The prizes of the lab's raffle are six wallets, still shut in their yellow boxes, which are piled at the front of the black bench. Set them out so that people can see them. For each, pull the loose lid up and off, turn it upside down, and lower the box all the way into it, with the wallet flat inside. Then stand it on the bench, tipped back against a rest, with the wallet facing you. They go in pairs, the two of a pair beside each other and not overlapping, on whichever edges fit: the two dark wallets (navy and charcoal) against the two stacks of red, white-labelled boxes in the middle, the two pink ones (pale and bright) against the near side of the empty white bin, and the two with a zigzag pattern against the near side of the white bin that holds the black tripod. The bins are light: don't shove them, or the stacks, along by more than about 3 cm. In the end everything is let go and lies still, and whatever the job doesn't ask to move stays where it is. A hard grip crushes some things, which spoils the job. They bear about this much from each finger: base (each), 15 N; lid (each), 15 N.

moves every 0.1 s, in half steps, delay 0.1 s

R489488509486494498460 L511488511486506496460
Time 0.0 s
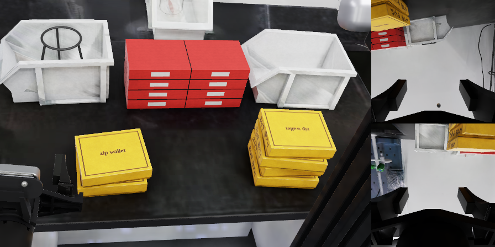C545 R609635376486510599401502486086 L460633359487510599401492488086

R476476517472488497460 L520478520475512493460
R464460528466484494460 L528470534465516492460
R460442536468484494460 L533468542461518489460
R454446545469484492467 L538476553459518491466
R450454550467484492484 L540482557457518491483
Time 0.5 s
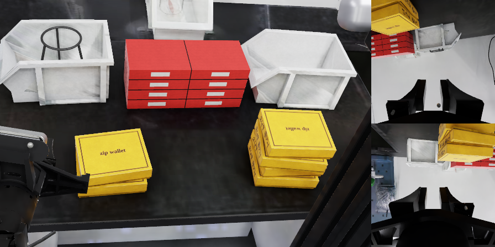C545 R603634380478535591403501476007 L465628364497532595400494499008

R443464558467484492500 L545490564457516493500
R440470561467484492500 L549496566457516493500
R436480561469484490505 L550506568458514495500
R433486559471484489505 L551512566460512497500
R451486543481488492500 L541512547470508496500
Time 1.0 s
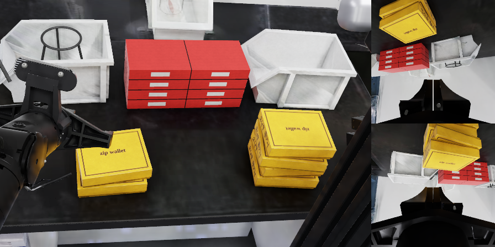C545 R591633391472561574406499465000 L474627378509558581401498512001

R451492541483488492500 L541518545472508499500
R451494541483488490500 L543522543470508500500
R449494540485488492500 L543520543472508501500
R454494531487490492500 L538518533476506499500
R463492524491492495500 L532518522480506500500
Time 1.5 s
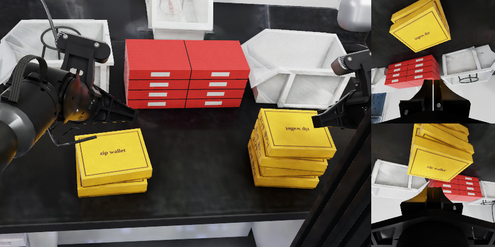C545 R581638398472575560409499458001 L482633388512573567402500518001

R470488519494494497500 L526514515484504500500
R476484515496494498500 L523510509488504501500
R480480512498494498500 L520506504490502499500
R483476508500496498500 L516502502490502499500
R485476508500496498500 L514500502490500499500
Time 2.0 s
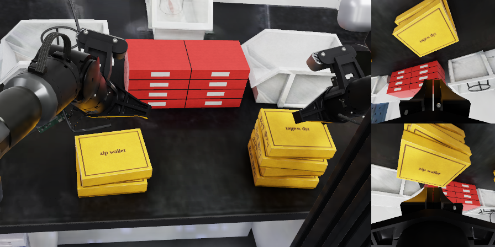C545 R577642401473580553410499455001 L486637392513579561402500521001

R485474508500496500500 L514500502492502499500
R487474509 L514500500492502499500
R489472507502496500500 L512498497492500499500
R494468503 L509494493
R498464502 L505492489
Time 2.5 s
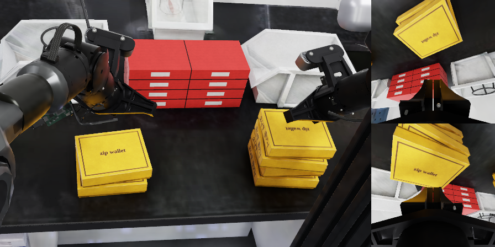C545 R574644403473582550411499455001 L488638394513581557402500522001

R498462500506498501500 L503490488
R498462500506498501500 L503490488
R498462500506498503500 L501490488
R502468500 L501490490
R502476498 L501490494
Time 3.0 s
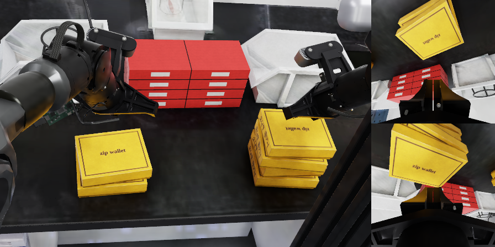C545 R574641403472582551411499454001 L488639393513582555402501521001

R500486498 L500490496
R500494500 L500492498
L500496498
hold
hold
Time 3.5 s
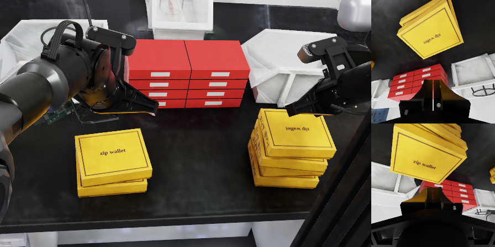C545 R574640403472581551412499453001 L488637393513582556402501521001

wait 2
R502506502 L500506500
R504512502 L500512500
R504514504 L500516500
R505520505500504500500 L500520500
R507524507 L500522500
R507524507 L500522502
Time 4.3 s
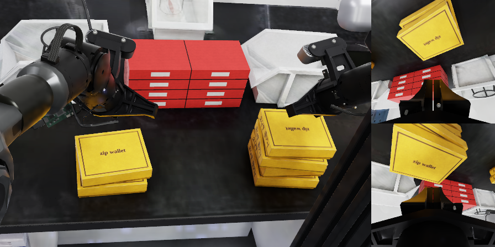C545 R574640403471580552412499453001 L488639392513582556402501521001

R509528507 L500522502
R509530507 L500522502
R509530505498504498500 L500524502
R507528507 L500526504
R507528507 L500526504
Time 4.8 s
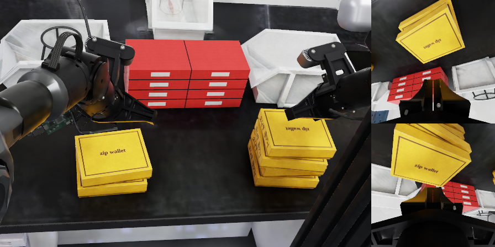C545 R574643403472581552411499454001 L488642392513581557402501521001

R509528507 L500526504
R511530507498504498500 L500530502498500500505
R509530507 L500530502
R509528505 L498530502
R509528505500504500500 L498528504
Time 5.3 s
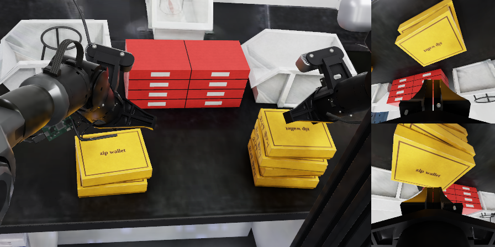C545 R575646404473581552411499455001 L488645392514581557402502521001

R509530505 L498528504
R509528505 L498526504
R507526505 L498526504
R507524505498504498500 L496524504
R506524503 L496524504
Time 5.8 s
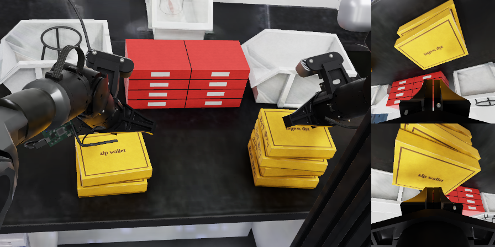C545 R576649405473580553410499456001 L488647392514581557402502521001

R506524501 L496524504
R504524500 L498524504
R504524500 L498524502
R504524500 L496524502
R504524498 L496524502
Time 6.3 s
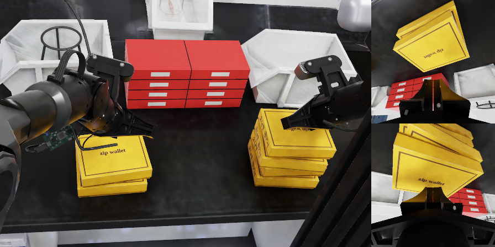C545 R576651405474581553409499458001 L488650392514581557402502521001

R504524498 L496524504
R504524498 L496524504
R504524500 L496524504
R504524500 L496524502
R504524500 L496522502
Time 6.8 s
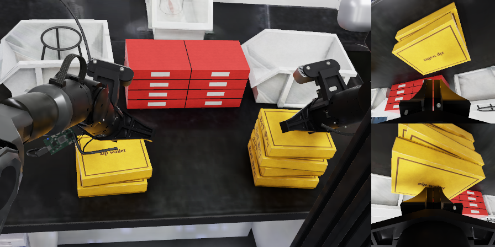C545 R576653406474580553409499458001 L488652392514581557402502521001

R504526498 L498522502
R500500500500500500500 L500500500500500500500
R500500500 L500500500
hold
hold
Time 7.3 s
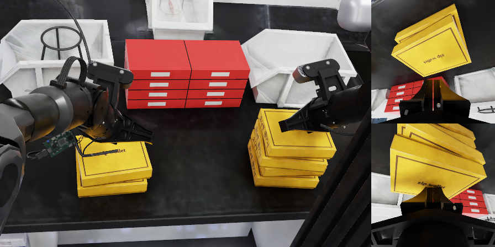C545 R576653406473580554409499458001 L488653392514581557402502521001

hold
L500506502
L498512502
L498514502
L498520502
L498524500
L498526500
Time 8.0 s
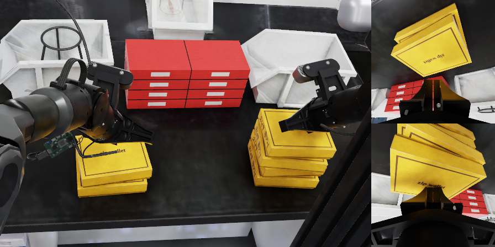C545 R576653406473580554409499458001 L489653392514581557402502521001

L498526502
L498528502
L496526502
L496526502
L496528502
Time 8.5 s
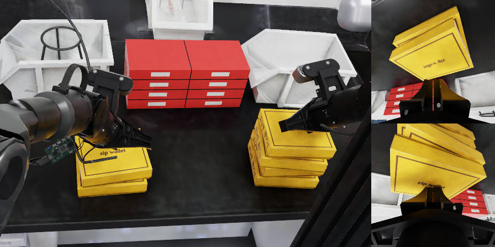C545 R576653406473580554409499458001 L489657392515581557402503521001

L496526502
L496526500
L496526500
L496526500
L496526502
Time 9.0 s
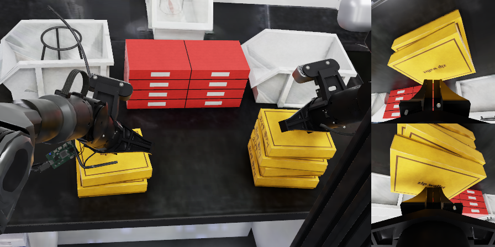C545 R576653406473580554409499458001 L489660392515581557402503521001

L494528501498500504500
L494524501
L494522499
L494520499
L496522500
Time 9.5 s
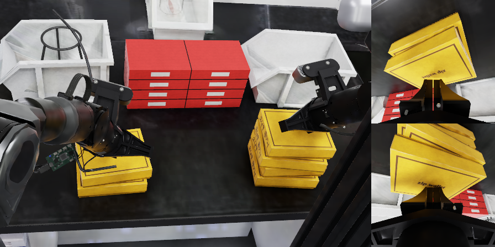C545 R576653406473580554409499458001 L488662392514581557402502521001

L496522500
L494522499
L494520497
L496520498
L496520500
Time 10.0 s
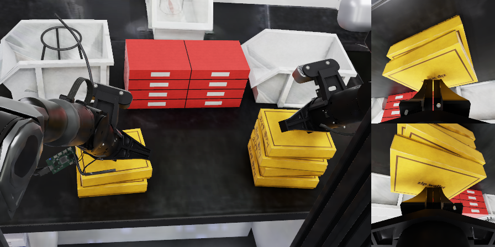C545 R576653406473580554409499458001 L488664392514581557402502521001

L496520500
L496520498
L496518498
L495518495
L495518495
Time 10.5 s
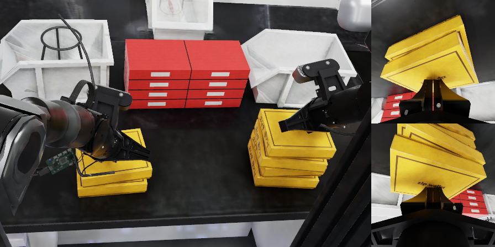C545 R576653406473580554409499458001 L488665393514581558402502521001

L500500500500500500500
hold
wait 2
R524468501503490494500 L522472503503494488540
R550438500504480486500 L543442507507488477540
R573438498504472484500 L559436511510484467540
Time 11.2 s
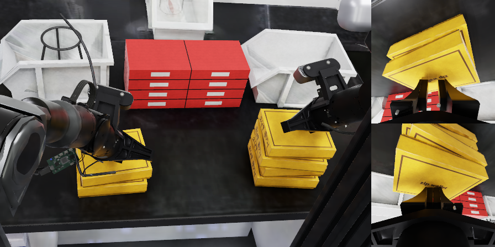C545 R580651406475582552411502454001 L491662393516579559402506519035

R577446497504466486500 L565446514510482463540
R559468497503472492500 L549466512507486471532
R555488494502468496500 L551468514508486467515
R561502493500466500500 L558464517510488465500
R545500495500472500500 L548468516509490471500
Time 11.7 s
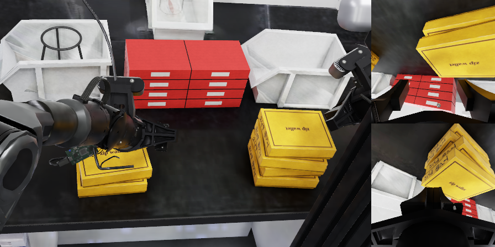C545 R595646407471583548422509438001 L501656394525574563403524509079

R535522492497470508500 L550468518508488467500
R533542494494468513500 L558468519506486462500
R525554493496470518500 L568464520505486456500
R509558489496476518500 L570462520504486452500
R493536487496486518500 L570462520504486452500
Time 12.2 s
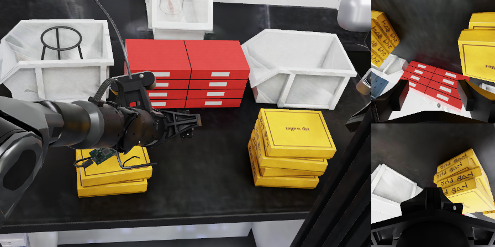C545 R607654408461583540438508422001 L514650397536564568413549499079

R485514488496494516500 L572462521502488452500
R481498490496500514500 L572460521501492454500
R479496489495502511500 L572458521500492452500
R479496487495502511500 L572456519500492452500
R479496487494502513500 L573454517500492452500
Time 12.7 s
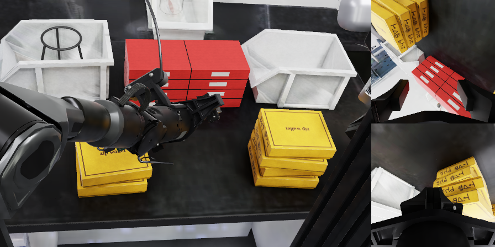C545 R607657409459582540439508421001 L528645400547554569433573489079

R481496488495500511500 L571454516500494452500
R485496490497498508500 L568452518498494449500
R491498493 L568450518496494447500
R495498495 L569448516496496449500
R496498498 L549456512500498464500
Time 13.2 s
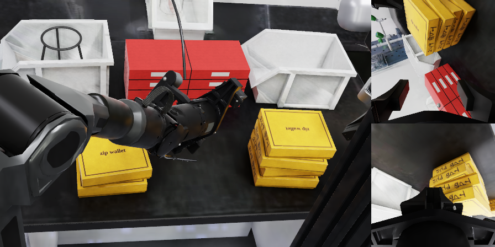C545 R605657407455581538439503421001 L541641402557544569459588478079

L545458511502500466500
L543460511502500468500
L545458511502500466500
L533460508505502474500
L527466509508502481500
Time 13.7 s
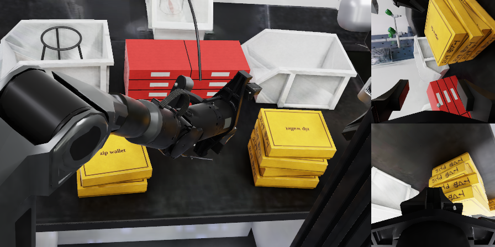C545 R605656407455581538439504421001 L548640404562538569475593471079

L523472511510502485500
L521474511510502487500
L519474510510502487500
L519474510510502485500
L519472510510502485500
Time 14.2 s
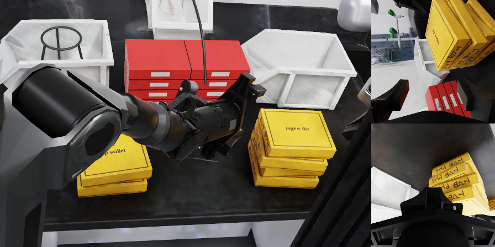C545 R605656407455581538439504421001 L550643405563537568478593470079

L519470508512502487500
L515464506511502489500
L512460503513502489500
L507458505513500489500
L507458505511500489500
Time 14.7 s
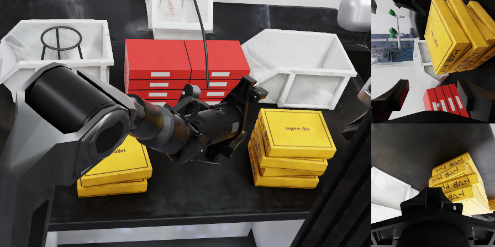C545 R605656407455581538439504421001 L552644406564536568480593470079

L505458505511502491500
L505460505511502491500
L506464503511500493500
L502470502509500495500
L500478500506500497500
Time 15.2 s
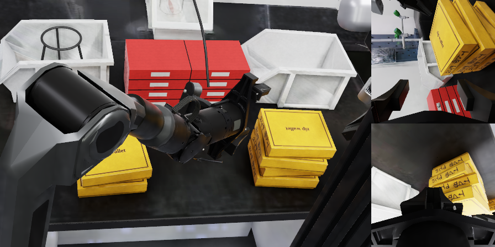C545 R605656407455581538439504421001 L553642406565532569482595473079

L500484500
L500492500
hold
hold
hold
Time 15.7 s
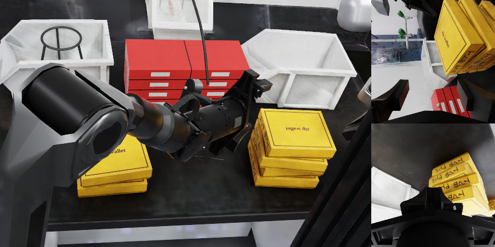C545 R605656407455581538439504421001 L553640406566530569483595475079

L508510501
L514520502
R490504499 L518526502
R478508497498500502500 L516536502
R472510499 L520534502
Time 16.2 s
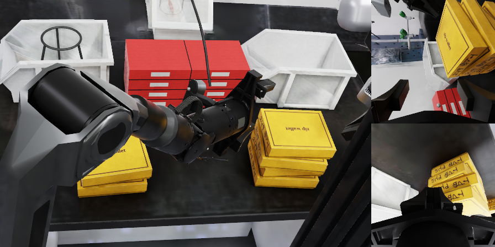C545 R603657406454581537440503420001 L555641407566528570484596476079

R473508503 L526526503
R472506501500502502500 L532516500498502500500
R470504496 L537510494500504500500
R474502495498500504500 L531510490500506502500
R479500493498498504500 L528508485500506502500
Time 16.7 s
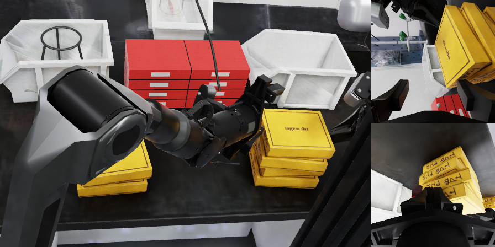C545 R598658406454581537440502420001 L559642407566528570485596477079

R479492491496496504500 L526502483500508502500
R479484491496496504500 L524494483498508500500
R479470491496496504500 L524480483498506500500
R479458491498494504500 L522468482498506500500
R479450491497494506500 L522456482500506500500
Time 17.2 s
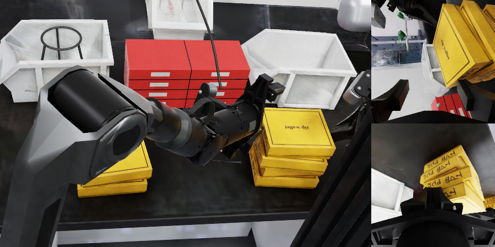C545 R598656406455581537439503421001 L560641407566529570483595476080

R481448492497494506500 L522448482500506498500
R486458498495494505500 L528452487502508496500
R492466503496496504500 L533458492502508496500
R499478512496496504500 L542470501500506496500
R504490519495496505500 L548480506500506496500
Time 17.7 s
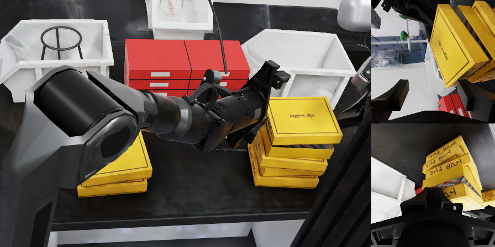C545 R599647407454581538440503420001 L561634409565530569482595476080

R504508519495496505500 L549494508500506496500
R502526516495494505500 L549508508500506496500
R493534511497494506500 L542512501500506496500
R485536508497496506500 L535510494500506496500
R481538504499496506500 L531504490500506496500
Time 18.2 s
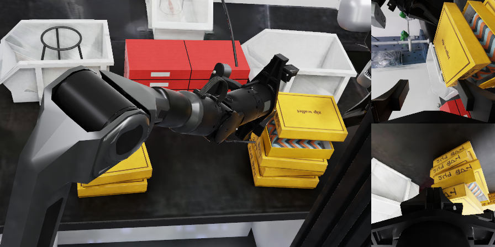C545 R603651411454581536440502420001 L565635413565530569482595476080

R480542500497498506500 L531500490502508496500
R478530495497496506500 L529498489502506496500
R479516493495496507500 L528502487500506496500
R488506499498498504500 L513510489498504498500
R498504502498500502500 L505512495496502498500
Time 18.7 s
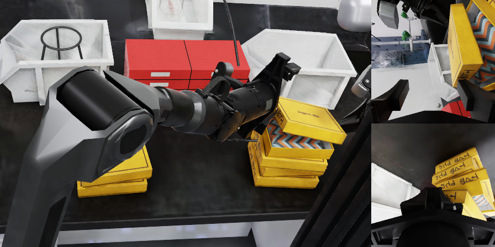C545 R603657412454581537440503420001 L566634414566528570483596477080

R505504505500502502500 L498514498
R509504507 L494516499496500500500
R509502507500504500500 L494516501
R507502505 L488516501
R507502505 L484518498
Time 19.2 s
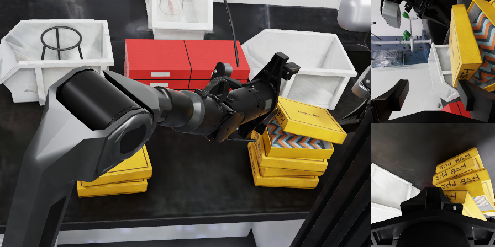C545 R603657412454581538440503420001 L566635414566528570484596477080

R509502505 L480516498
R509502505 L476510499
R510502503 L480504502
R508502503 L486498500
R508502503 L492498499
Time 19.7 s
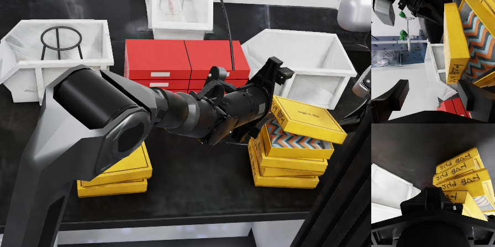C545 R604657412454581538440503420001 L563637413566529569483595475080

R507502505 L494498499
R508502503 L494500499
R506502503 L492500499
R504500502 L494500499
L496500502
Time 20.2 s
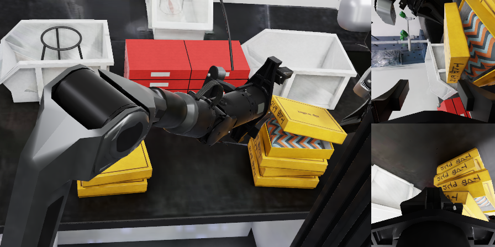C545 R604657412454581538439503421001 L563637413566529569483595475080

hold
hold
hold
hold
hold
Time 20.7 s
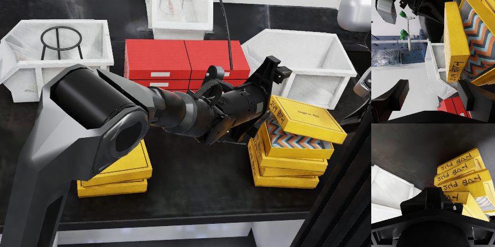C545 R605657412455581538439503421001 L562637413566529569484595475080

hold
L501506478494502501465
L501510454490502503465
L503516440488502503479
L508520430485504504500
L508524428485504504500
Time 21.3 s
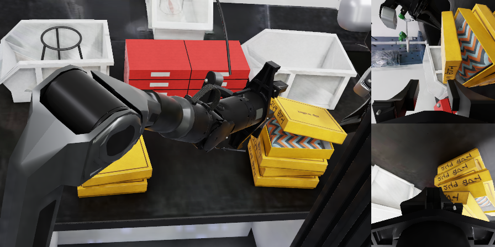C545 R605657412455581538439503421001 L562637406567532567483594471045

L506526430485504506500
L516532453487504507500
L525536477489504507500
L532536502493502505500
L538538519495502505500
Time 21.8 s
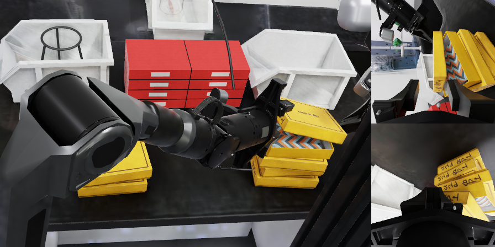C545 R605657412455581538439503421001 L564639398568537564482592466045

L541538527495500505500
L543534529497502506500
L530528520497502506500
L519524508497502506500
L510518501495502505477
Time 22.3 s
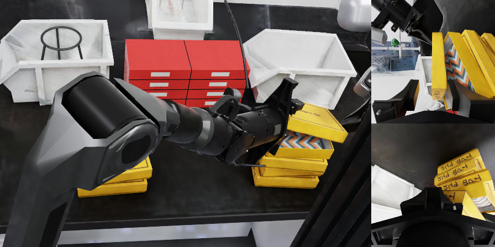C545 R605657412455581538439503421001 L570642403568537564482592465045

L508512499497502506477
L506508499498500504489
L506506499
L506490497
L506476497
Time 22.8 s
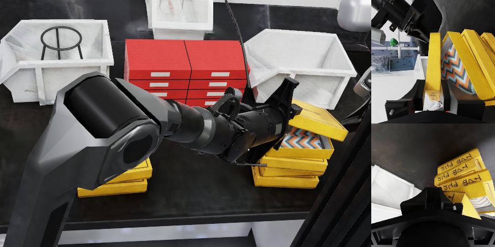C545 R605657412455581538439503421001 L570642404567538564481592464025

L503462494502504504500
L499452494504504504500
L480440496515506508500
L464432496525506511500
L458436497529506513500
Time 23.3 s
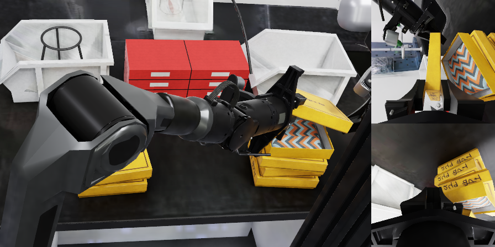C545 R605657412455581538439503421001 L569634403568537564480593468025

L444452497530502518500
L434464496532502522500
L444476497528502521500
L438488499526500521500
L430498498525498525500
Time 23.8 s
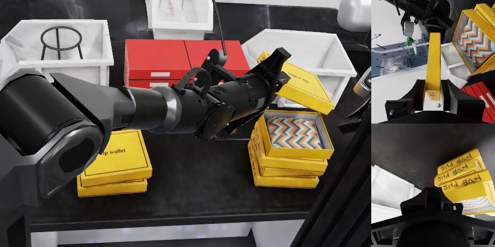C545 R605657412455581538439503421001 L556622402565530570469594489025

L432506498523498527500
L428510498523496527500
L424514499523496529500
L428518500521496529500
L425518501519494528500
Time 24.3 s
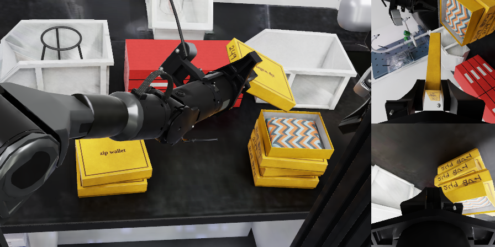C545 R605657412455581538439503421001 L539621400558528576454589503025

L424520499521494531500
L428522500519494528500
L428524500519494530500
L426524499518492532500
L432524500517494530500
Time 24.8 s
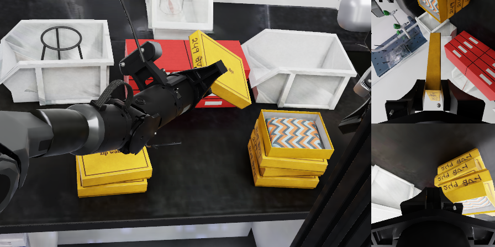C545 R605657412455581538439503421001 L522622399550526583439578512025

R493472493503488492533 L459524503531506558500
R486444484506476485533 L485522504546518588500
R486450484504478486518 L501522506536518575500
R482458478504474482500 L505522507541520583500
R481466474505470478500 L505524507545522594500
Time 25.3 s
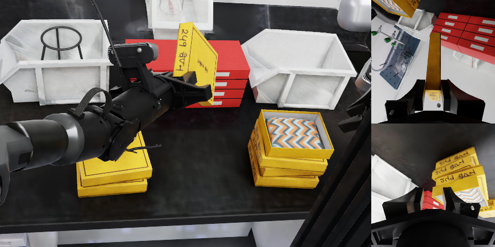C545 R603650411456583534449508414033 L516622399546523585415540535025

R480472467503466474500 L505524507557528613500
R476476465501464474500 L505524507560530620500
R476486463499464474500 L505524507560530620500
R476492465499466474500 L505524507561530618500
R484496478500478482500 L505524507539520583500
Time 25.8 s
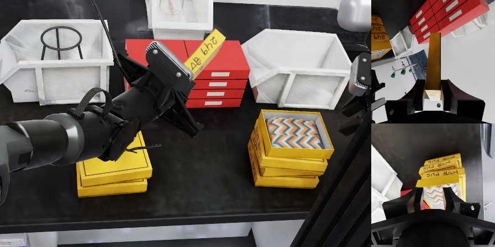C545 R598646404464590523474514404033 L515623399548522585430452552025

R488498480500480482500 L505524507534518574500
R488498482502480482500 L505524507532516570500
R488498482502478482500 L503524508532516568500
R491498489501484488500 L503526508520510549500
R495498491501486488500 L505526509517508542500
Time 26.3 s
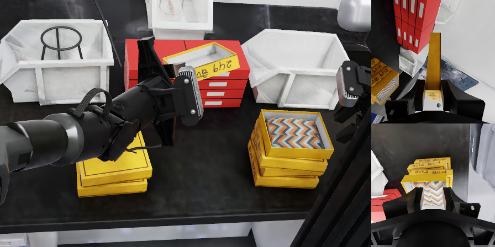C545 R595645400470594516490514401033 L515623399549522584470414540025

R495498491503486488500 L505526507517510544500
R495500491504486486500 L503526508518510548500
R493500489502484486500 L505526507520512551500
R497500492502486486500 L505526507517510546500
R500500498503490490500 L505526507509506529500
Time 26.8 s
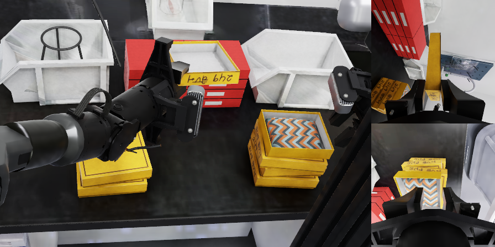C545 R593645398475596512500513401033 L515622399549522584502403524025

R502500502503494494500 L505526507500502514500
R504500504504498496500 L505526507493500505500
R504500504 L505526507492500501500
R504500504 L505526507492498501500
R504500504 L505526507492498499500
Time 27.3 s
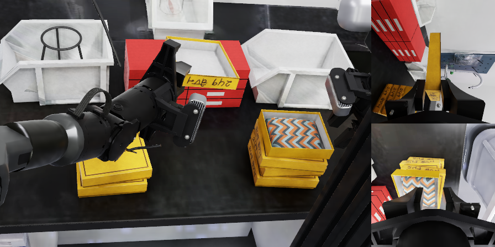C545 R593645397477596512502513401033 L514622399549522584508403521025

L505524507492500501500
L505520505494500501500
L504514504
L502506502
hold
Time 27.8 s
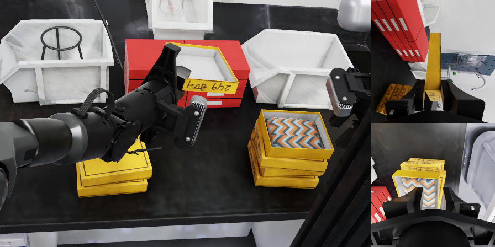C545 R594645397477597513503514401033 L515626400549525583509403524025

hold
hold
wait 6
R477508491498500498500 L510526485494502499500
R453516484496500498500 L522550470490504501500
R440520481494500497500 L525570461486504500500
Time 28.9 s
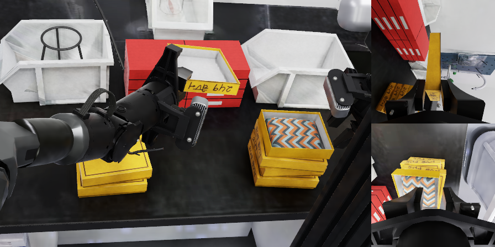C545 R591645397478597513504514401033 L516627399550526583508404525025

R447522486494500497500 L523578458485504504500
R459526491 L521578458487504507500
R466526494 L521574458489504507500
R480528498 L521574458489504509500
R488530501 L519576456490504513500
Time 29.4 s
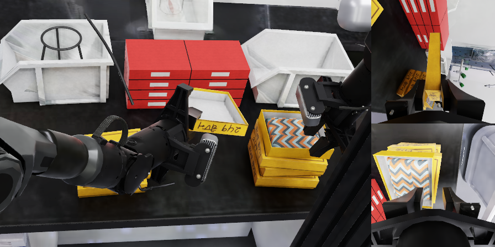C545 R581649394479597511504512401033 L523643389552536577511408536025

R494530503 L517576458490504515500
R495528505 L512572463492504515500
R495528505 L510568469494504513500
R498520504 L507558479497502512500
R498512502 L504548484499502510500
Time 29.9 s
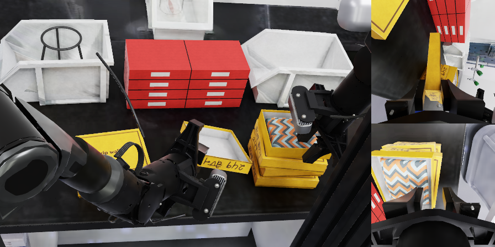C545 R580654394479597511504512401033 L527656382551545573518411542025

R500506500 L501544492501502508500
R500506500 L498542496501502506500
R500506500498500500472 L496530496
R500504500498500500472 L497516494
R500504500498500500486 L499508492
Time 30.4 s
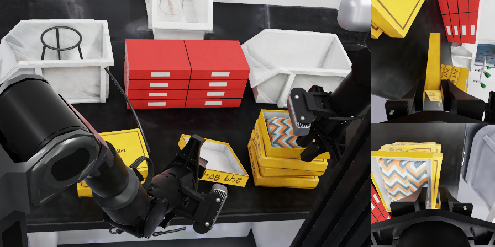C545 R580655394479597511504512401003 L527662382549546574519412543025

L499506492
L497506492
L497506492
L499512494500504502540
L500516496500502500540
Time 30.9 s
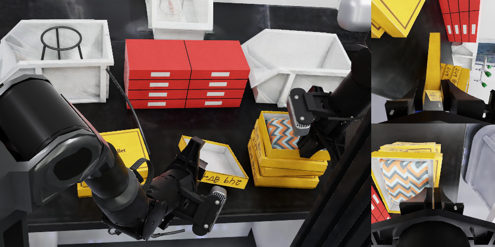C545 R580655394479597510504511401002 L527663381550546573521412542038

R498486500 L500520498500502500540
R496472502498502500500 L498520498500500500527
R485460508500516502500 L498520496500500500513
R474450515502528504500 L496520496
R465456520501540506500 L492516485
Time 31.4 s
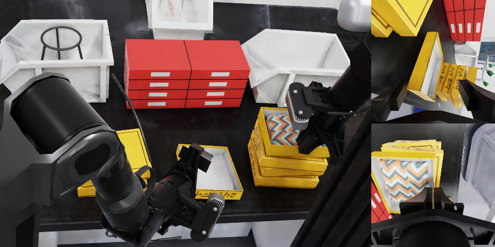C545 R578652395479597510500510401002 L527667381550546573521412542083

R463462524501544506500 L487512476
R463466526503546508500 L481500472
R462466528503548508500 L479492471
R462466528503548510500 L477464475
R462464530505548511500 L479440477
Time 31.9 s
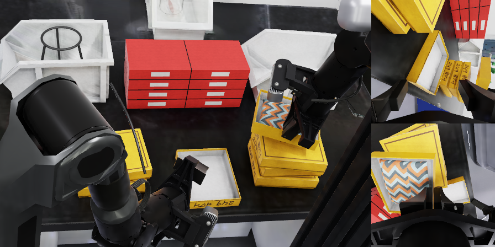C545 R570647398479597515469508405002 L525668376551547572522412542083

R462464528505546513500 L463448492493488491500
R462462530505546513500 L447470502482482486500
R462460530506546515500 L438486511474476479500
R462460530506546515500 L434490514473472475500
R464458530506546517500 L436490513475472475500
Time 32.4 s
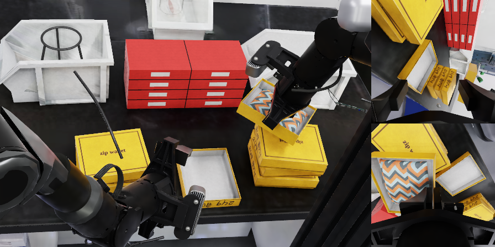C545 R562645401479596520440504420002 L517658376548546575507413549083

R464456534508546517500 L436488513477472475500
R464454534508546519500 L434488512477470475500
R462452534508546519500 L434490512477468475500
R462450534508544521500 L432492512479468477500
R464448534510544521500 L432490514479466477500
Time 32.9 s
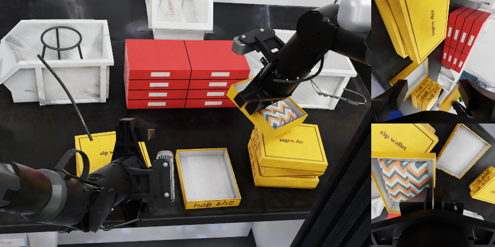C545 R553643404479595525418496443002 L504654379540548578478422559083

R464448532510544521500 L432488516480466478500
R464446532509544523500 L431486518480464478500
R466444532509542523500 L435484519482466480500
R470444531512536521500 L444486518484470484500
R476444529512530520500 L452490514487474486500
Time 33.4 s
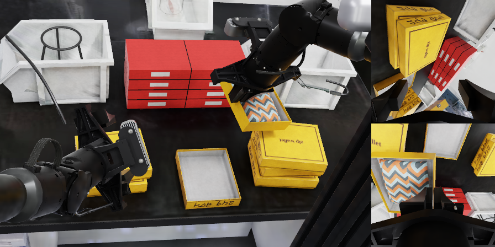C545 R544641407478593529405487470002 L490650382528552581452435558083

R487448525514518514500 L469496508491484493500
R489448523514514514500 L473498507493486493500
R489448521514514514500 L475496507493486495500
R487446523514514514500 L475496509493486495500
R487446523514512514500 L477496507493488495500
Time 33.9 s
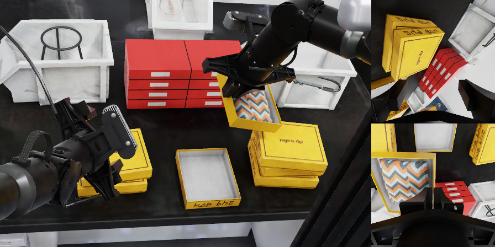C545 R541640408478593531403482484002 L484648383522554582442440555083

R489446523517510512500 L477498507493488495500
R491446521517510512500 L477498505493486493500
R491446521517510512500 L479498506493488495500
R491446521517508512500 L483498506495490495500
R494446519517506510500 L487500505494494497500
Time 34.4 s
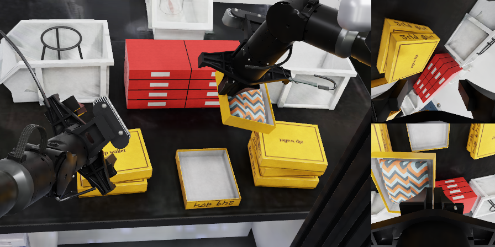C545 R538640409478592532403479492002 L480647385517555582436444552083

R496446520517502510500 L492500503496496498500
R498446520517500508500 L494502501
R498446518517500508500 L496502502
R498446516517500508500 L494502501
R500454514515500508500 L494502501
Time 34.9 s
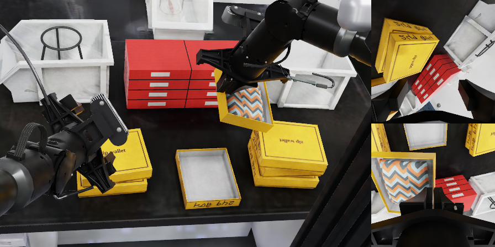C545 R538638410477591534403478492002 L480647385516556581434445551083

R499462510511500507500 L496502502
R499476508507500505500
R498490504
hold
hold
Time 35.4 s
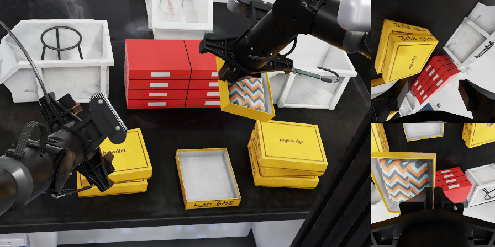C545 R538634412474589538403476491002 L479647385516556581434445551083

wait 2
R484518480
R468536462498498500500
R460548449
R458556445494496499500
R458556445496496498500
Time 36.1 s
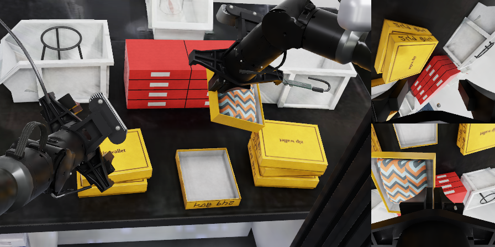C545 R531639405473588538404475490002 L479647385516556581434445551083

R460556447496496498500
R462562447496496498500
R462568445495496495500
R466568448495496495500
R476568461496498496500
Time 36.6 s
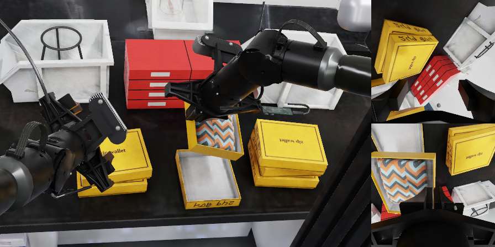C545 R522648394471589536404474487002 L479647385516556581434445551083

R489570473
R502572484
R509574491499500494500
R514566484499500494500
R517558474497500494500
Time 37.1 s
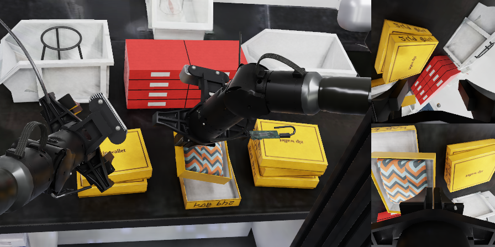C545 R521659390471589536404474487002 L479647385516556581434445551083

R525542463
R527528455
R535516460
R542512467496498496500
R549516480495496493500
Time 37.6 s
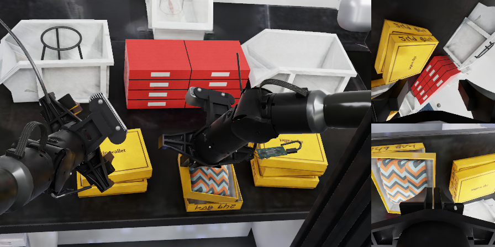C545 R525662382471589535404474487002 L479647385516556581434445551083

R554522488491496489500
R545532491488496479500
R535540492488496468500
R525544489487498460500
R520550488485498456500
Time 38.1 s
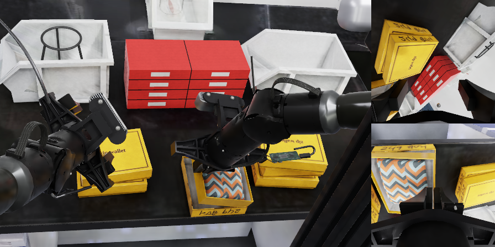C545 R530664381479593531403483485002 L479647385516556581434445551083

R520550486485498456500
R522548484485498456500
R526546487489500460500
R530542487490500467500
R532536488491500471500
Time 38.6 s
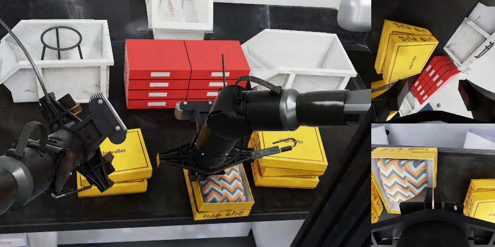C545 R530670380496597525401500484002 L479647385516556581434445551083

R531532490495500477500
R533532490496500479500
R533532490496500481500
R533530490496500481500
R533526490496500483500
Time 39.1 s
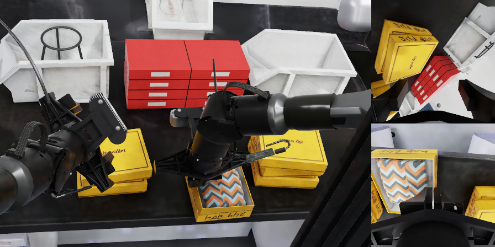C545 R530672380500597524401504484002 L479647385516556581434445551083

R533524490496502483500
R531522490496502485500
R531520492496502485500
R531520492496500485500
R529518491496500485500
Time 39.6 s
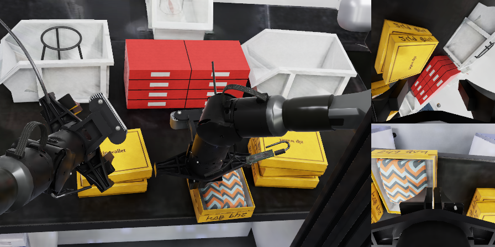C545 R531674379501597524401505484002 L479647385516556581434445551083

R521512494497500490500
R515506496497500494500
R508502497
R504500498
hold
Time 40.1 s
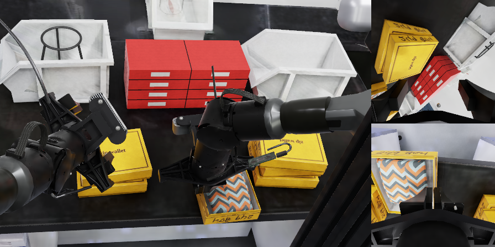C545 R533675379505597523402509483002 L479647385516556581434445551083

hold
hold
hold
R498500500500502500511 L513508477484502498460
R498500498500502500511 L526516453468504494460
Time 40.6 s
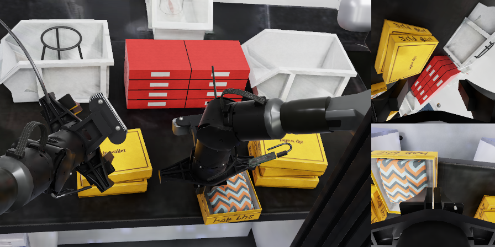C545 R534675379506597522402510483007 L479648384516558580434446552069

R504478504499502512506 L534522434456504495470
R505456511497500526500 L537522424452504494489
R517438528502500530500 L530518431454502499500
R523432545510500531500 L523518438459502505500
R526436549515500526500 L518514446465502506500
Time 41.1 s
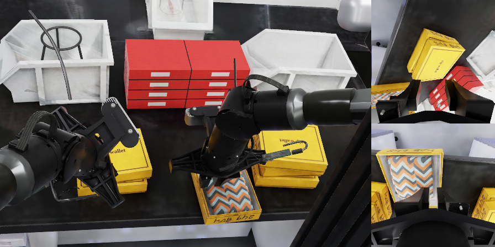C545 R538668381496597522401500484012 L486651372519578559434466567040

R532444552520498522500 L514516449467502510500
R536446555522498519500 L512520449464504512500
R539446559524496517500 L510522449462504514500
R523462545519496512500 L503520460472504513500
R529464542515490510493 L503520460472504515500
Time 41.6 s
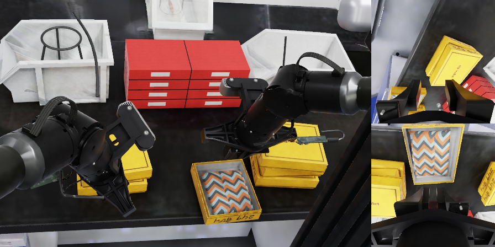C545 R547658390487594532402492483012 L490651365515589544437475573040

R539464541513482506493 L505522456468504516500
R551460544515478506500 L506522452465504520500
R558464537511472505500 L502522446463504526500
R561470533510466503500 L501522444460504530500
R549478526508468503500 L496520449464504528500
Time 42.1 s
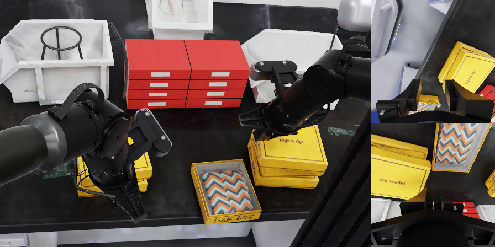C545 R561651395482592534406493468002 L494653360508596527441483579040

R548486524508470503500 L516520468471510525500
R552492522506472503500 L538522484477518521500
R558494523506472503500 L555522494480522520500
R536496520505480505500 L533518490484516518500
R538500521507480507500 L533516490486516516500
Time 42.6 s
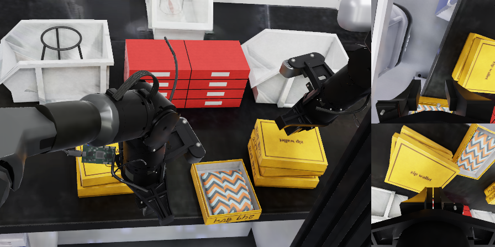C545 R574649398477592531414495450002 L504655360503599517449487585040

R548502522507478507500 L539518491486516516500
R561504525509474507500 L551520494486518518500
R542502521507482507500 L530514487488514517500
R542508521509482507500 L530512487490514515500
R550516522509482509500 L537510490490514513500
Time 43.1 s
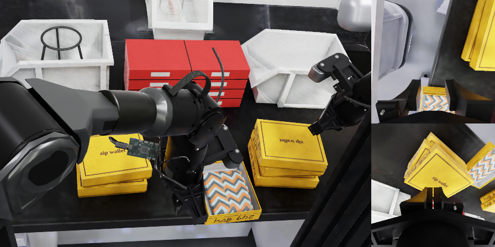C545 R586650401470591529424496435002 L517659364501599513459488590040

R561522525511478509500 L551510496492516513500
R540518521509484509500 L529506489492512513500
R534528520507486511500 L527504489492510513500
R536540520505488513500 L535504492495510511500
R542548521507486513500 L545502495495512509500
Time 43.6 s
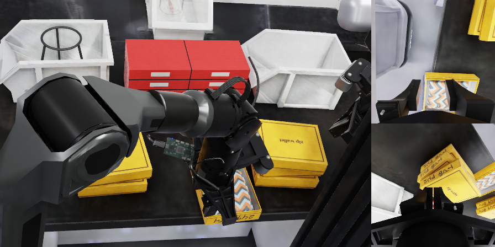C545 R598653404463588530436500423002 L532664368500599512466488593040

R528538517505492513500 L527498489495510509500
R514532516503496512500 L520494488497508510500
R506526515501502510500 L514490487497508510500
R504526515501504510500 L512488487497506508500
R503524512499506510500 L506486487497506508500
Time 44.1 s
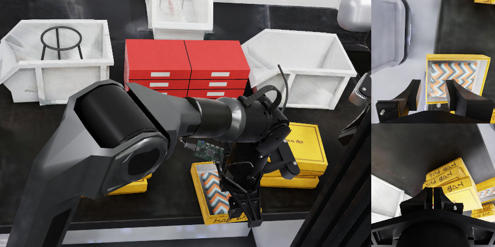C545 R604659405458586530444501417002 L543668370501599513471488595040

R501522512499508510500 L500484486497506508500
R499518510497508510500 L496480485497504508500
R499518510497508510500 L492478483497504508500
R499518512497508510500 L490478483497504508500
R499518512499508510500 L490478483497504508500
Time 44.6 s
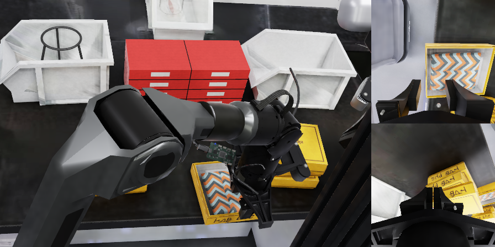C545 R605661406457585531445502417002 L548669371502599513472488595040

R499516510499508510500 L492476483497504508500
R499514510497510510500 L486474482497504508500
R497512510497510510500 L480472482497504508500
R495510509497510510500 L476472481497504508500
R495510509497510510500 L476470481497504508500
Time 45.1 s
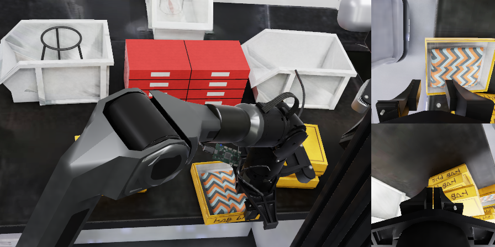C545 R605662406457585531445503417002 L550670372502599513473488595040

R495510507495510509500 L476470481497502508500
R495510507495510509500 L476470481497502508500
R495506507497508508500 L480472484497502506500
R497504506498506504500 L483478488
L489488493
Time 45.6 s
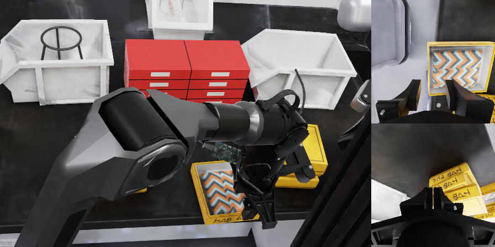C545 R605663407455584532442500419002 L548667370500599512474488596040

L493498495
L495502495
L496504498
hold
hold
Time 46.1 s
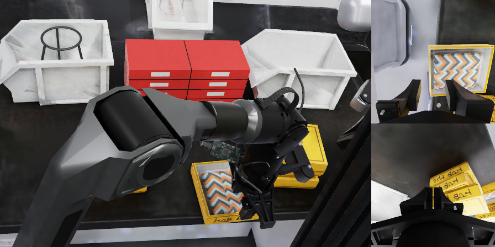C545 R605663407455584532441499420002 L547667369499599511474489596040

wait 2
L502512502498500500500
L502524500494500499500
L502534502492500499500
L500544502490500499500
L500538502492498499500
L500534502492498499500
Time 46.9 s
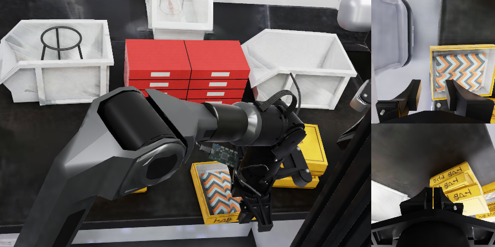C545 R605663407455584532440499420002 L547670369499600508476492597040

L502532502492498499500
L502532502492498499500
L502530502494498499500
L502522502
L502516502
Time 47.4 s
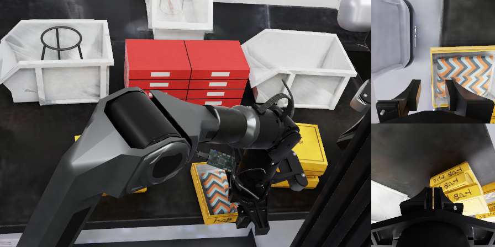C545 R605663407455584532440499420002 L547674369499600506477494597040

L500514502
L500512502
L502512496496496498472
L503512488496496498472
L503510488496496500485
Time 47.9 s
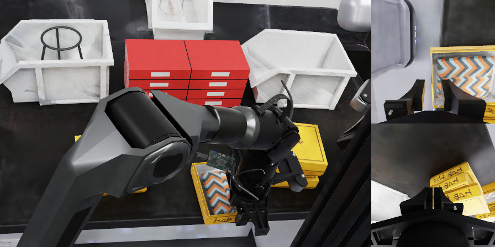C545 R605663407455584532440499420002 L547675368500600505476495597013

L503510492
L503510494
L503508494
L503508494
L505508495
L505508495
L505508495498498500495
L504506496500498500495
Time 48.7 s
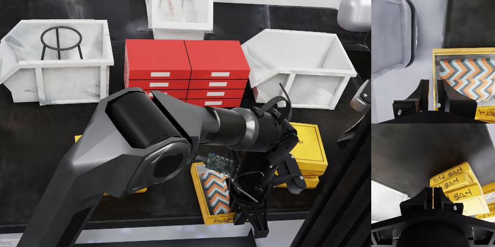C545 R605663407455584532441499420002 L547675368500600504475496597008

L502504498
hold
hold
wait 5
L500500500500500500507
L500500500500500500507
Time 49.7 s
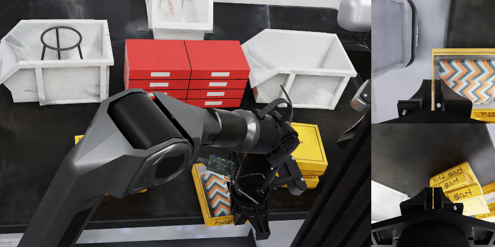C545 R605663407455584532441499420002 L547676367500600505474496597006

hold
hold
hold
hold
L498498502500500500495
L498498502500500500495
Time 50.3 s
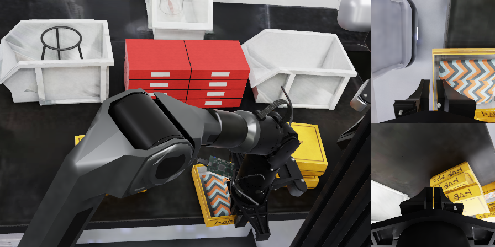C545 R605663407455584532441499420002 L547676367500600504475496597009

hold
hold
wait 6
R500486500 L498468502502496496500
R498472500 L493438505503492492500
R498474498 L493440505503492492500
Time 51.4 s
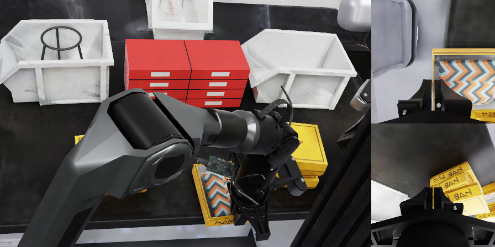C545 R605662407456584531440498420002 L547674367501600505474495596004

R498494498 L483436510506480487500
R500516498 L476432513509470479500
R500516498 L472428517511462473500
R500514500 L473428521512458469500
R498508500 L477432523514458467500
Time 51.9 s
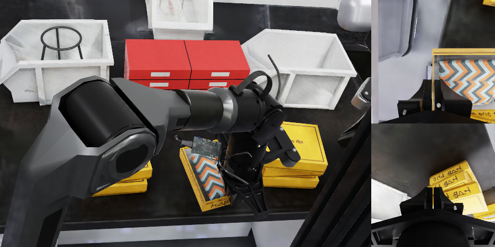C545 R605662407455584531442499419002 L541660369511599512456494590004

R498506500 L479436526514460465500
R500506498 L481438526514460465500
R500506498 L483436528514462463500
R500504500 L483436528514462463500
L484436530515462461500
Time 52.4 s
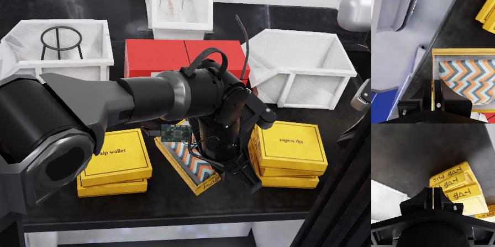C545 R605663407455584532441499419002 L534647373526593525433498575004

L484436530515462461500
L486434533515464459500
L488434535515464459500
L488432537517464458500
L488430537517466458500
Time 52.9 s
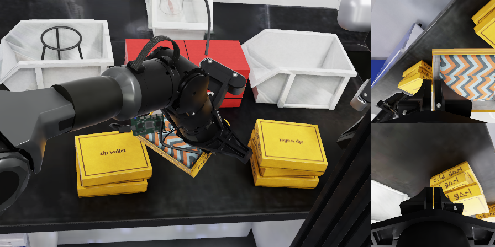C545 R605663407455584532441499419002 L528635376537584540418510556004

L487428539517466456500
L485432541517466456500
L483434544517464456500
L474446549515462459500
L467456555513460461500
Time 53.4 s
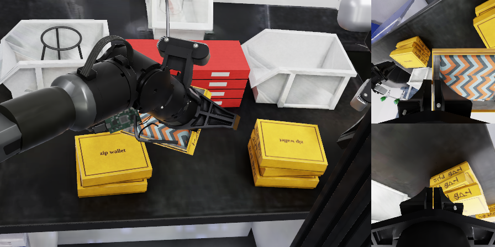C545 R605663407455584532441499419002 L522626379544572554411526538004

L461468560510460463500
L457474561510458463500
L452476563512458463500
L450476563512458463500
L448474564512458463500
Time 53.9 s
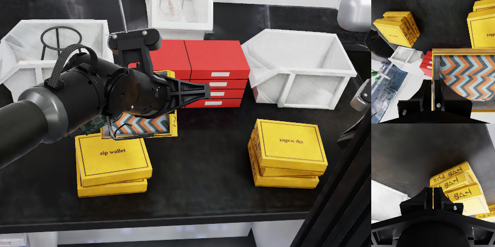C545 R605663407455584532441499419002 L510624386539564567410543511004

L448474564514458463500
L446474566514458465500
L444474566516458466500
L440472567518458466500
L438472567518458466500
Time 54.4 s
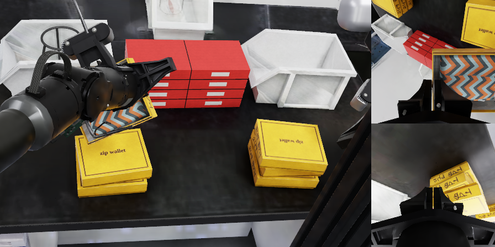C545 R605663407455584532441499419002 L496624394527556578423562483004

L436472567520460466500
L436474569520460466500
L431478570520460466500
L427480572518458468500
L425484572520458468500
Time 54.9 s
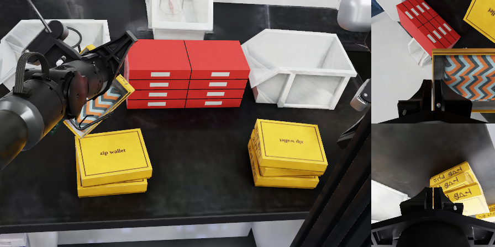C545 R605663407455584532441499419002 L482622403515548587445577467004

L421488571520458468500
L419498571520460468500
L419508569518460468500
L445500554516474480500
L448504552516476482500
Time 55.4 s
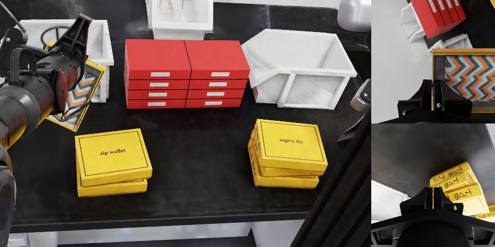C545 R605663407455584532441499419002 L467626411499545590474586457004

L439506555518472480500
L450502550518476484500
L446502552520476482500
L444502552520476482500
L444500552522474480500
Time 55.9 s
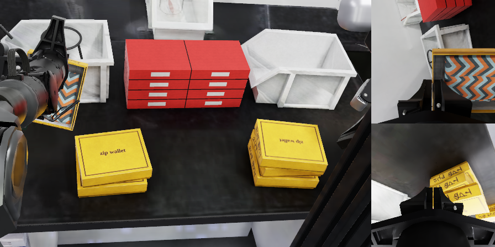C545 R605663407455584532441499419002 L458633417490545589494589454004

L463488542521484490500
L467480540523486495500
L467476540523486495500
L465476540523486495500
L467476538523488495500
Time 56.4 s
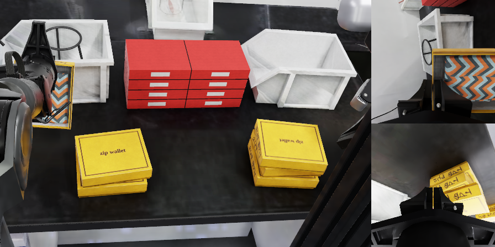C545 R605663407455584532441499419002 L452638420485545588505589455004

L471474537523490497500
L474472535522490499500
L478470534520492500500
L476470533520492500500
L476470533522492501500
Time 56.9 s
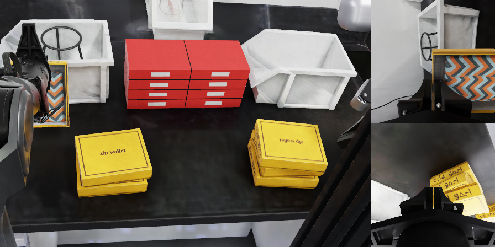C545 R605663407455584532441499419002 L449640421482545588512589457004

L480468530522494501500
L485464528520496502500
L489462527520496504500
L491462527519498506500
L491464525519498506500
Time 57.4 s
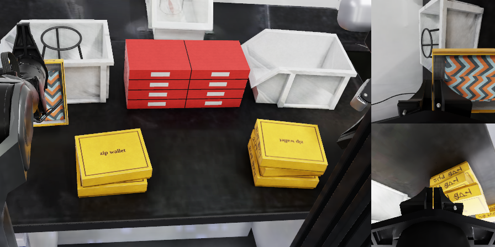C545 R605663407455584532441499420001 L447640422481544588516590458004

L491464525519498506500
L491466521517498506500
L494472515513500506500
L495482507508500503500
L498490504
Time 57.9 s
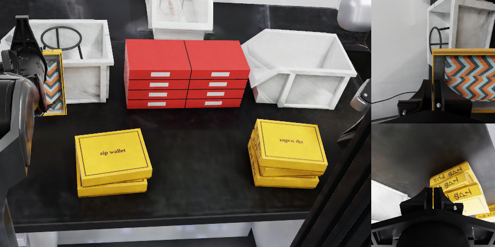C545 R605663407455584532441499420001 L446637425479538590514592465004

L500496502
hold
hold
hold
hold
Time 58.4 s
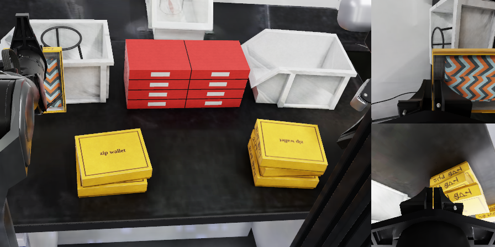C545 R605663407455584532441499420001 L446636426480537591513593465004

L498518504
L495536507
L495550509
L495556507
L496548504
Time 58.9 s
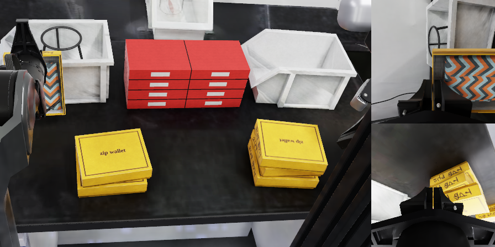C545 R605663407455584532441499420001 L445642428479536591513593466004

L496538500
L498528500
L500526500
L500518498
L500510496
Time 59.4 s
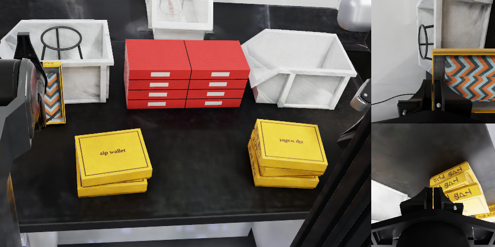C545 R605663407455584532441499420001 L445649429479536591513593466004

L501504494
L501504494
L501504494500500500512
L501504494500500500512
L501504494500500500507
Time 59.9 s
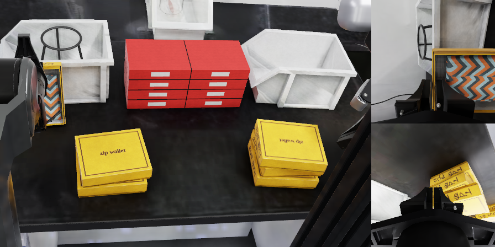C545 R605663407455584532441499420001 L445649429480536591513593466012

L500504496
L500504496
hold
L504494484
L507486471
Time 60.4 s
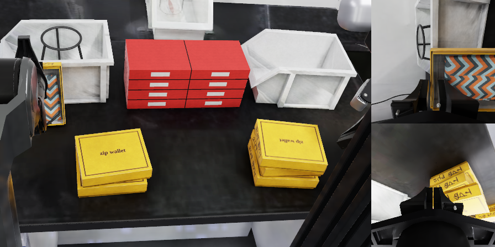C545 R605663407455584532441499420001 L445650428480536591513593466015

L527472459502506500500
L546460453506510501500
L569468462504518500500
L588480474500524500500
L595490483498526500500
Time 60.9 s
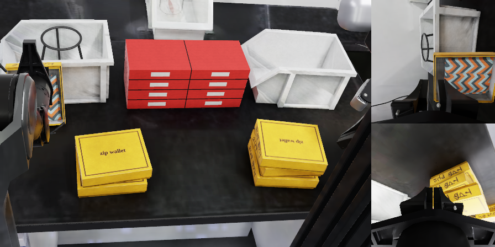C545 R605663407455584532441499420001 L453644420486534593510594467015

L566498490498518500500
L566502490496518500500
L574504489496520500500
L590502486496526500500
L566504490496518500500
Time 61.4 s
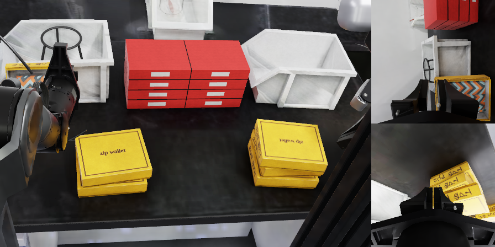C545 R605663407455584532441499420001 L469642417500534594505594466015

L566504490496518500500
L574504489496520500500
L588506486496526500500
L564506489496518500500
L566506490496518500500
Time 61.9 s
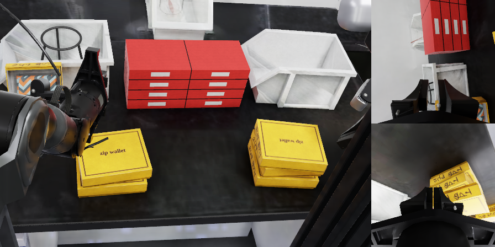C545 R605663407455584532441499420001 L483642416514535593501594465015

L576504489496522502500
L588502486496526502500
L563502493496518500500
L565500494498518500500
L575500493498520500500
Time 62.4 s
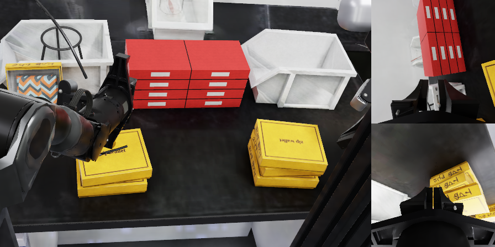C545 R605663407455584532441499420001 L496642413526536590496593464015

L592502491498524502500
L565506494496518502500
L565510494496518502540
L575512493496520502540
L592510491496522502540
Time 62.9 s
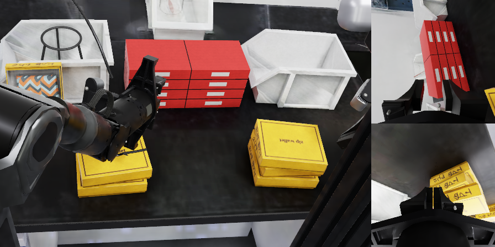C545 R605663407455584532441499420001 L510641411538535585491593466049

L565510494496516502531
L565508494496516502518
L573508493496518502506
L592506489498522502500
L565506492498516502500
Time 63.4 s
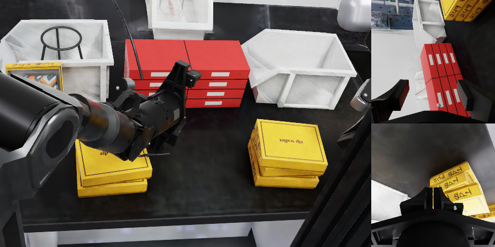C545 R605663407455584532441499420001 L525641409549536580486593466079

L565508492498516502500
L574506491498516502500
L590504488498520502500
L565504492498514500500
L559508495498512500500
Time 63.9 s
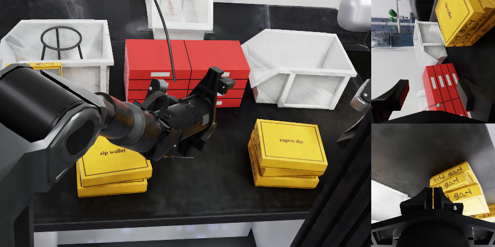C545 R605663407455584532441499420001 L539642407558536573482593469079

L555510494500510500500
L557508495500510500500
L551504496500510500500
L536498498502506500500
L528502501
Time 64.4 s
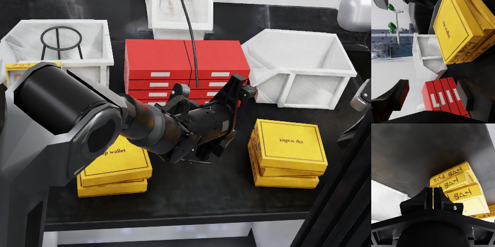C545 R605663407455584532441499420001 L548645407562537569480593469079

L524508501500504500500
L522508503
L522506505
L522502505
L522500503502504496500
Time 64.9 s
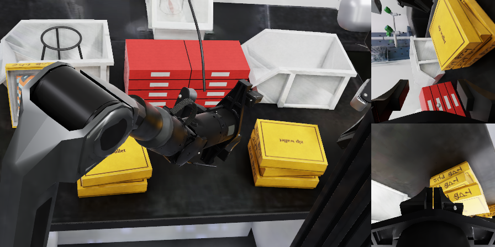C545 R605663407455584532441499420001 L551648407563538568478592469079

L520498504
L516492502
L512488501
L510486501
L510486501
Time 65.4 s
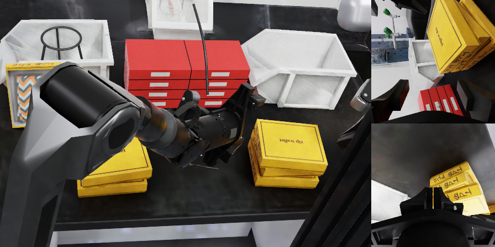C545 R605663407455584532441499420001 L552650407564538567477592469079

L510486499
L510486499
L508488499
L504492500
L502494500
L500496502
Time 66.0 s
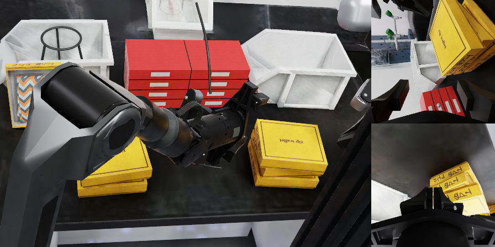C545 R605663407455584532441499420001 L554649407564537567478593470079

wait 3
R488506499 L510510501
R476512497 L520520502
R470512496 L528522503
R472510499 L530520502
R470506496500500502500 L532508498504502502500
R467502492500498504500 L537500492506504501500
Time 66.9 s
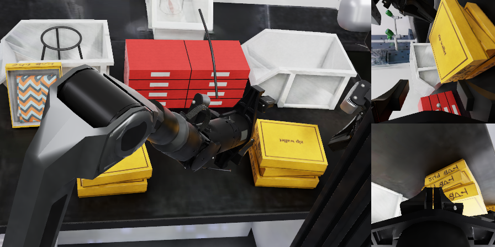C545 R599665406455584531442499419001 L559651408565536567480593470079

R469500490498498504500 L532496488506506501500
R475500489498496504500 L526494487504506500500
R475490489495496505500 L526486485504508500500
R477482487495496505500 L526478485504508500500
R477468487495496505500 L524466483504508500500
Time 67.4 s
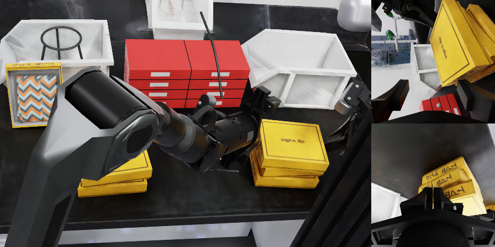C545 R598665406455584531441499419001 L560651408564536568480593470079

R477456487497494506500 L522454482504508500500
R477446489497492506500 L522440482504506498500
R479442489500492504500 L522432484506506497500
R485450494498494504500 L529436489506506497500
R490458501498494504500 L533442494506508497500
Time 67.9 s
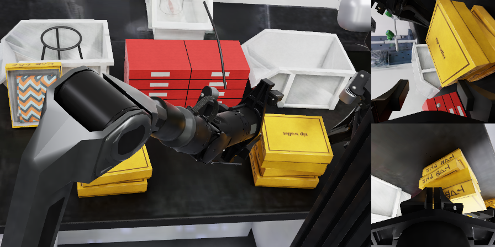C545 R598658406455584531441499419001 L560645408563538568477592469079

R497474508497494506500 L542456501506508497500
R502482514497494506500 L548462506505506495500
R502502514497494506500 L549476508507506495500
R498520514497492506500 L547492508505508495500
R491530505497492506500 L542496501504508496500
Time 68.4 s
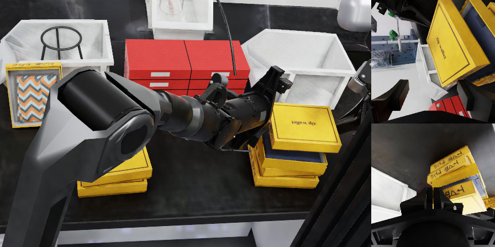C545 R602657410455584531441498419001 L564643412563537568478593470080

R484532502497494506500 L535492494505508495500
R478532499499496506500 L531484494507506495500
R476536495497496508500 L531482492507506495500
R477524491497496508500 L529482489507506495500
R475510489497496508500 L526486487504506496500
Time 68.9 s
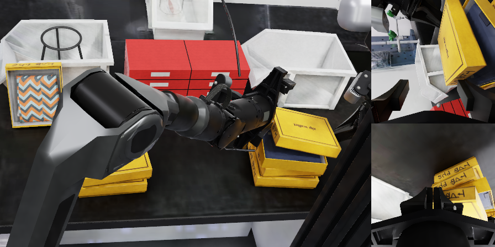C545 R603665412456584530442499419001 L566644414564536568478593471080

R487498494499498506500 L513494489
R496496500500500504500 L505498495500502498500
R502496500502500502500 L498500498
R506494503502502502500 L494502501500500500500
R506494503 L492502501
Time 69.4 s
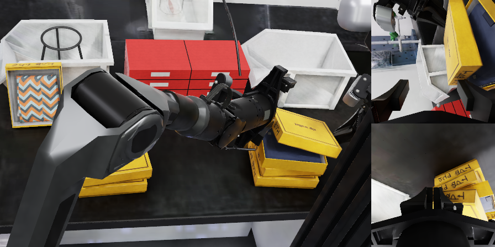C545 R604665412455584531442499419001 L566644415564536568480593470080

R504494502 L488502499
R504494500 L482502500
R504496500 L478502497
R504496500 L474498499
R504494500 L480492500
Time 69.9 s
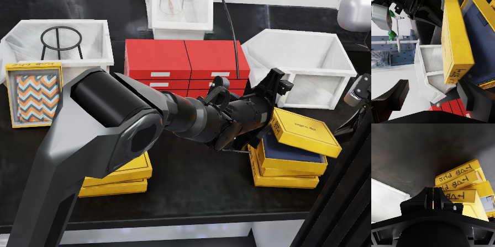C545 R604665412455584531441499419001 L565646414564537567479593469080

R504494500 L486486500
R502494500 L492486499
R502494502 L492486499
R500496502 L492488499
R502496502 L492488499
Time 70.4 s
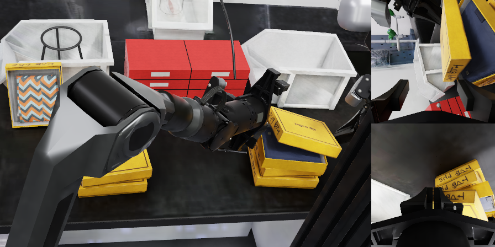C545 R604665412455584531441498419001 L564645414564537567479593469080

R502496502 L494490499
R500496502 L496494500
R500496502
hold
hold
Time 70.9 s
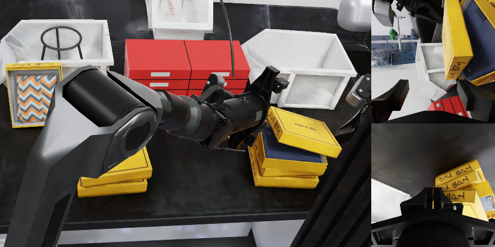C545 R605665412455583531441498419001 L563644414564536568479593470080

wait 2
L501504478496502500465
L499510454492506501465
L499512439490506501479
L506514428490508499500
L509516427490510499500
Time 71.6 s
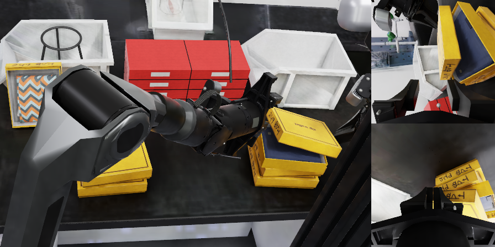C545 R605665412455583531441498419001 L561645406566539564477592468045

L509518427488508499500
L516524450488506499500
L526530469490506501500
L532532498492502499500
L539534515
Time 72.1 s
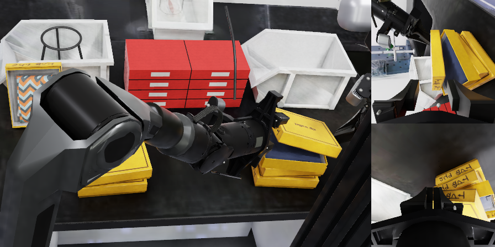C545 R605665412455583531441499419001 L564647397569541560476591465045

L545534525
L547530530
L534528518
L519526506496500504500
L510520499496500504477
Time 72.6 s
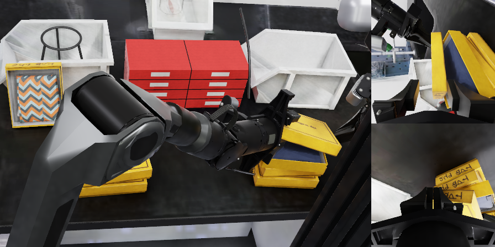C545 R605665412455583531441499419001 L570649402569540560477591465045

L508514497494500503477
L508510497496500504489
L506508497
L507492495
L507478495
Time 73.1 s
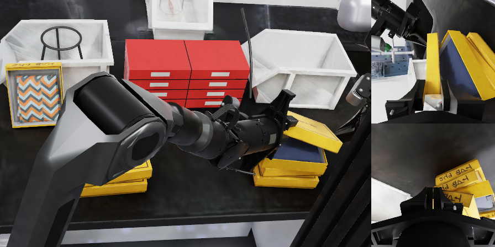C545 R605665412455583531441499419001 L570649403569541560476591465024

L503466494498500502500
L498456496502500502500
L485442494513502506500
L470434495523504509500
L462434498527504509500
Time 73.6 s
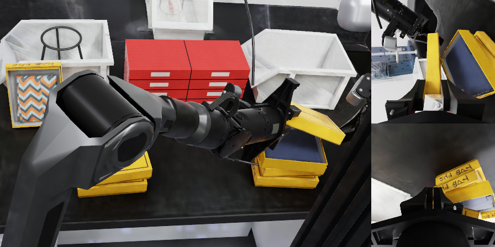C545 R605665412455583531441499419001 L569639402569539561474592471024

L448446498527502513500
L436454500530500518500
L442466499526500517500
L438480499526498519500
L428490500524496521500
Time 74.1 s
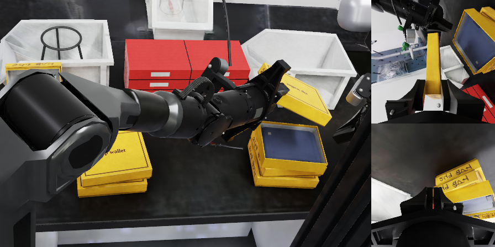C545 R605665412455583531441499419001 L557627401567532567465593490024

L428496500521496523500
L423500501521494523500
L421504501521492523500
L423510501519492524500
L421510503519492524500
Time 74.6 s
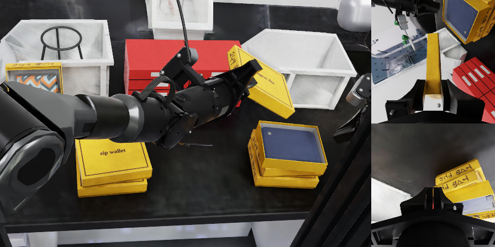C545 R605665412455583531441499419001 L541624400561530574453588503024

L419510503519490526500
L425512503517492524500
L425514501519490526500
L423516501519490528500
L431518502517490528500
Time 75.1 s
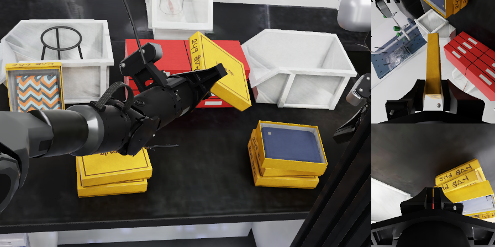C545 R605665412455583531441499419001 L522622398550526582438577514024

R493474491503490490533 L459518505530502554500
R486446482506478485533 L485520508543516584500
R488452482504480484519 L499522510534516570500
R487464476502478482500 L503524508539518581500
R487474472503474478500 L505526509545522594500
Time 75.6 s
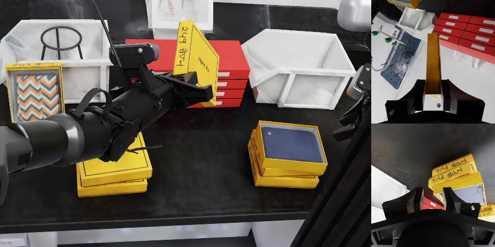C545 R602656410457585529450505413033 L516622398547523585415540536024

R484480466501470474500 L505526509557528613500
R482486464501468474500 L505526509559528618500
R482496464499468474500 L505526507560528620500
R482502466499468474500 L505526507559528618500
R490504481500478480500 L505526509537518581500
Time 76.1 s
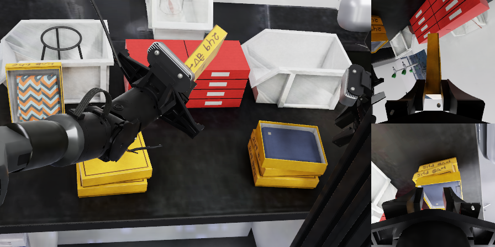C545 R597652402465592519473510404033 L515623398548522585431450552024

R494506483500480482500 L505526509532516570500
R496506485500482482500 L505526509530516566500
R493506487500482482500 L505524509530516568500
R497506494502486484500 L505526509520512549500
R500506496502488486500 L505526509517510544500
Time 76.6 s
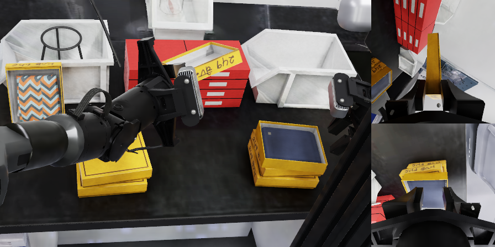C545 R594652398472595514487510401033 L515623399549522584470414540024

R500508496502488486500 L507526507517510542500
R501508494502486486500 L505526509519510547500
R501508494502486486500 L505526509518510548500
R500508496502486486500 L505526509517510544500
R502508500503492488500 L503526508509506529500
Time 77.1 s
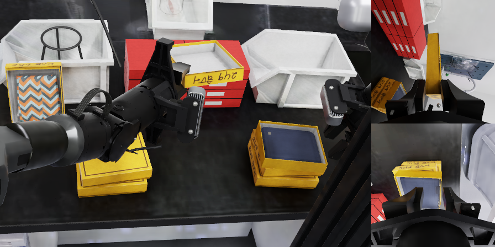C545 R592652395476597510497510401033 L515622399550522584502403524024

R505506507503496492500 L503526508500502514500
R507506509505498495500 L505526509495500505500
R509506509503498494500 L505526509492498501500
R509508511503498494500 L505526509492498501500
R509508509503498494500 L503526508492498499500
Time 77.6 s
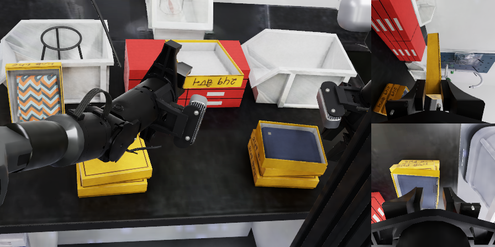C545 R592651395478597510499510401033 L515622399549522584509403521024

R507506509 L505524509492498499500
R503506506 L505520507492498499500
R502506504 L504512504
R502504504 L504504502
R500502504 L504500500
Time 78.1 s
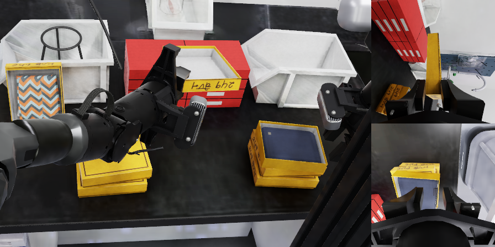C545 R593652395480597510500510401033 L515626400548525584508403525024

hold
hold
hold
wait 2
R477506493 L508526485496504502500
R453514488 L515550472492508503500
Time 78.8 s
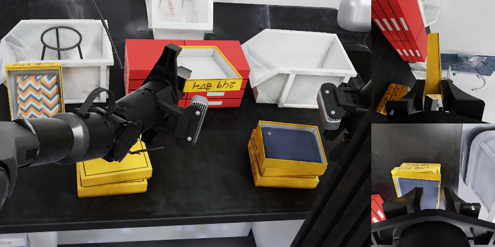C545 R592652396480597511500511401033 L515626400549526583508403525024

R440520483 L521572460489510505500
R448524482 L521580456487510507500
R462526483 L523578454489510509500
R469526486 L519574456489510509500
R483526492 L517574456489510509500
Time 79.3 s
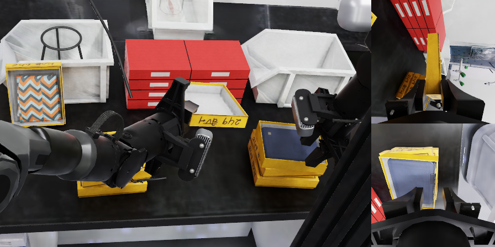C545 R581656393480597511500511401033 L520641391554536577515407533024

R491528495 L517578456489510511500
R496528496 L517578456489510511500
R498528498 L512566465493508509500
R498526498 L507556473495506507500
R500520496 L504546482497504506500
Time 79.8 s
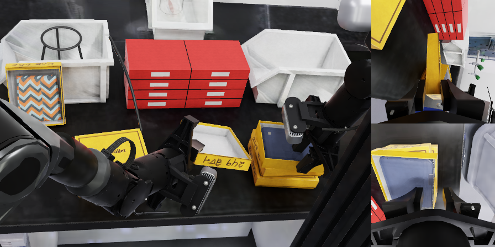C545 R580660393480597511499511401033 L524654383556544570522410539024

R501512494 L504544486497504506500
R503506494 L501542492
R503504494 L500542496
R503504494500500500472 L498528496
R503504494500500500472 L497514494
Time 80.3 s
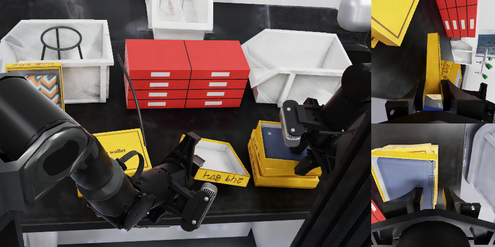C545 R579662393480597511499511401020 L525663383556547569525412540024

R503502494500500500486 L497504492
L497504492
L497504492
L497504492
L497504494
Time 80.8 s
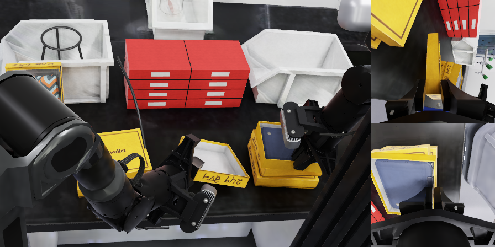C545 R580662393480597511499511401003 L525663382556547569525412540024

L501508494500502500540
L506512497500500500540
R498484500 L508518497500500500540
R496468502500502502500 L508520497500500500527
R483454510500516504500 L506520497500498500514
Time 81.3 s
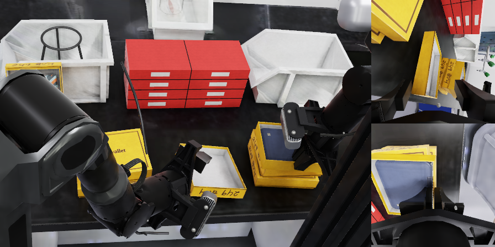C545 R580662392480597511499511401003 L527665381557546568526412539080

R469442523501530506500 L504520496
R458446531503542508500 L493516487
R454450535503546510500 L486514480
R454458535503548510500 L479504475
R454462535501548510500 L477494477
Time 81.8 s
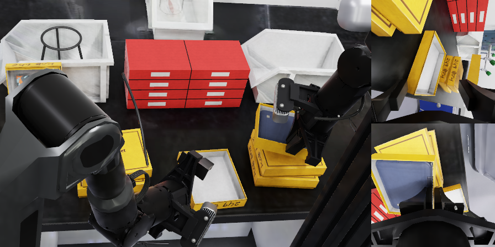C545 R572653395479597515473510404003 L526669377557547568526412539084

R454464535501548512500 L475468477
R454462535502548514500 L477440477
R454460535502548514500 L461446491491486493500
R453460537504550515500 L445468504481476488500
R453458539504548517500 L434484512474468481500
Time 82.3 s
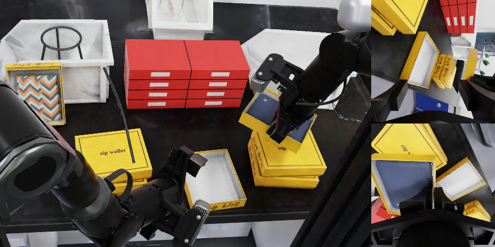C545 R563648399479596521442505419003 L521659374556545569520411542084

R455458539504548519500 L427488518473464477500
R455456539504548519500 L427488518473464477500
R455454539504548519500 L432488516475464477500
R455452539506546521500 L432490514477464477500
R455450539506546521500 L432490516477464477500
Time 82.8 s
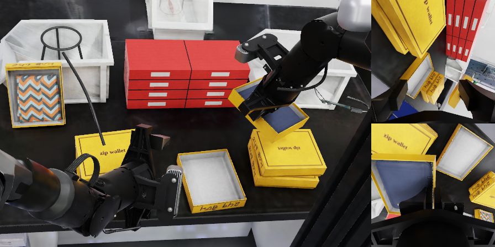C545 R554644403478594526418497443003 L507655378545548576490418557084

R455450539505546523500 L430490516479464477500
R455448539505546523500 L432488516479462477500
R455446539507546525500 L433486518480462478500
R455444539507544525500 L433484520480460478500
R459444538507542525500 L437484519482462478500
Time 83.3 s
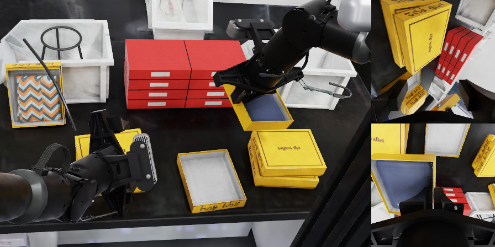C545 R544640407477592531405486473003 L493651381532551580461430560084

R466446536507536523500 L446486516484468482500
R470448533510530521500 L454490515486472486500
R481454526512518516500 L471496509491484493500
R487458521513510510500 L477498507493486493500
R492458519513502508500 L477498507493486493500
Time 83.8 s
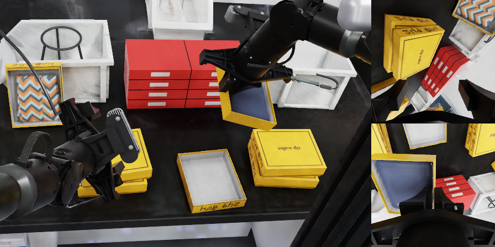C545 R539638409477591534403478492003 L485649383523553582445438556084

R493458521513500506500 L475496507493486493500
R494458519515500506500 L477496507493486493500
R494460517515500506500 L479496508493486493500
R496466516511500505500 L479496508493488495500
R495470511509500507500 L479496508493488493500
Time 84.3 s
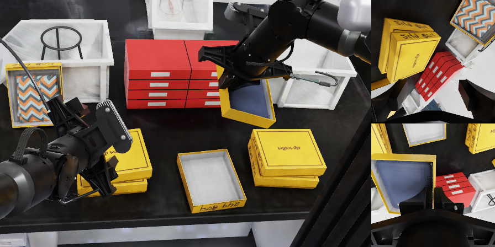C545 R538637410477590536403478492003 L481648384518555582438442552084

R495476507507500505500 L485498504493492495500
R498486504506498503500 L492500503494494497500
R500496504 L496502504
R500500502 L496502504
L496502504
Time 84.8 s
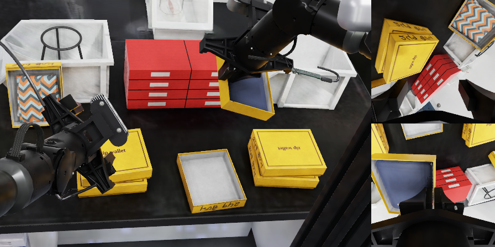C545 R537634412474588539403476491003 L480647385516555582435444551084

L496502504
L498504502
L498504500
L500504500
L500504500
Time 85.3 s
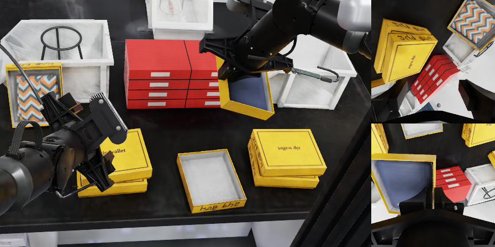C545 R537633412474588539403476491003 L479647385516556581434444551084

hold
L500504500
hold
hold
hold
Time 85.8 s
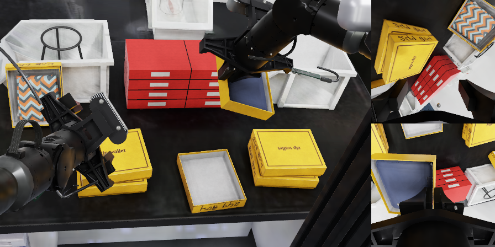C545 R537634412474588539403476491003 L479647385516556581435444551084

hold
R484518480
R468534462498498500500
R459544451
R456546446498498502500
R456548448
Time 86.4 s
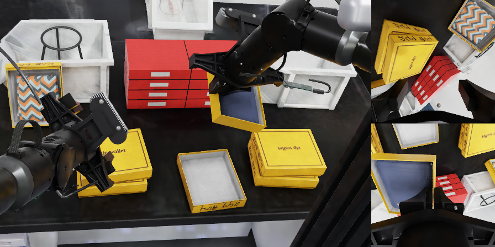C545 R532640404474589538403477489003 L479647385516556581435445551084

R457546451498500502500
R457548451498500500500
R458554449498498498500
R461560451
R474562465
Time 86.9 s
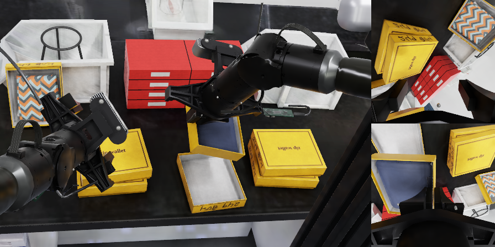C545 R523648393472589537404476486003 L479647385516556581435445551084

R485562476
R495564487
R503566494
R509560489
R514552480
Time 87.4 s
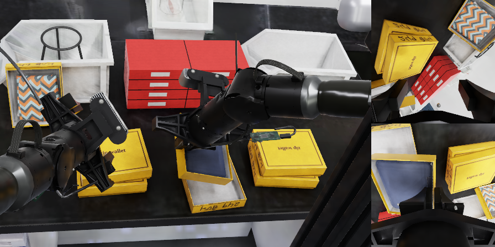C545 R521660389472589537404476487003 L479647385516556581435445551084

R520536470498500498500
R521522460
R529508463
R536504470498500498500
R544510483495500493500
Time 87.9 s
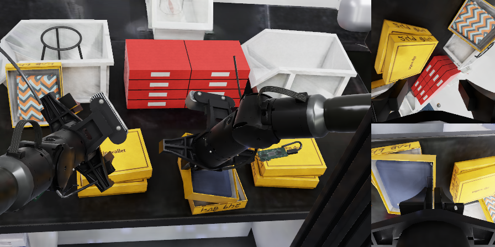C545 R525664382472589536404475486003 L479647385516556581435445551084

R549516492493500491500
R541524497490498481500
R533532496487498470500
R521538494486498462500
R517542494487500458500
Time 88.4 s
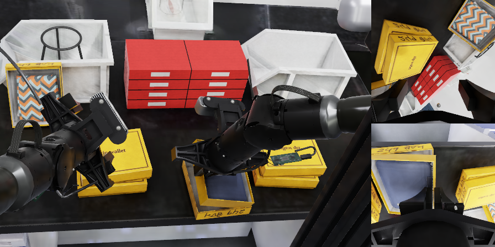C545 R531665380479592532403484483003 L479647385516556581435445551084

R515544492487502458500
R515544490487502458500
R519540490488502462500
R523536491492502469500
R525530489493502473500
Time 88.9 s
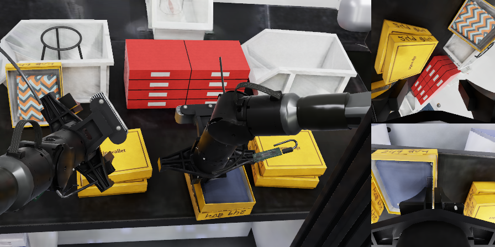C545 R531671380497596527402502483003 L479647385516556581435445551084

R525528491494504479500
R527528491496504481500
R529528493496504483500
R529524495496504483500
R529520495498504484500
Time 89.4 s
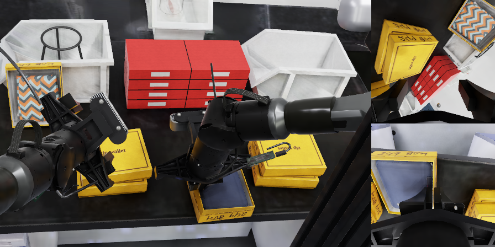C545 R530674379500597525402505482003 L479647385516556581435445551084

R529516493498504486500
R529514495498504486500
R529514495498504486500
R529514495498504486500
R525512495497504488500
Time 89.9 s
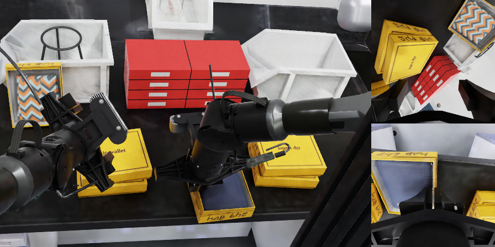C545 R531674379502597526402506483003 L479647385516556581435445551084

R521510496497502490500
R512506497499502494500
R506502499
hold
hold
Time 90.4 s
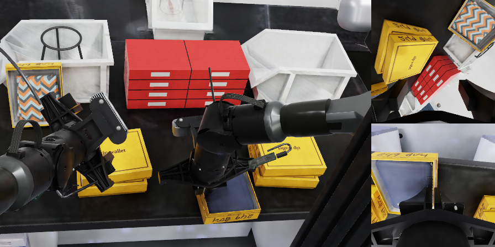C545 R533675378506597525402510484003 L479647385516556581435445551084

hold
hold
R500500500500500500510 L513508479486502496460
R500500500500500500510 L523514458473502493460
R505478507496500514506 L529518443461502491469
R509456511493498527500 L532514437458502495488
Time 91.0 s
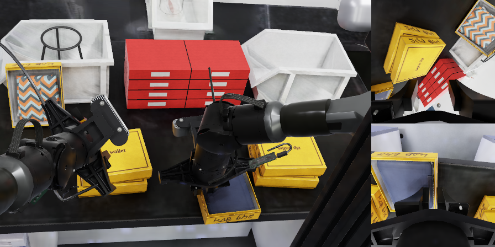C545 R534675378506597525402511483012 L482650380518565573433454558042

R521444531500498532500 L525512443464502500500
R528442550510500533500 L518510450468502502500
R535446559517500530500 L513510455470502502500
R521464543514500522500 L508506467479502504500
R523466545518502522540 L510508467477502503500
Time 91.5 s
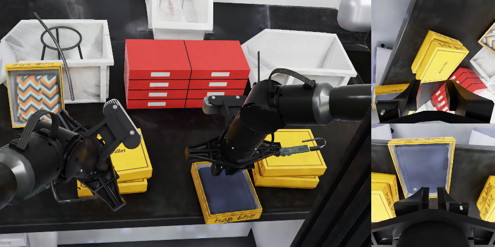C545 R543665385491596528401495484013 L486651371519579558435466568039

R530464550521504525540 L513510461473500505500
R540460557523506527540 L511510459471502509500
R537464549520514533532 L512518451464502514500
R532468538518520538519 L510522447459504519500
R523474525513526544506 L509522443455504525500
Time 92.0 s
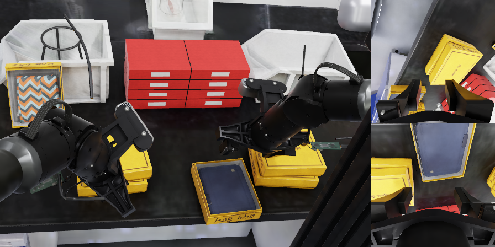C545 R553660392481590539402483491078 L490652365517588543437476574039

R520476520511530546500 L505522442455504527500
R516476518511532548500 L501520442456504531500
R514476518508534549500 L499520441458504535500
R514474518508534551500 L489514454470502529500
R514474520510534552500 L482510468482500520500
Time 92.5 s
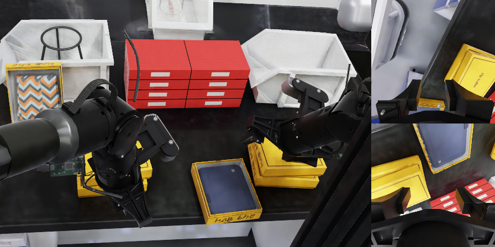C545 R561658392471583548409461512079 L495654358506598521442486580039

R510474521511530548500 L504510484486506518500
R505474523511526544500 L533514494484514520500
R503472525511524540500 L552518500481520522500
R495474524510518531500 L529514495484514518500
R497474524511518529500 L529512493486514518500
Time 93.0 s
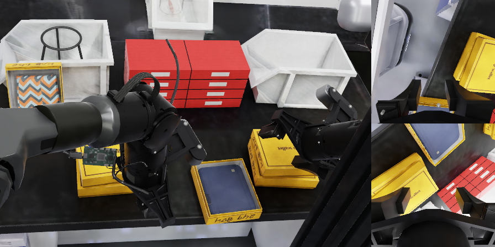C545 R565657392464575555421444525079 L504656360503599517449487585039

R501474524512520532500 L537512494488516519500
R507474527512524536500 L551514496488520519500
R501474526513518530500 L527510491490514517500
R503472529512518532500 L525508491492512517500
R505470529514520532500 L535506496492512515500
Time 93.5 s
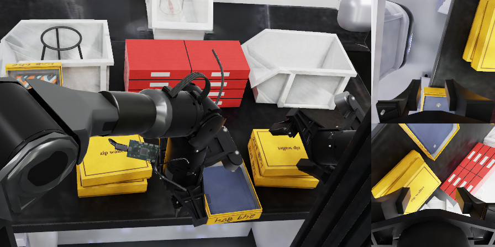C545 R568656392462570561433434534079 L518660363501599513459489591039

R509468527514522536500 L548508500492514515500
R501470526515516528500 L525502495494510513500
R503470527515518530500 L525500493494510513500
R507468527517518530500 L535498496497510512500
R513466528516522532500 L544498499497512512500
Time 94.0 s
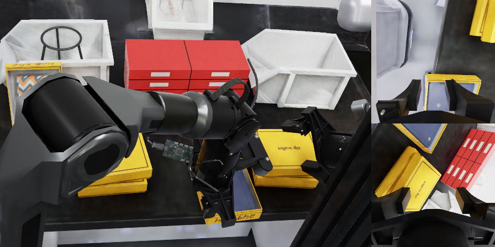C545 R571655393461563567447425539079 L533664367501599512466489593039

R507466529515518530500 L525494495497510512500
R505466529515516528500 L515490494497508510500
R505468529515516526500 L511486491499506510500
R503468527518512522500 L509484491499506510500
R503468529516512520500 L505482491499504510500
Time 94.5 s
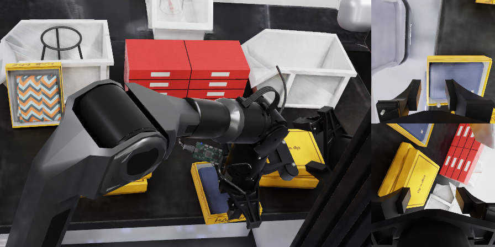C545 R574653393461558571458420543079 L542668369502599512471489595039

R501468528516512520500 L497480490499502510500
R501468528516510518500 L491476489499502510500
R501470528516510518500 L489474489499502508500
R501470528514510516500 L489474491499502508500
R499470526514508516500 L489474491499502508500
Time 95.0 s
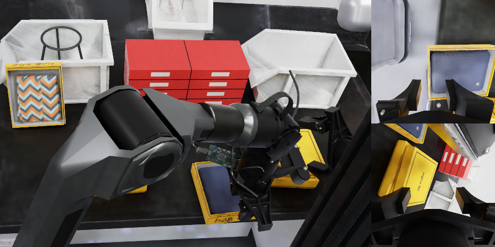C545 R575653394461555574465417543079 L548670370502599513473488596039

R501470526514508516500 L489472489499502508500
R499470526514508516500 L484470486499502510500
R495470526515506512500 L480468486499502510500
R493470525515504510500 L476466485499502510500
R493470525515504510500 L473466487499500510500
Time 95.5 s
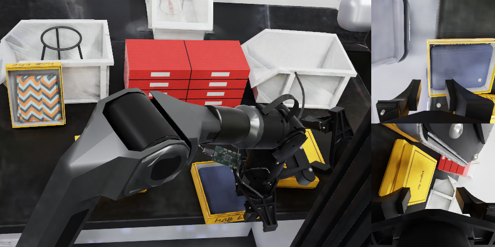C545 R576652394462554575468416544079 L550671371503599513474488596039

R493472525515504510500 L471466487499500508500
R491474523513502508500 L471466487499500508500
R494478519511502507500 L475468487499500508500
R494482513509500505500 L479476489499500506500
R495486511508500503500 L485488492
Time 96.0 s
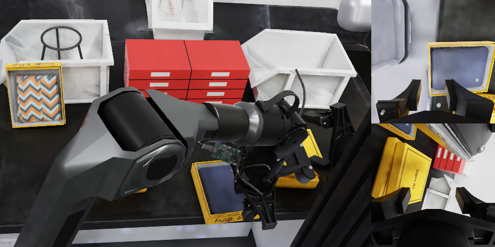C545 R576650396461550578471413541079 L548668370500599513474488596039

R497490508 L490498497
R500496504 L494502497
L496502500
hold
hold
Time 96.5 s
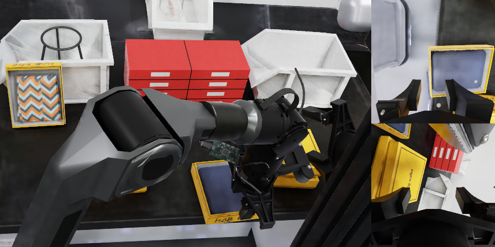C545 R575649397461547579472412539079 L547667369499599512474488596039

hold
R516496500503510512500 L500514500496500500500
R532490500505520525500 L500526500494500499500
R530494498503518523500 L502536502492500499500
R519498496500512514500 L502542500490502499500
R508498497499504506500 L504536502492500499500
R504500496 L504534502492500497500
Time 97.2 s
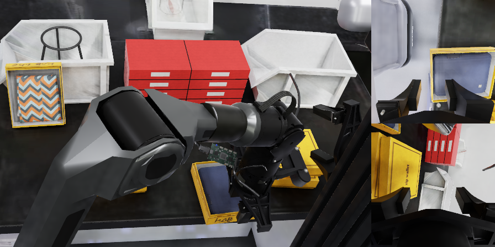C545 R578647398464542583485409539079 L546670369498600509475491596039

R504500496 L504532502492500497500
R503500494 L504532500492502497500
R501500494 L504528500492502497500
R500502496 L504522500
L504516500
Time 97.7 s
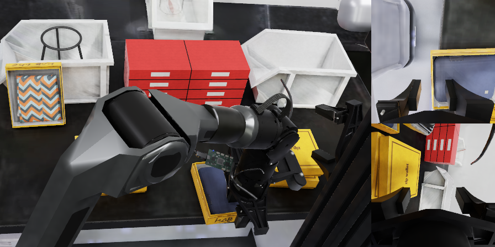C545 R579647398464541584486409539079 L546674369499600506475494597039

L504512500
L502512500
L503510494498498500472
L503506488498498500472
L504502486500498500486
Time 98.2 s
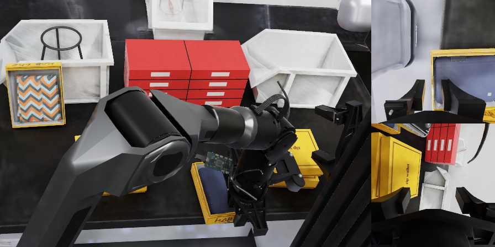C545 R579647398464541583485409539079 L546675369500600505475495597013

L503504490
L505504491
L505502495
L505500495
L505498495
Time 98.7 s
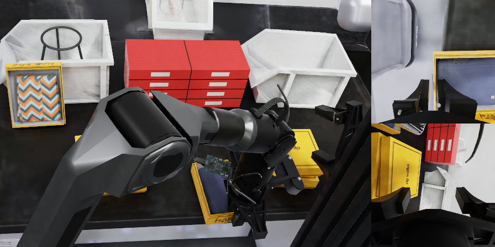C545 R579647398464541583486409539079 L546676368500600505474496596012

L505498495
L504498496500500500494
L502498496500500500494
L502498496
hold
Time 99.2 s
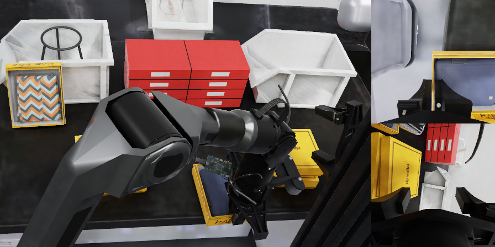C545 R579647398464541583486409539079 L547676367500600505474496596004

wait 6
L500470504501494494500
L497440508499490490500
L495428511500478480500
L494426515501470472500
L494436519502464466500
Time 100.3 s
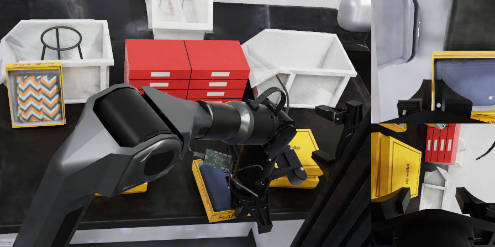C545 R579647398464541583486409539079 L546668368507600505465498594004

L494448519502464466500
L497452522502464464500
L499450522504464462500
L501448524504462462500
L503448527504462462500
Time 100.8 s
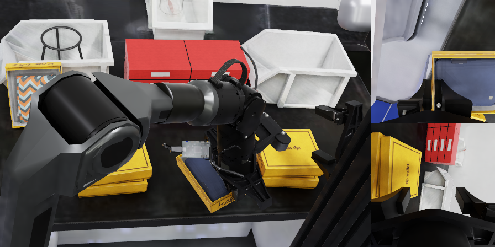C545 R579647398464541583486409539079 L543659370525596509443507582004

L505448529505462460500
L505446529507462461500
L504444531507460461500
L504444533507460461500
L504442535509460459500
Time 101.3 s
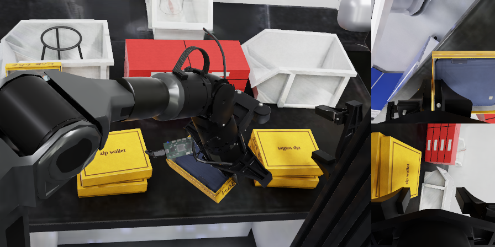C545 R579647398464541583486409539079 L542651373541589519427520565004

L504442537509460459500
L504440539509460459500
L503438541509460457500
L503436543509460457500
L501436544511458457500
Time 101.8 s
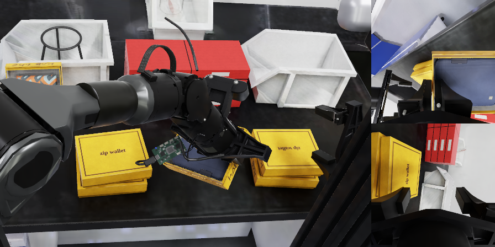C545 R579647398464541583486409539079 L541642376554578532419537546004

L498436548511458459500
L494440552509456459500
L489448557507456461500
L485456563506454462500
L478466570506452466500
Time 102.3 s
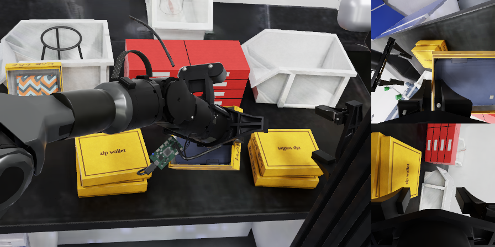C545 R579647398464541583486409539079 L539635382560565546420556524004

L473470573504450466500
L471474575504450468500
L469474575506450468500
L467478577505450470500
L465482578505450470500
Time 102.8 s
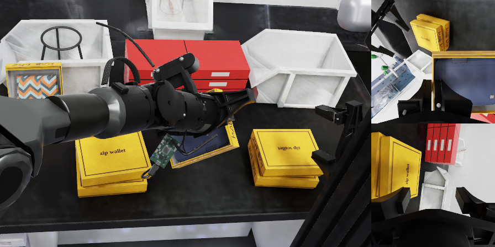C545 R579647398464541583486409539079 L535633391555556561429571498004

L463486578505450472500
L463486578507448475500
L459486578507448475500
L457486577509448477500
L455486577511450479500
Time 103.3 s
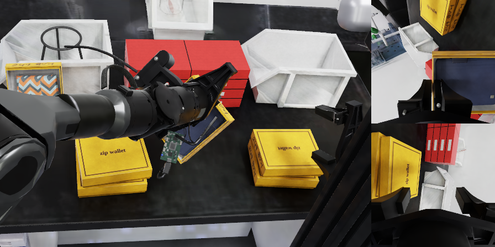C545 R579647398464541583486409539079 L529633402543549575448582476004

L457482575511450479500
L457480575511450479500
L455478575512450481500
L455482573512448481500
L455486571512450483500
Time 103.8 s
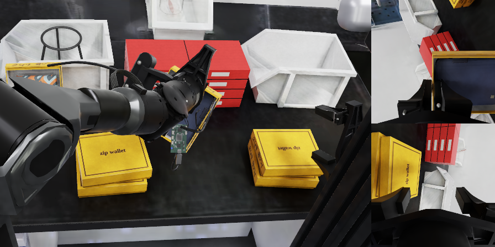C545 R579647398464541583486409539079 L523634412527545585470588463004

L456488567512450483500
L459490562514452486500
L471484545513466491500
L473482541515468496500
L475480539515470496500
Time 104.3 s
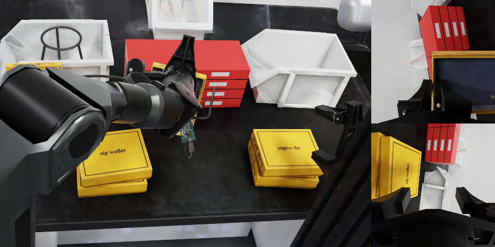C545 R579647398464541583486409539079 L516637423505543590495590457004

L475480539515472496500
L480478530514480500500
L483476528514482502500
L481474528516482504500
L481474528516482504500
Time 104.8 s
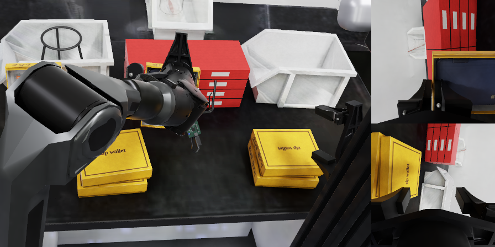C545 R579647398464541583486409539079 L513639427495542590506591458004

L481474526516482502500
L483472526514482502500
L483472524514484504500
L486470518513488506500
L488468513513492508500
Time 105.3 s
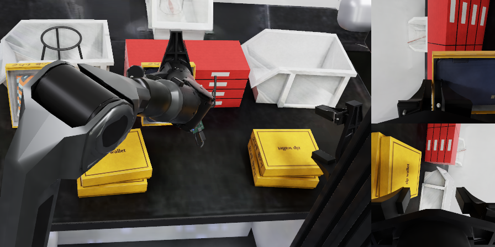C545 R579647398464541583486409539079 L511640430487542590514591460004

L493466511513496510500
L495466511513498510500
L495466511513498510500
L495466511513498510500
L497472510511500509500
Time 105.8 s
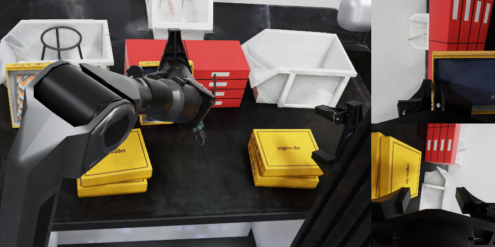C545 R579647398464541583486409539079 L510638431484540590515592463004

L499480506507502507500
L502490502504502504500
L502496502
L500496500
hold
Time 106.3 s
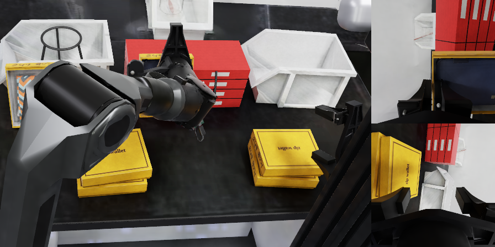C545 R579647398464541583486409539079 L510636432484536592512593465004

hold
hold
L498518504
L497536508
L497552512
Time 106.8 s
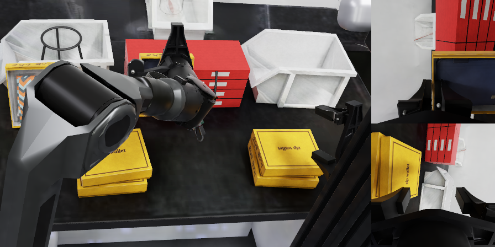C545 R579647398464541583486409539079 L511637432484536592511593466004

L493562511
L491552509
L487540509
L485530506
L483526506502494498500
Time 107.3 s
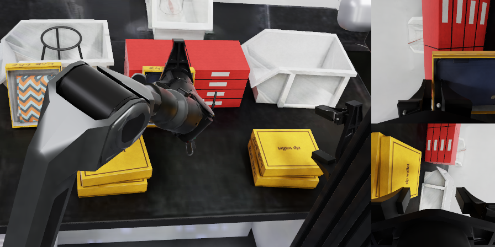C545 R579647398464541583486409539079 L512647434486537592510593465004

L481518504502494498500
L482510502502494498500
L482502500500494498500
L482502500500494500500
L482504500500494500511
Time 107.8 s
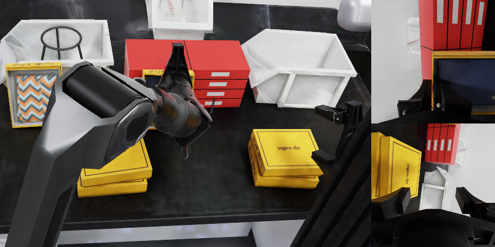C545 R579647398464541583486409539079 L512649435487536592510593465004

L482504500500494500511
L484504498500494500507
L488504497
L494506497
L498504498
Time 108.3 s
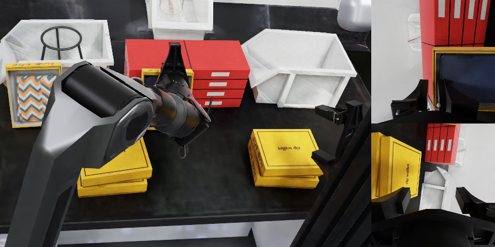C545 R579647398464541583486409539079 L510648435484535592510594466015

L502494482498502498500
L504486466498504500500
L500472452495512505500
L503460442495520511500
L494470449489528521500
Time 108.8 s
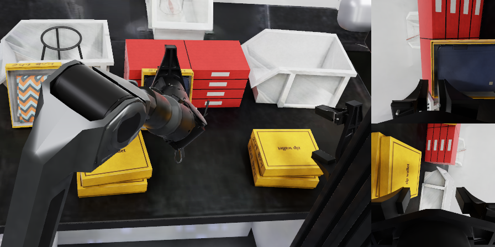C545 R579647398464541583486409539079 L508645428486537592507593464015

L489486458486532531500
L482500468484536536500
L475506471483536540500
L475506473483536540500
L477508473483536540500
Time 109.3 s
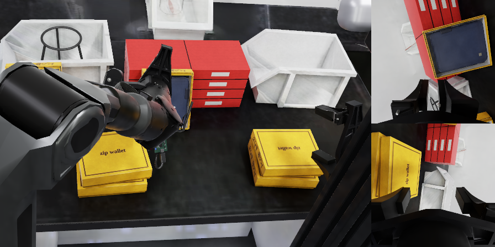C545 R579647398464541583486409539079 L502643420496544590479588457015

R470498500500490500500 L481508476486532535500
R440498499498482500500 L484510478488528531500
R415496500498474500500 L486512478489526527500
R429492502500480500500 L494512483489520521500
R429494502498480500500 L494514485490520519500
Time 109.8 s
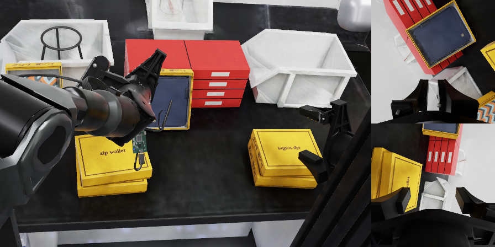C545 R569648397455543578481410538079 L497642416502549587455579457015

R422494499498478500500 L490514483489522521500
R411494500498476500500 L486516480489522521500
R432494498498480500500 L492514485492518517500
R430494498498482498500 L494514485492520517491
R422494497498482498500 L492516483490522519491
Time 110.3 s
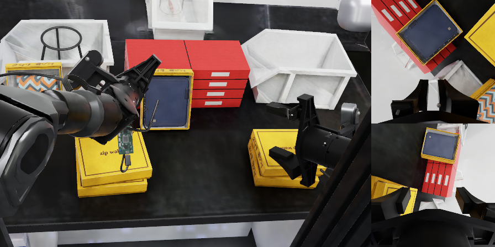C545 R555648397445544571475410537079 L493642413505551586441571461009

R410494495500478498500 L486516478489524523500
R434492498500484500500 L492516483490520517500
R434490498500486502500 L492516483490520517500
R424488497502484502500 L490518481490520519500
R410486495502482502500 L488518479489522521500
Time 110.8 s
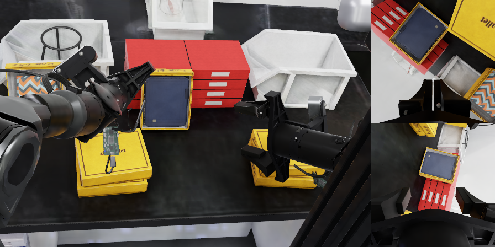C545 R542649396438546564470411535079 L489642410508554584429562467003

R432484496502486502500 L494518483490518515500
R432484496502486502500 L494518483490518515500
R424482495502484502500 L490518481490520517500
R412480496504484502500 L486520478490524519500
R430478494504488504500 L494520483488520513500
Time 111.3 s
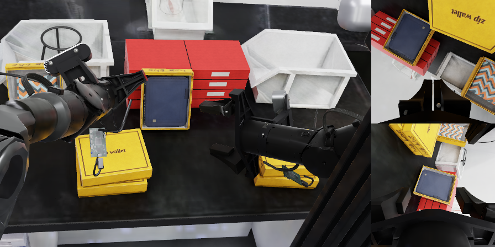C545 R525651395430546555466411531079 L484642407510557581416549476003

R430480494505488505500 L492520481488522515500
R424484497505488505500 L489520477488524519500
R424482499505488507500 L487520476490524519500
R432492500505490507500 L481522472487528523500
R441502503505492507500 L477522469487532525500
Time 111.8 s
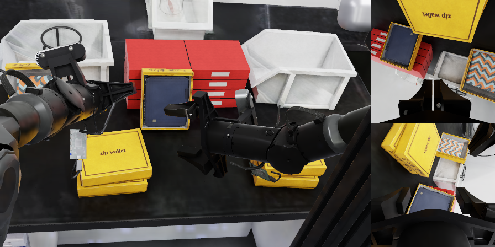C545 R511656395427546550463411528079 L479642403512561578407534489003

R461488504505496507500 L476528467485536526500
R475468503507498509500 L480532467483538526500
R486452502507498509500 L485542470481538524500
R488448503507500511500 L489548473477540521500
R490450503507500509500 L493550475476542517500
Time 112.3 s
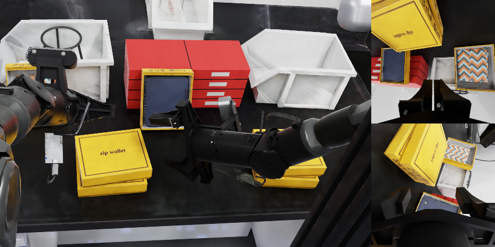C545 R508661395426547548462412528079 L470646396515569571401510511003

R490450501507500509500 L495554477474542513500
R492456501507500509500 L498556480473542509500
R496466502503500506500 L502552482475538503500
R498482502 L506546485476532497500
R500492502 L515534490481520492500
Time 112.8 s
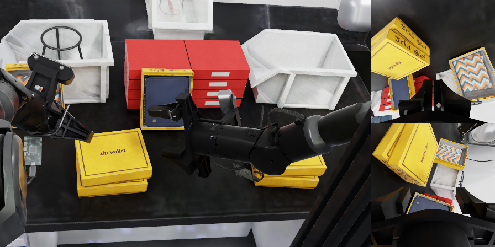C545 R506655395424543549465410525079 L464653392519579558407496536003

L519530490483516488500
L519530490484514486500
L517530490484516486500
L517530490484518486500
L520530488484518486500
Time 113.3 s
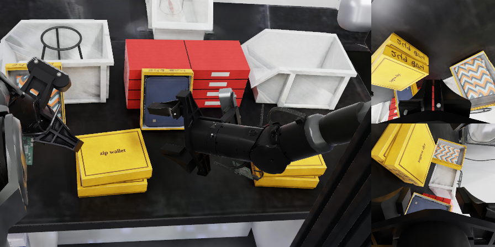C545 R506654395424543549466410526079 L462656391522582552411494545002

L523528489484516484500
L527522491486510482500
L529516493486504480500
L531514494488502480500
L531514494488502480500
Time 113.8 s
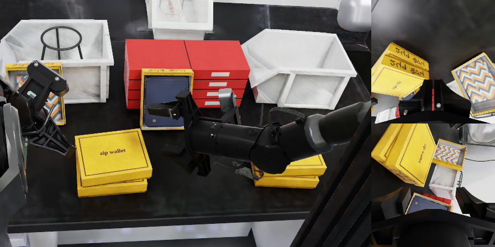C545 R506655395424543549465410526079 L461657390523584549414493551002

L531516494488500479500
L527510495490500481500
L520504498493500487500
L512500499497500492500
L506500499
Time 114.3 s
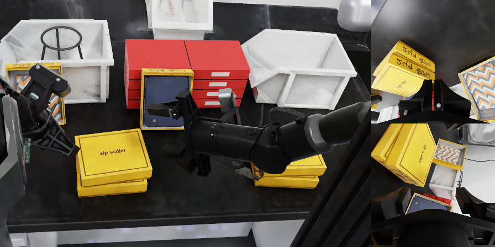C545 R506655395424543549465410526079 L464659390529584545414502552002

hold
hold
hold
hold
L491516493496516502500
L484532486490530503500
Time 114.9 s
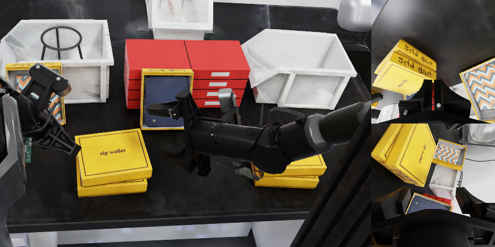C545 R506655395424543549465410526079 L464659390531584544415504552002

R492516499 L482548484490536503500
R486530498 L484558484492534503500
R484538498 L503548488496522502500
R484538500 L521532494498512500500
R480526502 L530516500
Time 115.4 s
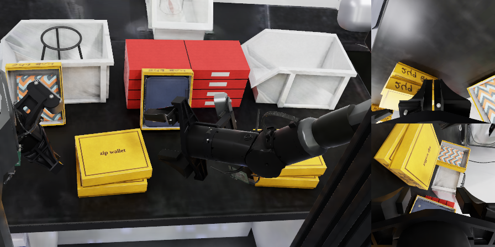C545 R504659395424544548464410526079 L461669388537587533426506567002

R474514501 L536510498
R468502494504500504500 L543506495498504498500
R465496490505498505500 L545504491496504496500
R471492489505496505500 L542502487495504493500
R477490489505496505500 L534500486495504493500
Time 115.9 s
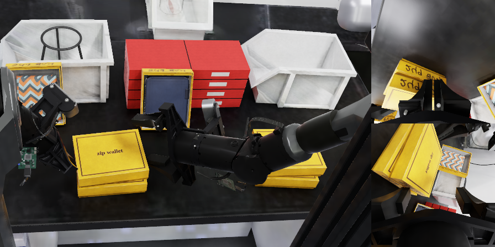C545 R499661394424543548465410524079 L467670389538586533427506568002

R481482490504496504500 L530492485495504493500
R481474490502496504500 L530484483495504493500
R483462490502498504500 L530470483495504493500
R483450488501498506500 L530458485497506494500
R483438488503498508500 L530448485497508494500
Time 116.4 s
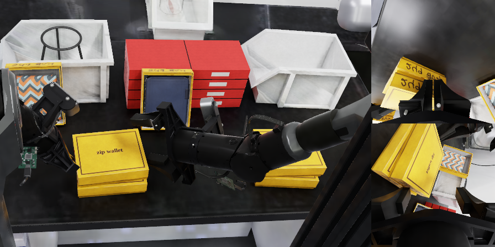C545 R499659393425545548463411525079 L467668389537587533426507566002

R485432490503498508500 L528444487496508496500
R478438495503498508500 L521452488496508496500
R472446499503498508500 L517460494497506494500
R461460505503498508500 L508476499497506494500
R455468509503496508500 L502484504495506493500
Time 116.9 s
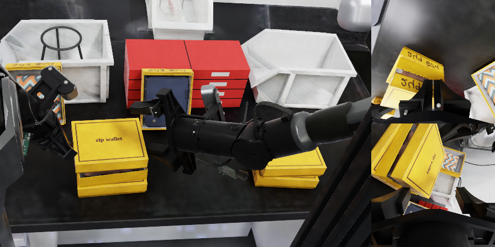C545 R498652394425545548463411525079 L465660390537587534426506567002

R452480511503496508500 L500504504495506493500
R454492511503498508500 L504522502493508493500
R463494506503498508500 L515534496495508493500
R470490502505498511500 L523536493497508492500
R474484499505498511500 L527538491497506492500
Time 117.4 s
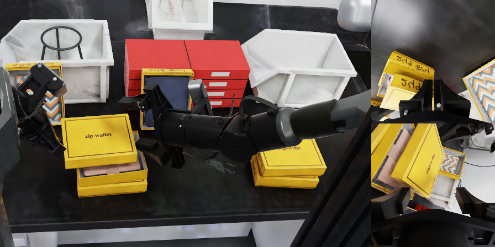C545 R493655397425546548462411525079 L461664393537587533426506567002

R474480499505498511500 L527540489495506491500
R474478497505498511500 L530528487495506491500
R479484493503498510500 L532514484495506491500
R492494499501500506500 L522502486497504494500
R500500504500502504500 L511498489498502496500
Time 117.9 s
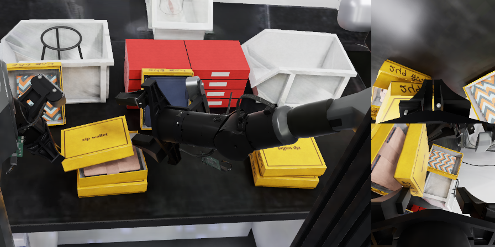C545 R492653399424543549464410524079 L460670393537587533427506568002

R505504507 L505498491498500498500
R509506511498504504500 L501498492
R509506509 L501498492
R515506508 L501498492
R519506508 L503496492
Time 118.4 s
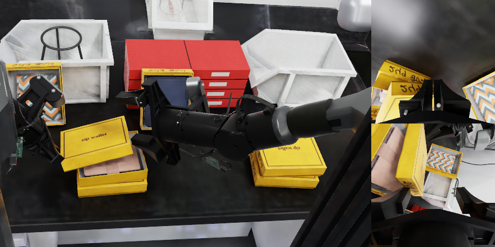C545 R492653399424543549465410525079 L460670393537587533426506567002

R523506507 L503496492
R523500507 L503496494
R517494506 L503496494
R509492505 L505496495
R505492505 L505494495
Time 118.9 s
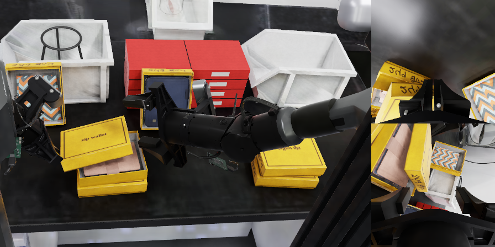C545 R495655400424544549465410526079 L460670393537587532426507567002

R506492503 L505496495
R506494503 L502496496
R506494503 L500496498
R504494502 L500496498
R504496502
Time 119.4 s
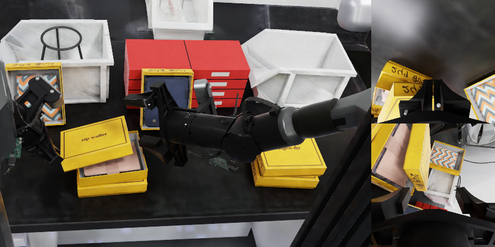C545 R495654400424543549466410525079 L460670392538587532427508567002

hold
hold
hold
hold
hold
R505506478498496500465
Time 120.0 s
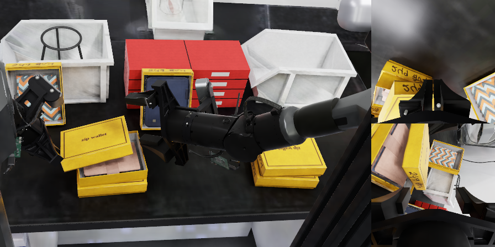C545 R496654400424542549466409525079 L460669392538587532427507567002

R509512459496494502465
R513514443494492501479
R512514435494492503500
R508516432494490503500
R508518432493490505500
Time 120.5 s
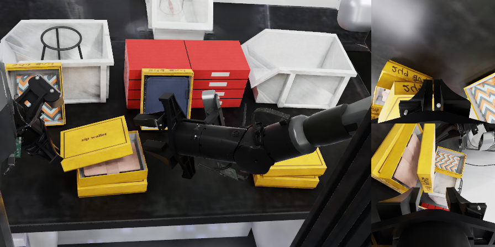C545 R499656391422543545466410527044 L460670392538587532427507568002

R493522457494494503500
R478526479496496502500
R464526498
R456528511
R452524516
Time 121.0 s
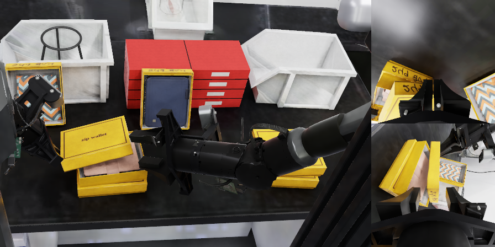C545 R496659386419542541467410527044 L460670392538587532427508568002

R452522518
R466520512
R481518504
R492512499496500498478
R494506497496500498478
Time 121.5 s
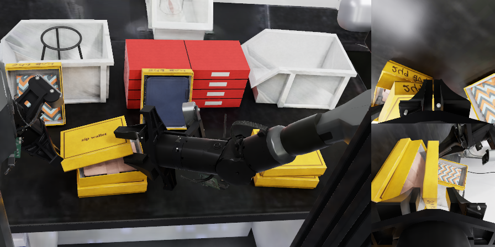C545 R491660389419541542467409527033 L460670392538587532427508568002

R494502497496502498490
R494500497
R496486498
R496470498
R500460498502500498500
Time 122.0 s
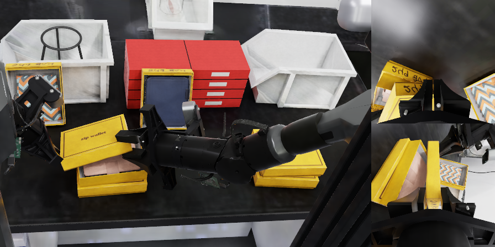C545 R491659389420543542467410528024 L460670392538587532427507568002

R502452498504498498500
R514440502514498498500
R528430503523496497500
R538430506529496493500
R551440512531500492500
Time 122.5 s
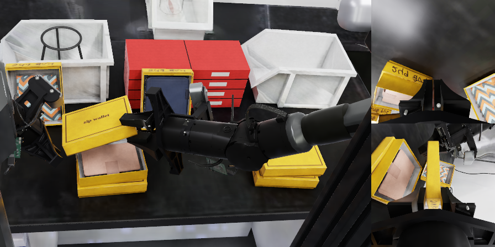C545 R494645389418537544467407517024 L460670392538587532427507568002

R561448515534500488500
R559460515530502487500
R566470520528504487500
R572480521526506485500
R576488521526506483500
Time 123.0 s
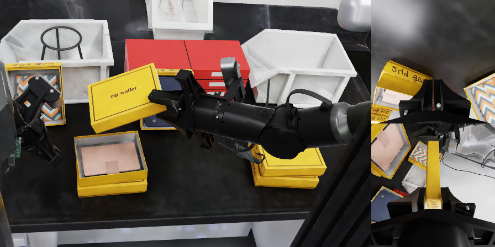C545 R505635392420532551462408497024 L460670392538587532427507568002

R578492521524508481500
R580494521524508481500
R580498521524508481500
R582502524523510479500
R580504521525510479500
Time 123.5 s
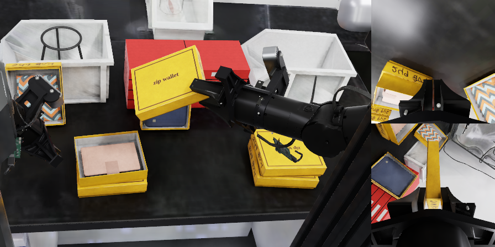C545 R523630396426529560452414482024 L460670392538587532427507568002

R576504521523510479500
R578506521523512479500
R578504523523514479500
R572506523520514480500
R544510517542500455500
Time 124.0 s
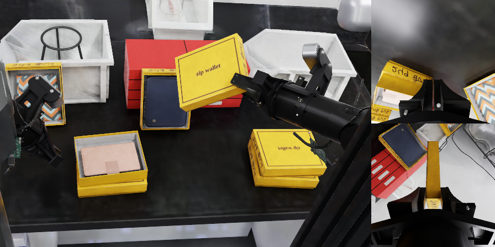C545 R542626401435525571438428469024 L460670392538587532427507568002

R517516512563486429500
R501520510577476412500 L509474493503510510532
R497522510577474408500 L518446486504520519532
R497522508557482430500 L520448486504520517519
R495524507561480427500 L524456483502524518500
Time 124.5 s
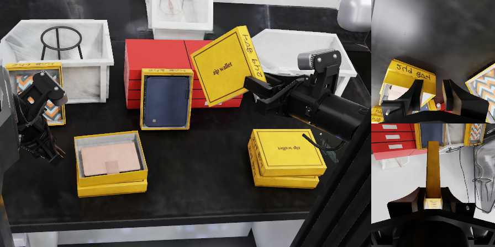C545 R547626403435522573424482438024 L461665390535588531431502572032

R495524507568478417500 L528466481501526524500
R495524507580474405500 L535474476499532528500
R493524507582472403500 L535482474499534528500
R493524507554482432500 L522492484500522518500
R495524507547484439500 L520498488498520516500
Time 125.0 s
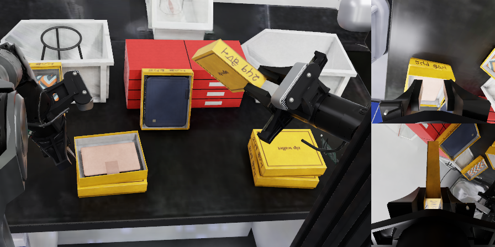C545 R549624405433521571454563438024 L468658384527594523451493587034

R495524507545486443500 L520502488498518516500
R495524507545486443500 L520504488498520518500
R495524507531490457500 L513504493498514514500
R493524507524492465500 L509506495499512512500
R493524507520492468500 L508506497501510512500
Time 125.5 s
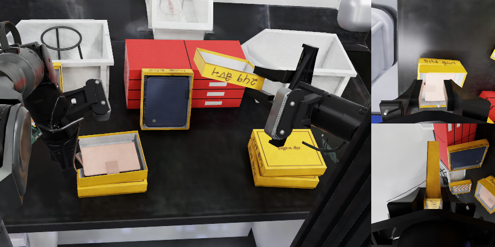C545 R549623406433522571486590459024 L472658381522596517464491593034

R493524507522492466500 L508506497501512512500
R493524507522492464500 L509506495501512512500
R495524507524492465500 L508508497501512512500
R495524507520492468500 L506508497501510510500
R493524507508496481500 L502506502501506508500
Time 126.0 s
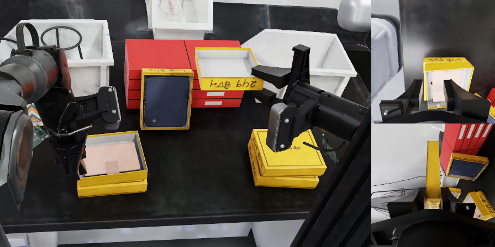C545 R549621406432522570511597479024 L475658378517597515473490596034

R495524507499500490500 L499506506
R495524507495502495500 L497506508
R493524507492502497500 L497504510
R493524507492502499500 L497504510
R493524505492502499500 L497504510
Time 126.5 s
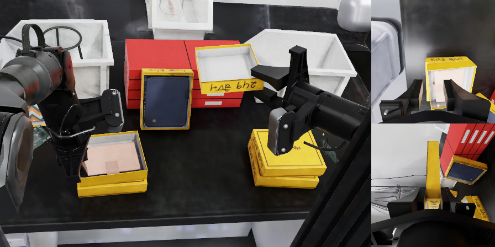C545 R549621406432523570515597483024 L475658378516598514474490596034

R493524505492502499500 L497504508
R495518505 L497504508
R496508504 L499504508
L499504506
L500502504
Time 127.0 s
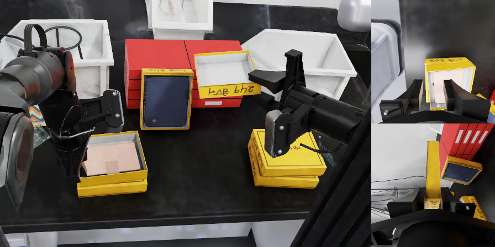C545 R548625407433526570515597479024 L475658378515598515474489596034

hold
hold
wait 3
R494526483496496498500 L524506501
R486552468491494495500 L550514502
R483568458489494495500 L564518500
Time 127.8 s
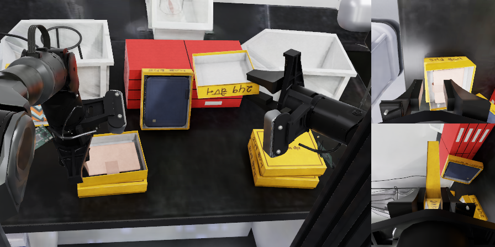C545 R547627405432527568516596478024 L478659379515598515475489596034

R483576454487494492500 L555522498
R485576454487494490500 L543524497
R487572456489494489500 L533524496
R487574454491494487500 L520524498
R489576454491494487500 L510526499
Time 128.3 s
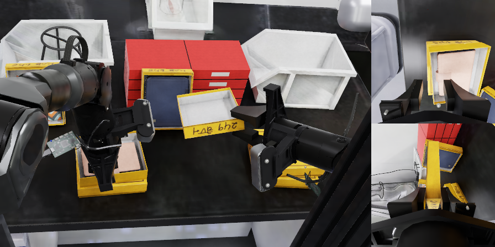C545 R543640397431536563522593471024 L487663379515598515474489596034

R489576454491494487500 L504526500
R494566463493494487500 L502524500
R495556471495494489500 L502524500
R498548480497496492500 L502516498
R500544486499498494500 L502508496
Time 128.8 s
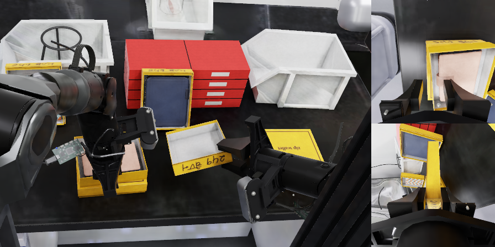C545 R539654389432545558531589467024 L488668380514598515474489596034

R503542490 L500502496
R503542494 L500500496
R505530495 L500500496500500498472
R505516493 L500500496500500498472
R505506491 L500500496500500498486
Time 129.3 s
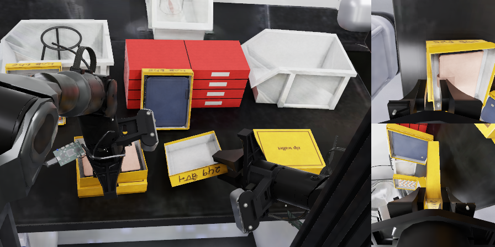C545 R539660389433546559532589467024 L488669380514598515474489596012

R505504491
R505506491
R505506491
R505504493
R505508493500498500540
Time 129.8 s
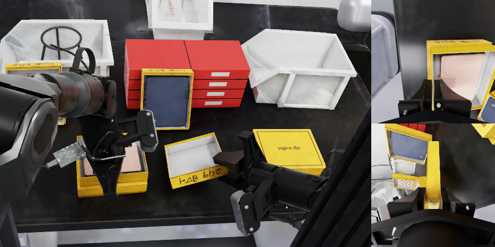C545 R539661389433546558533589467024 L489669379515598515474489596003

R503512494500498500540
R505518495500498500540 L500484500
R505522493500500498526 L500468500500498500500
R507524493498500500513 L503448506502486496500
R507524493 L508430515509476495500
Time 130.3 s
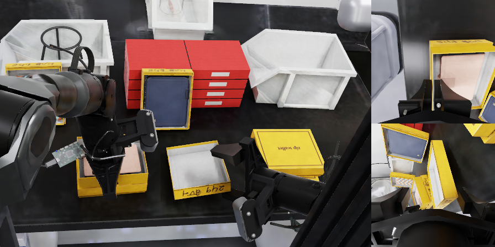C545 R540663387432546557533589468083 L489666378516598514473490596003

R509522493 L512424521513466491500
R509522493 L515422524513460489500
R514518487 L517424524514458487500
R520514482 L517424526514456487500
R525506477 L517424526514456486500
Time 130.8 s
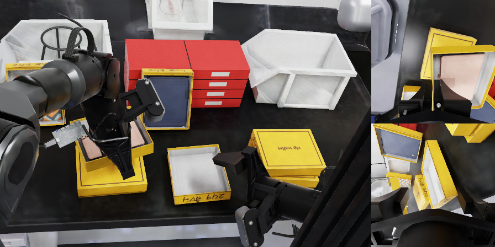C545 R542667385432546557532589467083 L492652381517595525447487584003

R529498477 L517424526514456484500
R531470479 L519424528514458482500
R530442481 L519422530514458482500
R538450498489512505500 L520424533514458480500
R550476516479522508500 L522426535513456479500
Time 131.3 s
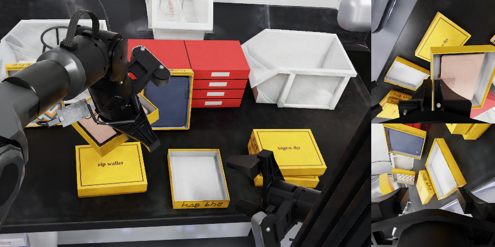C545 R547659381431543557530590468083 L495640384518592536423490564003

R557492527471528511500 L529436542509456479500
R559494531468532514500 L535446548507456479500
R557492531468532516500 L544464557502458480500
R557494531470532517500 L549478564498458482500
R557494531470532517500 L552486569496458483500
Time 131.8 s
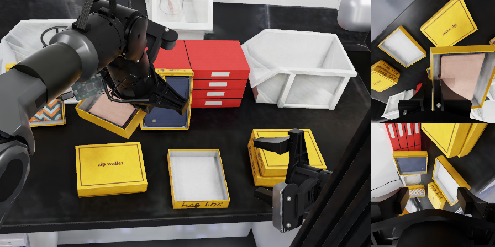C545 R559655387438546564508585447083 L503632392518590540407502537003

R557494529470532517500 L552486569496456483500
R559494529472532517500 L551484566498456482500
R557492533474534517500 L551482566500456482500
R556490535474536517500 L549480564504456482500
R554486537476536517500 L549478562504456482500
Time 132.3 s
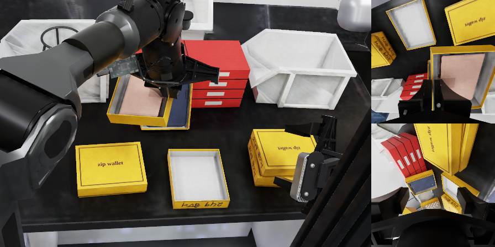C545 R571653392448549570483574435083 L514633403516591538401515506003

R552486536476534515500 L546478558506460483500
R547490532480530514500 L538476553508464485500
R539492527483526510500 L531474546510470487500
R524498517487518507500 L518470534511482491500
R520498516489516505500 L509468523511492495500
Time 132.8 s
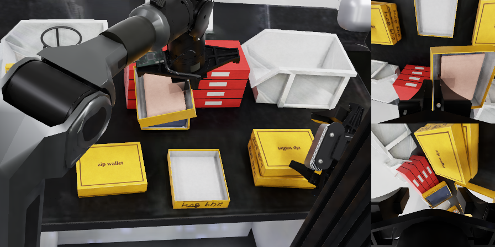C545 R580650397456552574463564433083 L522635410514591539405523481003

R520500516489514505500 L502466516512498497500
R522498517489516505500 L500466516512498499500
R520498514489514505500 L502466516514498500500
R519498512492512503500 L502466514514498498500
R518500514489514505500 L501472512512500499500
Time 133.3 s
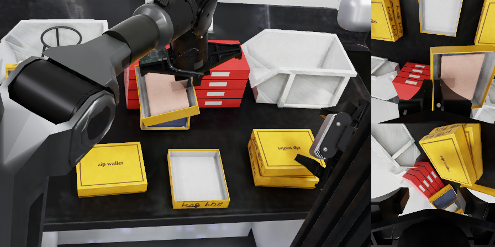C545 R583649398461553575456560434083 L522634411513591540405523480003

R518500514489512505500 L501476510510500499500
R513500512492510503500 L501480506508502499500
R509502507494506501500 L502484504
R505504505 L502490502
R504504504 L500496500
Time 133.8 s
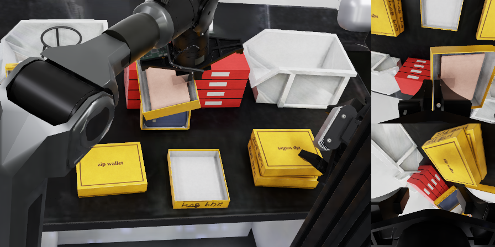C545 R585648399463554575451558435083 L522632413514589544405524481003

R504504504
R504504504
R504504504
R502504502
R502506502
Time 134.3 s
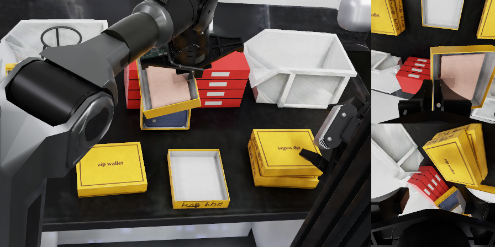C545 R585648400464555575451557434083 L522631413514589544405525481003

R502506500
hold
hold
hold
hold
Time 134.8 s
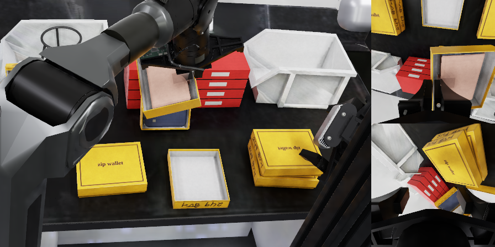C545 R586648400464555575450557434083 L522631413514589544405525481003

L520518486
L542536471498502500500
L555546462
L557548458
L557548460498500498500
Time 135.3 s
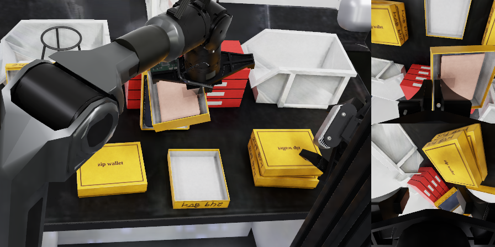C545 R586648400464556575450557434083 L528636408515589543404524484003

L553548462
L553552462498500500500
L553558462
L551562464496500502500
L538564472
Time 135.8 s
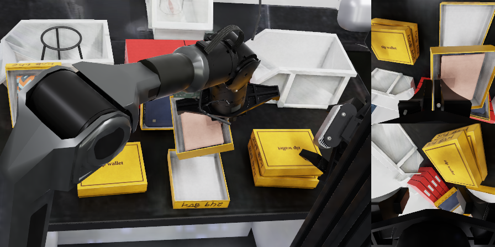C545 R586648400464556575451557434083 L541645398517588543404525486003

L522566480
L507568489
L499570492
L494566485
L493560477
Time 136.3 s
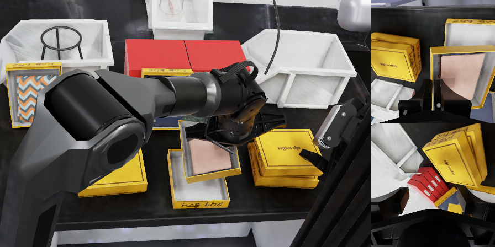C545 R586648400464556575451557434083 L544655394517589543404525486003

L490542465
L489528456
L481514457498498504500
L474506461496500502500
L463508471494500503500
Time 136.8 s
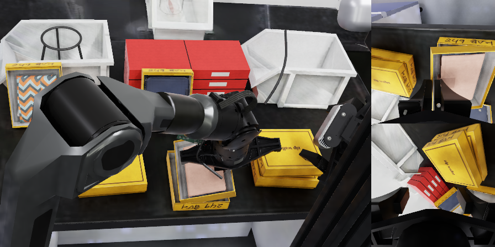C545 R586648400464556575451557434083 L542661386517589542404525487003

L454514479491500505500
L459524485486500514500
L467532488481500524500
L477538489478500534500
L483546492475500539500
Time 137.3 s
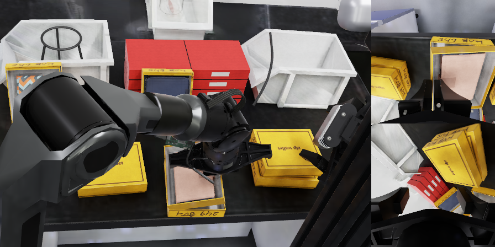C545 R586648400464556575451557434083 L538662383514592538403519488003

L483550490475498539500
L484550486475498539500
L482546484478498534500
L480540484483498528500
L478536483485496524500
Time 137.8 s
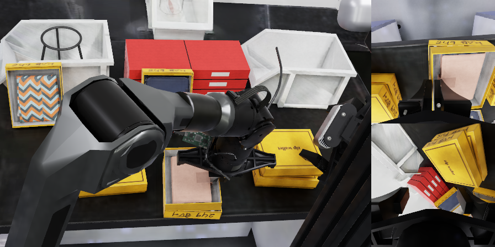C545 R586648400464556575451557434083 L539669383496596527401499489003

L478532485487496521500
L476532485490496517500
L474532485492496515500
L476528485492496513500
L474526485492494513500
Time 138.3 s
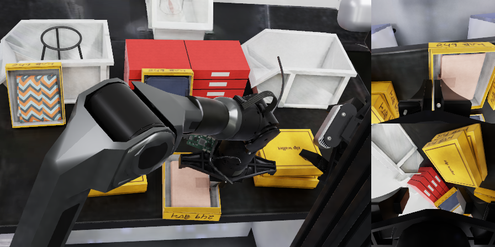C545 R586648400464556575451557434083 L538671382493597525401495490003

L475522487492494513500
L475520489492494513500
L475520489492496513500
L475518489492494513500
L479514489495496511500
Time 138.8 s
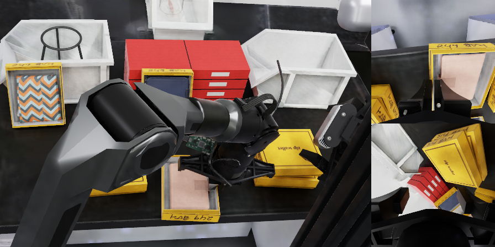C545 R586648400464556575451557434083 L538673382491597524401493489003

L483508492497496508500
L488504497
L492502497
L496502498
hold
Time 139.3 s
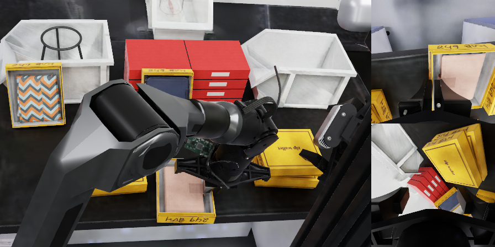C545 R586648400464556575451557434083 L536674381488597522401490488003

hold
hold
R495508475484500498460 L500500500500500500510
R490518448468498496460 L500500500500500500510
R490520428457498493469 L494478503500500486506
R489516424453500492489 L489454509499502472500
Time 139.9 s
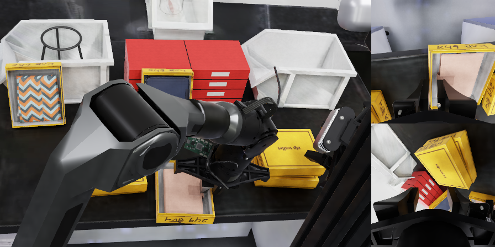C545 R585652393465567566453548426041 L535674381487597522401490488012

R492512435459500491500 L471442525508502469500
R495510443465500488500 L459438541517500472500
R496510449469498486500 L450444548525500477500
R500506466479498489500 L467462538520500482500
R500506466477498487500 L463464538522500482540
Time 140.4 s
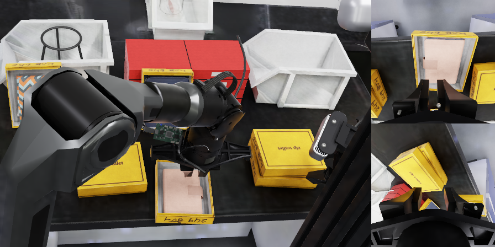C545 R583654382470582548455532417039 L525664385501596529401505486012

R501510460474496483500 L455462541526498483540
R499512454470498480500 L448458544530496481540
R502518448465498474500 L451464539527488473534
R505520442462496467500 L456470529526480465521
R507520438460494461500 L466476518523474458507
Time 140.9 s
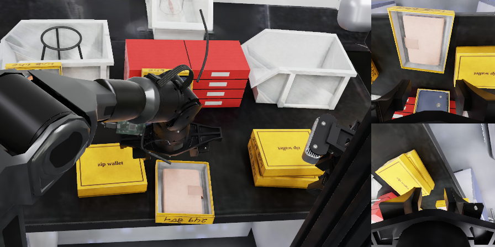C545 R582654375477591535458523412039 L514659389507591541403515483076

R511520437461494457500 L474480513519470456500
R516514453472496466500 L479480512520470454500
R520508470483498476500 L480480512520468452500
R520506480490498485500 L480478514522468452500
R520504484493498487500 L480476516522466452500
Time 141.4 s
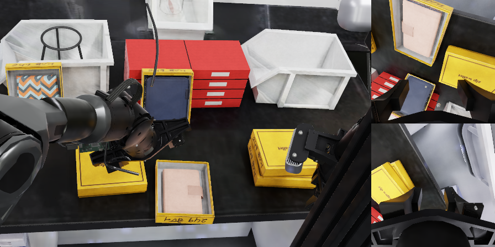C545 R581655368491598519463515408039 L504658387518583553416541465080

R492510485492490485500 L484476518521470458500
R461514485488482480500 L487476521521474462500
R439516489488476480500 L489476521520478464500
R459512491490482485500 L497476522517486474500
R459512489491482487500 L497476522517486474500
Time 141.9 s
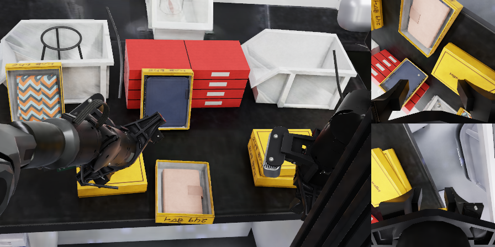C545 R571657369495599515474513404039 L498657386523575562433558454080

R451512488492482485500 L493474523519482472500
R437514487494478485500 L489474521520478468500
R459508485493484487500 L495476524519482474500
R461508485495486489500 L493474525519482474500
R453506488495486489500 L487472527521480474500
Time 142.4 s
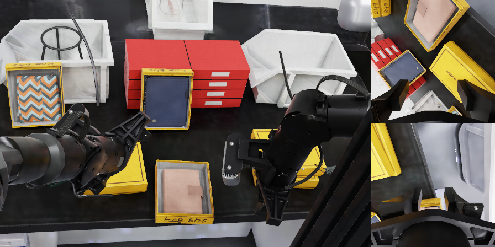C545 R558661369497599512485512402039 L495656385524571567445567450080

R441508489497484490500 L481470524524478471500
R463502488497488492500 L489470525521482476500
R463502488497488494500 L487470527523482475500
R453500488499488494500 L483468526525482475500
R443500489499486494500 L479468526525478473500
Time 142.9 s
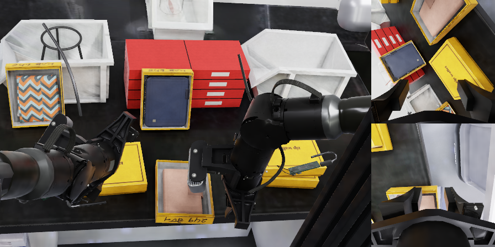C545 R543665369497599511493511401039 L490656384524563574461576448080

R461496487499490494500 L487468525523482477500
R471492489498492496500 L487468527522484480500
R477488489498492496500 L485468528520484480500
R479486491500492498500 L485468526520484480500
R483484490500494498500 L489468527520486482500
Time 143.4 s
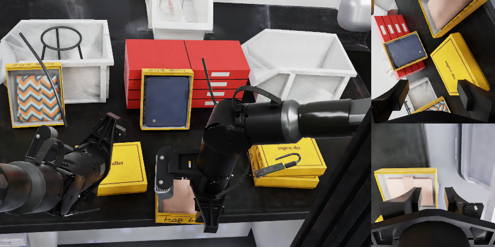C545 R532669369496599511498511401039 L487655383522558578473581448080

R489482489500494496500 L491468527520488486500
R493480489 L491468527520490488500
R497478492500496498500 L491468527520490488500
R499476492 L491468527520490488500
R499474494 L493468527520490488500
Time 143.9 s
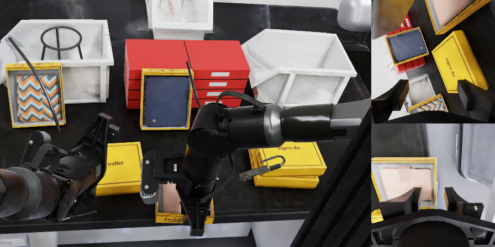C545 R527671369496599512500512401039 L486655383521555580478583449080

R497474492500496498500 L491468527520490488500
R503474492 L493468527518490488500
R511472491 L495470528517492490500
R515470492 L497470528517494492500
R515470492 L497470528517494494500
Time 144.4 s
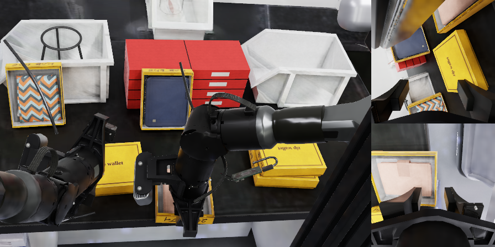C545 R525672369495599512501512401039 L485655383521554581481584449080

R515470492 L497470528517494494500
R515468494 L497474524515494494500
R513470495 L500478520512496497500
R506476497 L500484516510498499500
R502488498 L501488510506500499500
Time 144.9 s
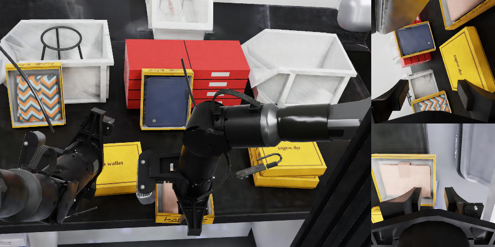C545 R527668368497599511502511401039 L484652386519549585486587453080

R502496498 L503492506
L504496502
hold
hold
hold
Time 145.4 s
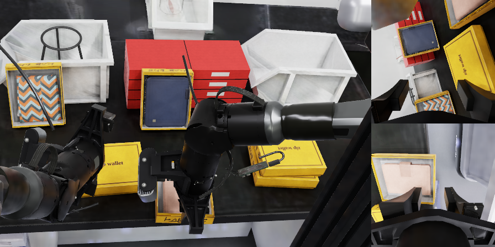C545 R527668368496599512502512401039 L484651387520547586485588455080

hold
R500514500496500500500 L482498496505490491500
R500526500494500499500 L467494492511480479500
R500524500 L471496491510482481500
R502534498492502497500 L483500492505488489500
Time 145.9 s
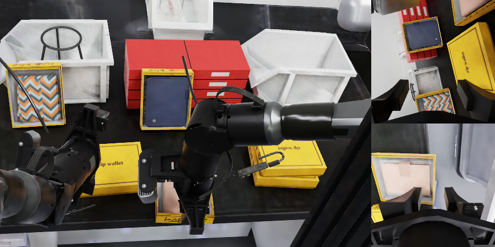C545 R527668367497599510504510401039 L481650386518542589495591458080

R500540500490502499500 L491502495500494496500
R500534502492502499500 L495504495
R500532502492502499500 L496506496
R500532500492502499500 L496506496
R500532500492502501500 L496506496
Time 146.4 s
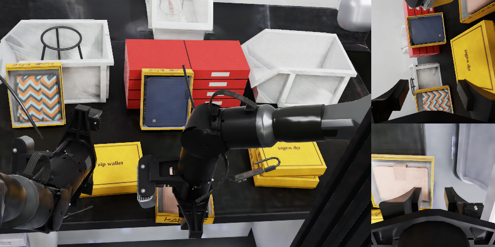C545 R527673368498600507505507400039 L480649386516541590498591459080

R500528500494502501500 L498504496
R500520500496504502500
R500516500
R500514500
R502514500
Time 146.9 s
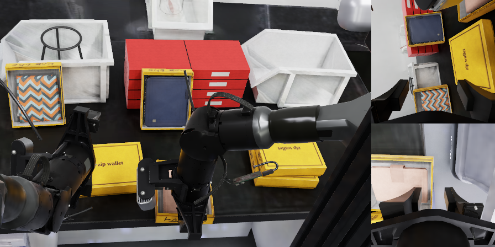C545 R527675368498600505505505400039 L480650386515541590498591459080

R503514494496504500472
R501510488496502500472
R502506486498502500486
R499506490
R499506492
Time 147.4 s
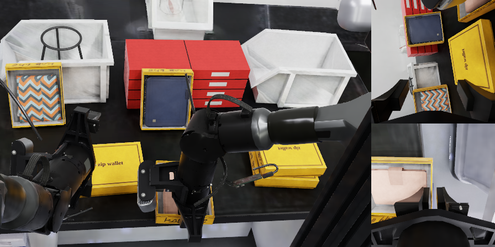C545 R527676367498600504504504400012 L480650386515542590498591458080

R499504494
R499504494
R499502494
R499502492
R499502494498502500494
R499502494498500500494
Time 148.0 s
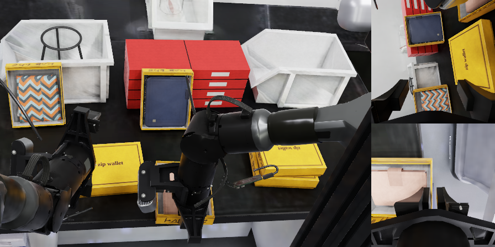C545 R527677367498600504503504400006 L480650386515541590498591458080

R501502494
hold
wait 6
R504470504502506502500
R509438507503510506500
R518420518506524515500
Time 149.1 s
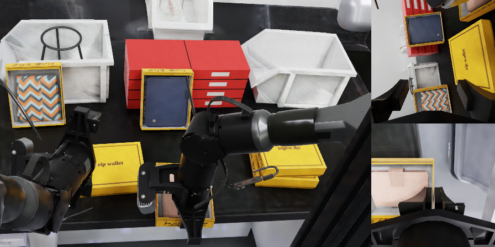C545 R527675366497600504501504400004 L480650386516541590498591458080

R523410527509534523500
R528418536511540527500
R528428539511542529500
R523432543512542534500
R519432545514540536500
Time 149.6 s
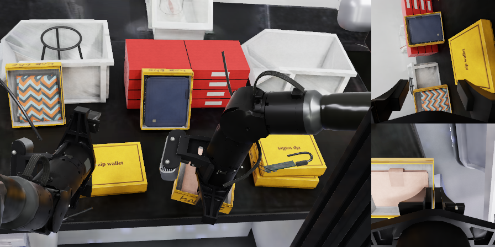C545 R534661368484598510476506403004 L480650386516541590498591458080

R519432547514540536500
R516432548514540536500
R516432550514540538500
R514432550514538538500
R514430550515536540500
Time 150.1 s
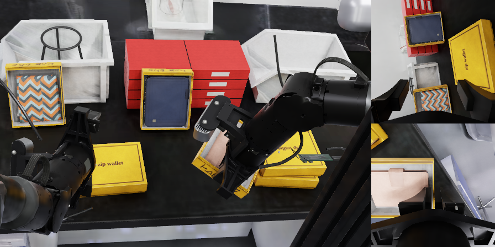C545 R540650372469592522449503414004 L480650386516541590498591458080

R512430550515536540500
R512428552515536542500
R510428554515536544500
R510426554515536544500
R512426556515536544500
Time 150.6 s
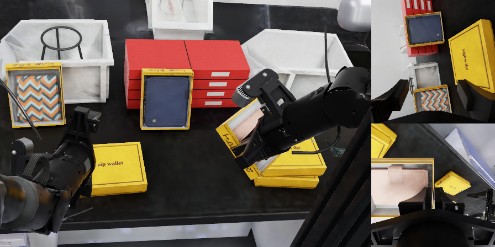C545 R545641376457584534431494428004 L480650386516541590498591458080

R515434558513536542500
R519440563513536542500
R524452567511538540500
R528460572510540537500
R531466576510540537500
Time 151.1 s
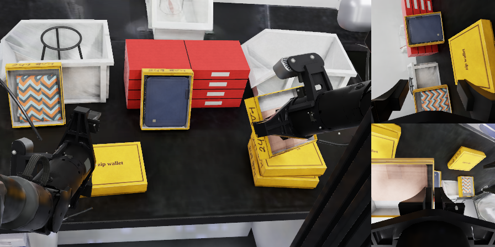C545 R553634384452573549415477452004 L480650386516541590498591458080

R533468576510540535500
R535468577512540536500
R535466577512542538500
R537464579512540538500
R537464579512540536500
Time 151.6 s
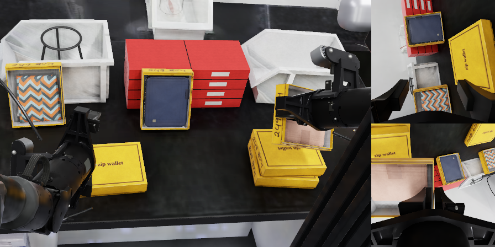C545 R563635394458566562410461481004 L480650386516541590498591458080

R539462579514538536500
R539462579514538538500
R543462580516536536500
R543464580516538536500
R545466582516538538500
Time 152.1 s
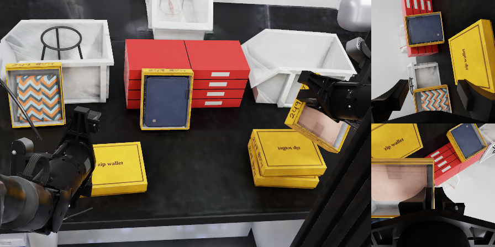C545 R573633404466559573418444506004 L480650386516541590498591458080

R547468584516538538500
R548468584518536536500
R550466584518536538500
R554468585518536538500
R556470585517536540500
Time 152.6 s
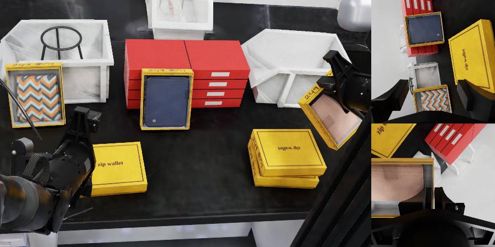C545 R584634416476553582438427529004 L480650386516541590498591458080

R556474587520532539500
R556478587520530539500
R554480587520528539500
R554480585522528539500
R532468568523516527500
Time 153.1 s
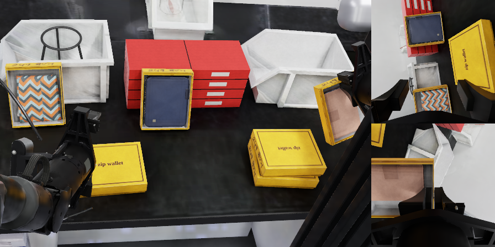C545 R597639428488550586467417544004 L480650386516541590498591458080

R530464568525514523500
R532462568525514525500
R534464568525514525500
R522458555524510517500
R516456550527506513500
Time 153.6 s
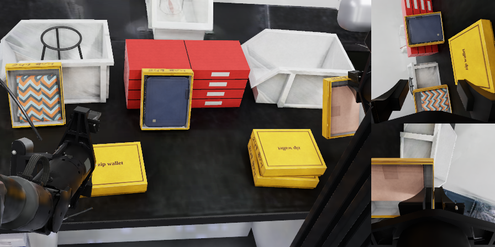C545 R604643435493549587485413547004 L480650386516541590498591458080

R516452550527504513500
R518452550526506515500
R514452548527504513500
R511450546527502509500
R509450543527502509500
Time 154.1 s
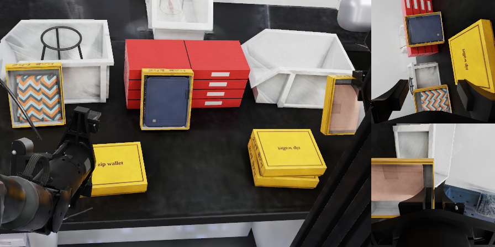C545 R607644438495547588494412547004 L480650386516541590498591458080

R509448543525502507500
R511448544525502509500
R509446539525502507500
R506446535526500505500
R500444532526496501500
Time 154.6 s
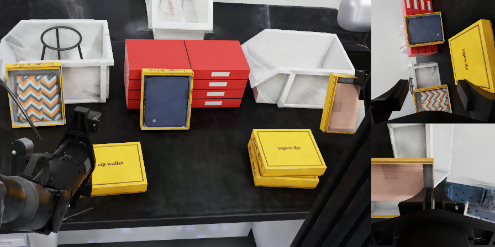C545 R609645441496547588500412547004 L480650386516541590498591458080

R500442532526496501500
R498444532526496501500
R496444532526496501500
R497450526522496501500
R498462518516498500500
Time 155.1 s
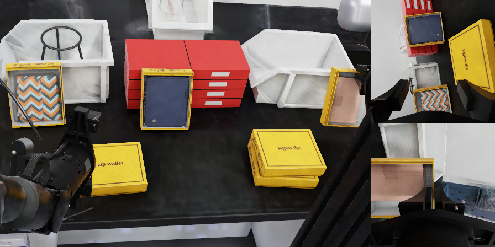C545 R610642443495542591501409542004 L480650386516541590498591458080

R497478510510498501500
R498488504506500501500
R498494502
hold
hold
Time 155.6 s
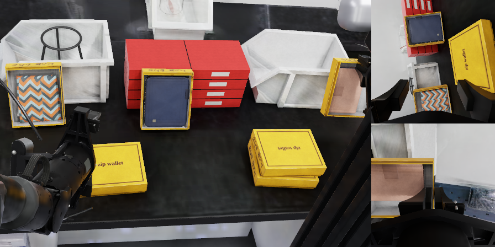C545 R609638445495537593500407537004 L480650386516541590498591458080

hold
hold
hold
hold
hold
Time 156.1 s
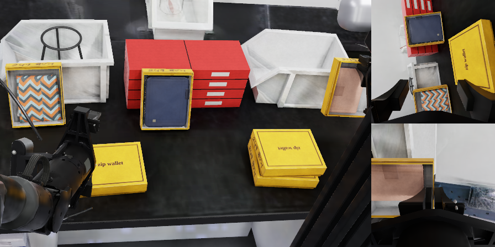C545 R610638445495537593501407537004 L480650386516541590498591458080

R502514502 L529498509500510500500
R501526506 L558496519498520500500
R501534508 L575492527498526500500
R501538506 L583494530496526500500
R502540504 L588496526496526500500
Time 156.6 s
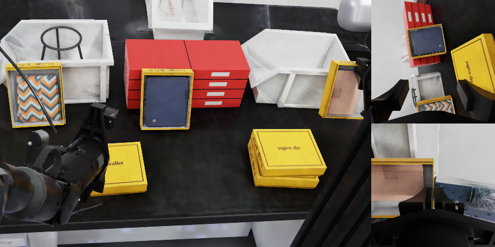C545 R610642447495536593500407536004 L490649389526542587492591459080

R502540502 L586496524496524500500
R500534502 L586496526496522500500
R500526500 L586494526496522500500
R500520498 L584494526496522500500
R500518498 L586492526498520500500
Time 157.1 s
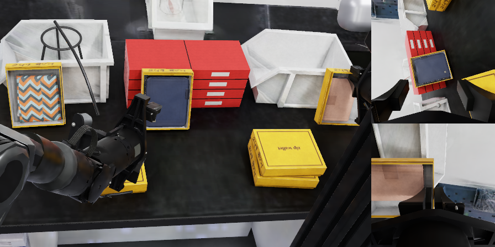C545 R610648448495536593500407536004 L508648394540544580485590458080

R500520498 L588492524498520498500
R500518498 L586490524500518498500
R500514498 L584488524500518498500
R500508496 L586486524502518498500
R500504496 L584484524502516498500
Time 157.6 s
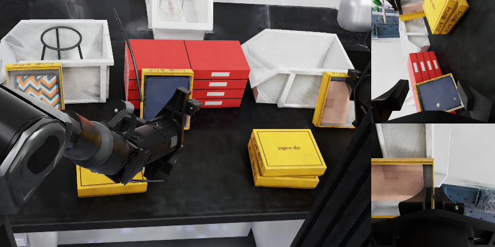C545 R610651449495536593500407536004 L523648398550545574479589460080

R501504494 L586482524502516496500
R501504494 L586482526502514496500
R501504494 L584480526502514496500
R501504494500500500511 L584482526504514496500
R500504496500500500511 L584486526505512495500
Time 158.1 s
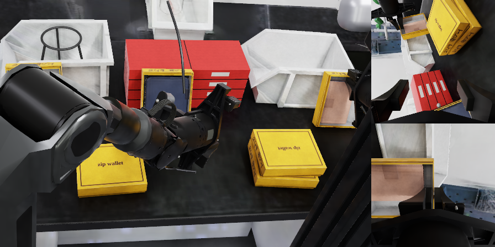C545 R609651449495536593500407536008 L543649404558546568474589462080

R500502496500500500506 L564484520505508495500
R502496484 L548494518505506495500
R504490470 L540502521505504495500
R503476454499500490500 L526492517505502493500
R504466446500498482500 L517474512507500493500
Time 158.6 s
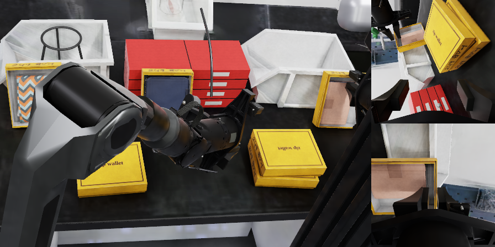C545 R609649444495536593499407536014 L553657407561547564471588462080

R501480454496494469500 L509458509509500491500
R498502464489492460500 L509452507509500491500
R495518471485488456500 L507454507509500491500
R493524475481486453500 L505456507507500491500
R493524477481484453500 L503460506507498493500
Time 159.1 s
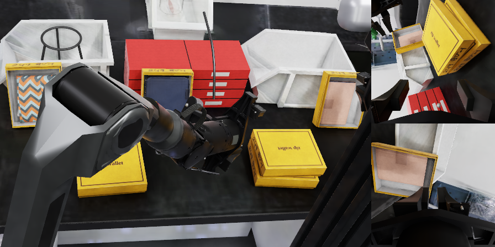C545 R610647437498540592473411538014 L553656407561546564472589463080

R493524477481484453500 L504466504505498495500
R493524477479482455500 L502476502
R493526477479480455500 L500488500
R493526477479478457500
R490524479479476457500
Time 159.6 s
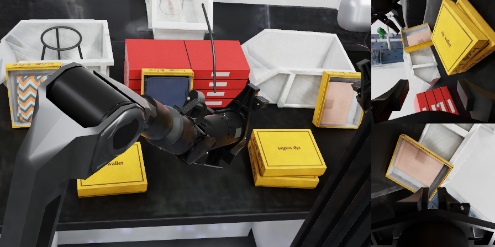C545 R610651431501550587443429541014 L554652408562543566475590465080

R490522479479476459491 L498504500
R488522479479474459491
R490520481478472461500
R488520479478470463500
R488520479478468465500
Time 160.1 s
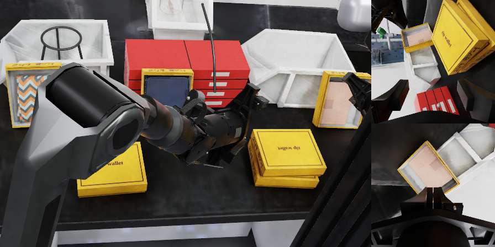C545 R610654426500560580419453535001 L554652408562543566474590465080

R489522477478468465500
R489524477478466467500
R489524477476462465500
R489524475476460467500
R489524475475460469500
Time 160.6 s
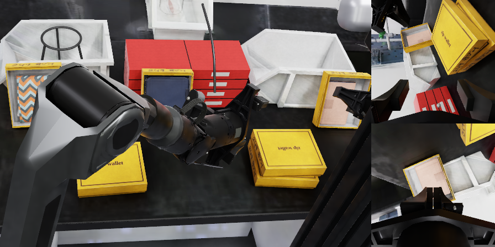C545 R609656422498568573405475521001 L554652408562543566474590465080

R487526472477458473500
R485526470477458477500
R487526470476458479500
R488526468476458481500
R486528466476456485500
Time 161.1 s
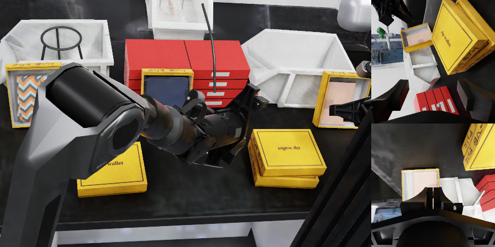C545 R608658418491577563401497489001 L554652408562543566474590465080

R486530466473454487500
R484530466475456491500
R484532466474460495500
R484532466476466497500
R482532466476468501500
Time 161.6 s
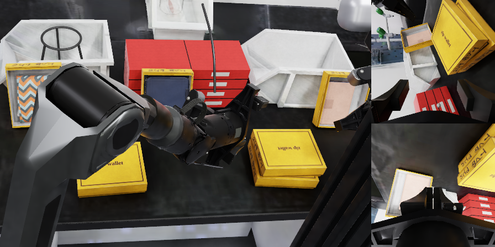C545 R609659415483583554408506462001 L554652408562543566474590465080

R480532465477468503500
R480532463477468505500
R480528467477476505500
R481524472479486508500
R481522474481494510500
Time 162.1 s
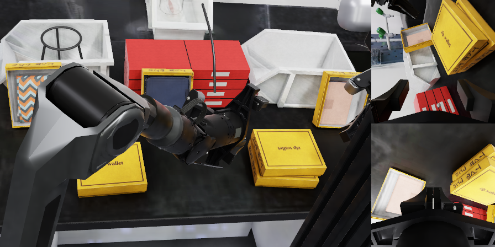C545 R608661413477585548416508447001 L554652408562543566474590465080

R483522474481496510500
R483522474481498510500
R483522474481498510500
R485518476485498508500
R488510482489498507500
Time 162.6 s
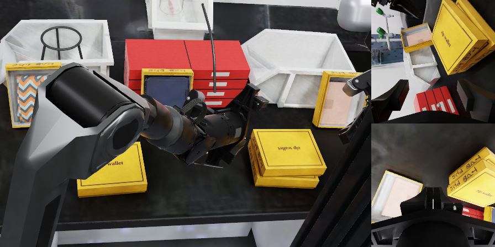C545 R607662411475587543416504445001 L554652408562543566474590465080

R491506489493500505500
R495504493
hold
hold
hold
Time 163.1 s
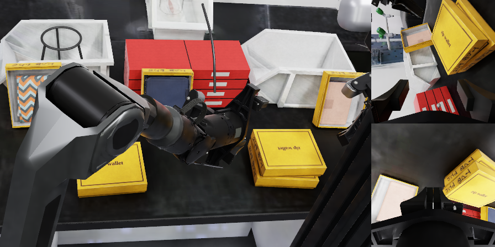C545 R606663410474587541416500445001 L554652408562543566474590465080

R497506490496484502500
R494510481494466501500
R489514477496454504500
R487514476497448506500
R486528478499454508500 L508516501
R486542480499458510500 L514532502
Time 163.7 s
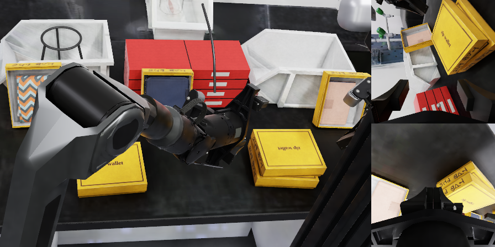C545 R606666408462587531433497426001 L554652408562543566474590465080

R476538483499472508500 L518542500
R466528484499484506500 L522542501
R460518483498494504500 L528526501
R459514485 L534510504
R458508483496494504500 L542496499505504495500
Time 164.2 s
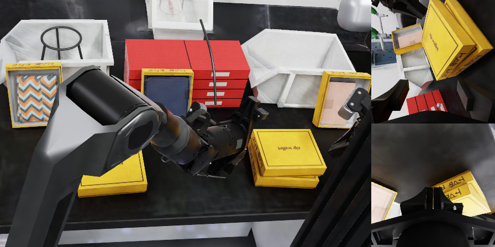C545 R602672407458586528441497419001 L557660408561545565473589464080

R454506479493494507500 L547488495507506495500
R459504475491494507500 L541486491507506495500
R465504474491494507500 L533484490506506497500
R475496475491494507500 L523480493504504496500
R475486475493494505500 L523472493504506496500
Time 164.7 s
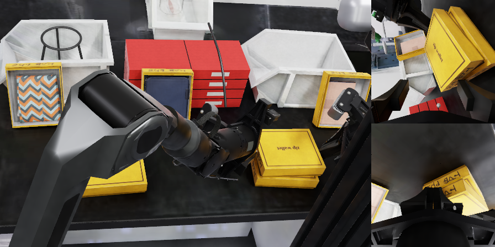C545 R598672407456586527442496419001 L561659407563543565473590466080

R475474475493494505505 L523460493505506495500
R477462475493492505505 L521446492505504495500
R477452475493490505500 L521434492505504495500
R477448477495490505500 L521426494507504495500
R484456484493492505500 L526432499507504493500
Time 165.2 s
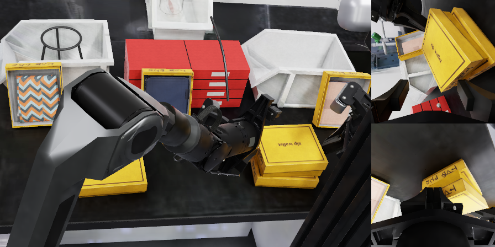C545 R598666407457586527441495420001 L561655407562545564472589465080

R487464488493492505500 L532440504507504493500
R496478496493492505500 L541452511505504493500
R502488502493492505500 L547460516505504493500
R502506502493492505500 L548474518507504491500
R498524500493490505500 L548490518507504493500
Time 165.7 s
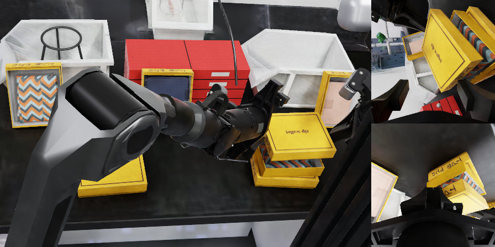C545 R602662411457586528440496420001 L565650411562544565472590466080

R489536491493490505500 L541494511505504493500
R483538488495492507500 L536488504505504493500
R477538487495494507500 L530480502505504493500
R476542483495494507500 L530478500507504493500
R474530479493492507500 L529478497507504493500
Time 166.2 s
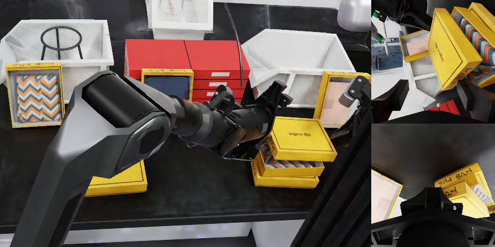C545 R604670412457586527441496419001 L567652413562544565472590466080

R473516477493492507500 L527482495505504493500
R482504480495494507500 L514490500503502494500
R492502485495498505500 L504494502
R499502488498498504500 L497496506500500496500
R501502488498500502500 L493498509
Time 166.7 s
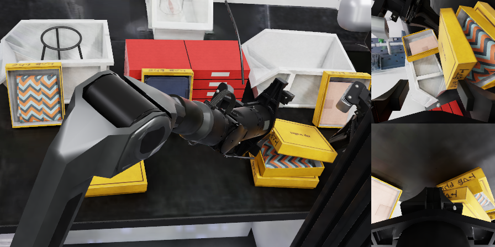C545 R604672413457586527442496419001 L567652414563543565473590466080

R501500490 L491500507500498498500
R499500488 L487500505
R499500488 L486498502
R497500488 L484494502
R497500488 L484490502
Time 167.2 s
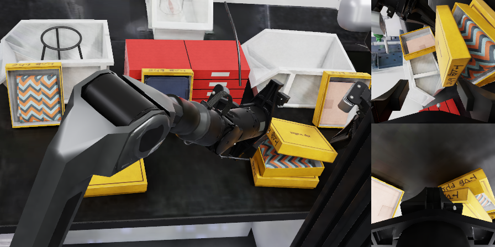C545 R605672413457586527441496419001 L565654414562545565473589464080

R495500487 L490484503
R495500487 L494482503
R493500487 L498482502
R493500487 L500482502
R493500487 L500482502
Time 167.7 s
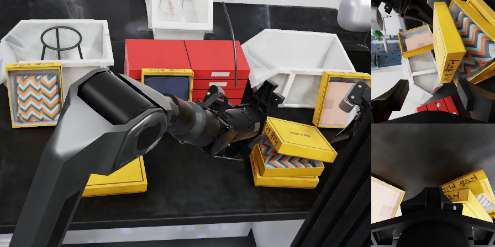C545 R605672413457586527441496420001 L563654414562545565473589464080

R493500489 L500482502
R495498493 L500484502
R496498496 L502488500
L502494500
hold
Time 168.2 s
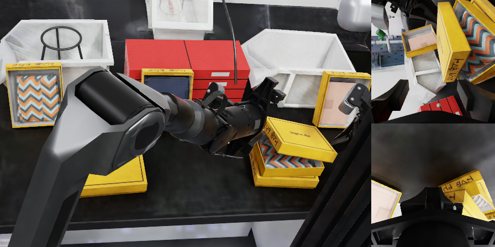C545 R605672411456586526442494419001 L563652414563543565474590466080

hold
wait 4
L501504478498500498465
L499510454496500498465
L500514436495502495479
L504516428496502496500
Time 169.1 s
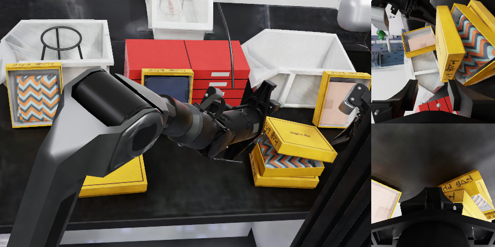C545 R605672411456586526442495419001 L562653409563543565476590464046

L504514428496502496500
L504516428496502498500
L512522449496502498500
L520528470
L528530499
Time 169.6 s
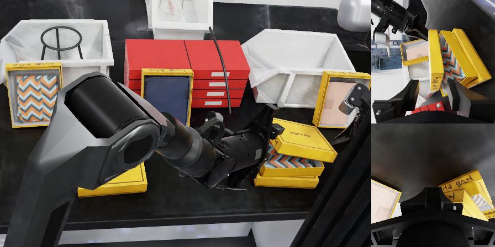C545 R605672411456586526442495419001 L564654397566541563479590462046

L532538516
L539538529
L541532531
L528528521
L515526510495500505500
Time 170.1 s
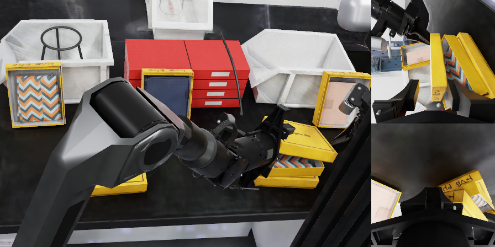C545 R605672411456586526442495419001 L571657402566540563480591463046

L506520503495500505477
L502514500498500504477
L502510500498500504489
L502508498
L500494498
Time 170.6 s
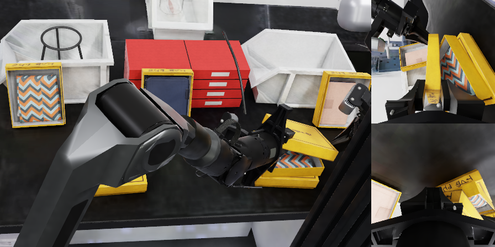C545 R605672411456586526442495419001 L571658402566541563480590462024

L500478498
L498464500502502504500
L496454500505502505500
L482440500515504508500
L468432500521506511500
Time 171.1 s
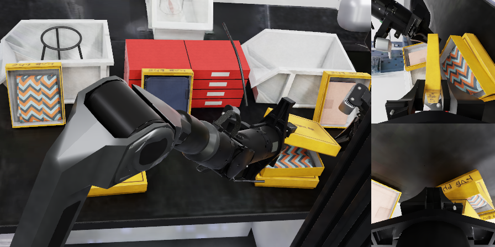C545 R605672411456586526442495419001 L571652402566541563478590463024

L460430499525506513500
L446440500526504519500
L438450497529506524500
L442462495527504523500
L434474496525502523500
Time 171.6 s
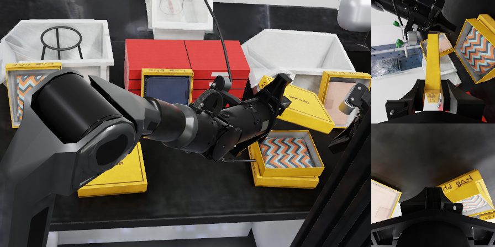C545 R605672411456586526442495419001 L560635402565533569470594483024

L428484496525502527500
L424490497523500527500
L422492499523498527500
L420496497523498529500
L422500497521498529500
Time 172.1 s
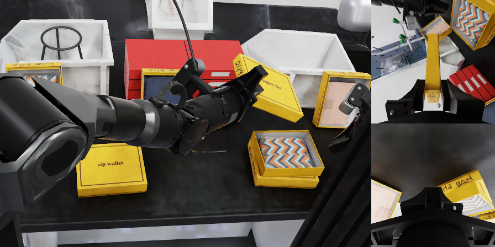C545 R605672411456586526442495419001 L544628401559531574456590498024

L420500499521496529500
L420502499523496531500
L422506499521496531500
L424506499521494531500
L422506499521492531500
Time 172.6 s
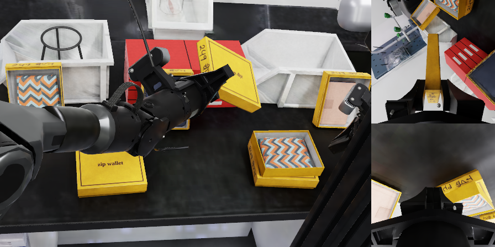C545 R605672411456586526442495419001 L526624399552527581442581510024

L428508500519492530500
R495472493503488492533 L455514503531506558500
R488444484508476485533 L483520506546518588500
R489452487506480487518 L499524508536518575500
R492460485506476483500 L503528506539520583500
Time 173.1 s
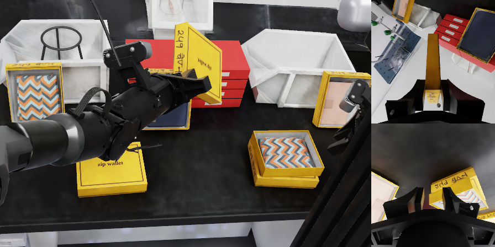C545 R603666409457587524449499414033 L516622399546523585418548531024

R490468483509472479500 L505528507545522594500
R486474478509468477500 L505528507557528615500
R483480476507466475500 L505528507560530620500
R483490474505466474500 L505528507560530620500
R485494474503466474500 L505528507560528620500
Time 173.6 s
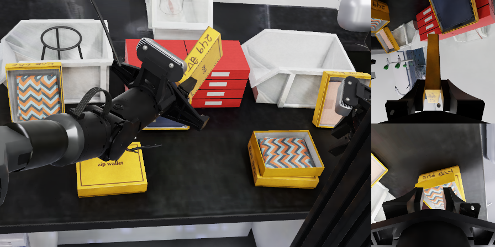C545 R599660404465592518471508405033 L516622399548522585420470552024

R491498487502476482500 L503528506541520583500
R493502489502480484500 L503528508534518574500
R495502491504480484500 L505526509530516568500
R495502493504480482500 L505526509532516570500
R498502498504486486500 L505526509522512551500
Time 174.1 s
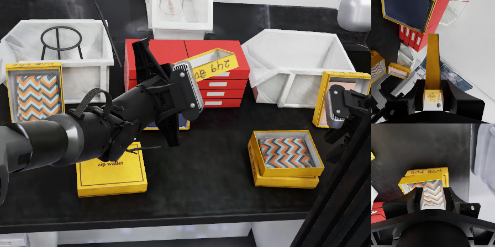C545 R595659399471595512490510401033 L515623399549522584463418543024

R500504498503488488500 L503526508517508542500
R500504500503488488500 L503526508517508542500
R500506498504486486500 L503526508520510549500
R498506496504484486500 L505526509520512551500
R500506498504486486500 L505526509517510544500
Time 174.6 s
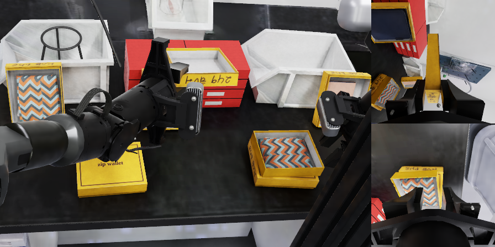C545 R593659397475596510501511401033 L515623399549522584495404528024

R504506502503492490500 L505526509509506529500
R507506505503496492500 L505526509500502514500
R507506509503498494500 L505526509495500505500
R509506509 L505526509494500501500
R509506509 L505526509492498501500
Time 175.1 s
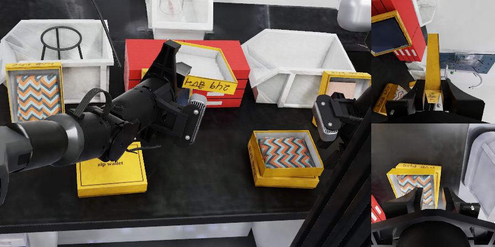C545 R592659396477597509505511401033 L515622399550523584508403521024

R509506509 L505526509492498501500
R507506509 L503524508492498501500
R503504508 L505520505
R501504506 L504510502
R500504504 L504504502
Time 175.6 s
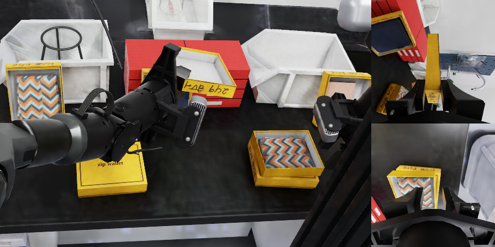C545 R594659396479597509506510401033 L515625400549525584508403524024

R499502506
R500500504
hold
hold
hold
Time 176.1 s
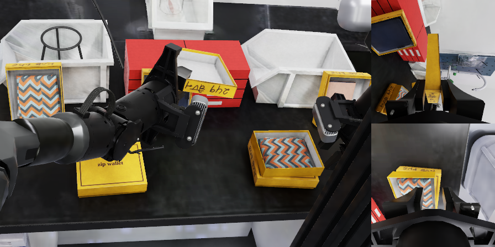C545 R594660397479597509506511401033 L515626400549526583508404525024

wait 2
R476506495 L512524485496502500500
R451514488 L521550472490504501500
R438518483 L526566465488504501500
R448522482 L525574461486504502500
R462526483 L525572459487502505500
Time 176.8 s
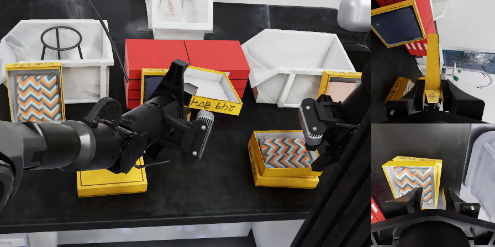C545 R584661395479597510506512401033 L520634395551532580510405531024

R471526489 L525568461487502507500
R481526494 L523570460489502509500
R490526497 L521574460489502511500
R496526498 L519574462490502513500
R498526498 L514564469493502511500
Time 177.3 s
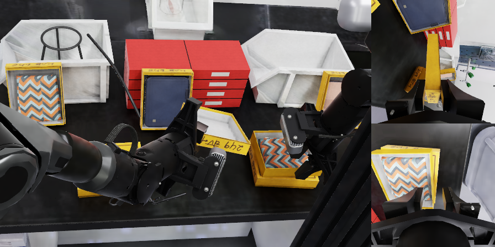C545 R580666394480597510506511401033 L526648386550542576515409540024

R498526498 L509554475495502509500
R498518498 L506544483497502508500
R498510496 L503542488499502508500
R500504496 L501540494
R501502494 L500540496
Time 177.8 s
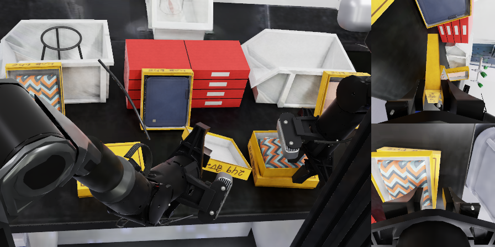C545 R580669395480597510506511401033 L528658384548546574520411542024

R501502494498500502472 L498526496
R501502494498500502472 L501514494
R500502496500500502486 L499504492
R500502496 L499502492
L499502492
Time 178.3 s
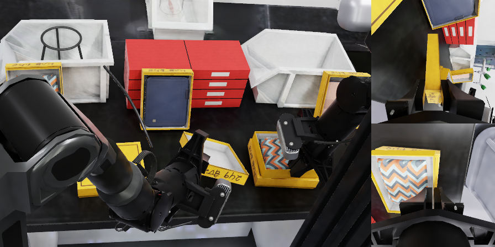C545 R580669394480597510506511401002 L528661384547546575520412542024

L499502492
L499508492500504500540
L497514494500502500540
R498486498 L497520494500500500540
R498470500498504500500 L495524493498500500527
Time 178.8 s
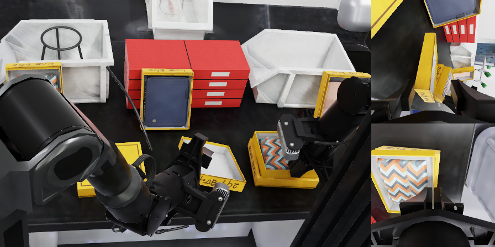C545 R580669394479597510506512401002 L527662383549546574521411542063

R485454506498516502500 L495524493498500500514
R474440517502526504500 L495522493
R462436530505536507500 L495522493
R460440534505542507500 L493520493
R458444535505544509500 L490518485
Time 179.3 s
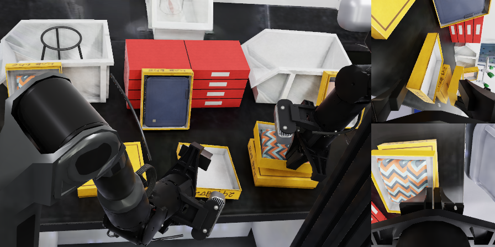C545 R575662395479597511487509401002 L526667382549547574521412542083

R458446535505546509500 L484514478
R458450535503546510500 L481504472
R458452535503546510500 L477496471
R458452535503546510500 L477468471
R457450537505546511500 L477440473
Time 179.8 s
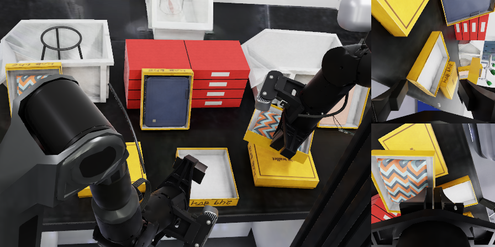C545 R566655398478596517455506411002 L524667376550547573522412542083

R459448538505546513500 L461450489493488491500
R459448538506546515500 L445474504482480484500
R459448538506544515500 L436492511476474479500
R459446539506544515500 L434496512475472475500
R457444539506544517500 L436496513475472475500
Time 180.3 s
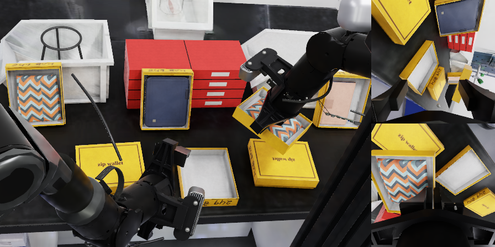C545 R558650401478595522429500430002 L515659376546546576504414550083

R459442539508544517500 L436496515475472475500
R459440539508544519500 L436496515477470475500
R459440539508544519500 L434496512477468475500
R459438539508544519500 L432498512479468475500
R461438540510544521500 L432498514479466477500
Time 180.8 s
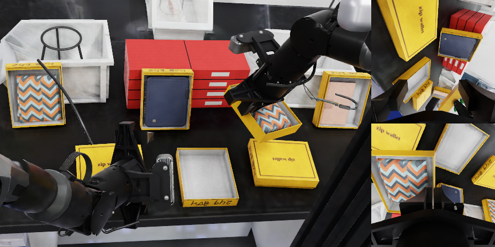C545 R549644405477593527411491456002 L502655380538548579475423559083

R461436540510544521500 L432498514480466478500
R461434540509544523500 L432498514480466478500
R463432538509540523500 L436494517482466480500
R470434535512534521500 L444494516484470482500
R474438533512528518500 L452494514486474486500
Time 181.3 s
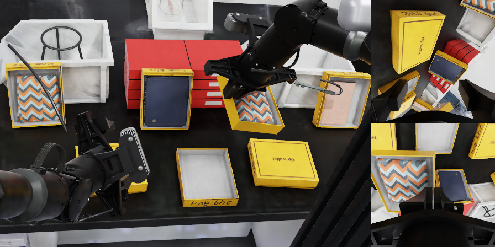C545 R540640408476592531403480485002 L489654382526552581450435558083

R483444528515518512500 L469498510491482491500
R491450523515510508500 L475500507493486495500
R496454520515504506500 L475500507493486495500
R497454522517500506500 L473500509493486493500
R497452522517500506500 L475500509493486493500
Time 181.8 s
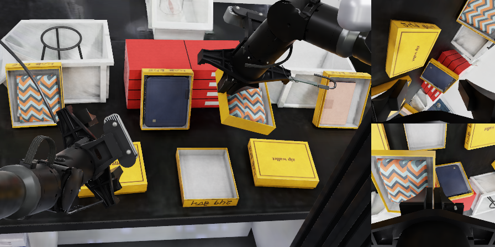C545 R538639409477592532403478493002 L484653383521554582441440554083

R497452522517500506500 L477500507493486493500
R496456518515500506500 L477498507493488495500
R496466514511500505500 L477498507493486495500
R497478508507500505500 L481500506495490495500
R498488504 L487502505496494498500
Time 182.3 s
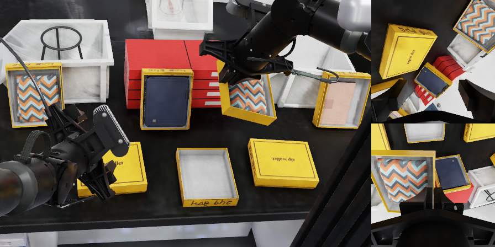C545 R538635411475589538403477492002 L481652384517555582436443552083

R498496502 L492504503496496498500
L494504501
L494504501
L494504501
L496504502
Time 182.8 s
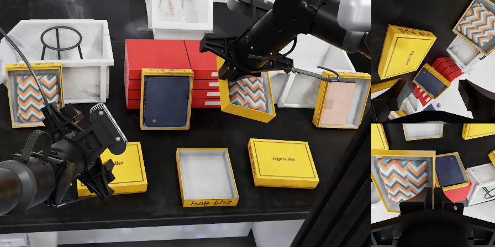C545 R538634412474588539403476492002 L480652385517556581435444551083

L498502502
hold
hold
hold
hold
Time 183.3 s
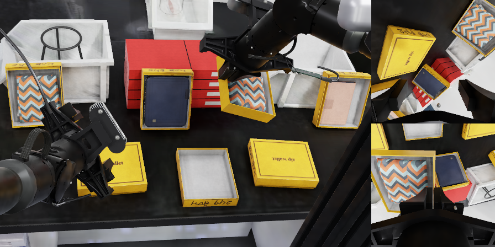C545 R538634412474588539403476492002 L479652385516556581434445551083

R484518482
R468536462498498500500
R459548451
R456552446496498502500
R456552446496498502500
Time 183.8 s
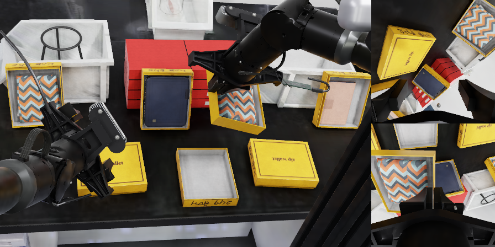C545 R531639405473589538404475490002 L479652385516556581434445551083

R458552449
R460558449496498500500 L511504479486502498460
R460564449 L521508460474502497460
R469558458494500497500 L523508454472502495469
R479558469 L527506443466502494488
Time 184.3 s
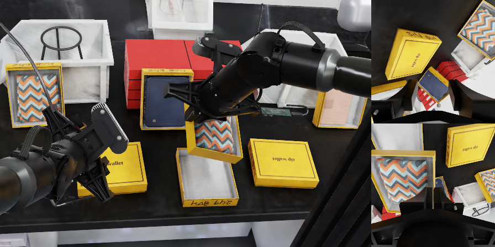C545 R523647395471589537404473489002 L481653381517563576435450556046

R488560479 L530506435460504497500
R501566488 L531508427455506503500
R507570493 L527512425453506507500
R512564485 L523514428452504513500
R515554476 L518514432452504516500
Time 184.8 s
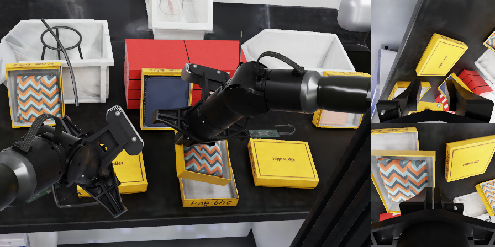C545 R521659390471589536404473490002 L488653368519583553436470571039

R522538464 L514514433451504522500
R523524456 L508518434450506528500
R531510459498498496500 L504520434452506533500
R538506468496498496500 L500518436453506537500
R547512479495498493500 L492516451466504528500
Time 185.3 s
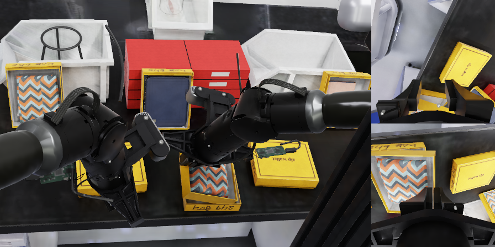C545 R525663382471589535404473489002 L493653358509596526443483580039

R552518490493498491500 L484512466479502522500
R543528493488496480500 L479512475488500515500
R533536494485496470500 L476510479490500513500
R523540491484496462500 L476510479490500513500
R517546490485498458500 L476510479490500513500
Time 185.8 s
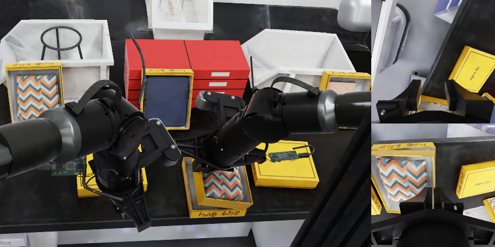C545 R530664381479593530402482488002 L494654356505598521444485582039

R518546488485498458500 L480510484491500511500
R518546486485500458500 L485508488493500507500
R522542486488500462500 L491506491
R525538489490500469500 L495504495
R527532489491500473500 L496504498
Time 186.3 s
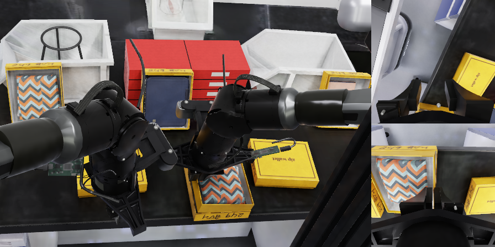C545 R529670380496597524401499488002 L492654354501598518445485582039

R527528491495500477500
R529528491496500481500
R531528492496500483500
R531526492496502483500
R531522492496502483500
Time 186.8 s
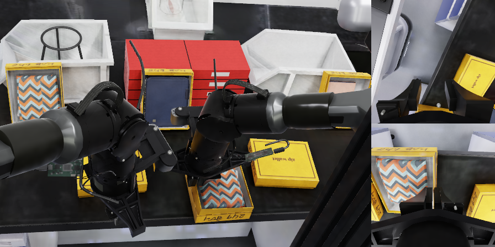C545 R530673380500597523401503487002 L492655354500598517445486582039

R529520491496502485500
R529518491496502485500
R529516491496502485500
R529516491496500485500
R527514493497500488500
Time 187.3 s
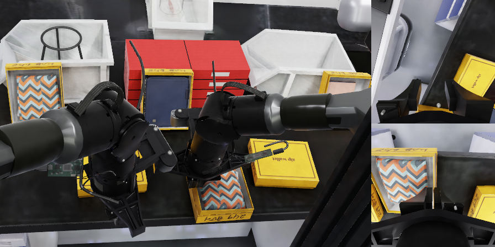C545 R530674380501597523401504487002 L492655354500598517445486583039

R521510494497500490500
R514506498499500494500
R506502499
hold
hold
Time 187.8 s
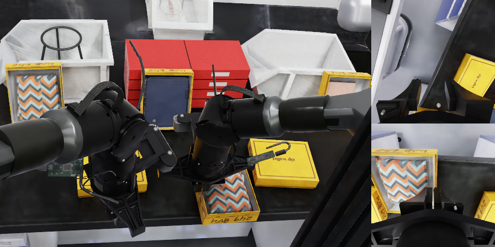C545 R533675379505597522401508487002 L492655354500598517445486583039

hold
hold
R500500500500500500511
R500500500500500500511
R500500500500500500506
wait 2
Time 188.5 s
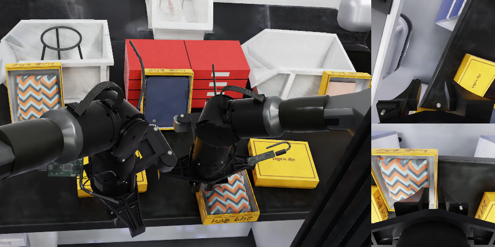C545 R533675379506597522401508487012 L492655354500598517445486583039

hold
R505478507499500512500
R511456513499500524500
R523444531506498531500
R528440550514500532500
R533444558519502528500
R539452559523504527540
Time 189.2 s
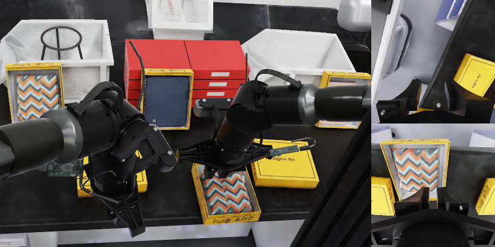C545 R540667384493596526401496487012 L492655354500598517445486583039

R545456562525504527540
R543460561525506525540
R538466551522512533533
R534470536518520538520
R527476525513526544506
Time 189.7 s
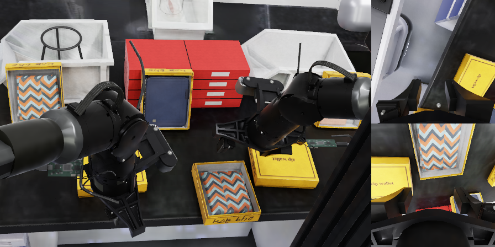C545 R552661393482590539402483493079 L492655354500598517445486583039

R522480519511530548500
R518482516510530550500
R514482516510532552500
R514480518510532552500
R514478518510534552500
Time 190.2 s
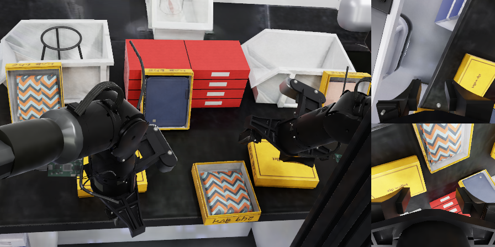C545 R560660393470582548409460512079 L492655354500598517445486583039

R516476520510534552500
R518476522510534552500
R514476522511530546500 L527504507498508504500
R509474523511528542500 L557508515493516505500
R507474523513524540500 L580508523491522507500
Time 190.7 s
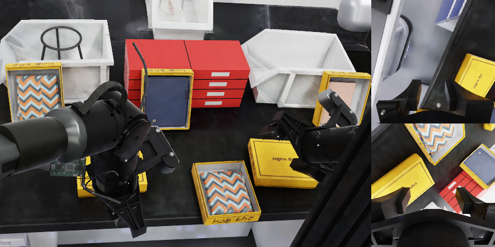C545 R565659393463574557425441528079 L493656355499599515448486584039

R501476524513516530500 L560502519496516504500
R503476525512518532500 L561504515498514504500
R505474525512520532500 L571506516498516504500
R509472525514522534500 L584506520498518504500
R503474525513516528500 L561500515500512502500
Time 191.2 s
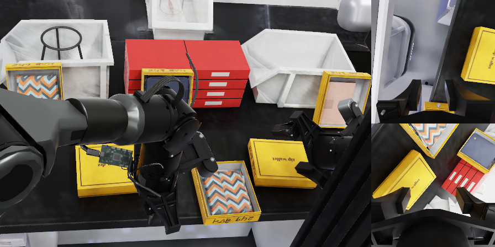C545 R569658393461566563439429536079 L509660359496599510461489591039

R505472527515518530500 L559498515500510500500
R509472525514520532500 L567498516500510500500
R515470526516524536500 L580500520500512498500
R509470527515520530500 L559496511502510498500
R511468527515520530500 L559494511502508496500
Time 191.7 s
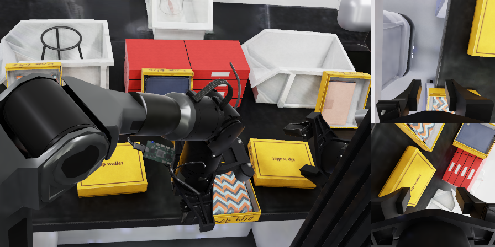C545 R572658393460560569453422541079 L523664363495599509469490594039

R515468528516522532500 L569492514502510496500
R519468526516524532500 L579492517505510495500
R513468528517520528500 L561486511505508495500
R513468528517518526500 L551482508505506495500
R513468528517516524500 L547480508505506495500
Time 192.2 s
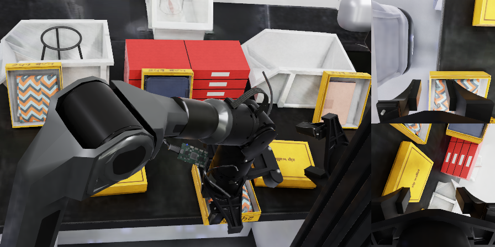C545 R576656394461553575468416543079 L535668366495599509474490596039

R513470526516516522500 L545478507505504493500
R511472525516514520500 L539474507505504493500
R509472525514512518500 L534472506505504493500
R507472525514512516500 L528468503505502493500
R505474525514510516500 L526468503505502493500
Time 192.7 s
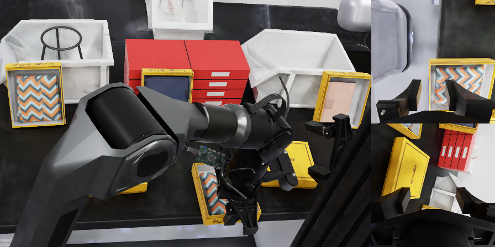C545 R578655395462550578476413544079 L541671368495599510477489597039

R505474525514510514500 L524466503505502493500
R505472525514510516500 L524464503505502493500
R505474525514510514500 L524464503505502493500
R505476525514510514500 L520462500505502493500
R503476525513508510500 L514460500505502493500
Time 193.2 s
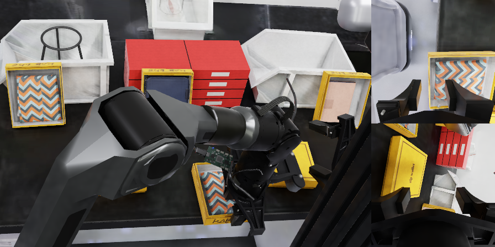C545 R579655395463547580481412543079 L545672369496599510478489597039

R501478524513508510500 L510460499505502493500
R501478524513506510500 L508458499505502493500
R501478524513506508500 L508458499505500493500
R500478520511504507500 L508458499505500493500
R498478516511502505500 L508462499505500493500
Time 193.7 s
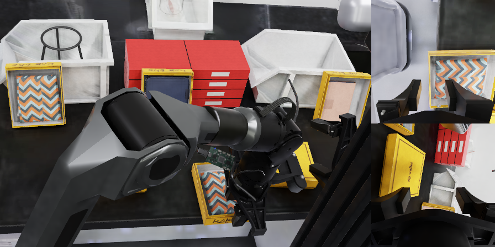C545 R579654396464545582484411542079 L545671369496599510478489597039

R499480512509502505500 L508468501505500493500
R497484510506500503500 L504482500
R499490506 L502492500
R498496504
hold
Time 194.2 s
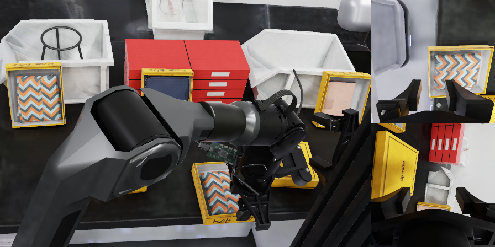C545 R579652398464541584486409539079 L546667369499599512478488597039

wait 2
L500514500496500500500
L500526500494500499500
L500534502492500499500
L498544502490502499500
L496540502490502501500
L496538502492500501500
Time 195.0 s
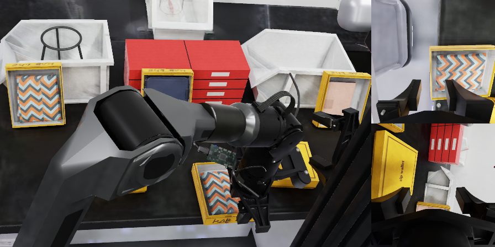C545 R579652398464541584486409539079 L546670368500600509478491597039

L498536502492500499500
L498534502492500499500
L498532500492500499500
L496526500
L496520500
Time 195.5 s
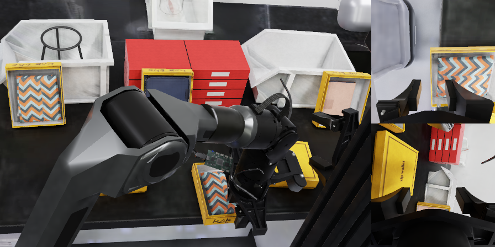C545 R579652398464542583486409539079 L546674368500600506478494597039

L496516500
L496516500
L497516494498500502473
L497516488498500502473
L499514488498500502486
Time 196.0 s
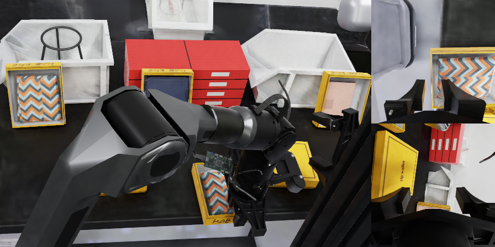C545 R579652398464542583486409539079 L546675368500600505478495597014

L501512492
L503512492
L501512494
L501510494
L501510494
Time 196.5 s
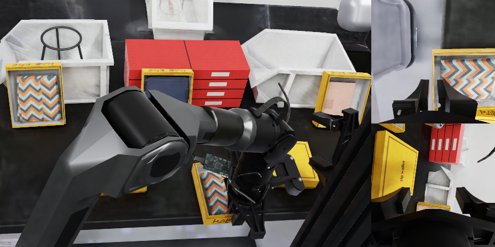C545 R579652398464542583486409539079 L546675368500600505478495597013

L501510494
L500510496498500500494
L500508496498500500494
L500506498
L500504498
hold
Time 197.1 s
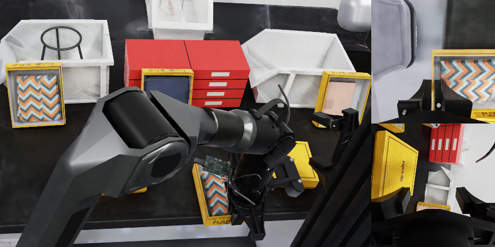C545 R579652398464542583486409539079 L546676367500600505478495597004

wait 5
L496470502500494496500
L492438503501488492500
L485422506502478482500
L483410510505468472500
L478414516506460466500
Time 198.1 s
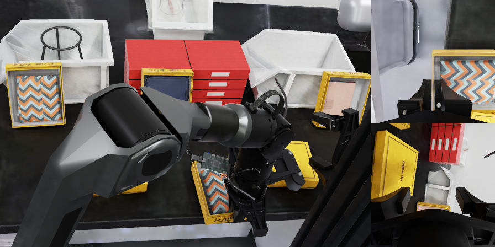C545 R579652398464542583486409539079 L544669366506600504470498595004

L480422520508458465500
L484424520508458463500
L487426521508460463500
L487426523509460461500
L489426523511460461500
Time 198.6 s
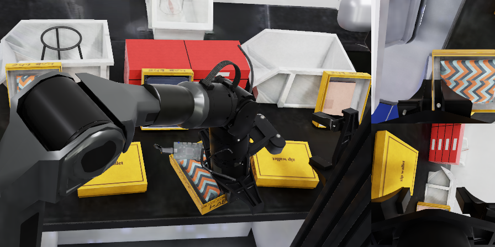C545 R579652398464542583486409539079 L539657368524596511446504584004

L489426525511460459500
L491426525511460459500
L491424527511460459500
L491424529511460457500
L491424529513460457500
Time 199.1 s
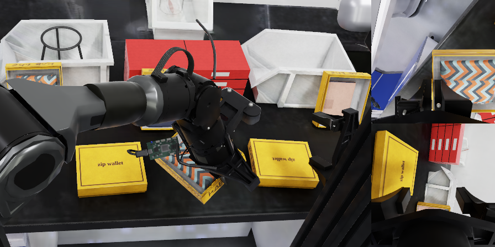C545 R579652398464542583486409539079 L535646369541588523428516568004

L490422531513460455500
L490424535513460455500
L487426539511458455500
L483436544509456459500
L478446552507454461500
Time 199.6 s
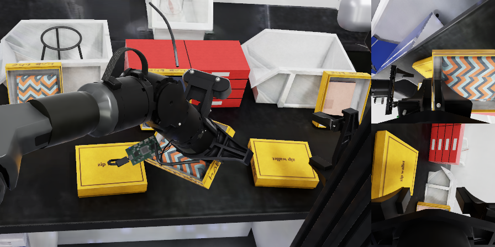C545 R579652398464542583486409539079 L531636372552576538418532548004

L471458559506454462500
L466464563506452464500
L464466566506452464500
L462466568506452464500
L460466570508452465500
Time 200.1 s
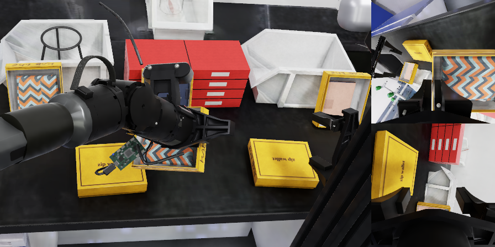C545 R579652398464542583486409539079 L523635379552568551415549521004

L457466572508450467500
L455466571508450467500
L453466571510450467500
L449466571510450467500
L447466572512450469500
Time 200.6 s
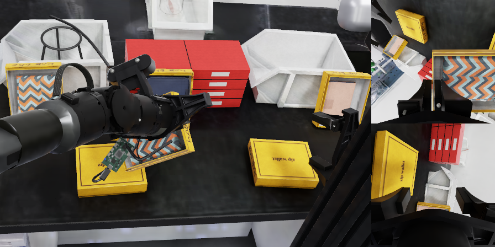C545 R579652398464542583486409539079 L515635388546561565423564495004

L445466572512450469500
L443468574512450469500
L441472574511450471500
L439478573511450471500
L437480573511450473500
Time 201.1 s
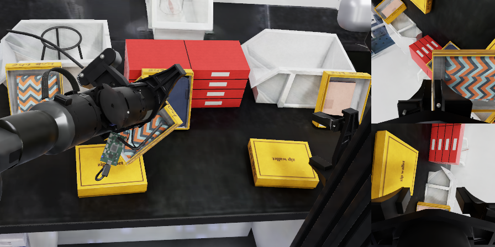C545 R579652398464542583486409539079 L506632398534553578442577473004

L437480575511450473500
L439482577513450475500
L438482579513450475500
L438478583515450476500
L438476585517450476500
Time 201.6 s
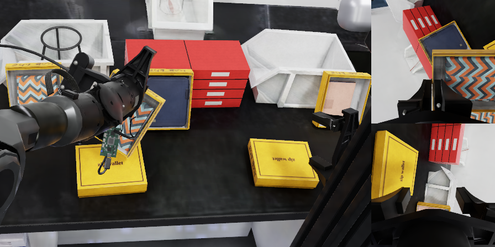C545 R579652398464542583486409539079 L496636409517550585468584457004

L438476585521450478500
L438476583521450478500
L441474578522452480500
L445472570522458484500
L453468561521464488500
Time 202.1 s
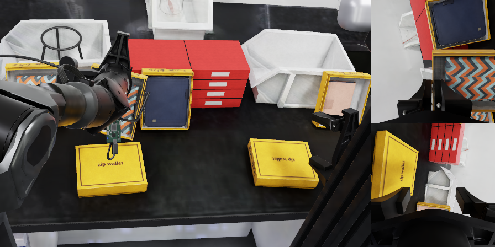C545 R579652398464542583486409539079 L486639421497546589497589454004

L464464546521476496500
L469460541520480498500
L469460539520482498500
L469460539520482498500
L471458537520482500500
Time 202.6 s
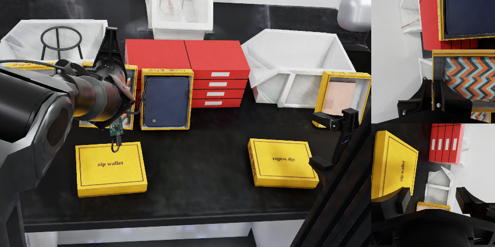C545 R579652398464542583486409539079 L482641426489545589507589456004

L474458535520484500500
L474456533520484500500
L474456533520484500500
L476454529520486502500
L481452526520490504500
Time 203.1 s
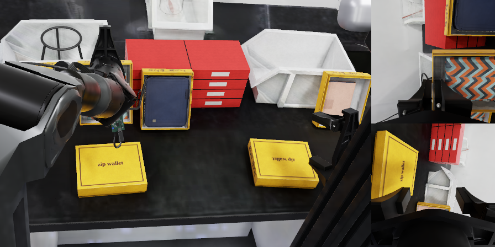C545 R579652398464542583486409539079 L479642429483544588514590458004

L484452520519494506500
L486452520517496506500
L488452519517496508500
L488452519517498508500
L490460515515498508500
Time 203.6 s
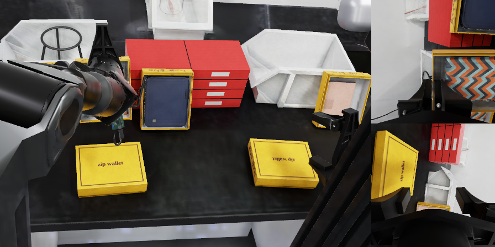C545 R579652398464542583486409539079 L478640431480540589515591462004

L495472509509500505500
L497482506506500503500
L498492502
L498494500
hold
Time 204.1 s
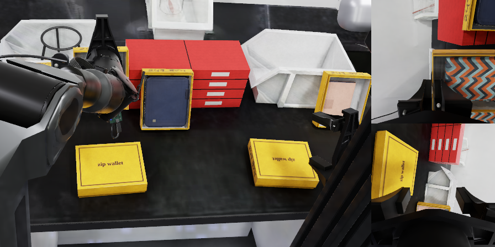C545 R579652398464542583486409539079 L477637432480536591512593466004

hold
hold
R470500500498492500500 L500510502
R439500501498482500500 L497524506
R425502503496478500500 L495532505
R421504503494478497500 L495546505
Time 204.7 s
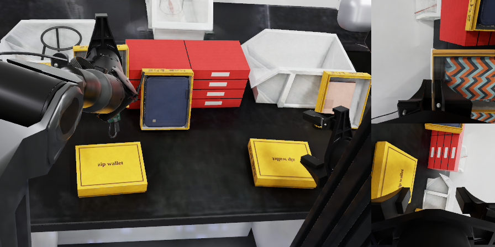C545 R571652398457542580482409538079 L477637433480535592513594468004

R417504500494476497500 L495552505
R418504498494476497500 L495550505
R418504498494478497500 L496542504
R416502498496478498500 L494534501
R418502498496478498500 L494530499
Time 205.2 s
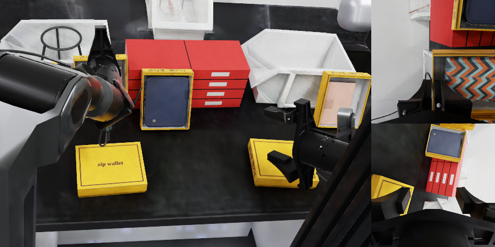C545 R556652398446545571475411538079 L477644435480536591513593466004

R418500498498480498500 L494526499
R416500498498480498500 L494526501
R418498498498482498500 L494526501
R418496498498484498500 L494520499
R418494498500484500500 L494514497
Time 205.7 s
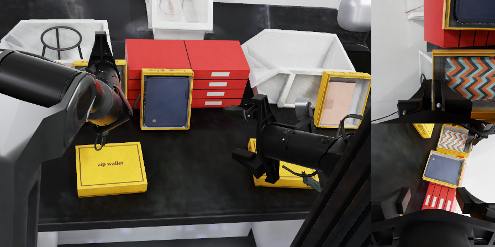C545 R536654398437549560467413536079 L477648435481536591513593466004

R420492499500484500500 L494508497
R419490501500486500500 L494508497
R415488500502486500500 L494508497
R420488499502486502500 L494508497
R419492501504488502500 L495508495500498500511
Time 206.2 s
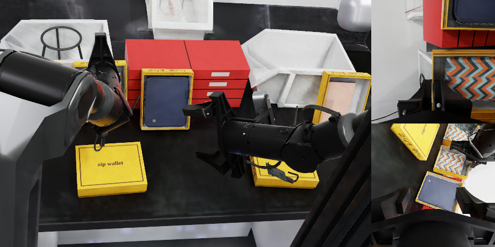C545 R519657398431550552462414533079 L477648435480536591513593466004

R419496501504488502500 L496506496500498500511
R443490501504492502500 L498506498498498500506
R459496505504494504500 L504498484498502500500
R465504508504496504500 L508490469
R475494509503498506500 L508480451495508505500
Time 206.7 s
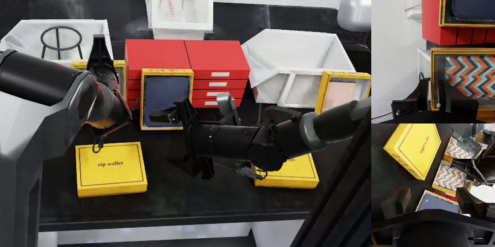C545 R508662397429552547458415531079 L476649434479536591513593466014

R485476506505500507500 L511466443495514511500
R491460505507500509500 L508478451487520523500
R494454503507500509500 L507498461480524530500
R495454505507502509500 L502514468476526533500
R495456505507502509500 L498520470474526535500
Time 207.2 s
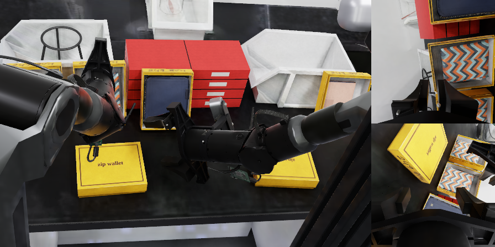C545 R506666398429553547457415531079 L476645425484540590498591460014

R496458504505500509500 L495522471476528535500
R498468504503500506500 L497522473476530535500
R498482502 L497522473476530535500
R498492500 L497524471476530535500
L497524471476530533500
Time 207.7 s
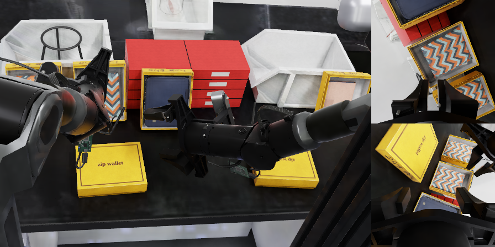C545 R505661399428550548460413529079 L474649419489550586466579449014

L498526470476532533500
L498526470476534533491
L500528470476534531491
L500528470474536531500
L500528468474536529500
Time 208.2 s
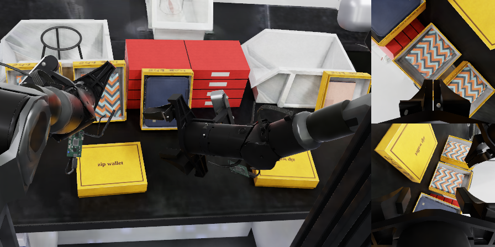C545 R505661398427549548460413529079 L472652414494560580438561451001

L498528468477536527505
L500528468477536523505
L500530466477536523505
L500532464475540523505
L500532464475540523500
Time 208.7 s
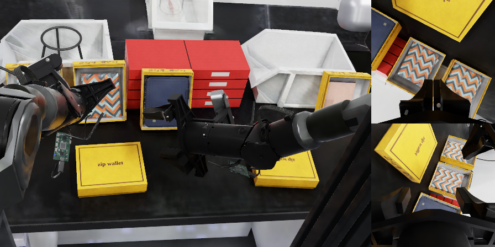C545 R505661398427549548460413529079 L469656409500568573417540462001

L500532464477540521500
L502528466480542520500
L502526466480542516500
L506526464478542514500
L508526465479542512500
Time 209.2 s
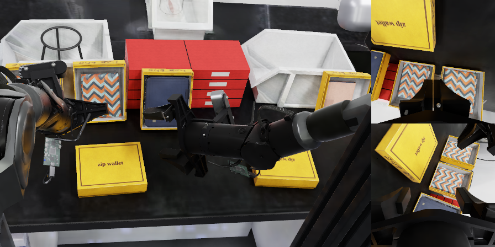C545 R505661398427550548460413529079 L466660403505577564403519485001

L508524465479544510500
L508526465479546508500
L512526465479544504500
L514526467482540500500
L518526470482534498500
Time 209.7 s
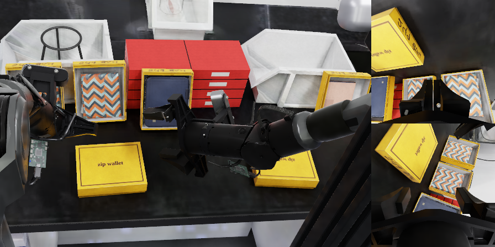C545 R505661398427550548460413529079 L463662398511583555401506512001

L521524476483522492500
L523522477483518490500
L523524475483520488500
L521526472483524490500
L523526473483526490500
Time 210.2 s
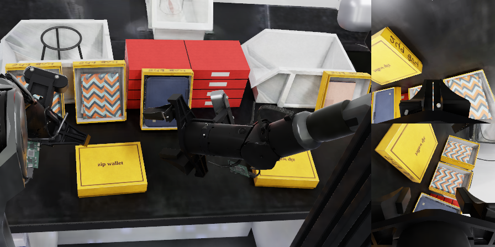C545 R505661398427550548460413529079 L461664395515585550404501526001

L527520477484516486500
L530516481486510484500
L530514483486504482500
L530514483488504482500
L530514483488502482500
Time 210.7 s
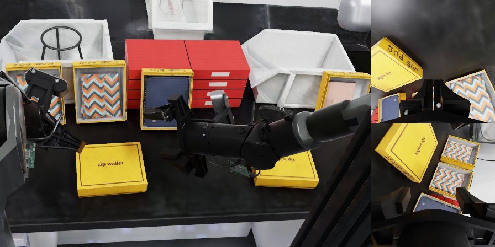C545 R505661398427550548460413529079 L460665394517586548405500532001

L532514484488502482500
L528512485488502484500
L521508488491500489500
L513504493495500493500
L506500497
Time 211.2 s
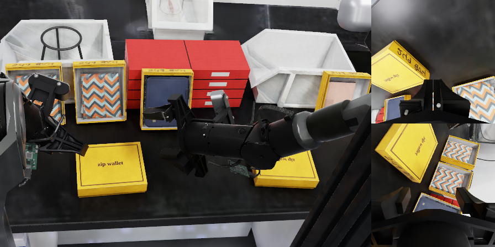C545 R505661398427550548460413529079 L463667392522587543406507533001

L504500498
hold
hold
hold
L497506490498516500500
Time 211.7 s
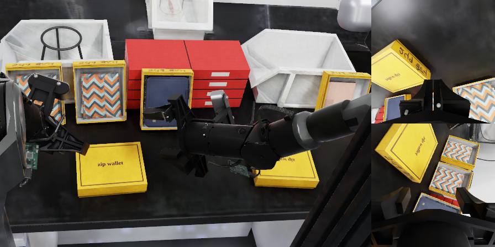C545 R505661398427550548460413529079 L464666392523587543406509532001

L494514481496532502500
L491520473494544501500
L489522471494548501500
R494516499 L491534473496544500500
R488532497 L495546475496540498500
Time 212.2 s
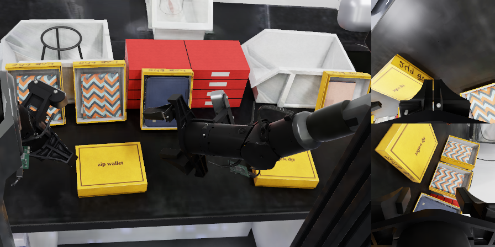C545 R505661398427550548460413529079 L461670388532589533416510554001

R484542498 L510542483498526498500
R484544498 L527528493500514496500
R480530498 L534516498500506496500
R474516497 L539512496
R467502492504500504500 L543508493496506496500
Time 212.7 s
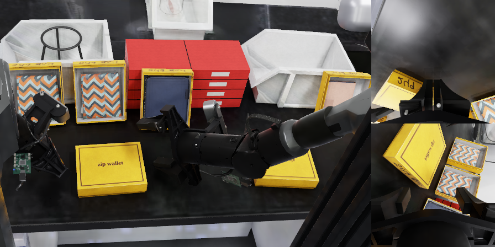C545 R502668397428550547459414529079 L464676388535588530422510562001

R463496488503498506500 L546506489495506495500
R470494484504496504500 L542504485495506493500
R478492485504496504500 L534502482495504491500
R482484486504496504500 L530494481493504491500
R481476488504496504500 L530486481493506491500
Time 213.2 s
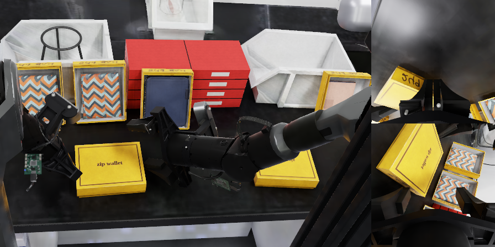C545 R498667396427549547459413528079 L467676389536588530423510563001

R483464488501498506500 L530472481495506493500
R483452488501498506500 L530458481495508493500
R483440488503498506500 L530448483497508494500
R483434490503498508500 L528444485497508492500
R477440493503498508500 L521454488497508492500
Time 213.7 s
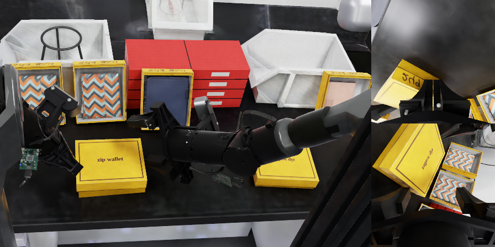C545 R498662396428550547458414528079 L467671389535589530422510562001

R470448496503498508500 L515462492497508494500
R460460501503496508500 L504476496495506493500
R453468507503496508500 L498484500495506491500
R449480506503498508500 L498502500495506491500
R451494504501498508500 L502520498495508491500
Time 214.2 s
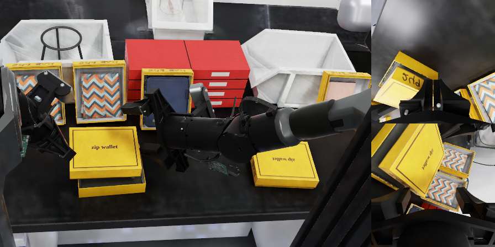C545 R494658399427550547458413527079 L463666392535589531422510561001

R460498499501496508500 L513532493495510491500
R468496496503496508500 L519534492495508491500
R473490493503498510500 L523532493497506492500
R473486493503498510500 L525534489497506492500
R475482493505496511500 L528524487497506492500
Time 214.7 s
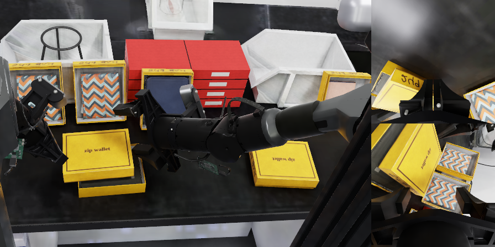C545 R491661400428551547458414528079 L460673393535589529423510563001

R477484491503496508500 L530512483495506491500
R488492497501500506500 L520504484497504494500
R498498504 L512500485497502494500
R503500508500502504500 L506500487496502496500
R509502511 L501500488498500496500
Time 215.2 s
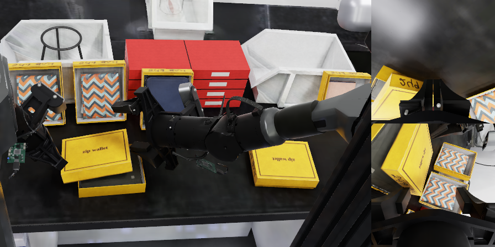C545 R491661401427549547459413528079 L460675393535589530422510562001

R509504509500504502500 L501500488
R515504510 L503500488
R519506508 L504500486
R523506509 L506500487
R523500509 L506500487
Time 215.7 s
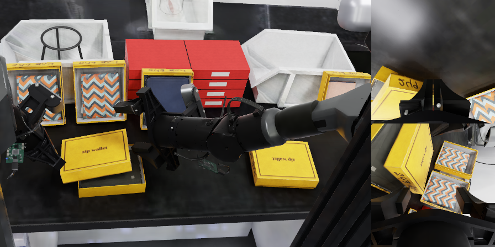C545 R492662401428550548459413529079 L459675393535589530422510562001

R517494508 L508500487
R511490505 L508500487
R507492505 L510500487
R506494503 L510500487
R505494505 L507500489
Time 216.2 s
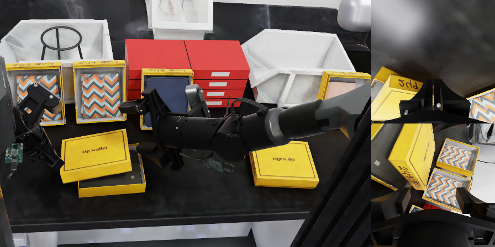C545 R494662402428550548460413529079 L459675392536588530422511562001

R505496505 L505498493
R506496503 L502498496
R504496502
hold
hold
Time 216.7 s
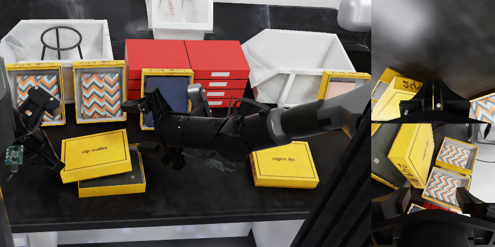C545 R495661402427549548460413529079 L460676391537588529423512563001

hold
hold
R505504476498498502487
R509506455498496504486
R513508437497494506493
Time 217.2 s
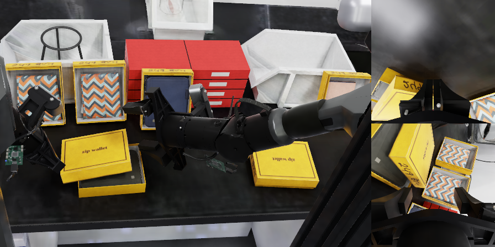C545 R496661401427549548461413529070 L460676391537588529423512563001

R512508429497492508500
R510508429497494510500
R512510431497494510500
R498516451497496508500
R485524470497498506500
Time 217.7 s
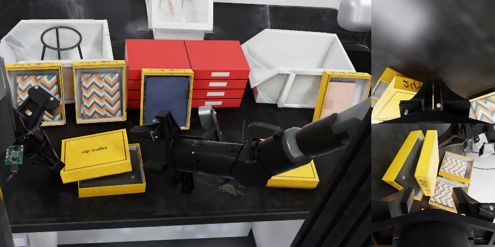C545 R499662387422545543464411527066 L460675391537588529423512563001

R469526492
R463534508
R455532519
R453528521
R466524512
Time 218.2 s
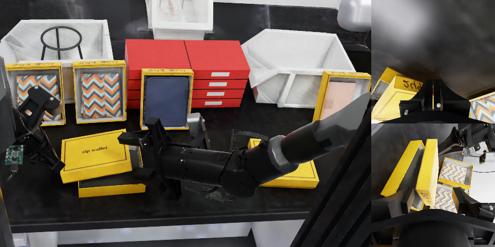C545 R492665388420542543467410526066 L460675391537588529423512563001

R481520506
R492514501496502496460
R494508497496500496460
R496506498496500498471
R496500498498500498490
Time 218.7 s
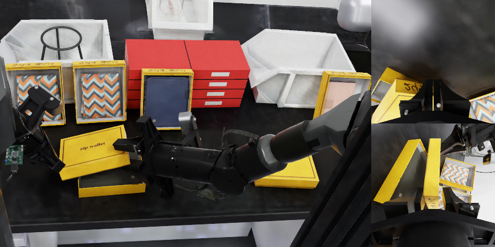C545 R490667389421544543466410528026 L460675391537588529423512563001

R494484497
R496472498
R500464496
R502458498502498496500
R514444502513498495500
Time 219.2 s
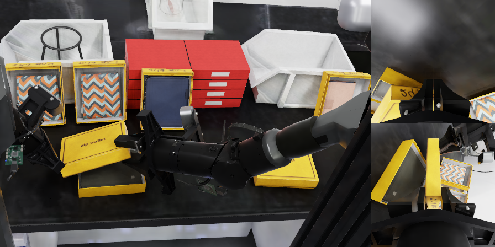C545 R490662389421544543465410528024 L460675391537588529423512563001

R528434505523496495500
R539428509529496493500
R551436514529498491500
R559444515529498489500
R559452515527500489500
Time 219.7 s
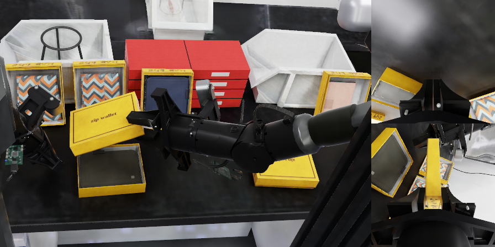C545 R498645391420536548463407509024 L460675391537588529423512563001

R567464516528502485500
R573474517528502483500
R578482519526504481500
R553496514516504486500
R553500514516504484500
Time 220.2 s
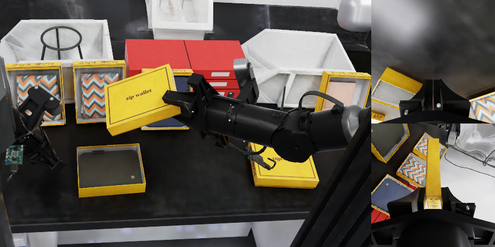C545 R511636394423532555457410493024 L460675391537588529423512563001

R561500515518504482500
R576498519522508480500
R553504514516506486500
R553504514516506484500
R562502519518508484500
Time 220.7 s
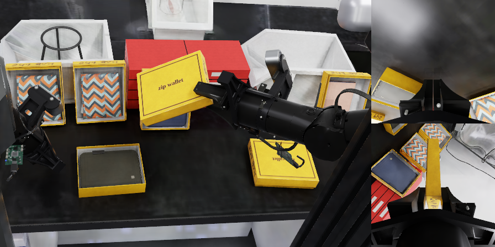C545 R525631397427529562449416480024 L460675391537588529423512563001

R574498523520510482500
R578498523520512480500
R578498521523512479500
R574502521521510478500
R547514516542498453500
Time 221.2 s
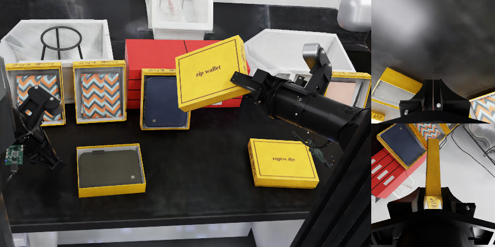C545 R542625401435523572440427469024 L460675391537588529423512563001

R517522510561484425500
R499528506580474403500 L515482490499514510533
R495528507585472397500 L529462477498528518533
R495530507585472397500 L538464468497538524519
R495528507585472397500 L540476466499542526500
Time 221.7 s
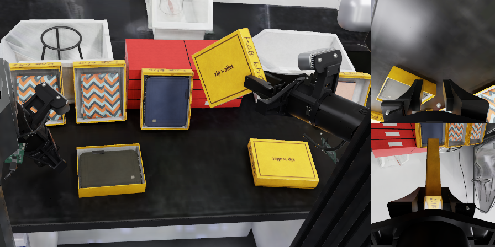C545 R547625403435521573425496434024 L463671388534591524431507572034

R495528507585472397500 L538486470501542528500
R493528507585472397500 L534490470501542528500
R493528507555482428500 L520496480500528520500
R495528507548484435500 L516498484502524518500
R495528507543486441500 L516500486502522518500
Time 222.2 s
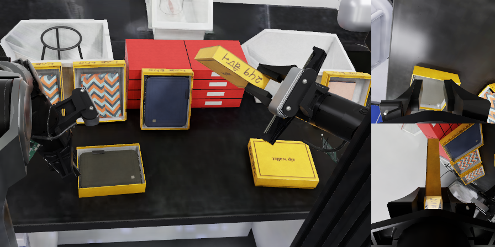C545 R549623405433521571459570442024 L470667383526595517451498587034

R493530505543486441500 L516500488504524519500
R493530505529490457500 L509500495502516514500
R493530505522492464500 L504502496503514512500
R493528507520492466500 L504502496503514512500
R493528507523490462500 L506502497505516513500
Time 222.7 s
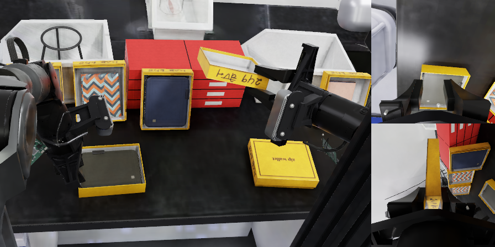C545 R549622406433521571490592463024 L473666380521597515464494593034

R491528505525490463500 L506500497505516513500
R493528505525490461500 L506500497505516513500
R493528507518494468500 L504502500505512513500
R493528507506496481500 L500504504503506508500
R493528507497500492500 L495506505503502506500
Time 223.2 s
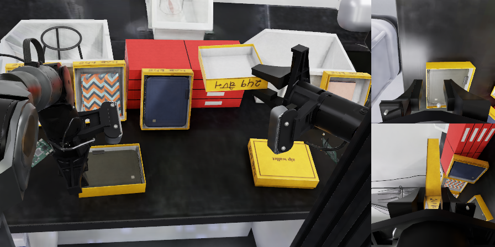C545 R549621406432522570514598483024 L475665378517597514473491596034

R493528507492502497500 L495506507
R493528507492502497500 L495506509
R493528507492502497500 L495506511
R493526505492502499500 L495504509
R494518503494500499500 L497504510
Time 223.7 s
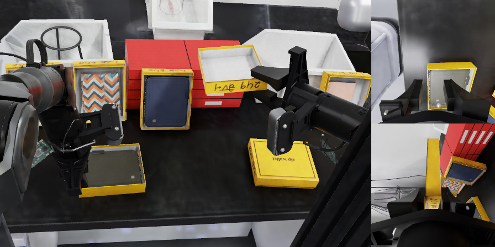C545 R549623407433524570515597481024 L475665378516598514474490596034

R496508502 L499504508
L500504504
hold
hold
hold
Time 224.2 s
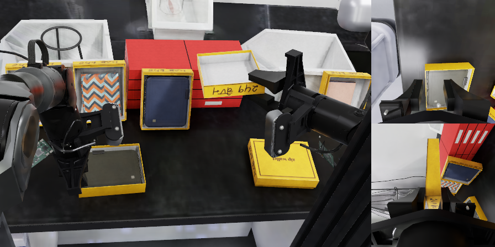C545 R549625407433526570515597479024 L475666378515598515474489596034

hold
hold
hold
hold
hold
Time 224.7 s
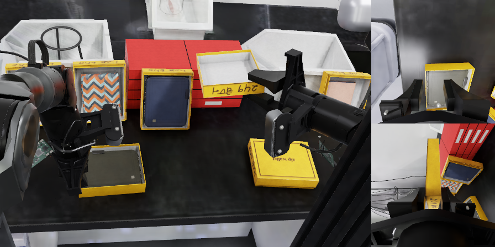C545 R548624407433525570515597479024 L475666378515598515474489596034

hold
R492524485494498499500 L524506501
R481548470490496497500 L548514500
R479566459487496494500 L564518500
R483580456485498492500 L555520498
R485582454485498490500 L542522499
R487580454487498488500 L532522498
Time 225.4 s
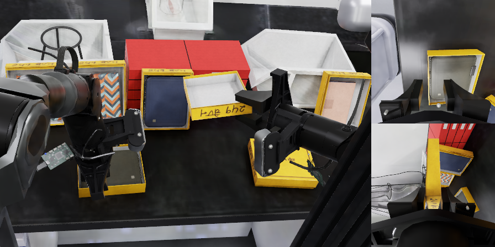C545 R543635399431532565518594472024 L485669379515598515474489596034

R487580454489498487500 L520522500
R487580454490498485500 L512524501
R489580454492498483500 L506524503
R494570463494498485500 L504524502
R499560472495498487500 L504522502
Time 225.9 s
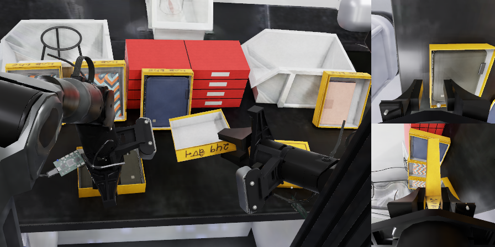C545 R538650390432542561527591467024 L488674379515598515474489596034

R502552482497498490500 L502514500
R504548486497500492500 L502504500
R505546491497500494500
R507546495
R507534495 L502498498500502498472
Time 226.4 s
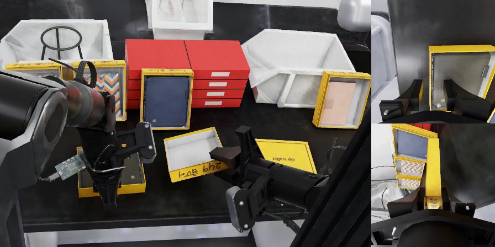C545 R537658389434545560530589466024 L488676379514598515474489596034

R507520495 L502498498500502498472
R507510493 L500500498500502498485
R509508493
R509508493
R509508491
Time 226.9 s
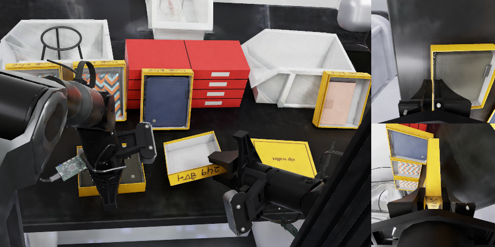C545 R537660389434545560530589466024 L489676379515598515475490596003

R507506493
R507510495500500498540
R509514495500500498540
R511518495500500500540 L500484500
R511522495500500500526 L502468500500496500500
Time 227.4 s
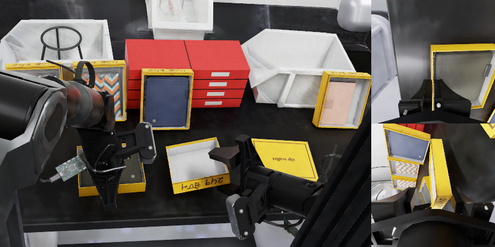C545 R539662388435546560532589466071 L489676379516598515475490596003

R511522495500500500513 L505446505502486496500
R511520495 L507424513509478495500
R513520493 L512414521513468491500
R513520491 L515410524515462490500
R518518486 L517412524514458487500
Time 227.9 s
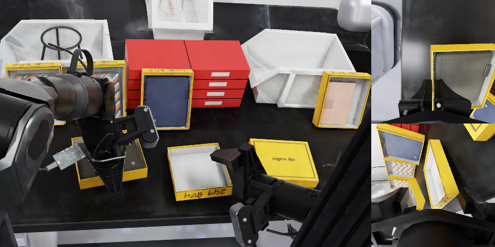C545 R541666387435546560531589466083 L490666379516597519461489592003

R522514482 L517412524514456486500
R527504479 L517412524514456484500
R529498477 L517412526516458484500
R529470477 L517410528516458482500
R531444479 L517410528516458482500
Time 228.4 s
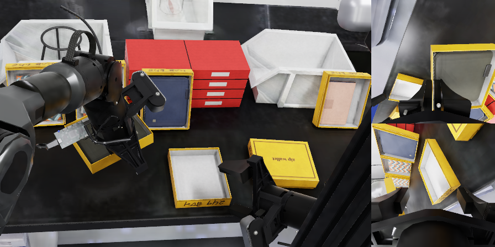C545 R545666381433546559532589467083 L493650382518593532432488572003

R540452501489512505500 L517410530514458480500
R552478516477520507500 L517410530515458478500
R557496527470526513500 L522414535513458477500
R557500529468528516500 L528418539511458477500
R555500529468530516500 L538434551507458479500
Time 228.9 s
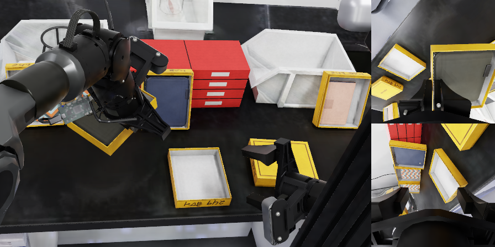C545 R554657384437545563517587454083 L497637386519589541412497548003

R555500529470530517500 L545452560500458480500
R557502529470530517500 L553472567496458481500
R559502531472532517500 L556480569496458481500
R559502531472532517500 L556480571498456482500
R559502531472534517500 L556478571498456482500
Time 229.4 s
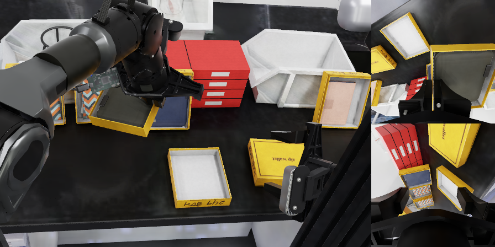C545 R566655390445548568493579439083 L508634397518590540402511519003

R559500531474534517500 L556474571500456482500
R557498533476534517500 L555472567502458482500
R537498525482524512500 L535472548505472489500
R533498524485522510500 L531470544507474489500
R533498524485522510500 L529466544509474489500
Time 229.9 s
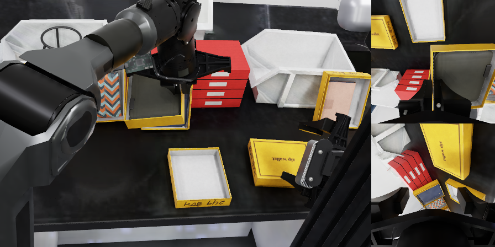C545 R576655395453551572471568433083 L518635407515591538402520492003

R535498524485524510500 L531464544509474489500
R524500519487516507500 L520464533511482491500
R520500516489514505500 L509462523513490495500
R520500514489514505500 L502460516514496498500
R520500514491514505500 L500458514514498500500
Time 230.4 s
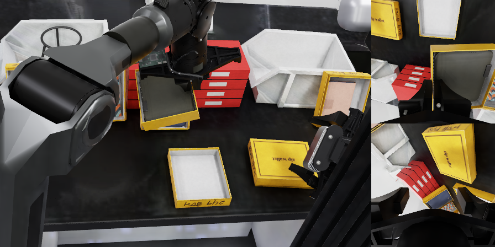C545 R581653397459553574460562433083 L522636411514591538405523480003

R520502514491514505500 L500458514514500500500
R518502514492512503500 L500458514514500500500
R518500514492512503500 L499466512512500499500
R518500514492512503500 L499474506510500499500
R513502512492510503500 L500480504506500499500
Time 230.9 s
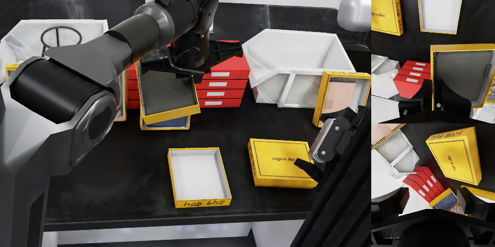C545 R584653399462554575453559434083 L522633412513590542405523480003

R507504509494506501500 L502484502
R505504507494504499500 L502492502
R505504505
R504506504
R504506504
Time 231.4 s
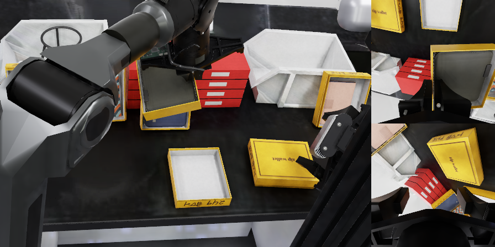C545 R585653399463555575452558434083 L522631412514589543405524481003

R504504504
R504506502
R502506500
R500506500
hold
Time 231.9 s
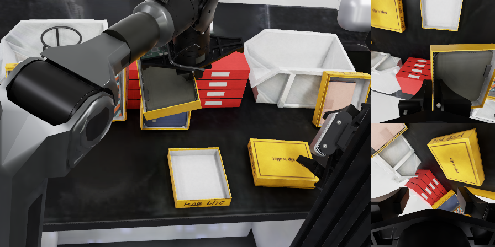C545 R586653400464556575451557434083 L522631413514589544405524481003

hold
hold
hold
L520518486500502498500
L540534470
L553546462498504498500
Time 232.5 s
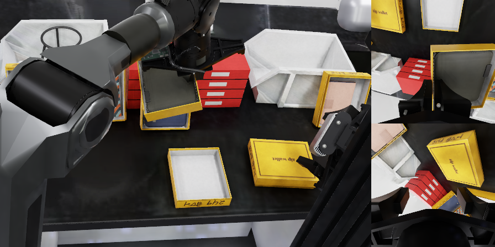C545 R586653400465556575451557434083 L524633411515589544405525482003

L559550459
L559548461500504498500
L555548462
L555552464500502500500
L555558462498502500500
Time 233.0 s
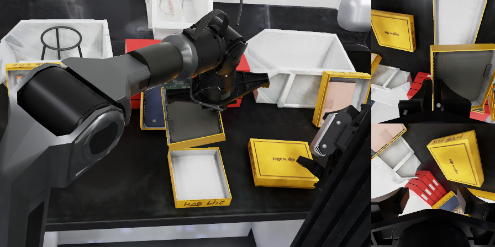C545 R586653400465556575451557434083 L537642401518588544405527485003

L550560466
L536566472
L520568480498502504500
L507570489
L499572494
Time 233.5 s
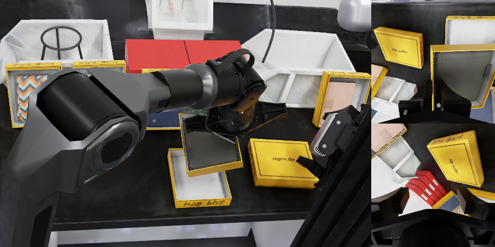C545 R586653400465556575451557434083 L544651396519588544405528486003

L494566485
L493558477
L490540463
L489526454
L481514455496500504500
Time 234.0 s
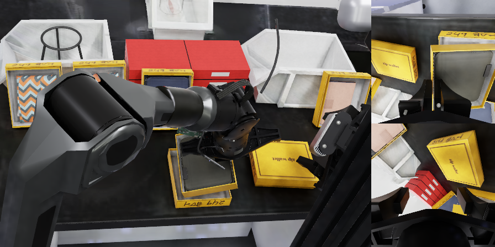C545 R586653400465556575451557434083 L543661390519588543405527486003

L472506461
L461510471493500505500
L456516479489502507500
L463526486484502516500
L469534488481504526500
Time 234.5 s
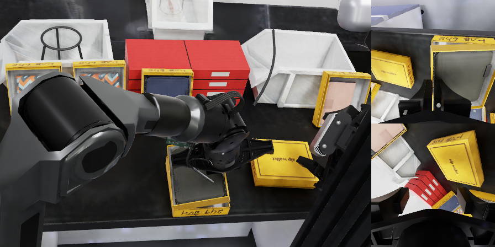C545 R586653400465556575451557434083 L539661384519589541404526487003

L477542489478502534500
L483548490475502537500
L485552488475502539500
L486550484477502540500
L484546484480500534500
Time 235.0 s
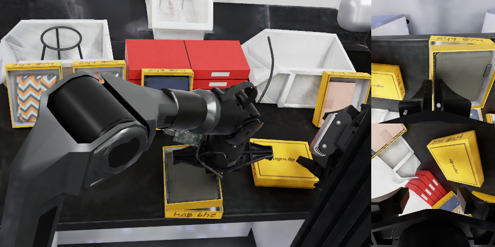C545 R586653400465556575451557434083 L538666384503595530401507487003

L480542484482500530500
L476538485485500526500
L476536485487500521500
L474534485490500517500
L474532485490500515500
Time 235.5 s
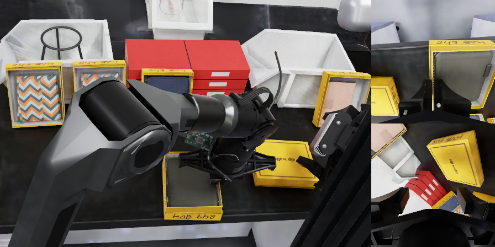C545 R586653400465556575451557434083 L539670384496597526401499488003

L474530485492500515500
L474528485492500515500
L474526485492498515500
L475522487492498515500
L475522487492498513500
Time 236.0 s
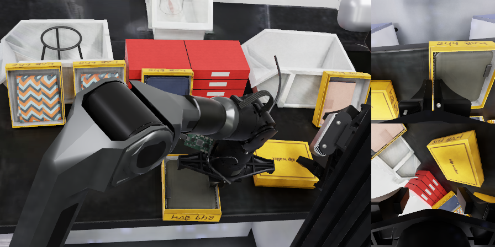C545 R586653400465556575451557434083 L538672383495597525401498488003

L475520487492498513500
L475520487492498513500
L477516489493498511500
L481512490495498509500
L487506494497500506500
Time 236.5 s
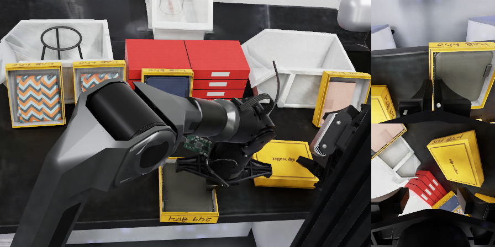C545 R586653400465556575451557434083 L537674382491597523401494488003

L492502497
hold
hold
hold
hold
R497504473484498500460 L500500500500500500511
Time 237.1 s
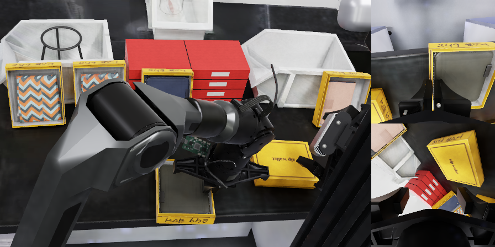C545 R586653400465556575451557434083 L536674381490597522401492488003

R492510447468498498460 L500498500500500500511
R493514427454498495469 L493476505499500488506
R496518417451498488489 L487454511499500476500
R501516426455498485500 L471444525509500473500
R504516436459502485500 L457442539517500474500
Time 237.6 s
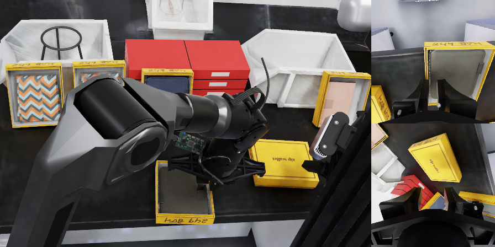C545 R583654388465573558453540421039 L532669382495597522401498489013

R507514442464500482500 L452446545523500477500
R509512459476500485500 L470464535518500484500
R511512459476500483500 L468468534522498484540
R511514455472498479500 L457466537526496483540
R514516453469498476500 L449462542528494481540
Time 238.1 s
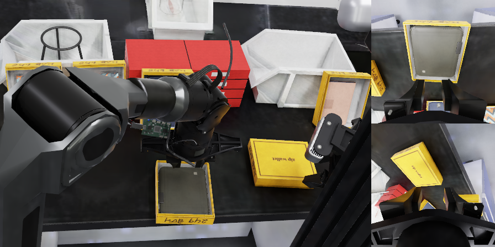C545 R581654380470584545456530415039 L521662387504594533401508487046

R517520444463498470500 L449466536527486473534
R517522438460498463500 L457472525524478465521
R520522434457498457500 L468480514521474458507
R524520434459498451500 L475482511519470456500
R528518451470498460500 L481482510520468454500
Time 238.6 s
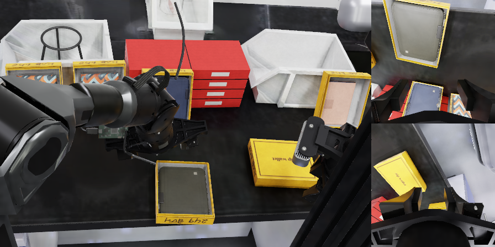C545 R579654371484596524463517409039 L508658389513588547407526476080

R532514468481500472500 L481482510520466452500
R535512478488500480500 L480480512520466452500
R534510482490500483500 L480480514520468452500
R506516483488492479500 L486480516519470458500
R476520483487482476500 L488478519519474462500
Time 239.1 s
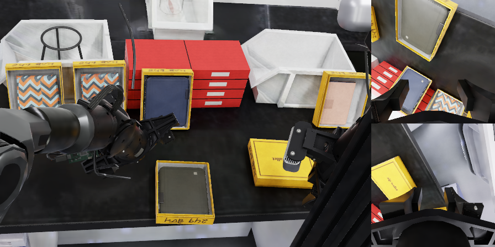C545 R579655369490598519465515408039 L501657387522579557424550459080

R451522486487476476500 L490478519520476466500
R469516488490484481500 L497478522517482474500
R469516486490484481500 L495478522517482472500
R461516485492484481500 L491476523520480470500
R449518486492480481500 L487478523520476466500
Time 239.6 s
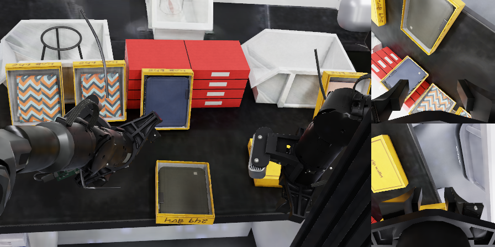C545 R564658369494599514479512403039 L497656386524573564437562453080

R471512487494486483500 L493478523517482474500
R473510487494488485500 L493476523519484474500
R463510488496488485500 L489474523519482472500
R451512488496484485500 L486474520522478470500
R473506487495488487500 L493474521519484474500
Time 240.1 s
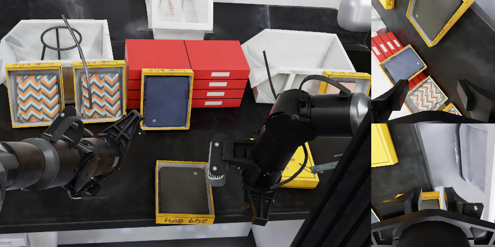C545 R551662369495599512488512401039 L493656385524567570450570449080

R473504489497490488500 L491474523521482476500
R465504490499490490500 L485472524521480472500
R455504489499490490500 L481472524522478470500
R473498489499492490500 L485472524519480474500
R483496492499494492500 L489470523521484478500
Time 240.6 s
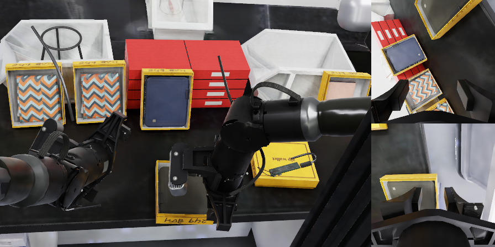C545 R535667368495599511497511401039 L488655384523560576467579448080

R489492493499494492500 L489470523520486480500
R491490493499496492500 L489470525520484480500
R495488493501496492500 L491472525518486482500
R501484492501496492500 L491472525518488484500
R505482493499496492500 L491472525518488484500
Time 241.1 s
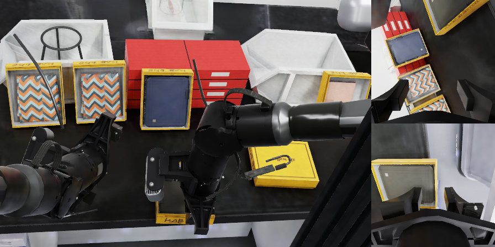C545 R528670368494599512500512401039 L486655384522556580475582449080

R509480495499498492500 L493472525518490486500
R511480495501498492500 L495472526518490486500
R511480493501498494500 L495472526518490488500
R511478493501498494500 L495472524518490488500
R515476494501498494500 L495472526516492488500
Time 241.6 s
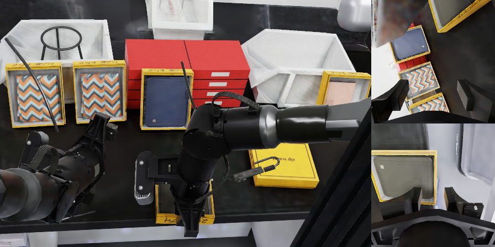C545 R524671368494599511502512401039 L485655383521554582480584449080

R521474496501498494500 L497472526515492490500
R525474497501500492500 L499472526515494492500
R525472497501500492500 L499472526517496492500
R525472497499500492500 L499474526517496494500
R527472497501500492500 L501476522513496493500
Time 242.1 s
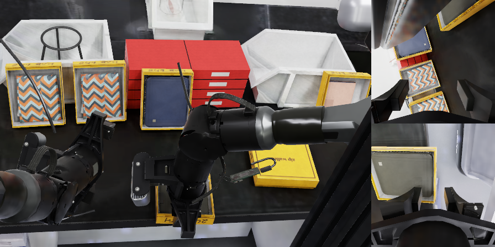C545 R524671368494599511502512401039 L484653384520552583483585451080

R523474497 L502484516509498495500
R514480498 L501488512506498497500
R510490499 L501488510506500499500
R506498499 L501492506
R504502498 L502496504
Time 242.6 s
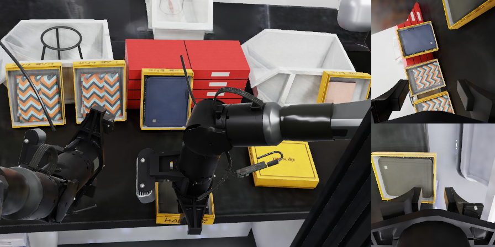C545 R526667368497599512503512401039 L484651386520547586485588455080

hold
hold
hold
hold
hold
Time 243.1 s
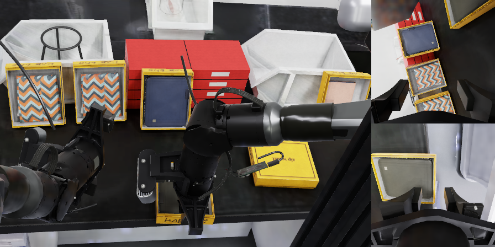C545 R527668368497599512503512401039 L484651387521547586485588455080

hold
R500512500496500502500 L483496494505488489500
R498522502494500501500 L465494492511478479500
R498520500494498501500 L469496490508480481500
R496528500492500501500 L481500492505488489500
R496536502490500501500 L491502495501494494500
R496532502492500501500 L495504495
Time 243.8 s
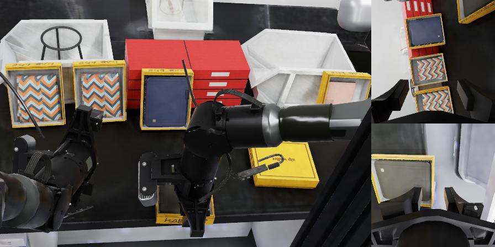C545 R527670367498600509503509400039 L481649386517541590497591459080

R496532502492500501500 L495506495
R496530500492500501500 L497506494
R496530500492502501500 L496504496
R498524500492502499500 L498502498
R498518500
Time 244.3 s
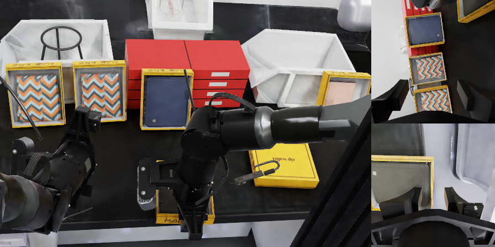C545 R527675367498600505504506400039 L480650386516541590498591458080

R498512500
R496508500
R496508502
R496506496498500502472
R495504487498500502472
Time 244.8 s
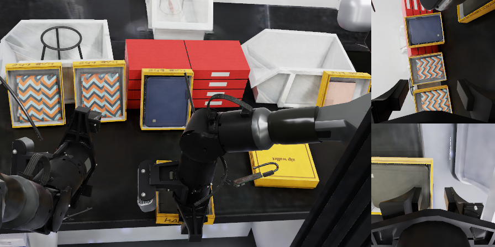C545 R527676367499600504504504400025 L480650386516541590498591458080

R495502487498500502486
R497506488
R499508490
R499506490
R499506490
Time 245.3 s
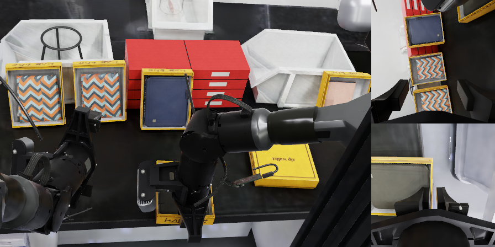C545 R527676367498600504503504400011 L480650386516541590498591458080

R499504492
R499504492
R499504492498502500494
R499504492500502500495
R501504492
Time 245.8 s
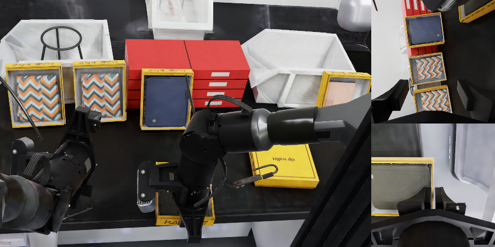C545 R527676367498600504503504400005 L480650386516541590498591458080

R500502496
hold
hold
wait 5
R502472502497506506500
R503442506497512510500
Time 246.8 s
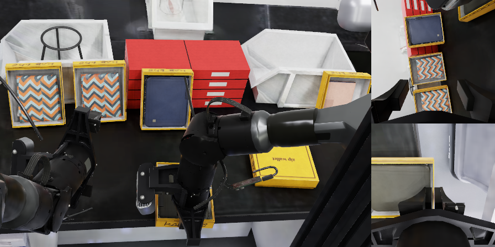C545 R527677366498600504502504400004 L480650386516541590498591458080

R502430514496522520500
R499426524497532528500
R502434532496540534500
R500442534496542536500
R494444536496542538500
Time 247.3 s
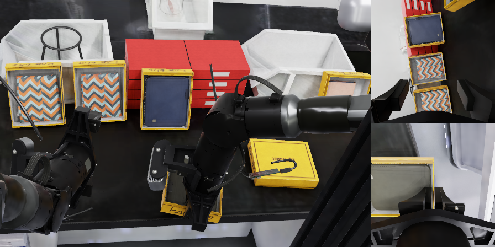C545 R529667366484599502483499402004 L480650386516541590498591458080

R492444537498542538500
R490442537498542538500
R487442539497544540500
R487440541497544540500
R487440543499544540500
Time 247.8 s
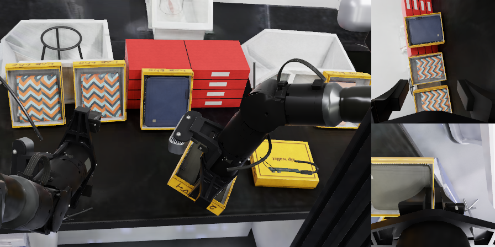C545 R530659369466594505457489410004 L480650386516541590498591458080

R487438543499544540500
R487436545501544542500
R486434547501544542500
R486434551501544544500
R486432553501544544500
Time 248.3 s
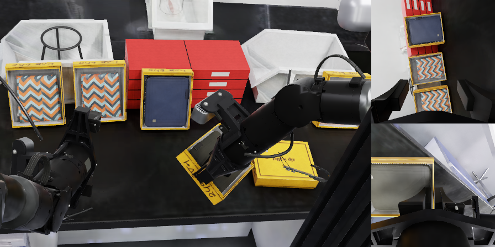C545 R530652372450586513438475425004 L480650386516541590498591458080

R486430553501544544500
R487430557501546542500
R491432561501546542500
R494442568499548540500
R495450574499548540500
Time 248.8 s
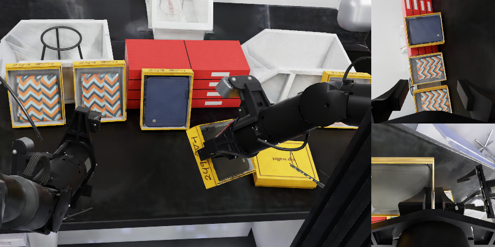C545 R530645376439575525427458446004 L480650386516541590498591458080

R499458580500550538500
R500462587500552536500
R504462589500552534500
R505462591500552534500
R507466591500552534500
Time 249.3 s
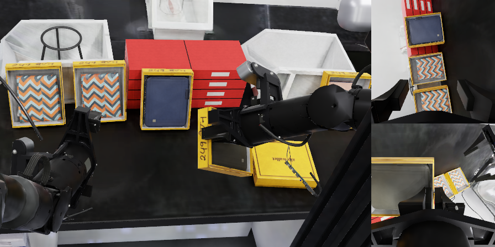C545 R529643385436566539424441473004 L480650386516541590498591458080

R511472592500554532500
R513474594502554530500
R515474594502554530500
R517472595502554530500
R519470595504552531500
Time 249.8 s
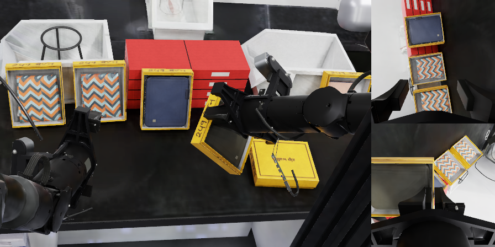C545 R530643396440559555431428502004 L480650386516541590498591458080

R521468595507552529500
R521466595509552529500
R521460595511552529500
R521456597513554530500
R521452597515554530500
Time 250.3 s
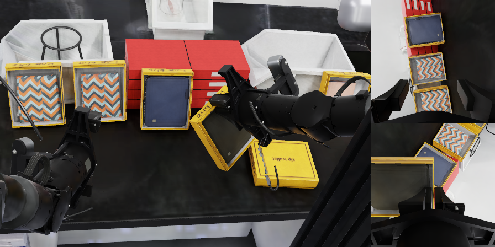C545 R532645408452554569447419527004 L480650386516541590498591458080

R521452595515552530500
R522452591517550528500
R522452589517550528500
R516452568518536518500
R517450562518534516500
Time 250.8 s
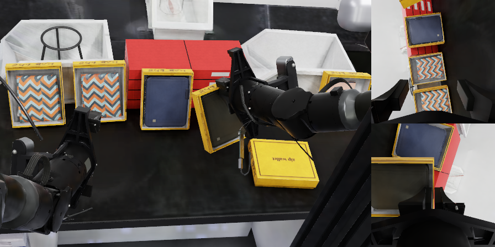C545 R535645422468549581472413541004 L480650386516541590498591458080

R515450560520532516500
R515448560520530516500
R514448550521522511500
R513448546521520509500
R511446544521520509500
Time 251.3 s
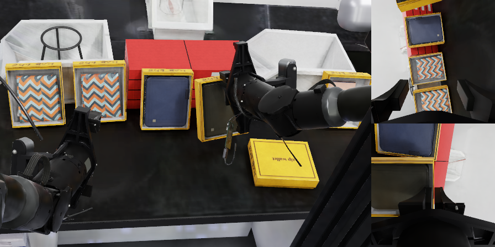C545 R536645428477546586485411544004 L480650386516541590498591458080

R511446546521520509500
R513446546521520509500
R511446544521520509500
R511444542521518509500
R510444535520514504500
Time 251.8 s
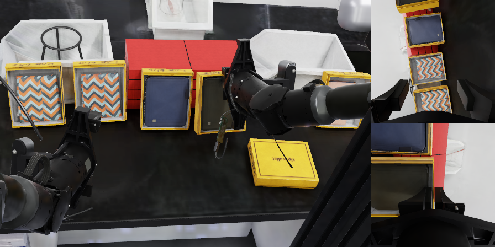C545 R537645432485544588495410544004 L480650386516541590498591458080

R509444529520508502500
R507444527520506500500
R507444525520504498500
R505444525520504498500
R505444525520504498500
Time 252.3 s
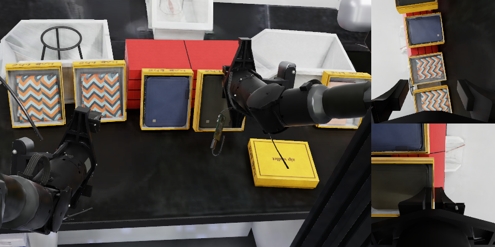C545 R537644433486543589498410544004 L480650386516541590498591458080

R504452521518502498500
R503466512512500497500
R503480508506500497500
R504488504
R504492502
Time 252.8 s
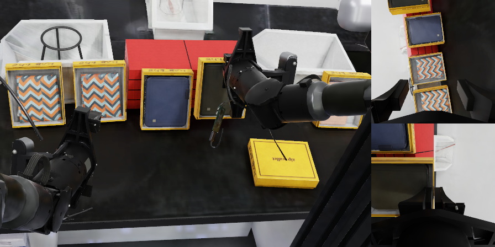C545 R537639436487537592497407537004 L480650386516541590498591458080

R504496502
R504498500
hold
hold
hold
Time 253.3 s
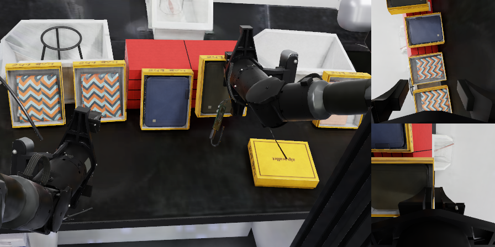C545 R537638436487537592497407536004 L480650386516541590498591458080

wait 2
R502520504
R503536508
R503552512
R503566512
R503562508
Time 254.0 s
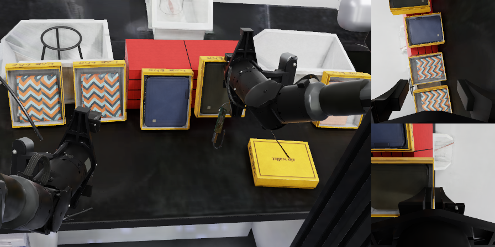C545 R538642438487536592498407536004 L480650386516541590498591458080

R503550506
R503538506
R501534506
R504526504
R504518500
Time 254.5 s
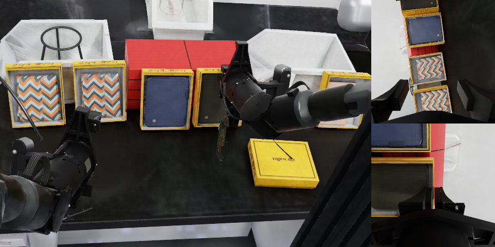C545 R537650439487537592497407537004 L480650386516541590498591458080

R504510500
R506508501
R506508501502502500511
R506508501502502500511
R504508498500502500506
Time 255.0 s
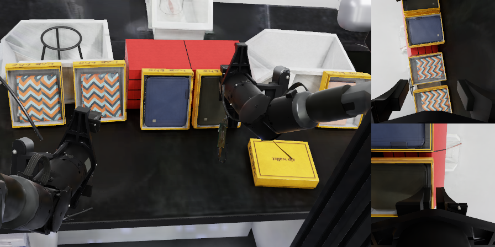C545 R538650439487536592498407536014 L480650386516541590498591458080

R504510498
R502512498
R502512498
R504502482498498498500
R506490468498496498500
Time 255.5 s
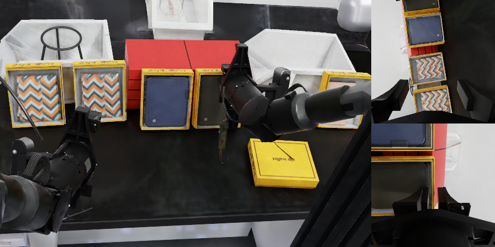C545 R538651439488537592497407536015 L480650386516541590498591458080

R512476453499490492500
R516462446499484488500
R520476454497478475500
R520496464492472467500
R521512474491470461500
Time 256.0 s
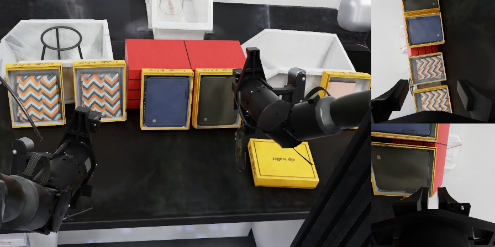C545 R544647430483540590483409537015 L480650386516541590498591458080

R527520479491470459500
R528520481491470459500
R528522481491470459500
R528522481491470459500
R529524479491468461500
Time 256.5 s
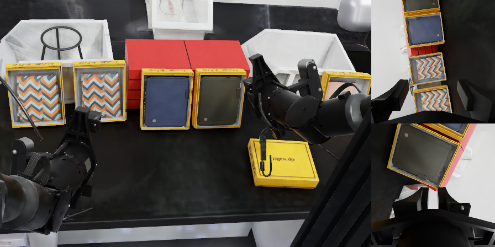C545 R552651426479549584452420535015 L480650386516541590498591458080

R529526479491468461500
R529526477490466463500
R525526479490470467490 L529500507498510500500
R522524480489472471490 L558500517496520502500
R518524482491476475500 L578500525496526502500
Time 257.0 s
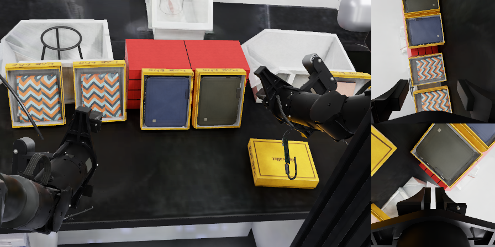C545 R560654423476557578429435526004 L482650386518542589497591458080

R518524482491476477505 L588504526494528501500
R518524480488476479505 L592506525494528503500
R518524480488476479505 L592504525494528503500
R518526480488476479505 L592504525494526503500
R519526478488476480505 L592504523496526504500
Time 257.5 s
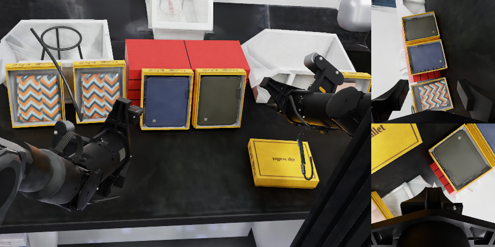C545 R567656421474564573414451513001 L500650392534545582488589456080

R519528478488474480500 L592502521496526504500
R519528478488474480500 L590502521496524502500
R517528476488474482500 L592500521498524502500
R517528476488474482500 L590498521498522502500
R519528476486474484500 L592496521500520502500
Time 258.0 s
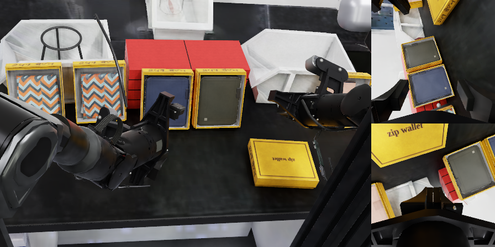C545 R573659418473569567406466498001 L518652397546549574480587455080

R519528476486474484500 L592496521500520502500
R519528474486474486500 L590494521502518502500
R517528474485476490500 L588492522502518500500
R515528474485474490500 L590490521504518500500
R513528471485474492500 L590488521504518498500
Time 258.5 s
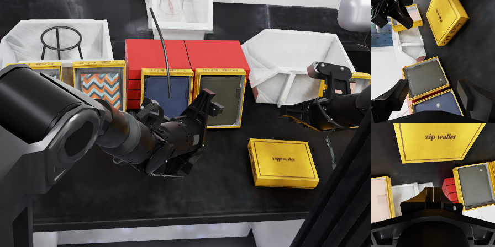C545 R581661417472575560404481480001 L536654402553550568474586457080

R516528470483472492500 L590492521504516498500
R518530466481468490500 L588494522504514498500
R510526469482474496500 L567490516504510498500
R512528469482468496500 L551498514506508499500
R512528469480466496500 L543504513506506497500
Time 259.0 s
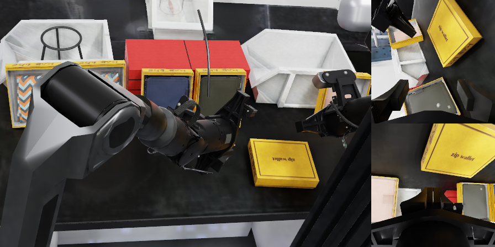C545 R589664414471580552408492461001 L550659407558551563470586458080

R503524472482474500500 L531496512506504497500
R501524472482474502500 L521478507509504495500
R503526472480472502500 L516462504509502493500
R503526472479472504500 L514456504511502493500
R491522475481480508500 L512456503509502493500
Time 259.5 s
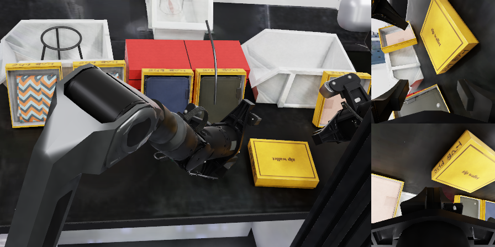C545 R596666412470584545416498446001 L553664407558553562468585457080

R487520474481484510500 L512458503509502495500
R485518474480486512500 L510462503509502495500
R487518474480486512500 L506468501506502497500
R487518474480484512500 L504478500
R487518474480484514500 L502488500
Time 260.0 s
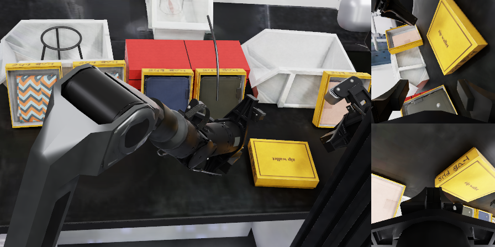C545 R600668411469587539423501436001 L554659408560549563470587461080

R485518472480484514500
R479516473482490514500
R473512477482494516500
R470510478484498518500
R470510478484500518500
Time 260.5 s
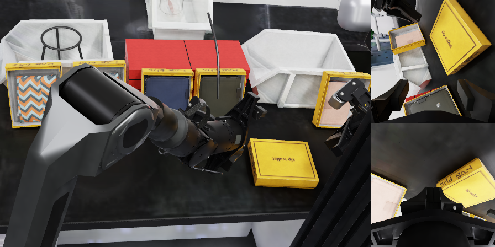C545 R602669411468588536428502430001 L555659408560549563470587461080

R468510478482500518500
R468510478482502518500
R470506480484502516500
R478502485488502513500
R485500490493500509500
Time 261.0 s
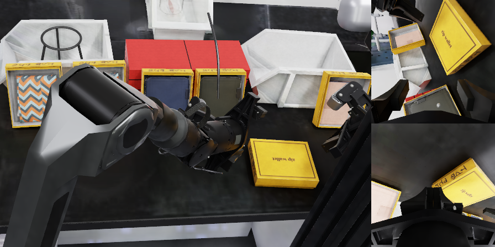C545 R600670409463588531428494431001 L554659408560549563470587461080

R491500495
R496500498
hold
hold
hold
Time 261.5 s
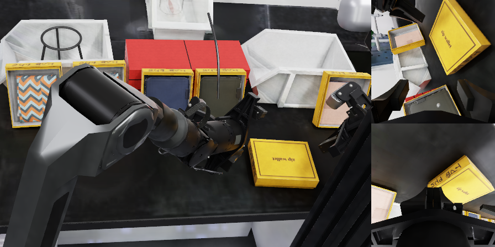C545 R598670408461587529428491431001 L554659408560549563470587461080

R517508492498484498500
R532518486496468498500
R536536482496464498500 L506516501
R532550482498464498500 L512534501
R508544485498476500500 L516542502
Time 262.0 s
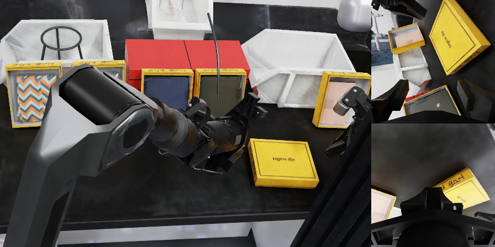C545 R604675407458588522440491420001 L555659408560549563470587461080

R485530488498488502500 L516548504
R471516493 L522534505
R467512492 L526522505
R461508485498498502500 L534506500502502496500
R460506479496498504500 L539500496504504496500
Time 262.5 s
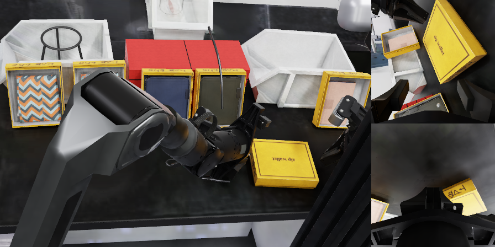C545 R600678407456588520445491417001 L560665408560549563470587461080

R465504476493496505500 L535496492504506496500
R471502476491496505500 L529496491504506496500
R475494477491496505500 L523488491504504496500
R477486477491498505500 L523480491502504496500
R477472477493496505500 L523468491502504496500
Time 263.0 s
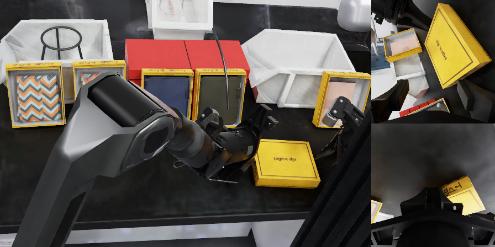C545 R598679407456588519444490418001 L562665408561549563469587462080

R477460477496494504500 L521456490502504496500
R476450479495492505500 L521442490505504495500
R476446481493494505500 L521434492505504493500
R482454486493494505500 L526438499505504493500
R489464489493494505500 L532444506505504493500
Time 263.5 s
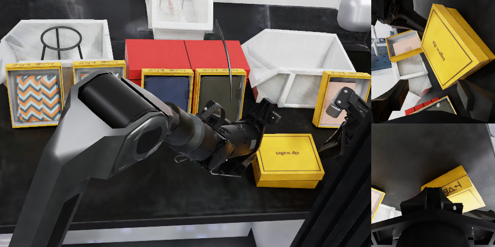C545 R598671407456588520444491418001 L562659407560551562467586461080

R496478498493494505500 L539456513505504493500
R500488502493494505500 L544466517505504491500
R502506504493494505500 L546478520505504491500
R498524500491494505500 L546494520505504493500
R489532491491494505500 L539498513505502493500
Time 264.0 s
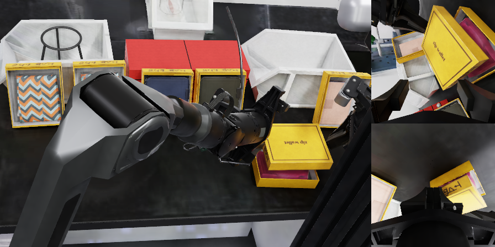C545 R603670411456588520444491418001 L566657412560550562467586462080

R483534488493494505500 L531496508505502493500
R477534487495494505500 L528490503505502491500
R478536485495496507500 L528486503505504491500
R476526481493496507500 L528484501505504491500
R474514479491496507500 L524488499505502491500
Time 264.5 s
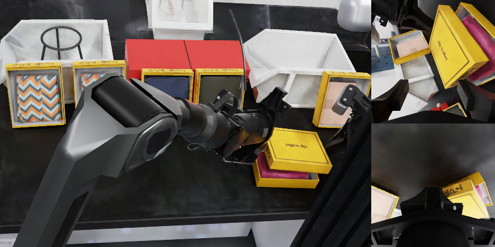C545 R604676413457588520445492417001 L568658413560550562467587462080

R486506482493498505500 L510496501503500492500
R494502485496500504500 L502502502500500496500
R499500488498500502500 L493504505500498496500
R503500490 L489508507498498498500
R503500490498502502500 L487508509
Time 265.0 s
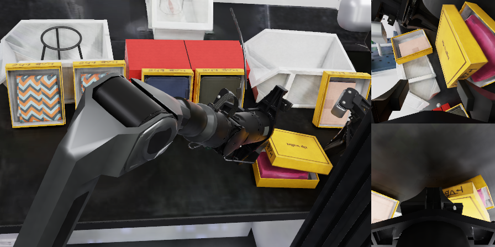C545 R604677413457588519445491417001 L568658414561549563469587462080

R501500490 L483508506
R501500490 L477508505
R499500490 L475508503
R499500490 L475502503
R499500490 L483494504
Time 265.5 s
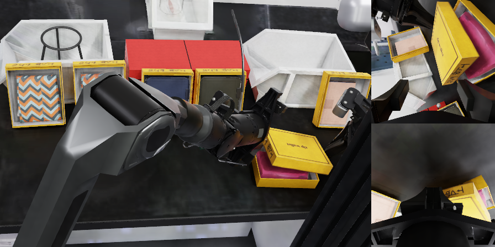C545 R605677413457588520444491417001 L565660414560550562468586461080

R499500490 L489490505
R499500490 L493488505
R497500492 L494490503
R498498496 L494492503
L493492505
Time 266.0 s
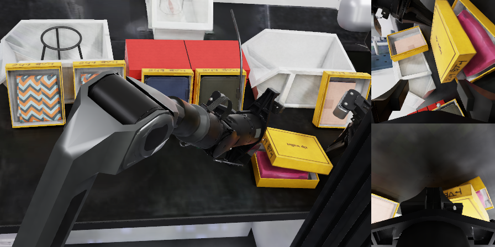C545 R605678412456588519444490418001 L564660414560550562469587461080

L494494503
L496496504
hold
hold
hold
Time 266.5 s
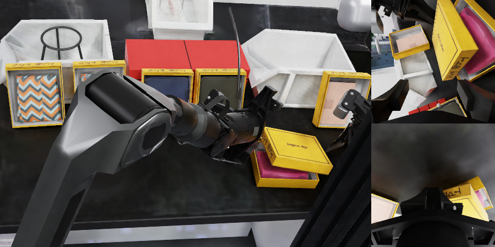C545 R605678412456588519444490418001 L564659414561549563470587461080

hold
L501502476500500498486
L501506454500500496486
L501508438499500494493
L508510430499502492500
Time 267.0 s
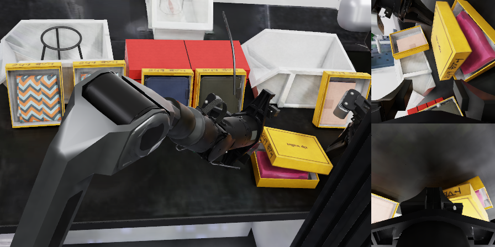C545 R605678412456588519444490418001 L563660409561548563472588461067

L508508428501504492500
L506510430501504492500
L516516452
L523524473
L530526500
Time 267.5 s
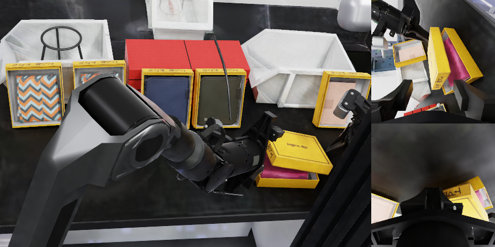C545 R605678412456588519444490418001 L565660398565544562477589462067

L534536516
L539536527
L541534531
L530528520
R493500495 L519520510
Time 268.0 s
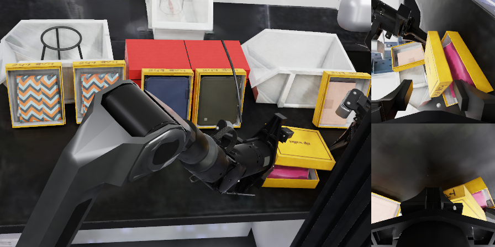C545 R607677413457588521442491419001 L570664402565544562476589462067

R487502492 L514510504500502500460
R485502492 L512506501500502500460
R485502490496494502500 L514496502502502498471
R483502488496494504500 L516486500504502496489
R483500488496494504500 L518472498
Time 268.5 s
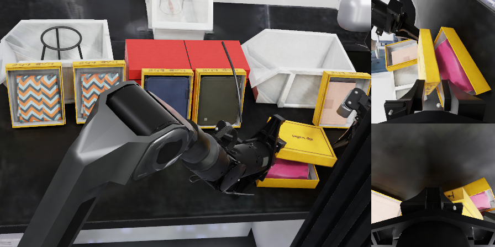C545 R608677413458588522442493419001 L569666403563546562475588460025

R483500488496494504500 L518456498
R483500490496496504500 L515444496506504499500
R487500490 L512432497508504497500
R491500493 L500418498518506500500
R495502495 L486412498524508505500
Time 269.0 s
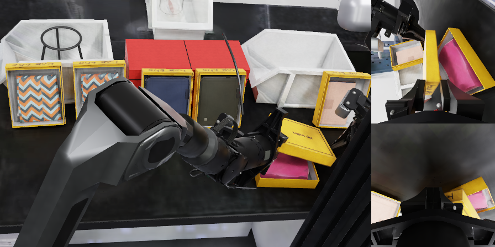C545 R605677412456588519444490418001 L569658403564545562474589463024

L472416497527508509500
R515502508502506496500 L454434495526506515500
R519502512504508496500 L442448495528506521500
R519504512504506496500 L442456495527504523500
R515502510504504496500 L436466496525504523500
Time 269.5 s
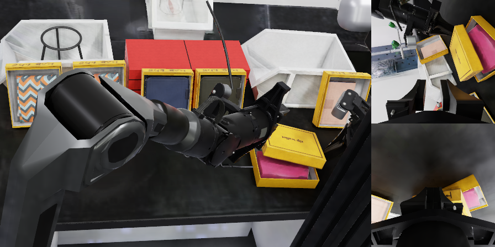C545 R604677411455588517446488417001 L561639402565535568468593482023

R509502507 L428474496523502525500
R504500504 L422482495523500527500
L448496496516500522500
L448502496514500522500
L438502497515498524500
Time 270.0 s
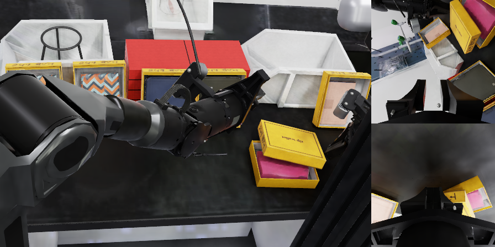C545 R605677411456588519445490417001 L547631401561532573457590497023

L424500495517498526500
L446506500514498522500
L446508500514498522500
L440508499515496526500
L428504498517494528500
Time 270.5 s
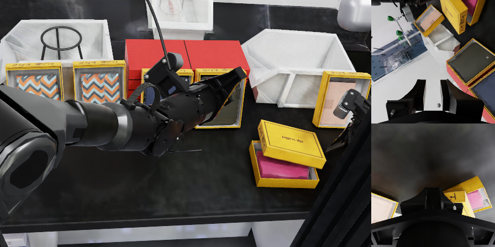C545 R605677411456588519445490417001 L533627400555529578447585506023

L422500499519494528500
L420502499519492530500
L426508497517492530500
L456516501531506560500
L483526504544518590500
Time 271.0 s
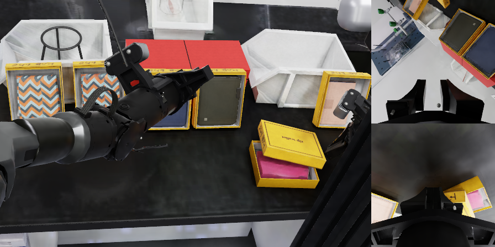C545 R605677411456588519445490417001 L517621399547523585432571518023

R490482485501486492533 L501530506555526615500
R479464471504472482533 L505534507558528624500
R471462458505462476518 L505534507560530624500
R466472450505458474500 L507532507558530622500
R470484446503456474500 L507532507558528622500
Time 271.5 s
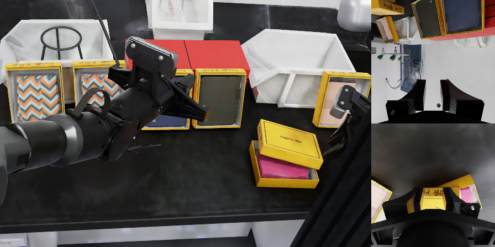C545 R601671408462591516459499409033 L515622398547521585414489550023

R474490449505458474500 L507532507560528622500
R484496464502470482500 L505530509539520583500
R486498468504474484500 L507532507532518574500
R487498472504476484500 L507530507530516570500
R489498473504474482500 L507530509532516572500
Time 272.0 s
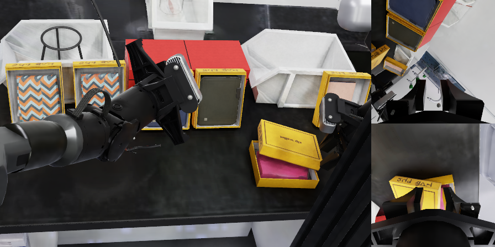C545 R597669402470595511479505402033 L515622399549521585449429547023

R494500483504482486500 L505530509520512551500
R496500485503484488500 L507530507513510542500
R496502485503484488500 L507530507513508540500
R496500483503482488500 L505530509517510544500
R496500483505482489500 L505532509517510546500
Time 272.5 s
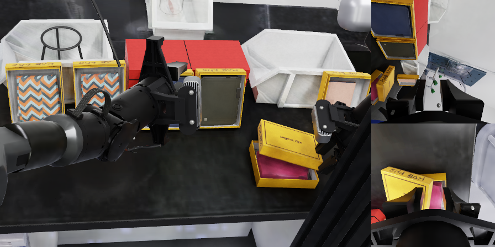C545 R594667399475596510494509401033 L514622399549521584486406532023

R496500485505482489500 L507530509515510544500
R497502488503486490500 L507530509510508535500
R501504494503492492500 L505530509502504520500
R504504498501496494500 L505530509497500510500
R506506501 L505530509493500505500
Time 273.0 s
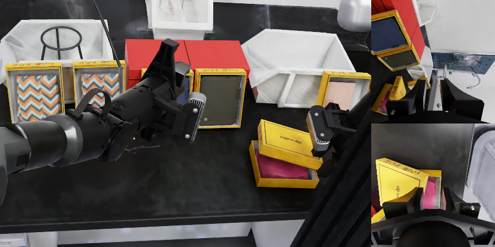C545 R592666397478597510502511401033 L514622399550522584507402521023

R506506501 L505530509492498503500
R506504501 L505530509492498501500
R504504500 L505530509492498501500
R502504500 L507528507492500501500
L505522505494500501500
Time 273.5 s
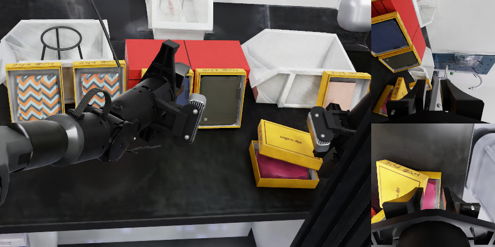C545 R593667397479597510503511401033 L514624400549524584508403523023

L506512503
L504506502
hold
hold
L500496502
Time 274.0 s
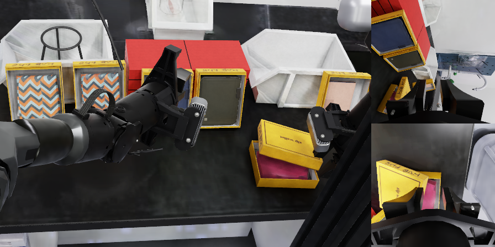C545 R593667397479597510503511401033 L515626400549526583509403525023

L500496500
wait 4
R519484512501514506472 L500498500477490459540
R538468523501526512472 L500498500455480420540
R541470531500536518486 L500498500438472392540
R530470536501540522500 L498498502433468383524
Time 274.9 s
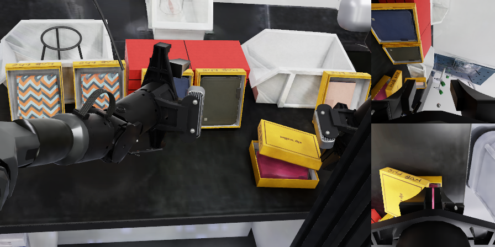C545 R598666398477597511491510401001 L516626399549525584473413542069

R522478539503540525505 L498498502431468381511
R520484539501540524505 L498498502431468381500
R519490541499540524505 L498500502432468379500
R519494543499542524505 L498500502431468381500
R519500543499542524505 L498500500431468381500
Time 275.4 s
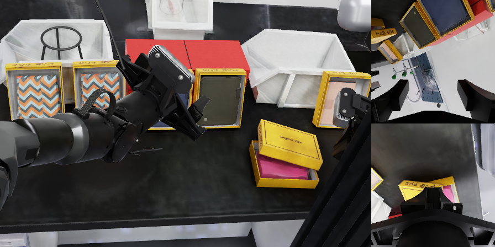C545 R603665403469594516466505406000 L517626399548525584417481552080

R517502542497544524500 L498500500431468383500
R517510542497544526500 L498500502431468383500
R515516542495544526500 L496500502431468381500
R512524536495534522500 L520514514444478415500
R509530529498526516500 L545528525456492448500
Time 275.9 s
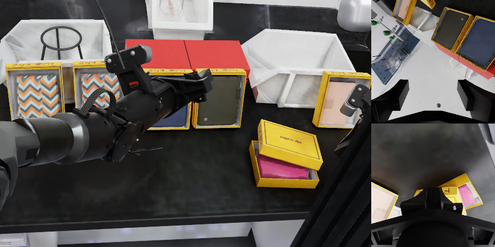C545 R607671407461590521441493419001 L517625399547526585430570517080

R505524525501518512500 L553532528470502478500
R502510516503512508500 L559538529472504485500
R499498510503506506500 L565542530471506489500
R497492506504504504500 L563538528473506489500
R497490506504502504500 L565538528473504489500
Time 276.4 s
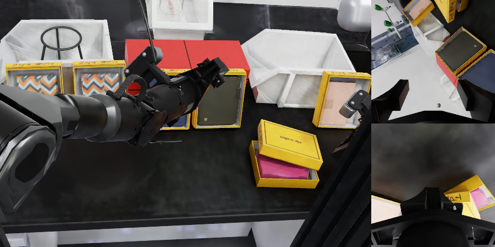C545 R608676410460588523434490425001 L530632408551536578450586493080

R498490504 L567536528475502489500
R496490504 L567536528475502489500
R496490502 L565534528475500487500
R496492500 L565532530477500487500
R498494500 L567530530477500487500
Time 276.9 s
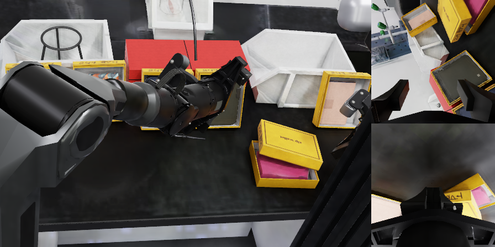C545 R608676410459588525433490426001 L544642415555544571461589475080

R498494500 L544516519485500492500
R498494498 L537512514489500495500
R498496500 L532510516493500495500
L532506516493498495500
L527504513495500495500
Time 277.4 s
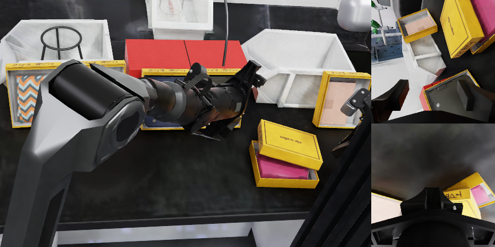C545 R607675410458587525434489426001 L554650420557548567468588464080

L515492506
L508488503
L508484503504502502500
L507482505504502500500
L507482505
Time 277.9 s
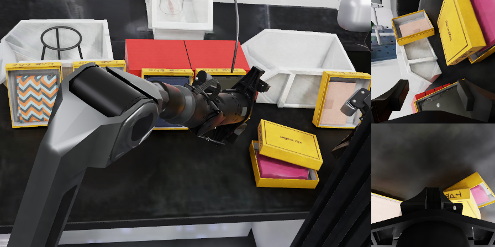C545 R607675410458587525434489426001 L557655422557550565469587461080

L506482503
L506480503504502500500
L507478505
L504472502
L502466500506502499500
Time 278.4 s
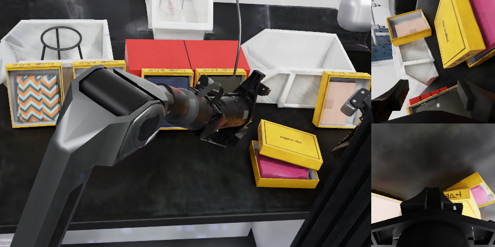C545 R607675410458587525434489426001 L558658423557551564470586459080

L500462498506502499500
L500462498508502499500
L498462498508502501500
L498462498508502501500
L498464498506502501500
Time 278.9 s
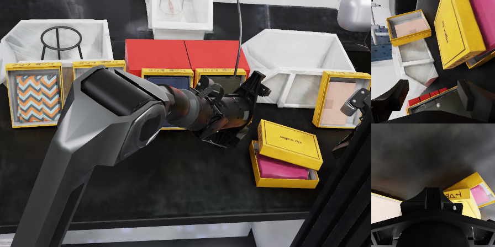C545 R607675410458587525434489426001 L559658423558550564471586459080

L498472498
L498484500
L498494500
hold
hold
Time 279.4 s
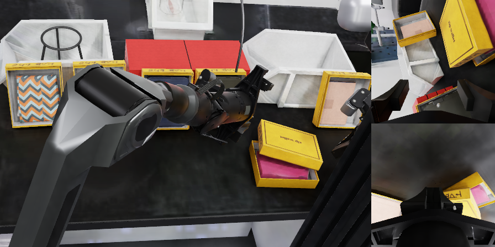C545 R607675410458587525434489426001 L559654423558549565469587462080

hold
hold
R492508501 L510526499
R482516502 L518550498500502498500
R473518503 L527548497
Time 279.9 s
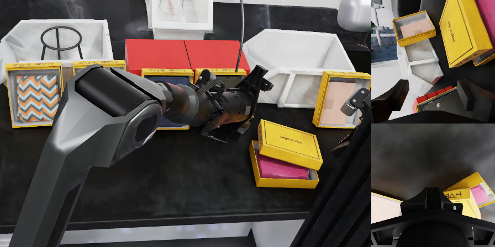C545 R607675410458587525434489426001 L559655423558549565470587461080

R471518505 L530540498
R468512500498500500500 L537520490500504498500
R464508498498500502500 L544506485502506496500
R468504494498500504500 L541504481502506498500
R476504495498498504500 L534506482502506498500
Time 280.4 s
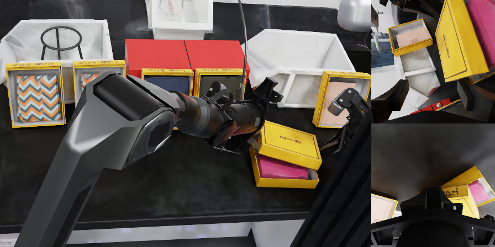C545 R601676411457587525434489425001 L565660421560549564470587462080

R479498493 L533500480502506498500
R479492491 L531494479502506498500
R481486492 L531486477500506498500
R483480492 L533480474500504496500
R487480490 L536478468500504496500
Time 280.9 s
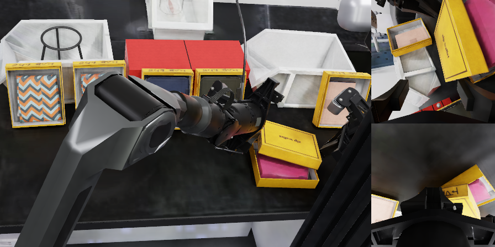C545 R601676411458587524433488426001 L565659421559550564468587462080

R491482493 L539476462501506494500
R493490493 L539482460503506494500
R493496493498496504500 L539490460501506494500
R489502493498494504500 L534500466501506494500
R483508492498494504500 L531506473503506494500
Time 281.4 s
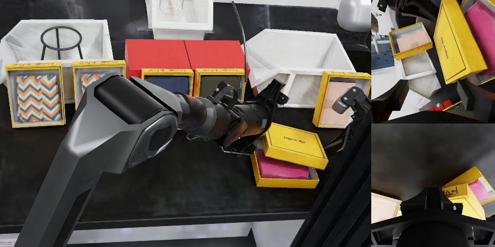C545 R604675411458587525433488427001 L567658418559551563467586461080

R481510492498494504500 L529506477503504494500
R481512494497494506500 L528506481503504494500
R479510493497496506500 L528506481503504494500
R479506493497496506500 L528506481503506494500
R491504495500498502500 L516506488501504494500
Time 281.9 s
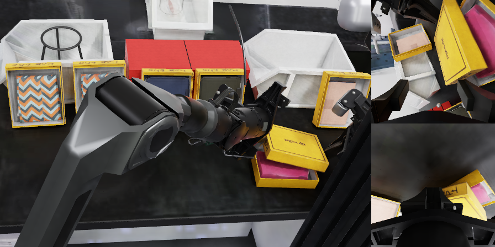C545 R604677411458587524434489426001 L567659418559550564468587462080

R498506498500500500500 L507508495501500494500
R504506498 L500508500
R508506499500502500500 L496508504500498498500
R508506499 L491508505
R506506499 L487510505
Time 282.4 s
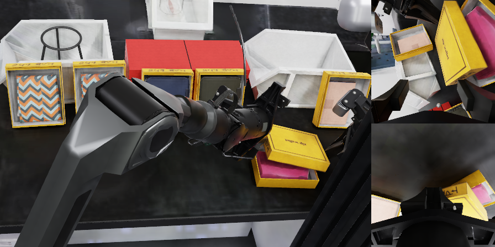C545 R604677411458587525434489426001 L568658417560549564470587461080

R504506498 L481510504
R504506496 L477508503
R504506496 L475506505
R504506498 L481500506
R502506496 L489498505
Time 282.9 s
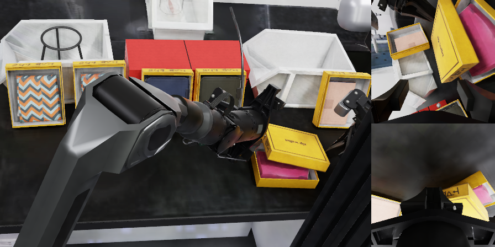C545 R605677411458587525434489426001 L565660417559550563469586460080

R500506496 L494498503
R500504498 L494500503
R500504496 L494500503
R500504496 L494500503
R500504498 L496500504
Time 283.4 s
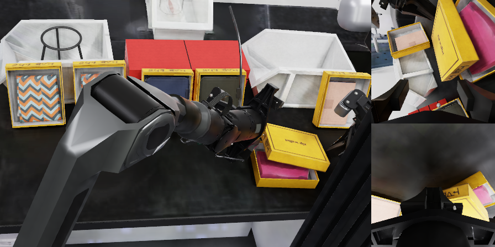C545 R605677411458587525434489426001 L565660417559549563470587461080

R500504498 L496500502
R500502498
hold
hold
hold
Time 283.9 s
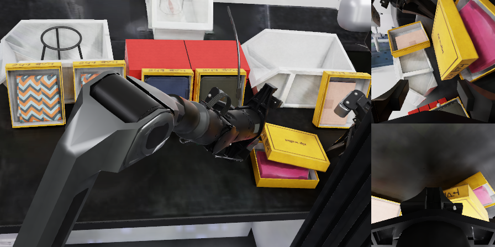C545 R605678411458587525434489426001 L564660417560549564470587461080

L499502478498504496486
L497504453499506494486
L498506435497508492493
L500506436497510492500
L506504448499508492500
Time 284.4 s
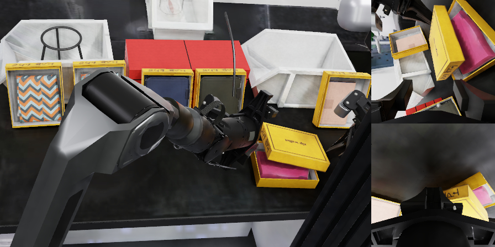C545 R605678411458587524434489426001 L562660410563547562472588461067

L509504455499508494500
L509506461499506494500
L506508464498506496500
L506510468498506496500
L505510472
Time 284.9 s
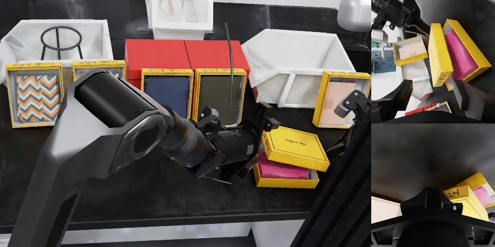C545 R605678411458587524434489426001 L562660403567545559474589462067

L507508479
L510512485
L515516492
L517522496496502500500
L514524498
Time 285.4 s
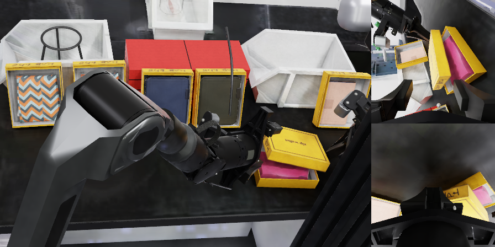C545 R605678411458587524434489426001 L563660400569544558475589463067

L512524499
L510522497
L508518497
L508518497
L508518497
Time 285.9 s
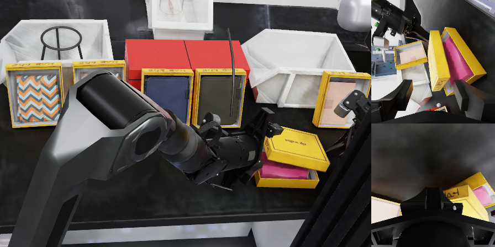C545 R605678411458587524434489426001 L564661400569544558475589462067

L506516497
L504510498
hold
hold
hold
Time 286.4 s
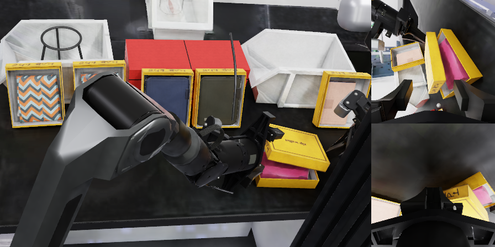C545 R605678411458587524434489426001 L564663400569545557474589462067

hold
L507504505
L513506510
L518508514
L518510516
L520514516
L520512518
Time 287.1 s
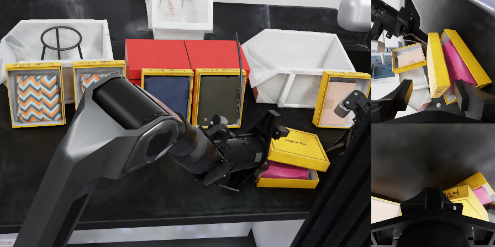C545 R605678411458587524434489426001 L568663403570543557475589463067

L520510518
L518510518
L511508511
L503506506
L498504502498500502460
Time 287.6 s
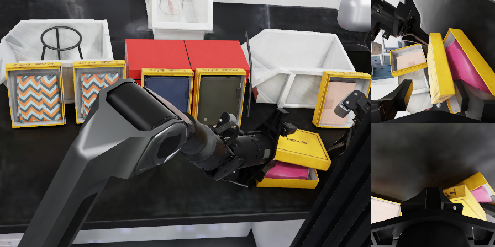C545 R605678411458587524434489426001 L573665406570543557475589463067

L496500500500500502460
L496496500500500502471
L496492500500500502490
L494478499
L494464499
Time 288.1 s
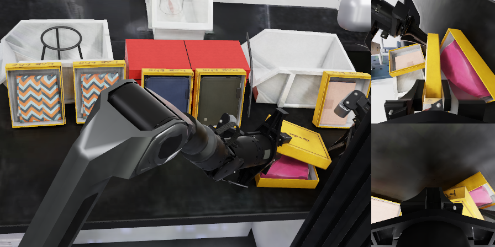C545 R605678411458587525434489426001 L573665406570544557475589462026

L492452499
L492444499504500502500
L480428500514500504500
L470416500519502506500
L456410499527502511500
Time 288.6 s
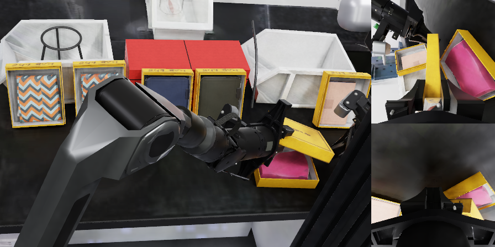C545 R605678411458587525434489426001 L572658406570543557474589464024

L444412497531502514500
L444426499529500513500
L434438498528498515500
L424444497528496517500
L426452497526496517500
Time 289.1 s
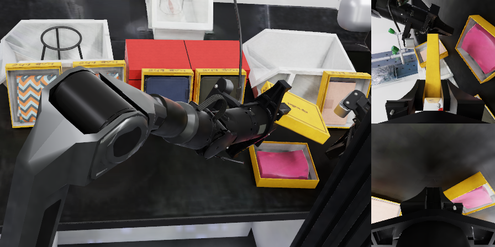C545 R605678411458587525434489426001 L563642404568537563466592482024

L420458497524496519500
L416466496524496521500
L414472494523494523500
L412476494523492523500
L408480493523492525500
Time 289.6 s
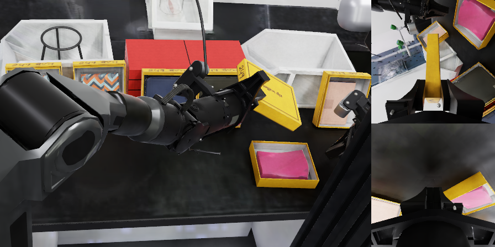C545 R605678411458587525434489426001 L547633402562533571454589499024

L412484494521492523500
L412486494521492525500
L412486494521490525500
L418488494520490522500
L416490494519488524500
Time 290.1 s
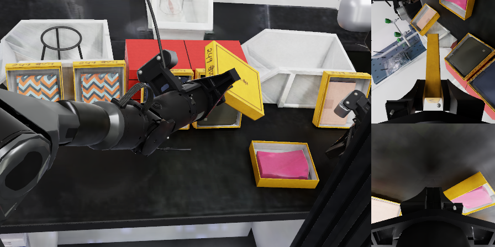C545 R605678411458587525434489426001 L530627400554529579442581510024

L414492492519488526500
L422496493517488524500
R493474489505488493533 L450506496532502554500
R486448480508474485533 L476514501546516586500
R479444471511464479518 L489516505559526612500
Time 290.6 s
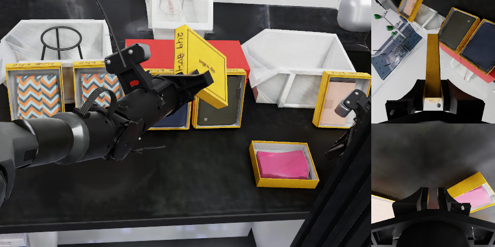C545 R605674411460588525436493423031 L518623399547524585424559525024

R472456466509458477500 L494518503564528620500
R472472466509456477500 L494518503564528622500
R472484464507456477500 L496518504564528622500
R472492462505454476500 L496518504564528620500
R472496462505456476500 L494518503563528618500
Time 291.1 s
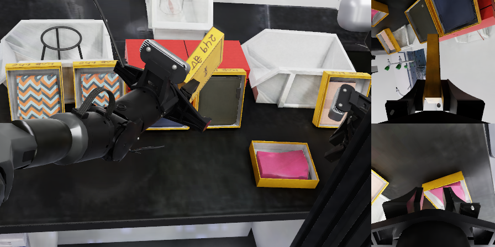C545 R600667405467592519463506407033 L517624399548523585421469553024

R483498474502470484500 L496518504541518581500
R486502478502472486500 L496518504538518573500
R486502480502474486500 L496518504536516571500
R486504480504472484500 L496518504536516571500
R490504485503480488500 L496516504524510551500
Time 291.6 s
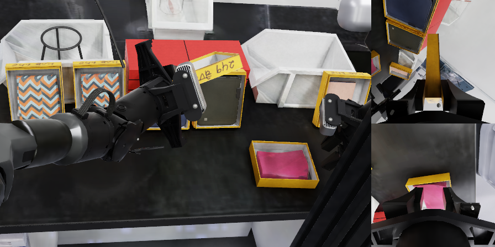C545 R596666400473595514484510402033 L516624399550523584463418544024

R493504489501482490500 L495516505519508543500
R493504491501482490500 L493516505519508543500
R493506489501480488500 L493516505523510547500
R491506489503480488500 L495516505524510549500
R493504489503480488500 L496516504523510547500
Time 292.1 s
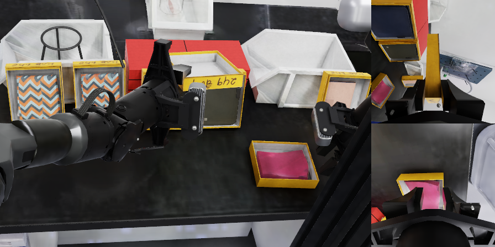C545 R594667398477597511497511401033 L516624399550523583494405530024

R497504494503486492500 L496516504512506532500
R500504500503492494500 L495516505504502515500
R500504502 L496516504
R502504502 L496518504
R502502502 L495518505
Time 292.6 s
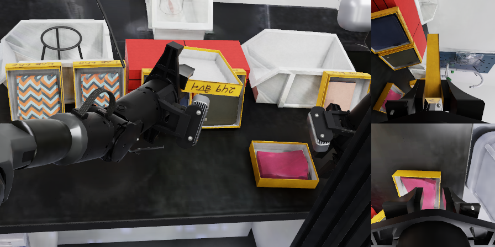C545 R593667397478597511502511401033 L516624399550523583508403523024

R502502504 L495516505
R502502504 L496514504
R502502504 L498514504
L500514504
L500510502
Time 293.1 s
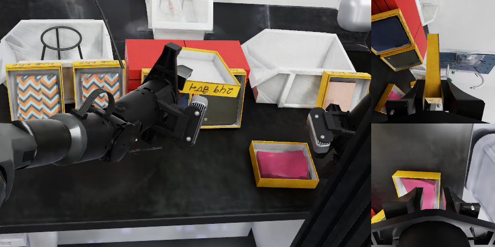C545 R593667397480597511503511401033 L515625400550524583508403523024

L500504500
hold
hold
hold
R475508493 L512526487494502501500
R449516486 L523550475490504503500
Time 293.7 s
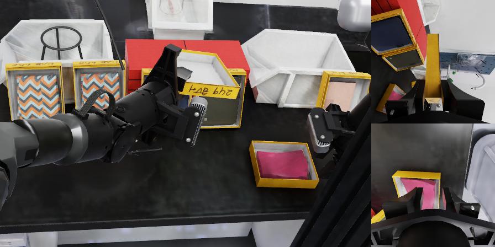C545 R593667397480597510504511401033 L515626399550525583508403524024

R438520483498502502500 L528566467487506505500
R447522486 L530572463485506506500
R459522491 L531570461487508507500
R468520494 L529568463489508509500
R478522497 L529570463489508511500
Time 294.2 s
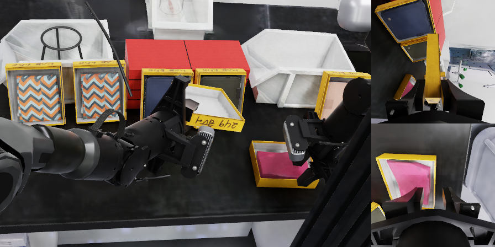C545 R582671394479597509504510401033 L520639393552534578512406533024

R488524501 L529572461489508511500
R494524501 L529570461489506511500
R496524504 L522560468491506511500
R494522503 L517550476495504509500
R496514504 L512542483497504508500
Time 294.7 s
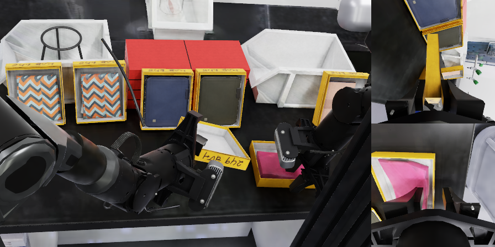C545 R581676393480598509503510401033 L525653386553544573519410540024

R496506502 L511540489499504506500
R496502502 L509538493500504504500
L509538495
R498502500502500502472 L507524495
R498502500502500502472 L507510493
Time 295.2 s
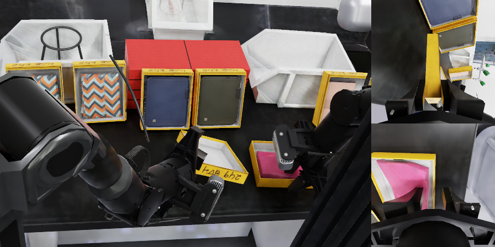C545 R580677395480597511503512401019 L526661385551546573521411541024

R499502494498500500486 L507502493
R501504494 L505502493
R500504496 L505502493
R500504496 L505500493
R500502496 L505502493
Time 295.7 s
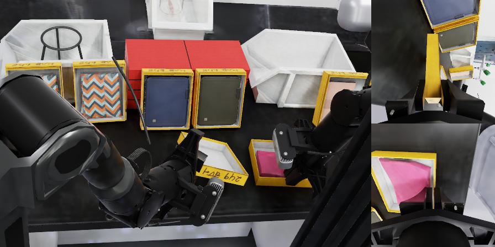C545 R580676394479597511503512401002 L527661385552546572521411541024

R500504496 L503508490498502502540
R500504496 L501514490498502502540
R498488496 L499520490500500502540
R498474498498502500500 L499522490500500500527
R487456505500514502500 L499520490500500500514
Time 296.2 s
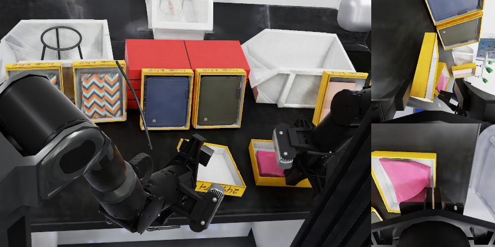C545 R580676394479597510502511401002 L528664383553546571523412541080

R476438513502524504500 L499520492
R464430528505534509500 L499518490
R458428535507540511500 L497518490
R456432535507544511500 L490516483
R455432537507546511500 L482514478
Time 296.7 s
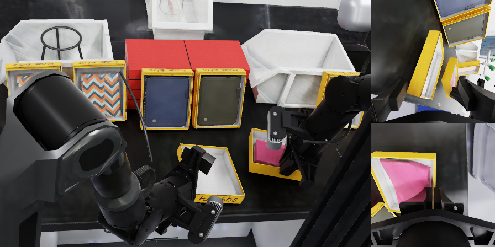C545 R574668395479597512479508402002 L528668380554546570524412540084

R457432537505546513500 L479504475
R457430537506546515500 L475496475
R458432535506546515500 L475468475
R458434535506546515500 L477438475
R457436537504546515500 L461448491491486491500
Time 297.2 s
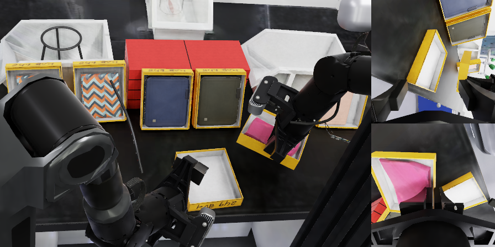C545 R565659398478596518449505414002 L524664374554545571522411540084

R457434539506546515500 L445472506482478486500
R457434537506546517500 L434490512474472481500
R459432538506544517500 L430494516473468477500
R459430538508544519500 L432494516475468475500
R459430539508544519500 L434496516477468475500
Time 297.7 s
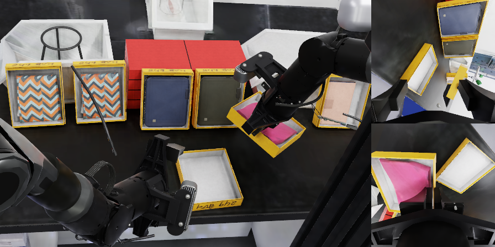C545 R557653402478595522426499433002 L513658376548547574503415552084

R459428539508544521500 L434496514477466475500
R459426539508544521500 L434496514477466477500
R461424538510544521500 L432496516479464477500
R461422538509544523500 L432496516479464477500
R461422538509544523500 L432496516480464478500
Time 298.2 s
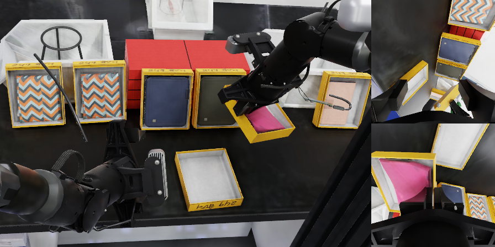C545 R547646406477593528408489462002 L499655380536550579471426560084

R461420538511544525500 L433494518480464478500
R466420536511542523500 L437492519484466480500
R470422535512536521500 L446492518486468482500
R476426531514530520500 L454494515487474486500
R485434526514518516500 L471498511491482491500
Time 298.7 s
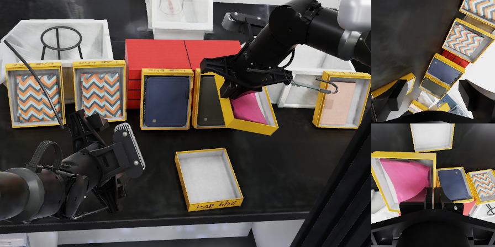C545 R539640409477592532403480489002 L487653382524553581447437557084

R493442523515508512500 L473498509493484493500
R498444520517502508500 L475498509493486493500
R498446518517502508500 L475498509493486493500
R498444518517502508500 L477498509493486493500
R498444520517500508500 L479498508495488495500
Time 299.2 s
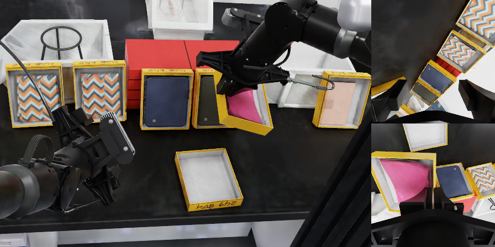C545 R538640409477592532403479493002 L483653383520554582440441554084

R498450516515500508500 L479498508495488495500
R499462512511500507500 L477498507493488493500
R497476508507500505500 L483500508493490495500
R497488506 L489502505494494497500
R498496504 L494502503
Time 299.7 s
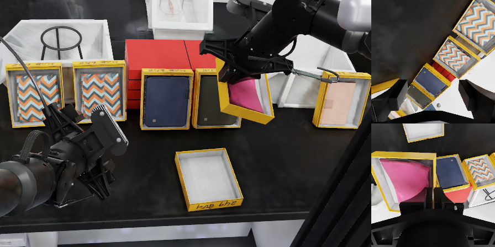C545 R538634411475589538403476492002 L480652384517556581435444552084

L494504503
L494504503
L496502504
L496502504
L498504502
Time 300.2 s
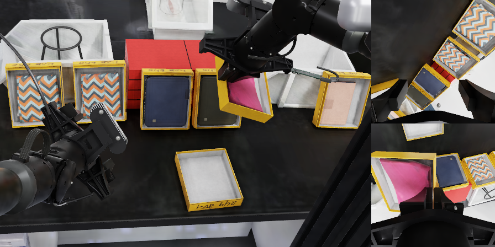C545 R537634412474589539403476491002 L480652385516556581435444551084

L498504500
L500504500
L500504500
hold
hold
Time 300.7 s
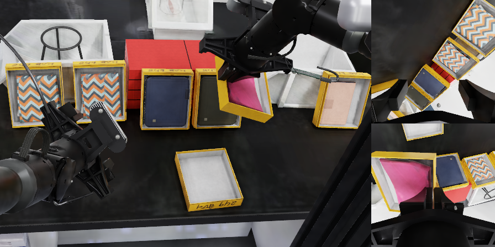C545 R537634412474589539403476491002 L479652385516556581434445551084

hold
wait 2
R484518480500498498500 L498500502501492492500
R468536462498496498500 L496498504500486482500
R460546449 L496496504499482478500
R454554442496496498500 L496496504499482474500
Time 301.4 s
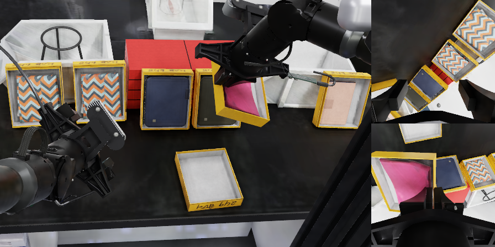C545 R534637407474589538403476490002 L479652385515557581428450548084

R456556445496496498500 L496494504499482472500
R458554447496496496500 L495494505499480472500
R460560447496496496500 L496494504499482474500
R460566447497496494500 L495494505501480474500
R464568449495496493500 L495492505501480472500
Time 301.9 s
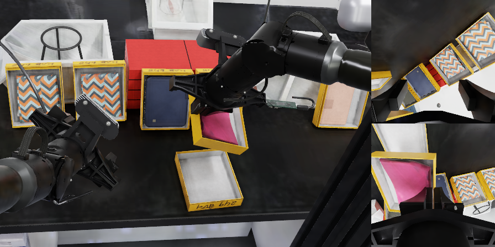C545 R524646396473589537404476487002 L478652385514556582415465538084

R476568463497496494500 L495492507502478468500
R489568475497498494500 L493492505500476464500
R502570486 L493492505498474462500
R507572491 L493492505498474462500
R514564482 L493492507500474462500
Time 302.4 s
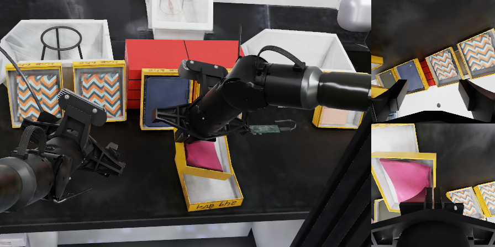C545 R521656390473590535404476486002 L478651386512555583404484524084

R517556472 L493490507501474460500
R523540462 L493490509501472458500
R525522455 L493490507501472458500
R535510462498498496500 L493490507502476462500
R542510469 L493488509503474460500
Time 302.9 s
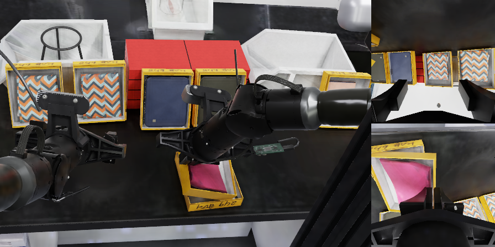C545 R524663383473590535404477486002 L476650388510553584401515502084

R547516481495498491500 L493488509503474460500
R550522490491498489500 L493490507500476462500
R541530493490496479500 L493490507501476460500
R535538492488496468500 L493488509503476460500
R525544489487496460500 L497490508503484474500
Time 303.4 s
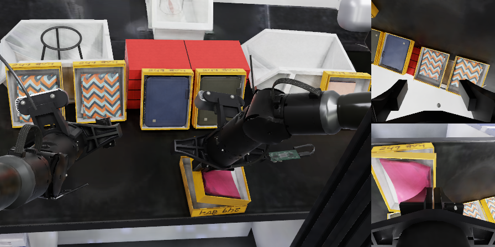C545 R530663381475591532403480484002 L475649389508552585409539484084

R520548488485498454500 L499490506506492487500
R518550486485498454500 L500490504504498496500
R520548484487498456500 L502492504
R524544487489500460500 L502494502
R528540487490500467500 L502492502
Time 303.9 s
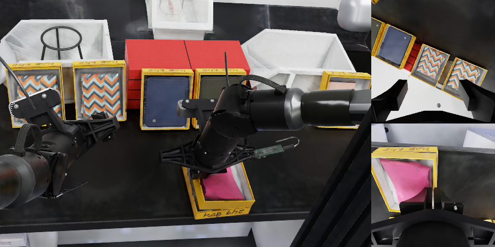C545 R530669380496597526401500483002 L474648389507552585414546479084

R529536489493500471500 L500494502
R531532490495500475500 L500494502
R533530490496500479500 L500496502
R533530490496500481500
R533526492496502481500
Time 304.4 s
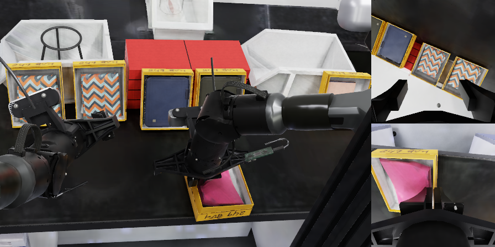C545 R530672380501597524402505482002 L474648390507551586414547480084

R535526490496502481500
R533524490496502481500
R533520490496502483500
R533520490496502483500
R533520490496502483500
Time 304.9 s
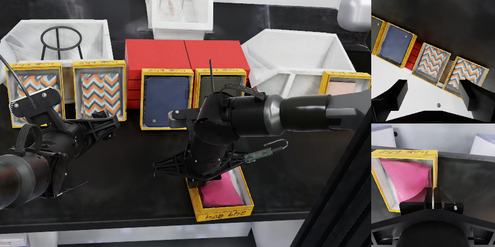C545 R530673380502597524402506483002 L475648390507550586414547480084

R529516493496500485500
R521510494497500488500
R515504496499500492500
R508502499
hold
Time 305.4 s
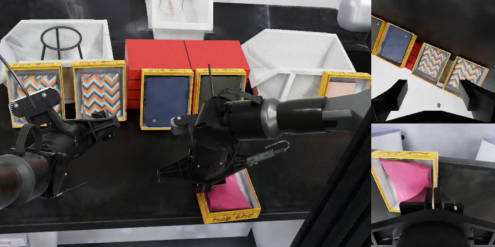C545 R534675379508597523402512483002 L475648390507550586414547480084

hold
hold
R500500500500500500511
R500500500500500500511
R500500500500500500506
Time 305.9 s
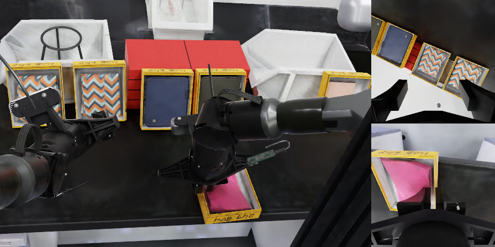C545 R534675379508597523402513483010 L475648390507550586414547480084

hold
hold
hold
R498482498494496515525
R498464496491492529525
R501464492491476527512
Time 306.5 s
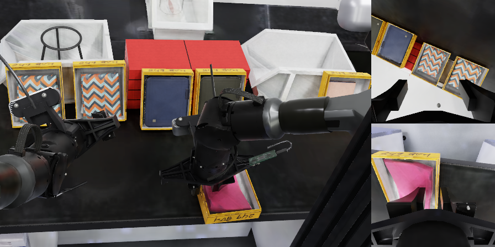C545 R535674378507597522402511481031 L475648390507550586414547480084

R501470494495466522500
R503484490501456510500
R503492488502454502500
R503494488504454498500
R503494488504454498500
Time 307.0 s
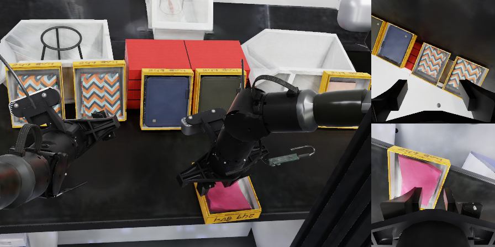C545 R539670377496598518410505456037 L475648390507550586414547480084

R501496488504452498500
R501496488504452498500
R501498488506452499500
R503498488506452497500
R501500488506450497500
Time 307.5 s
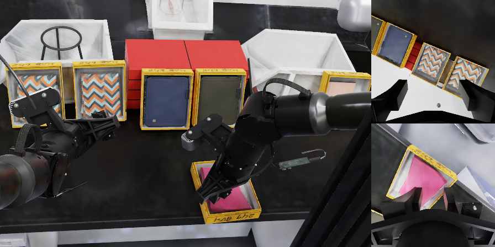C545 R544669375495598518430510430037 L475648390507550586414547480084

R501502490504450496500
R501504490504450496500
R503506488505452495500
R503506488505452495500
R503508488503452494500
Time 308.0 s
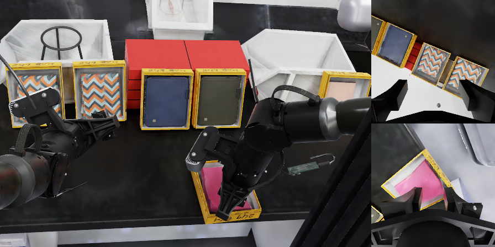C545 R548669374495598519462515409037 L475648390507550586414547480084

R503508488503450494500
R503508488503450494500
R503508488503452494500
R503510488503452494500
R504510486503452494500
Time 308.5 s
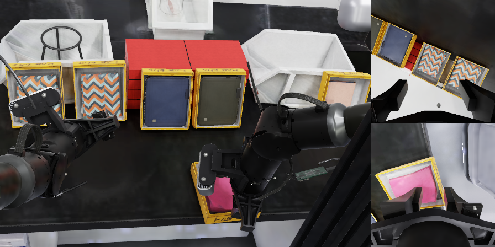C545 R551669373496598518496518402037 L475648390507550586414547480084

R506512487503450494500
R499520490500466498500
R495530495500482500500
R490534499500494502500
R490538499
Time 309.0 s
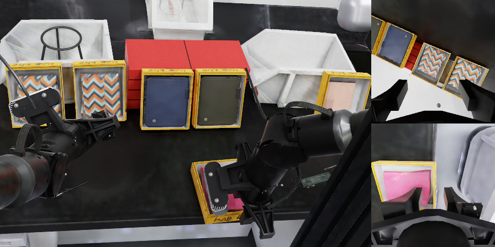C545 R552671372495598518518519403037 L475648390507550586414547480084

R492536497
R492528497
R492520497
R492516497
R494514497
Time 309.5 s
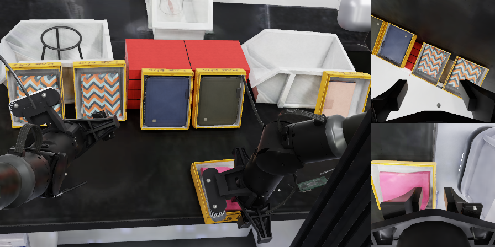C545 R552674372495598519518519404037 L475648390507550586414547480084

R495514489496502502474
R498510486498502502474
R500504484498502502486
R497508488
R499512492
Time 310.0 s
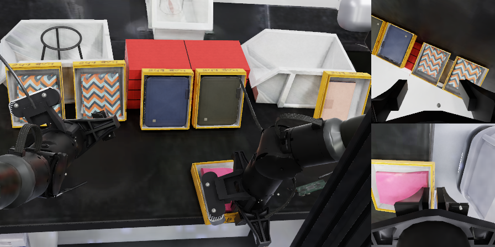C545 R551676371495598518518519403011 L475648390507550586414547480084

R499510494
R501508494
R501506494
R501506494
R501506494498500500495
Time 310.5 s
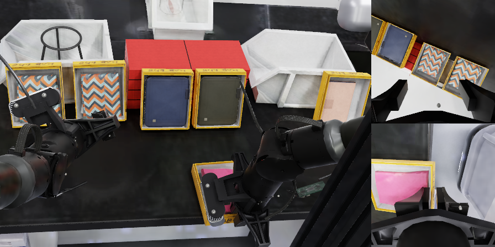C545 R551676371494598518517519403011 L475648390507550586414547480084

R501506494498500500495
R502506496
R502506496
R500504496
R500504498
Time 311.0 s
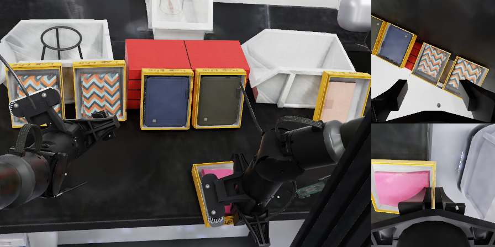C545 R551676370494598518517519403005 L475648390507550586414547480084

hold
hold
hold
hold
hold
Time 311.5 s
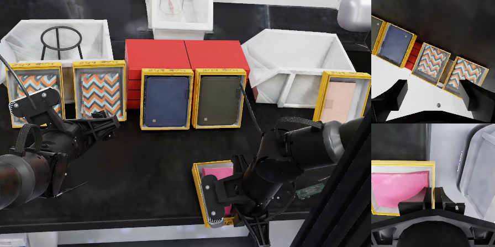C545 R551677370494598518517518403004 L475648390507550586414547480084

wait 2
R502472502500506504500
R503442506499512508500
R505432511498524518500
R506426521501534526500
R501432528502538532500
R501440528502542534500
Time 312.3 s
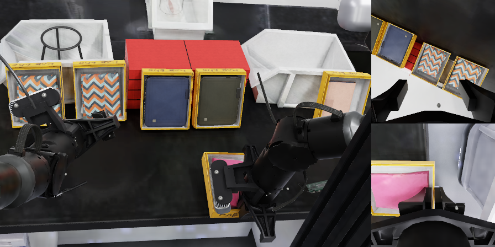C545 R554669370488598517502517402004 L475648390507550586414547480084

R499444528502542536500
R496444530502542538500
R494444532501542540500
R492442531503540541500
R492440533503540541500
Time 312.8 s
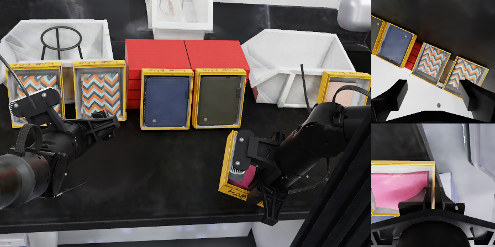C545 R556663373475595521472513405004 L475648390507550586414547480084

R492438535505542543500
R490436537505542543500
R490436537505542543500
R489434539505540545500
R491432541507540545500
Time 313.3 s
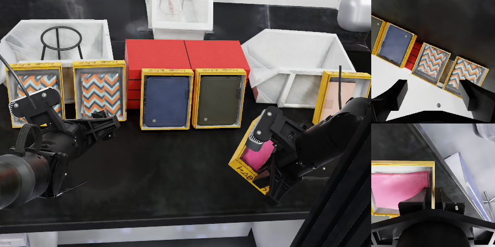C545 R558656376463588528446504416004 L475648390507550586414547480084

R491430543507540545500
R491426543507542547500
R491426545507540547500
R490424547509540547500
R492426549509542547500
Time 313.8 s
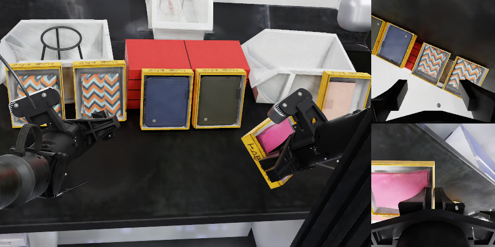C545 R558649379453580538427489433004 L475648390507550586414547480084

R496428554507542547500
R499436560505544545500
R502442565505544543500
R506448569503546541500
R510452572504546539500
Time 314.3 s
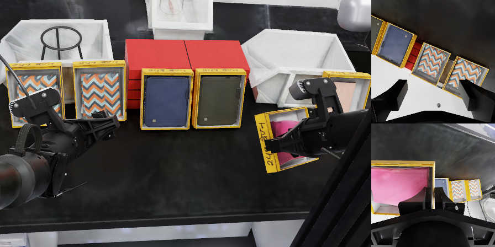C545 R559646385450572548415471456004 L475648390507550586414547480084

R511454574504548539500
R513458576504548539500
R513460578504548539500
R515460580504546537500
R517458581506548537500
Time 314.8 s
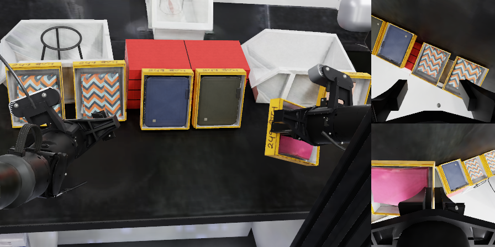C545 R562645394453567557413453484004 L475648390507550586414547480084

R521458581506548537500
R520454583508548537500
R522452583510548537500
R522450585510548537500
R524446587512548538500
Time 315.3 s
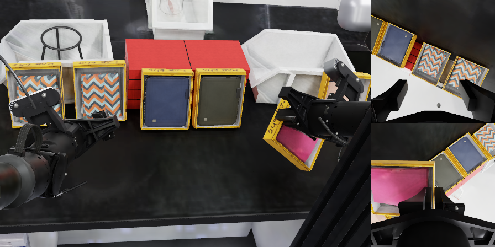C545 R565646403460564565423438513004 L475648390507550586414547480084

R526442590514548536500
R528442590516548536500
R530442590516548536500
R530442588516548536500
R532440588518548534500
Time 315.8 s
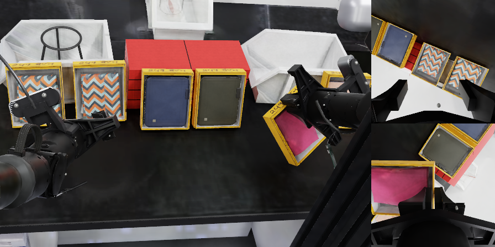C545 R568646415469561573443426537004 L475648390507550586414547480084

R532440586520548535500
R536438587520548535500
R536438587522548535500
R535436583523544531500
R534434574523540527500
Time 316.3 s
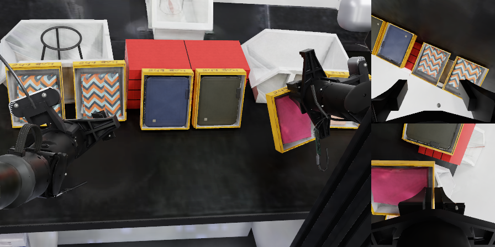C545 R572647427481557580471419551004 L475648390507550586414547480084

R530434566523534523500
R524434551524524515500
R523434547523522513500
R521432545523520511500
R521432547525520511500
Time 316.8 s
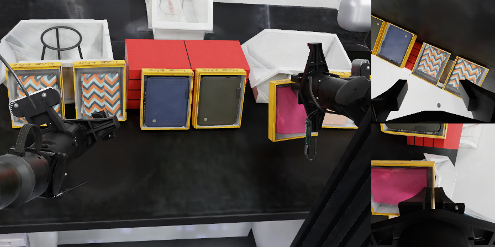C545 R574647434488555583487416553004 L475648390507550586414547480084

R523432545525520511500
R523432545525520511500
R523430545525518511500
R519430541523516509500
R516430534524512505500
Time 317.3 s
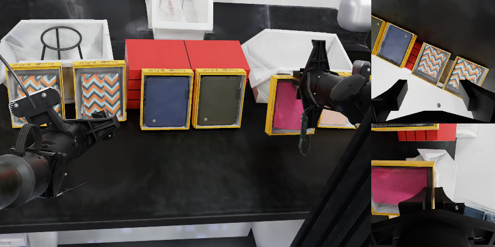C545 R576647437492554584497416553004 L475648390507550586414547480084

R515428530524510503500
R513428528524508501500
R513428526524506501500
R511430525522506501500
R510438521520504500500
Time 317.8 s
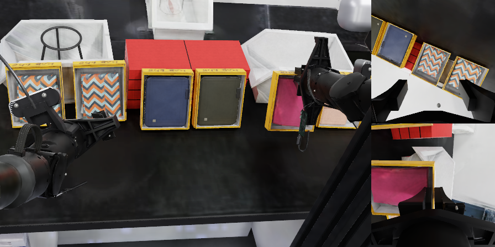C545 R577644440494550586499414550004 L475648390507550586414547480084

R507454513514502500500
R505474507508502499500
R502488502
hold
hold
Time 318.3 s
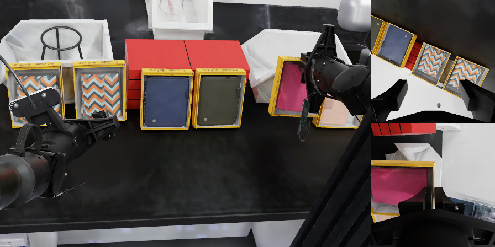C545 R578639442495545589499411545004 L475648390507550586414547480084

hold
hold
hold
R498520504
R495536507
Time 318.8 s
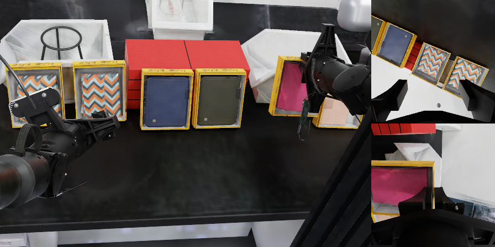C545 R578638442496545589500410545004 L475648390507550586414547480084

R493552511
R491566509
R493560505
R496550504
R498540502
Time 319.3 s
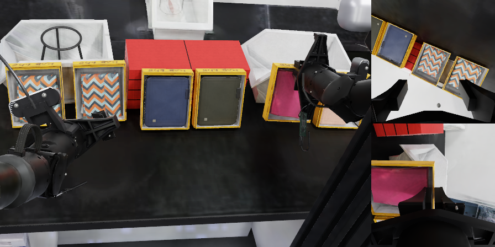C545 R576647444495545589501411545004 L475648390507550586414547480084

R498534502
R500526500
R502518498
R502512496
R502512496
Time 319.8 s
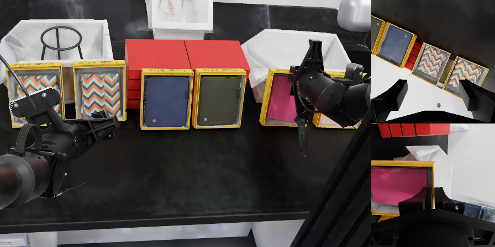C545 R576650445495545589500411545004 L475648390507550586414547480084

R502512496500500498511
R502512496500500498511
R502510496500500500506
R500510496
R500512496
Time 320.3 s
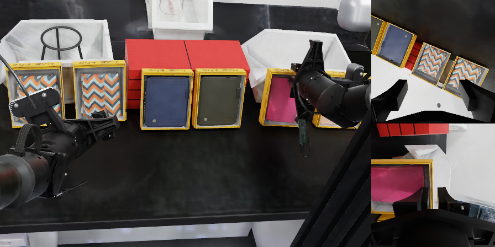C545 R576650445495543590500410543014 L475648390507550586414547480084

R500510496
R502500486498498500500
R501490474
R503478458502496500500
R502466446504494502500
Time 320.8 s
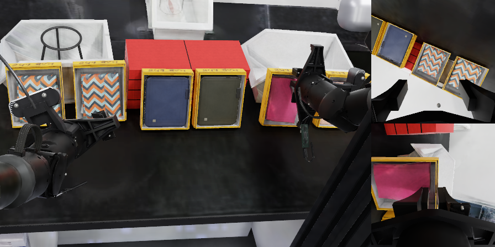C545 R577650441495545589499411545014 L475648390507550586414547480084

R506476430502492500500
R507488422498492500500
R507498426496492500500
R507510426496492498500
R507518426494492497500
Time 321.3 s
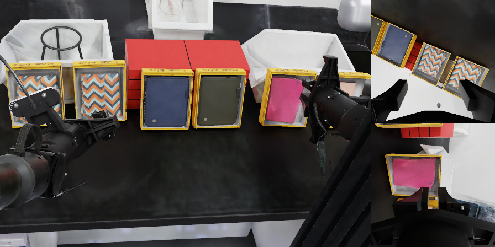C545 R579647426490545589497411545014 L475648390507550586414547480084

R506520430494492497500
R504514452496494498500
R504514462496496498540
R504514466496496498540
R504516466496496498540
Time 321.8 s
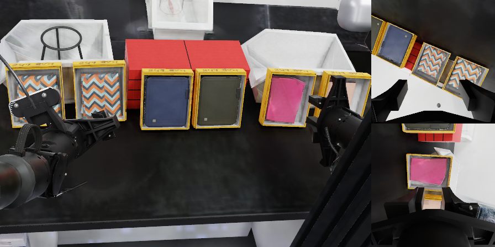C545 R580649415487547587493412547039 L475648390507550586414547480084

R505518470496496498536
R505516476496498500522
R502514480496498500507
R502514482
R502514482496498498500
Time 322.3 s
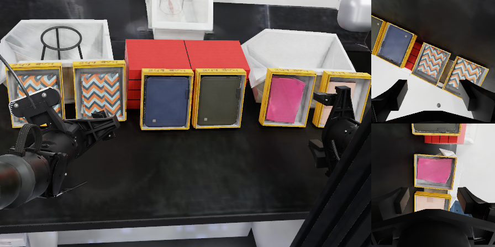C545 R581650409485548586492412547084 L475648390507550586414547480084

R502516482494498497500
R502516486
R501516492
R503516494
R502514496
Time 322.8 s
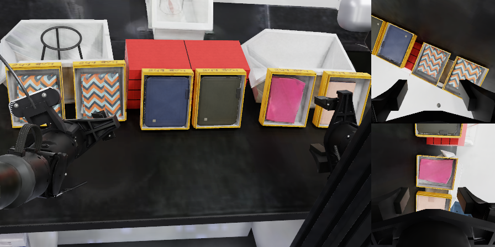C545 R581650407484548586491412547084 L475648390507550586414547480084

R502516496
R502516496494500497500
R502516496
R500514498
R500512498
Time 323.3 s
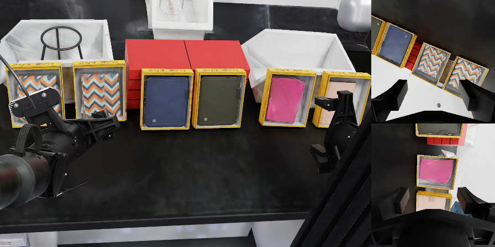C545 R581651407484549586491413548084 L475648390507550586414547480084

R500508498
hold
hold
hold
hold
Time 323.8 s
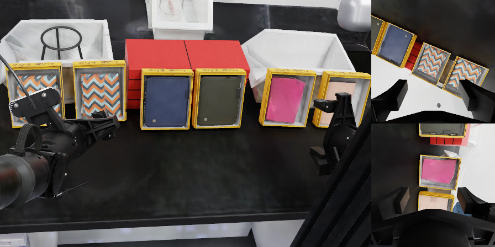C545 R581652407484550585490413549084 L475648390507550586414547480084

hold
hold
hold
hold
hold
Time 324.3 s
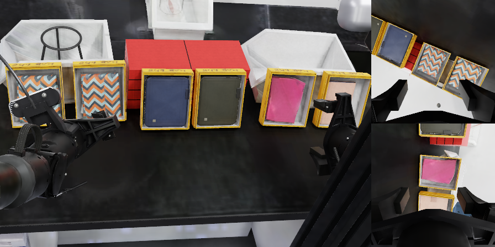C545 R581652406484550585490413549084 L475648390507550586414547480084

hold
hold
hold
hold
hold
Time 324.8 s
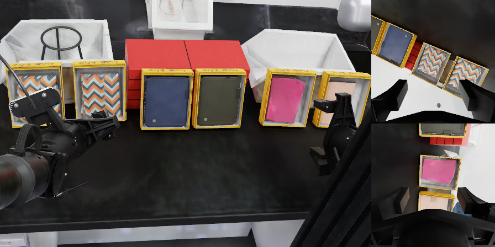C545 R581652406484550585490413549084 L475648390507550586414547480084

done
